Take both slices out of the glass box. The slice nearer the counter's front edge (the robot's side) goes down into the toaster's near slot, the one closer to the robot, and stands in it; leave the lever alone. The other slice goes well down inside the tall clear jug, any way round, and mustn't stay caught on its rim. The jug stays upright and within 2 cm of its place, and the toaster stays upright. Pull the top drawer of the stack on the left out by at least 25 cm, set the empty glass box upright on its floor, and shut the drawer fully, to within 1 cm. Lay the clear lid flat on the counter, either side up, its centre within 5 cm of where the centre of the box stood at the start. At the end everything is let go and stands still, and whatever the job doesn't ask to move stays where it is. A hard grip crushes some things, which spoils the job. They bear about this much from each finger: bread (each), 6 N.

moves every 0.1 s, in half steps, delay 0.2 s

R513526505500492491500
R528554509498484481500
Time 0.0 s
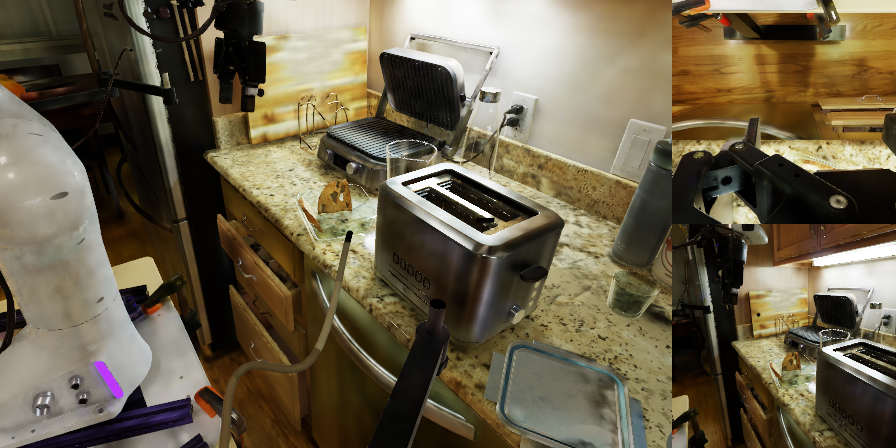C532 R457555429488597479443511581088e390470352

R538570511497478475500
R543582511497474470493
R545586512497472470493
R545580510498472472495
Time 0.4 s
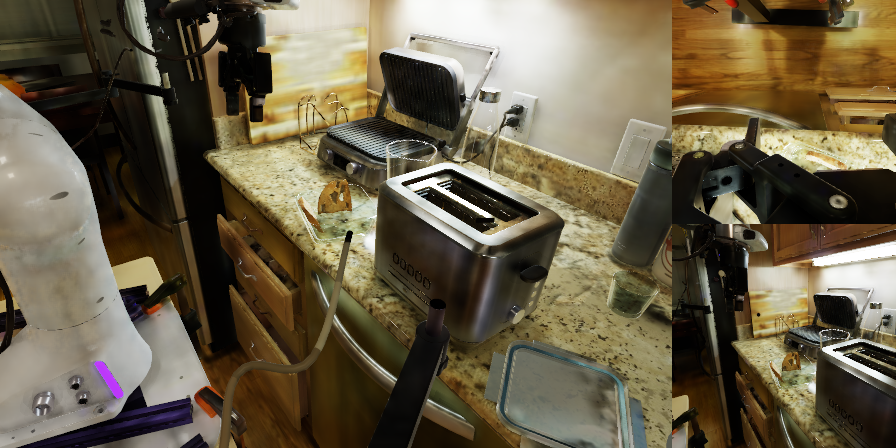C532 R461563431499597478439517577086e390470353

R544582512497470470500
R546582513499470470500
R544578512499472470500
R540580514499472470492
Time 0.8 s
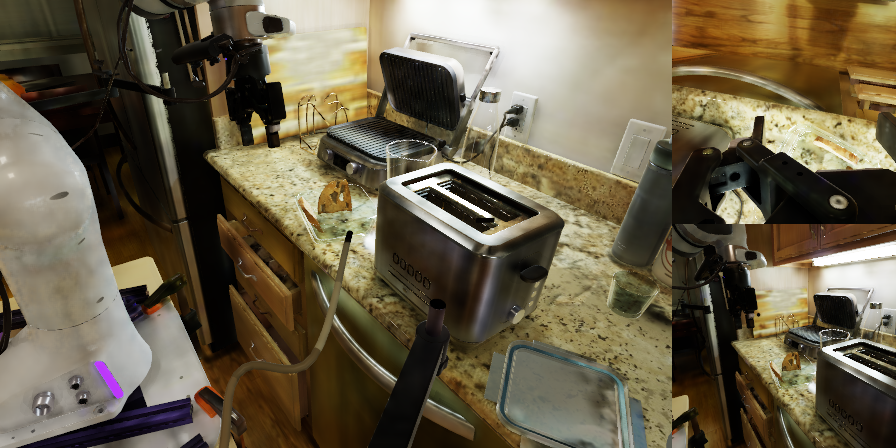C532 R467576433516596478432527568081e392470356

R539584517499472470492
R532574516500474473494
R521580521502472477500
R517582527502466477500
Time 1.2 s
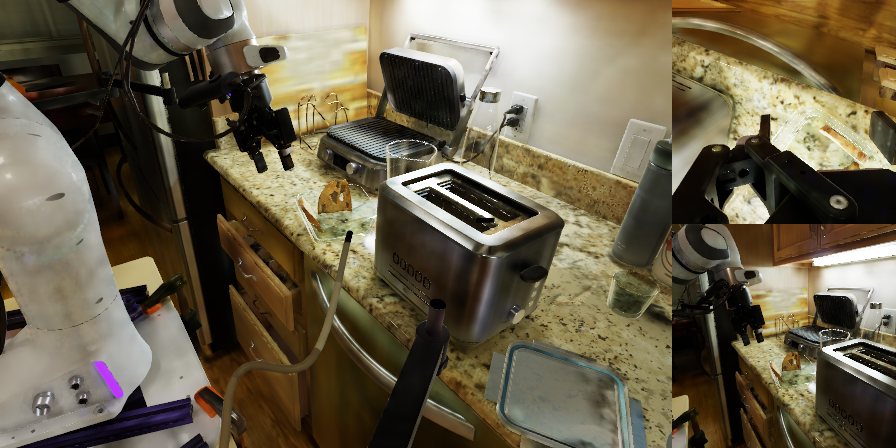C532 R473588435533592480427538556073e394469361

R511570523502472481500
R497574530504468485491
R487574537505462487491
R487560533505470491493
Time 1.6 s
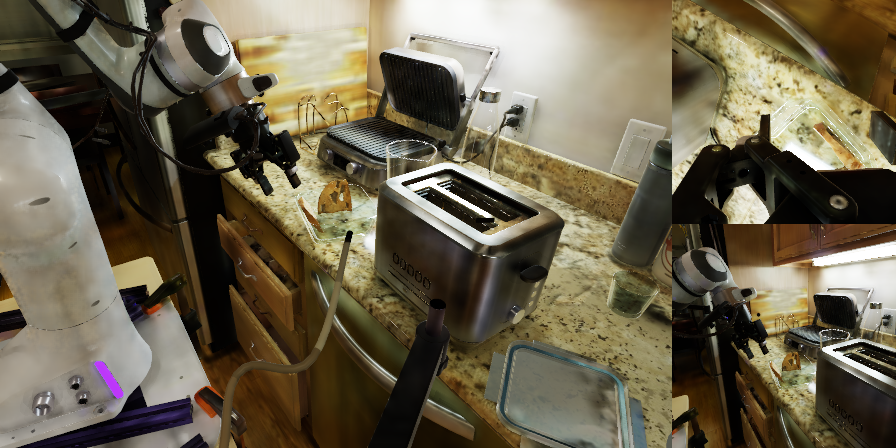C532 R474599439546588487423546544071e398468368

R472564533506468495500
R466564541507462497500
R468552535505468497500
R457552540505468502491
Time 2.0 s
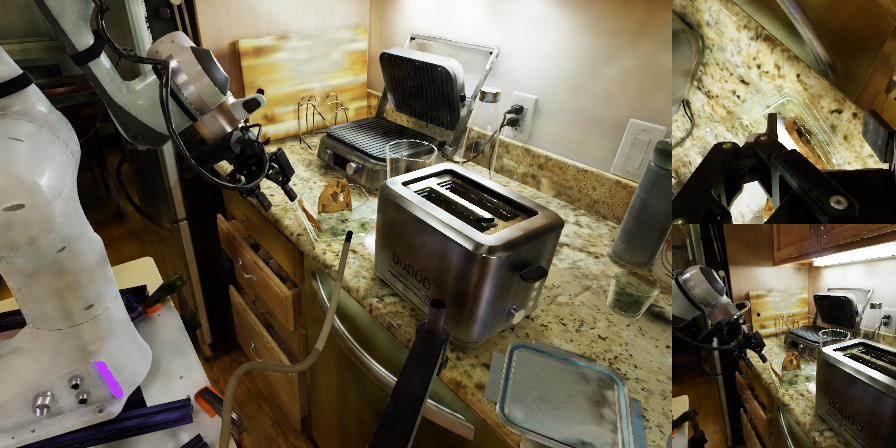C532 R471608443553585498419551528064e404468375

R451550550506464504491
R457542549506468504493
R451544555507466505496
R449546560506464504500
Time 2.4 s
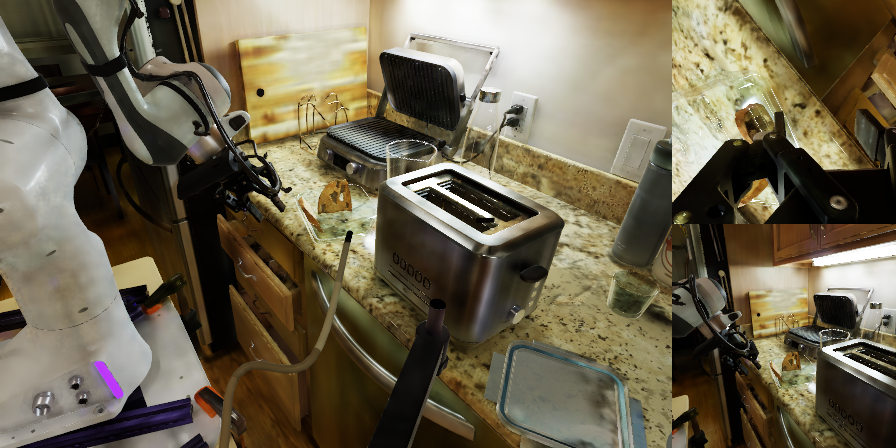C532 R464616447553584508415552513055e412469380

R453542556505468502500
R451546561506468499495
R450548568505468497495
R448546571507468497500
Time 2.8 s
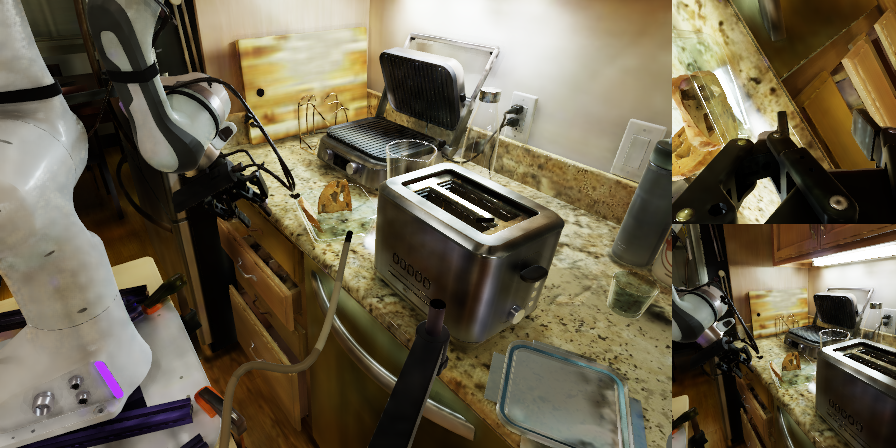C532 R457621452550585518414551499050e421470383

R444548578507468497495
R444548582508468494495
R443550585509468491500
R459538566508478494500
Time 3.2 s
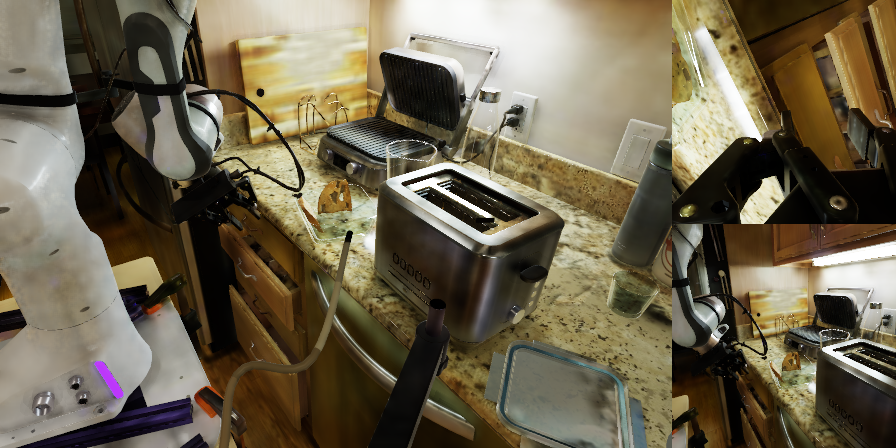C532 R449628462547583529417553483040e435475390

R459540568507480492495
R464538573506480490495
R462542582509476487500
R467536571506480490500
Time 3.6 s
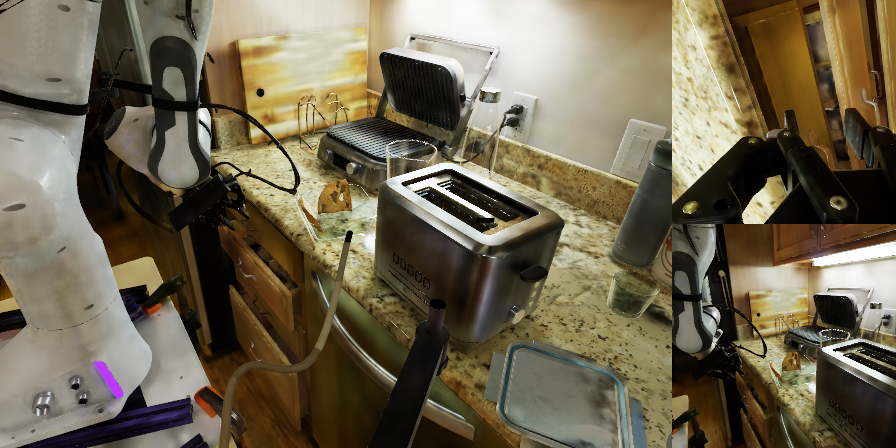C532 R441634471547580538422558474035e445482397

R467540571507480488491
R468540577507480486491
R466540583507478481493
R470536572506482484500
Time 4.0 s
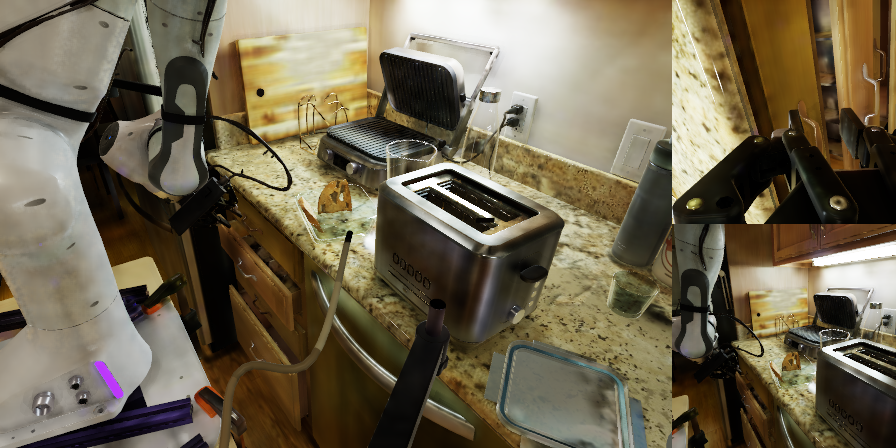C532 R435638480547576546429563469026e449490406

R474534566504482485500
R481530558504484485500
R487526553503486488500
R489522547503486488500
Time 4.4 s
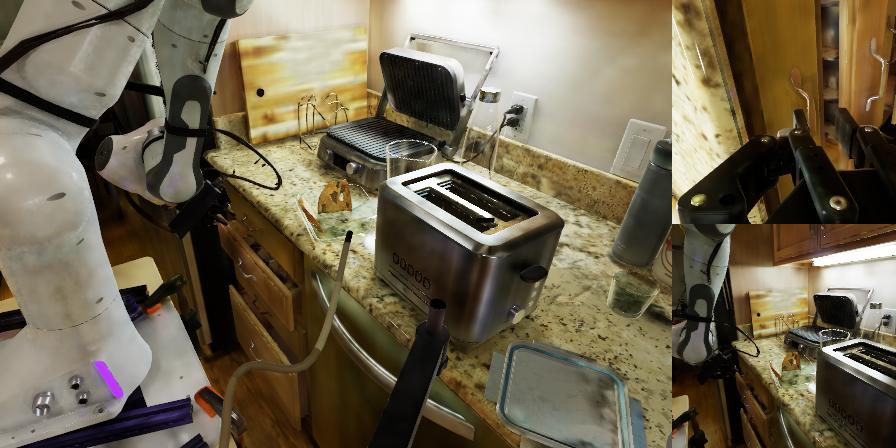C532 R430643489547571552435568466026e450497414

R491518542503488488500
R495514536502490490500
R495512531502492490500
R499510529502492490500
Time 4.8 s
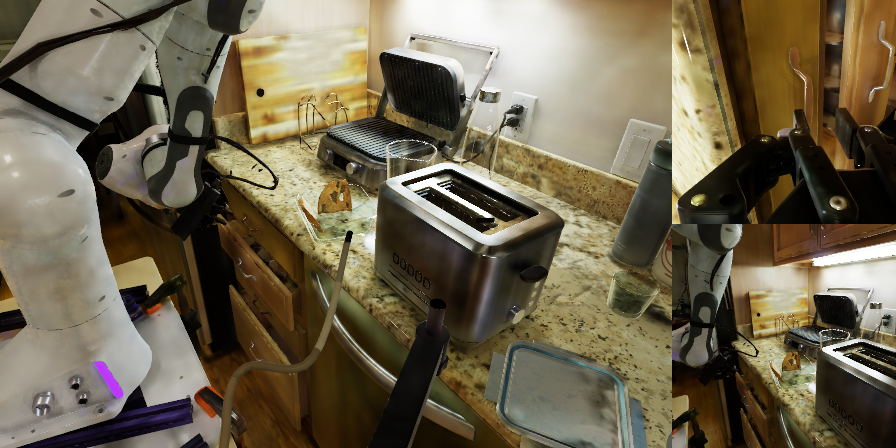C532 R427645494547569555439571463026e450502418

R498508528502492490500
R498508528502492490500
R499506525503492492500
R502504519503494492500
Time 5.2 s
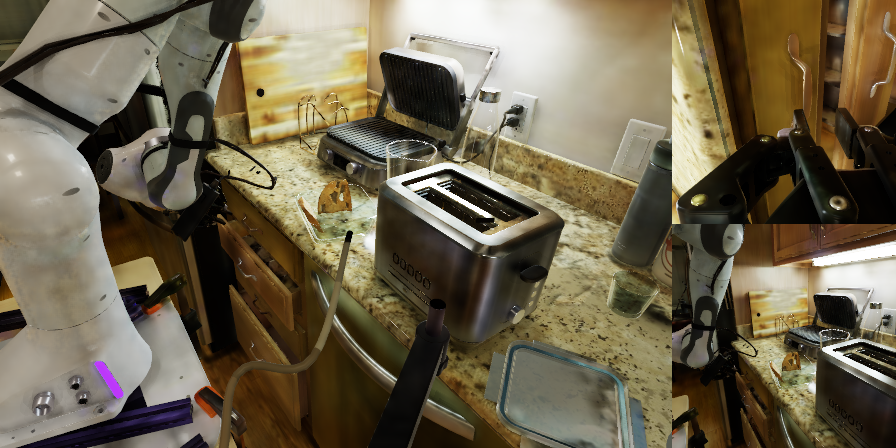C532 R426647497547568557441572463026e449504420

R504502513501496493500
R505500511501496493500
R505500511501496493500
R507498510501496493500
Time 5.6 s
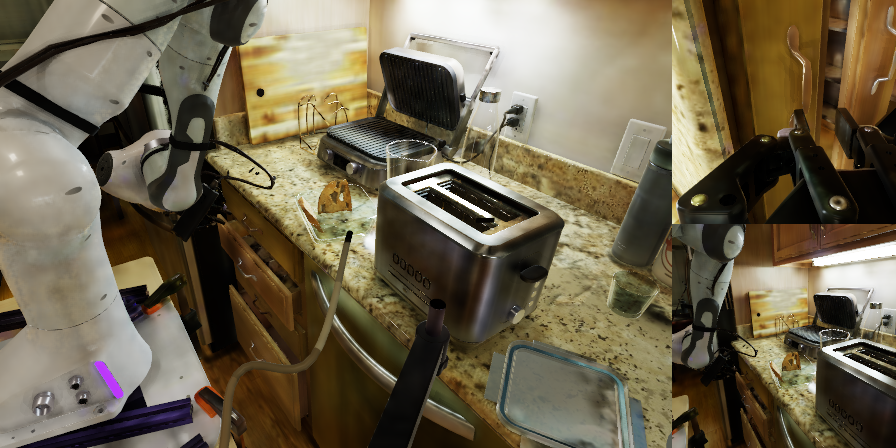C532 R425647498547567558443573462026e449505422

R504500509
R503500505
hold
hold
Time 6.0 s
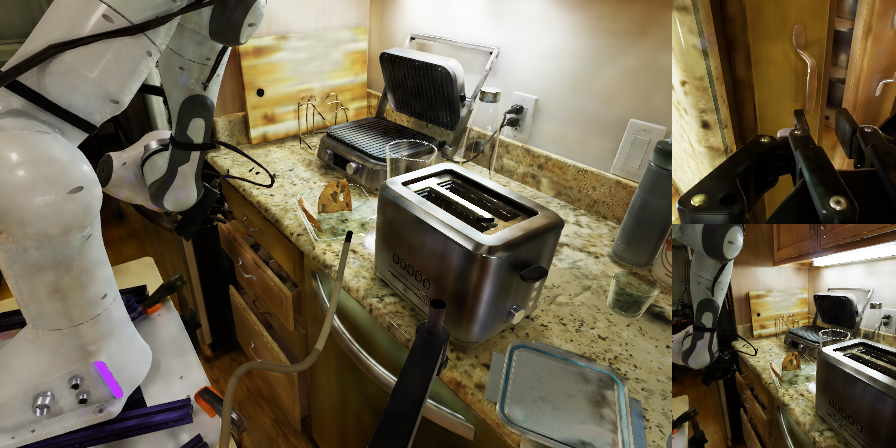C532 R426647499548565559445574462026e449506422

hold
hold
R511516508
R522532518
R532548525
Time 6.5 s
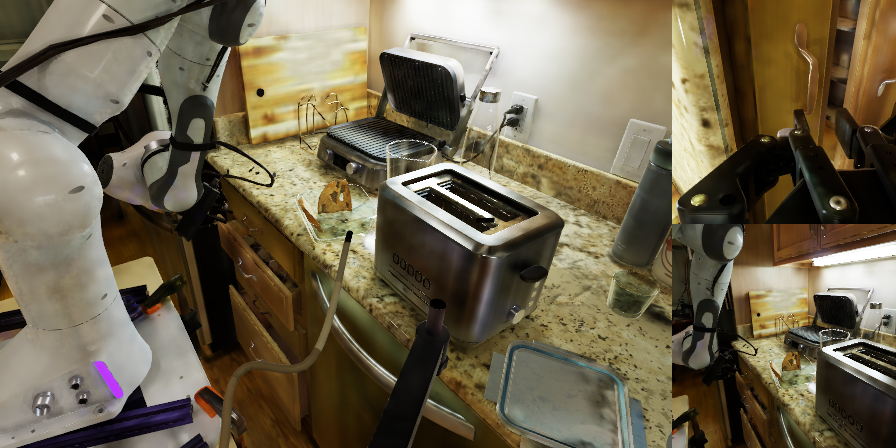C532 R427647500548565559446575461026e449507423

R533560528
R532564529
R528566531
R524560533
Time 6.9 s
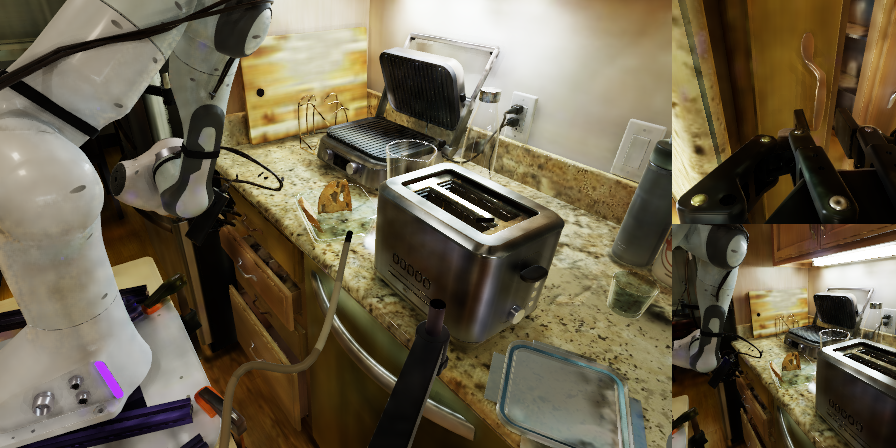C532 R433654503549564559447576462026e451512425

R520554537498500505500
R510540531496500506500
R502528523497498508500
R496524515497498508500
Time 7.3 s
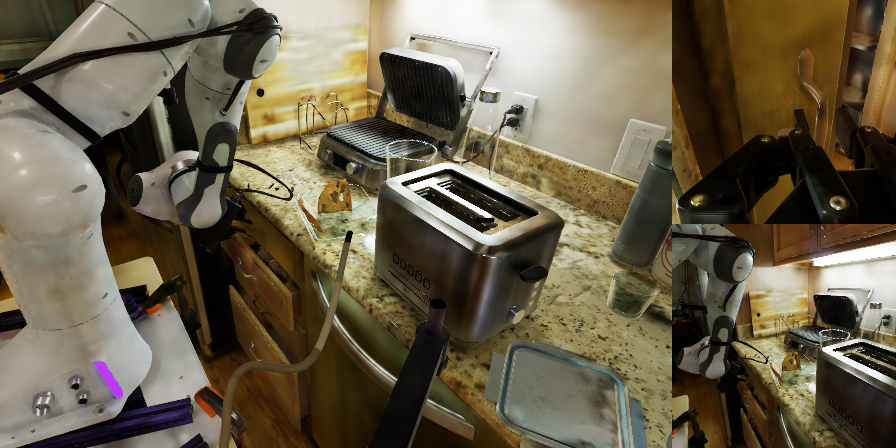C532 R438661507550564559447576463026e453519427

R495524507498498505500
R490520503498498505500
R489516501
R480512496497498508500
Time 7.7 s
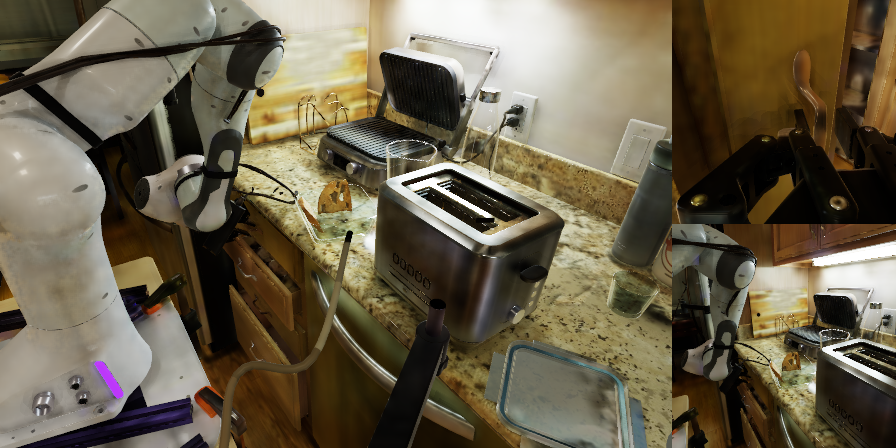C532 R438664509550564559447576462026e453522428

R474508488497498508500
R460510477491500518500
R444512467485500525500
R429510454481500529500
R416510445480498532500
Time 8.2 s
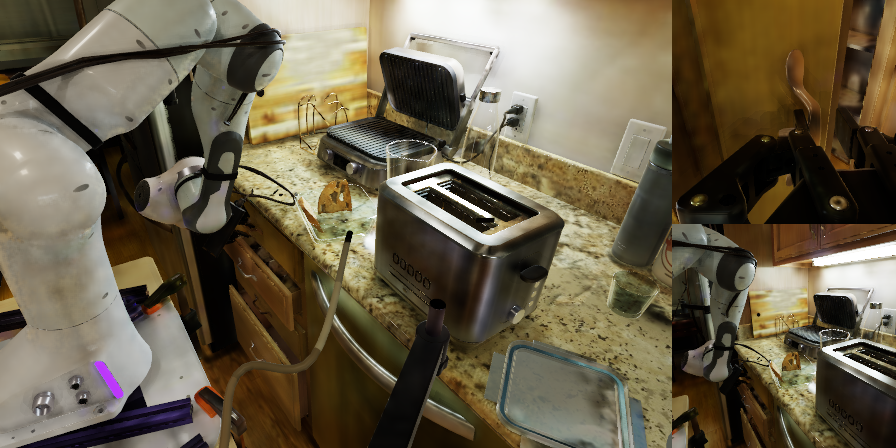C532 R437665509549565558446575462026e453522428

R408508437480498532500
R406506432480498532500
R406504428479500530500
R407502427479500530500
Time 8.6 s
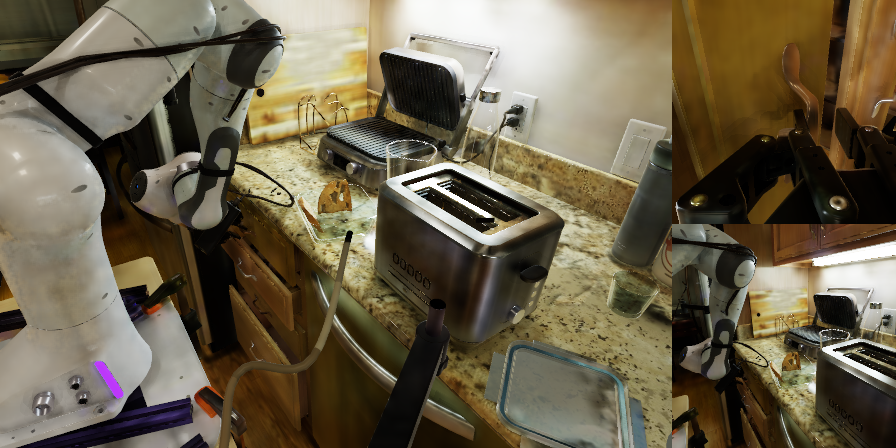C532 R430665505543572555440568458026e454521427

R410502428481500529500
R414500432480498527500
R430500442483498524500
R437500448484500523500
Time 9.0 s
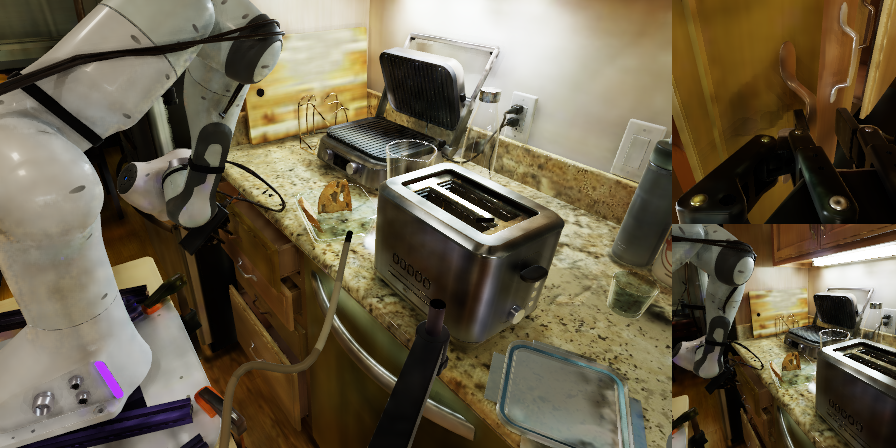C532 R421665499536579550434560454026e453519427

R445498451485500520500
R449498453487500519500
R452496456486500518500
R458496458488500517500
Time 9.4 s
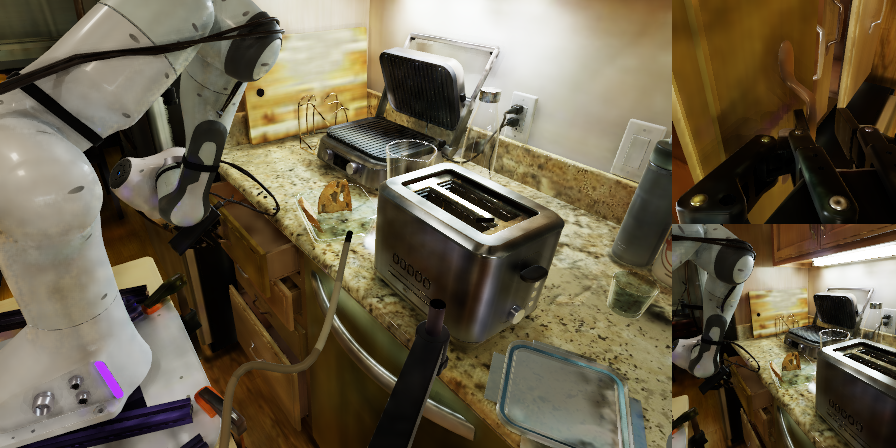C532 R416665495532582548431555452026e453518426

R459494460489500514500
R459492460491500513500
R459488460491502513500
R461486461493502512500
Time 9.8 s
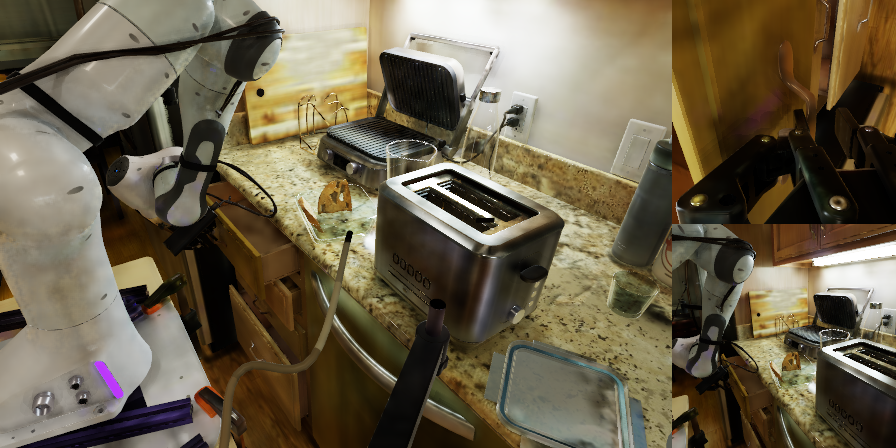C532 R413665494530583546430552451026e453518426

R466486465492502511500
R472486469494502510500
R477486471494502510500
R479486475494502510500
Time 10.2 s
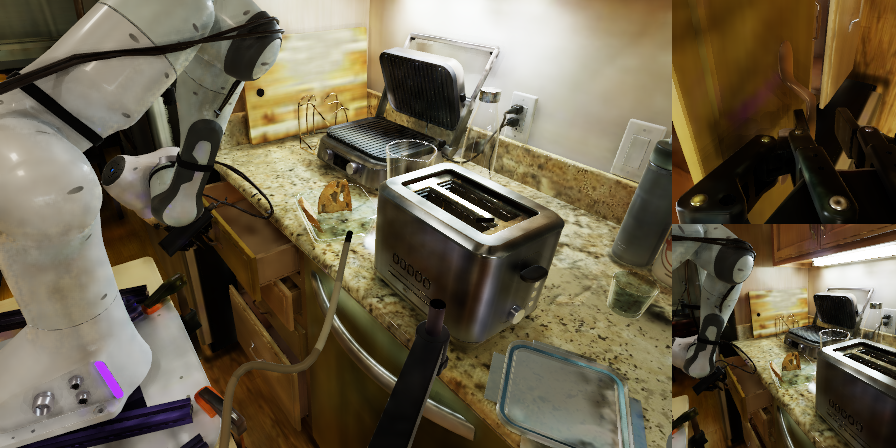C532 R411665492529584546430551450026e453517426

R482486476495502509500
R484488476495502507500
R489488481
R497490488
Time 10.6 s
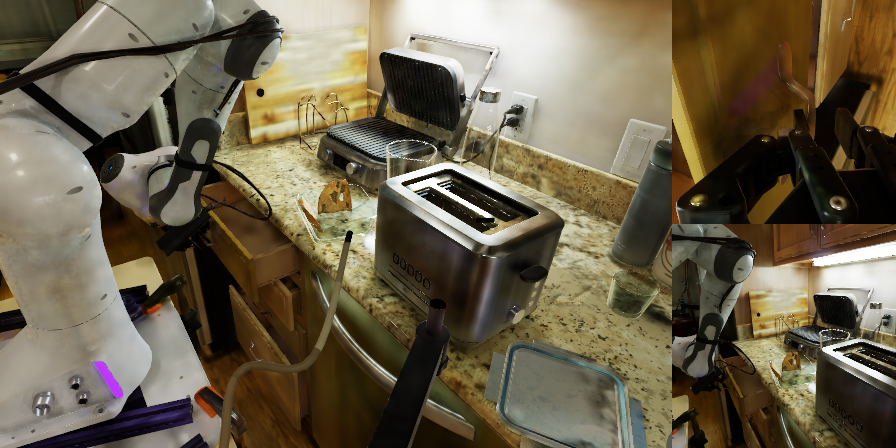C532 R409665490526586544428548449026e453517426

R504494494
R511498499
R510500502
R509502505
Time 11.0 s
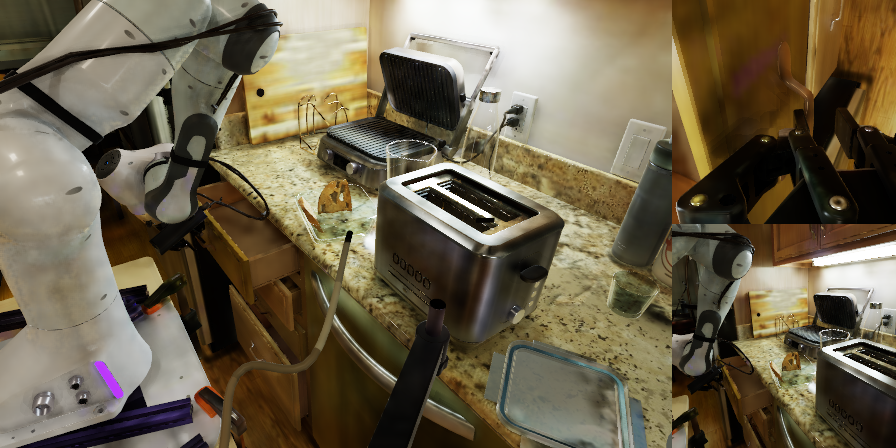C532 R407663488525587543428546449026e453515425

R507504505
R507504505
R505502506
R503502505
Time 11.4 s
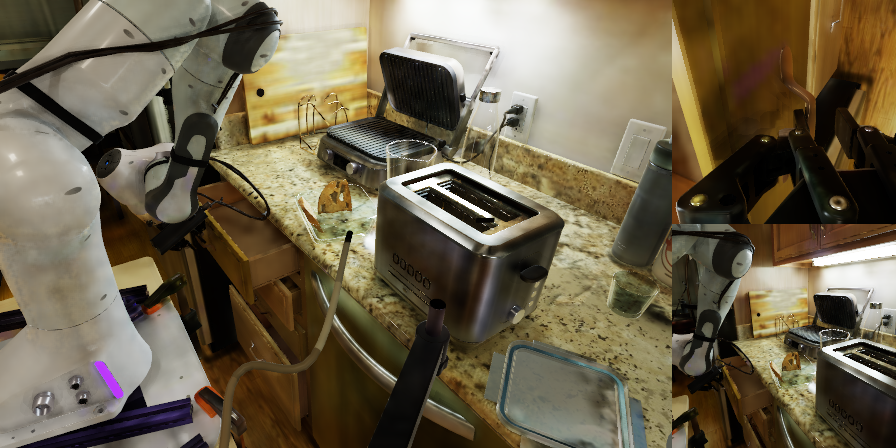C532 R408663488525587542427546449026e453515425

R501502506
R501502506
R501502506
R501502506
R501502506
R501502506
R499502507
R498502505
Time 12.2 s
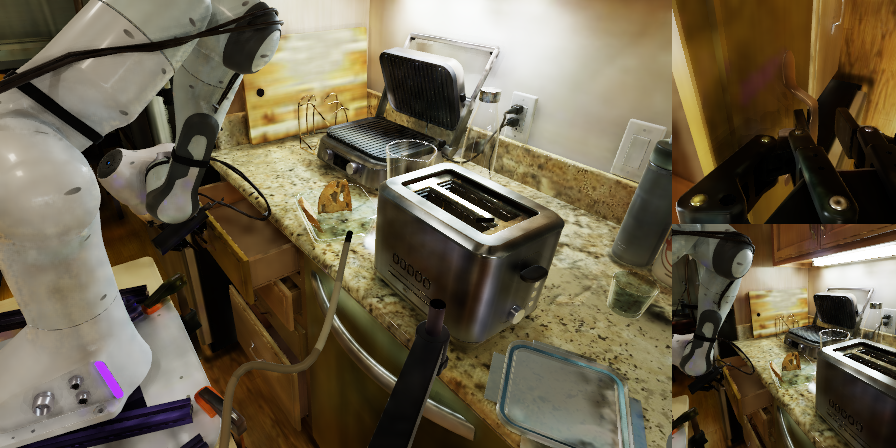C532 R409663488526587542427546449026e453515425

R495502504
R496502502
R496502502
hold
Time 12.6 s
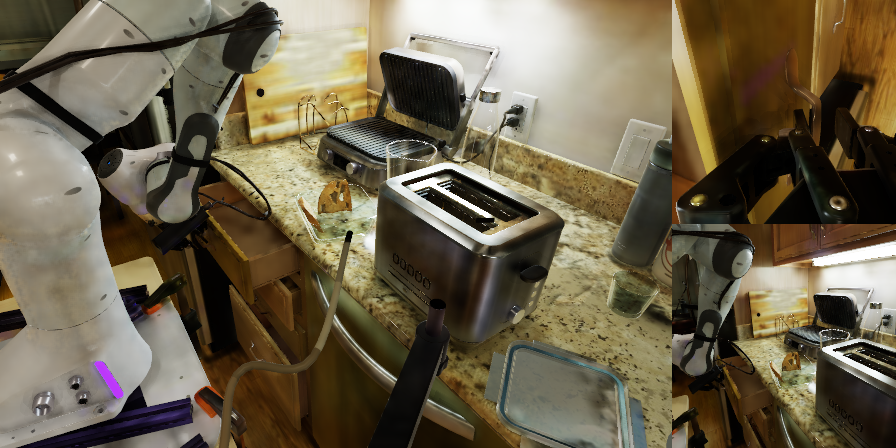C532 R408663489526587543427547449026e453515425

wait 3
R493468486
R485436469
R507396455489500490491
R535362443479502479491
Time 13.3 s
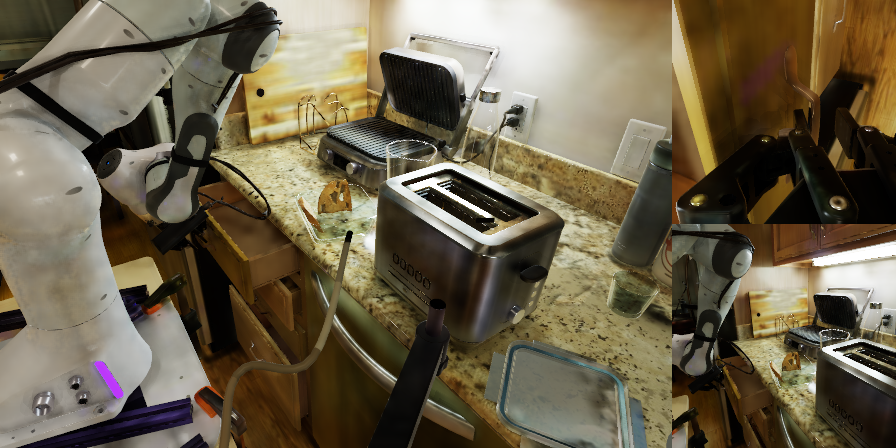C532 R407662489525587543428547449026e452512424

R580350444474498479485
R572380457481496484492
R592392456482494491494
R597426458484496503491
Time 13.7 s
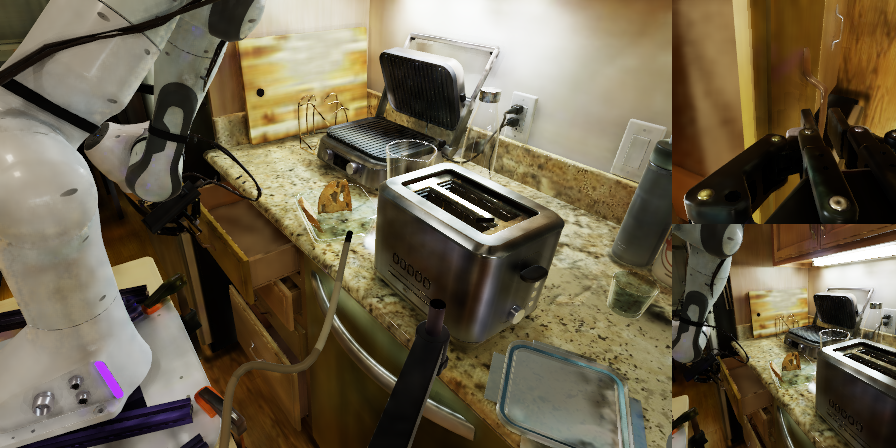C532 R412647485532588535430547446008e449500417

R601446465487496515491
R602460473491496522493
R573474476492496520500
R565498478487500524500
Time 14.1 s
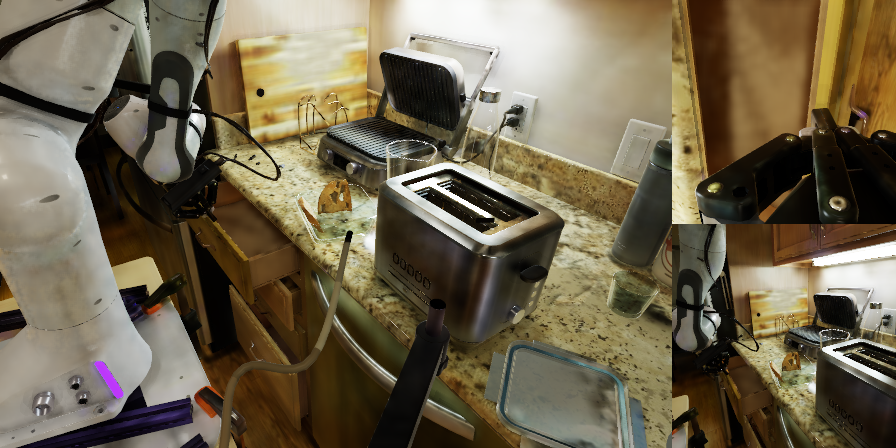C532 R426638483529591530430542443000e448490406

R558516481483504530500
R542516491486504527500
R533538495482506531500
R522560494476510538500
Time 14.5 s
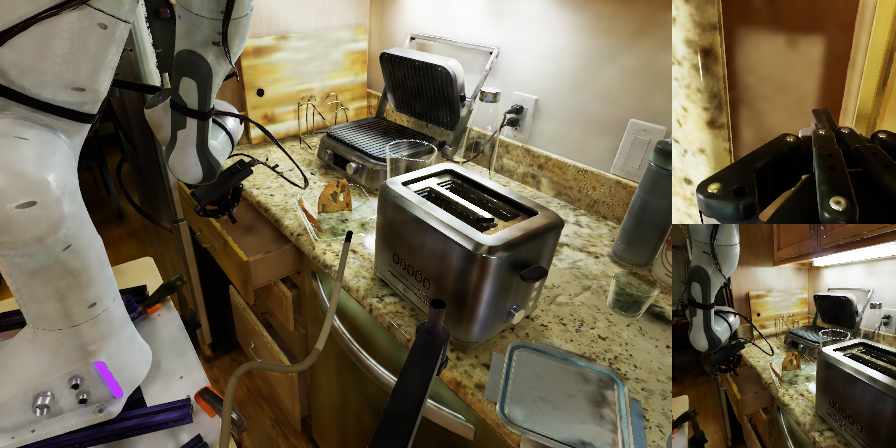C532 R438639479521595523424531442000e454490401

R503558496479506534500
R492550502486502531500
R477530498493500523500
R467514491497500517500
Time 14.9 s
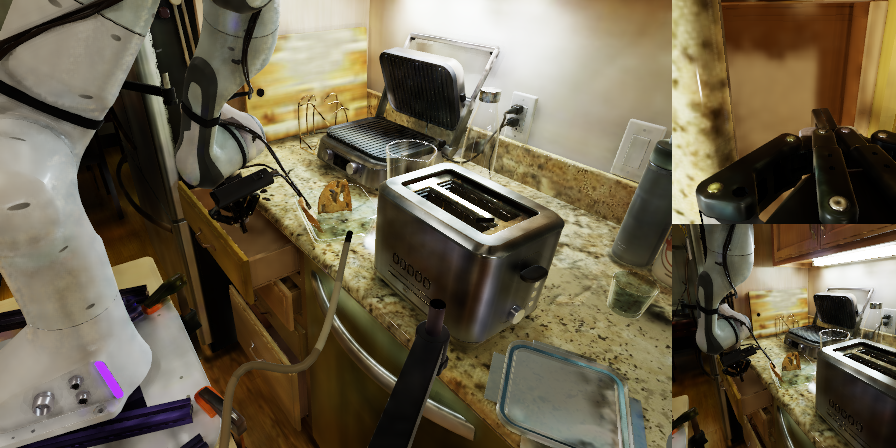C532 R441647477510599511419514443000e460495401

R462502485499498512500
R458494482500498509500
R447490472501498511500
R435488467499500512500
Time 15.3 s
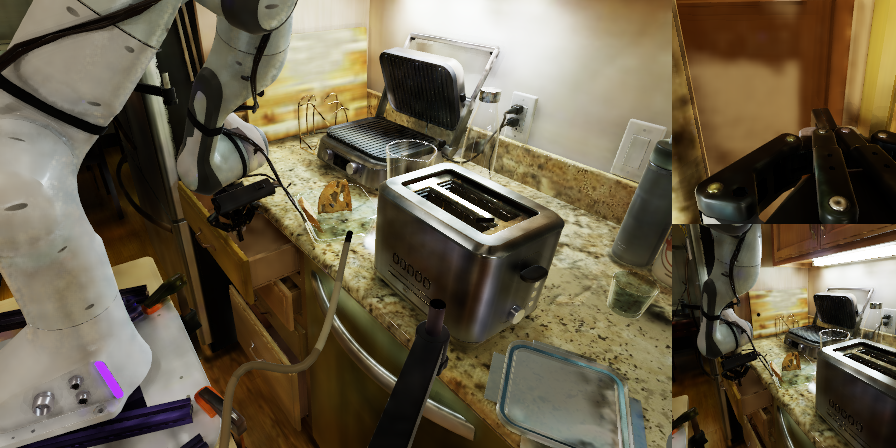C532 R438650476505599509418509443000e464499402

R420486454497502512500
R401488441496502515500
R412488447497502512500
R405488441496502515500
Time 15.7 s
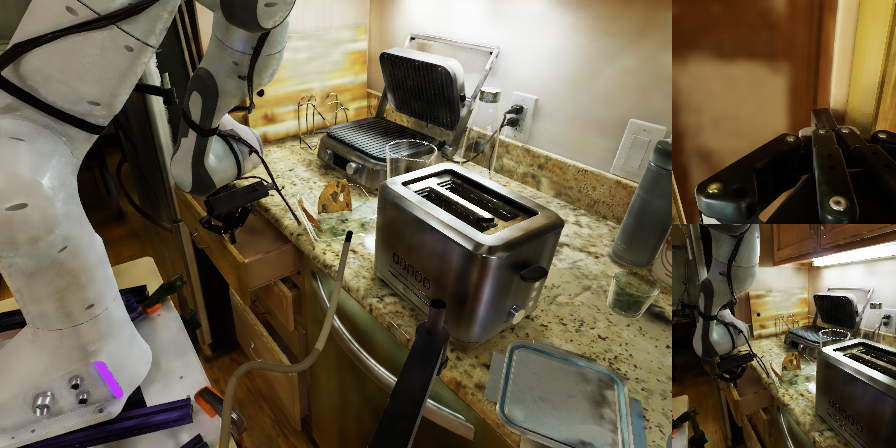C532 R432650472503600508419507442000e463498402

R408488442495502513500
R423488450497502512500
R428488452499502512500
R435486458498504510500
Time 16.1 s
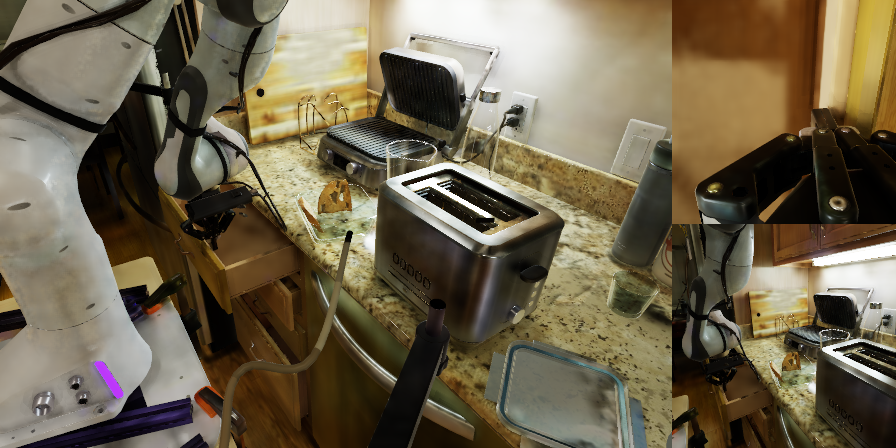C532 R422650465499600505419502442000e461497403

R442486461498504510500
R448486465499502507500
R452486470499502507500
R461486474501502506500
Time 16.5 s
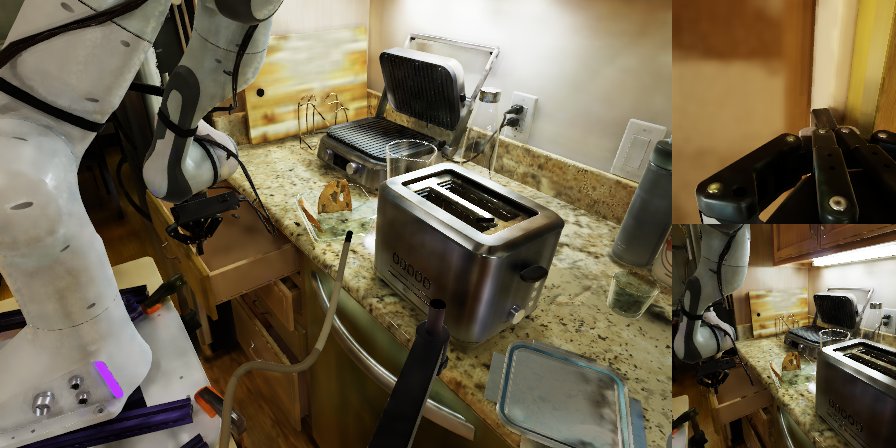C532 R416650461496600503418499442000e460496403

R465486477501502506500
R465486477
R465486477
R462486476
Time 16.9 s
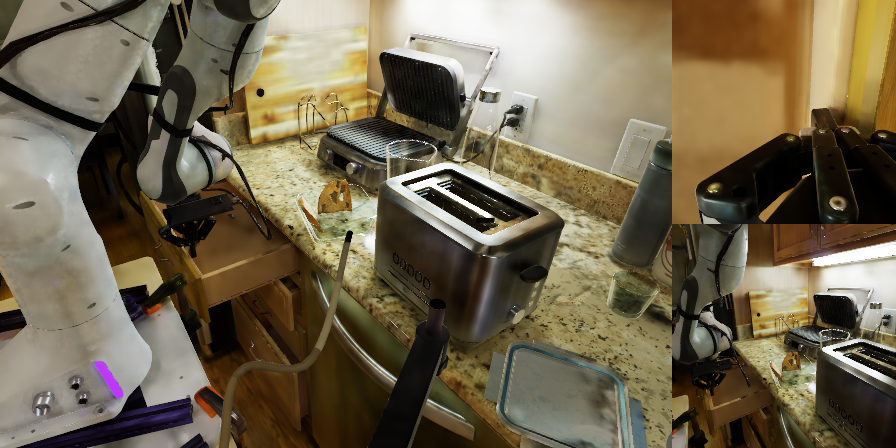C532 R413650459495600503418497442000e459496404

R465486477
R469486482
R474486483
R478486486
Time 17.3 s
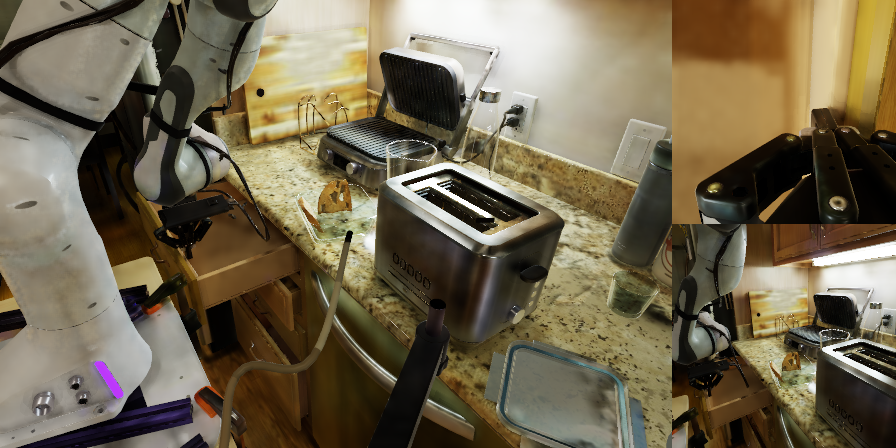C532 R411650458495600503418497442000e459496404

R481486487
R481486489
R481486489
R487490491
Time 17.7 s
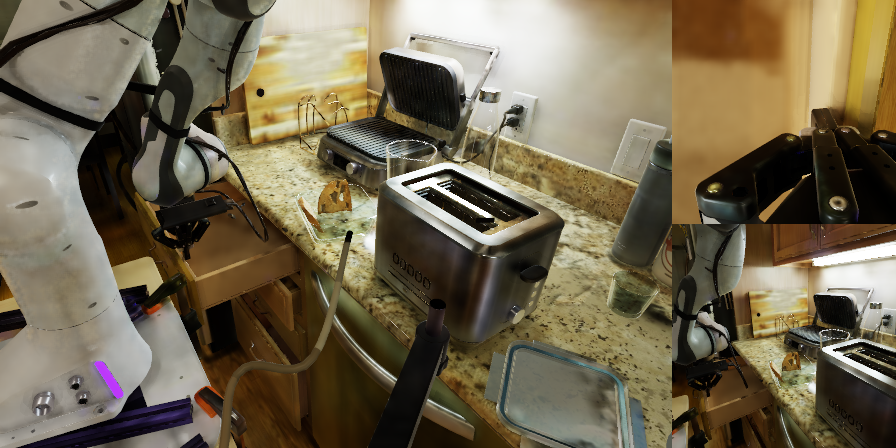C532 R410650457494600503418497443000e458495404

R499492498
R503494501
R504496503
R504498503
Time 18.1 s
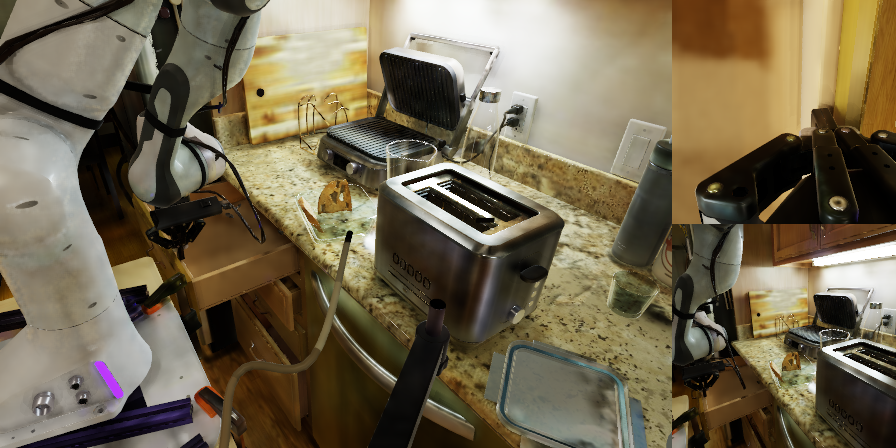C532 R408649456493600503418496443000e457494404

R503498505
R503500505
R503500505
R503500505
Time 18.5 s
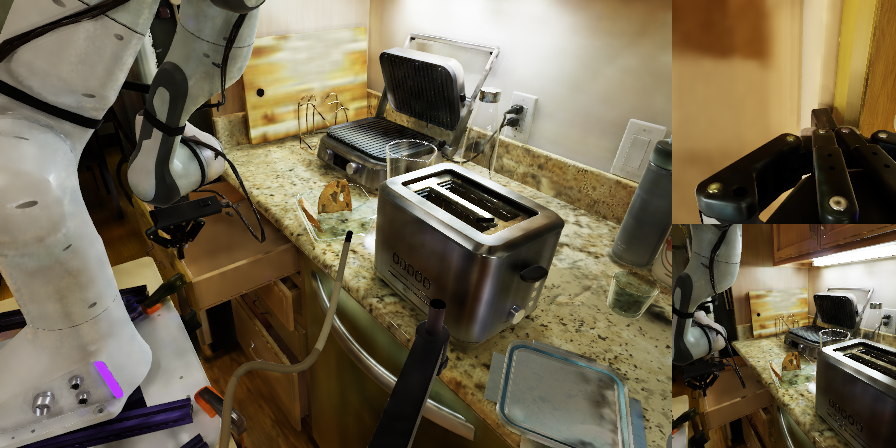C532 R408648456493600503418496443000e457493403

R503500505
R504500503
R504500503
R523460498501502497514
R545420492503504496500
R574414489506506488520
R598426478507506481511
R610446474507508477508
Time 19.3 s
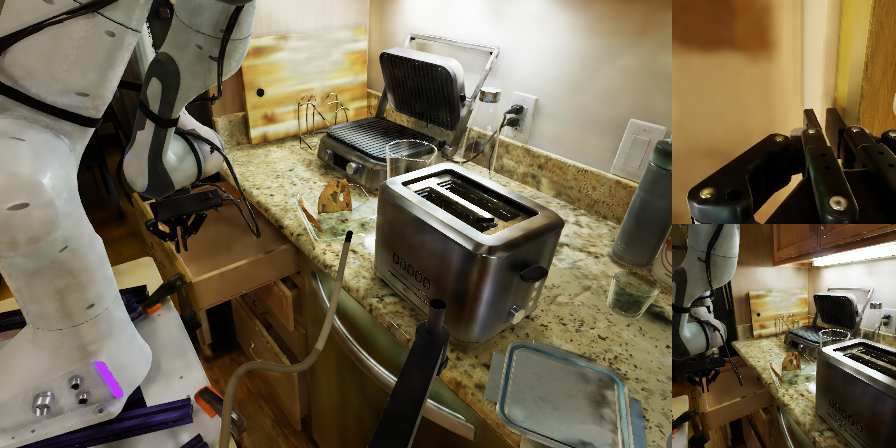C532 R411641458492600505416496446014e454489398

R581464479505506482500
R577468485506506484518
R580468491506508484518
R590464495507510483516
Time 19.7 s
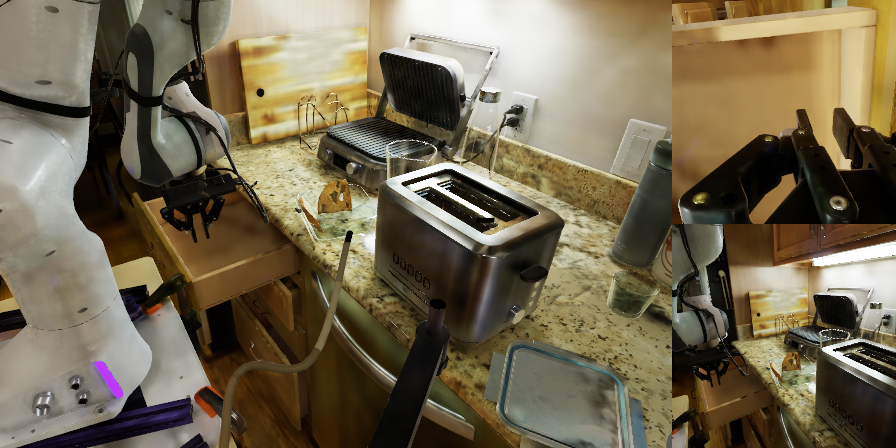C532 R424635456502600509413506451025e445479390

R575470495507508486506
R575466495506506484515
R577460494505508482515
R586454494504510480513
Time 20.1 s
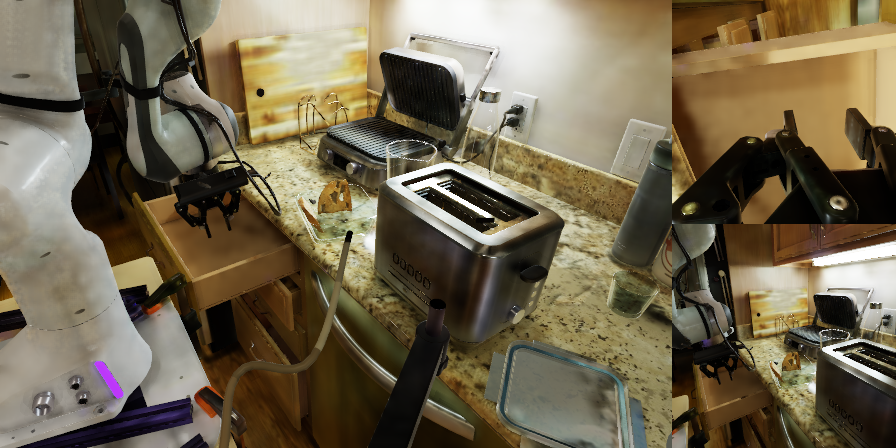C532 R435631456510599511411514457043e438475386

R571462495503506483500
R586446494503506479511
R601432494501508475511
R619410494501510469516
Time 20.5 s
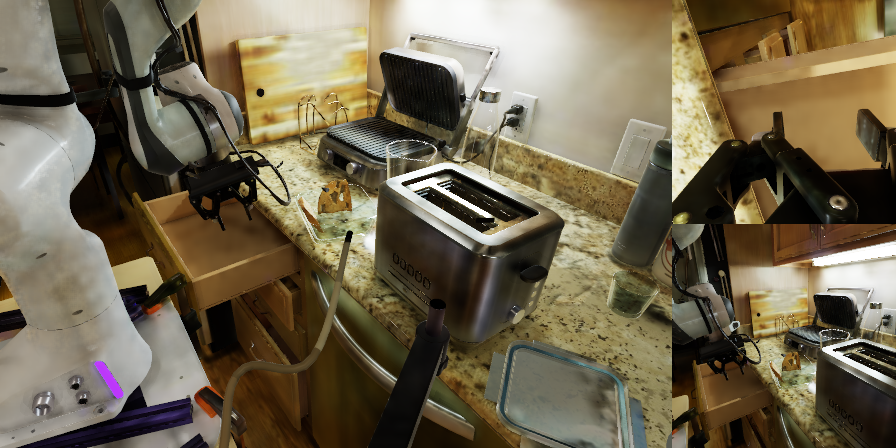C532 R446625456518598513410522463058e429472383

R630396493498510463508
R627386492497508461513
R622380491494506463506
R618380488493506472512
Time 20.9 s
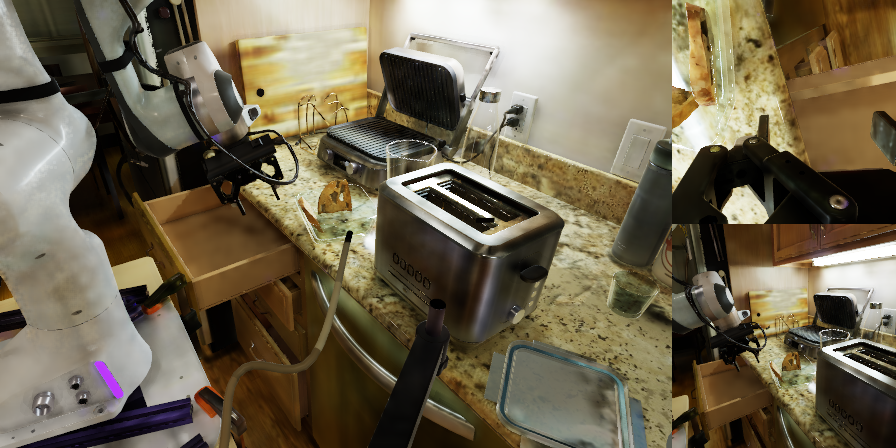C532 R463612458532594512411534471076e413469380

R615382490493506481507
R612384493493504495507
R606388494494502505500
R599390495497500521500
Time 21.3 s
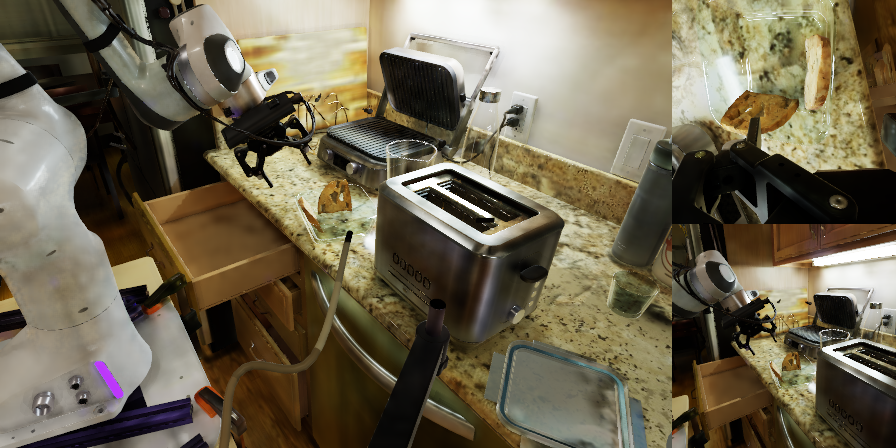C532 R481594457544589511414546476088e402468374

R596394496498498534500
R593398495500494542500
R590402499503492547500
R561442502500490538500
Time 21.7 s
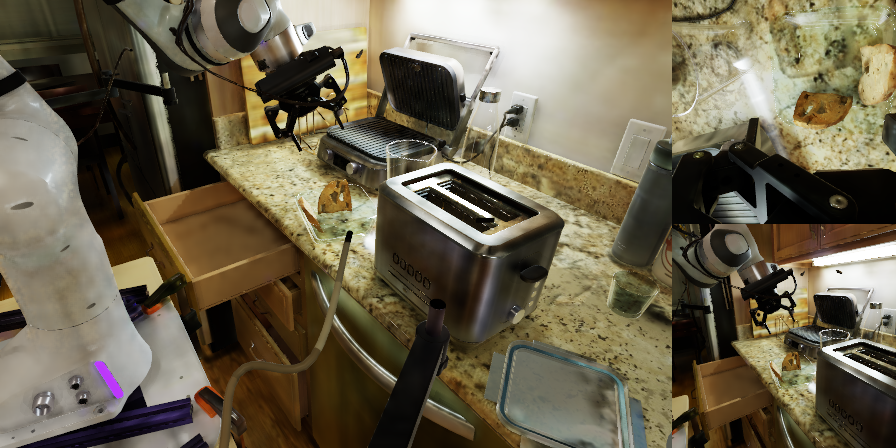C532 R496574457536593513410538480088e402468368

R535482508497490526500
R511520510493490519500
R500536509492492515500
R499534503493492512500
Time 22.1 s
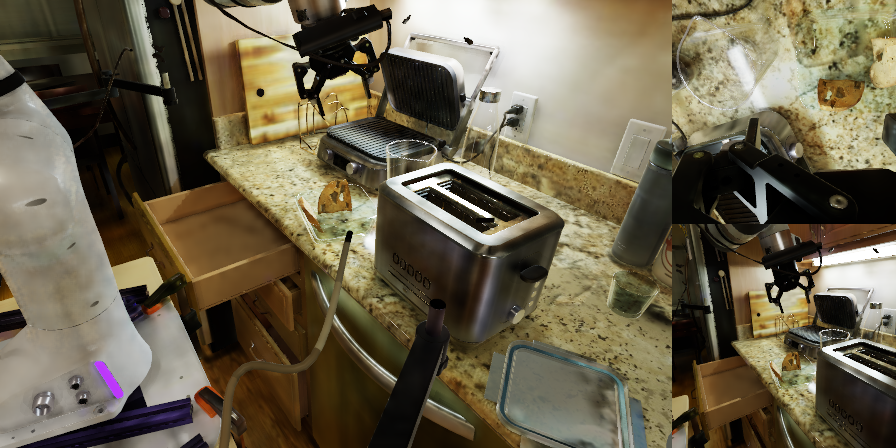C532 R504562457526595516406529480088e406467366

R504530498493494512500
R505522497495496509500
R506514499496498506500
R504508500
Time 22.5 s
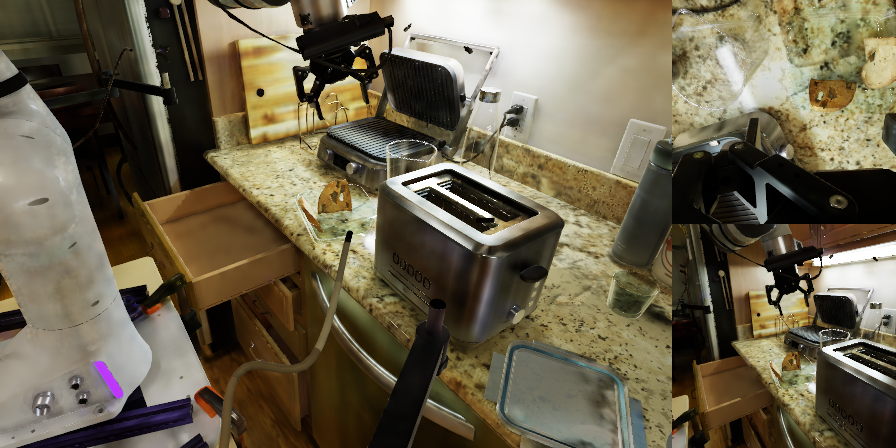C532 R504566457521597514406524477088e409467368

hold
hold
R497496499
R496496497
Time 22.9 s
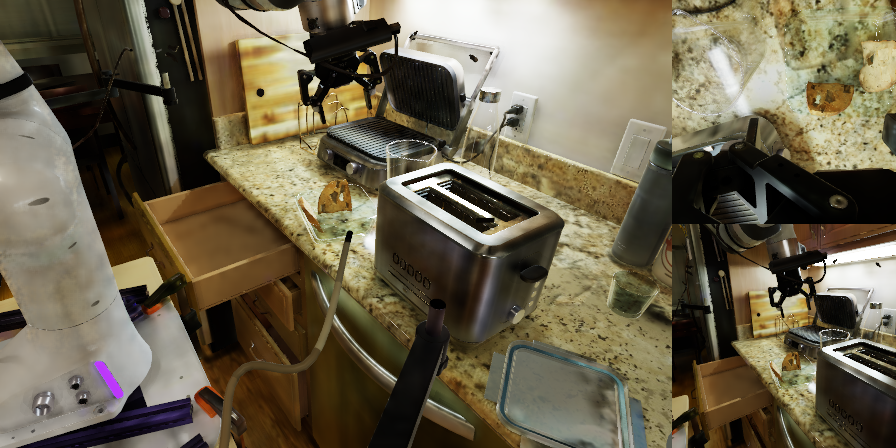C532 R504567457519597513406522476088e411467369

R498496496
R498496496
R498496496
R498496496
R498496496
R498498496
R497498495
R498500496
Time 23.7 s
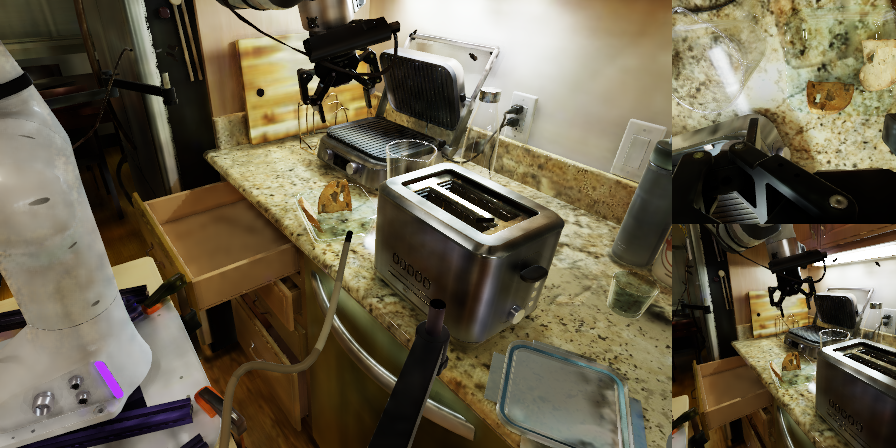C532 R504566458520597514406523476088e411467369

R498502496
R498504496
R498504496
R498504496
hold
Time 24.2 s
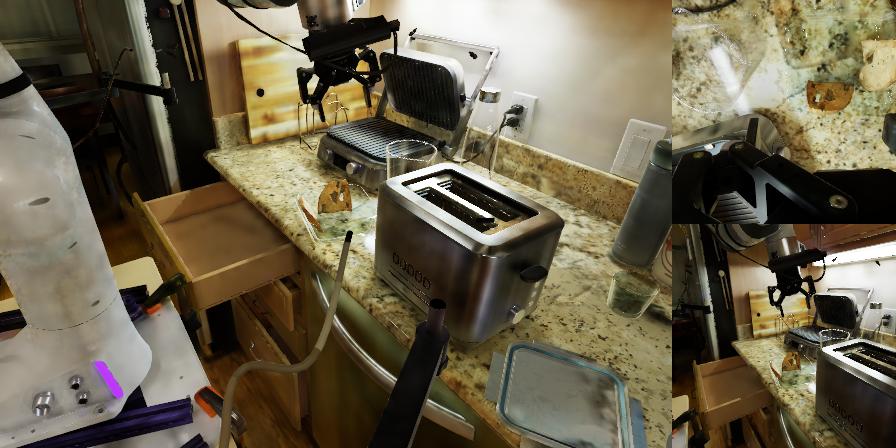C532 R504566457520597513406522476088e410467369

hold
hold
hold
hold
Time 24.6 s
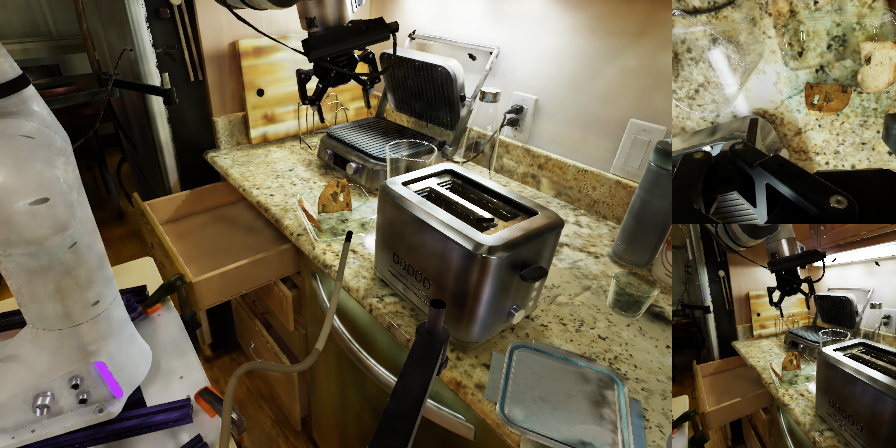C532 R504567457520597513406522476088e410467369

hold
R479518503499502494485
R456536505497502490485
R439550507497502484488
R426556508495502480483
R424558508495502480486
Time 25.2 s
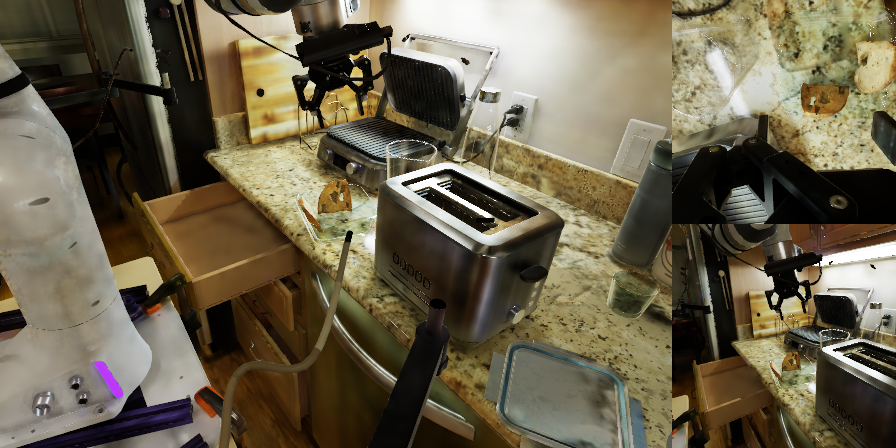C532 R499571457522597512406524477073e408467368

R427554506495502480486
R429552505497502479479
R431552504497502479486
R437548503497500479488
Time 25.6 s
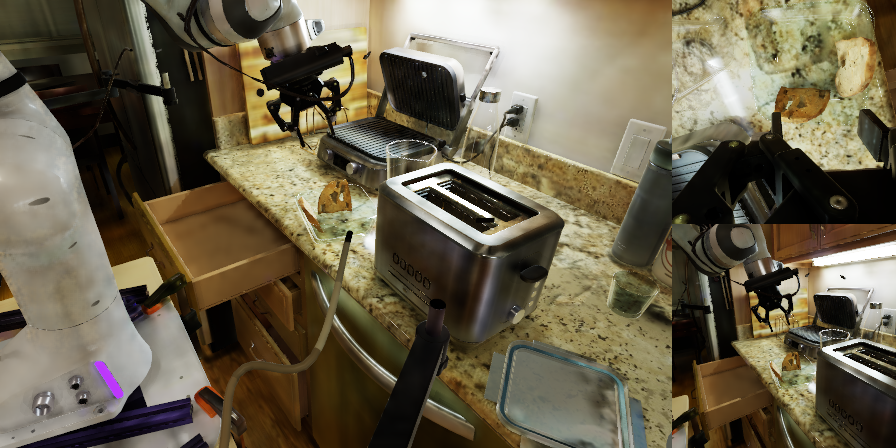C532 R487580458529595508407531478057e404467368

R459534502499500483500
R469526504499500485486
R476520505500500487486
R477518509499500489486
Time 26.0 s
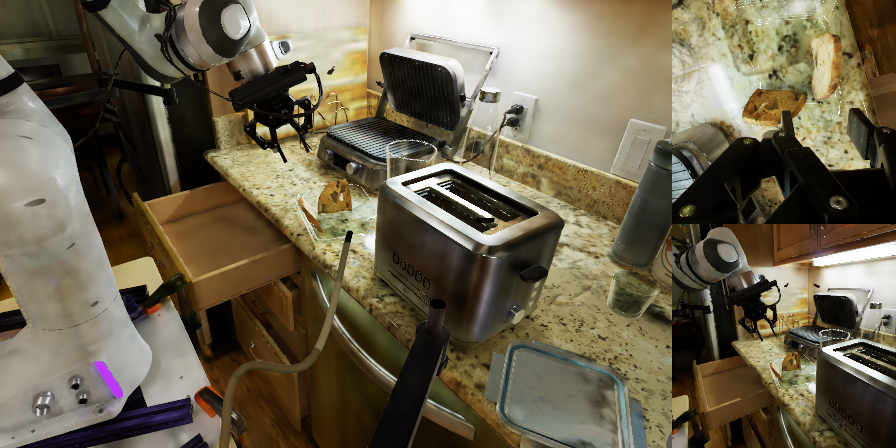C532 R478587458536593505410537478044e400468369

R478518510499500489495
R483514510500498491500
R487510511502498490500
R490508511503498492500
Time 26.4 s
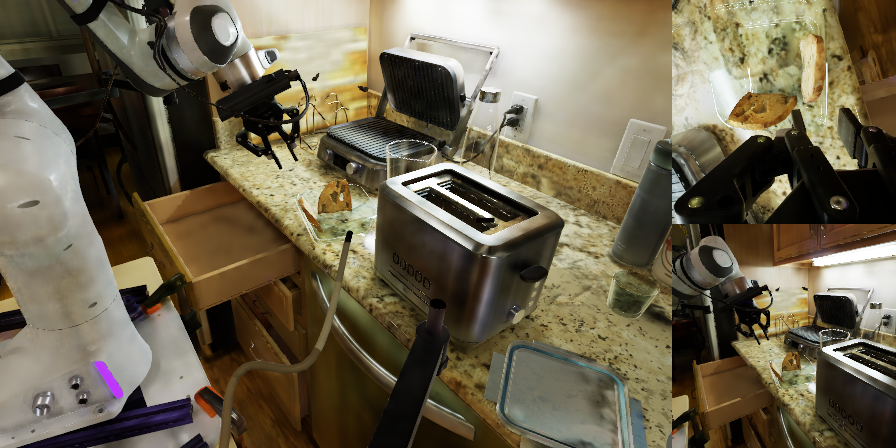C532 R473591458540592503411540478030e399468371

R490508511503498492500
R488508512501498493500
R488506512502498495500
R493502514502496495500
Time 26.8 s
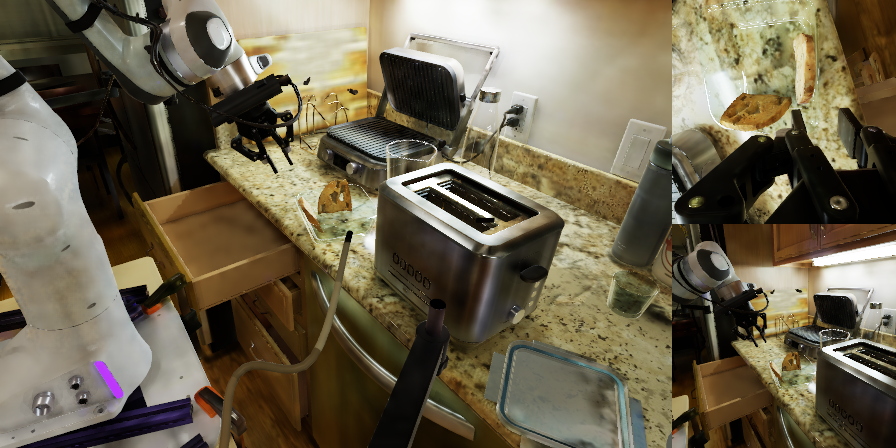C532 R472592458542591503412541479030e398468371

R499500512503496496500
R503498512
R503496512
R502496514
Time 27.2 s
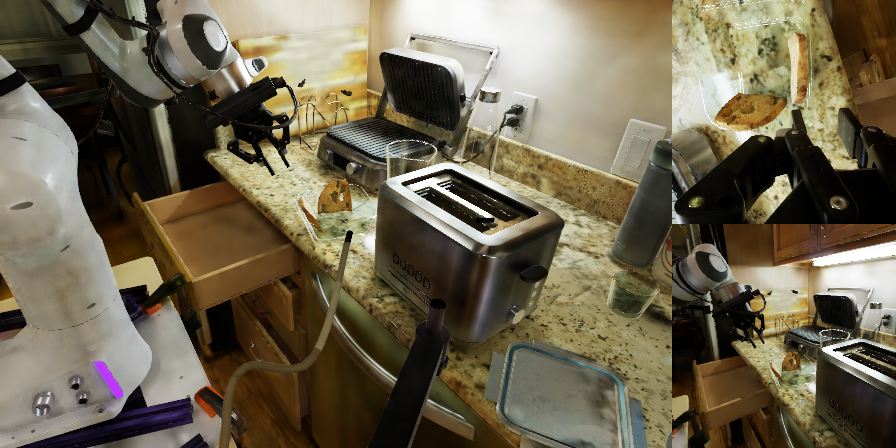C532 R470593458543590502412542478030e397469372

R502496514
R502498513
R502498508
R500498504
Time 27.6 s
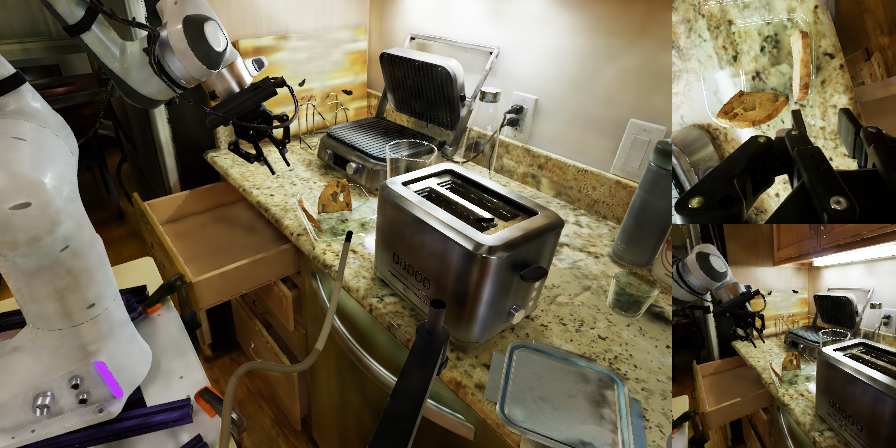C532 R470593459544590504413543478030e397469372

hold
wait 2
R512522501501498497500
R522544500
R528568498501496497500
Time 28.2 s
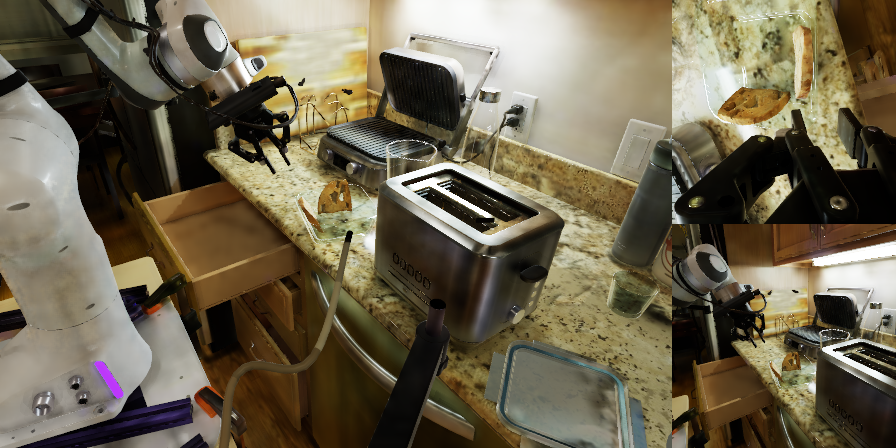C532 R471593459545589505413545477030e398469373

R526578499
R514568502501498506500
R511558510502498508500
R511544519503498507500
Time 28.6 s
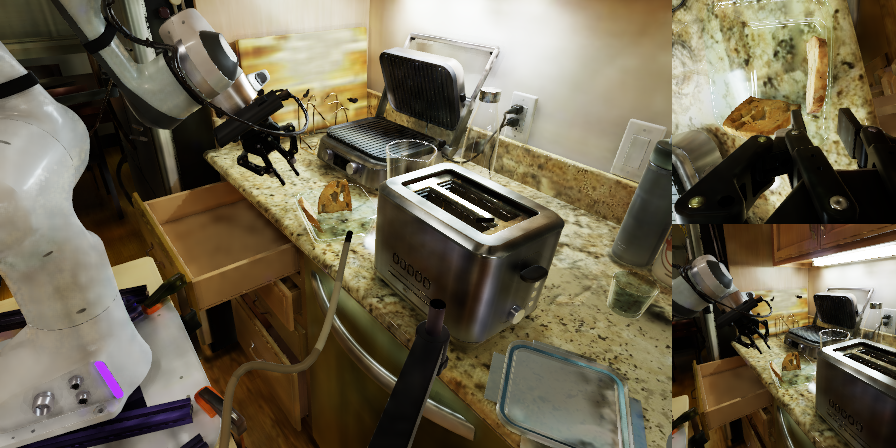C532 R476602457549587505416549475030e404469378

R512536521503500507500
R511532519503500507500
R510528517503502505500
R510526515
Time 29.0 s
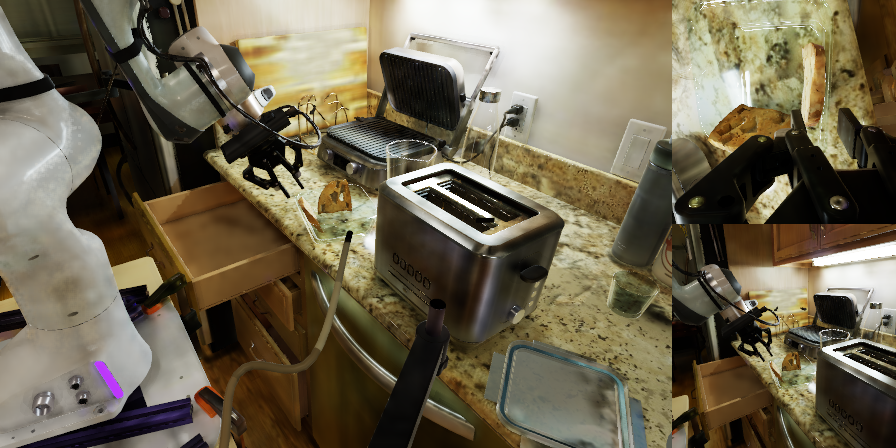C532 R478607457548587506416548474030e413469381

R511524515
R511520513
R512518512
R513518509
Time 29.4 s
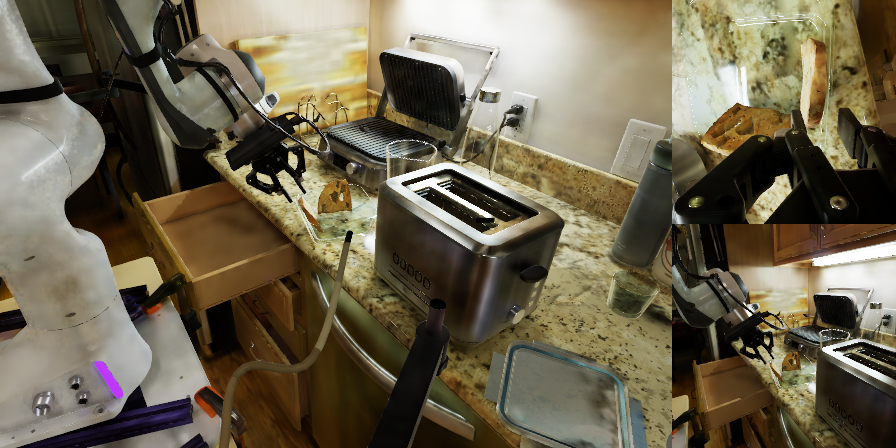C532 R478610458547588507416547475030e421469381

R512514507
R510512506
R509508505
R508506503
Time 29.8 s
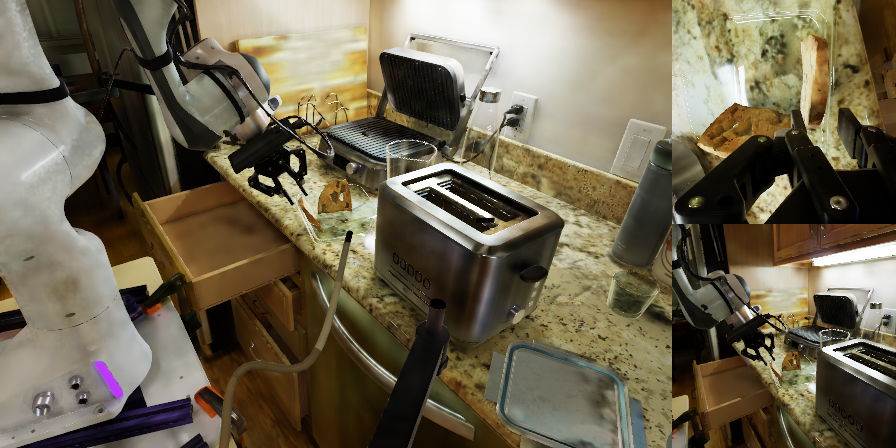C532 R479611459547588508415547475030e425470382

R510504502
R510504502
R506504504
R504504503
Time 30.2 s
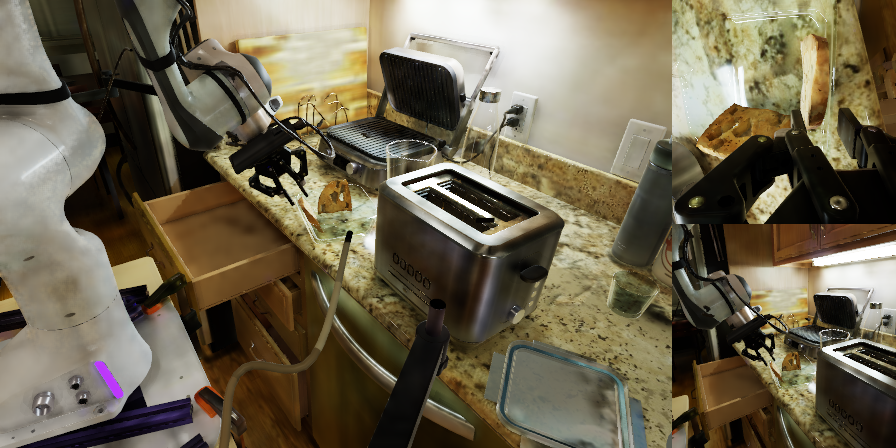C532 R480612459547588507415547475030e427470382

hold
hold
hold
hold
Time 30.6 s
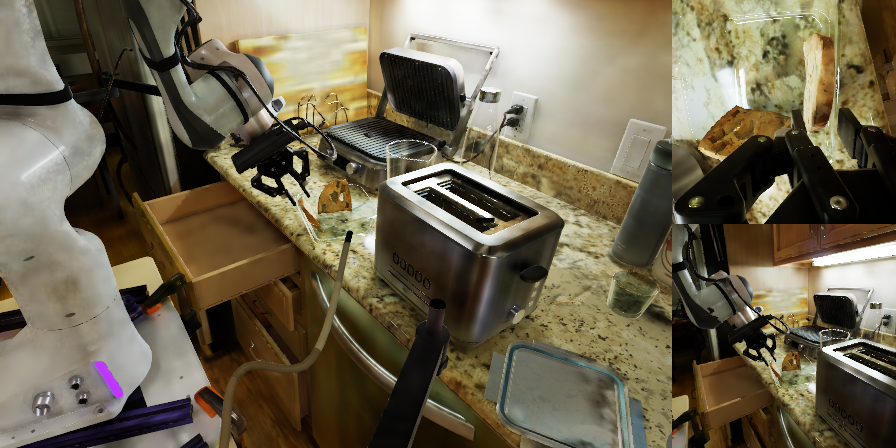C532 R480612460546588506415546476030e428471382

hold
hold
hold
hold
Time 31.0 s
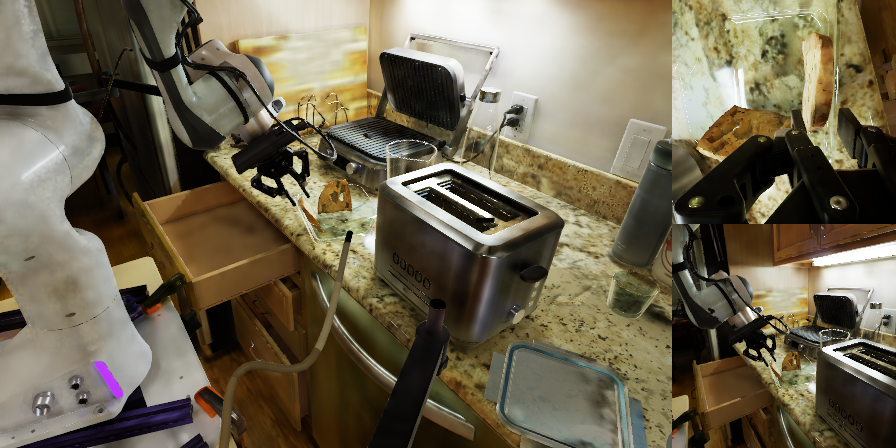C532 R480612460546588506415546475030e429471382

hold
R501498497500500500492
R500498496500500500492
R498498496500500500494
R498498496
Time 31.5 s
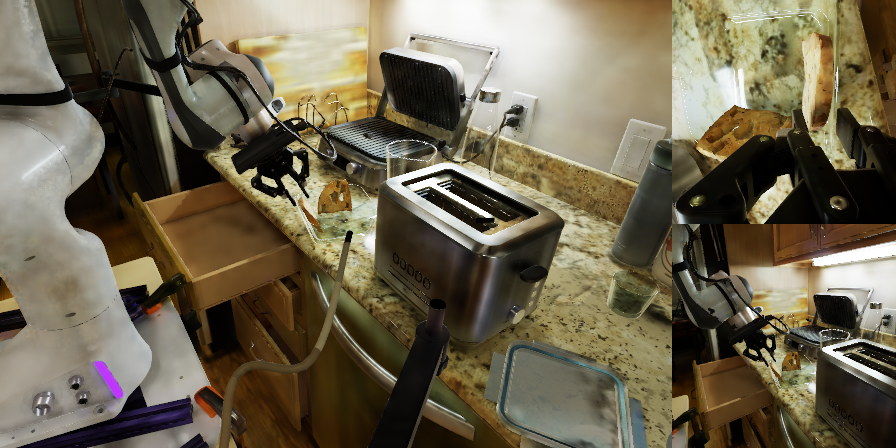C532 R480613460546588506415546475022e429471382

R498498496
R498498496
R498498496
R498498496
R498498496
R498498496
R496498497
hold
R496500500
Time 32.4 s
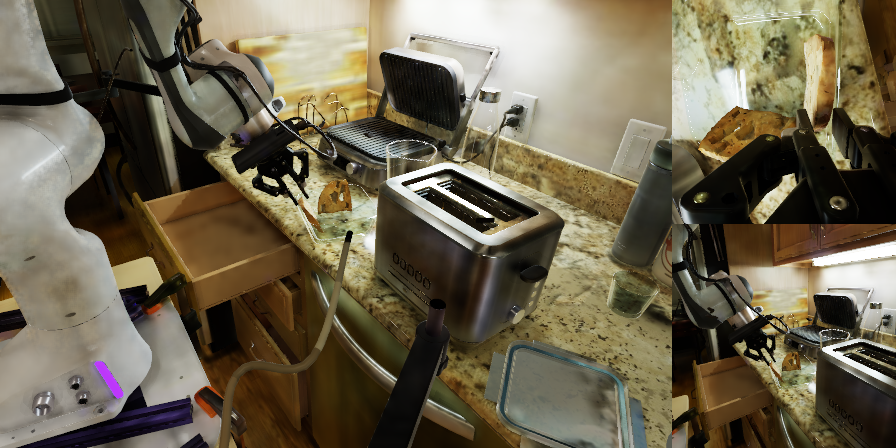C532 R480612459547588506415547475022e428471382

R496500502
R496500502
hold
hold
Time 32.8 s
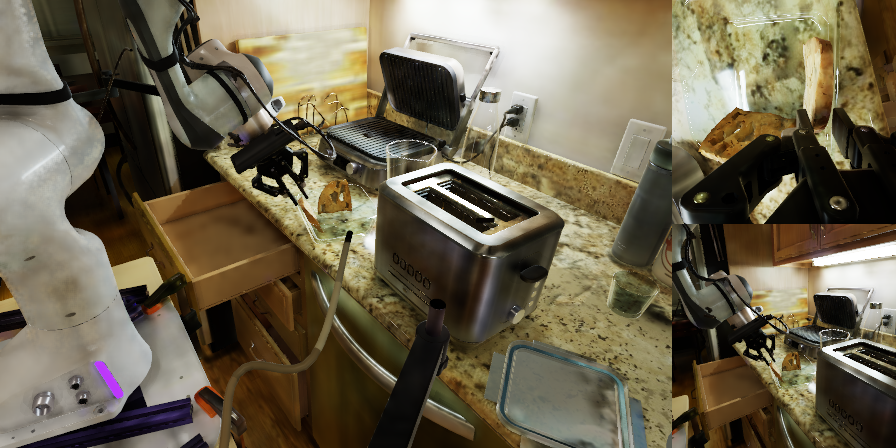C532 R480612459547588506415547476022e427471382

hold
hold
R500500500500498500490
R500500500500498500490
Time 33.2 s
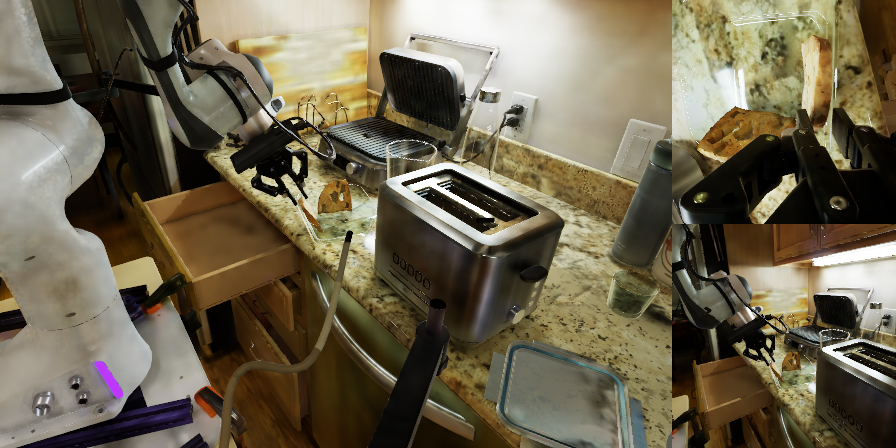C532 R480612459546588506415546476022e427470382

R500500500500500500492
R502502499
hold
hold
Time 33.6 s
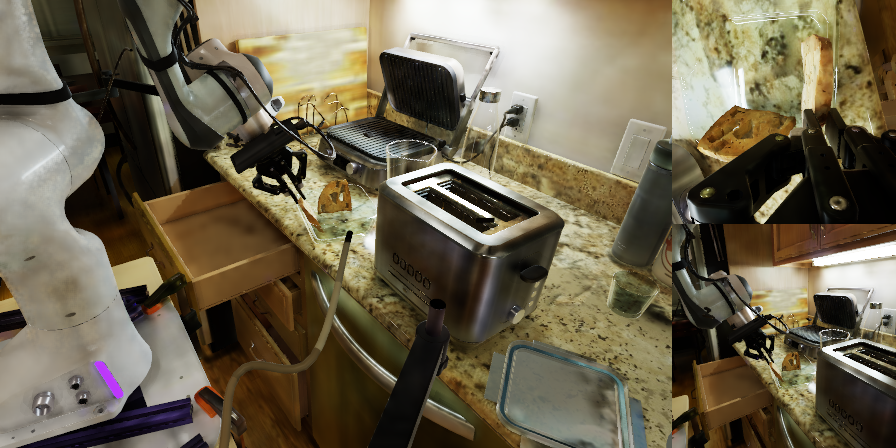C532 R480612459546588506415546475012e426470382

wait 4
R494480496
R488460493
R492424488497500499500
R501394484496498495500
R529366468486498498500
R549350454479500501500
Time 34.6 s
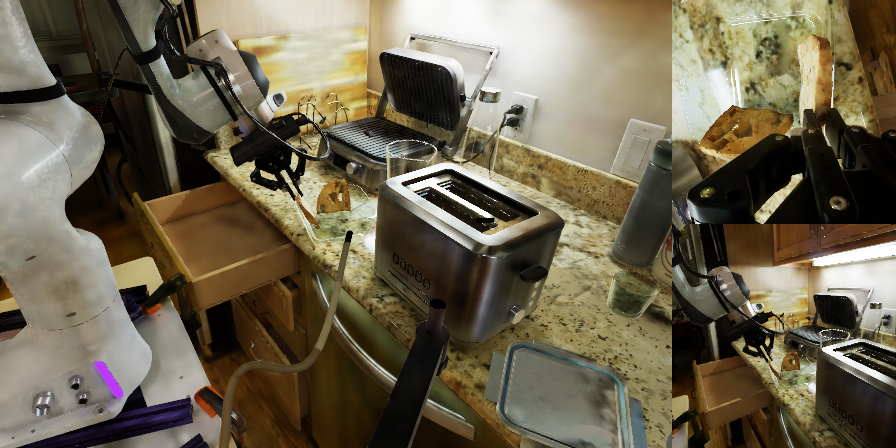C532 R478607458541591504412541476012e417469380

R562348439471502509500
R563358437468502516500
R560368440465502524500
R559376443464502526500
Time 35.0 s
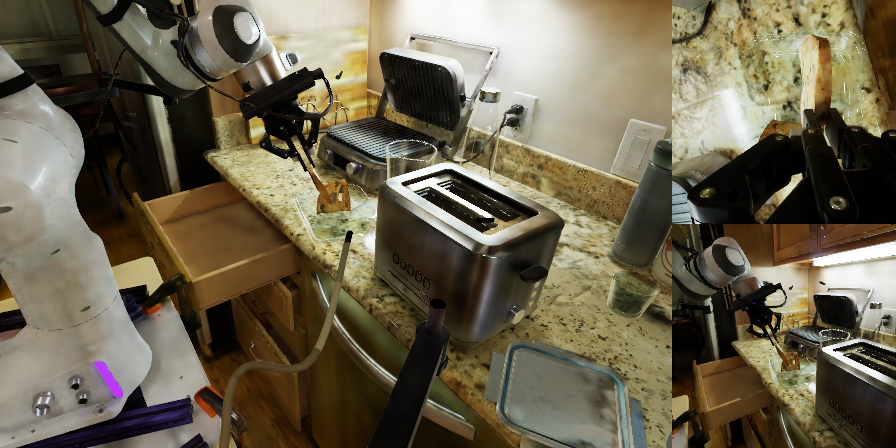C532 R489584451540591493411538474012e402468373

R559380447464504531500
R560382449465504532500
R570392447467502533500
R581404446471500536500
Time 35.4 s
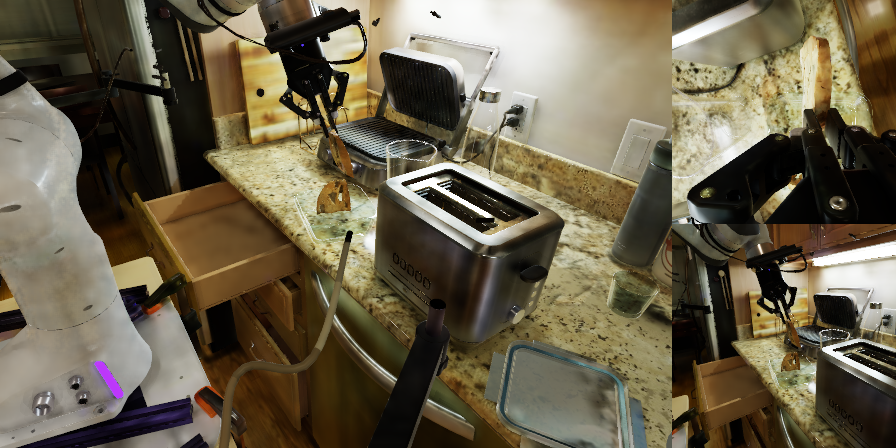C532 R499563440532592476408525471012e402468371

R585434446478498533500
R584456449485494529500
R581472448489492528500
R559486461491492522500
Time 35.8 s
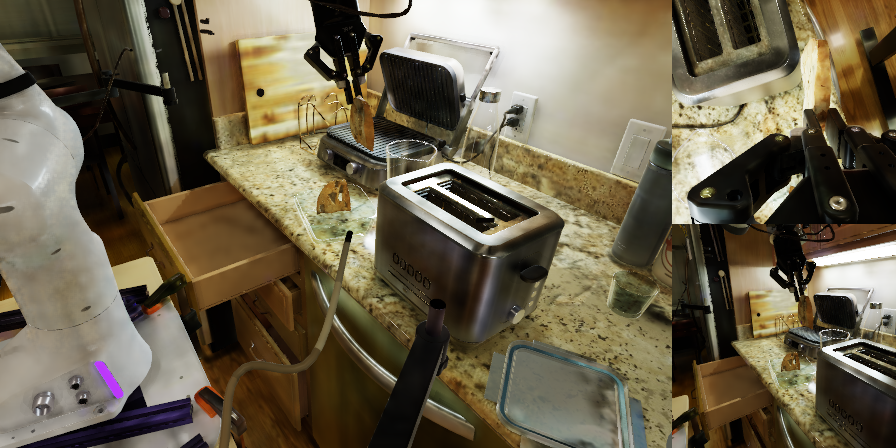C532 R510549431521592467405510469012e408467372

R558498459498490519500
R561508455502486519500
R565516447507484519500
R556518460509486518500
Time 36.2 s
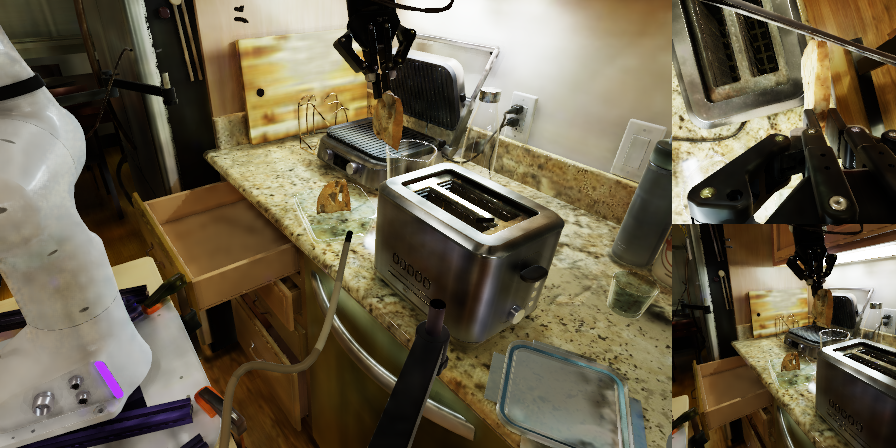C532 R520546423515593467406503465012e415467372

R559530465517486516500
R560540467521482516500
R564546463523480516500
R553544468519484513500
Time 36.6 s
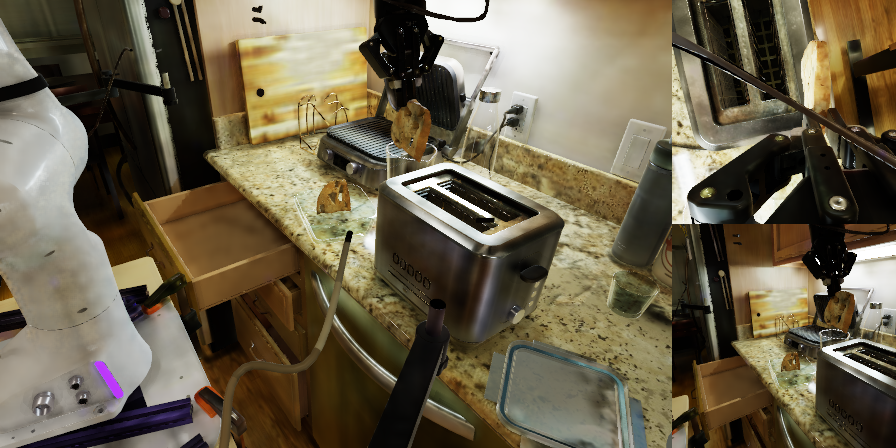C532 R528548415512596474409500458012e418467371

R546544471518486514500
R539542479517486512500
R534540484514486511500
R531536485513488509500
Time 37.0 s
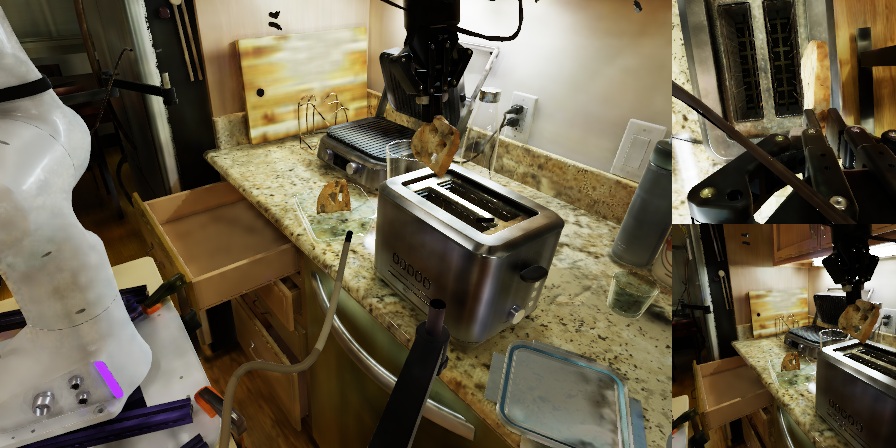C532 R535551409509598483412500453012e421468370

R526534490511490508500
R522530494511492508500
R521528497508492507500
R520526499508494507500
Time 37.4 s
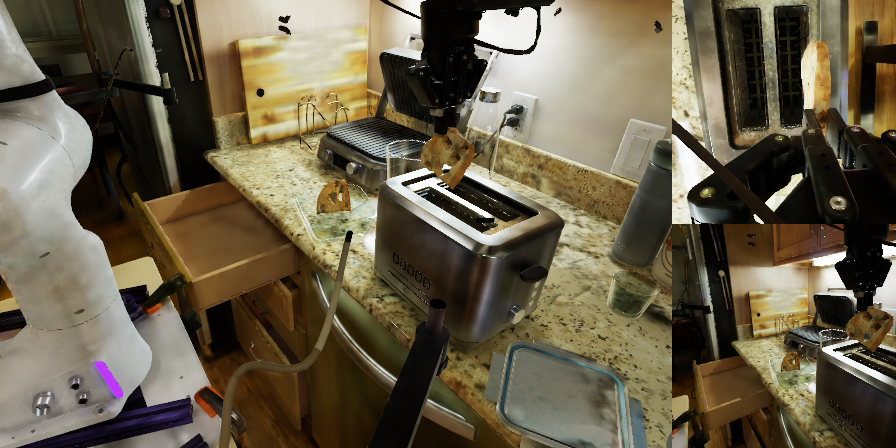C532 R539554405507599489414501449012e424468370

R520526499508494507500
R521526499508494507500
R520524499506494508500
R515522504505496506500
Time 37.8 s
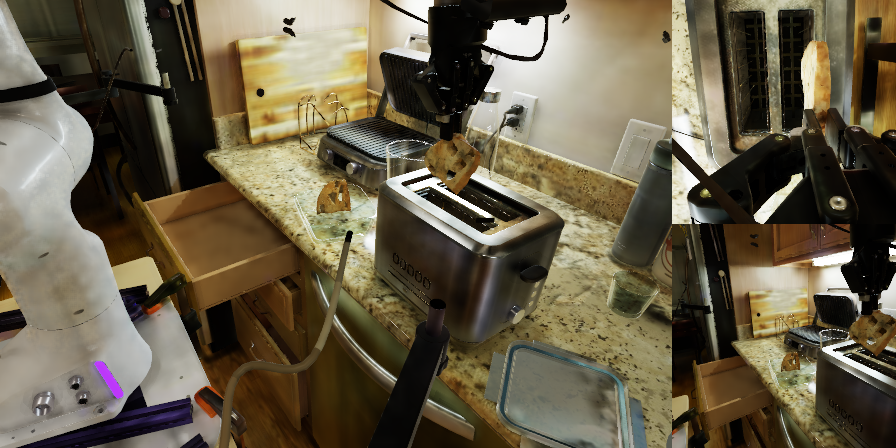C532 R541555404506599492415501447012e425468370

R512520507505496506500
R510518511503496505500
R510516511503496505500
R509516509503498505500
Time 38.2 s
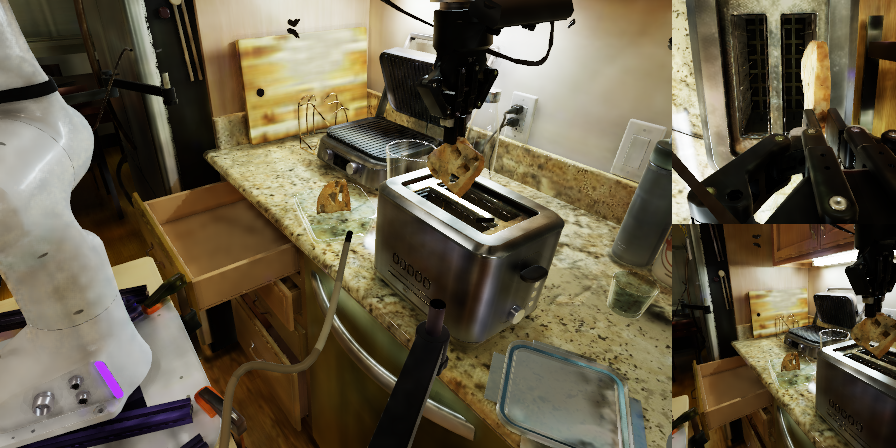C532 R542556403506600493416501446012e426468370

R509516509
R507512505
R504506503
hold
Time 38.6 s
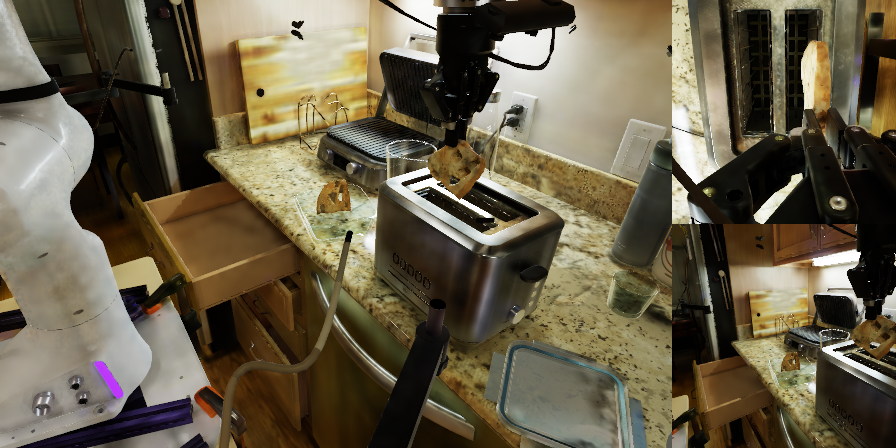C532 R543558404504600494416500445012e428469370

R497496499
R495494498
R494496496
R492498497
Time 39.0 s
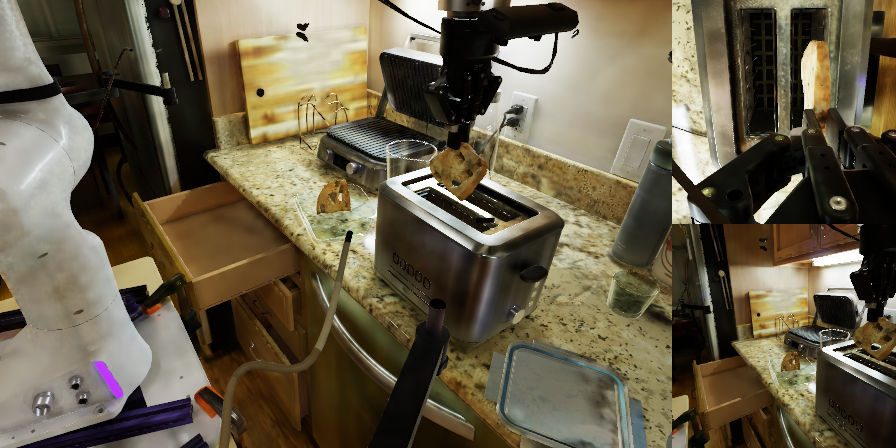C532 R544558404504600495416500445012e429469370

R492498497
R492498497
R492498497
R494498496
R495496498
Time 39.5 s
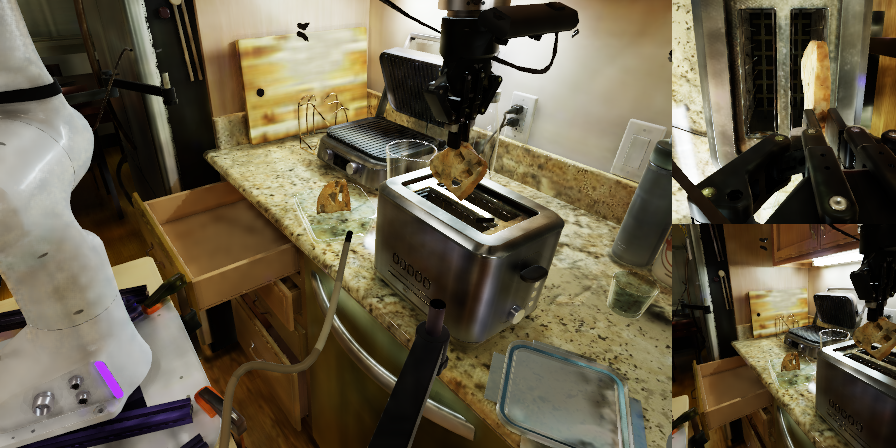C532 R544558404504600495416500445012e429469370

R495496498
R496498497
hold
hold
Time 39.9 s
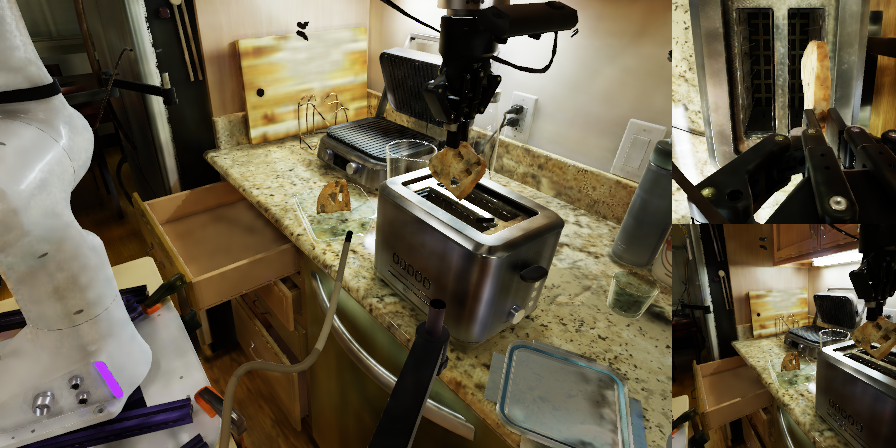C532 R543558404503600495416500445012e429469370

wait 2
R502518495
R508532489
R511552490
R513566496
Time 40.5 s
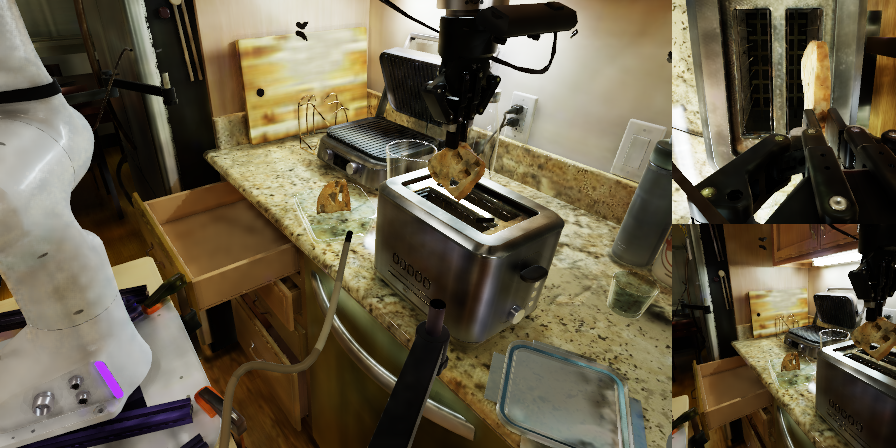C532 R542559403502600494416499445012e429469370

R516578501
R518586505
R520586506
R520586506
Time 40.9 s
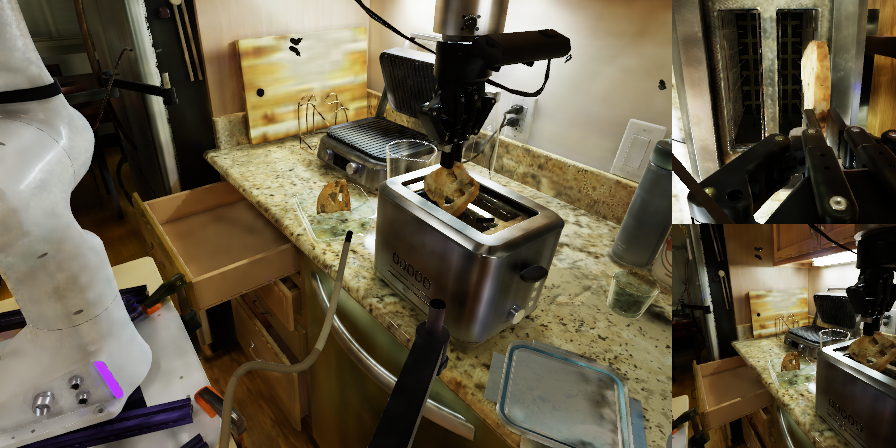C532 R542568402501600494416498446012e431469370

R522574505
R522562505
R521540503499500494514
R520524504499500494514
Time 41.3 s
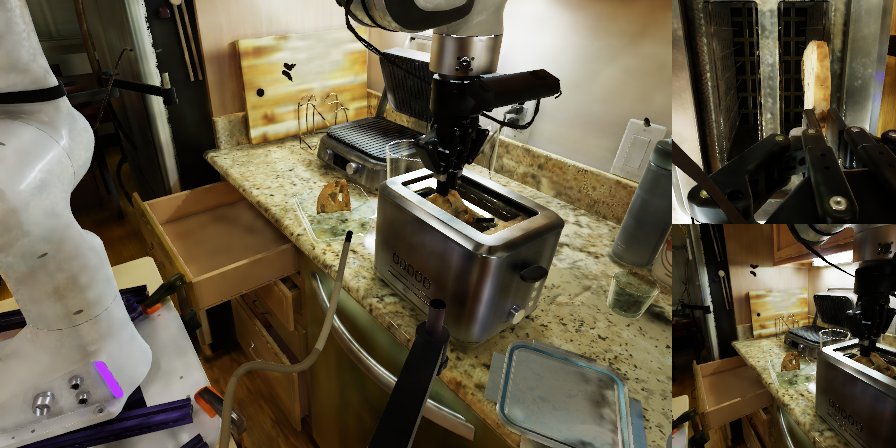C532 R542579402501600495416498445012e434470371

R520514504499500494512
R520510504499500494500
R517510503
R518510505
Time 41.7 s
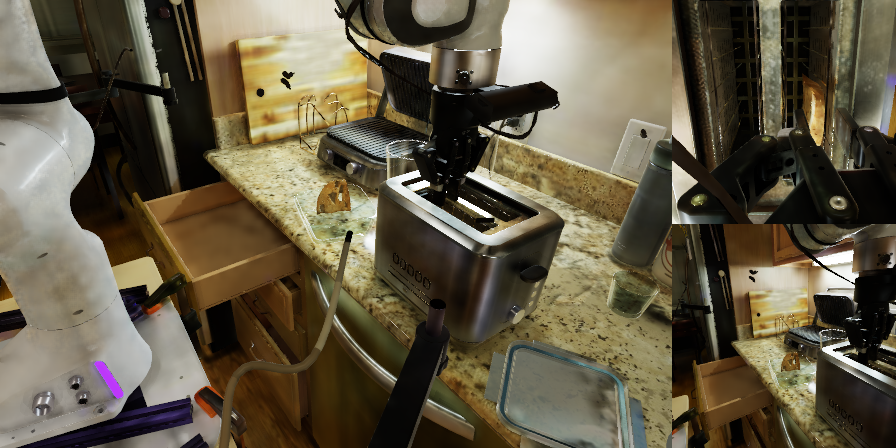C532 R542581402501600495416498445026e435471371

R515510504
R512508501
R507506501
R504502500
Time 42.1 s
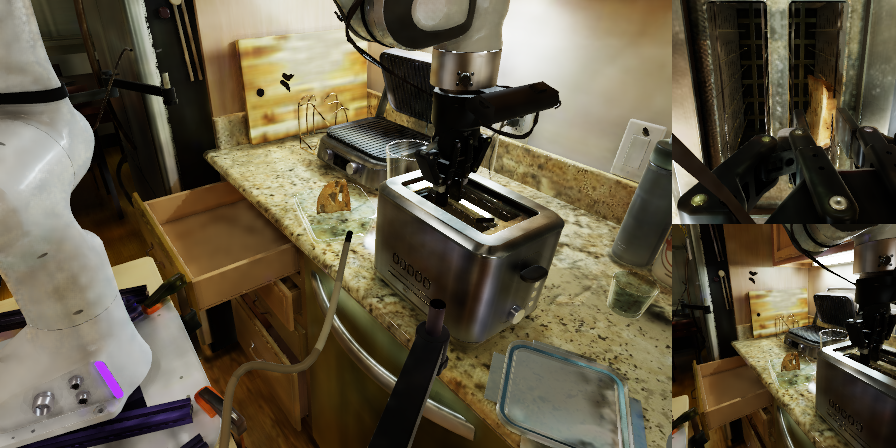C532 R543581402503600496416500445026e435471371

hold
R501464502
R502432504
R499402503
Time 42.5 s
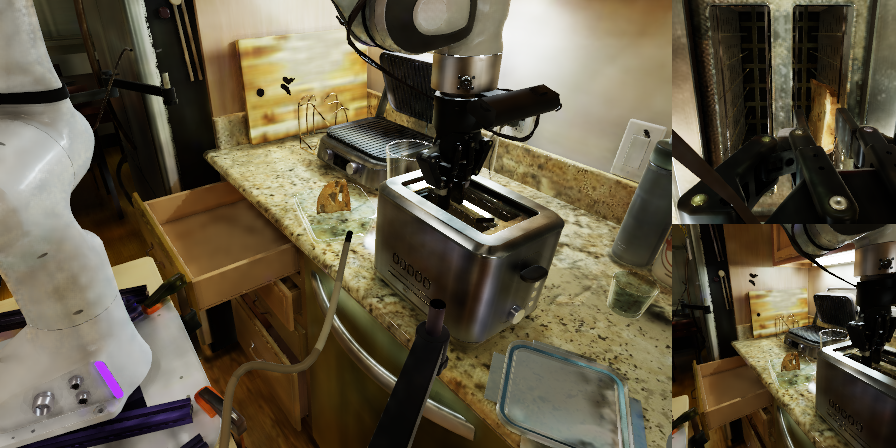C532 R544582402504600495416501445026e436471371

R491382500
R484406499
R481440498
R479472499499500507500
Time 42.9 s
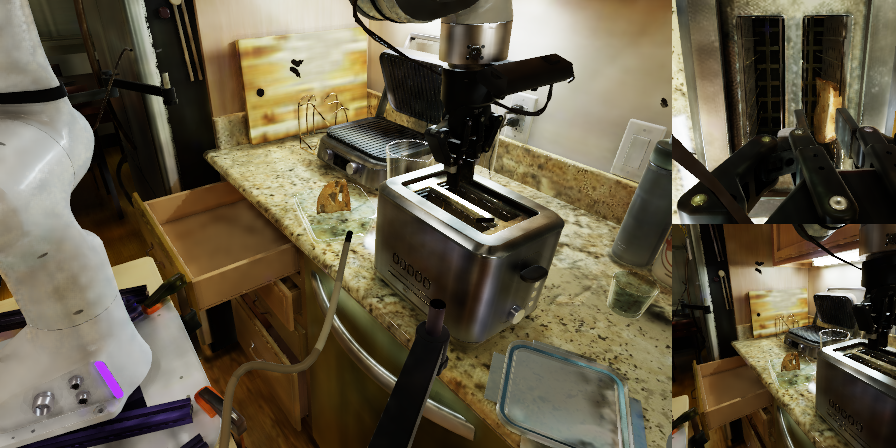C532 R547569403506600495416502445026e434470371

R479490499499500507500
R482492500499500507500
R484492499501500506500
R487492500
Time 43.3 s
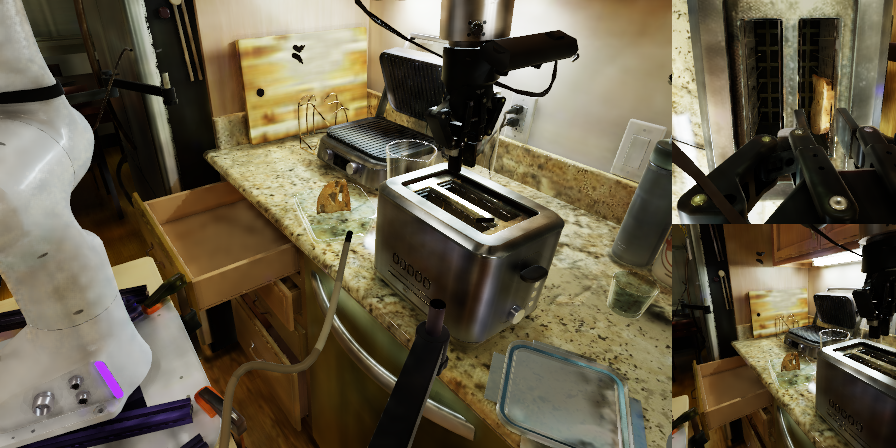C532 R546567403506600494416502445026e432470370

R491492500
R494492501
R495494503
R495496504
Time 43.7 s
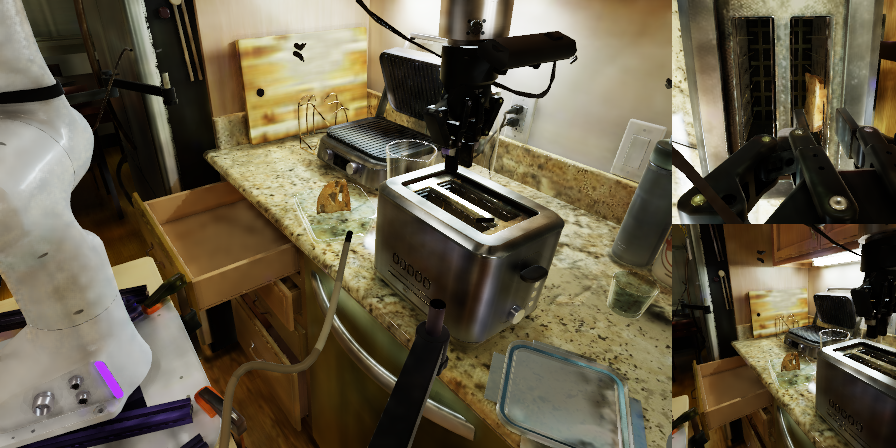C532 R545566402504600494416500446026e431470370

hold
hold
hold
hold
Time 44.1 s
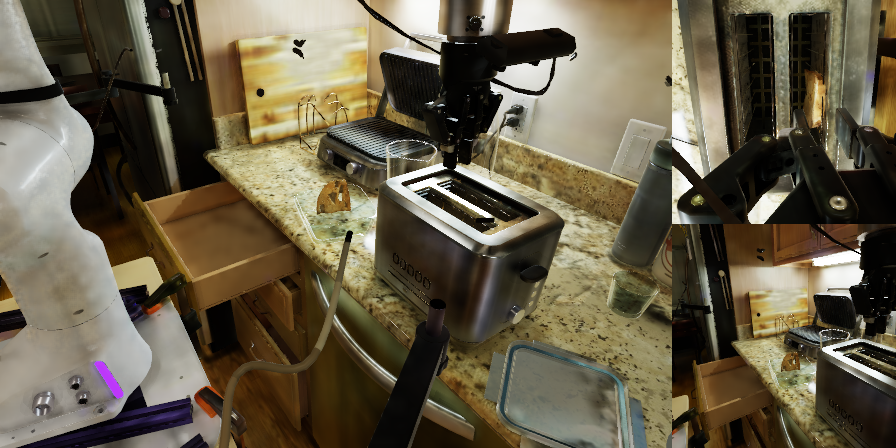C532 R544565403504600495416500446026e431469370

hold
hold
hold
hold
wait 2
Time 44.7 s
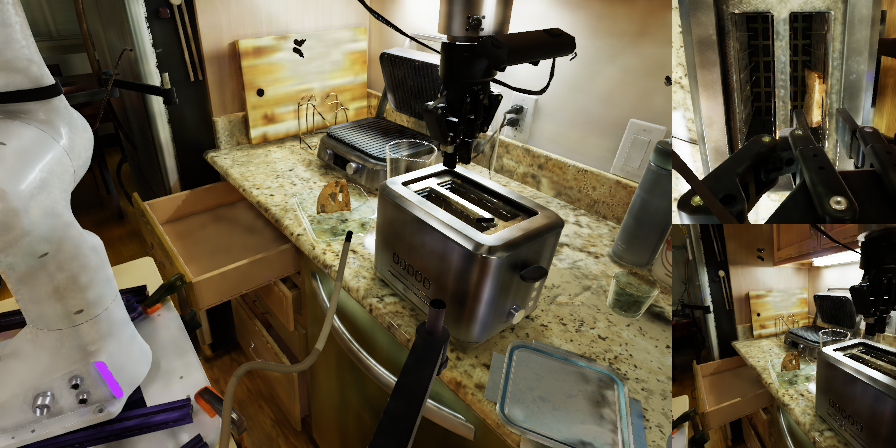C532 R544565403504600495416500446026e431469370

R513506472497500499500
R527510445496502500500
R540512421494502501500
R537512434494502501500
R544516430491502500500
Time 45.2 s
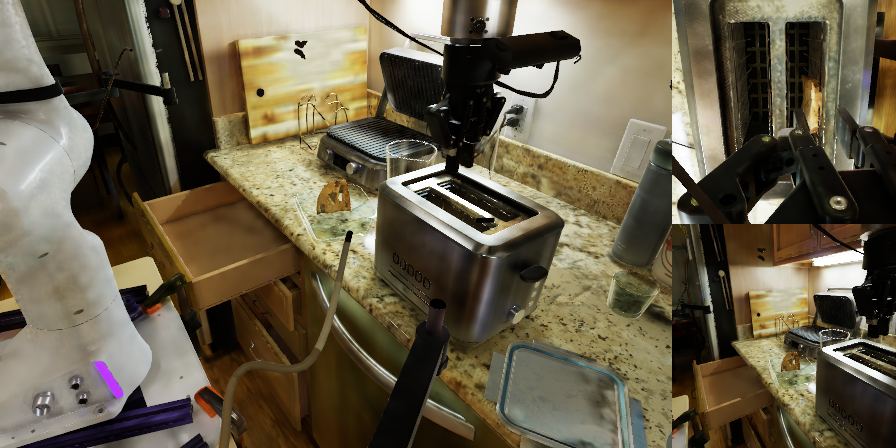C532 R545566398503600495416500446026e431470370

R552516429491502500500
R561516420490500498500
R556514436491500500500
R559516432490500498500
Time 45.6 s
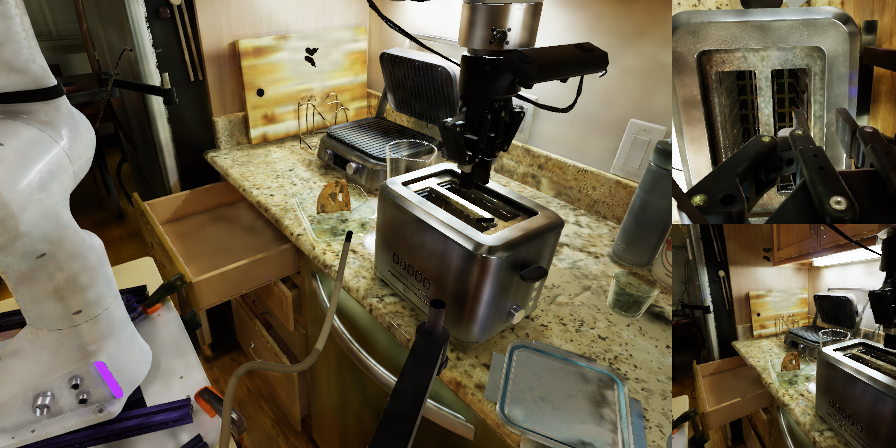C532 R549567387502600493415498448026e434470368

R563518428490500498500
R568518419490500498500
R559516434490500498500
R563520432490500498494
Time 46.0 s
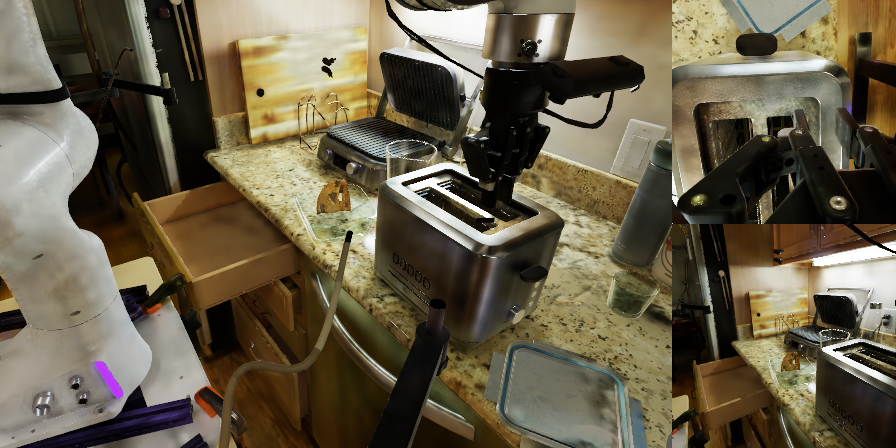C532 R554569377501600491414496448026e438471367

R566522429490500498494
R570526420490500498494
R561522433492500497500
R565528431491500495491
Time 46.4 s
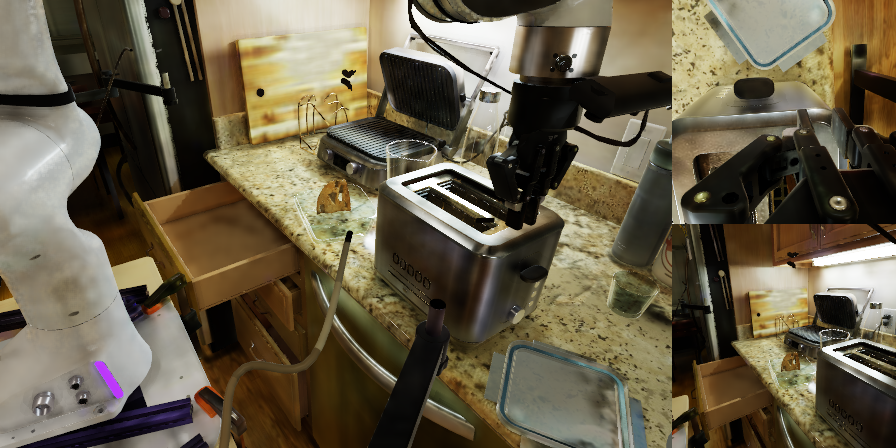C532 R559571367501599488414495449019e443473366

R568530430489500496491
R572534423489498496493
R565530436491498495500
R563530441491498495490
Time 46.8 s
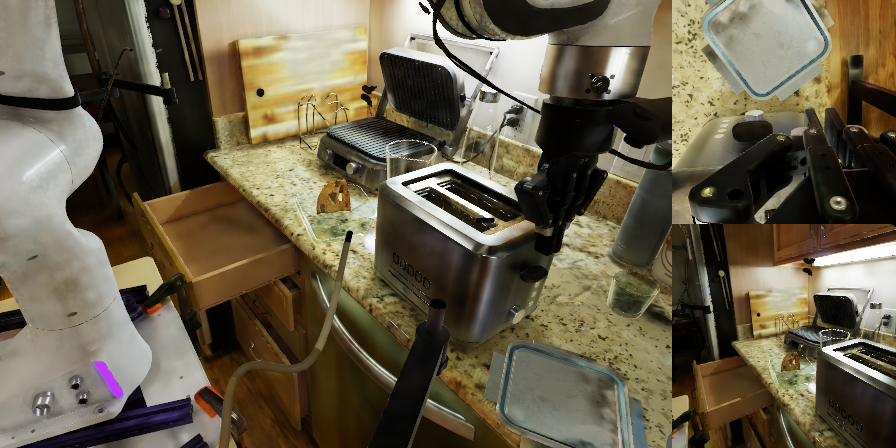C532 R564574357500599486414493450010e448475365

R557526448491498495490
R555522454491498495492
R551520458493498495500
R548520462493498495500
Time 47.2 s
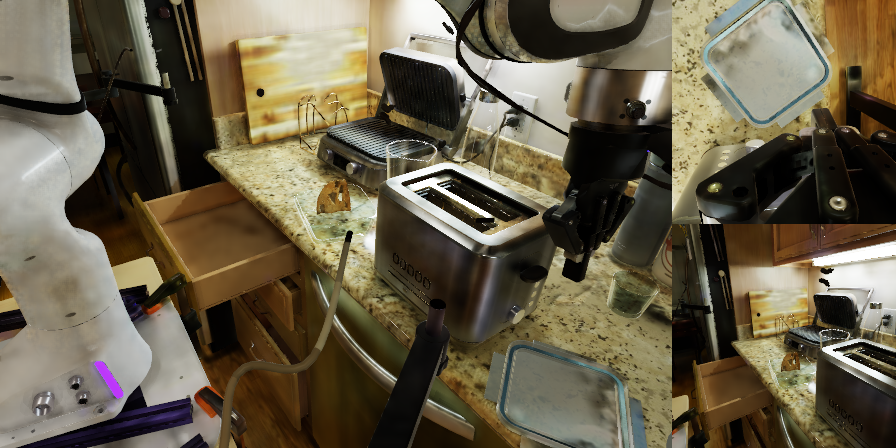C532 R568577350500599485413493450000e452478364

R544518466493498495500
R541516469494498496500
R540516472494498496500
R540514472494498496500
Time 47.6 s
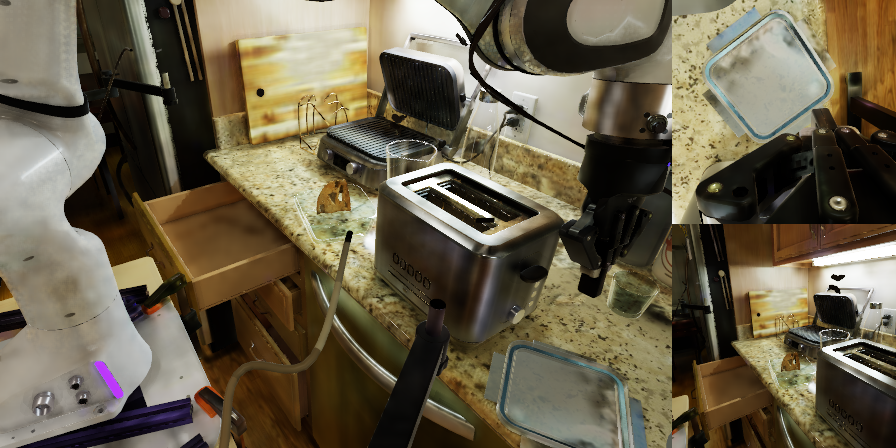C532 R571579346501599484413493451000e455479363

R538516473494498496500
R535514476494498496500
R531512481494498496500
R530510484494498496500
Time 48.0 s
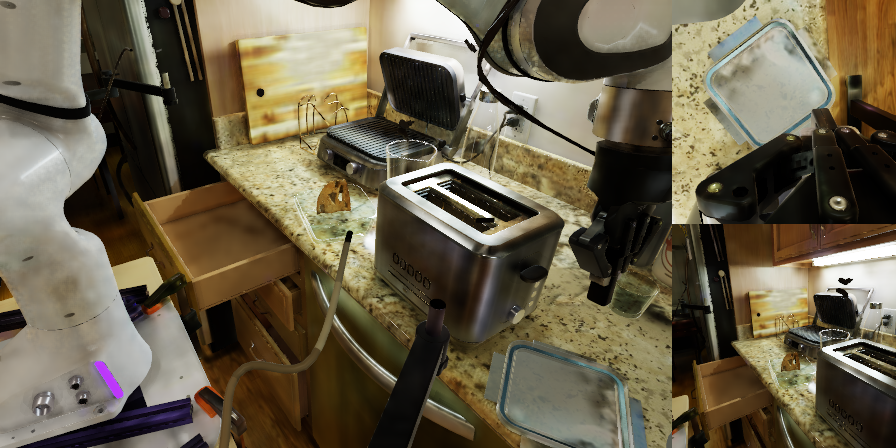C532 R572580344501599484413492451000e457480363

R529510486494498496500
R527508487494498496500
R527508487494498496500
R522510490496500495500
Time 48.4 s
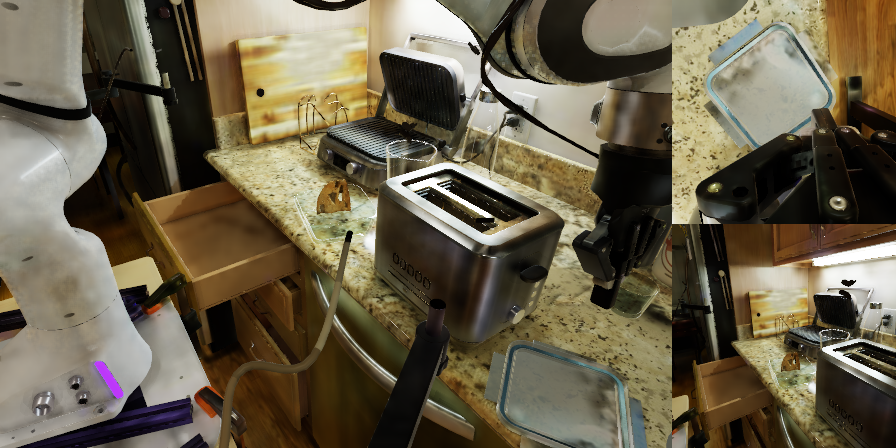C532 R573580343501599483414492450000e458481363

R517508494
R508504498
hold
R500496504
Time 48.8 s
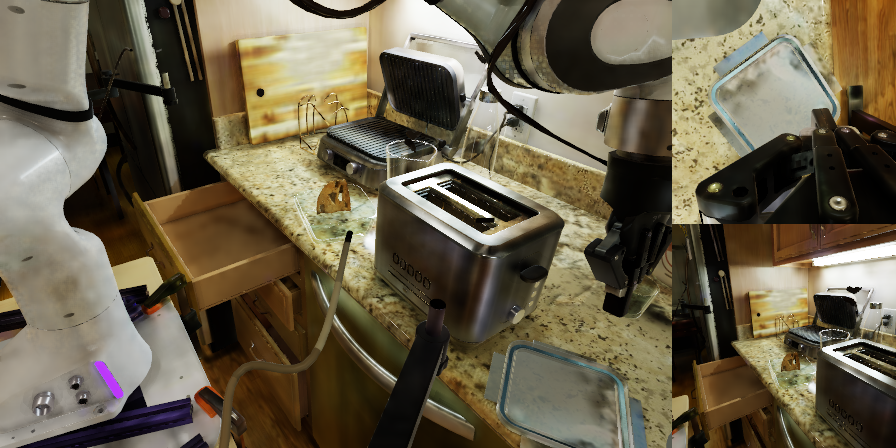C532 R576581342503598481414492449000e459482362

R497496504
R496498502
R496498502
R496498500
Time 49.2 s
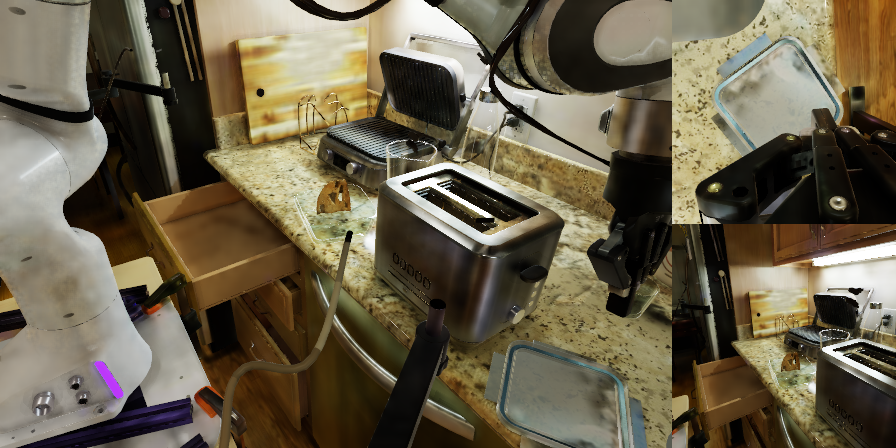C532 R577581342503598481414493450000e460482362

R496498500
R496498500
R496498500
R496498500
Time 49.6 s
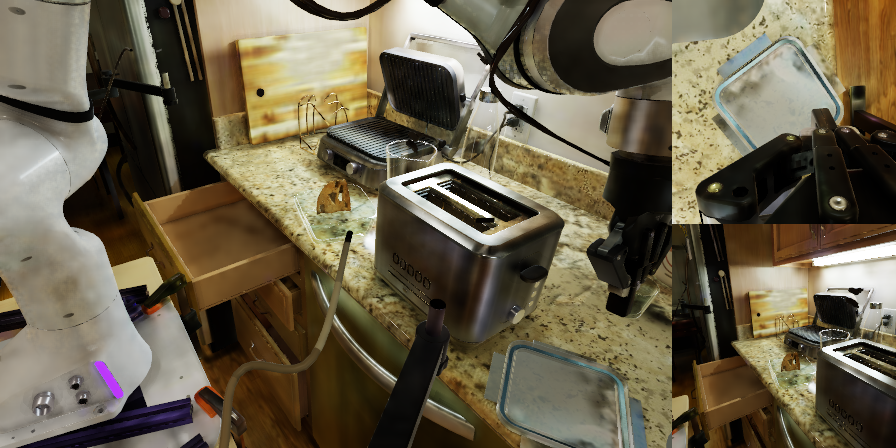C532 R576582342503598481413493450000e460483362

R489528501499498507500
R484558499498498514500
R479586497499496521500
R481578498500498518500
R484584494500498522500
R486584493498496523500
R488590493499496525500
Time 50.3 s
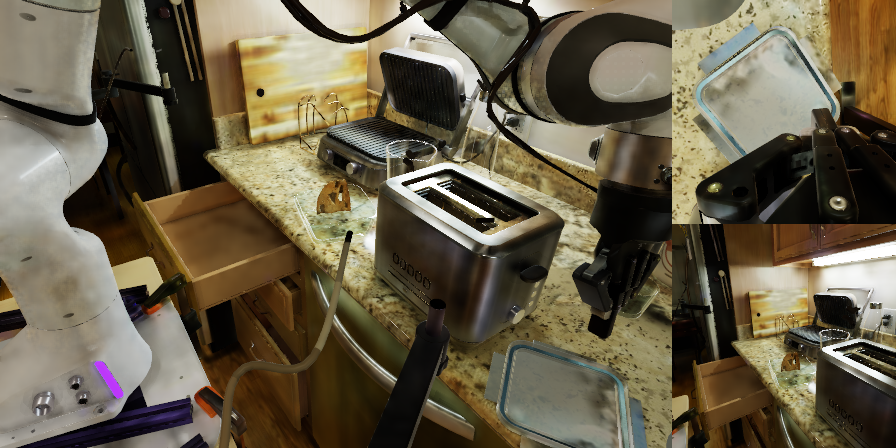C532 R573593342496598480414486450000e464486362

R493570495499496521500
R493572495499496521500
R490576494499494521500
R488582494500494522500
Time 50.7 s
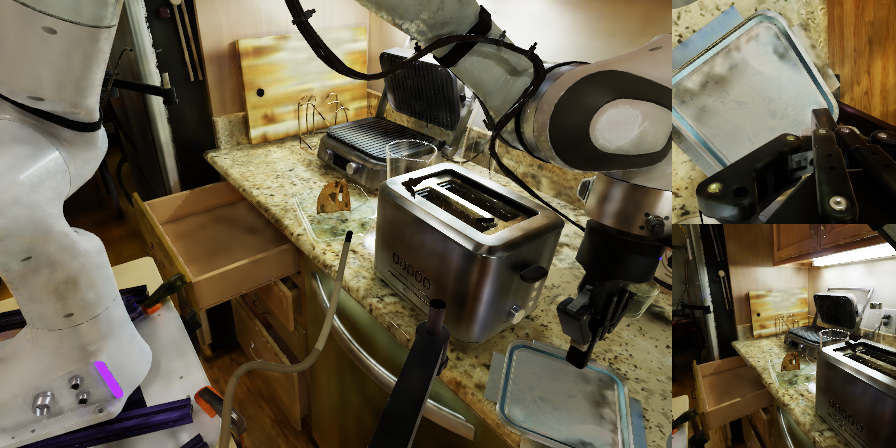C532 R571604341487597479416478450000e470491362

R490592494501494517500
R492598493502496513500
R496584491502496508500
R504572494502494504500
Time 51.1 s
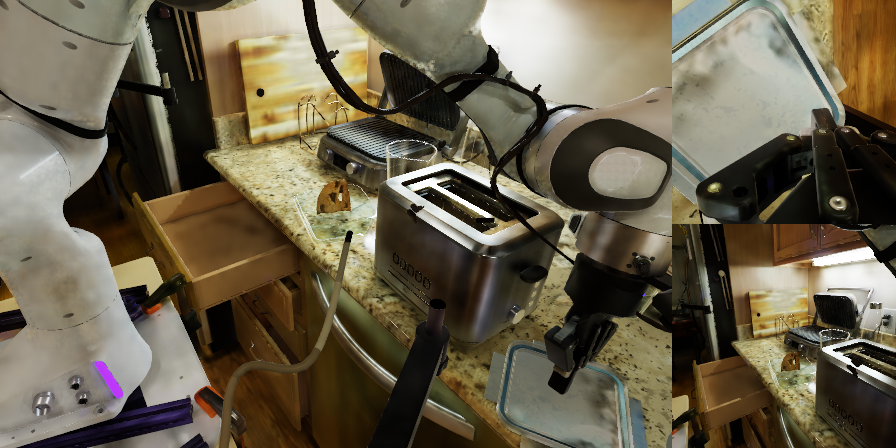C532 R568615341481596479418472450000e474496362

R509560496
R498540492
R488524488501496502500
R474514477
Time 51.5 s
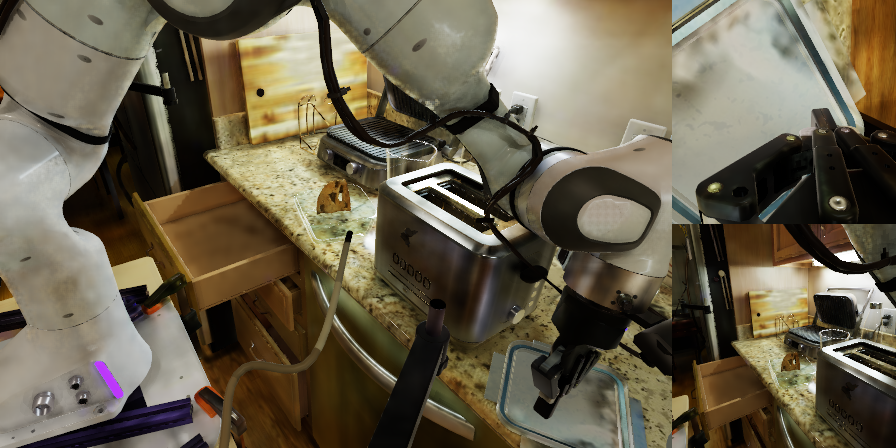C532 R566626340478595479419470449000e478501361

R461508470
R454504464
R446500461504494503500
R441502460504494503500
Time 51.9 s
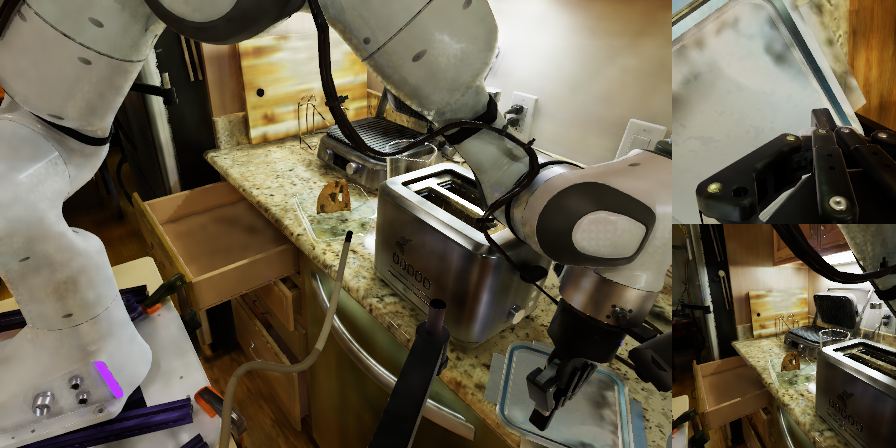C532 R564628337478595479419470450000e478501360

R440502458504494503500
R443502459501494502500
R444504458501494502500
R458504463500494500500
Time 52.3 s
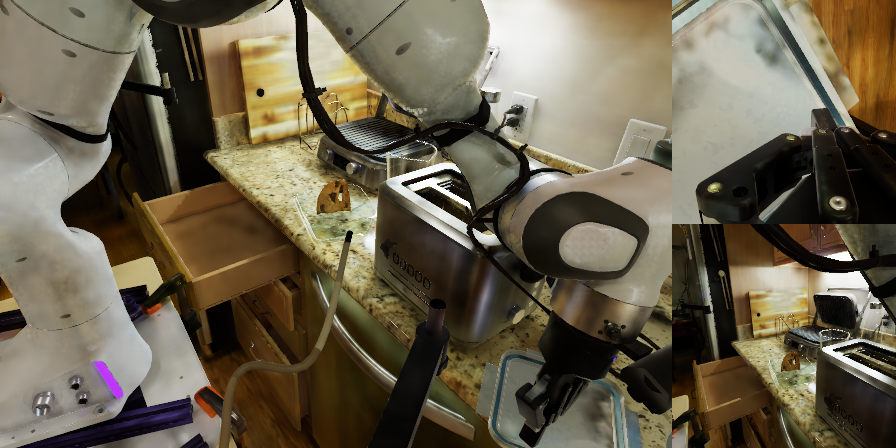C532 R558627331478595479419470450000e475497358

R469502468502494499500
R482498480502494499500
R489494487502494499500
R507464510499498498500
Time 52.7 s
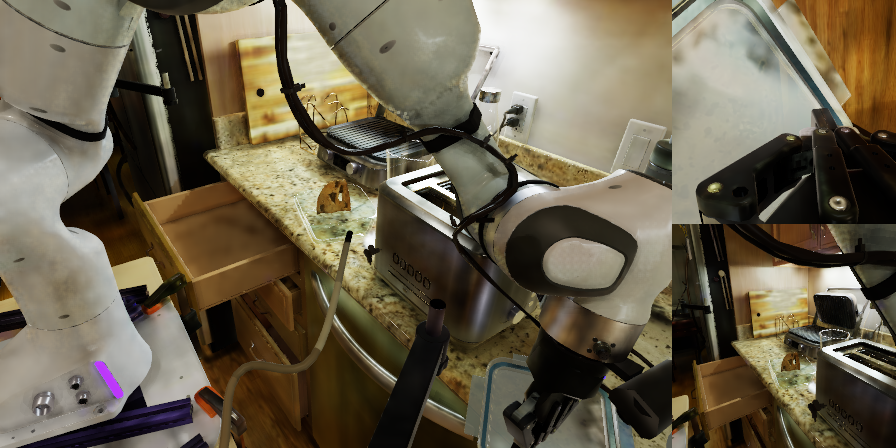C532 R554628327478595479418470451000e473495356

R523434529499502498500
R541402554497516495500
R551380573497530493500
R547362575499542489500
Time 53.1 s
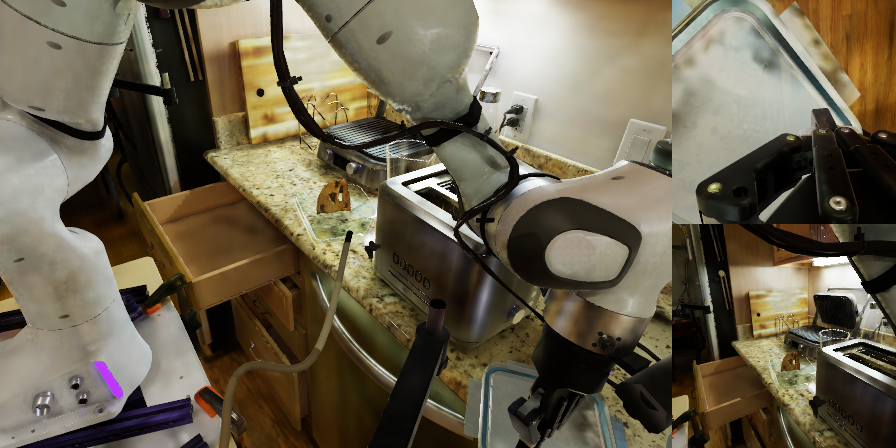C532 R558623328480596478417472452000e472493357

R540356570502548486500
R529354557506552484500
R521356548507552483500
R516356543507552483500
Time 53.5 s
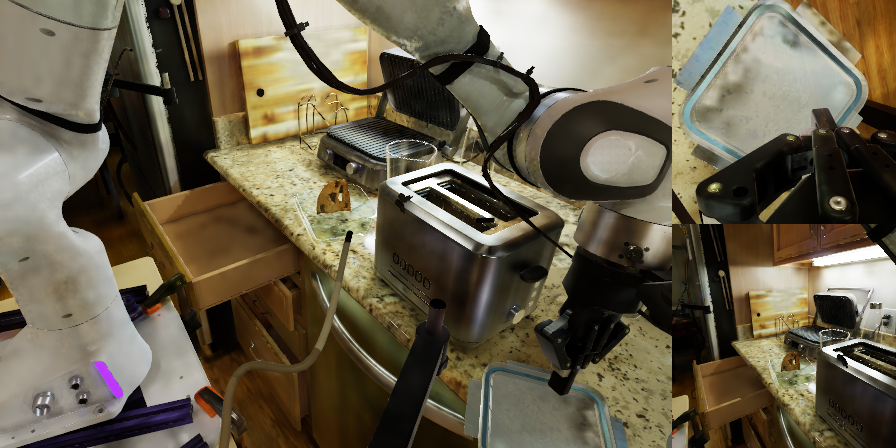C532 R567602338485597481406480472000e467489361

R514358544507552481500
R506402537506538488500
R497446526505522497500
R490484516505512502500
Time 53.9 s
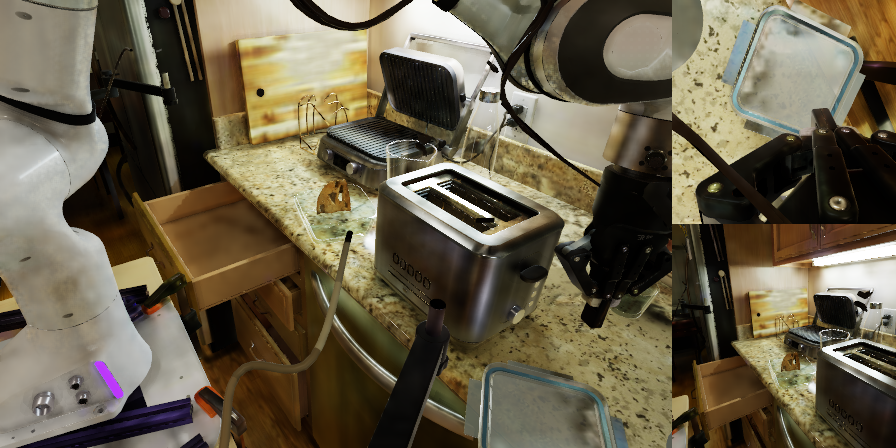C532 R571581343493599485400492495000e461484362

R492502511504506505500
R491506509504504505500
R492506511504502505500
R494506510504502505500
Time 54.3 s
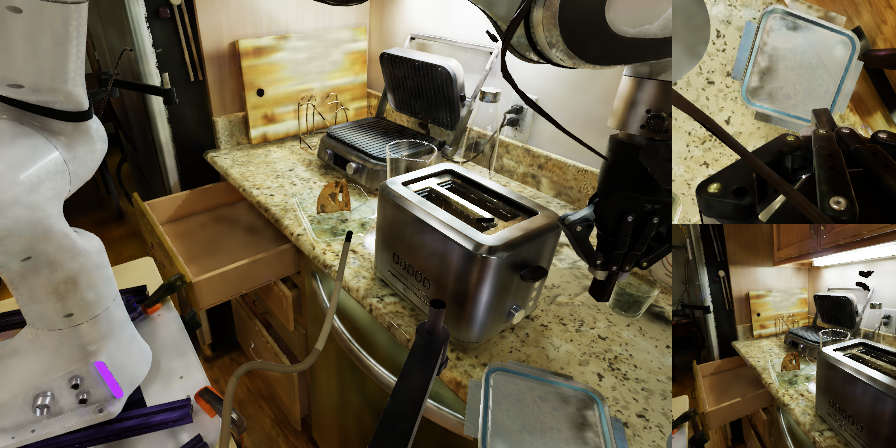C532 R571578344493599486400493500000e459482362

R498504505
hold
hold
R504498498
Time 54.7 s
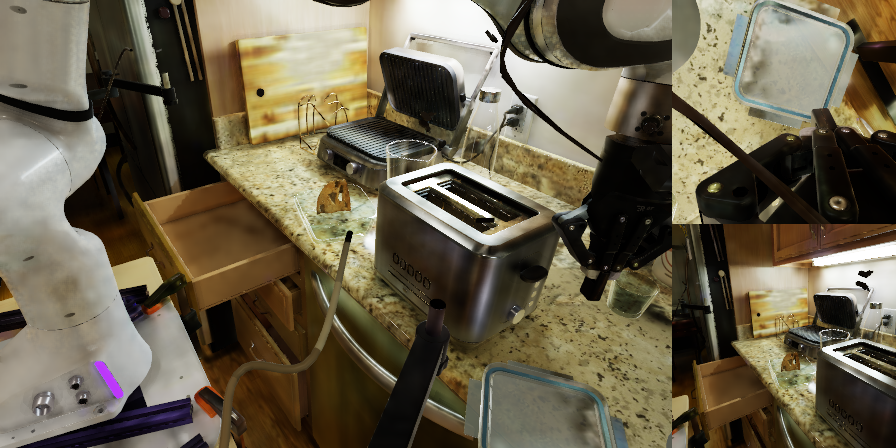C532 R569579346491599488400491501000e459482363

R504498500
R504498500
hold
hold
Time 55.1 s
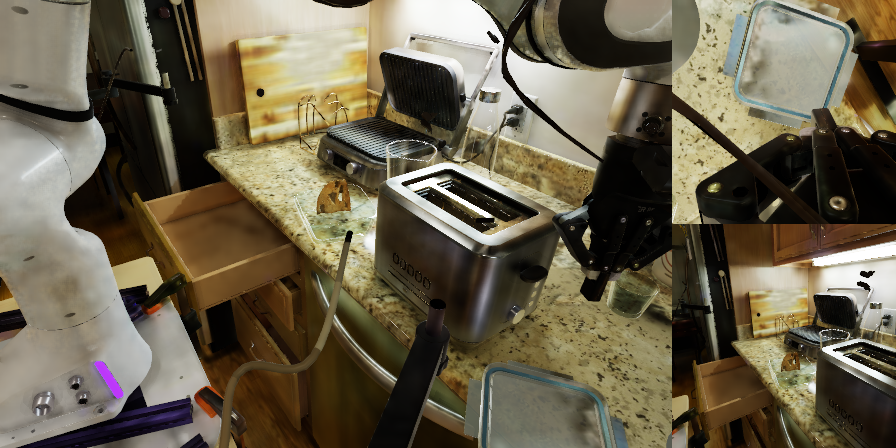C532 R570579345491599488400491501000e459482363

hold
hold
hold
hold
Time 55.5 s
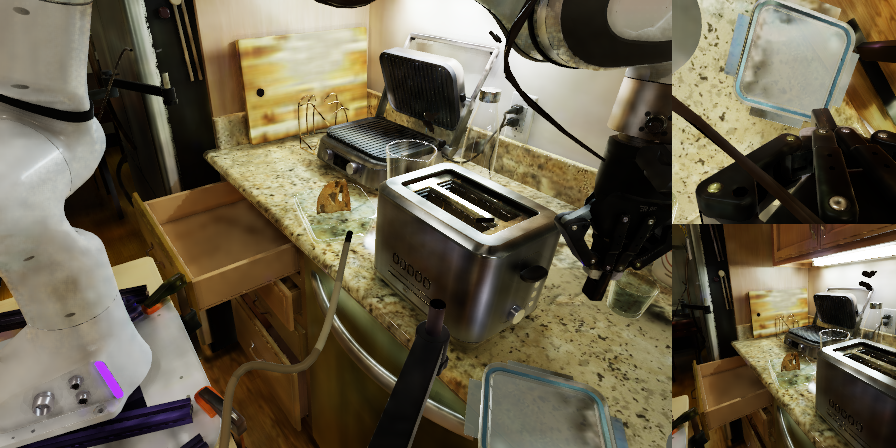C532 R570579345491599488400491500000e460483363

R487486524496506500500
R474474548494514501500
R462462569489522501500
R464462559489520501500
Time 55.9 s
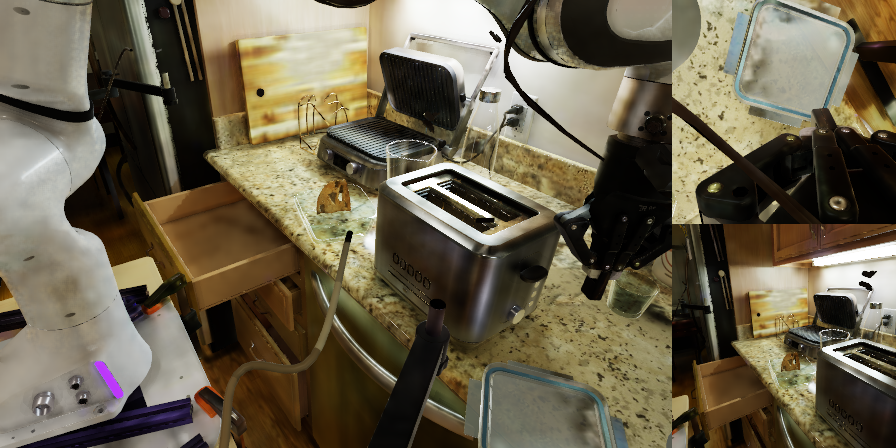C532 R570579347491599488400491501000e460482363

R457458558488520499500
R452462556486522498500
R443464561486524498500
R447472547488520497500
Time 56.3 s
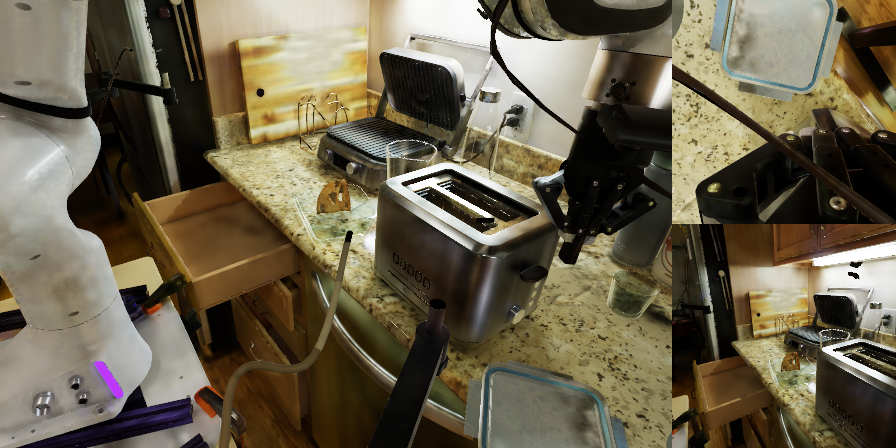C532 R566574359488598487401489510000e457481367

R445476553487520495500
R443480556486520493500
R438484565486522493500
R445486553487518495500
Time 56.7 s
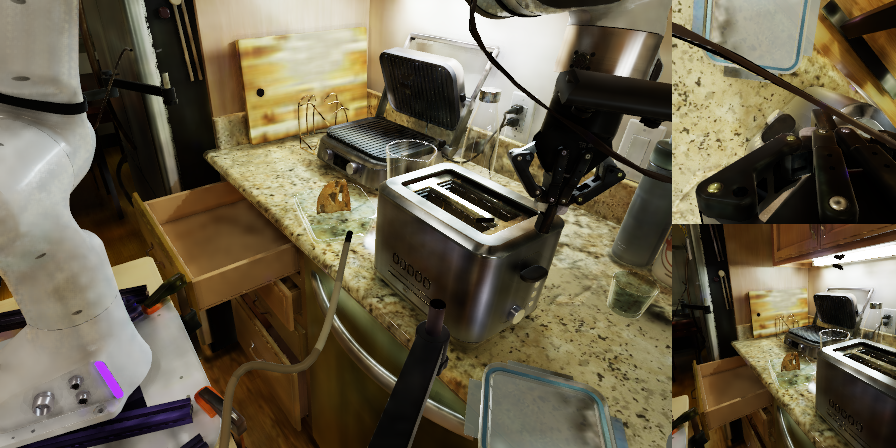C532 R562570369487598485402490519000e453479369

R444488554488516493500
R443488556488518493500
R439490562487518491500
R445490548488516493500
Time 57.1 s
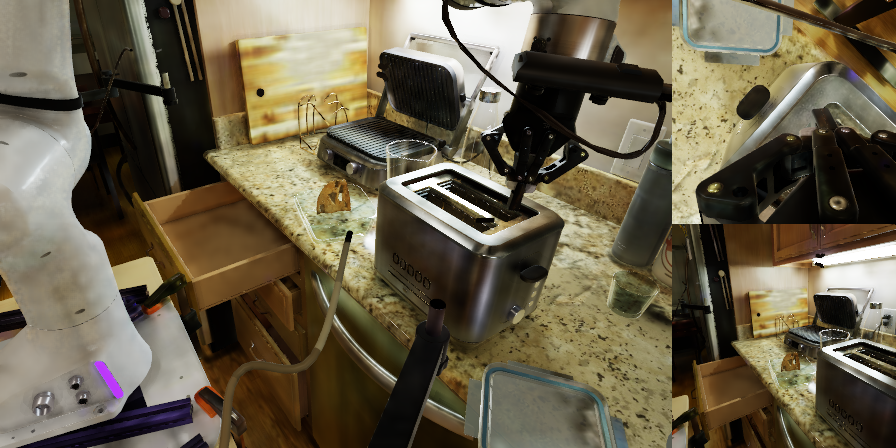C532 R556569380487598483404492526000e449477372

R444492551487516491500
R445494553489516490500
R441494562488518488500
R450494548489514490500
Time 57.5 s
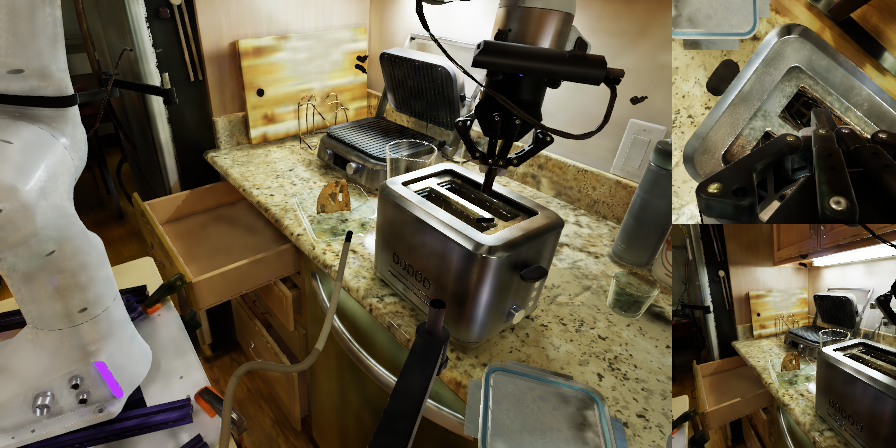C532 R550569391487597481406494533000e446475373

R451494550488514488500
R450494553488516488500
R446496559488518488500
R453496545488514488500
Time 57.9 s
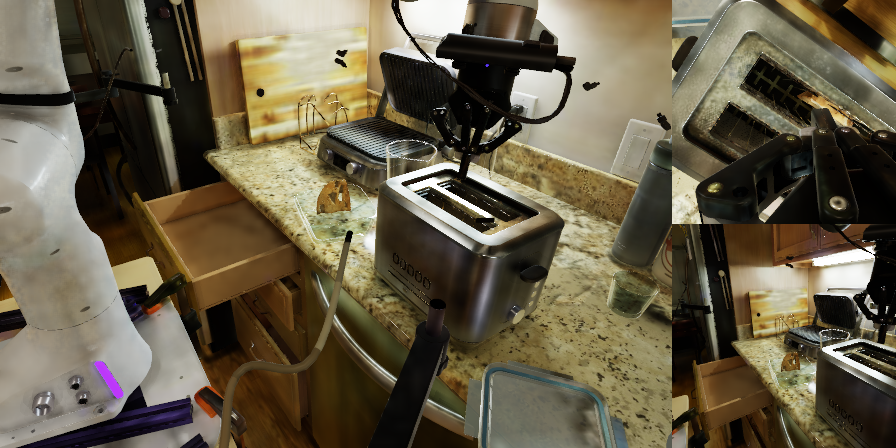C532 R545569401488597480407496537000e443474375

R452496547488514488500
R451498550489516487500
R448498558489520485500
R456498543489516487500
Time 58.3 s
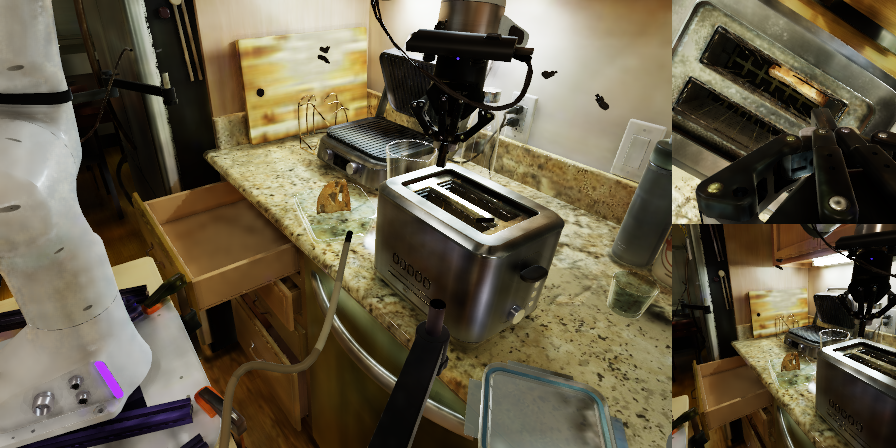C532 R539569413489597478410500544000e441474377

R455498546489518487500
R454500548489520485500
R450504557489522485500
R456502543489518487500
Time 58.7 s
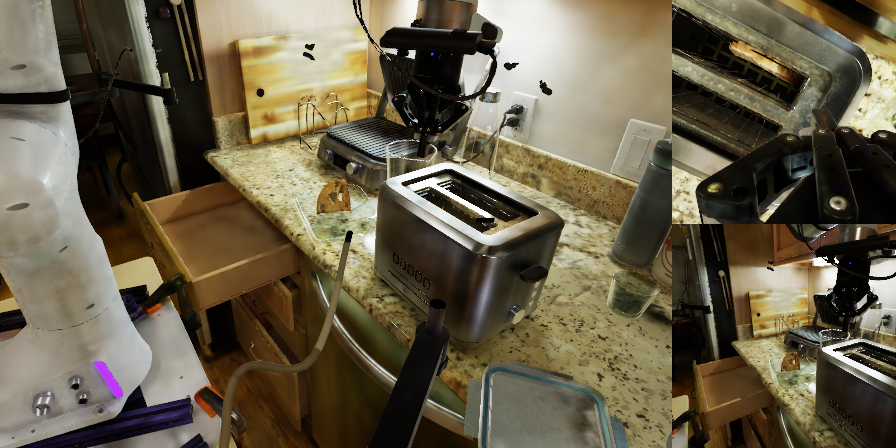C532 R534570422490597477413503549000e440474379

R458508547489520485514
R459512548489522485505
R457516558490526483500
R466516545490522485495
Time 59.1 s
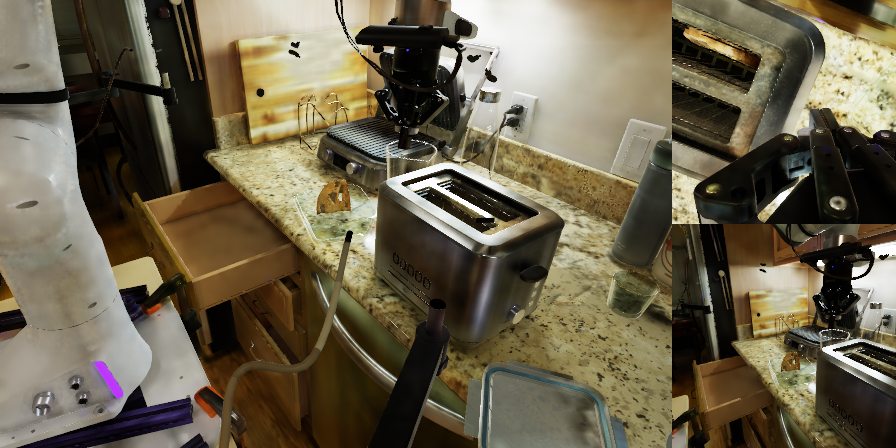C532 R527571434492597476419507558011e439474381

R468520549490524485505
R468524553492526484505
R467528565491530482500
R477524553494524483500
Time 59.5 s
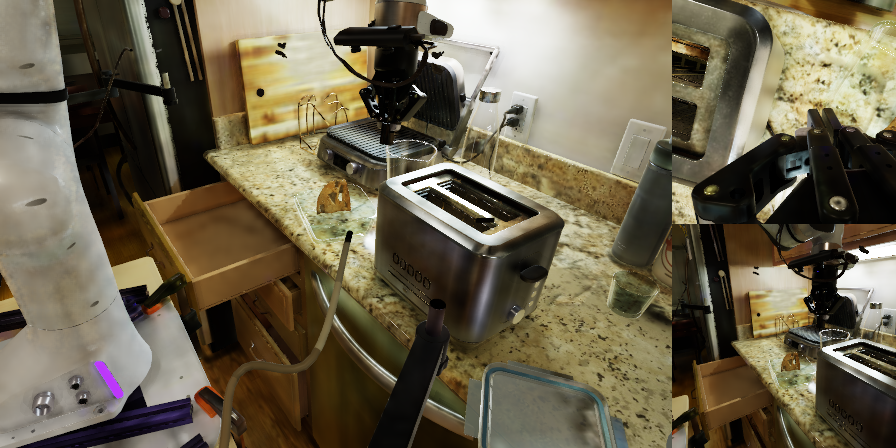C532 R520573443492596475426511566010e438474384

R479526559495526480506
R482530564497530479506
R479534572498534477500
R475542578497536475506
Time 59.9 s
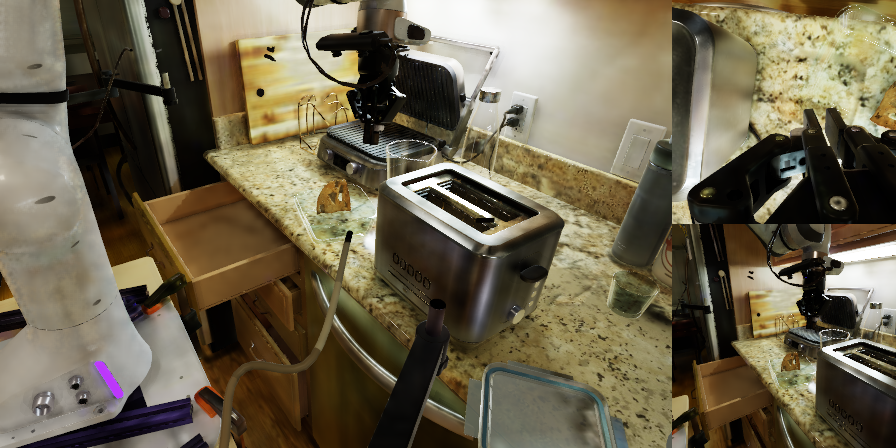C532 R514576452493596474435516575016e439475387

R474546581497538475506
R478544575498536477505
R479544577500536476506
R482542573500536476506
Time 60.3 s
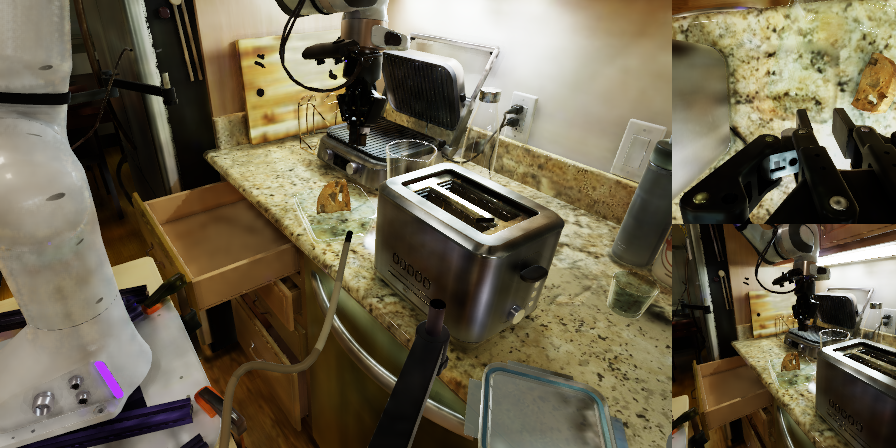C532 R508582463495596473451521584022e440478392

R483540570500534476500
R492528553499526480500
R495524545500522482506
R497520541500520482506
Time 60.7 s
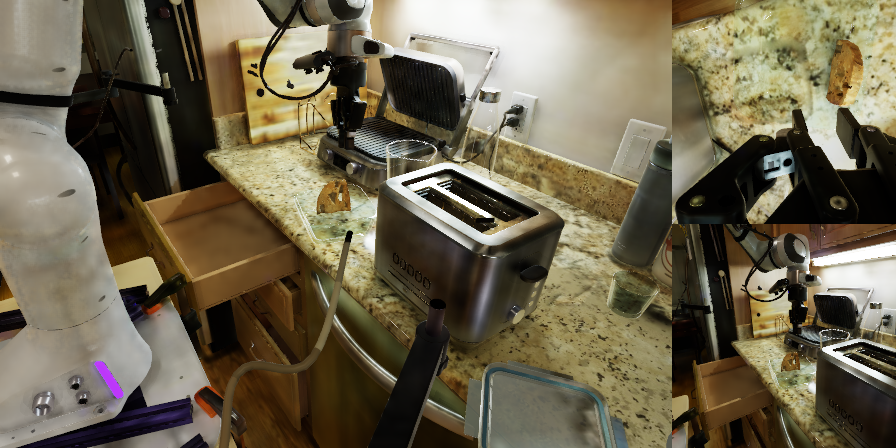C532 R503588473498596473466525591028e441480397

R498520538503518483505
R498518537501516484500
R499518529502514486500
R501514526502512486500
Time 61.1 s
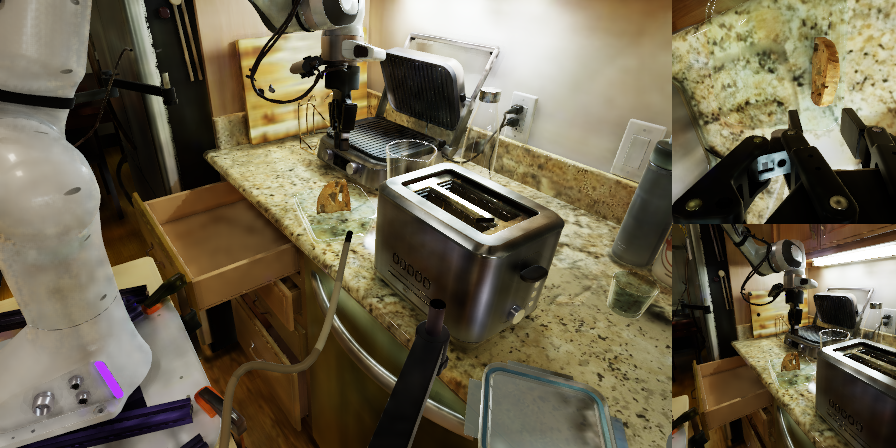C532 R501590477499596473475526593035e442482400

R502514523502512486500
R502512523500510487500
R502512523500510487500
R503510521500508487500
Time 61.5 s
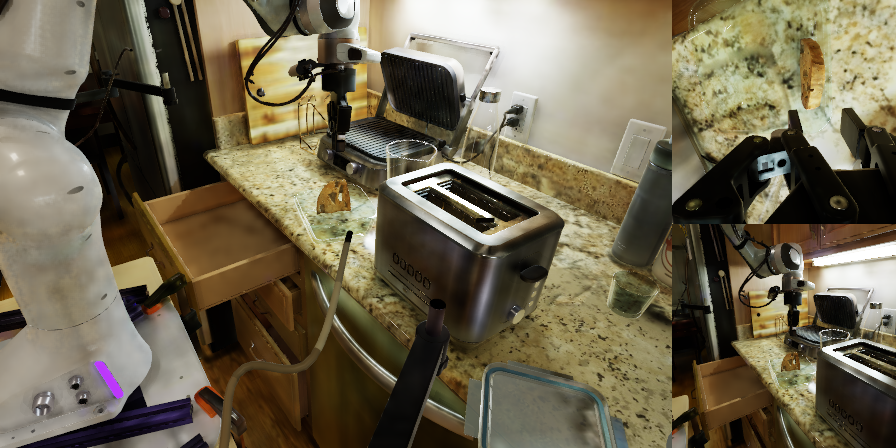C532 R499592480499596473480526594035e442483402

R505508515501506488500
R508506512501504488500
R509504509502504490500
R510504506502504490500
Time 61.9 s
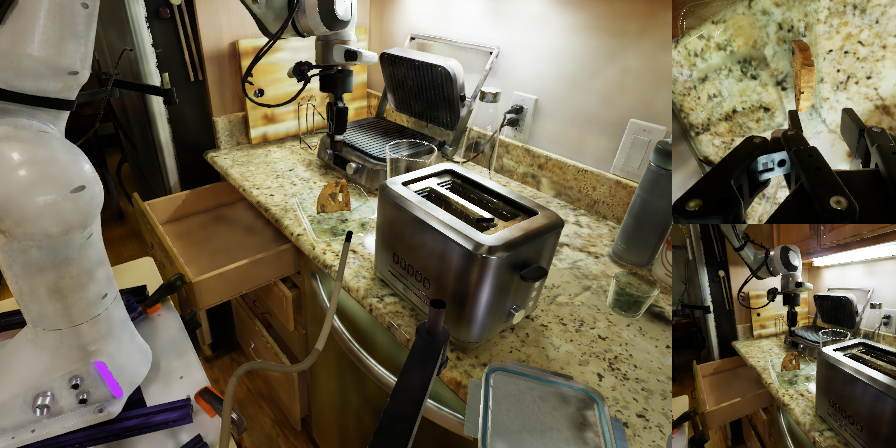C532 R499593482500596473483527595035e443484403

R508504507502504490500
R508504507502502490500
R504504505500502491500
R501504502
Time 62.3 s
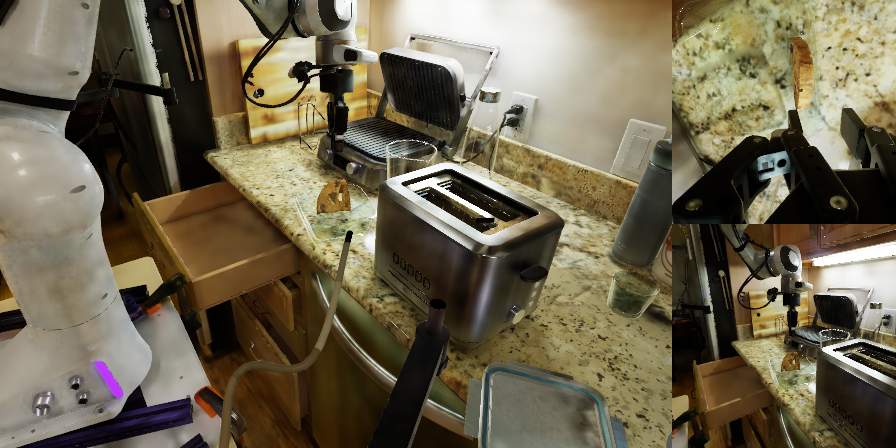C532 R500593482502596473484526595035e443484403

hold
hold
R498500496
R498500496
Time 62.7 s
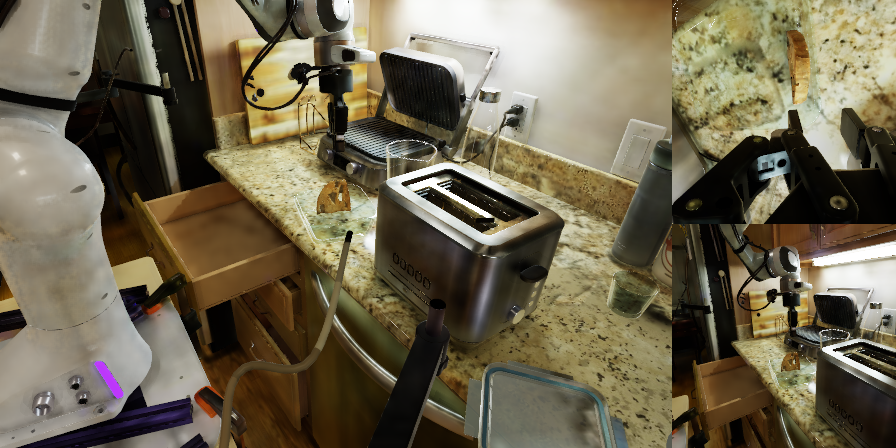C532 R500593483504596473486527595035e443485403

R498498496
R498498496
R499498498
R499496498
R499496498
R499520489
R500542482
R501560475498498501500
R502566472
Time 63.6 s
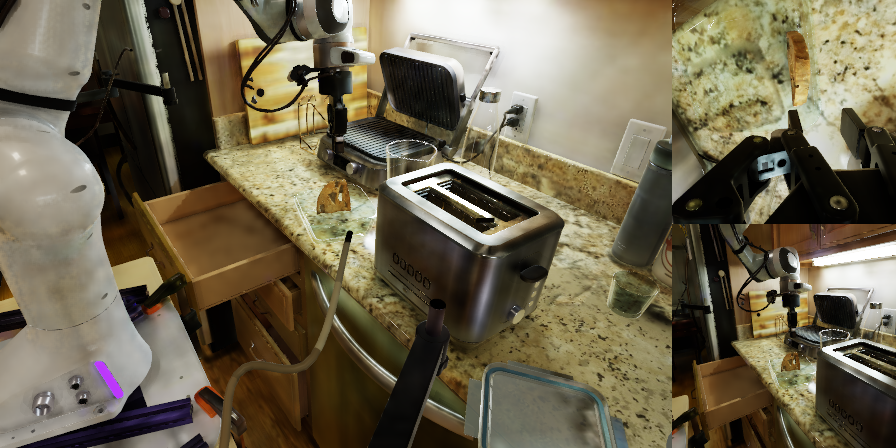C532 R499596483504596473485527595035e443485403

R504554480
R507548486
R508542489
R509534491
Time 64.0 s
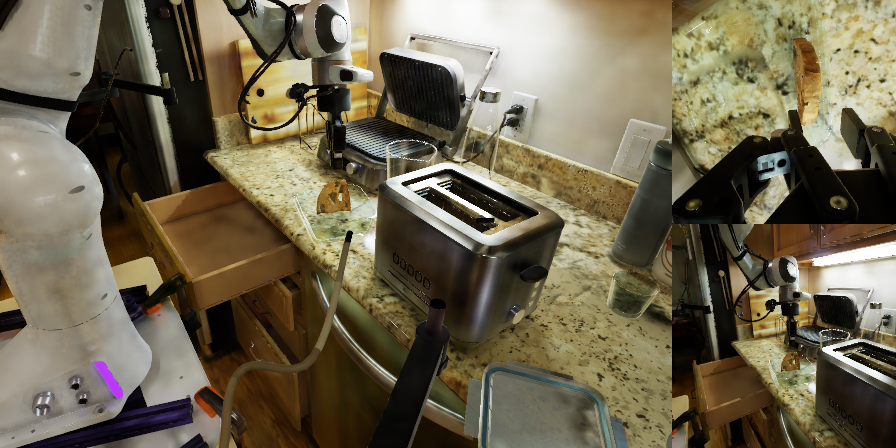C532 R499604479504596473484528595035e444485403

R510532493
R510528493
R511528495
R511526495
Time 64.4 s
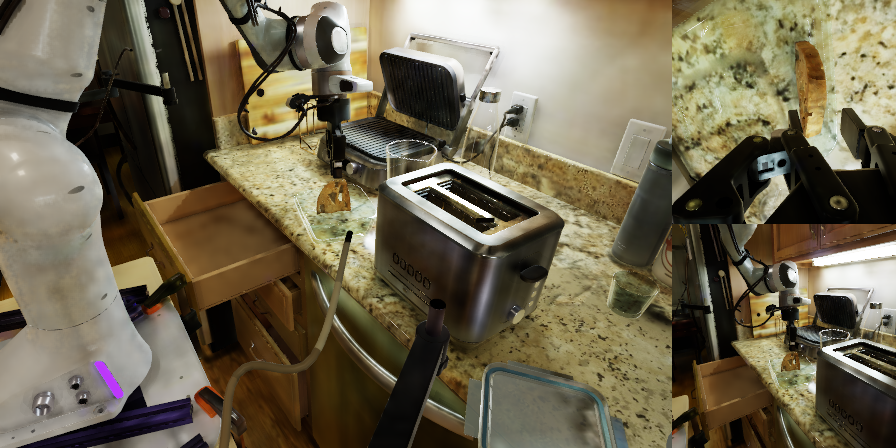C532 R499608478504596473484527595035e445486404

R509522496
R510522497
R510522497
R510518497
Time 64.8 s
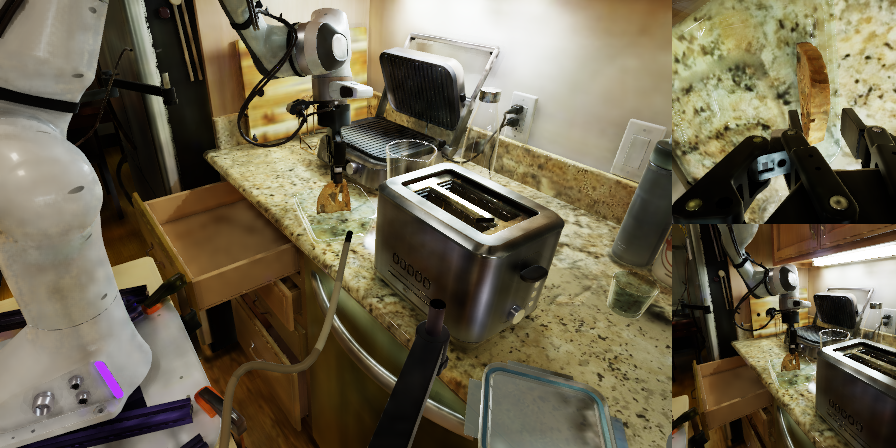C532 R499610477504596473484527595035e445486404

R510514497
R511510499
R511508499
R511508499
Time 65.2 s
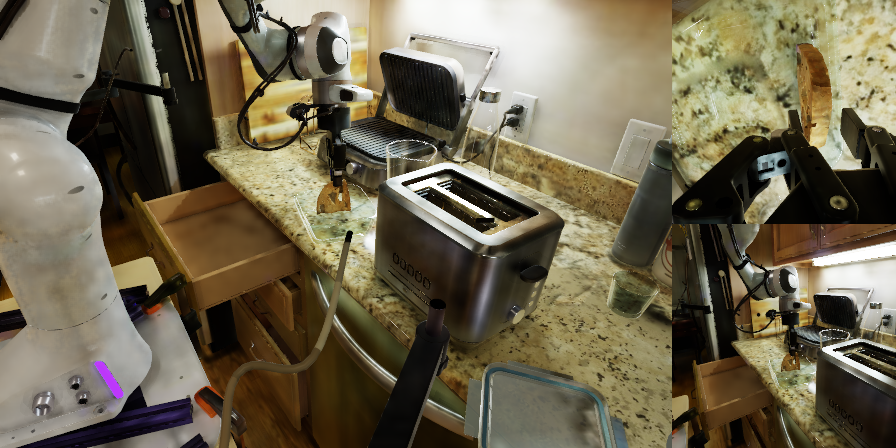C532 R499612477504596473484527595035e445487405

R509508500
R505506502
R504504505
R503500505
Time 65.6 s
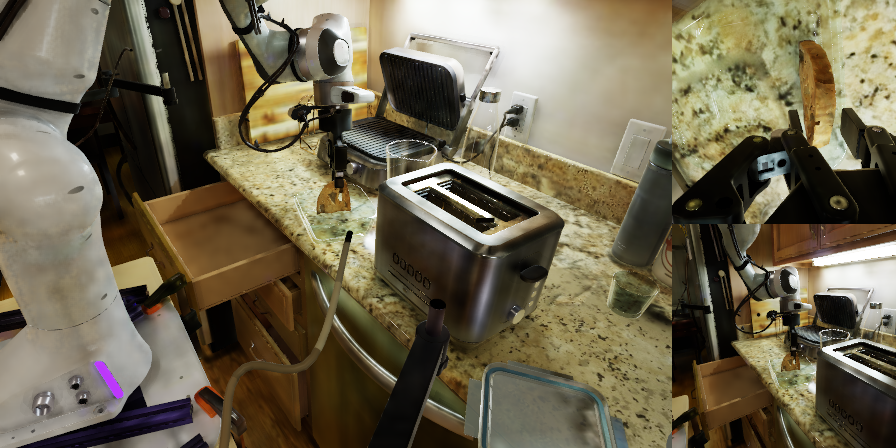C532 R500613476504596473485528595035e446487405

R503498505
R502498504
hold
hold
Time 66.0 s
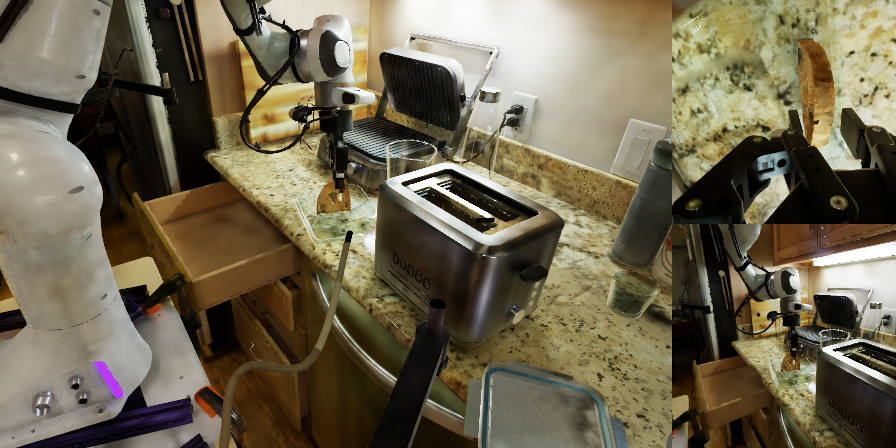C532 R500613477504596473485527595035e446487405

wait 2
R497498499
R496498500
R496498500497500499477
R496498497497500499477
R498498496497500499480
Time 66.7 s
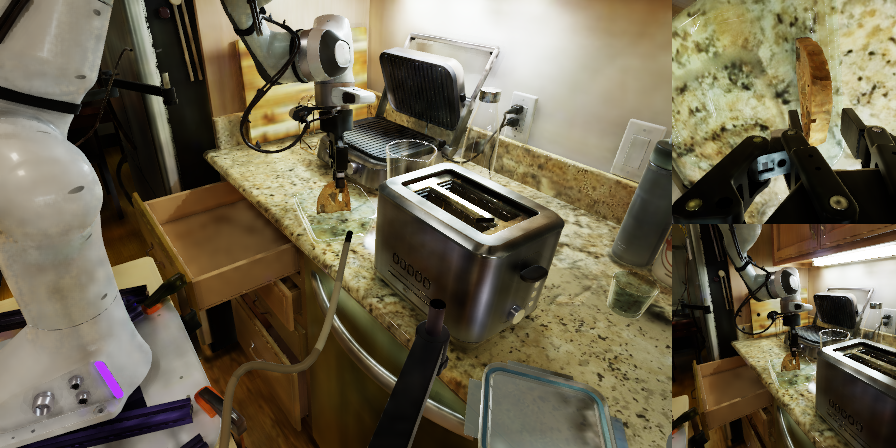C532 R500613477504596473484527595032e446488405

R498498496498500501490
R500498496
R498498496
R498498496
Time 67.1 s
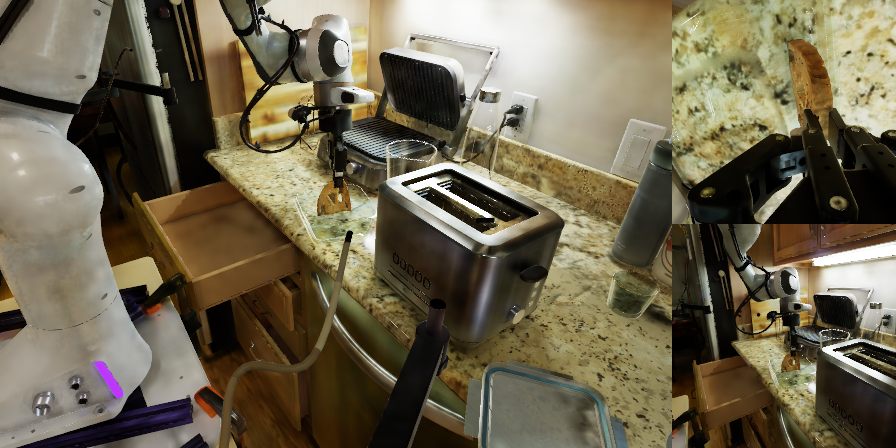C532 R500613477505596473484528595011e446488405

hold
hold
hold
hold
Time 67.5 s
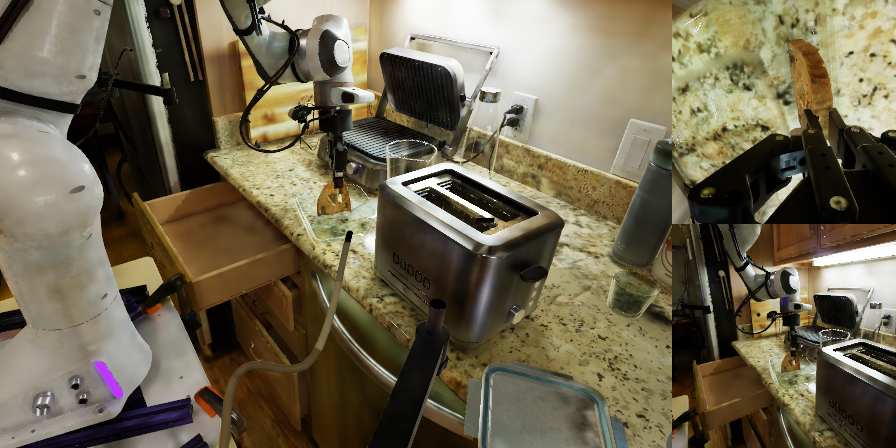C532 R500613477505596472484528595011e446488405

hold
R495478504
R493458508
R495422509501502497500
R494392505502504495500
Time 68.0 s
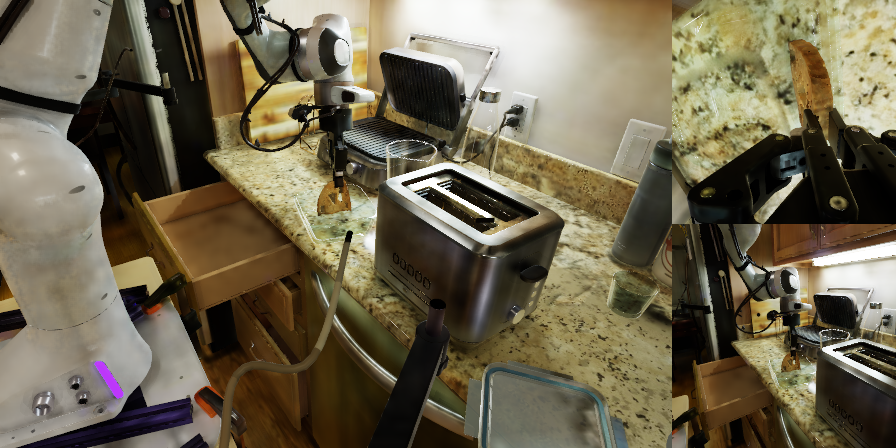C532 R500611477505596472484529594011e445487405

R500362500504510480500
R503346496504516467500
R509342491505520455500
R513346485505522451500
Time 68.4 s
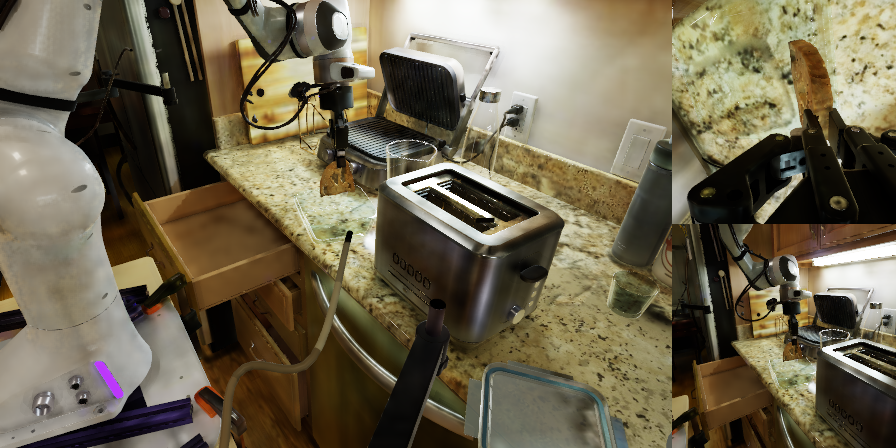C532 R502595479511595472490529595011e441483402

R522362476509520449500
R528376467513516447500
R540400454514510447500
R545418445519504447500
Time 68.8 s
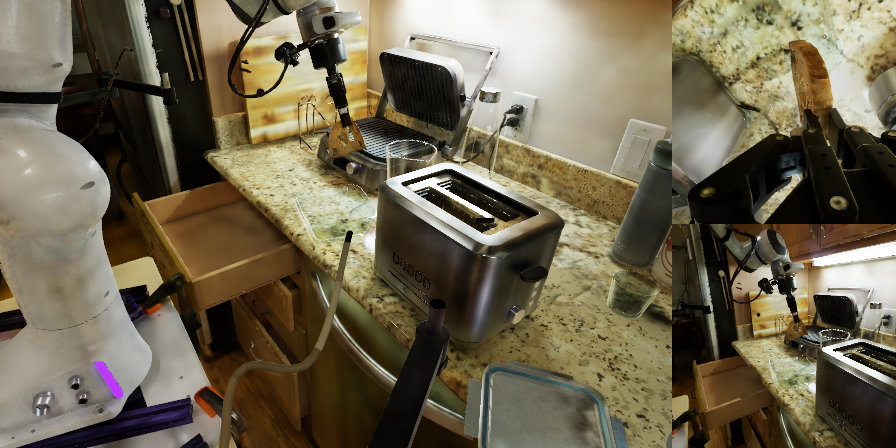C532 R506572480533591473507526596011e433477395

R548444444521496452500
R543466446522490458500
R534482451521488466500
R515494462516490479500
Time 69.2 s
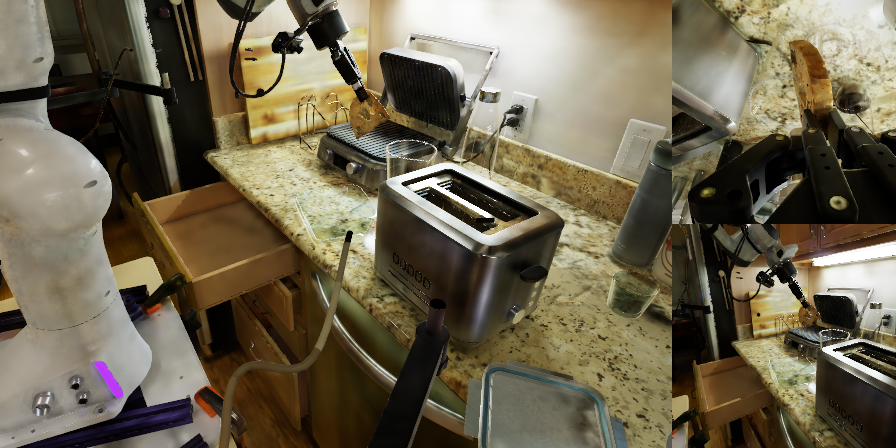C532 R516560474555581478515516598011e427472387

R507496468515490484500
R508496474513490485500
R508496476513490485500
R507498477512490488500
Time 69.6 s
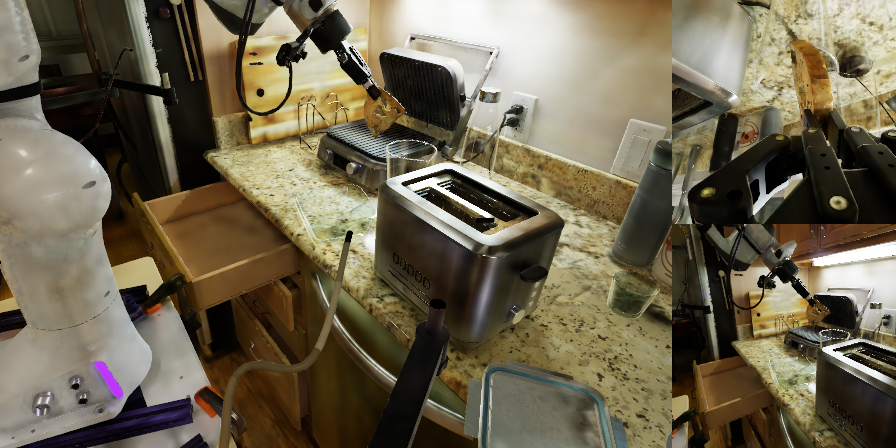C532 R520558470565575484514509599011e424470382

R504498480511490490500
R502498481511490490500
R503498483511490490500
R502498481509490491500
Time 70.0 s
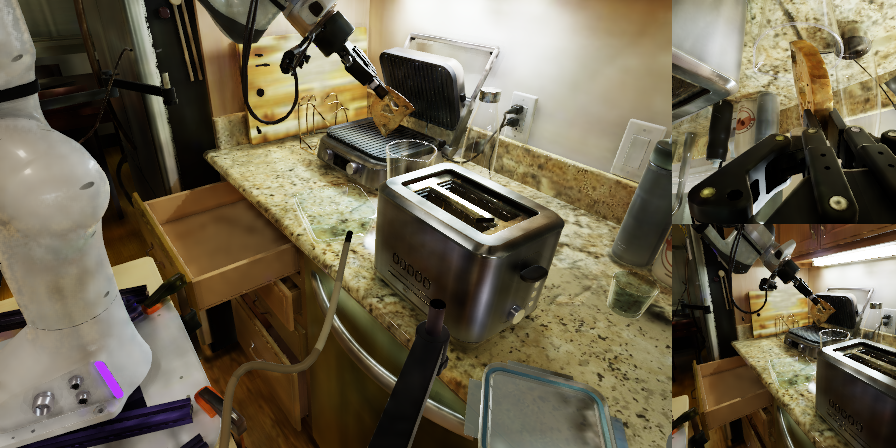C532 R523557468570571488513505599011e422469379

R497502484508492494500
R492504488505492497500
R488504493506492499500
R487504495504492500500
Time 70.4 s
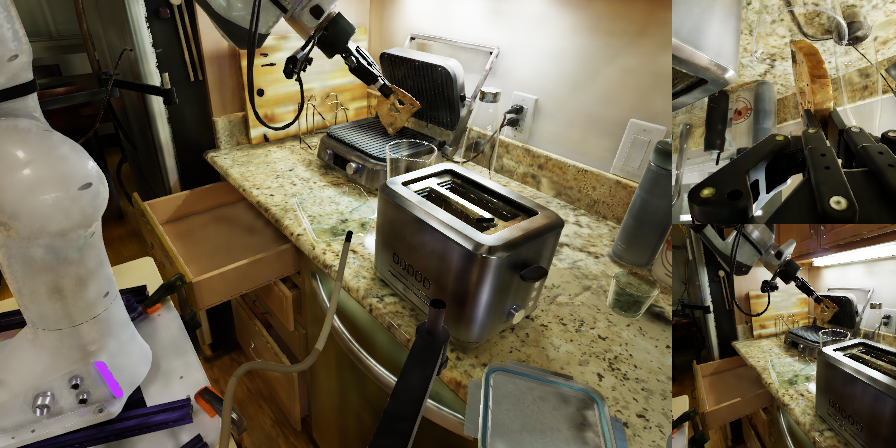C532 R525556466573568490512502599011e422469378

R488504494504492500500
R488504494504492500500
R490504494504494500500
R491502495
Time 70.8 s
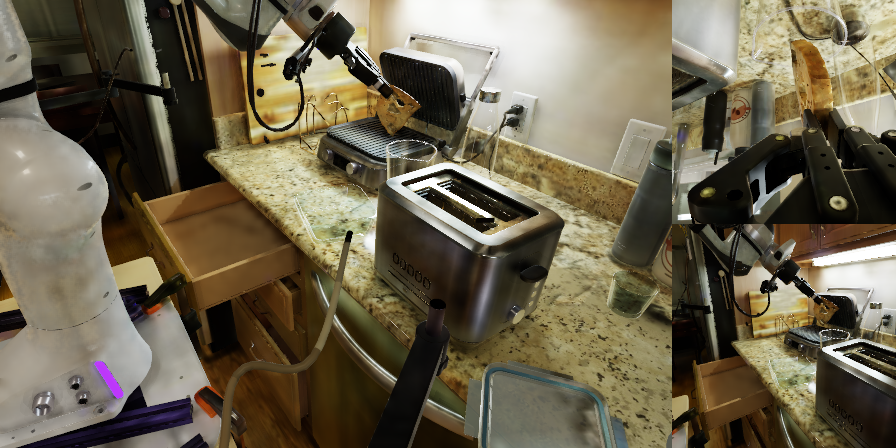C532 R525557466573568492510501599011e421469377

R495500498
hold
hold
R502500504
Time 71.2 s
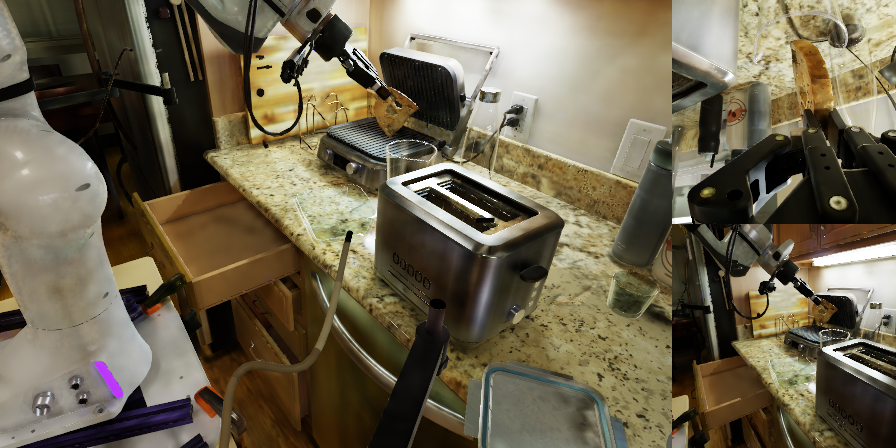C532 R523557465573568494508500600011e420468375

R502502504
R502502504
hold
hold
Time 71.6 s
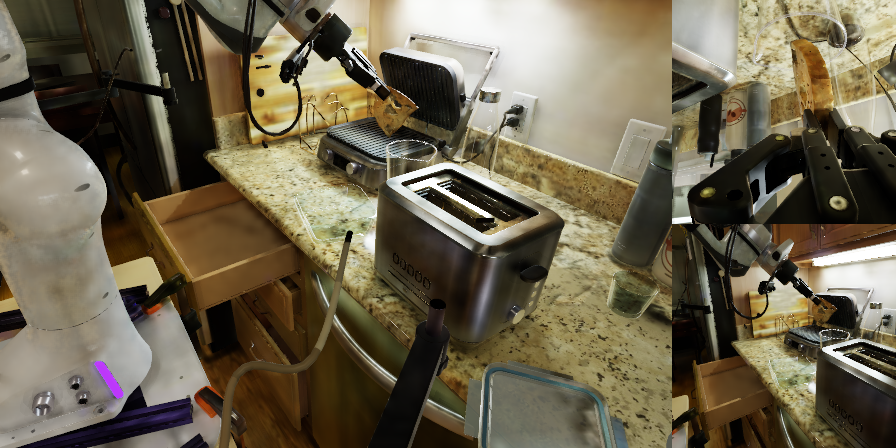C532 R523557465573568494508500600011e420468375

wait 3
R513506498497502488500
R523510493494502474500
R529518491494502463500
R530524488494504459500
R528524489493504457500
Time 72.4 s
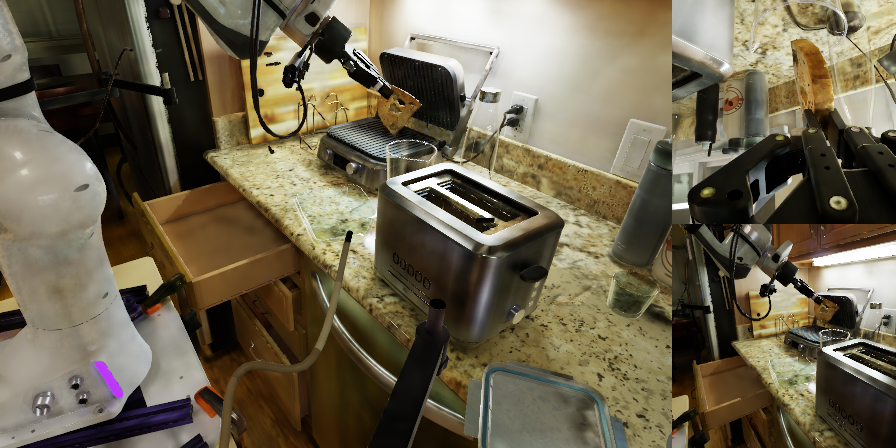C532 R526557465580560494507500600011e421469377

R529518491495504456500
R529514495495504456500
R529512500497502457500
R517520503499502470500
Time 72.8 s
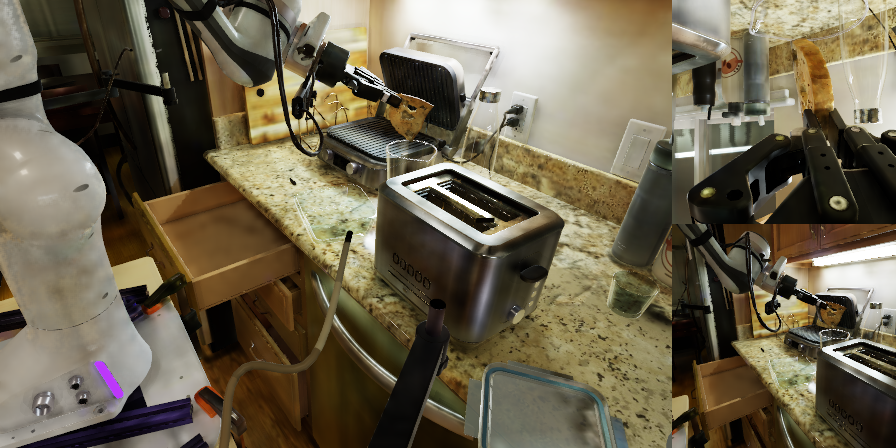C532 R531561464591540492508501600011e424470382

R507528505500502482500
R500536504500502491500
R497540504499502494500
R498546501497502495500
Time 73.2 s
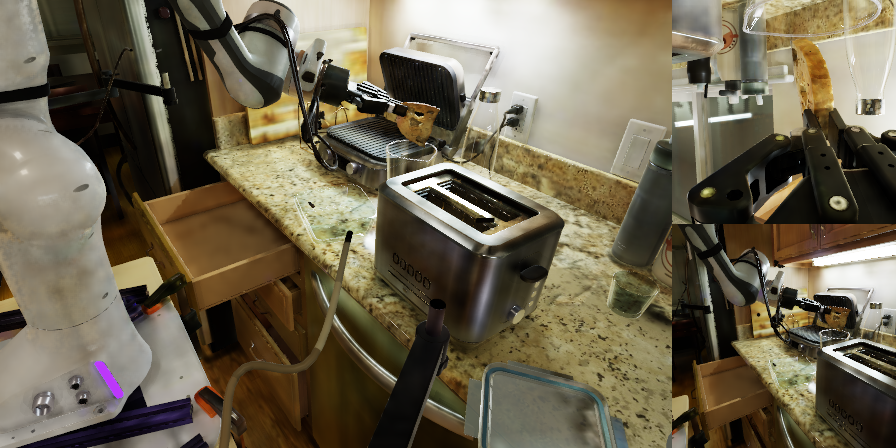C532 R533566464595530493507499600011e428472387

R498550501497504495500
R500554500497504495500
R501554502497502495500
R502546504497502495500
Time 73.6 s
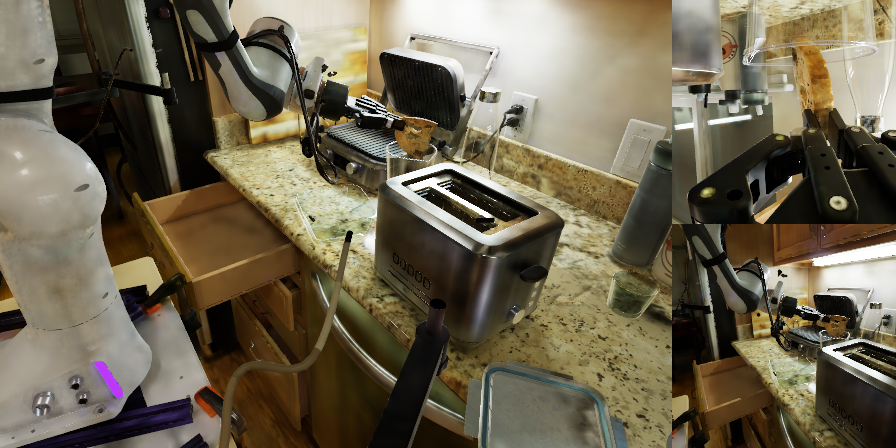C532 R533574464595530493508499600011e431474390

R502540504497502495500
R502522504497502495519
R503506505497502495519
R503494507497502495516
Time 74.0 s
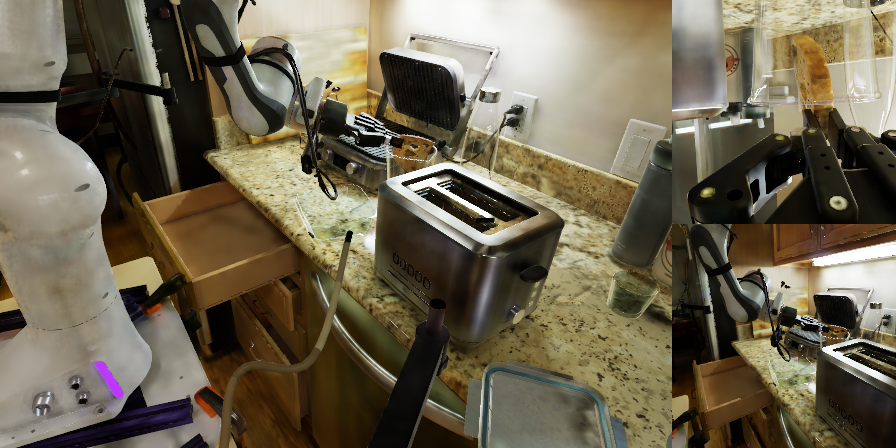C532 R532581464595530493507499600013e434476394

R503490505499502494507
R503490505497502495500
R502492504497502495500
R502494504
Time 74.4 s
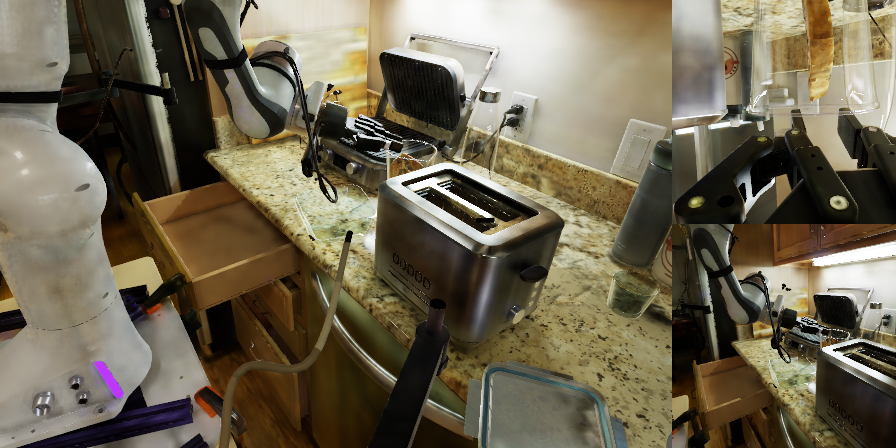C532 R532582464595530493508499600030e435477395

hold
hold
R505502496
R503502496
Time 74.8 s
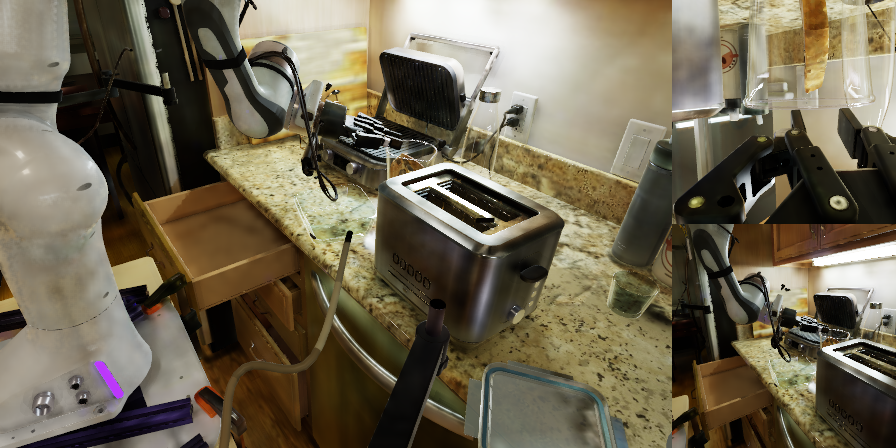C532 R532581465596528493508500600030e434477395

R478488500
R451476504
R427458504500502513500
R411442500501502526500
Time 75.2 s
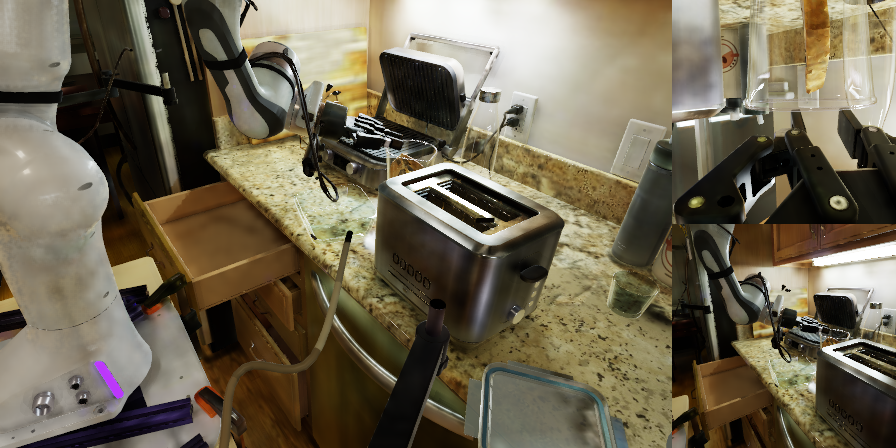C532 R531581466596527492508500600030e433477395

R411426494502500537500
R415420489502496546500
R439438483501494535500
R459460480501494521500
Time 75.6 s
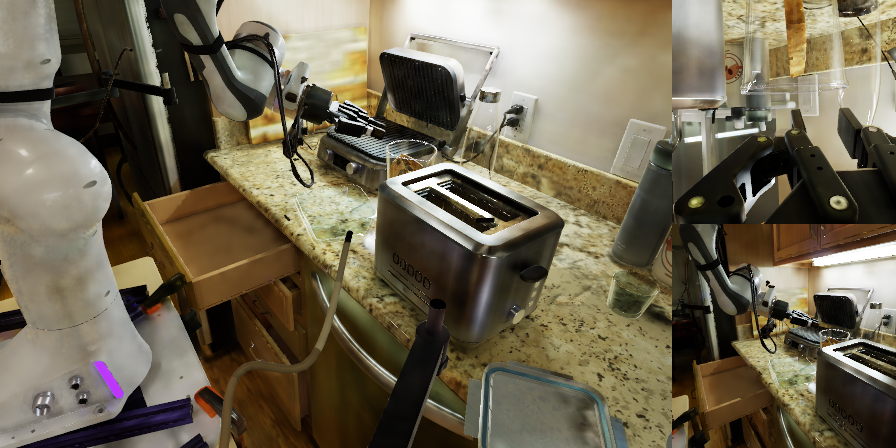C532 R521574469591541490511500599030e428473390

R474488479500494513500
R482506480498496510500
R488510484498496510500
R489506487499496507500
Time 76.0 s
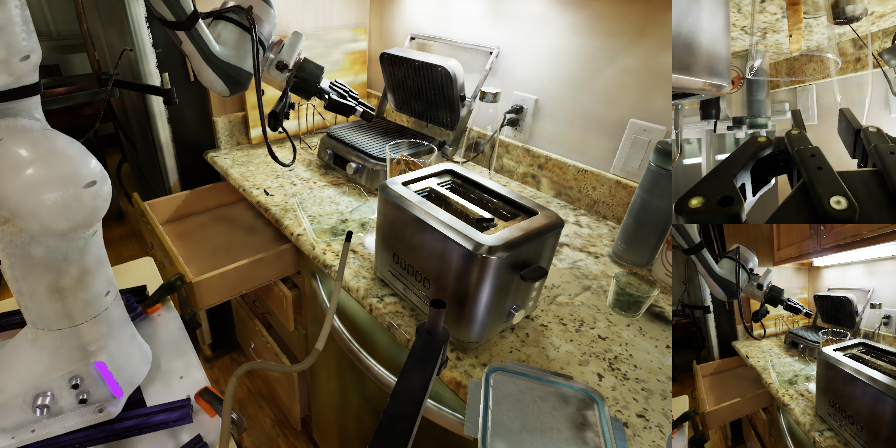C532 R517569468588546491510499599030e423470383

R492498488501498506500
R492492493
R491492495
R495494498
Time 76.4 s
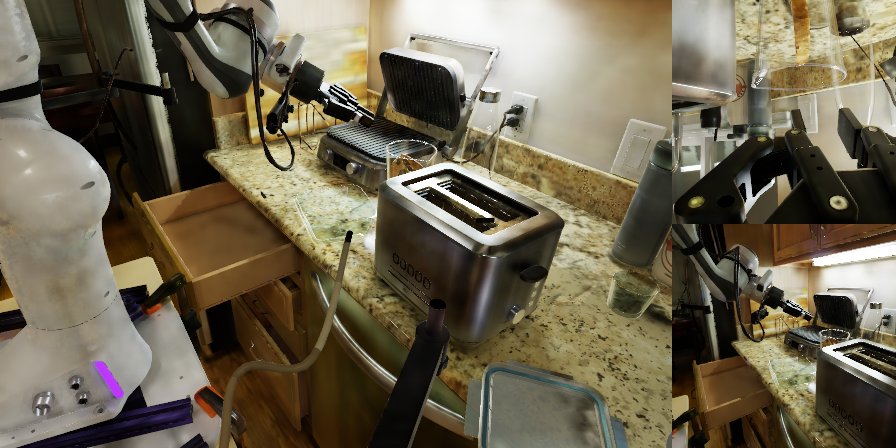C532 R516570466587549492509500600030e422470382

hold
hold
R503504501
R504504503
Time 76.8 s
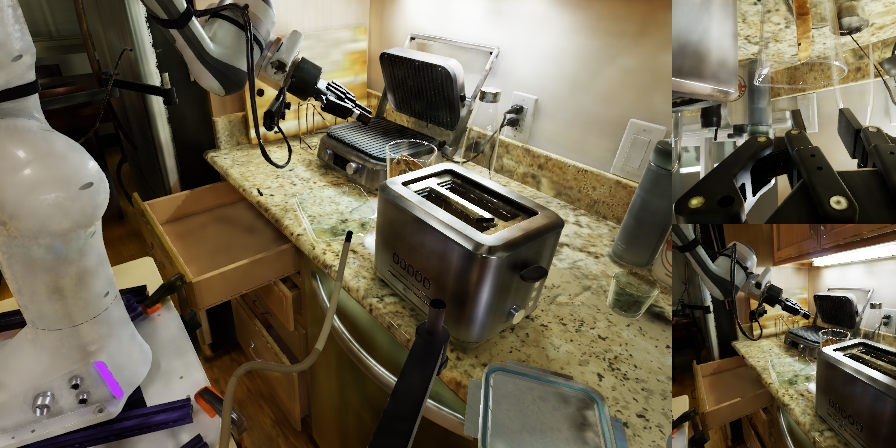C532 R515569466587549492509500600030e421469381

R502504504
R502504504
R502504504
R502504504
R502504504
R502504504
R484516499488490508500
R465528492479478517500
R450536484471470523500
R441534475467468524500
R438526468466466525500
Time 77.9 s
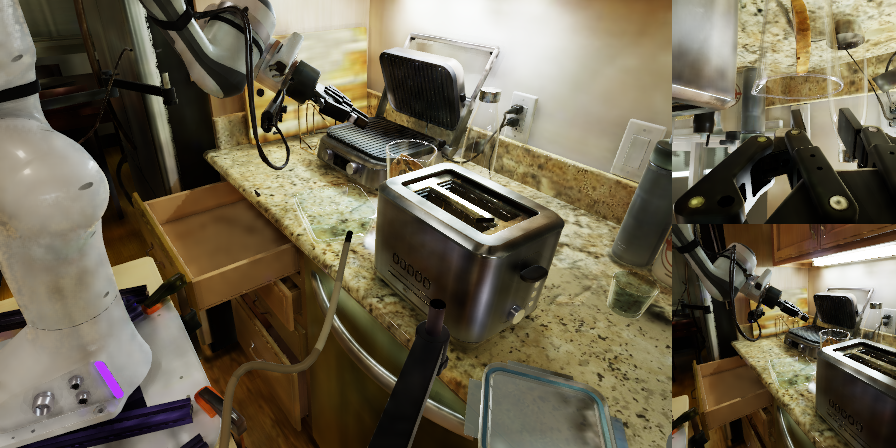C532 R512574467583555495500508600030e421469380

R437522466466466525500
R438522463466464525500
R440524462466464525500
R439526460466464525500
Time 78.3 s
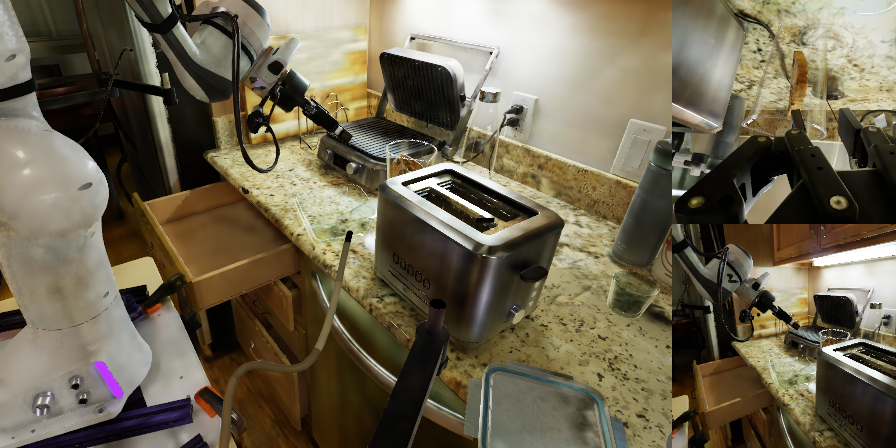C532 R503580464575566498481524595030e418468377

R440526462466464525500
R439526465467464524500
R440524467467462524500
R442524468469460524500
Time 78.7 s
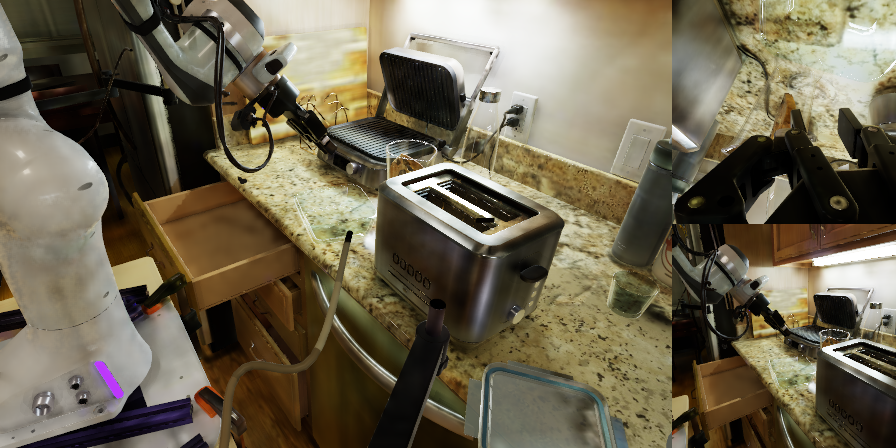C532 R494586461565576498460536584030e416468374

R445522469469458524500
R450520470470456521500
R453518471472454520500
R457516474475454517500
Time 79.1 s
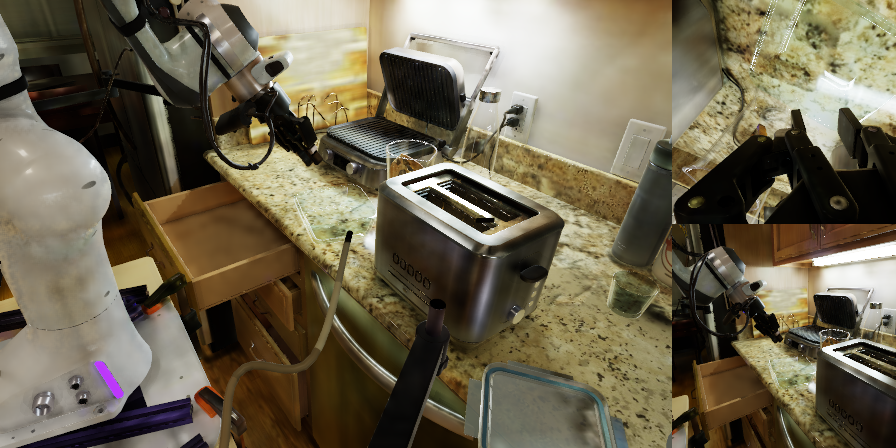C532 R486591458555584497439542567030e415467372

R461514474477452517500
R465512477479450517500
R469510477481448516500
R474506479482448513510
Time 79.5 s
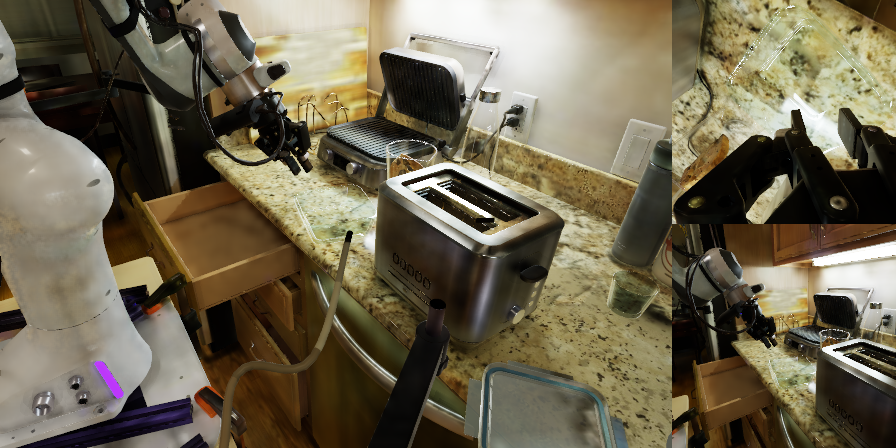C532 R481595456547588499421542545030e415467371

R477504480484448512510
R479502484485446511508
R480502485488446512500
R480502485488446512500
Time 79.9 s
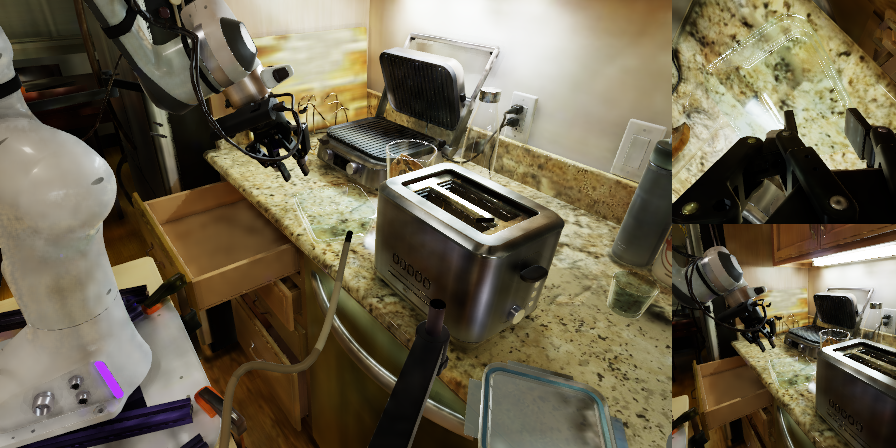C532 R479597455540592502410539518040e415467369

R479504484488446512500
R479504484488446512500
R478504486488444512500
R481500487491460509500
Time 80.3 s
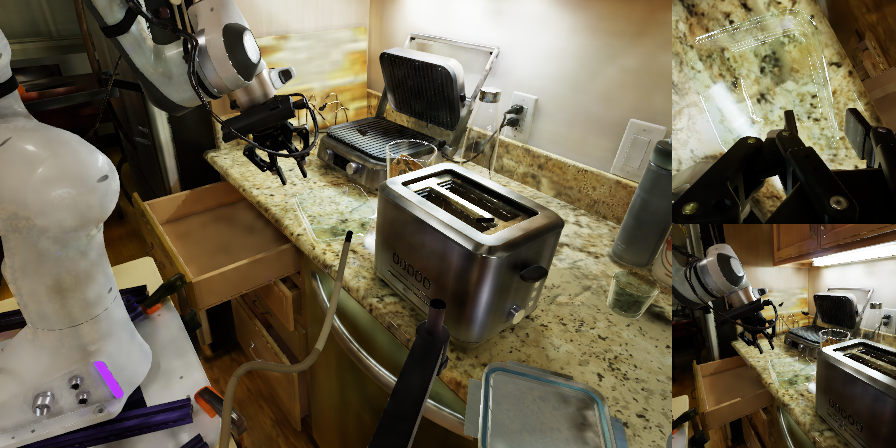C532 R477598454533594506406533490040e416467367

R484498490495476504500
R485496492499488503500
R485496492
R487496491
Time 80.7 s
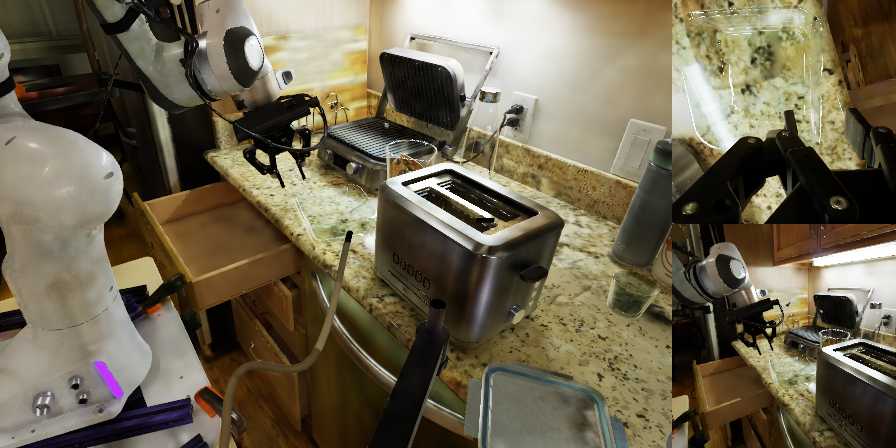C532 R477598454529595507408530474040e416467366

R489496490
R489496492
R493496495
R496498495
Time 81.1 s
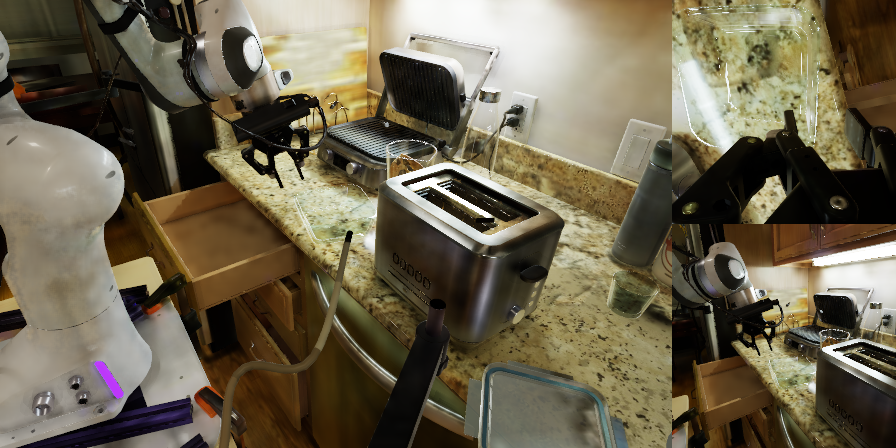C532 R476598453528596508408529473040e416467365

hold
hold
hold
hold
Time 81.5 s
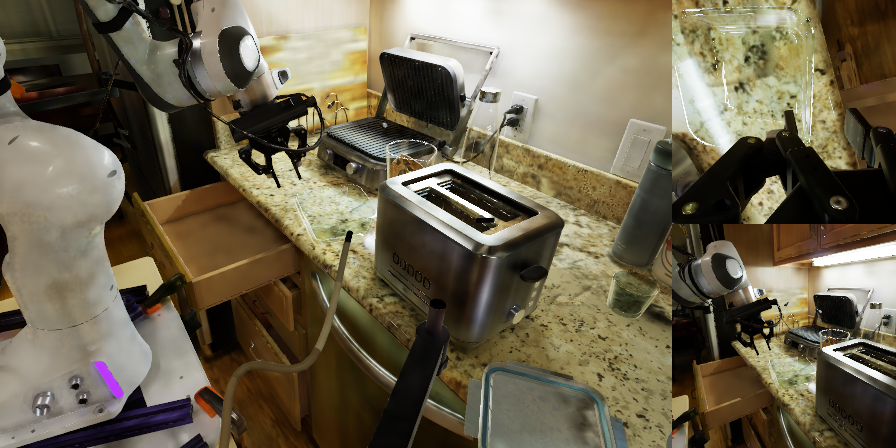C532 R475598452528596509408529473040e416467364

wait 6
R509530505
R517556507
R525582510
R534600510
R535598512
R533592518
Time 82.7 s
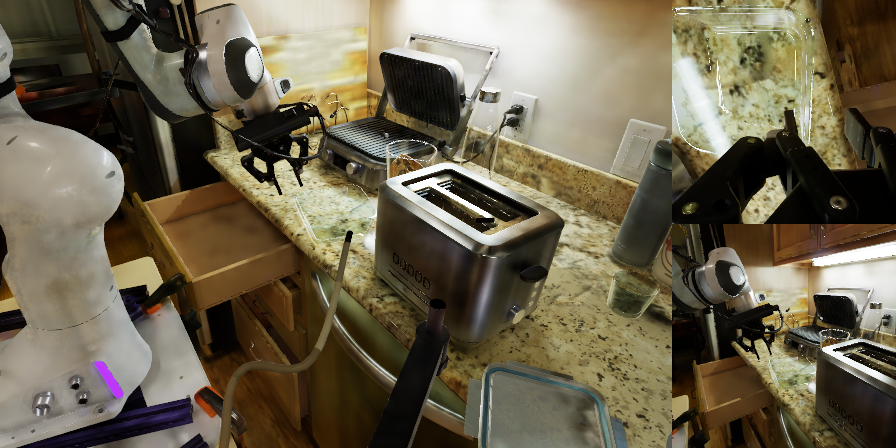C532 R476605452528596509409529471040e419468370

R529580519
R527570520
R522554518
R519540516
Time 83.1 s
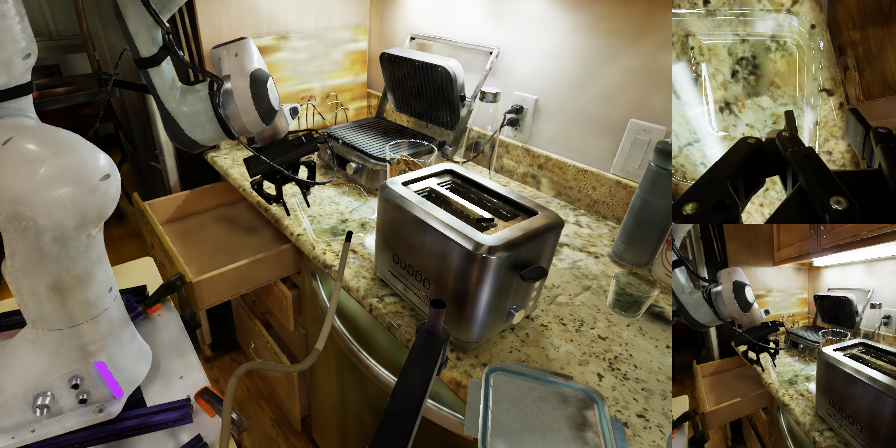C532 R479617453528596508409529471040e426470382

R513526514
R510514511
R507508510502504499460
R506506508504504498460
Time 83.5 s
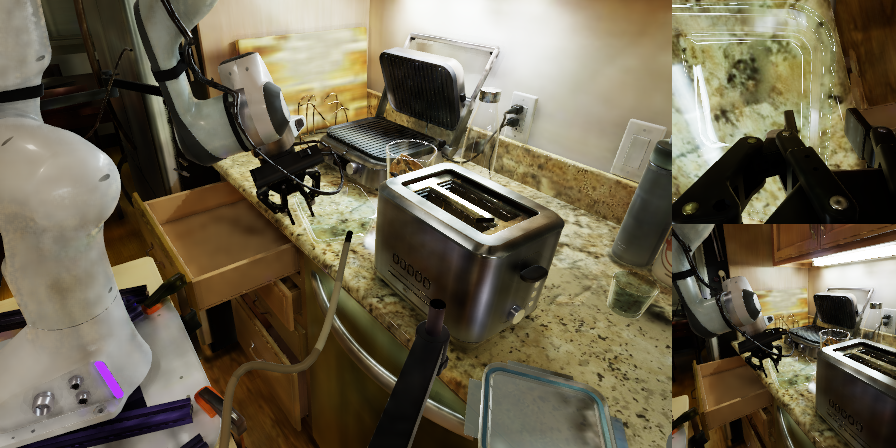C532 R481621454527596507409528471040e430472387

R505506506502504499462
R504506505502504499472
R504506505502504499481
R503504505502502499491
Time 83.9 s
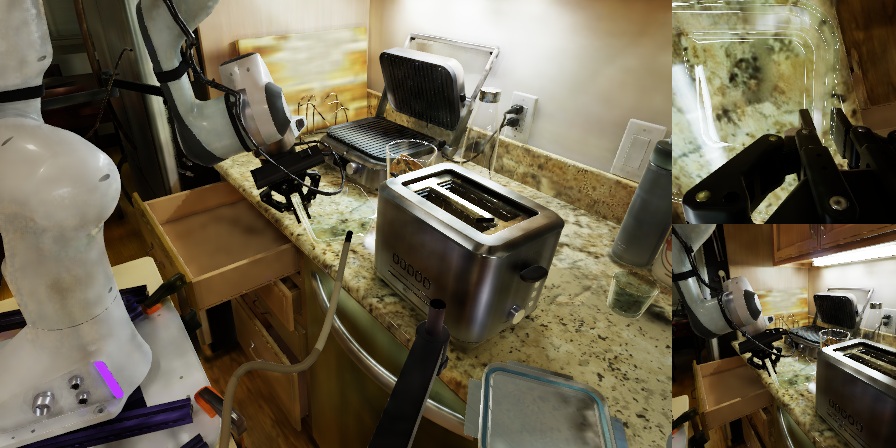C532 R481621454528596507408529472009e430473387

R502504504502500499491
R501504502501500502491
R501504502
R498504501
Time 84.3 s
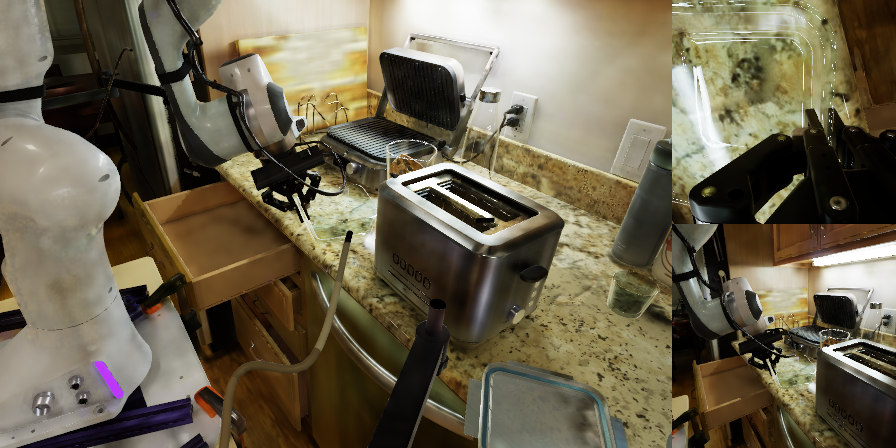C532 R482621455529595508408530473010e431473388

R497504499
R496504500
R493478499
R490450498
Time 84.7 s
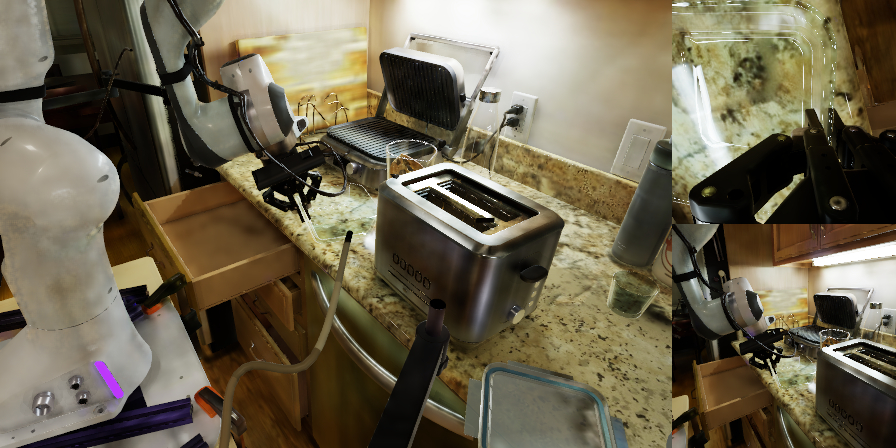C532 R482621455528596508408530474010e431473388

R471420499499490498491
R454392497499480494491
R445396502501466488491
R442410508504456485491
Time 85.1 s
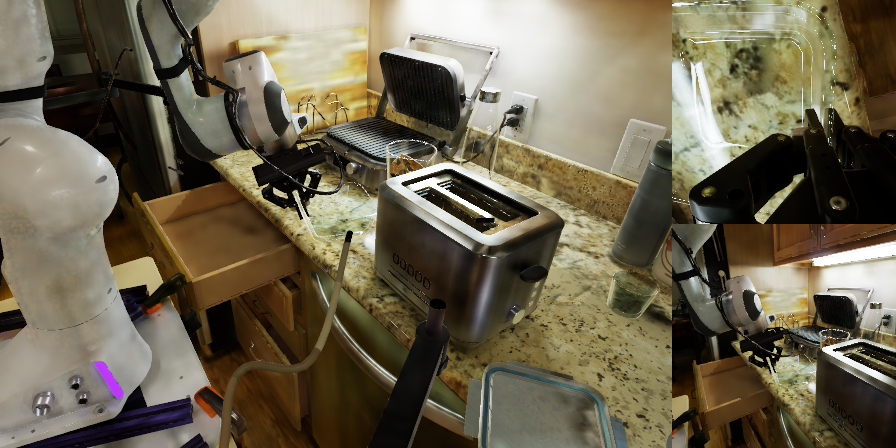C532 R480619457525596509408527471010e429472386

R443436511504450485491
R446454517504446485491
R449464527507444486491
R451466532509444487491
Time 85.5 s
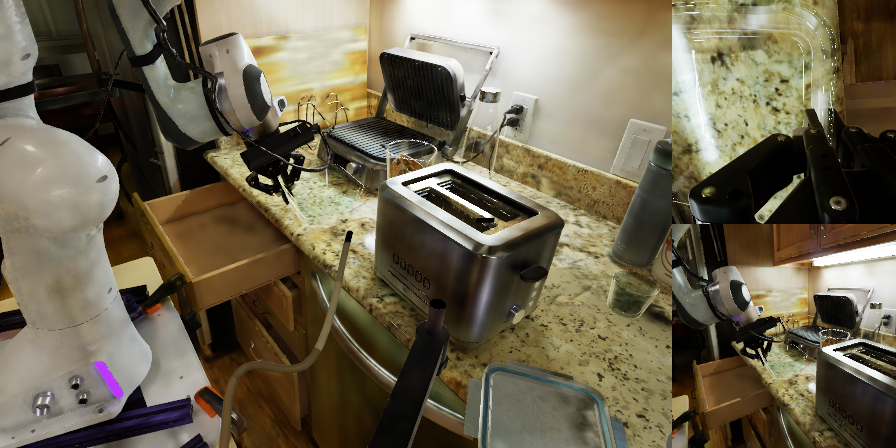C532 R471613460527595515418531452010e424470381

R454468538509444487491
R455470539509442487491
R455474541508442485491
R460476546508442485491
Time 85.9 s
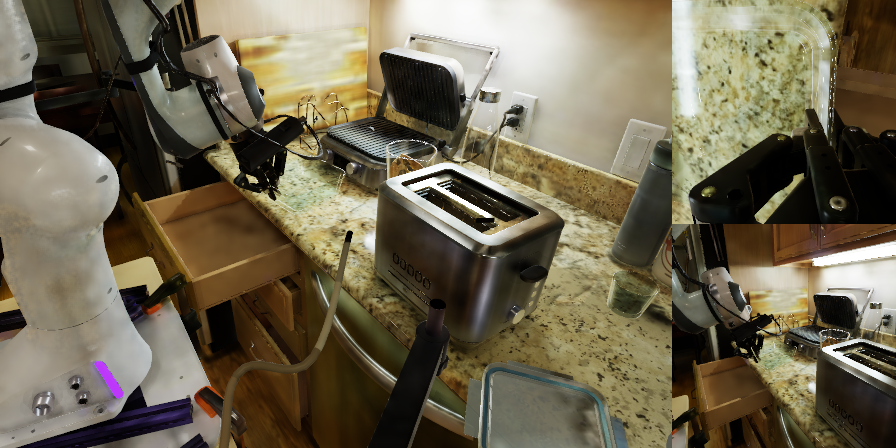C532 R463613465525594525435535433010e424470381

R462476551511446486491
R464476555512448488491
R465476557512450488491
R466476558512450488491
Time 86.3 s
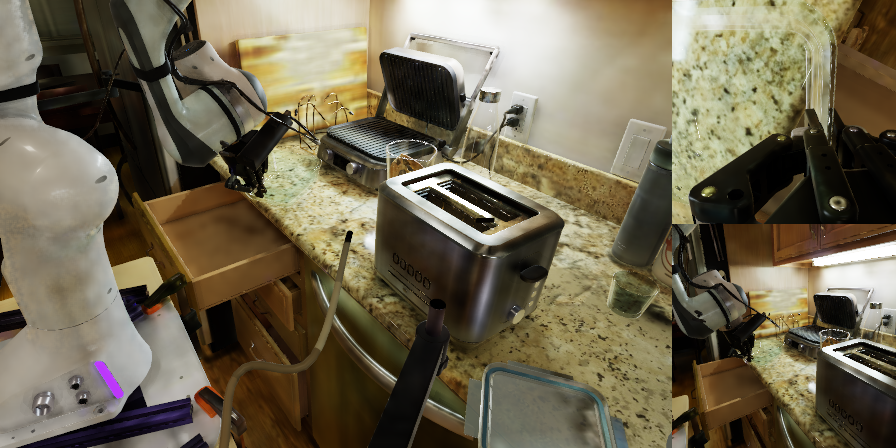C532 R455614470520592534460539417010e426471385

R466476558510450489491
R466476558511448490491
R467476551509448491491
R470478543508448494491
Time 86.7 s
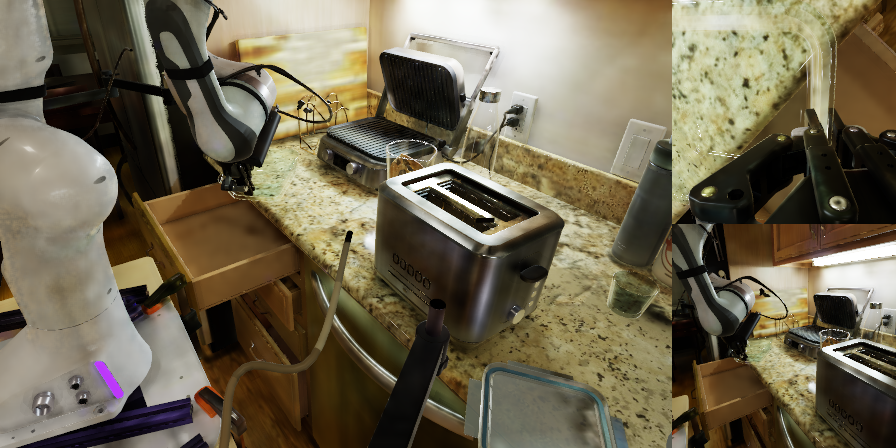C532 R447615475514591540486542410010e429473390

R473480531505450496491
R476484518501450497491
R476488505496450497491
R474490497492446497491
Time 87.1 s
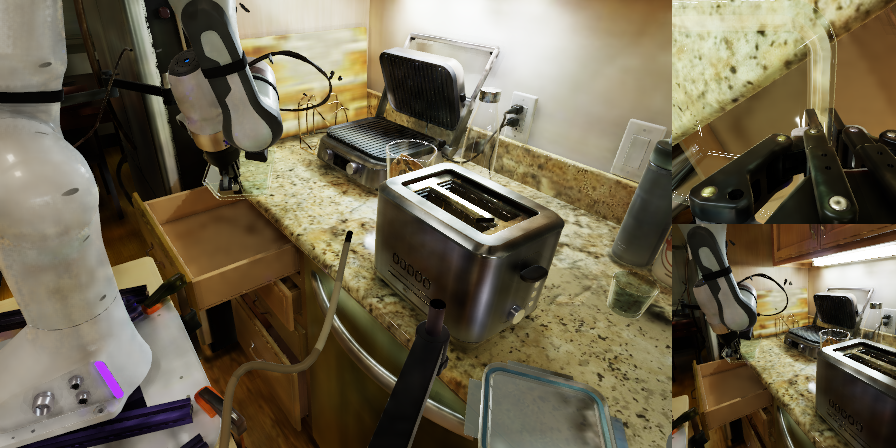C532 R440616477503591542509542410010e434476394

R474492488489446496491
R473494486488444494491
R474496483488444497491
R475500481488446497491
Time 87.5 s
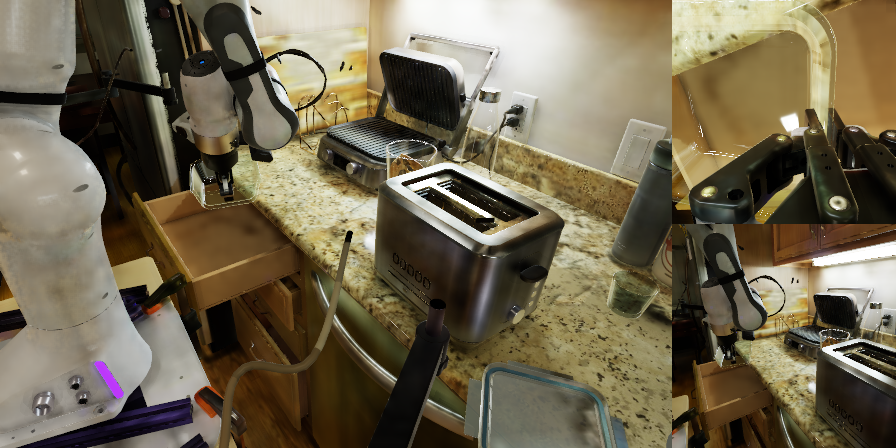C532 R435620473491593534531536412010e436479399

R489510490492460497491
R500518500496472495491
R507518505500482496491
R511514508502486495491
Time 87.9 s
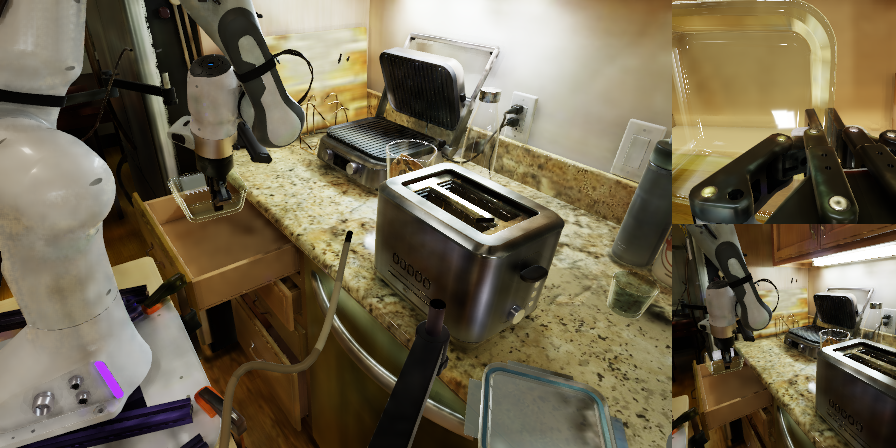C532 R430625469483595525548530418010e437483405

R514506511504490494491
R517498516505492493491
R519494517507494492491
R520492519507494492491
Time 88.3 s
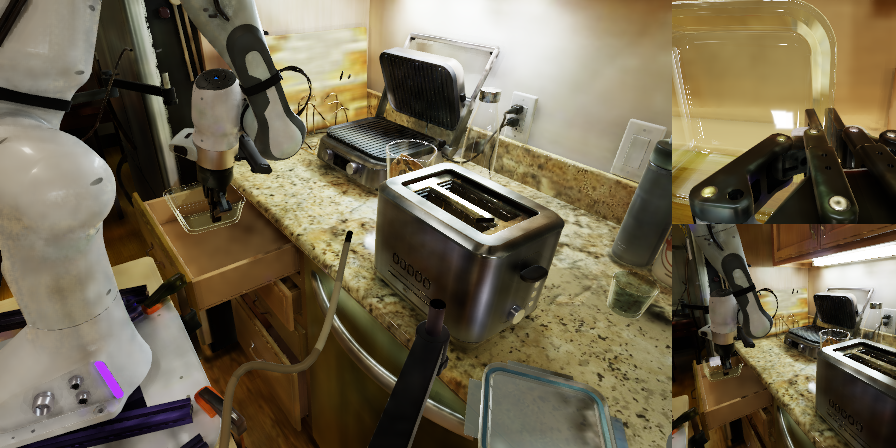C532 R428630467480596521552529419010e439487409

R520492519507496492491
R518492520507496492491
R518488520509496491491
R518482520509496491491
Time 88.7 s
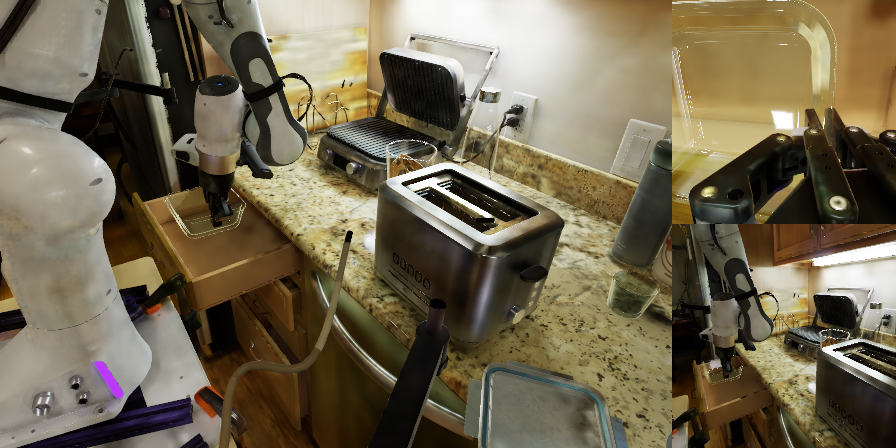C532 R429633467480596520552528420010e440488410

R517478521509496491491e483482488
R517474521509496491491
R517474521509498491491
R515474517507498492491
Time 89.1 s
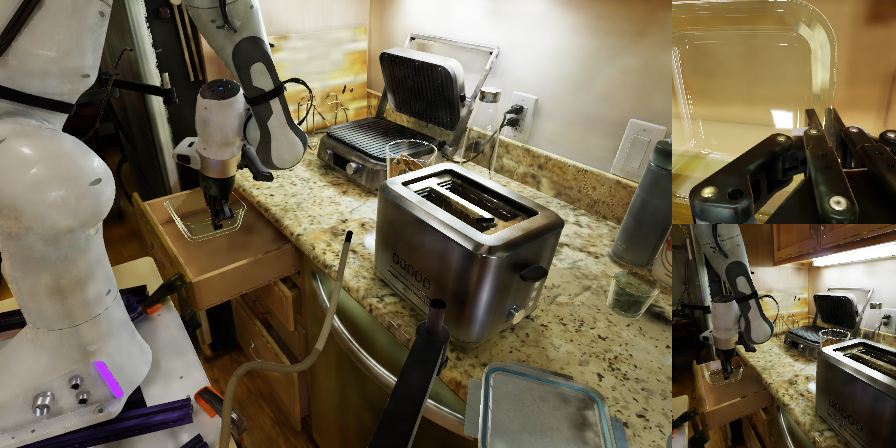C532 R429634467480596521553529420010e441489411

R514474515507498492491
R511474513505500493491
R506478508504500494491
R504486503
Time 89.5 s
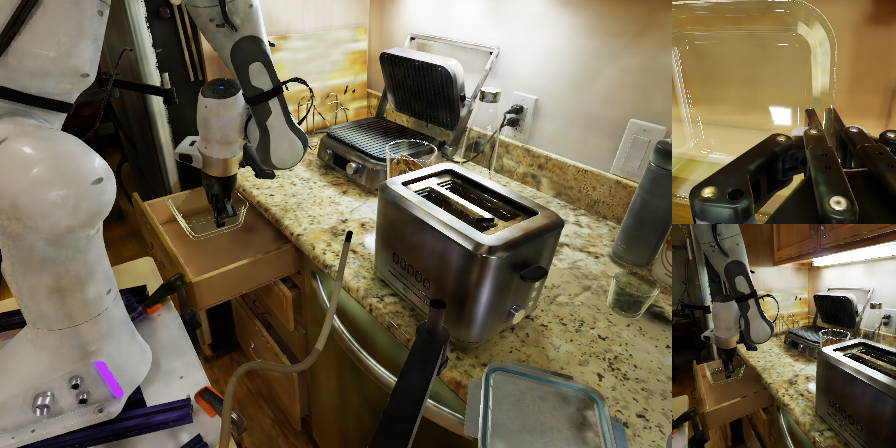C532 R430633469481596523554529421010e440488411

R500494496
R497502490
R499506489
R501506493
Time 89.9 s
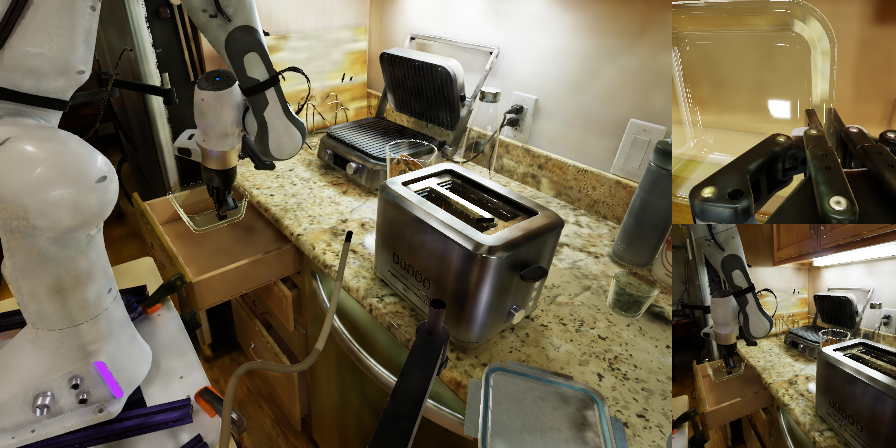C532 R431630470483596524556529422010e438487410

R501504497
hold
hold
hold
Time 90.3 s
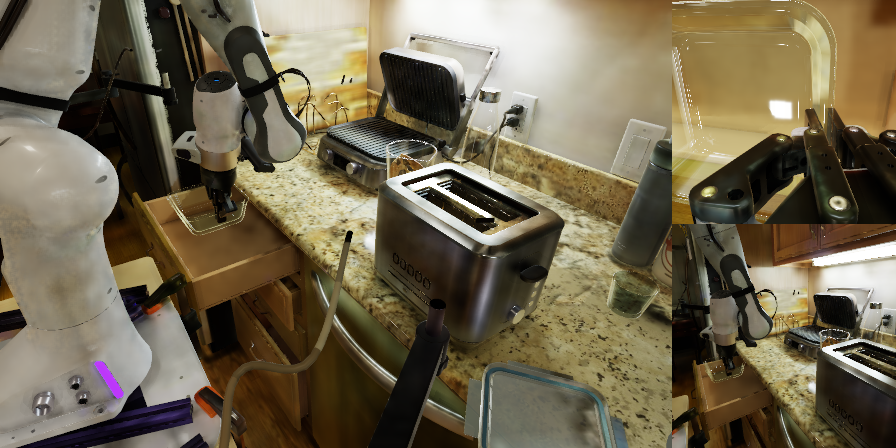C532 R431631469484596523555529422010e438487409

hold
hold
hold
hold
hold
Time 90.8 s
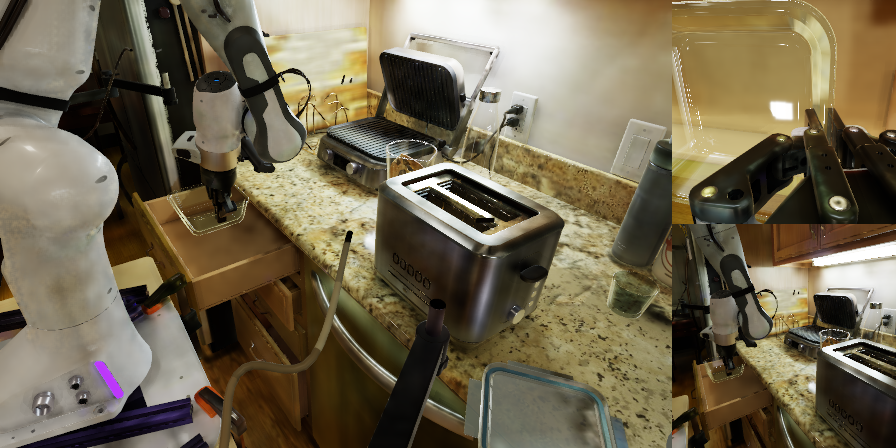C532 R431631469484596523555529421010e438487410

hold
R499532503
R499562503
R498562501
R496582495
R495592498500496504491
R495576503500494504491
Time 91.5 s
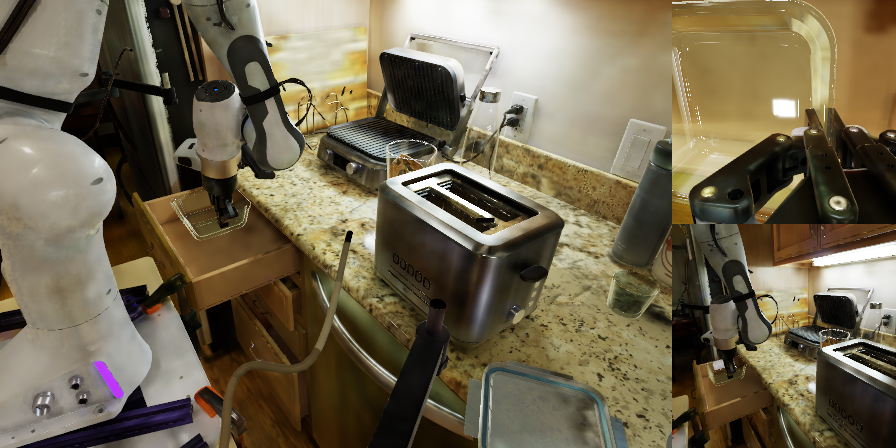C532 R431636470485596524554528420010e441489411

R494582501500494504491
R495590503500494504491
R492572506500494504491
R490572503500494504491
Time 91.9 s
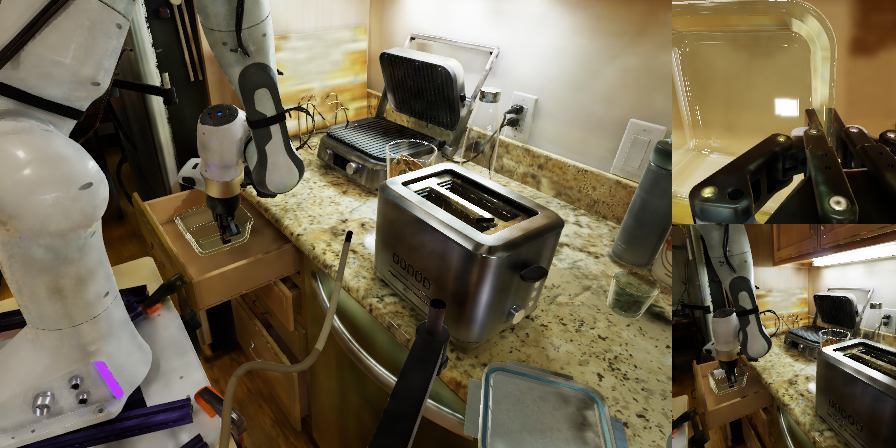C532 R432648469486596524553528420010e449497414

R488574503500492504491
R488564503500492504491
R489556501500492504491
R489540501500492504491
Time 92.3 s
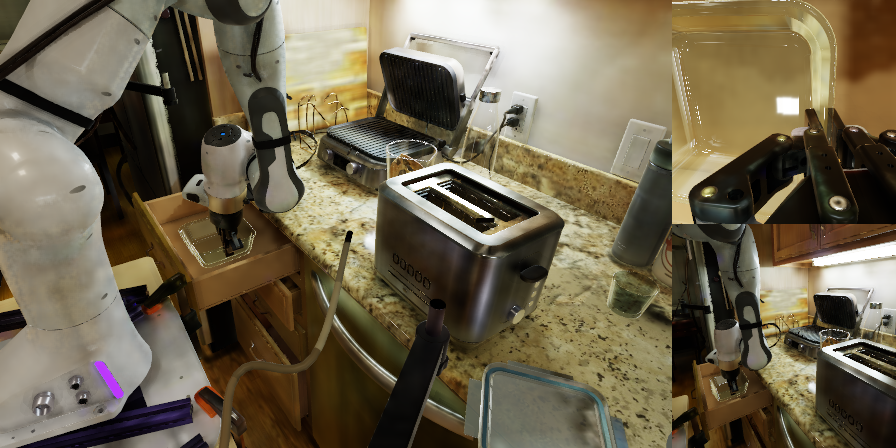C532 R432657469485596524553528420010e454504417

R489524501501492502491
R491514500501492502519
R490510498501492502519
R489510496501492502518
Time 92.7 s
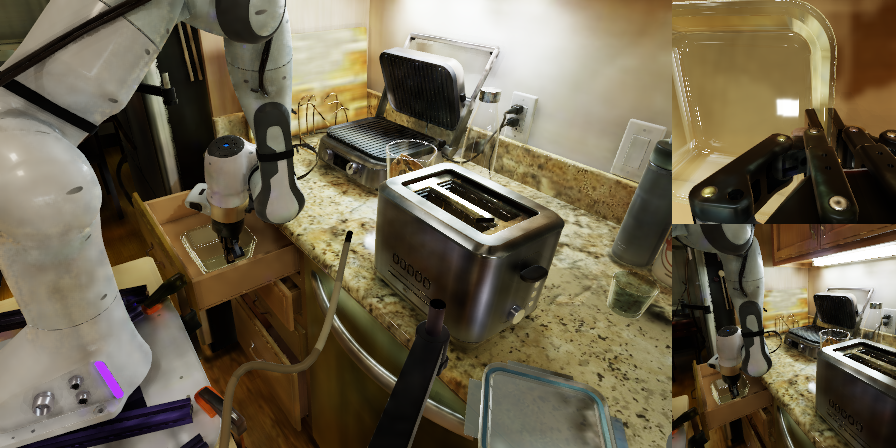C532 R432661470485596524552529420010e457508418

R491512491499492503509
R494514487498492501500
R494514487
R495512489
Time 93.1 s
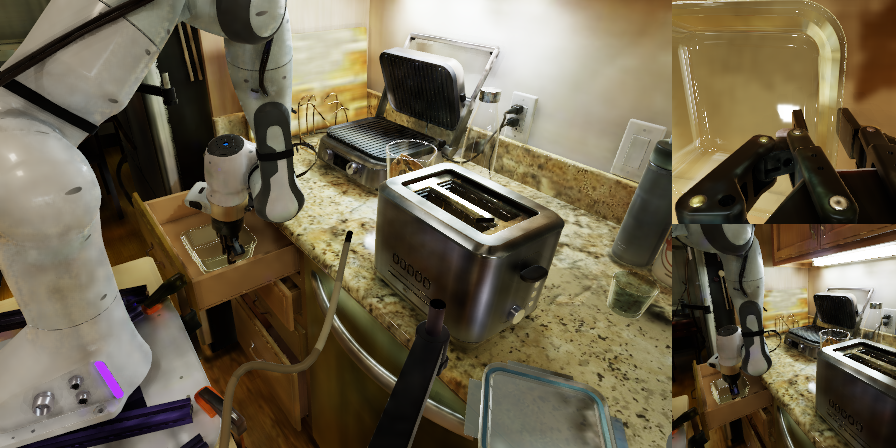C532 R431661471484596525554529421028e457508418

R497510493
R500506496
hold
R505498502
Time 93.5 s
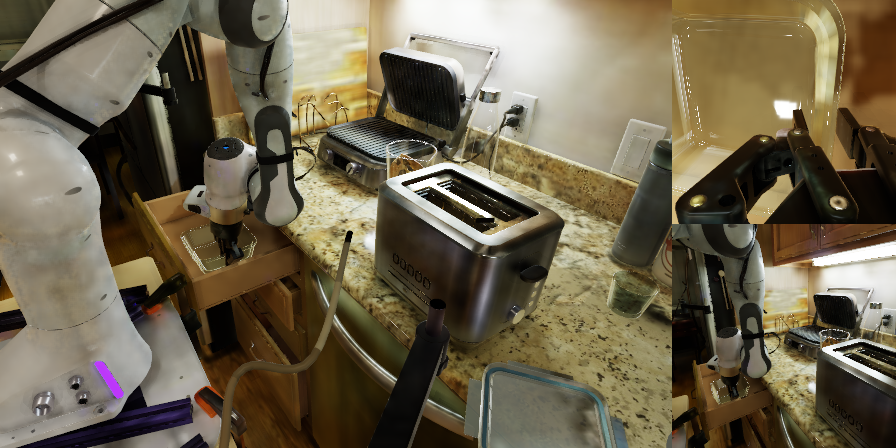C532 R430662469483596524555529422028e457509418

R508464494
R510432484
R493402472500500500495
R477380462501502497495
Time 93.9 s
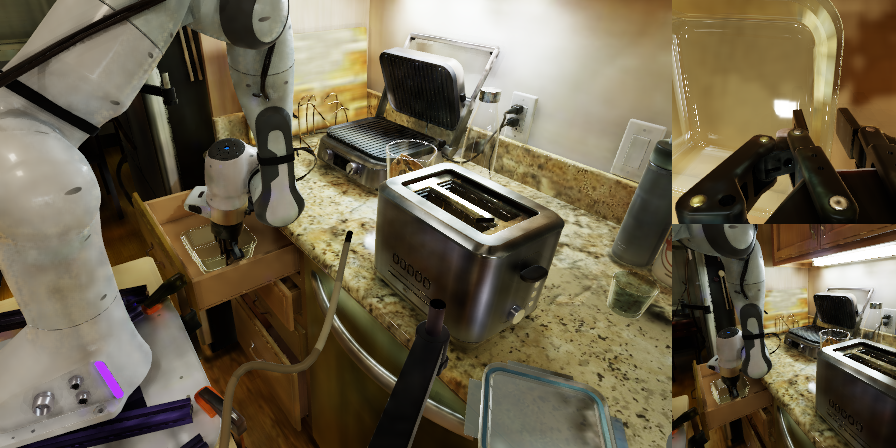C532 R430661469482596523555530422028e457507417

R444378453500502496487
R417382451499506494491
R402402456501508493487
R398420462500508491494
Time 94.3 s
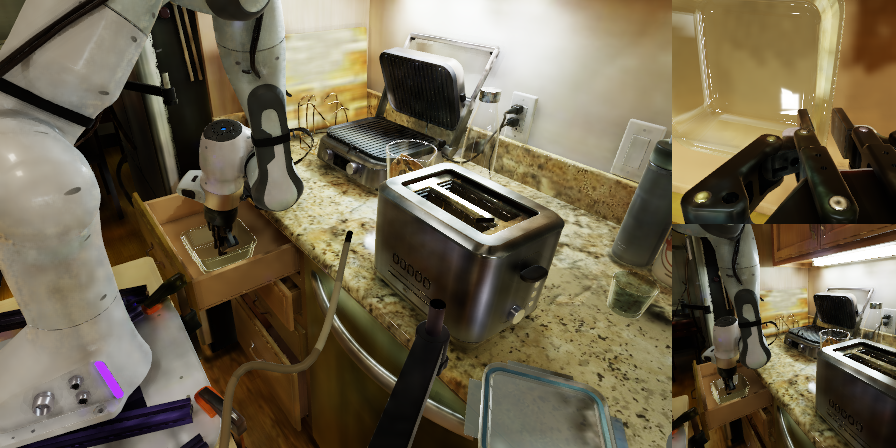C532 R425648465480595523557531424013e451498413

R410438470501508488495
R418454477502510486493
R420462485502510486493
R426468489502510486495
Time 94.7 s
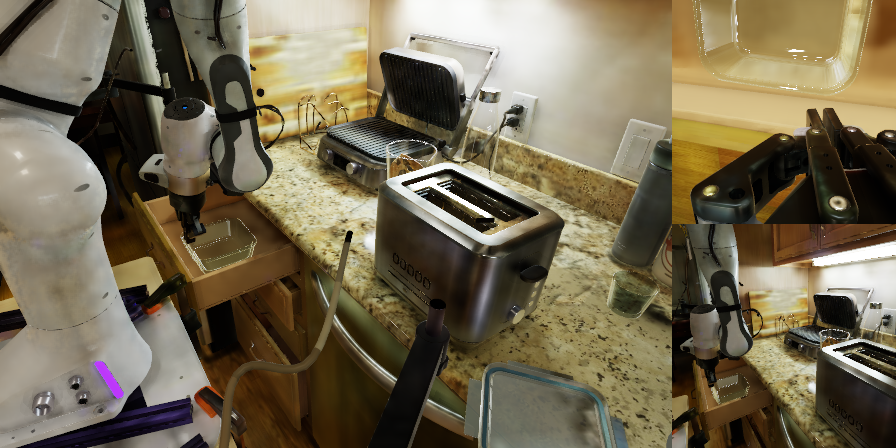C532 R410639461480595522558530424006e440489410

R449474491503510488500e431460475
R462478494503510488500e442464472
R473480491504510489500
R481484487503508488500
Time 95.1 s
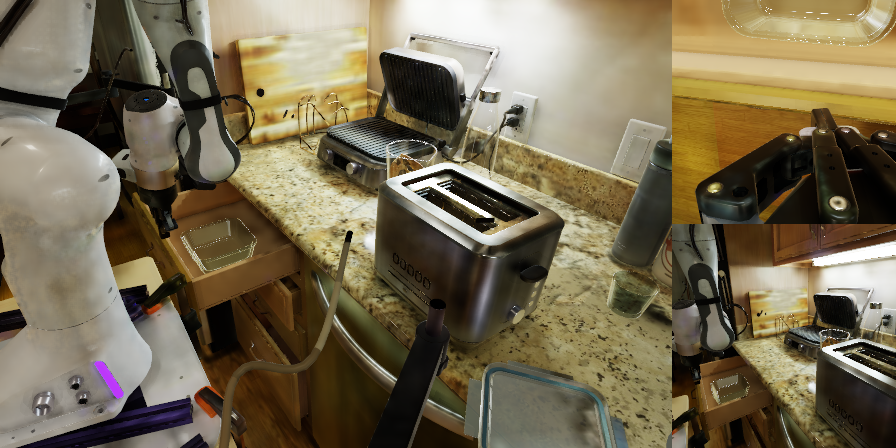C532 R397637461482596522557528423000e431485410

R483484488503506488500e453474476
R483484493504504489500
R487484495504504489500
R489484496504506489500
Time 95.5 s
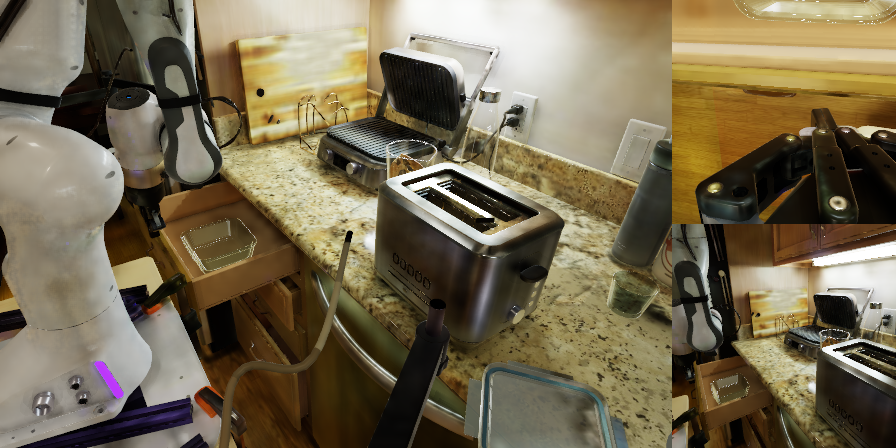C532 R393636460484596522557527423000e427483410

R493486495504508489500
R492486493504506489500
R495486494505506491500
R502486495503506492500
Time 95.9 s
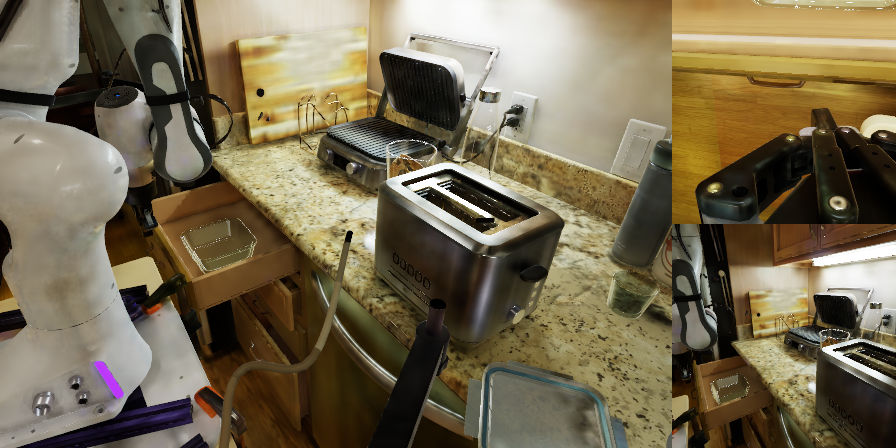C532 R389636460485596522557527423000e424482410

R508488494503506492500
R508488494503506492500
R508488494503504492500
R510488493503504492500
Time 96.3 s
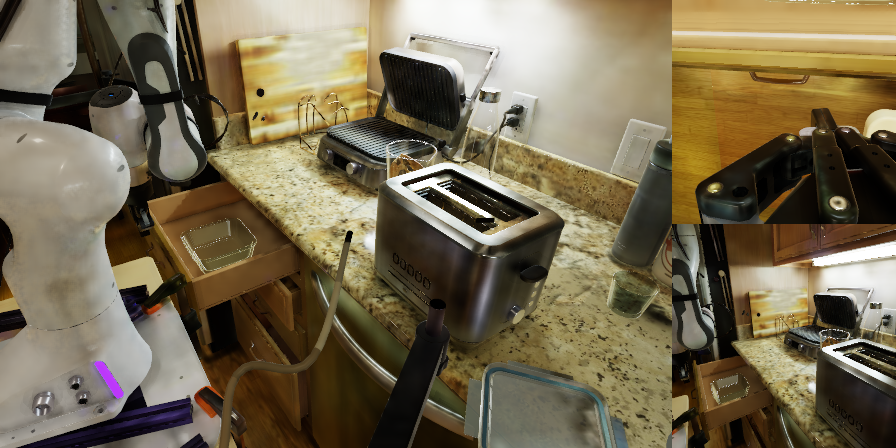C532 R388636460486596522557526422000e422482409

R509488496504504494500
R507490497502502495500
R504494498
hold
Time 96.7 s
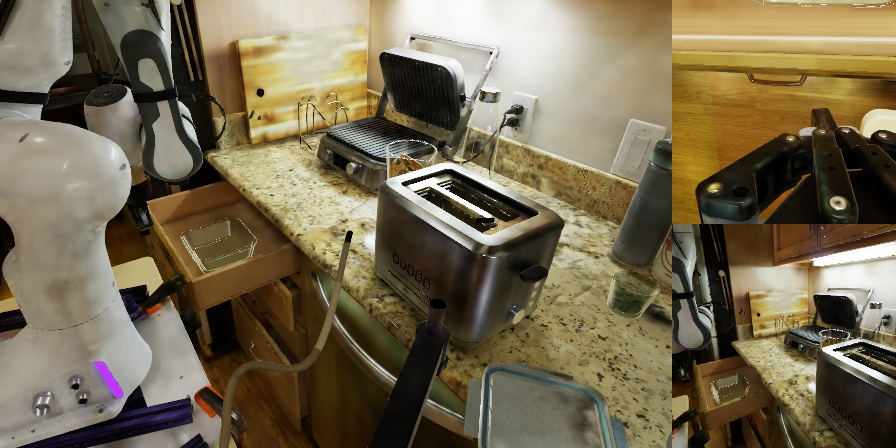C532 R389634460489597523557526422000e421480407

hold
R500504500
R501504502
R501504502
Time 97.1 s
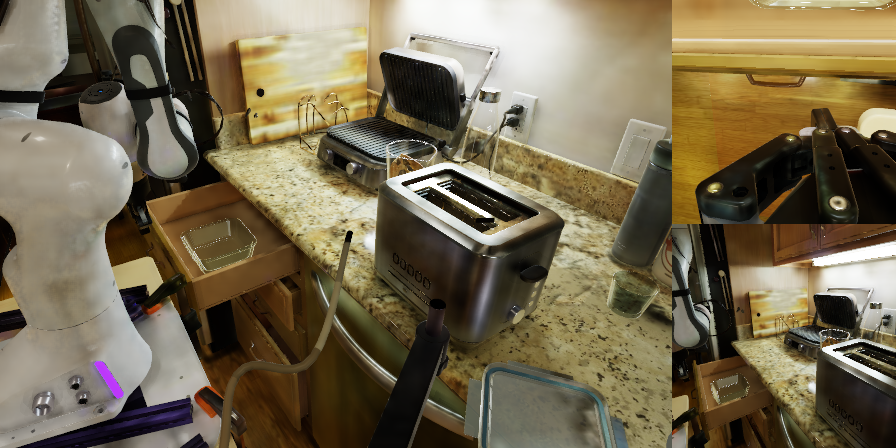C532 R390634459490597524557525422000e420479406

R498504501
R496504500
R496504500
R496504500
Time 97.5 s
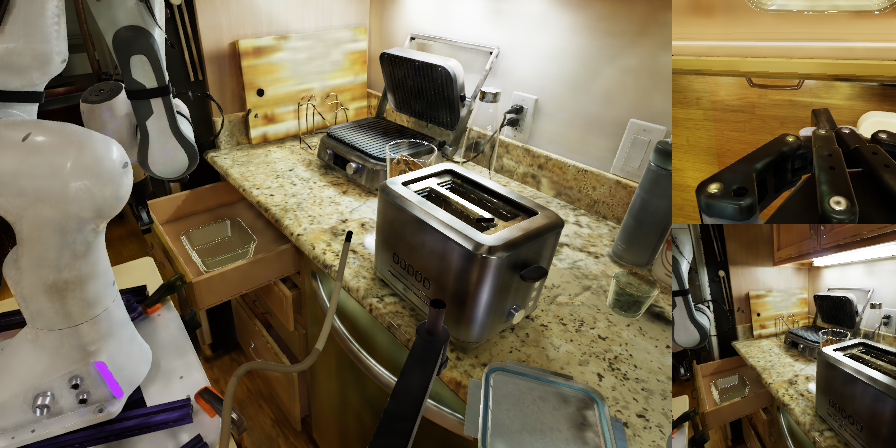C532 R390634460490597524557525422000e421480407

R496504500
R496534500
R496564500
R497576504
R502580514500504504500
R504578522501504506500
R510556531503504505500
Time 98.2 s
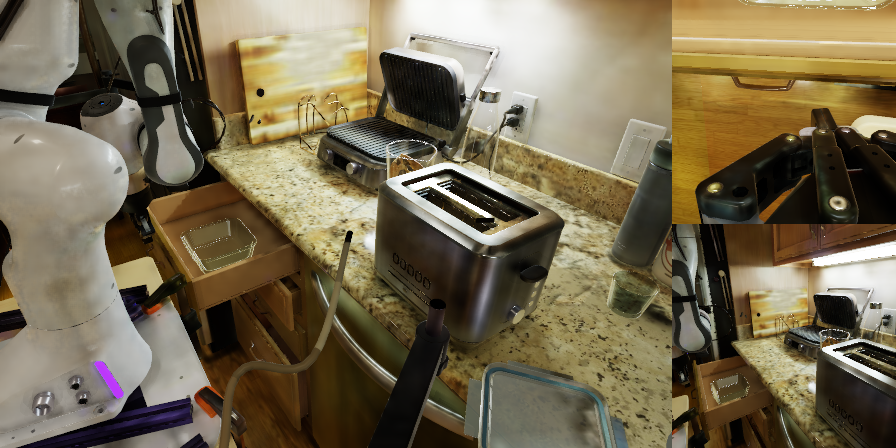C532 R391642458492597523559523423000e425484411

R512536534504504505500
R515516537506504504500
R518504538507504501500
R530500543510504497500
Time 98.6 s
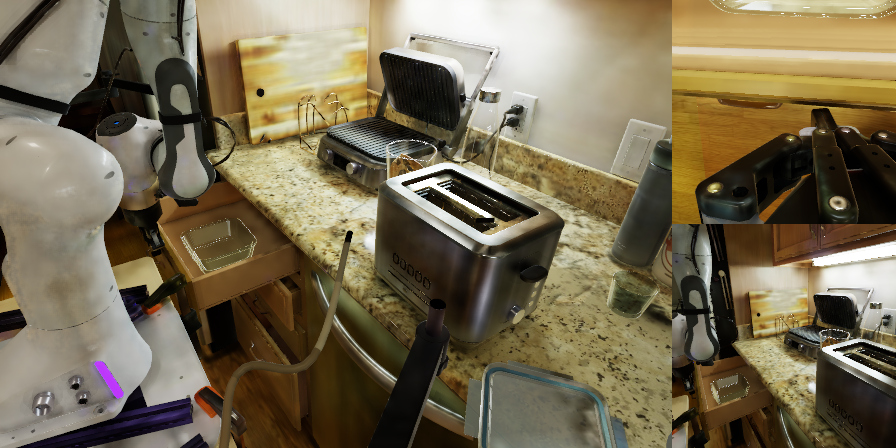C532 R393649459491597522558523422000e431490417

R543498548513504494500
R568500554515508484500
R591502561517512476500
R611504560520512468500
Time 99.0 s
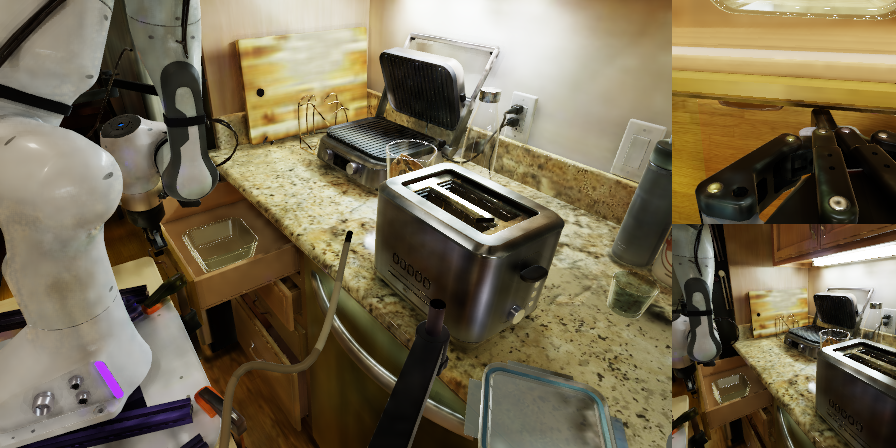C532 R395650461492597523559523423000e432491418

R625502558522512463500
R614496550521510466500
R615492547522508463500
R616488542522506463500
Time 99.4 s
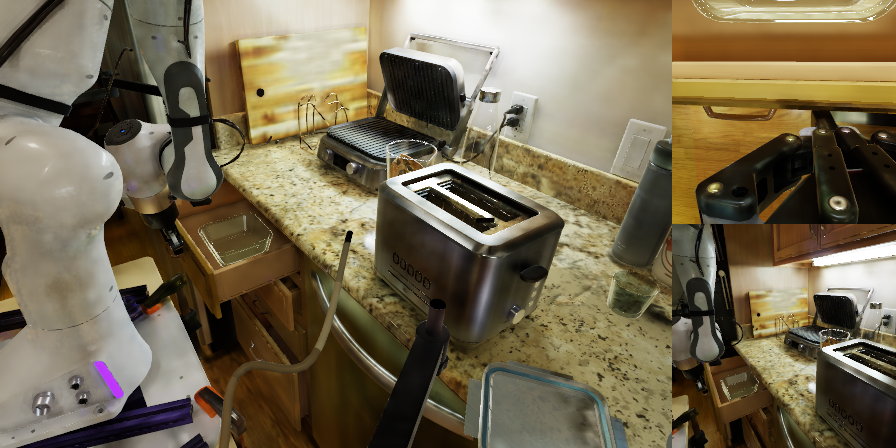C532 R407652466506595529558520421000e432491418

R601484536521506466500e502486486
R605484534521506466500e505488487
R609484532521506466500
R601484530521506470500
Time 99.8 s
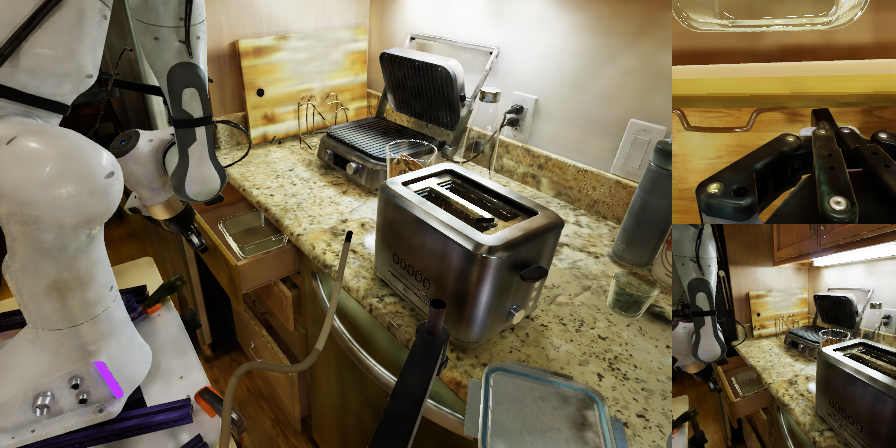C532 R420654470522591535558516420000e432491418

R608484531520506468500
R611486533522508467500
R601490531521508470500
R603494535521508470500
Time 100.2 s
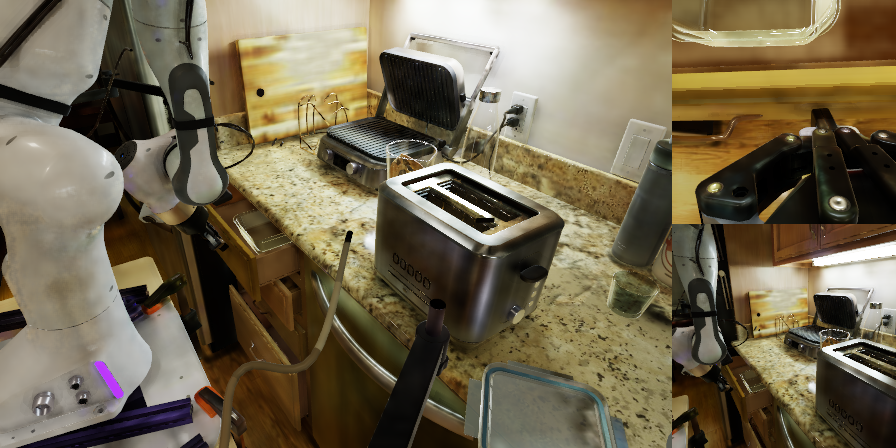C532 R433653472537584540559512420000e433492418

R596496534522506472500
R588498536521506474500
R562498532518504482500
R551500533518504487500
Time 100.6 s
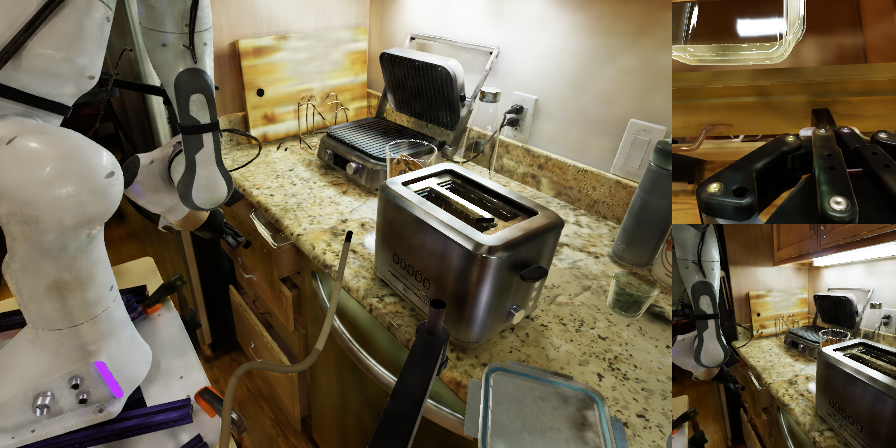C532 R447653474551574544559507419000e434493419

R543500535518504487500
R541500534519504489500
R538500533517502490500
R535500532516502492500
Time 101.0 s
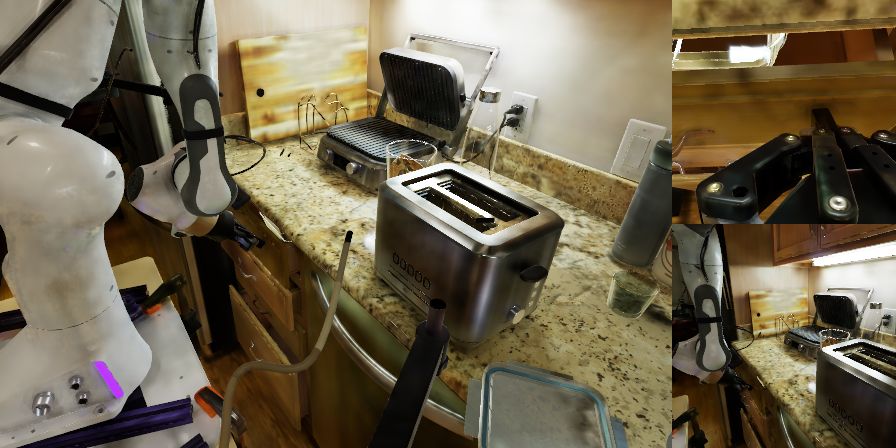C532 R453653475557569545558505419000e434495421

R533500531515502495500
R531498532515502495500
R530498530515502495500
R530498530515502495500
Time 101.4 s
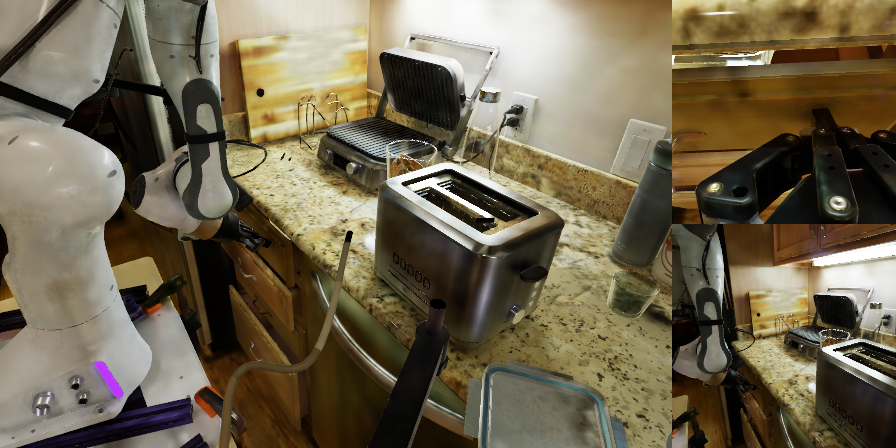C532 R457653476560565546558504418000e435497422

R525498528515502495500
R517498527514502498500
R513498527513500500500
R508498525513500500500
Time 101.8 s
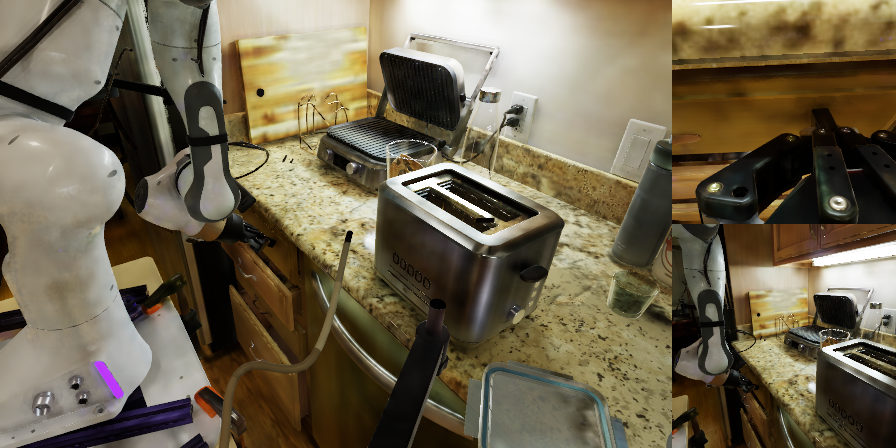C532 R460653477563563546557503418000e435498423

R508498525512500503500
R508498525512500503500
R507498523512500501500
R503498521509500500500
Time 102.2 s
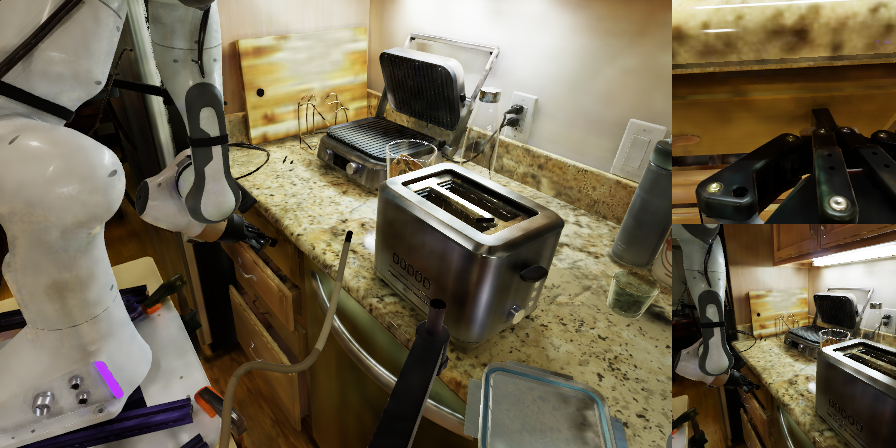C532 R460653477563562548557505418000e435499423

R501498515
R497498508
R498498505
R499498503
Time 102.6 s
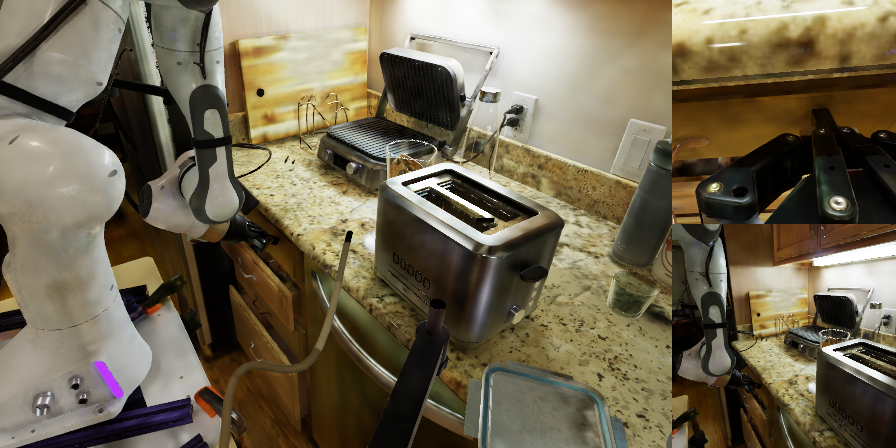C532 R461653480563560550557508418000e435499424

R499498503
R499498503
R499498503
R499498503
R499498503
R499498503
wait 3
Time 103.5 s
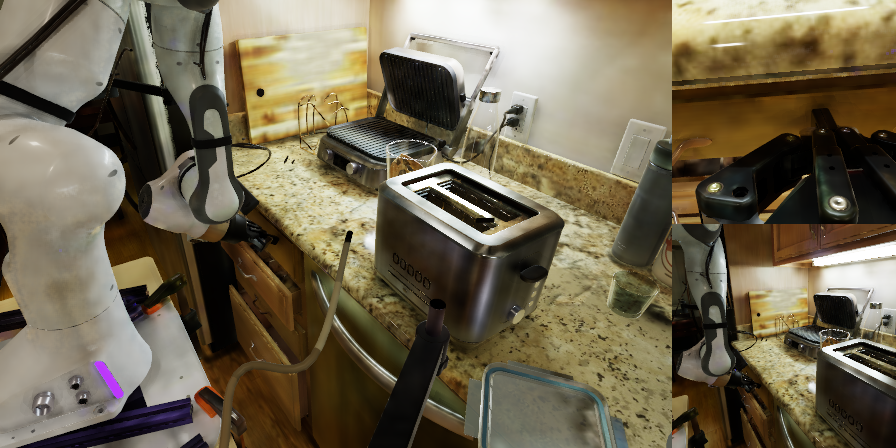C532 R461653480562560550557509418000e435499424

hold
R470472474
R438448450
R437428410500512500500
R446414368500524500500
R466428383500522500514
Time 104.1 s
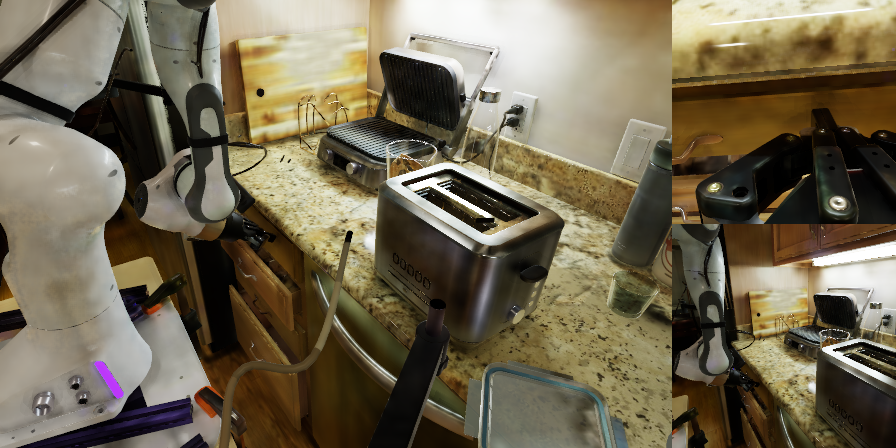C532 R456650479563559551557510418000e433497422

R499440385501528497507
R527454390501534497500
R536466394502536499500
R541472392502538499500
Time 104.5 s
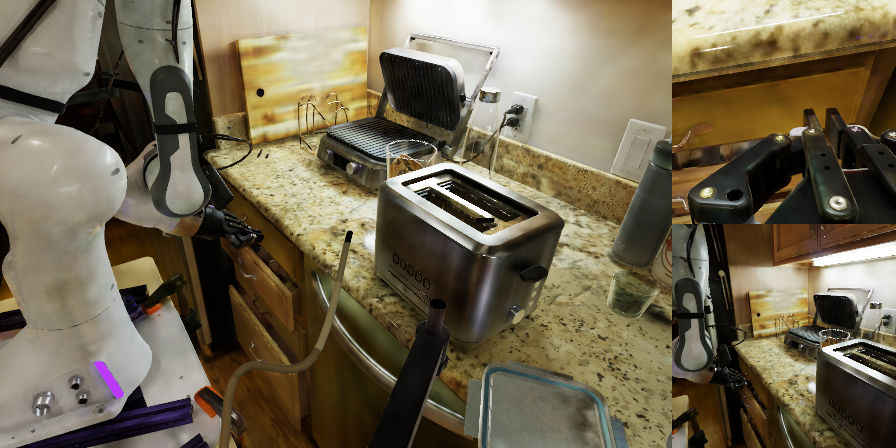C532 R455642467570557544546511412007e429490417

R548472386502542499500
R546474392500540500500
R546474392500540500508
R547472389503542501508
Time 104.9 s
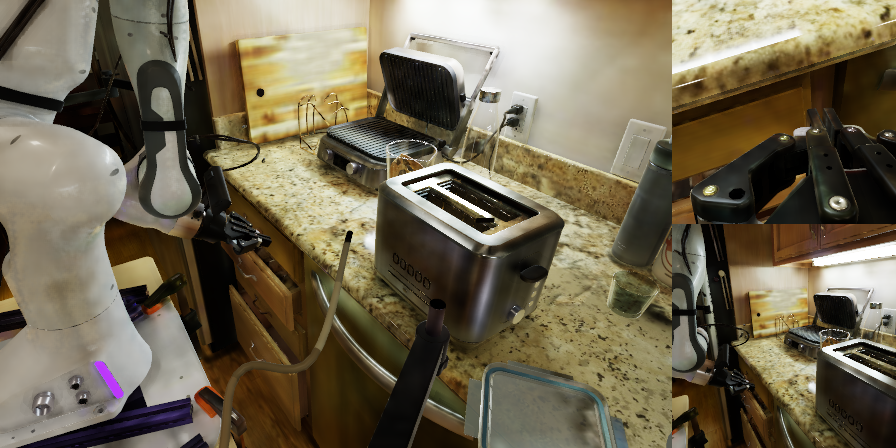C532 R462639456577555532530513405007e429487415

R543474395503538501506
R543474391504540500500
R546472387504542498500
R540474392504540498500
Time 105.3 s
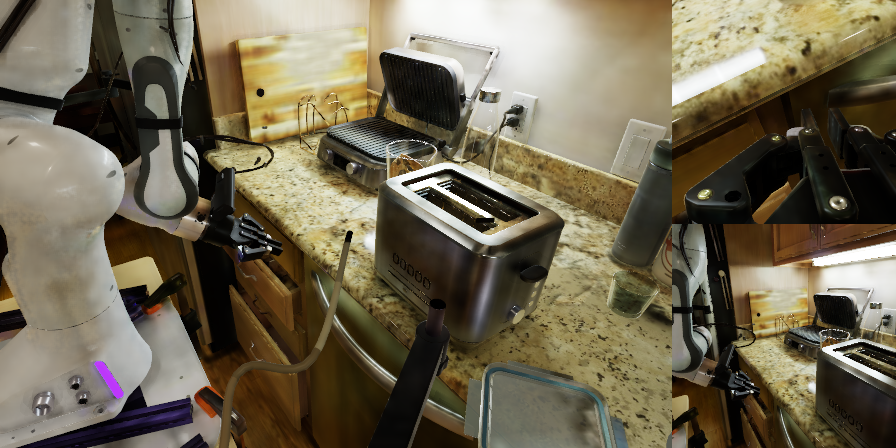C532 R469637448582554521515515402015e430486412

R541474392505540497507
R542476389509540496507
R540476392509538496506
R540478390511538495500
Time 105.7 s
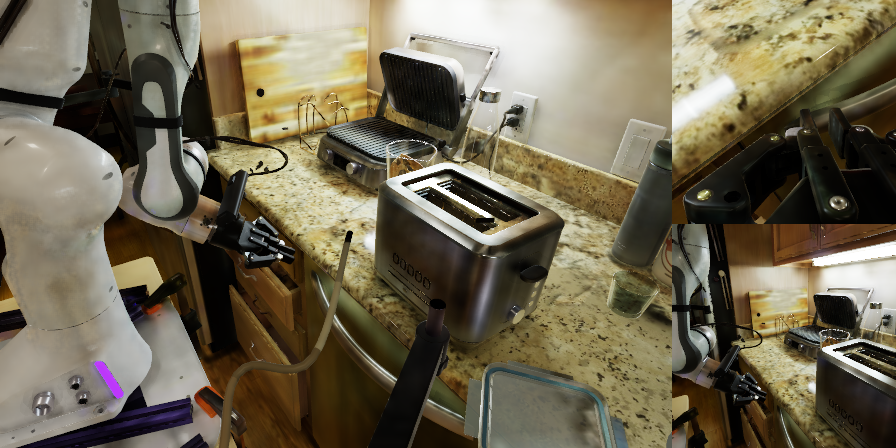C532 R478634435586550506495520402022e432484410

R542478389513538494500
R538480393512536492500
R537480392515534490506
R539482391516534488506
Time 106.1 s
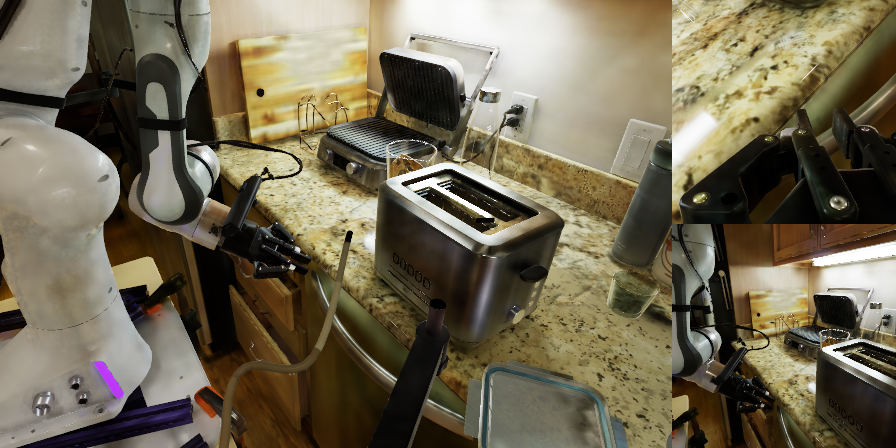C532 R487632424589546495480527406023e435484408

R532484396515532490505
R535490397518530487500
R537492396520530486500
R530498406518526487500
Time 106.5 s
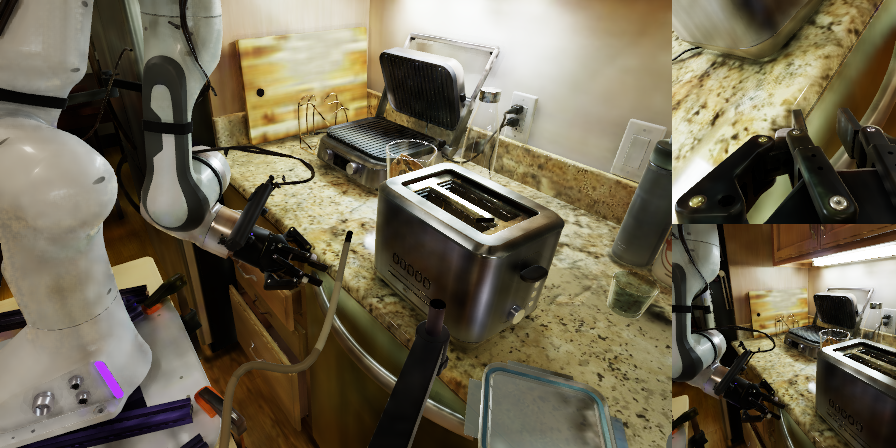C532 R495629413591539485469538413029e438485407

R532502405519524484505
R536504403522524481505
R528508414519520484500
R530512410519520484500
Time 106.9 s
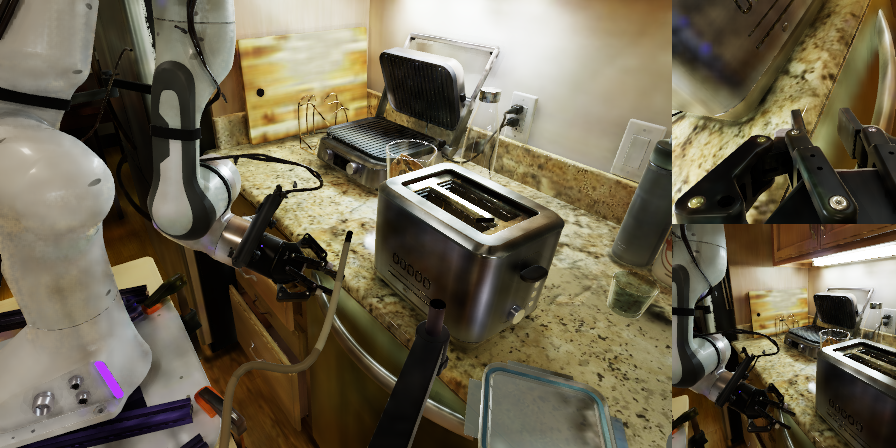C532 R503627403592531479464552423034e441486407

R534510408523522483500
R528510420520520486500
R532512414522520485500
R534512408525520483500
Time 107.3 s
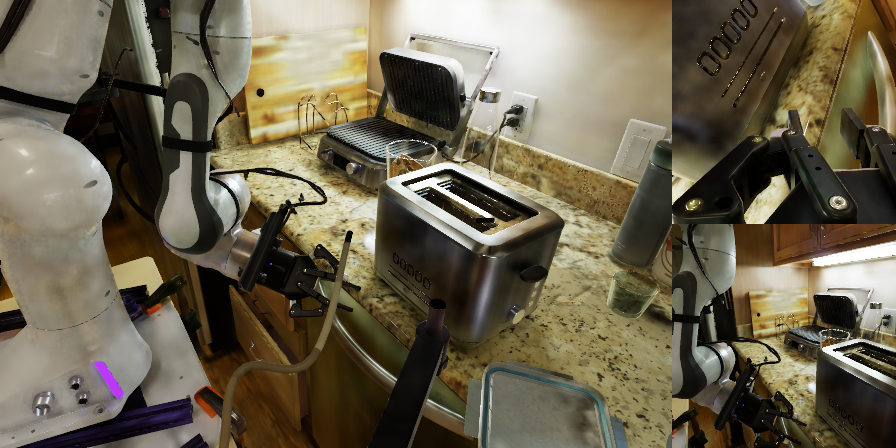C532 R510626393593524474464565433034e446490408

R528512416523518487500
R528514409524520486506
R530514406527520487506
R523512414523518489505
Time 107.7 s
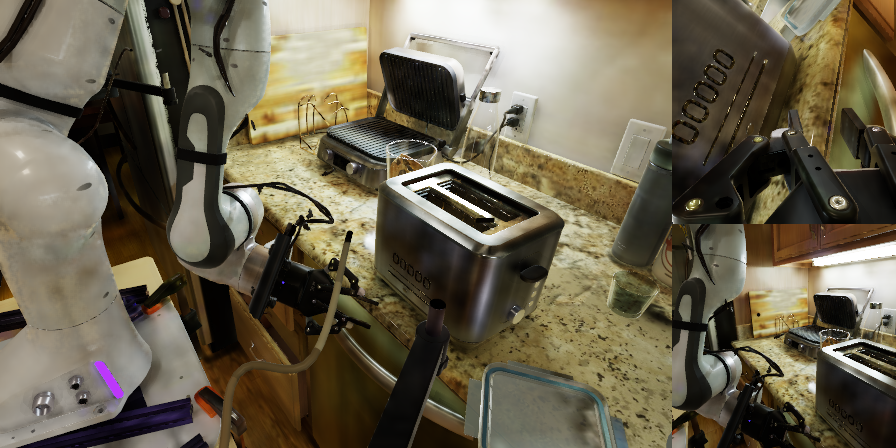C532 R516626383593519469466577445036e452493408

R524514407527518492507
R524514402531518490507
R520512411528516493507
R519514405531516494500
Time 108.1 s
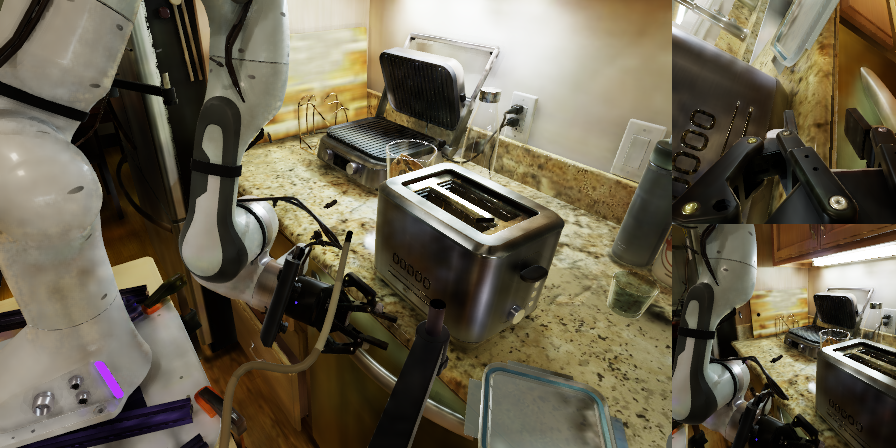C532 R523626373592516465470587460047e457496405

R517516401535516494500
R510518409530514499500
R510522404534514502500
R507526408535514503500
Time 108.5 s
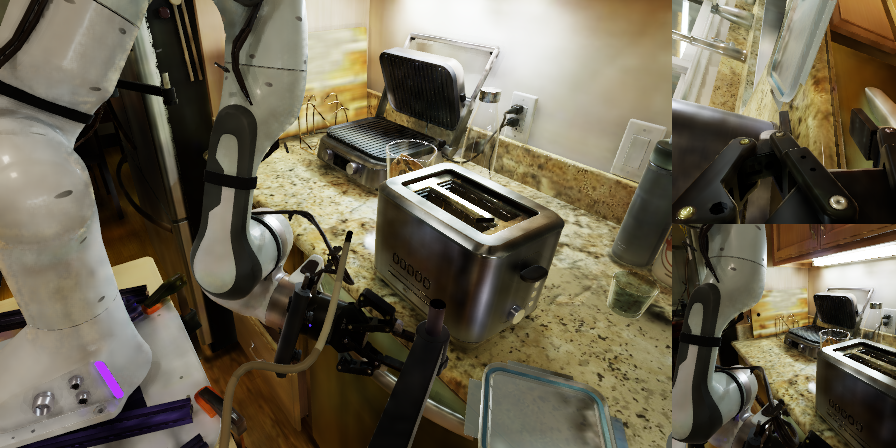C532 R529626362592515463475594476048e462496400

R504526412533514504500
R494524432523512507500
R490522443521512508500
R487522451519510507500
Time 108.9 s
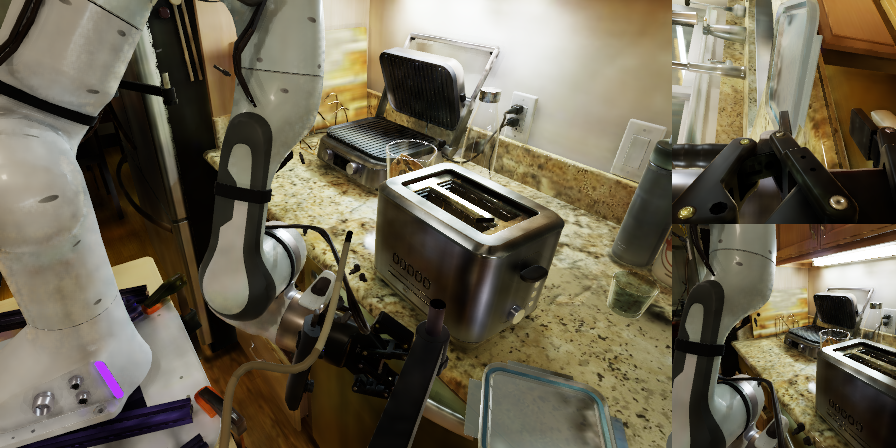C532 R534626351591518463478597492048e466496394

R487522453519510507500
R486522451515510508500
R483522455513510509500
R482522458513508509500
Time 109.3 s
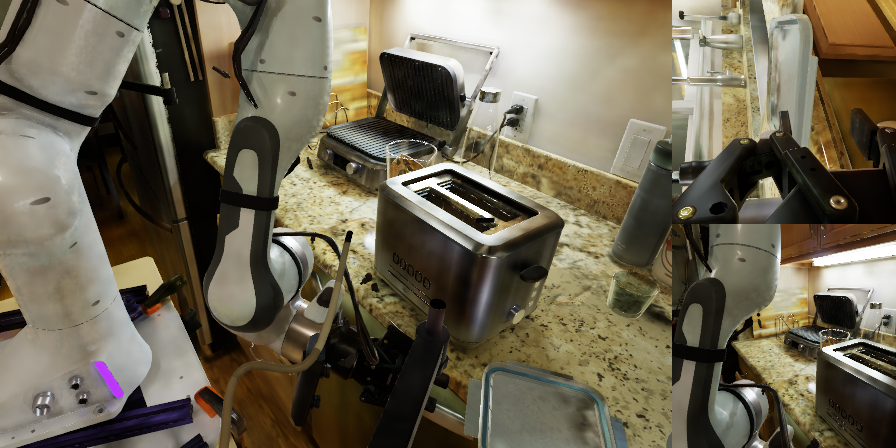C532 R536627347591520464479598501048e467496391

R481522460511508510500
R481520460511508510500e501496493
R482520462511508510500e500498496
R479520470507508510500
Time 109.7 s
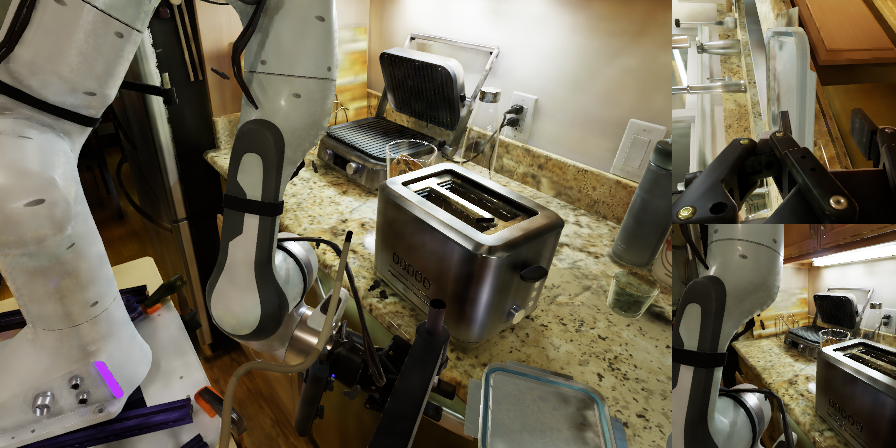C532 R537627344591521464480598506048e468496389

R476520478505506511500
R474520483503506510500
R473520486503506510500
R473520484501506511500
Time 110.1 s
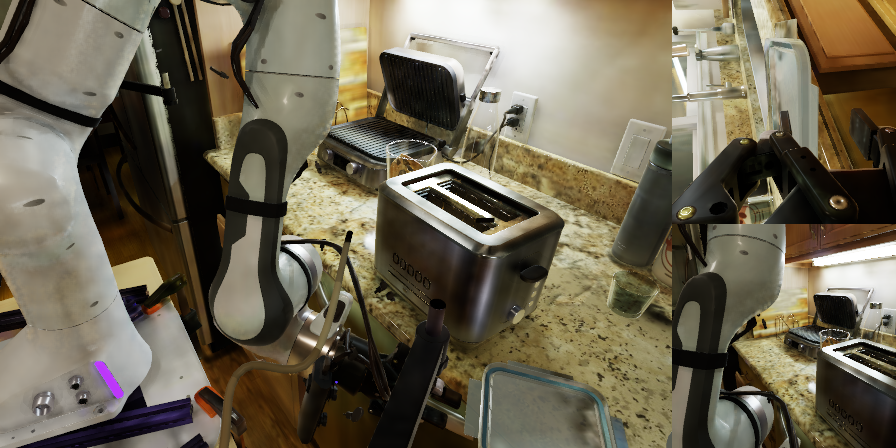C532 R538627342591522464480598509048e468496389

R473520484501506511500
R476516487502504508500
R482508491500504504500
R487502495
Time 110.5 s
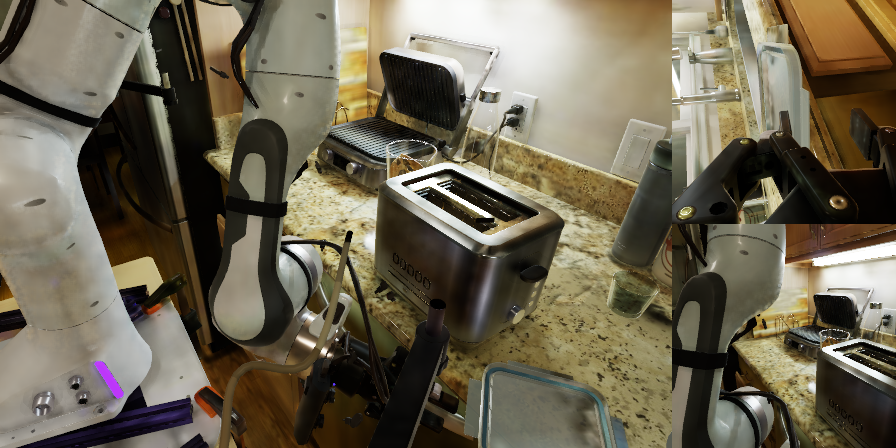C532 R536629341589525463477597510048e468496389

R492500497
R495498498
R497496499
hold
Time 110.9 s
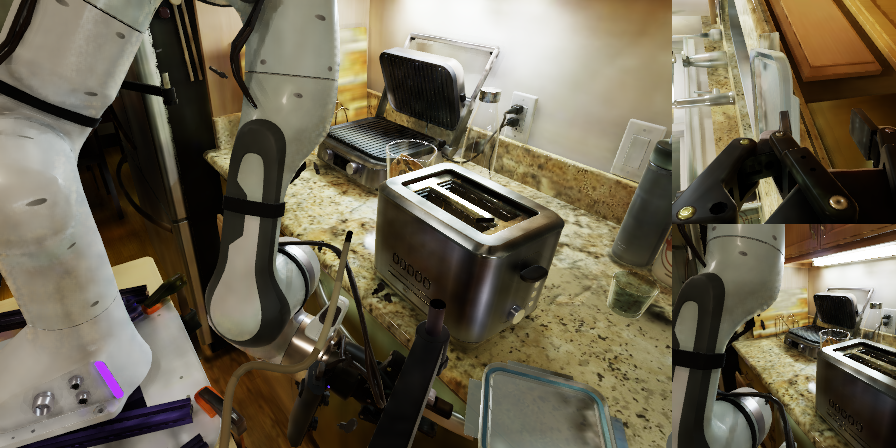C532 R535630340589526462476597510048e468496389

hold
hold
hold
hold
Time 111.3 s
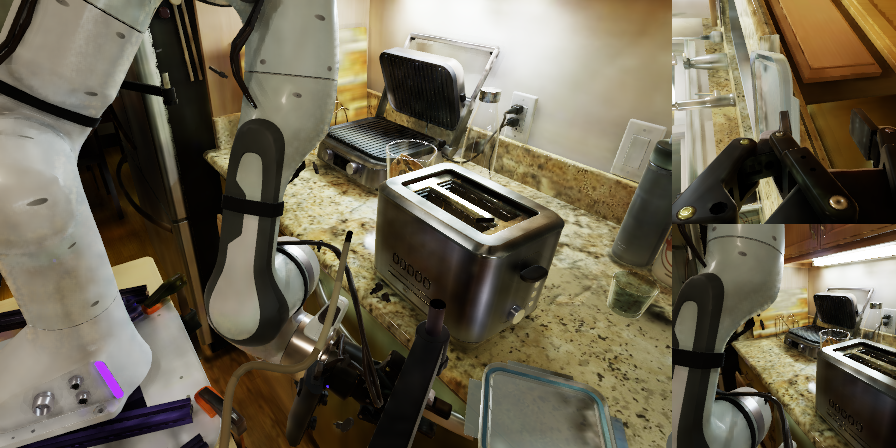C532 R535630340589526461476597510048e468496389

R524498491
R549498481
R568498474
R577504472
R573508472
R566514471498496505500
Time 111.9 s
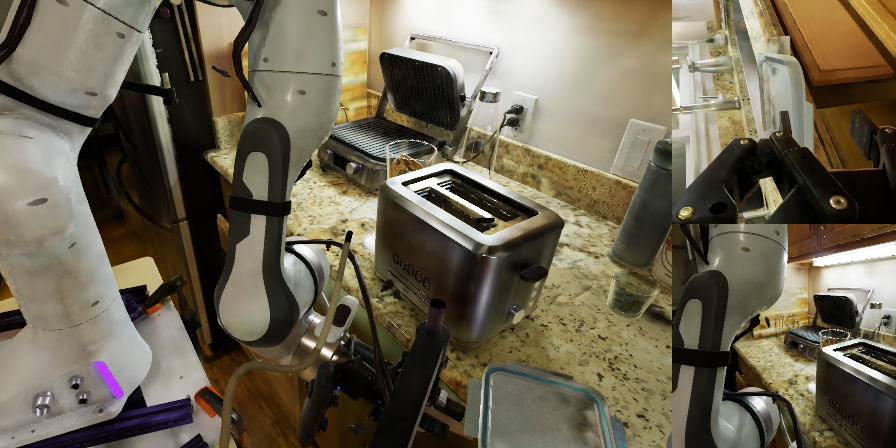C532 R541628338588525460478597511048e469496388

R545516478496496506460e519520498
R529518486496496506460e514518502
R517518494495496504460
R512516501495494504465
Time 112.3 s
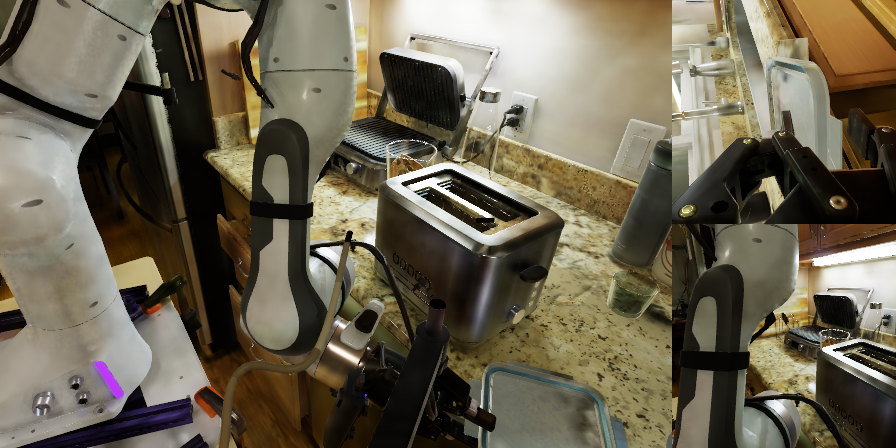C532 R548628334588525459478597512035e470497387

R510514502495494504474
R512512501497494504483
R510512502497494504483
R505514502498496505484
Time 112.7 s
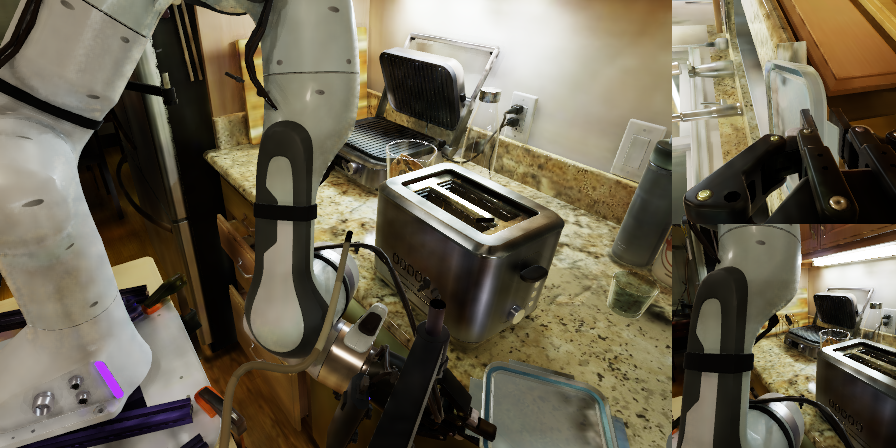C532 R548628334588525460478597511017e471498387

R502514504
R497514504
R495512504
R495510504
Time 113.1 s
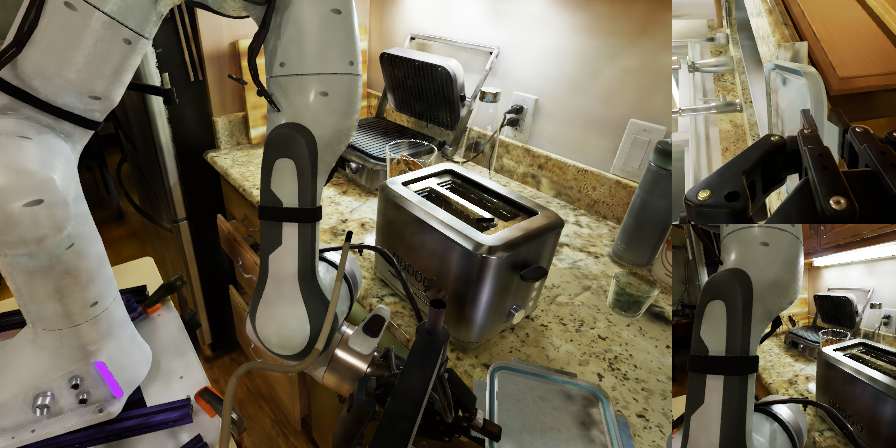C532 R550628334589525461477597510016e471498388

R495480498504500503490
R494448492503502501490
R486404480510514493490
R477364471516528483490
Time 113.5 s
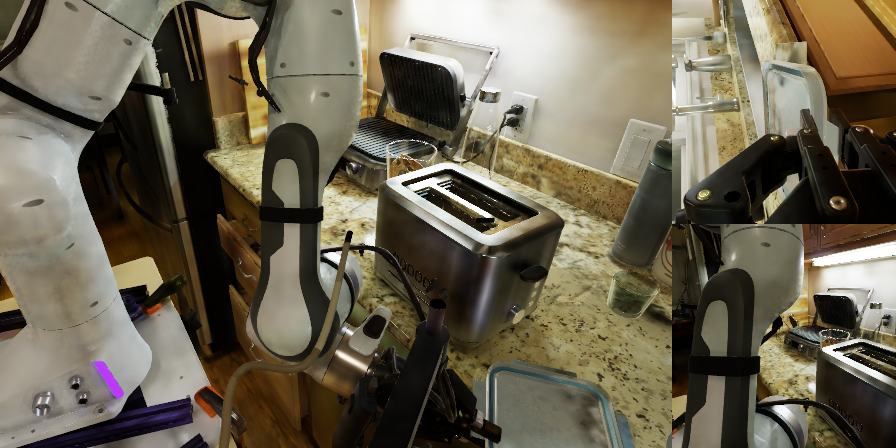C532 R550628333589526462476597509017e470496387

R469330468521540474490
R468354475517534476485
R460350477519536475486
R453338489519540475486
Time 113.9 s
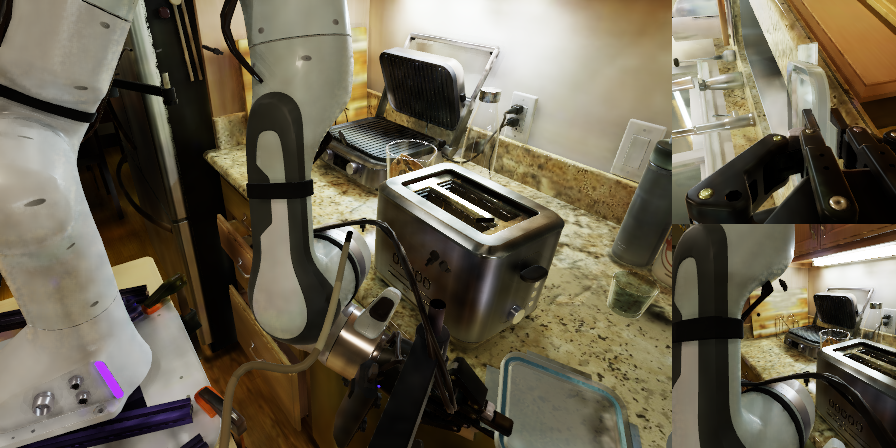C532 R550615330585525454482596520014e462488382

R447320501519546475486
R452352507516534481490
R447354528513532485490
R438354536512532488490
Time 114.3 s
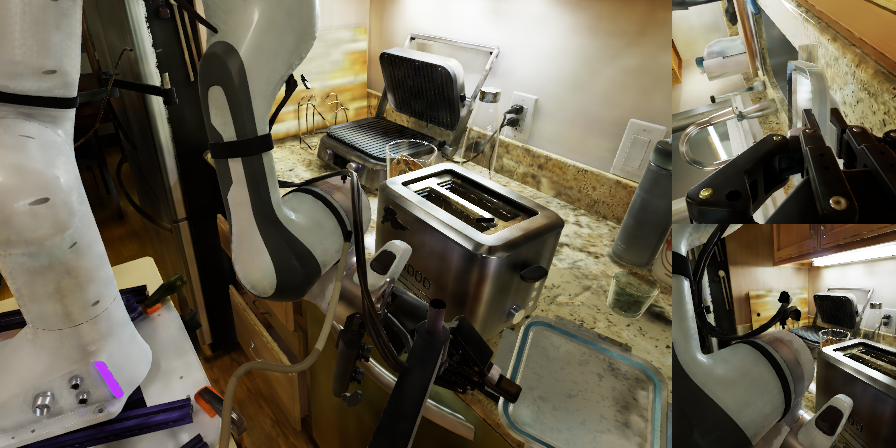C532 R548600331579522444494596529014e449477375

R435350560511534490490
R444380545507526492490
R438378547505524493490
R430384549502524495490
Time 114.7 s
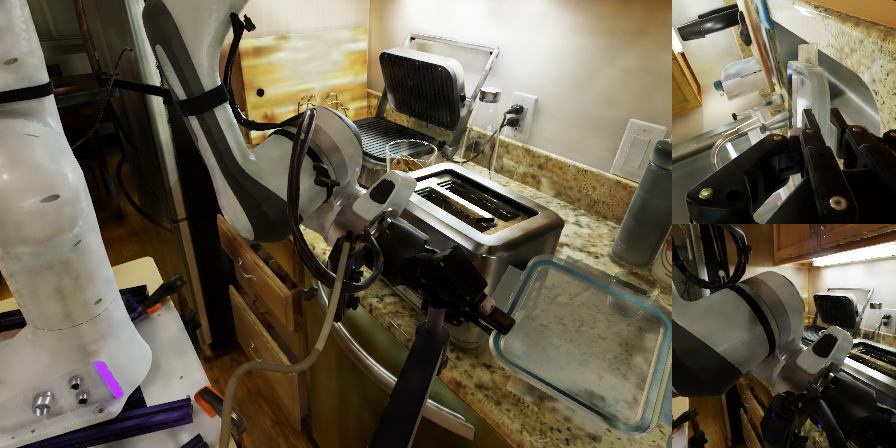C532 R545581343573525436501593537014e431469366

R423378566498524496490
R420392569496518495490
R420410560494514496490
R421426544492512497490
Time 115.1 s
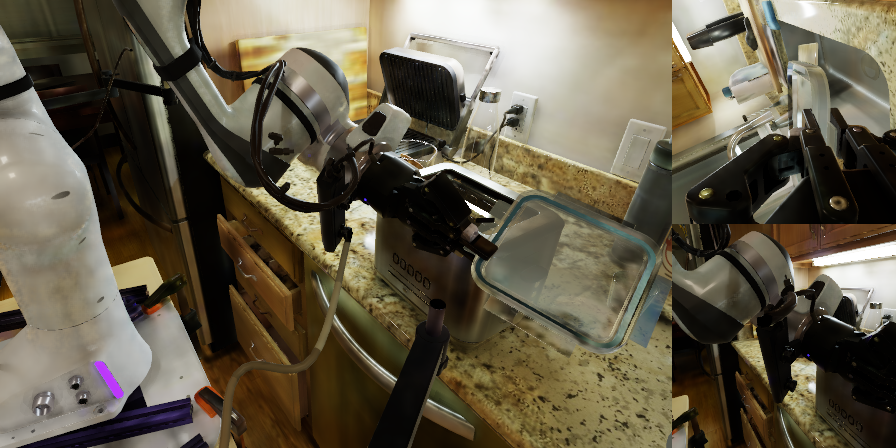C532 R541567357570526433504592540014e420467360

R431444518492512497490
R431452518490510498490
R426456522488506497490
R422456533486504498490
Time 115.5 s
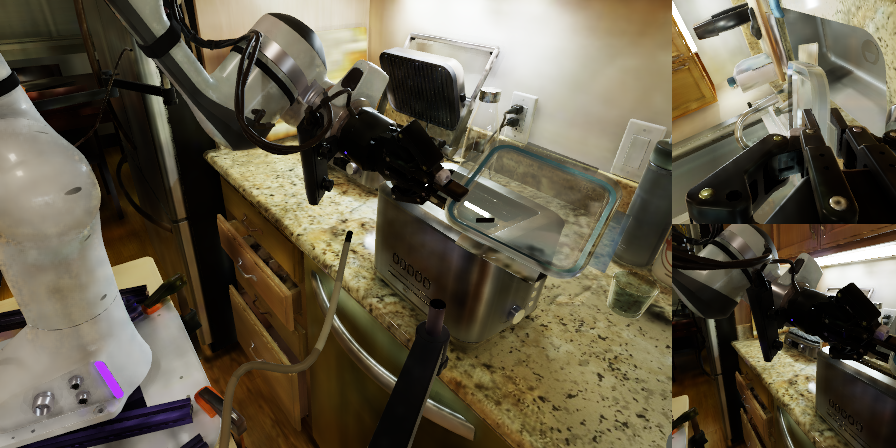C532 R536560368571525434504592539014e414467358

R430462520488506497490
R428464521485504496490
R426468522484500494490
R422468531482498495490
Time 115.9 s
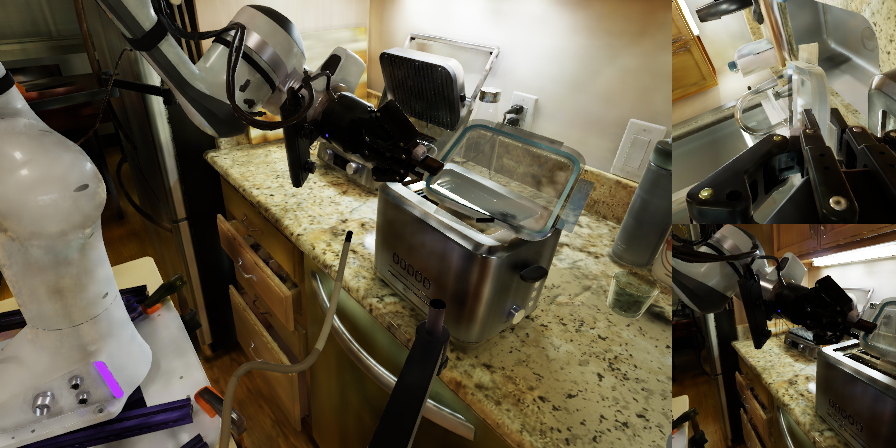C532 R530557380575522438503593536014e412467358

R427470515485500496490
R428472517484498494490
R428474517481496493490
R423476525479494492490
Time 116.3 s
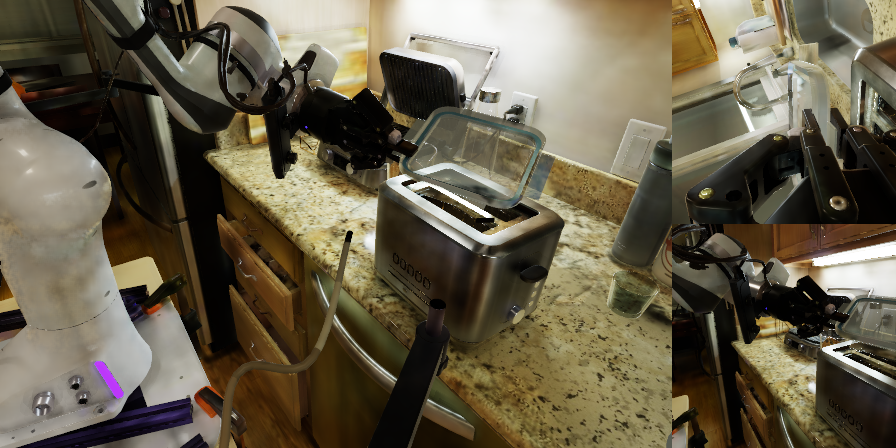C532 R523556392581518444501595531014e411467359

R432476510481498493490
R434480514481496493490
R434482516480494492490
R432482524478492491490
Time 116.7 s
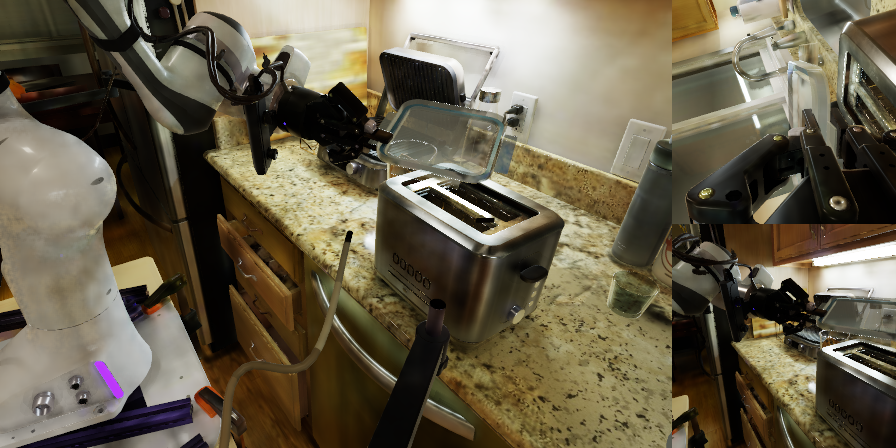C532 R516556402587513452499597525014e410467360

R441482511480496490490
R442486514480496490490
R442488519480494490490
R440488527480490490490
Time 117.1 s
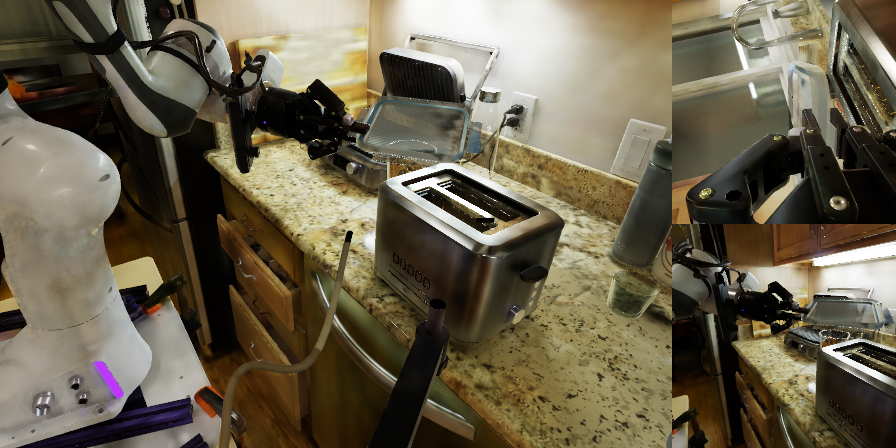C532 R509557413592509462498598519013e409467361

R449486513481496489490
R449488513481494489490
R448490516482492491490
R443492525480490492490
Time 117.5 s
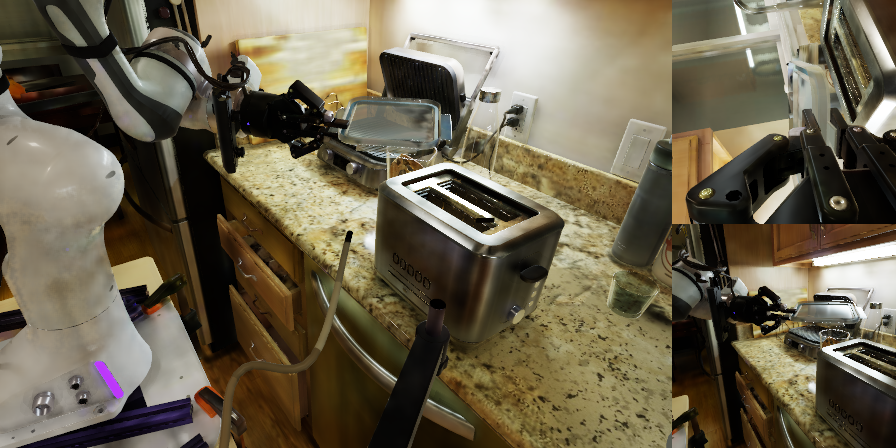C532 R502559423596506473497599512013e410467365

R452488512484494490490
R454494511485492492490
R453500513486490493490
R448508521485486496490
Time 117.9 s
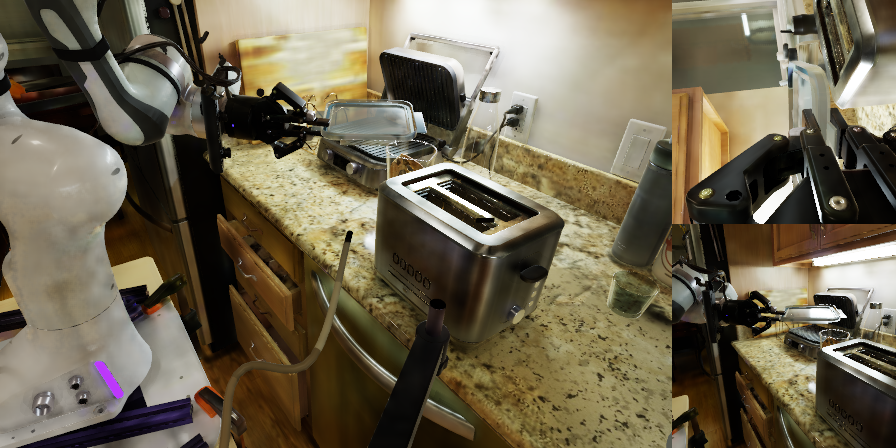C532 R495562432598506483495600506013e410467367

R459504511487490495490
R461520503490490503490
R463534498493490508490
R459546497495488513490
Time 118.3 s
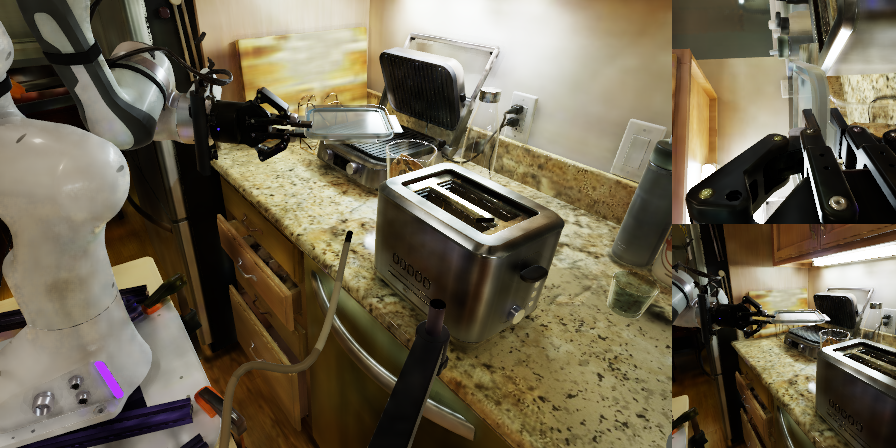C532 R486566440600508495492600500013e409467370

R472528487496492506490
R480534481499494507490
R485546478502496508490
R485562478503494512490
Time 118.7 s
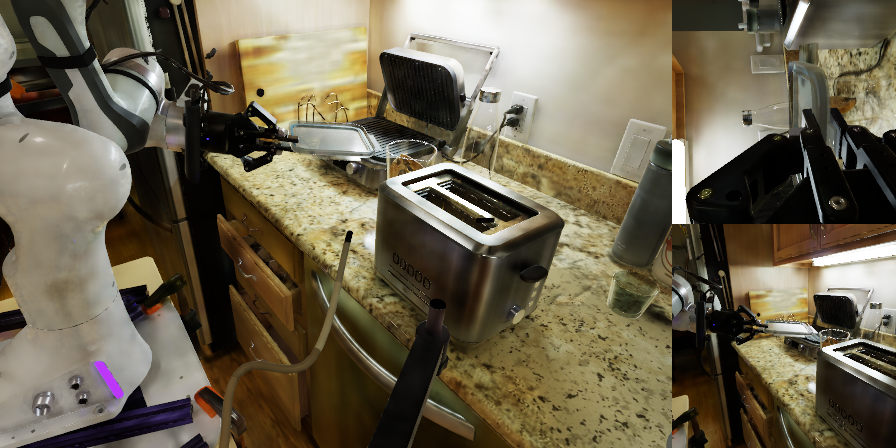C532 R480576445598518503482598496013e409467372

R492548475505498506490
R506554475505502502490
R516560479506504499490
R524572480505504497490
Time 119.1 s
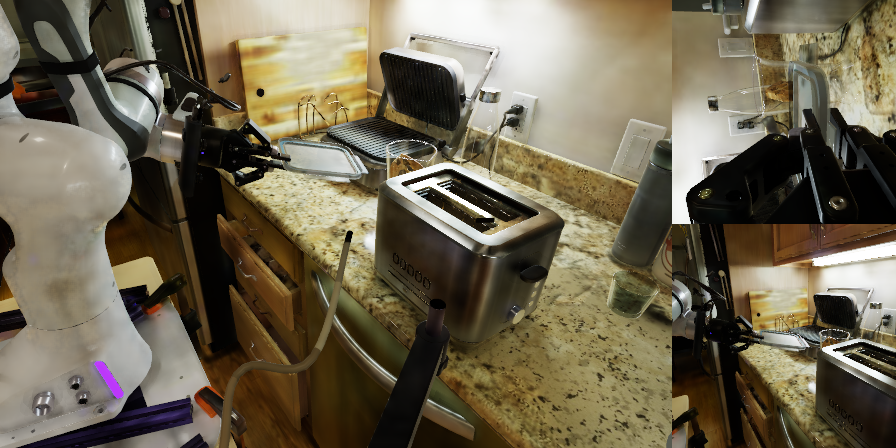C532 R475586446596527510474596495013e411468376

R526562481504506498490
R532554484505510496490
R536542487504510494490
R537532489505510491490
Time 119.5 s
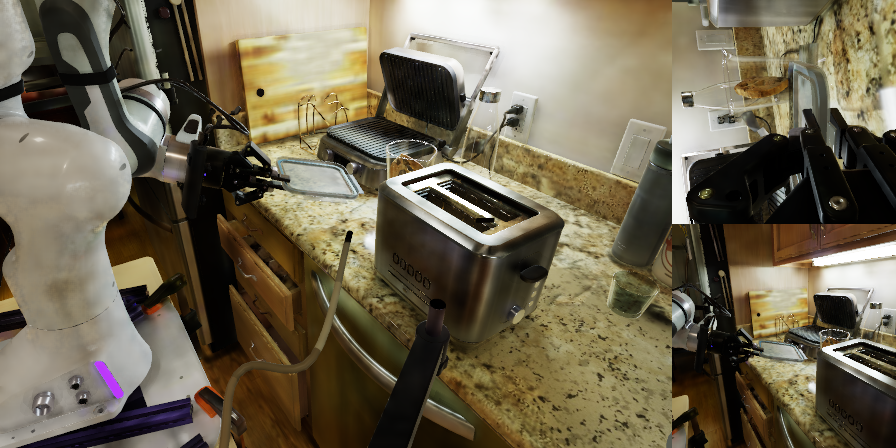C532 R475598446595530512471595494013e414470386

R538524486504510489490
R537514485505510487490
R534502484505510487490
R533494482506510484490
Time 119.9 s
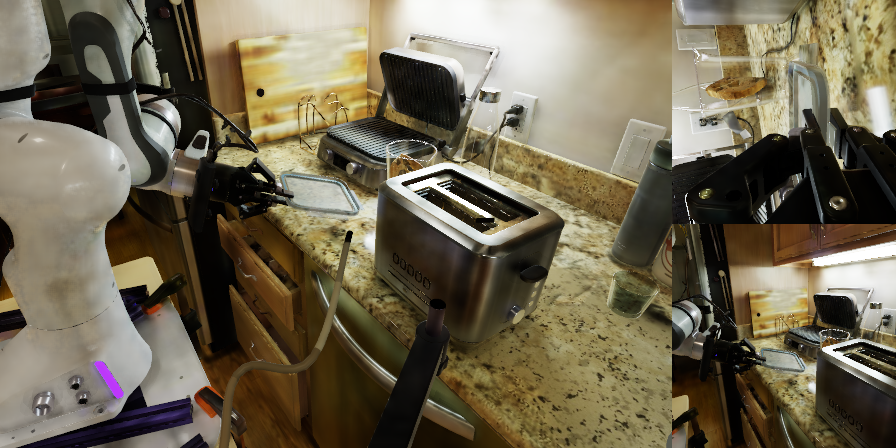C532 R476606447594532512468595494013e418473395

R533488482506510484490
R533486482506510484490
R535486481506510484490
R534482479506508484490
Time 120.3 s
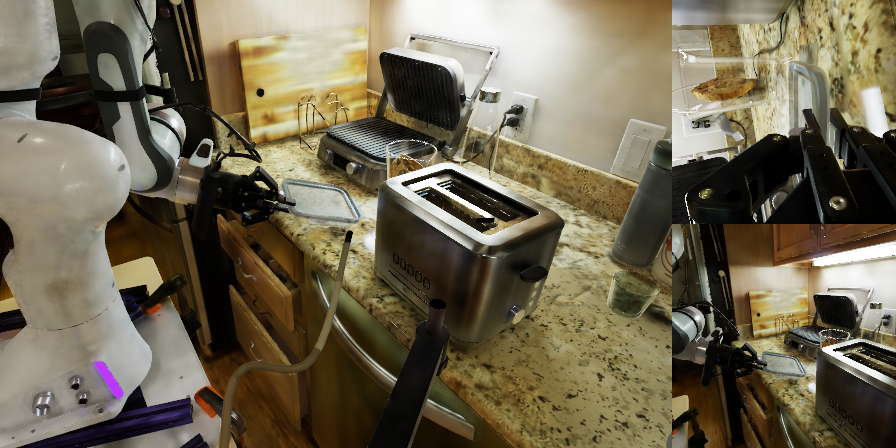C532 R477610448594533511468594494013e420476400

R533476480506508484490
R532470478504508485490
R530466479506508484490
R529464477506508484490
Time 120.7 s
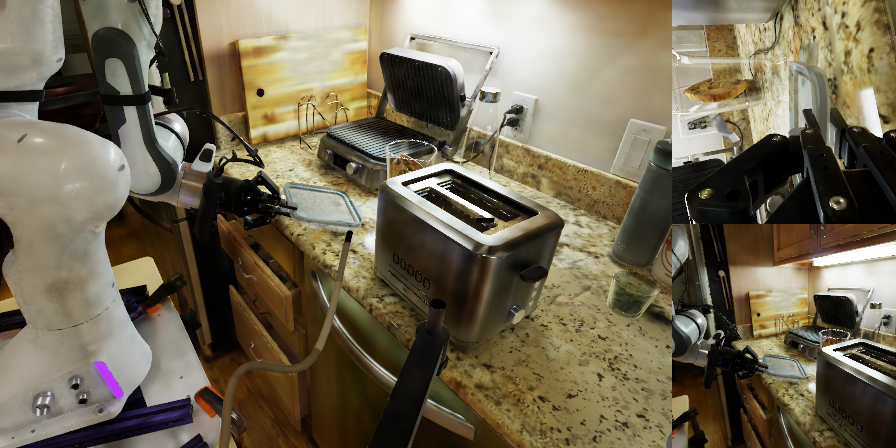C532 R477613448594533511467594494013e421477402

R529464477506508484490
R525470477502508486490
R517478481502506490490
R508486485501504493490
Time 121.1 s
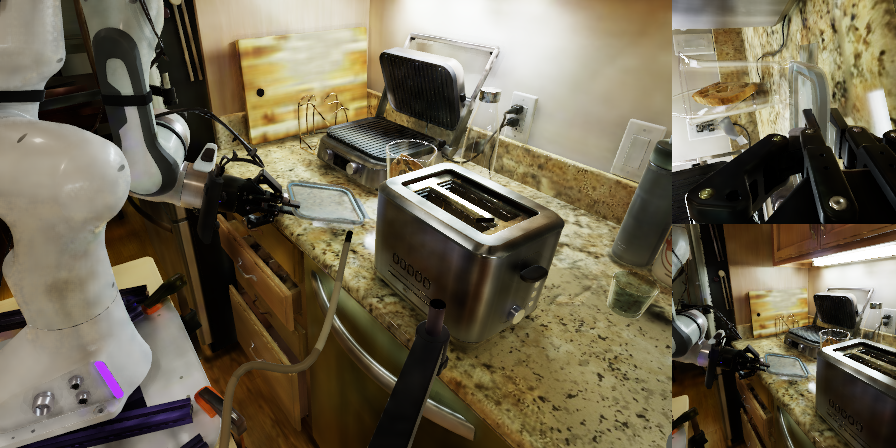C532 R480610447595529510472596497013e421477402

R501492488
R499496494
R496498497
R496498500
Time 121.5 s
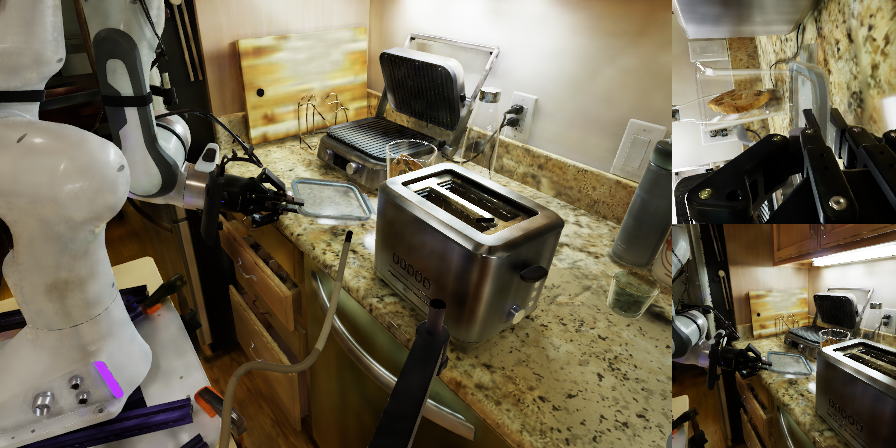C532 R482608445596526509475597498013e421477402

R496498500
R495498503
R495498504
R495498504
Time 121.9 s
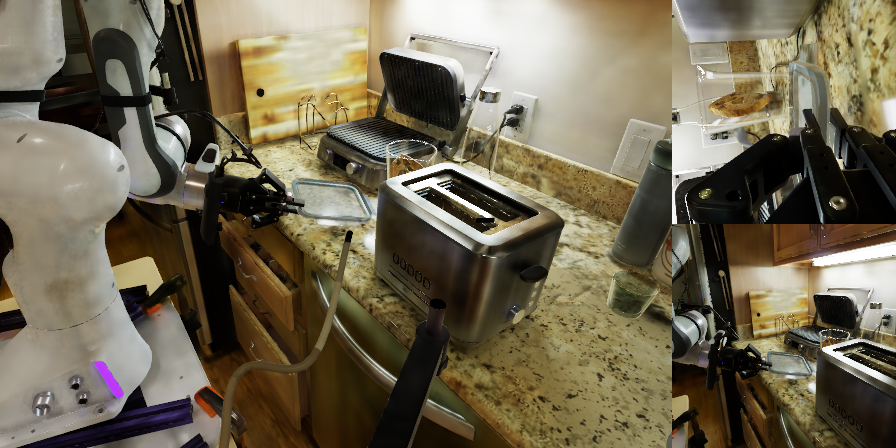C532 R482608445596526508474597498013e421477402

R497498504
R499498503
hold
hold
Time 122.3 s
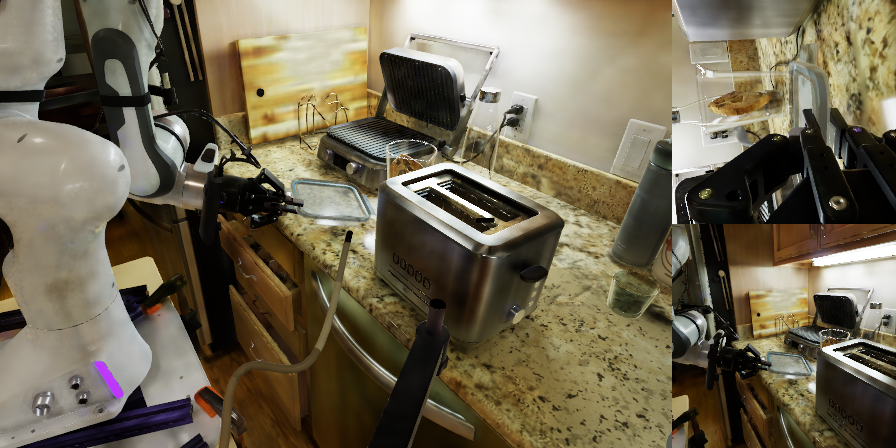C532 R481608445596526508474597498013e421478403

hold
R509518505498500505490
R517540507499500512490
R522558509499500516490
R527574509498500519490
R524576508499500521490
R519574507499500521490
R512566507498498528514
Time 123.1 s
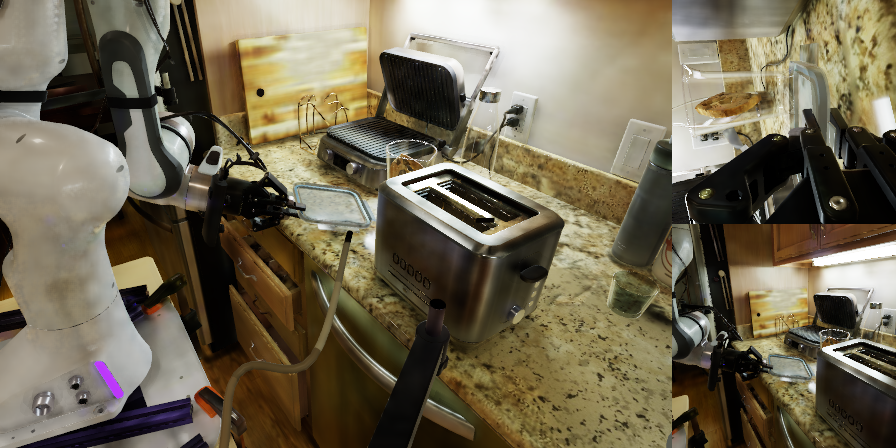C532 R483613446595530508470595497013e423479404

R510558506498498534500
R507552505498498538517
R508542503497498539509
R494524501496496529500
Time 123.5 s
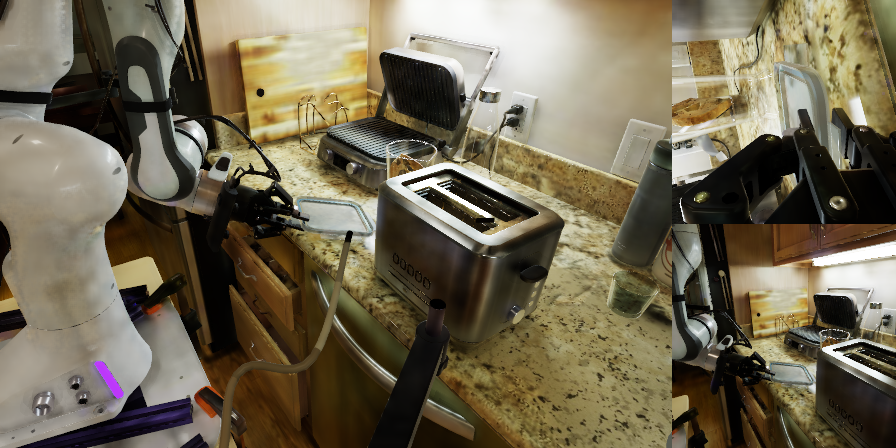C532 R483621446591542507458591498028e426480405

R476510500496496520500
R460504499497494512500
R448504494495496509500
R437498488495496507500
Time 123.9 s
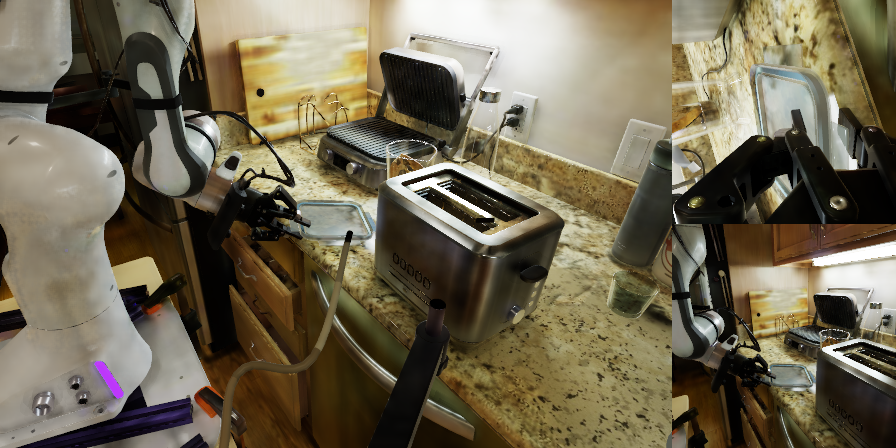C532 R482624447586550507450586498030e427479403

R430492487496496506500
R422456486496496506508
R417422484497496508508
R413392484495496509513
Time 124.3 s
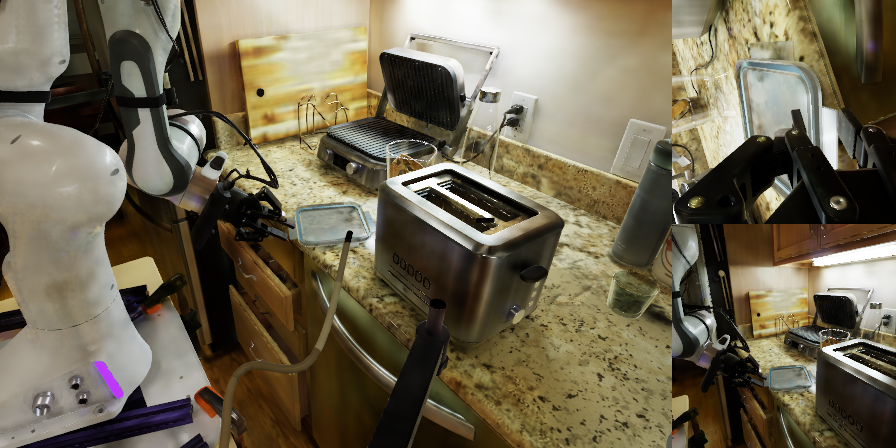C532 R471624446585553506447585497032e422477400

R408376484497494512507
R436404486498494510505
R465436488501492506500
R489472485501494506500
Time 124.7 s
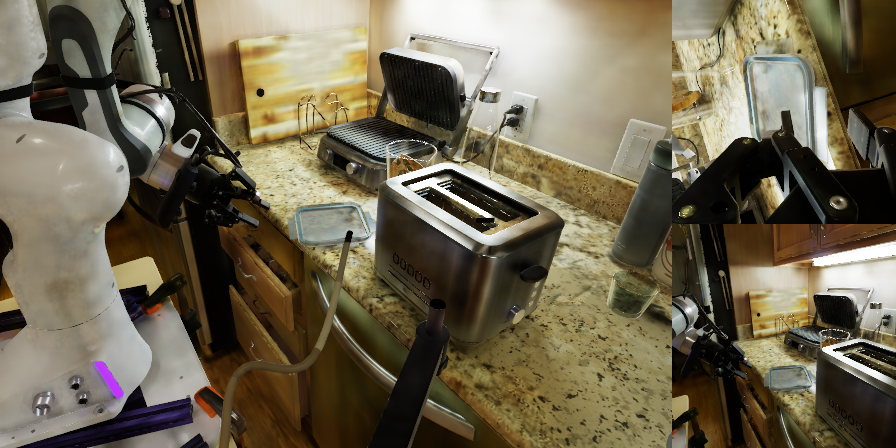C532 R458610446583555505445583496045e414471388

R496496487497496508500
R497506493497496508500
R496508497496496506500
R501506497496498506500
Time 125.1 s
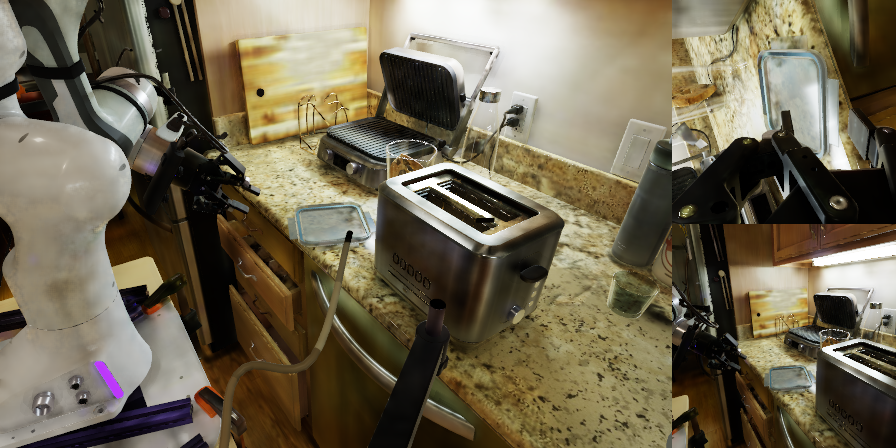C532 R457606444583555507445583496045e410468378

hold
R504500500
hold
hold
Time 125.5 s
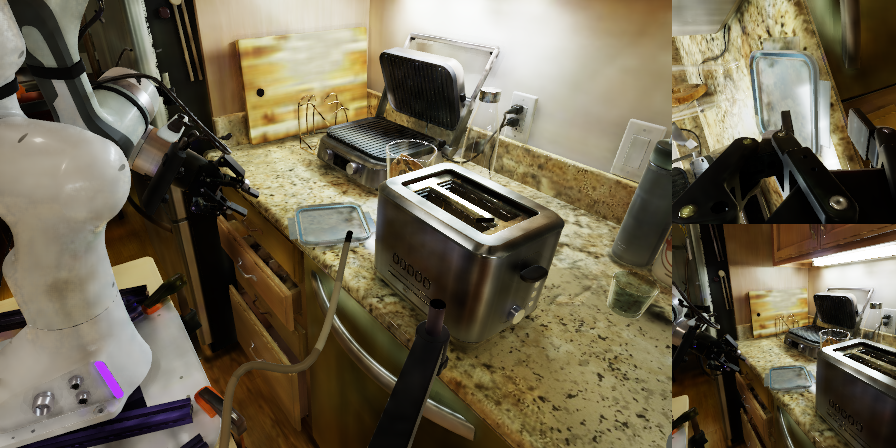C532 R457607444581558507443582495045e410468377

hold
hold
hold
hold
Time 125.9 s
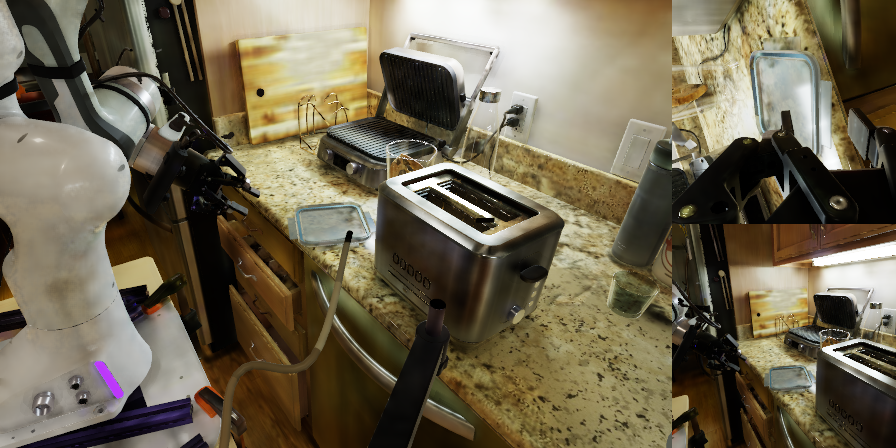C532 R457606444581558507442582495045e410468377

hold
hold
hold
hold
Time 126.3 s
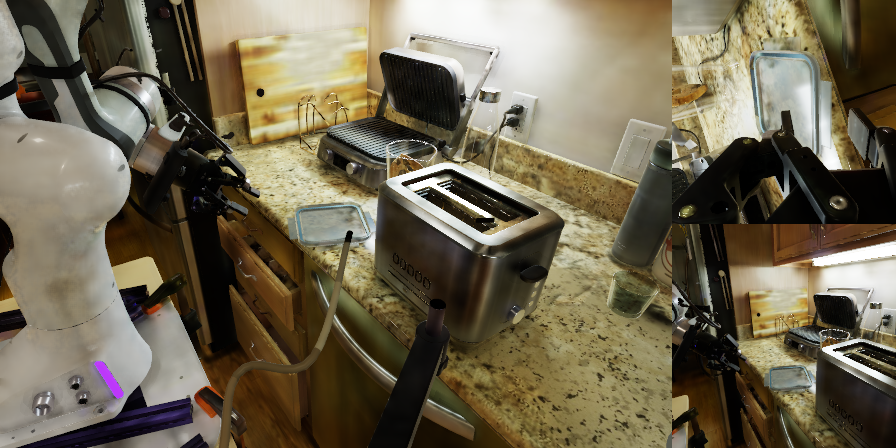C532 R457606444581558507442582495045e410468377

hold
hold
hold
hold
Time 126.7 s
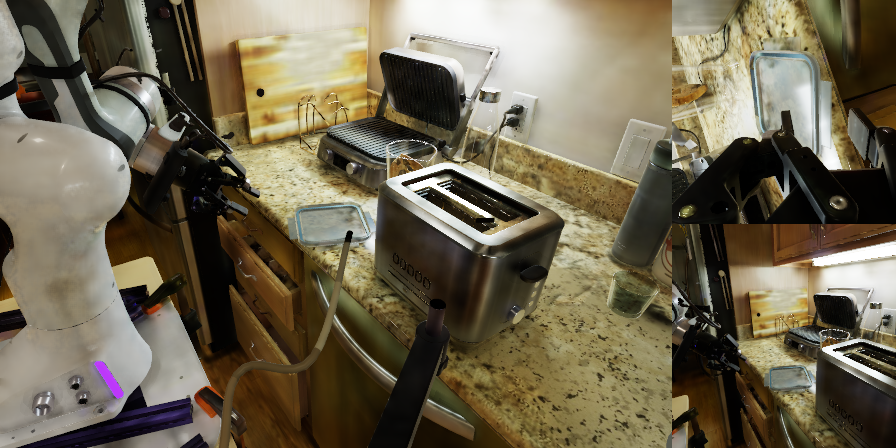C532 R457606444581558507442582495045e410468377

hold
hold
hold
hold
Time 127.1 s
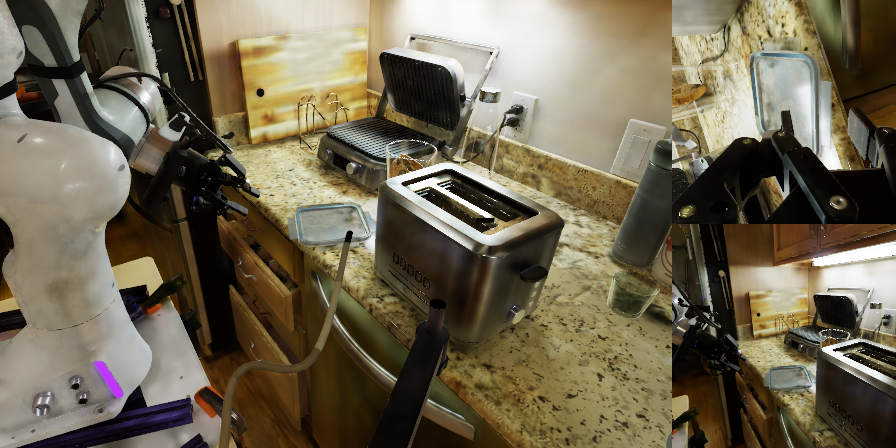C532 R457606444581558507442582495045e410468377

done
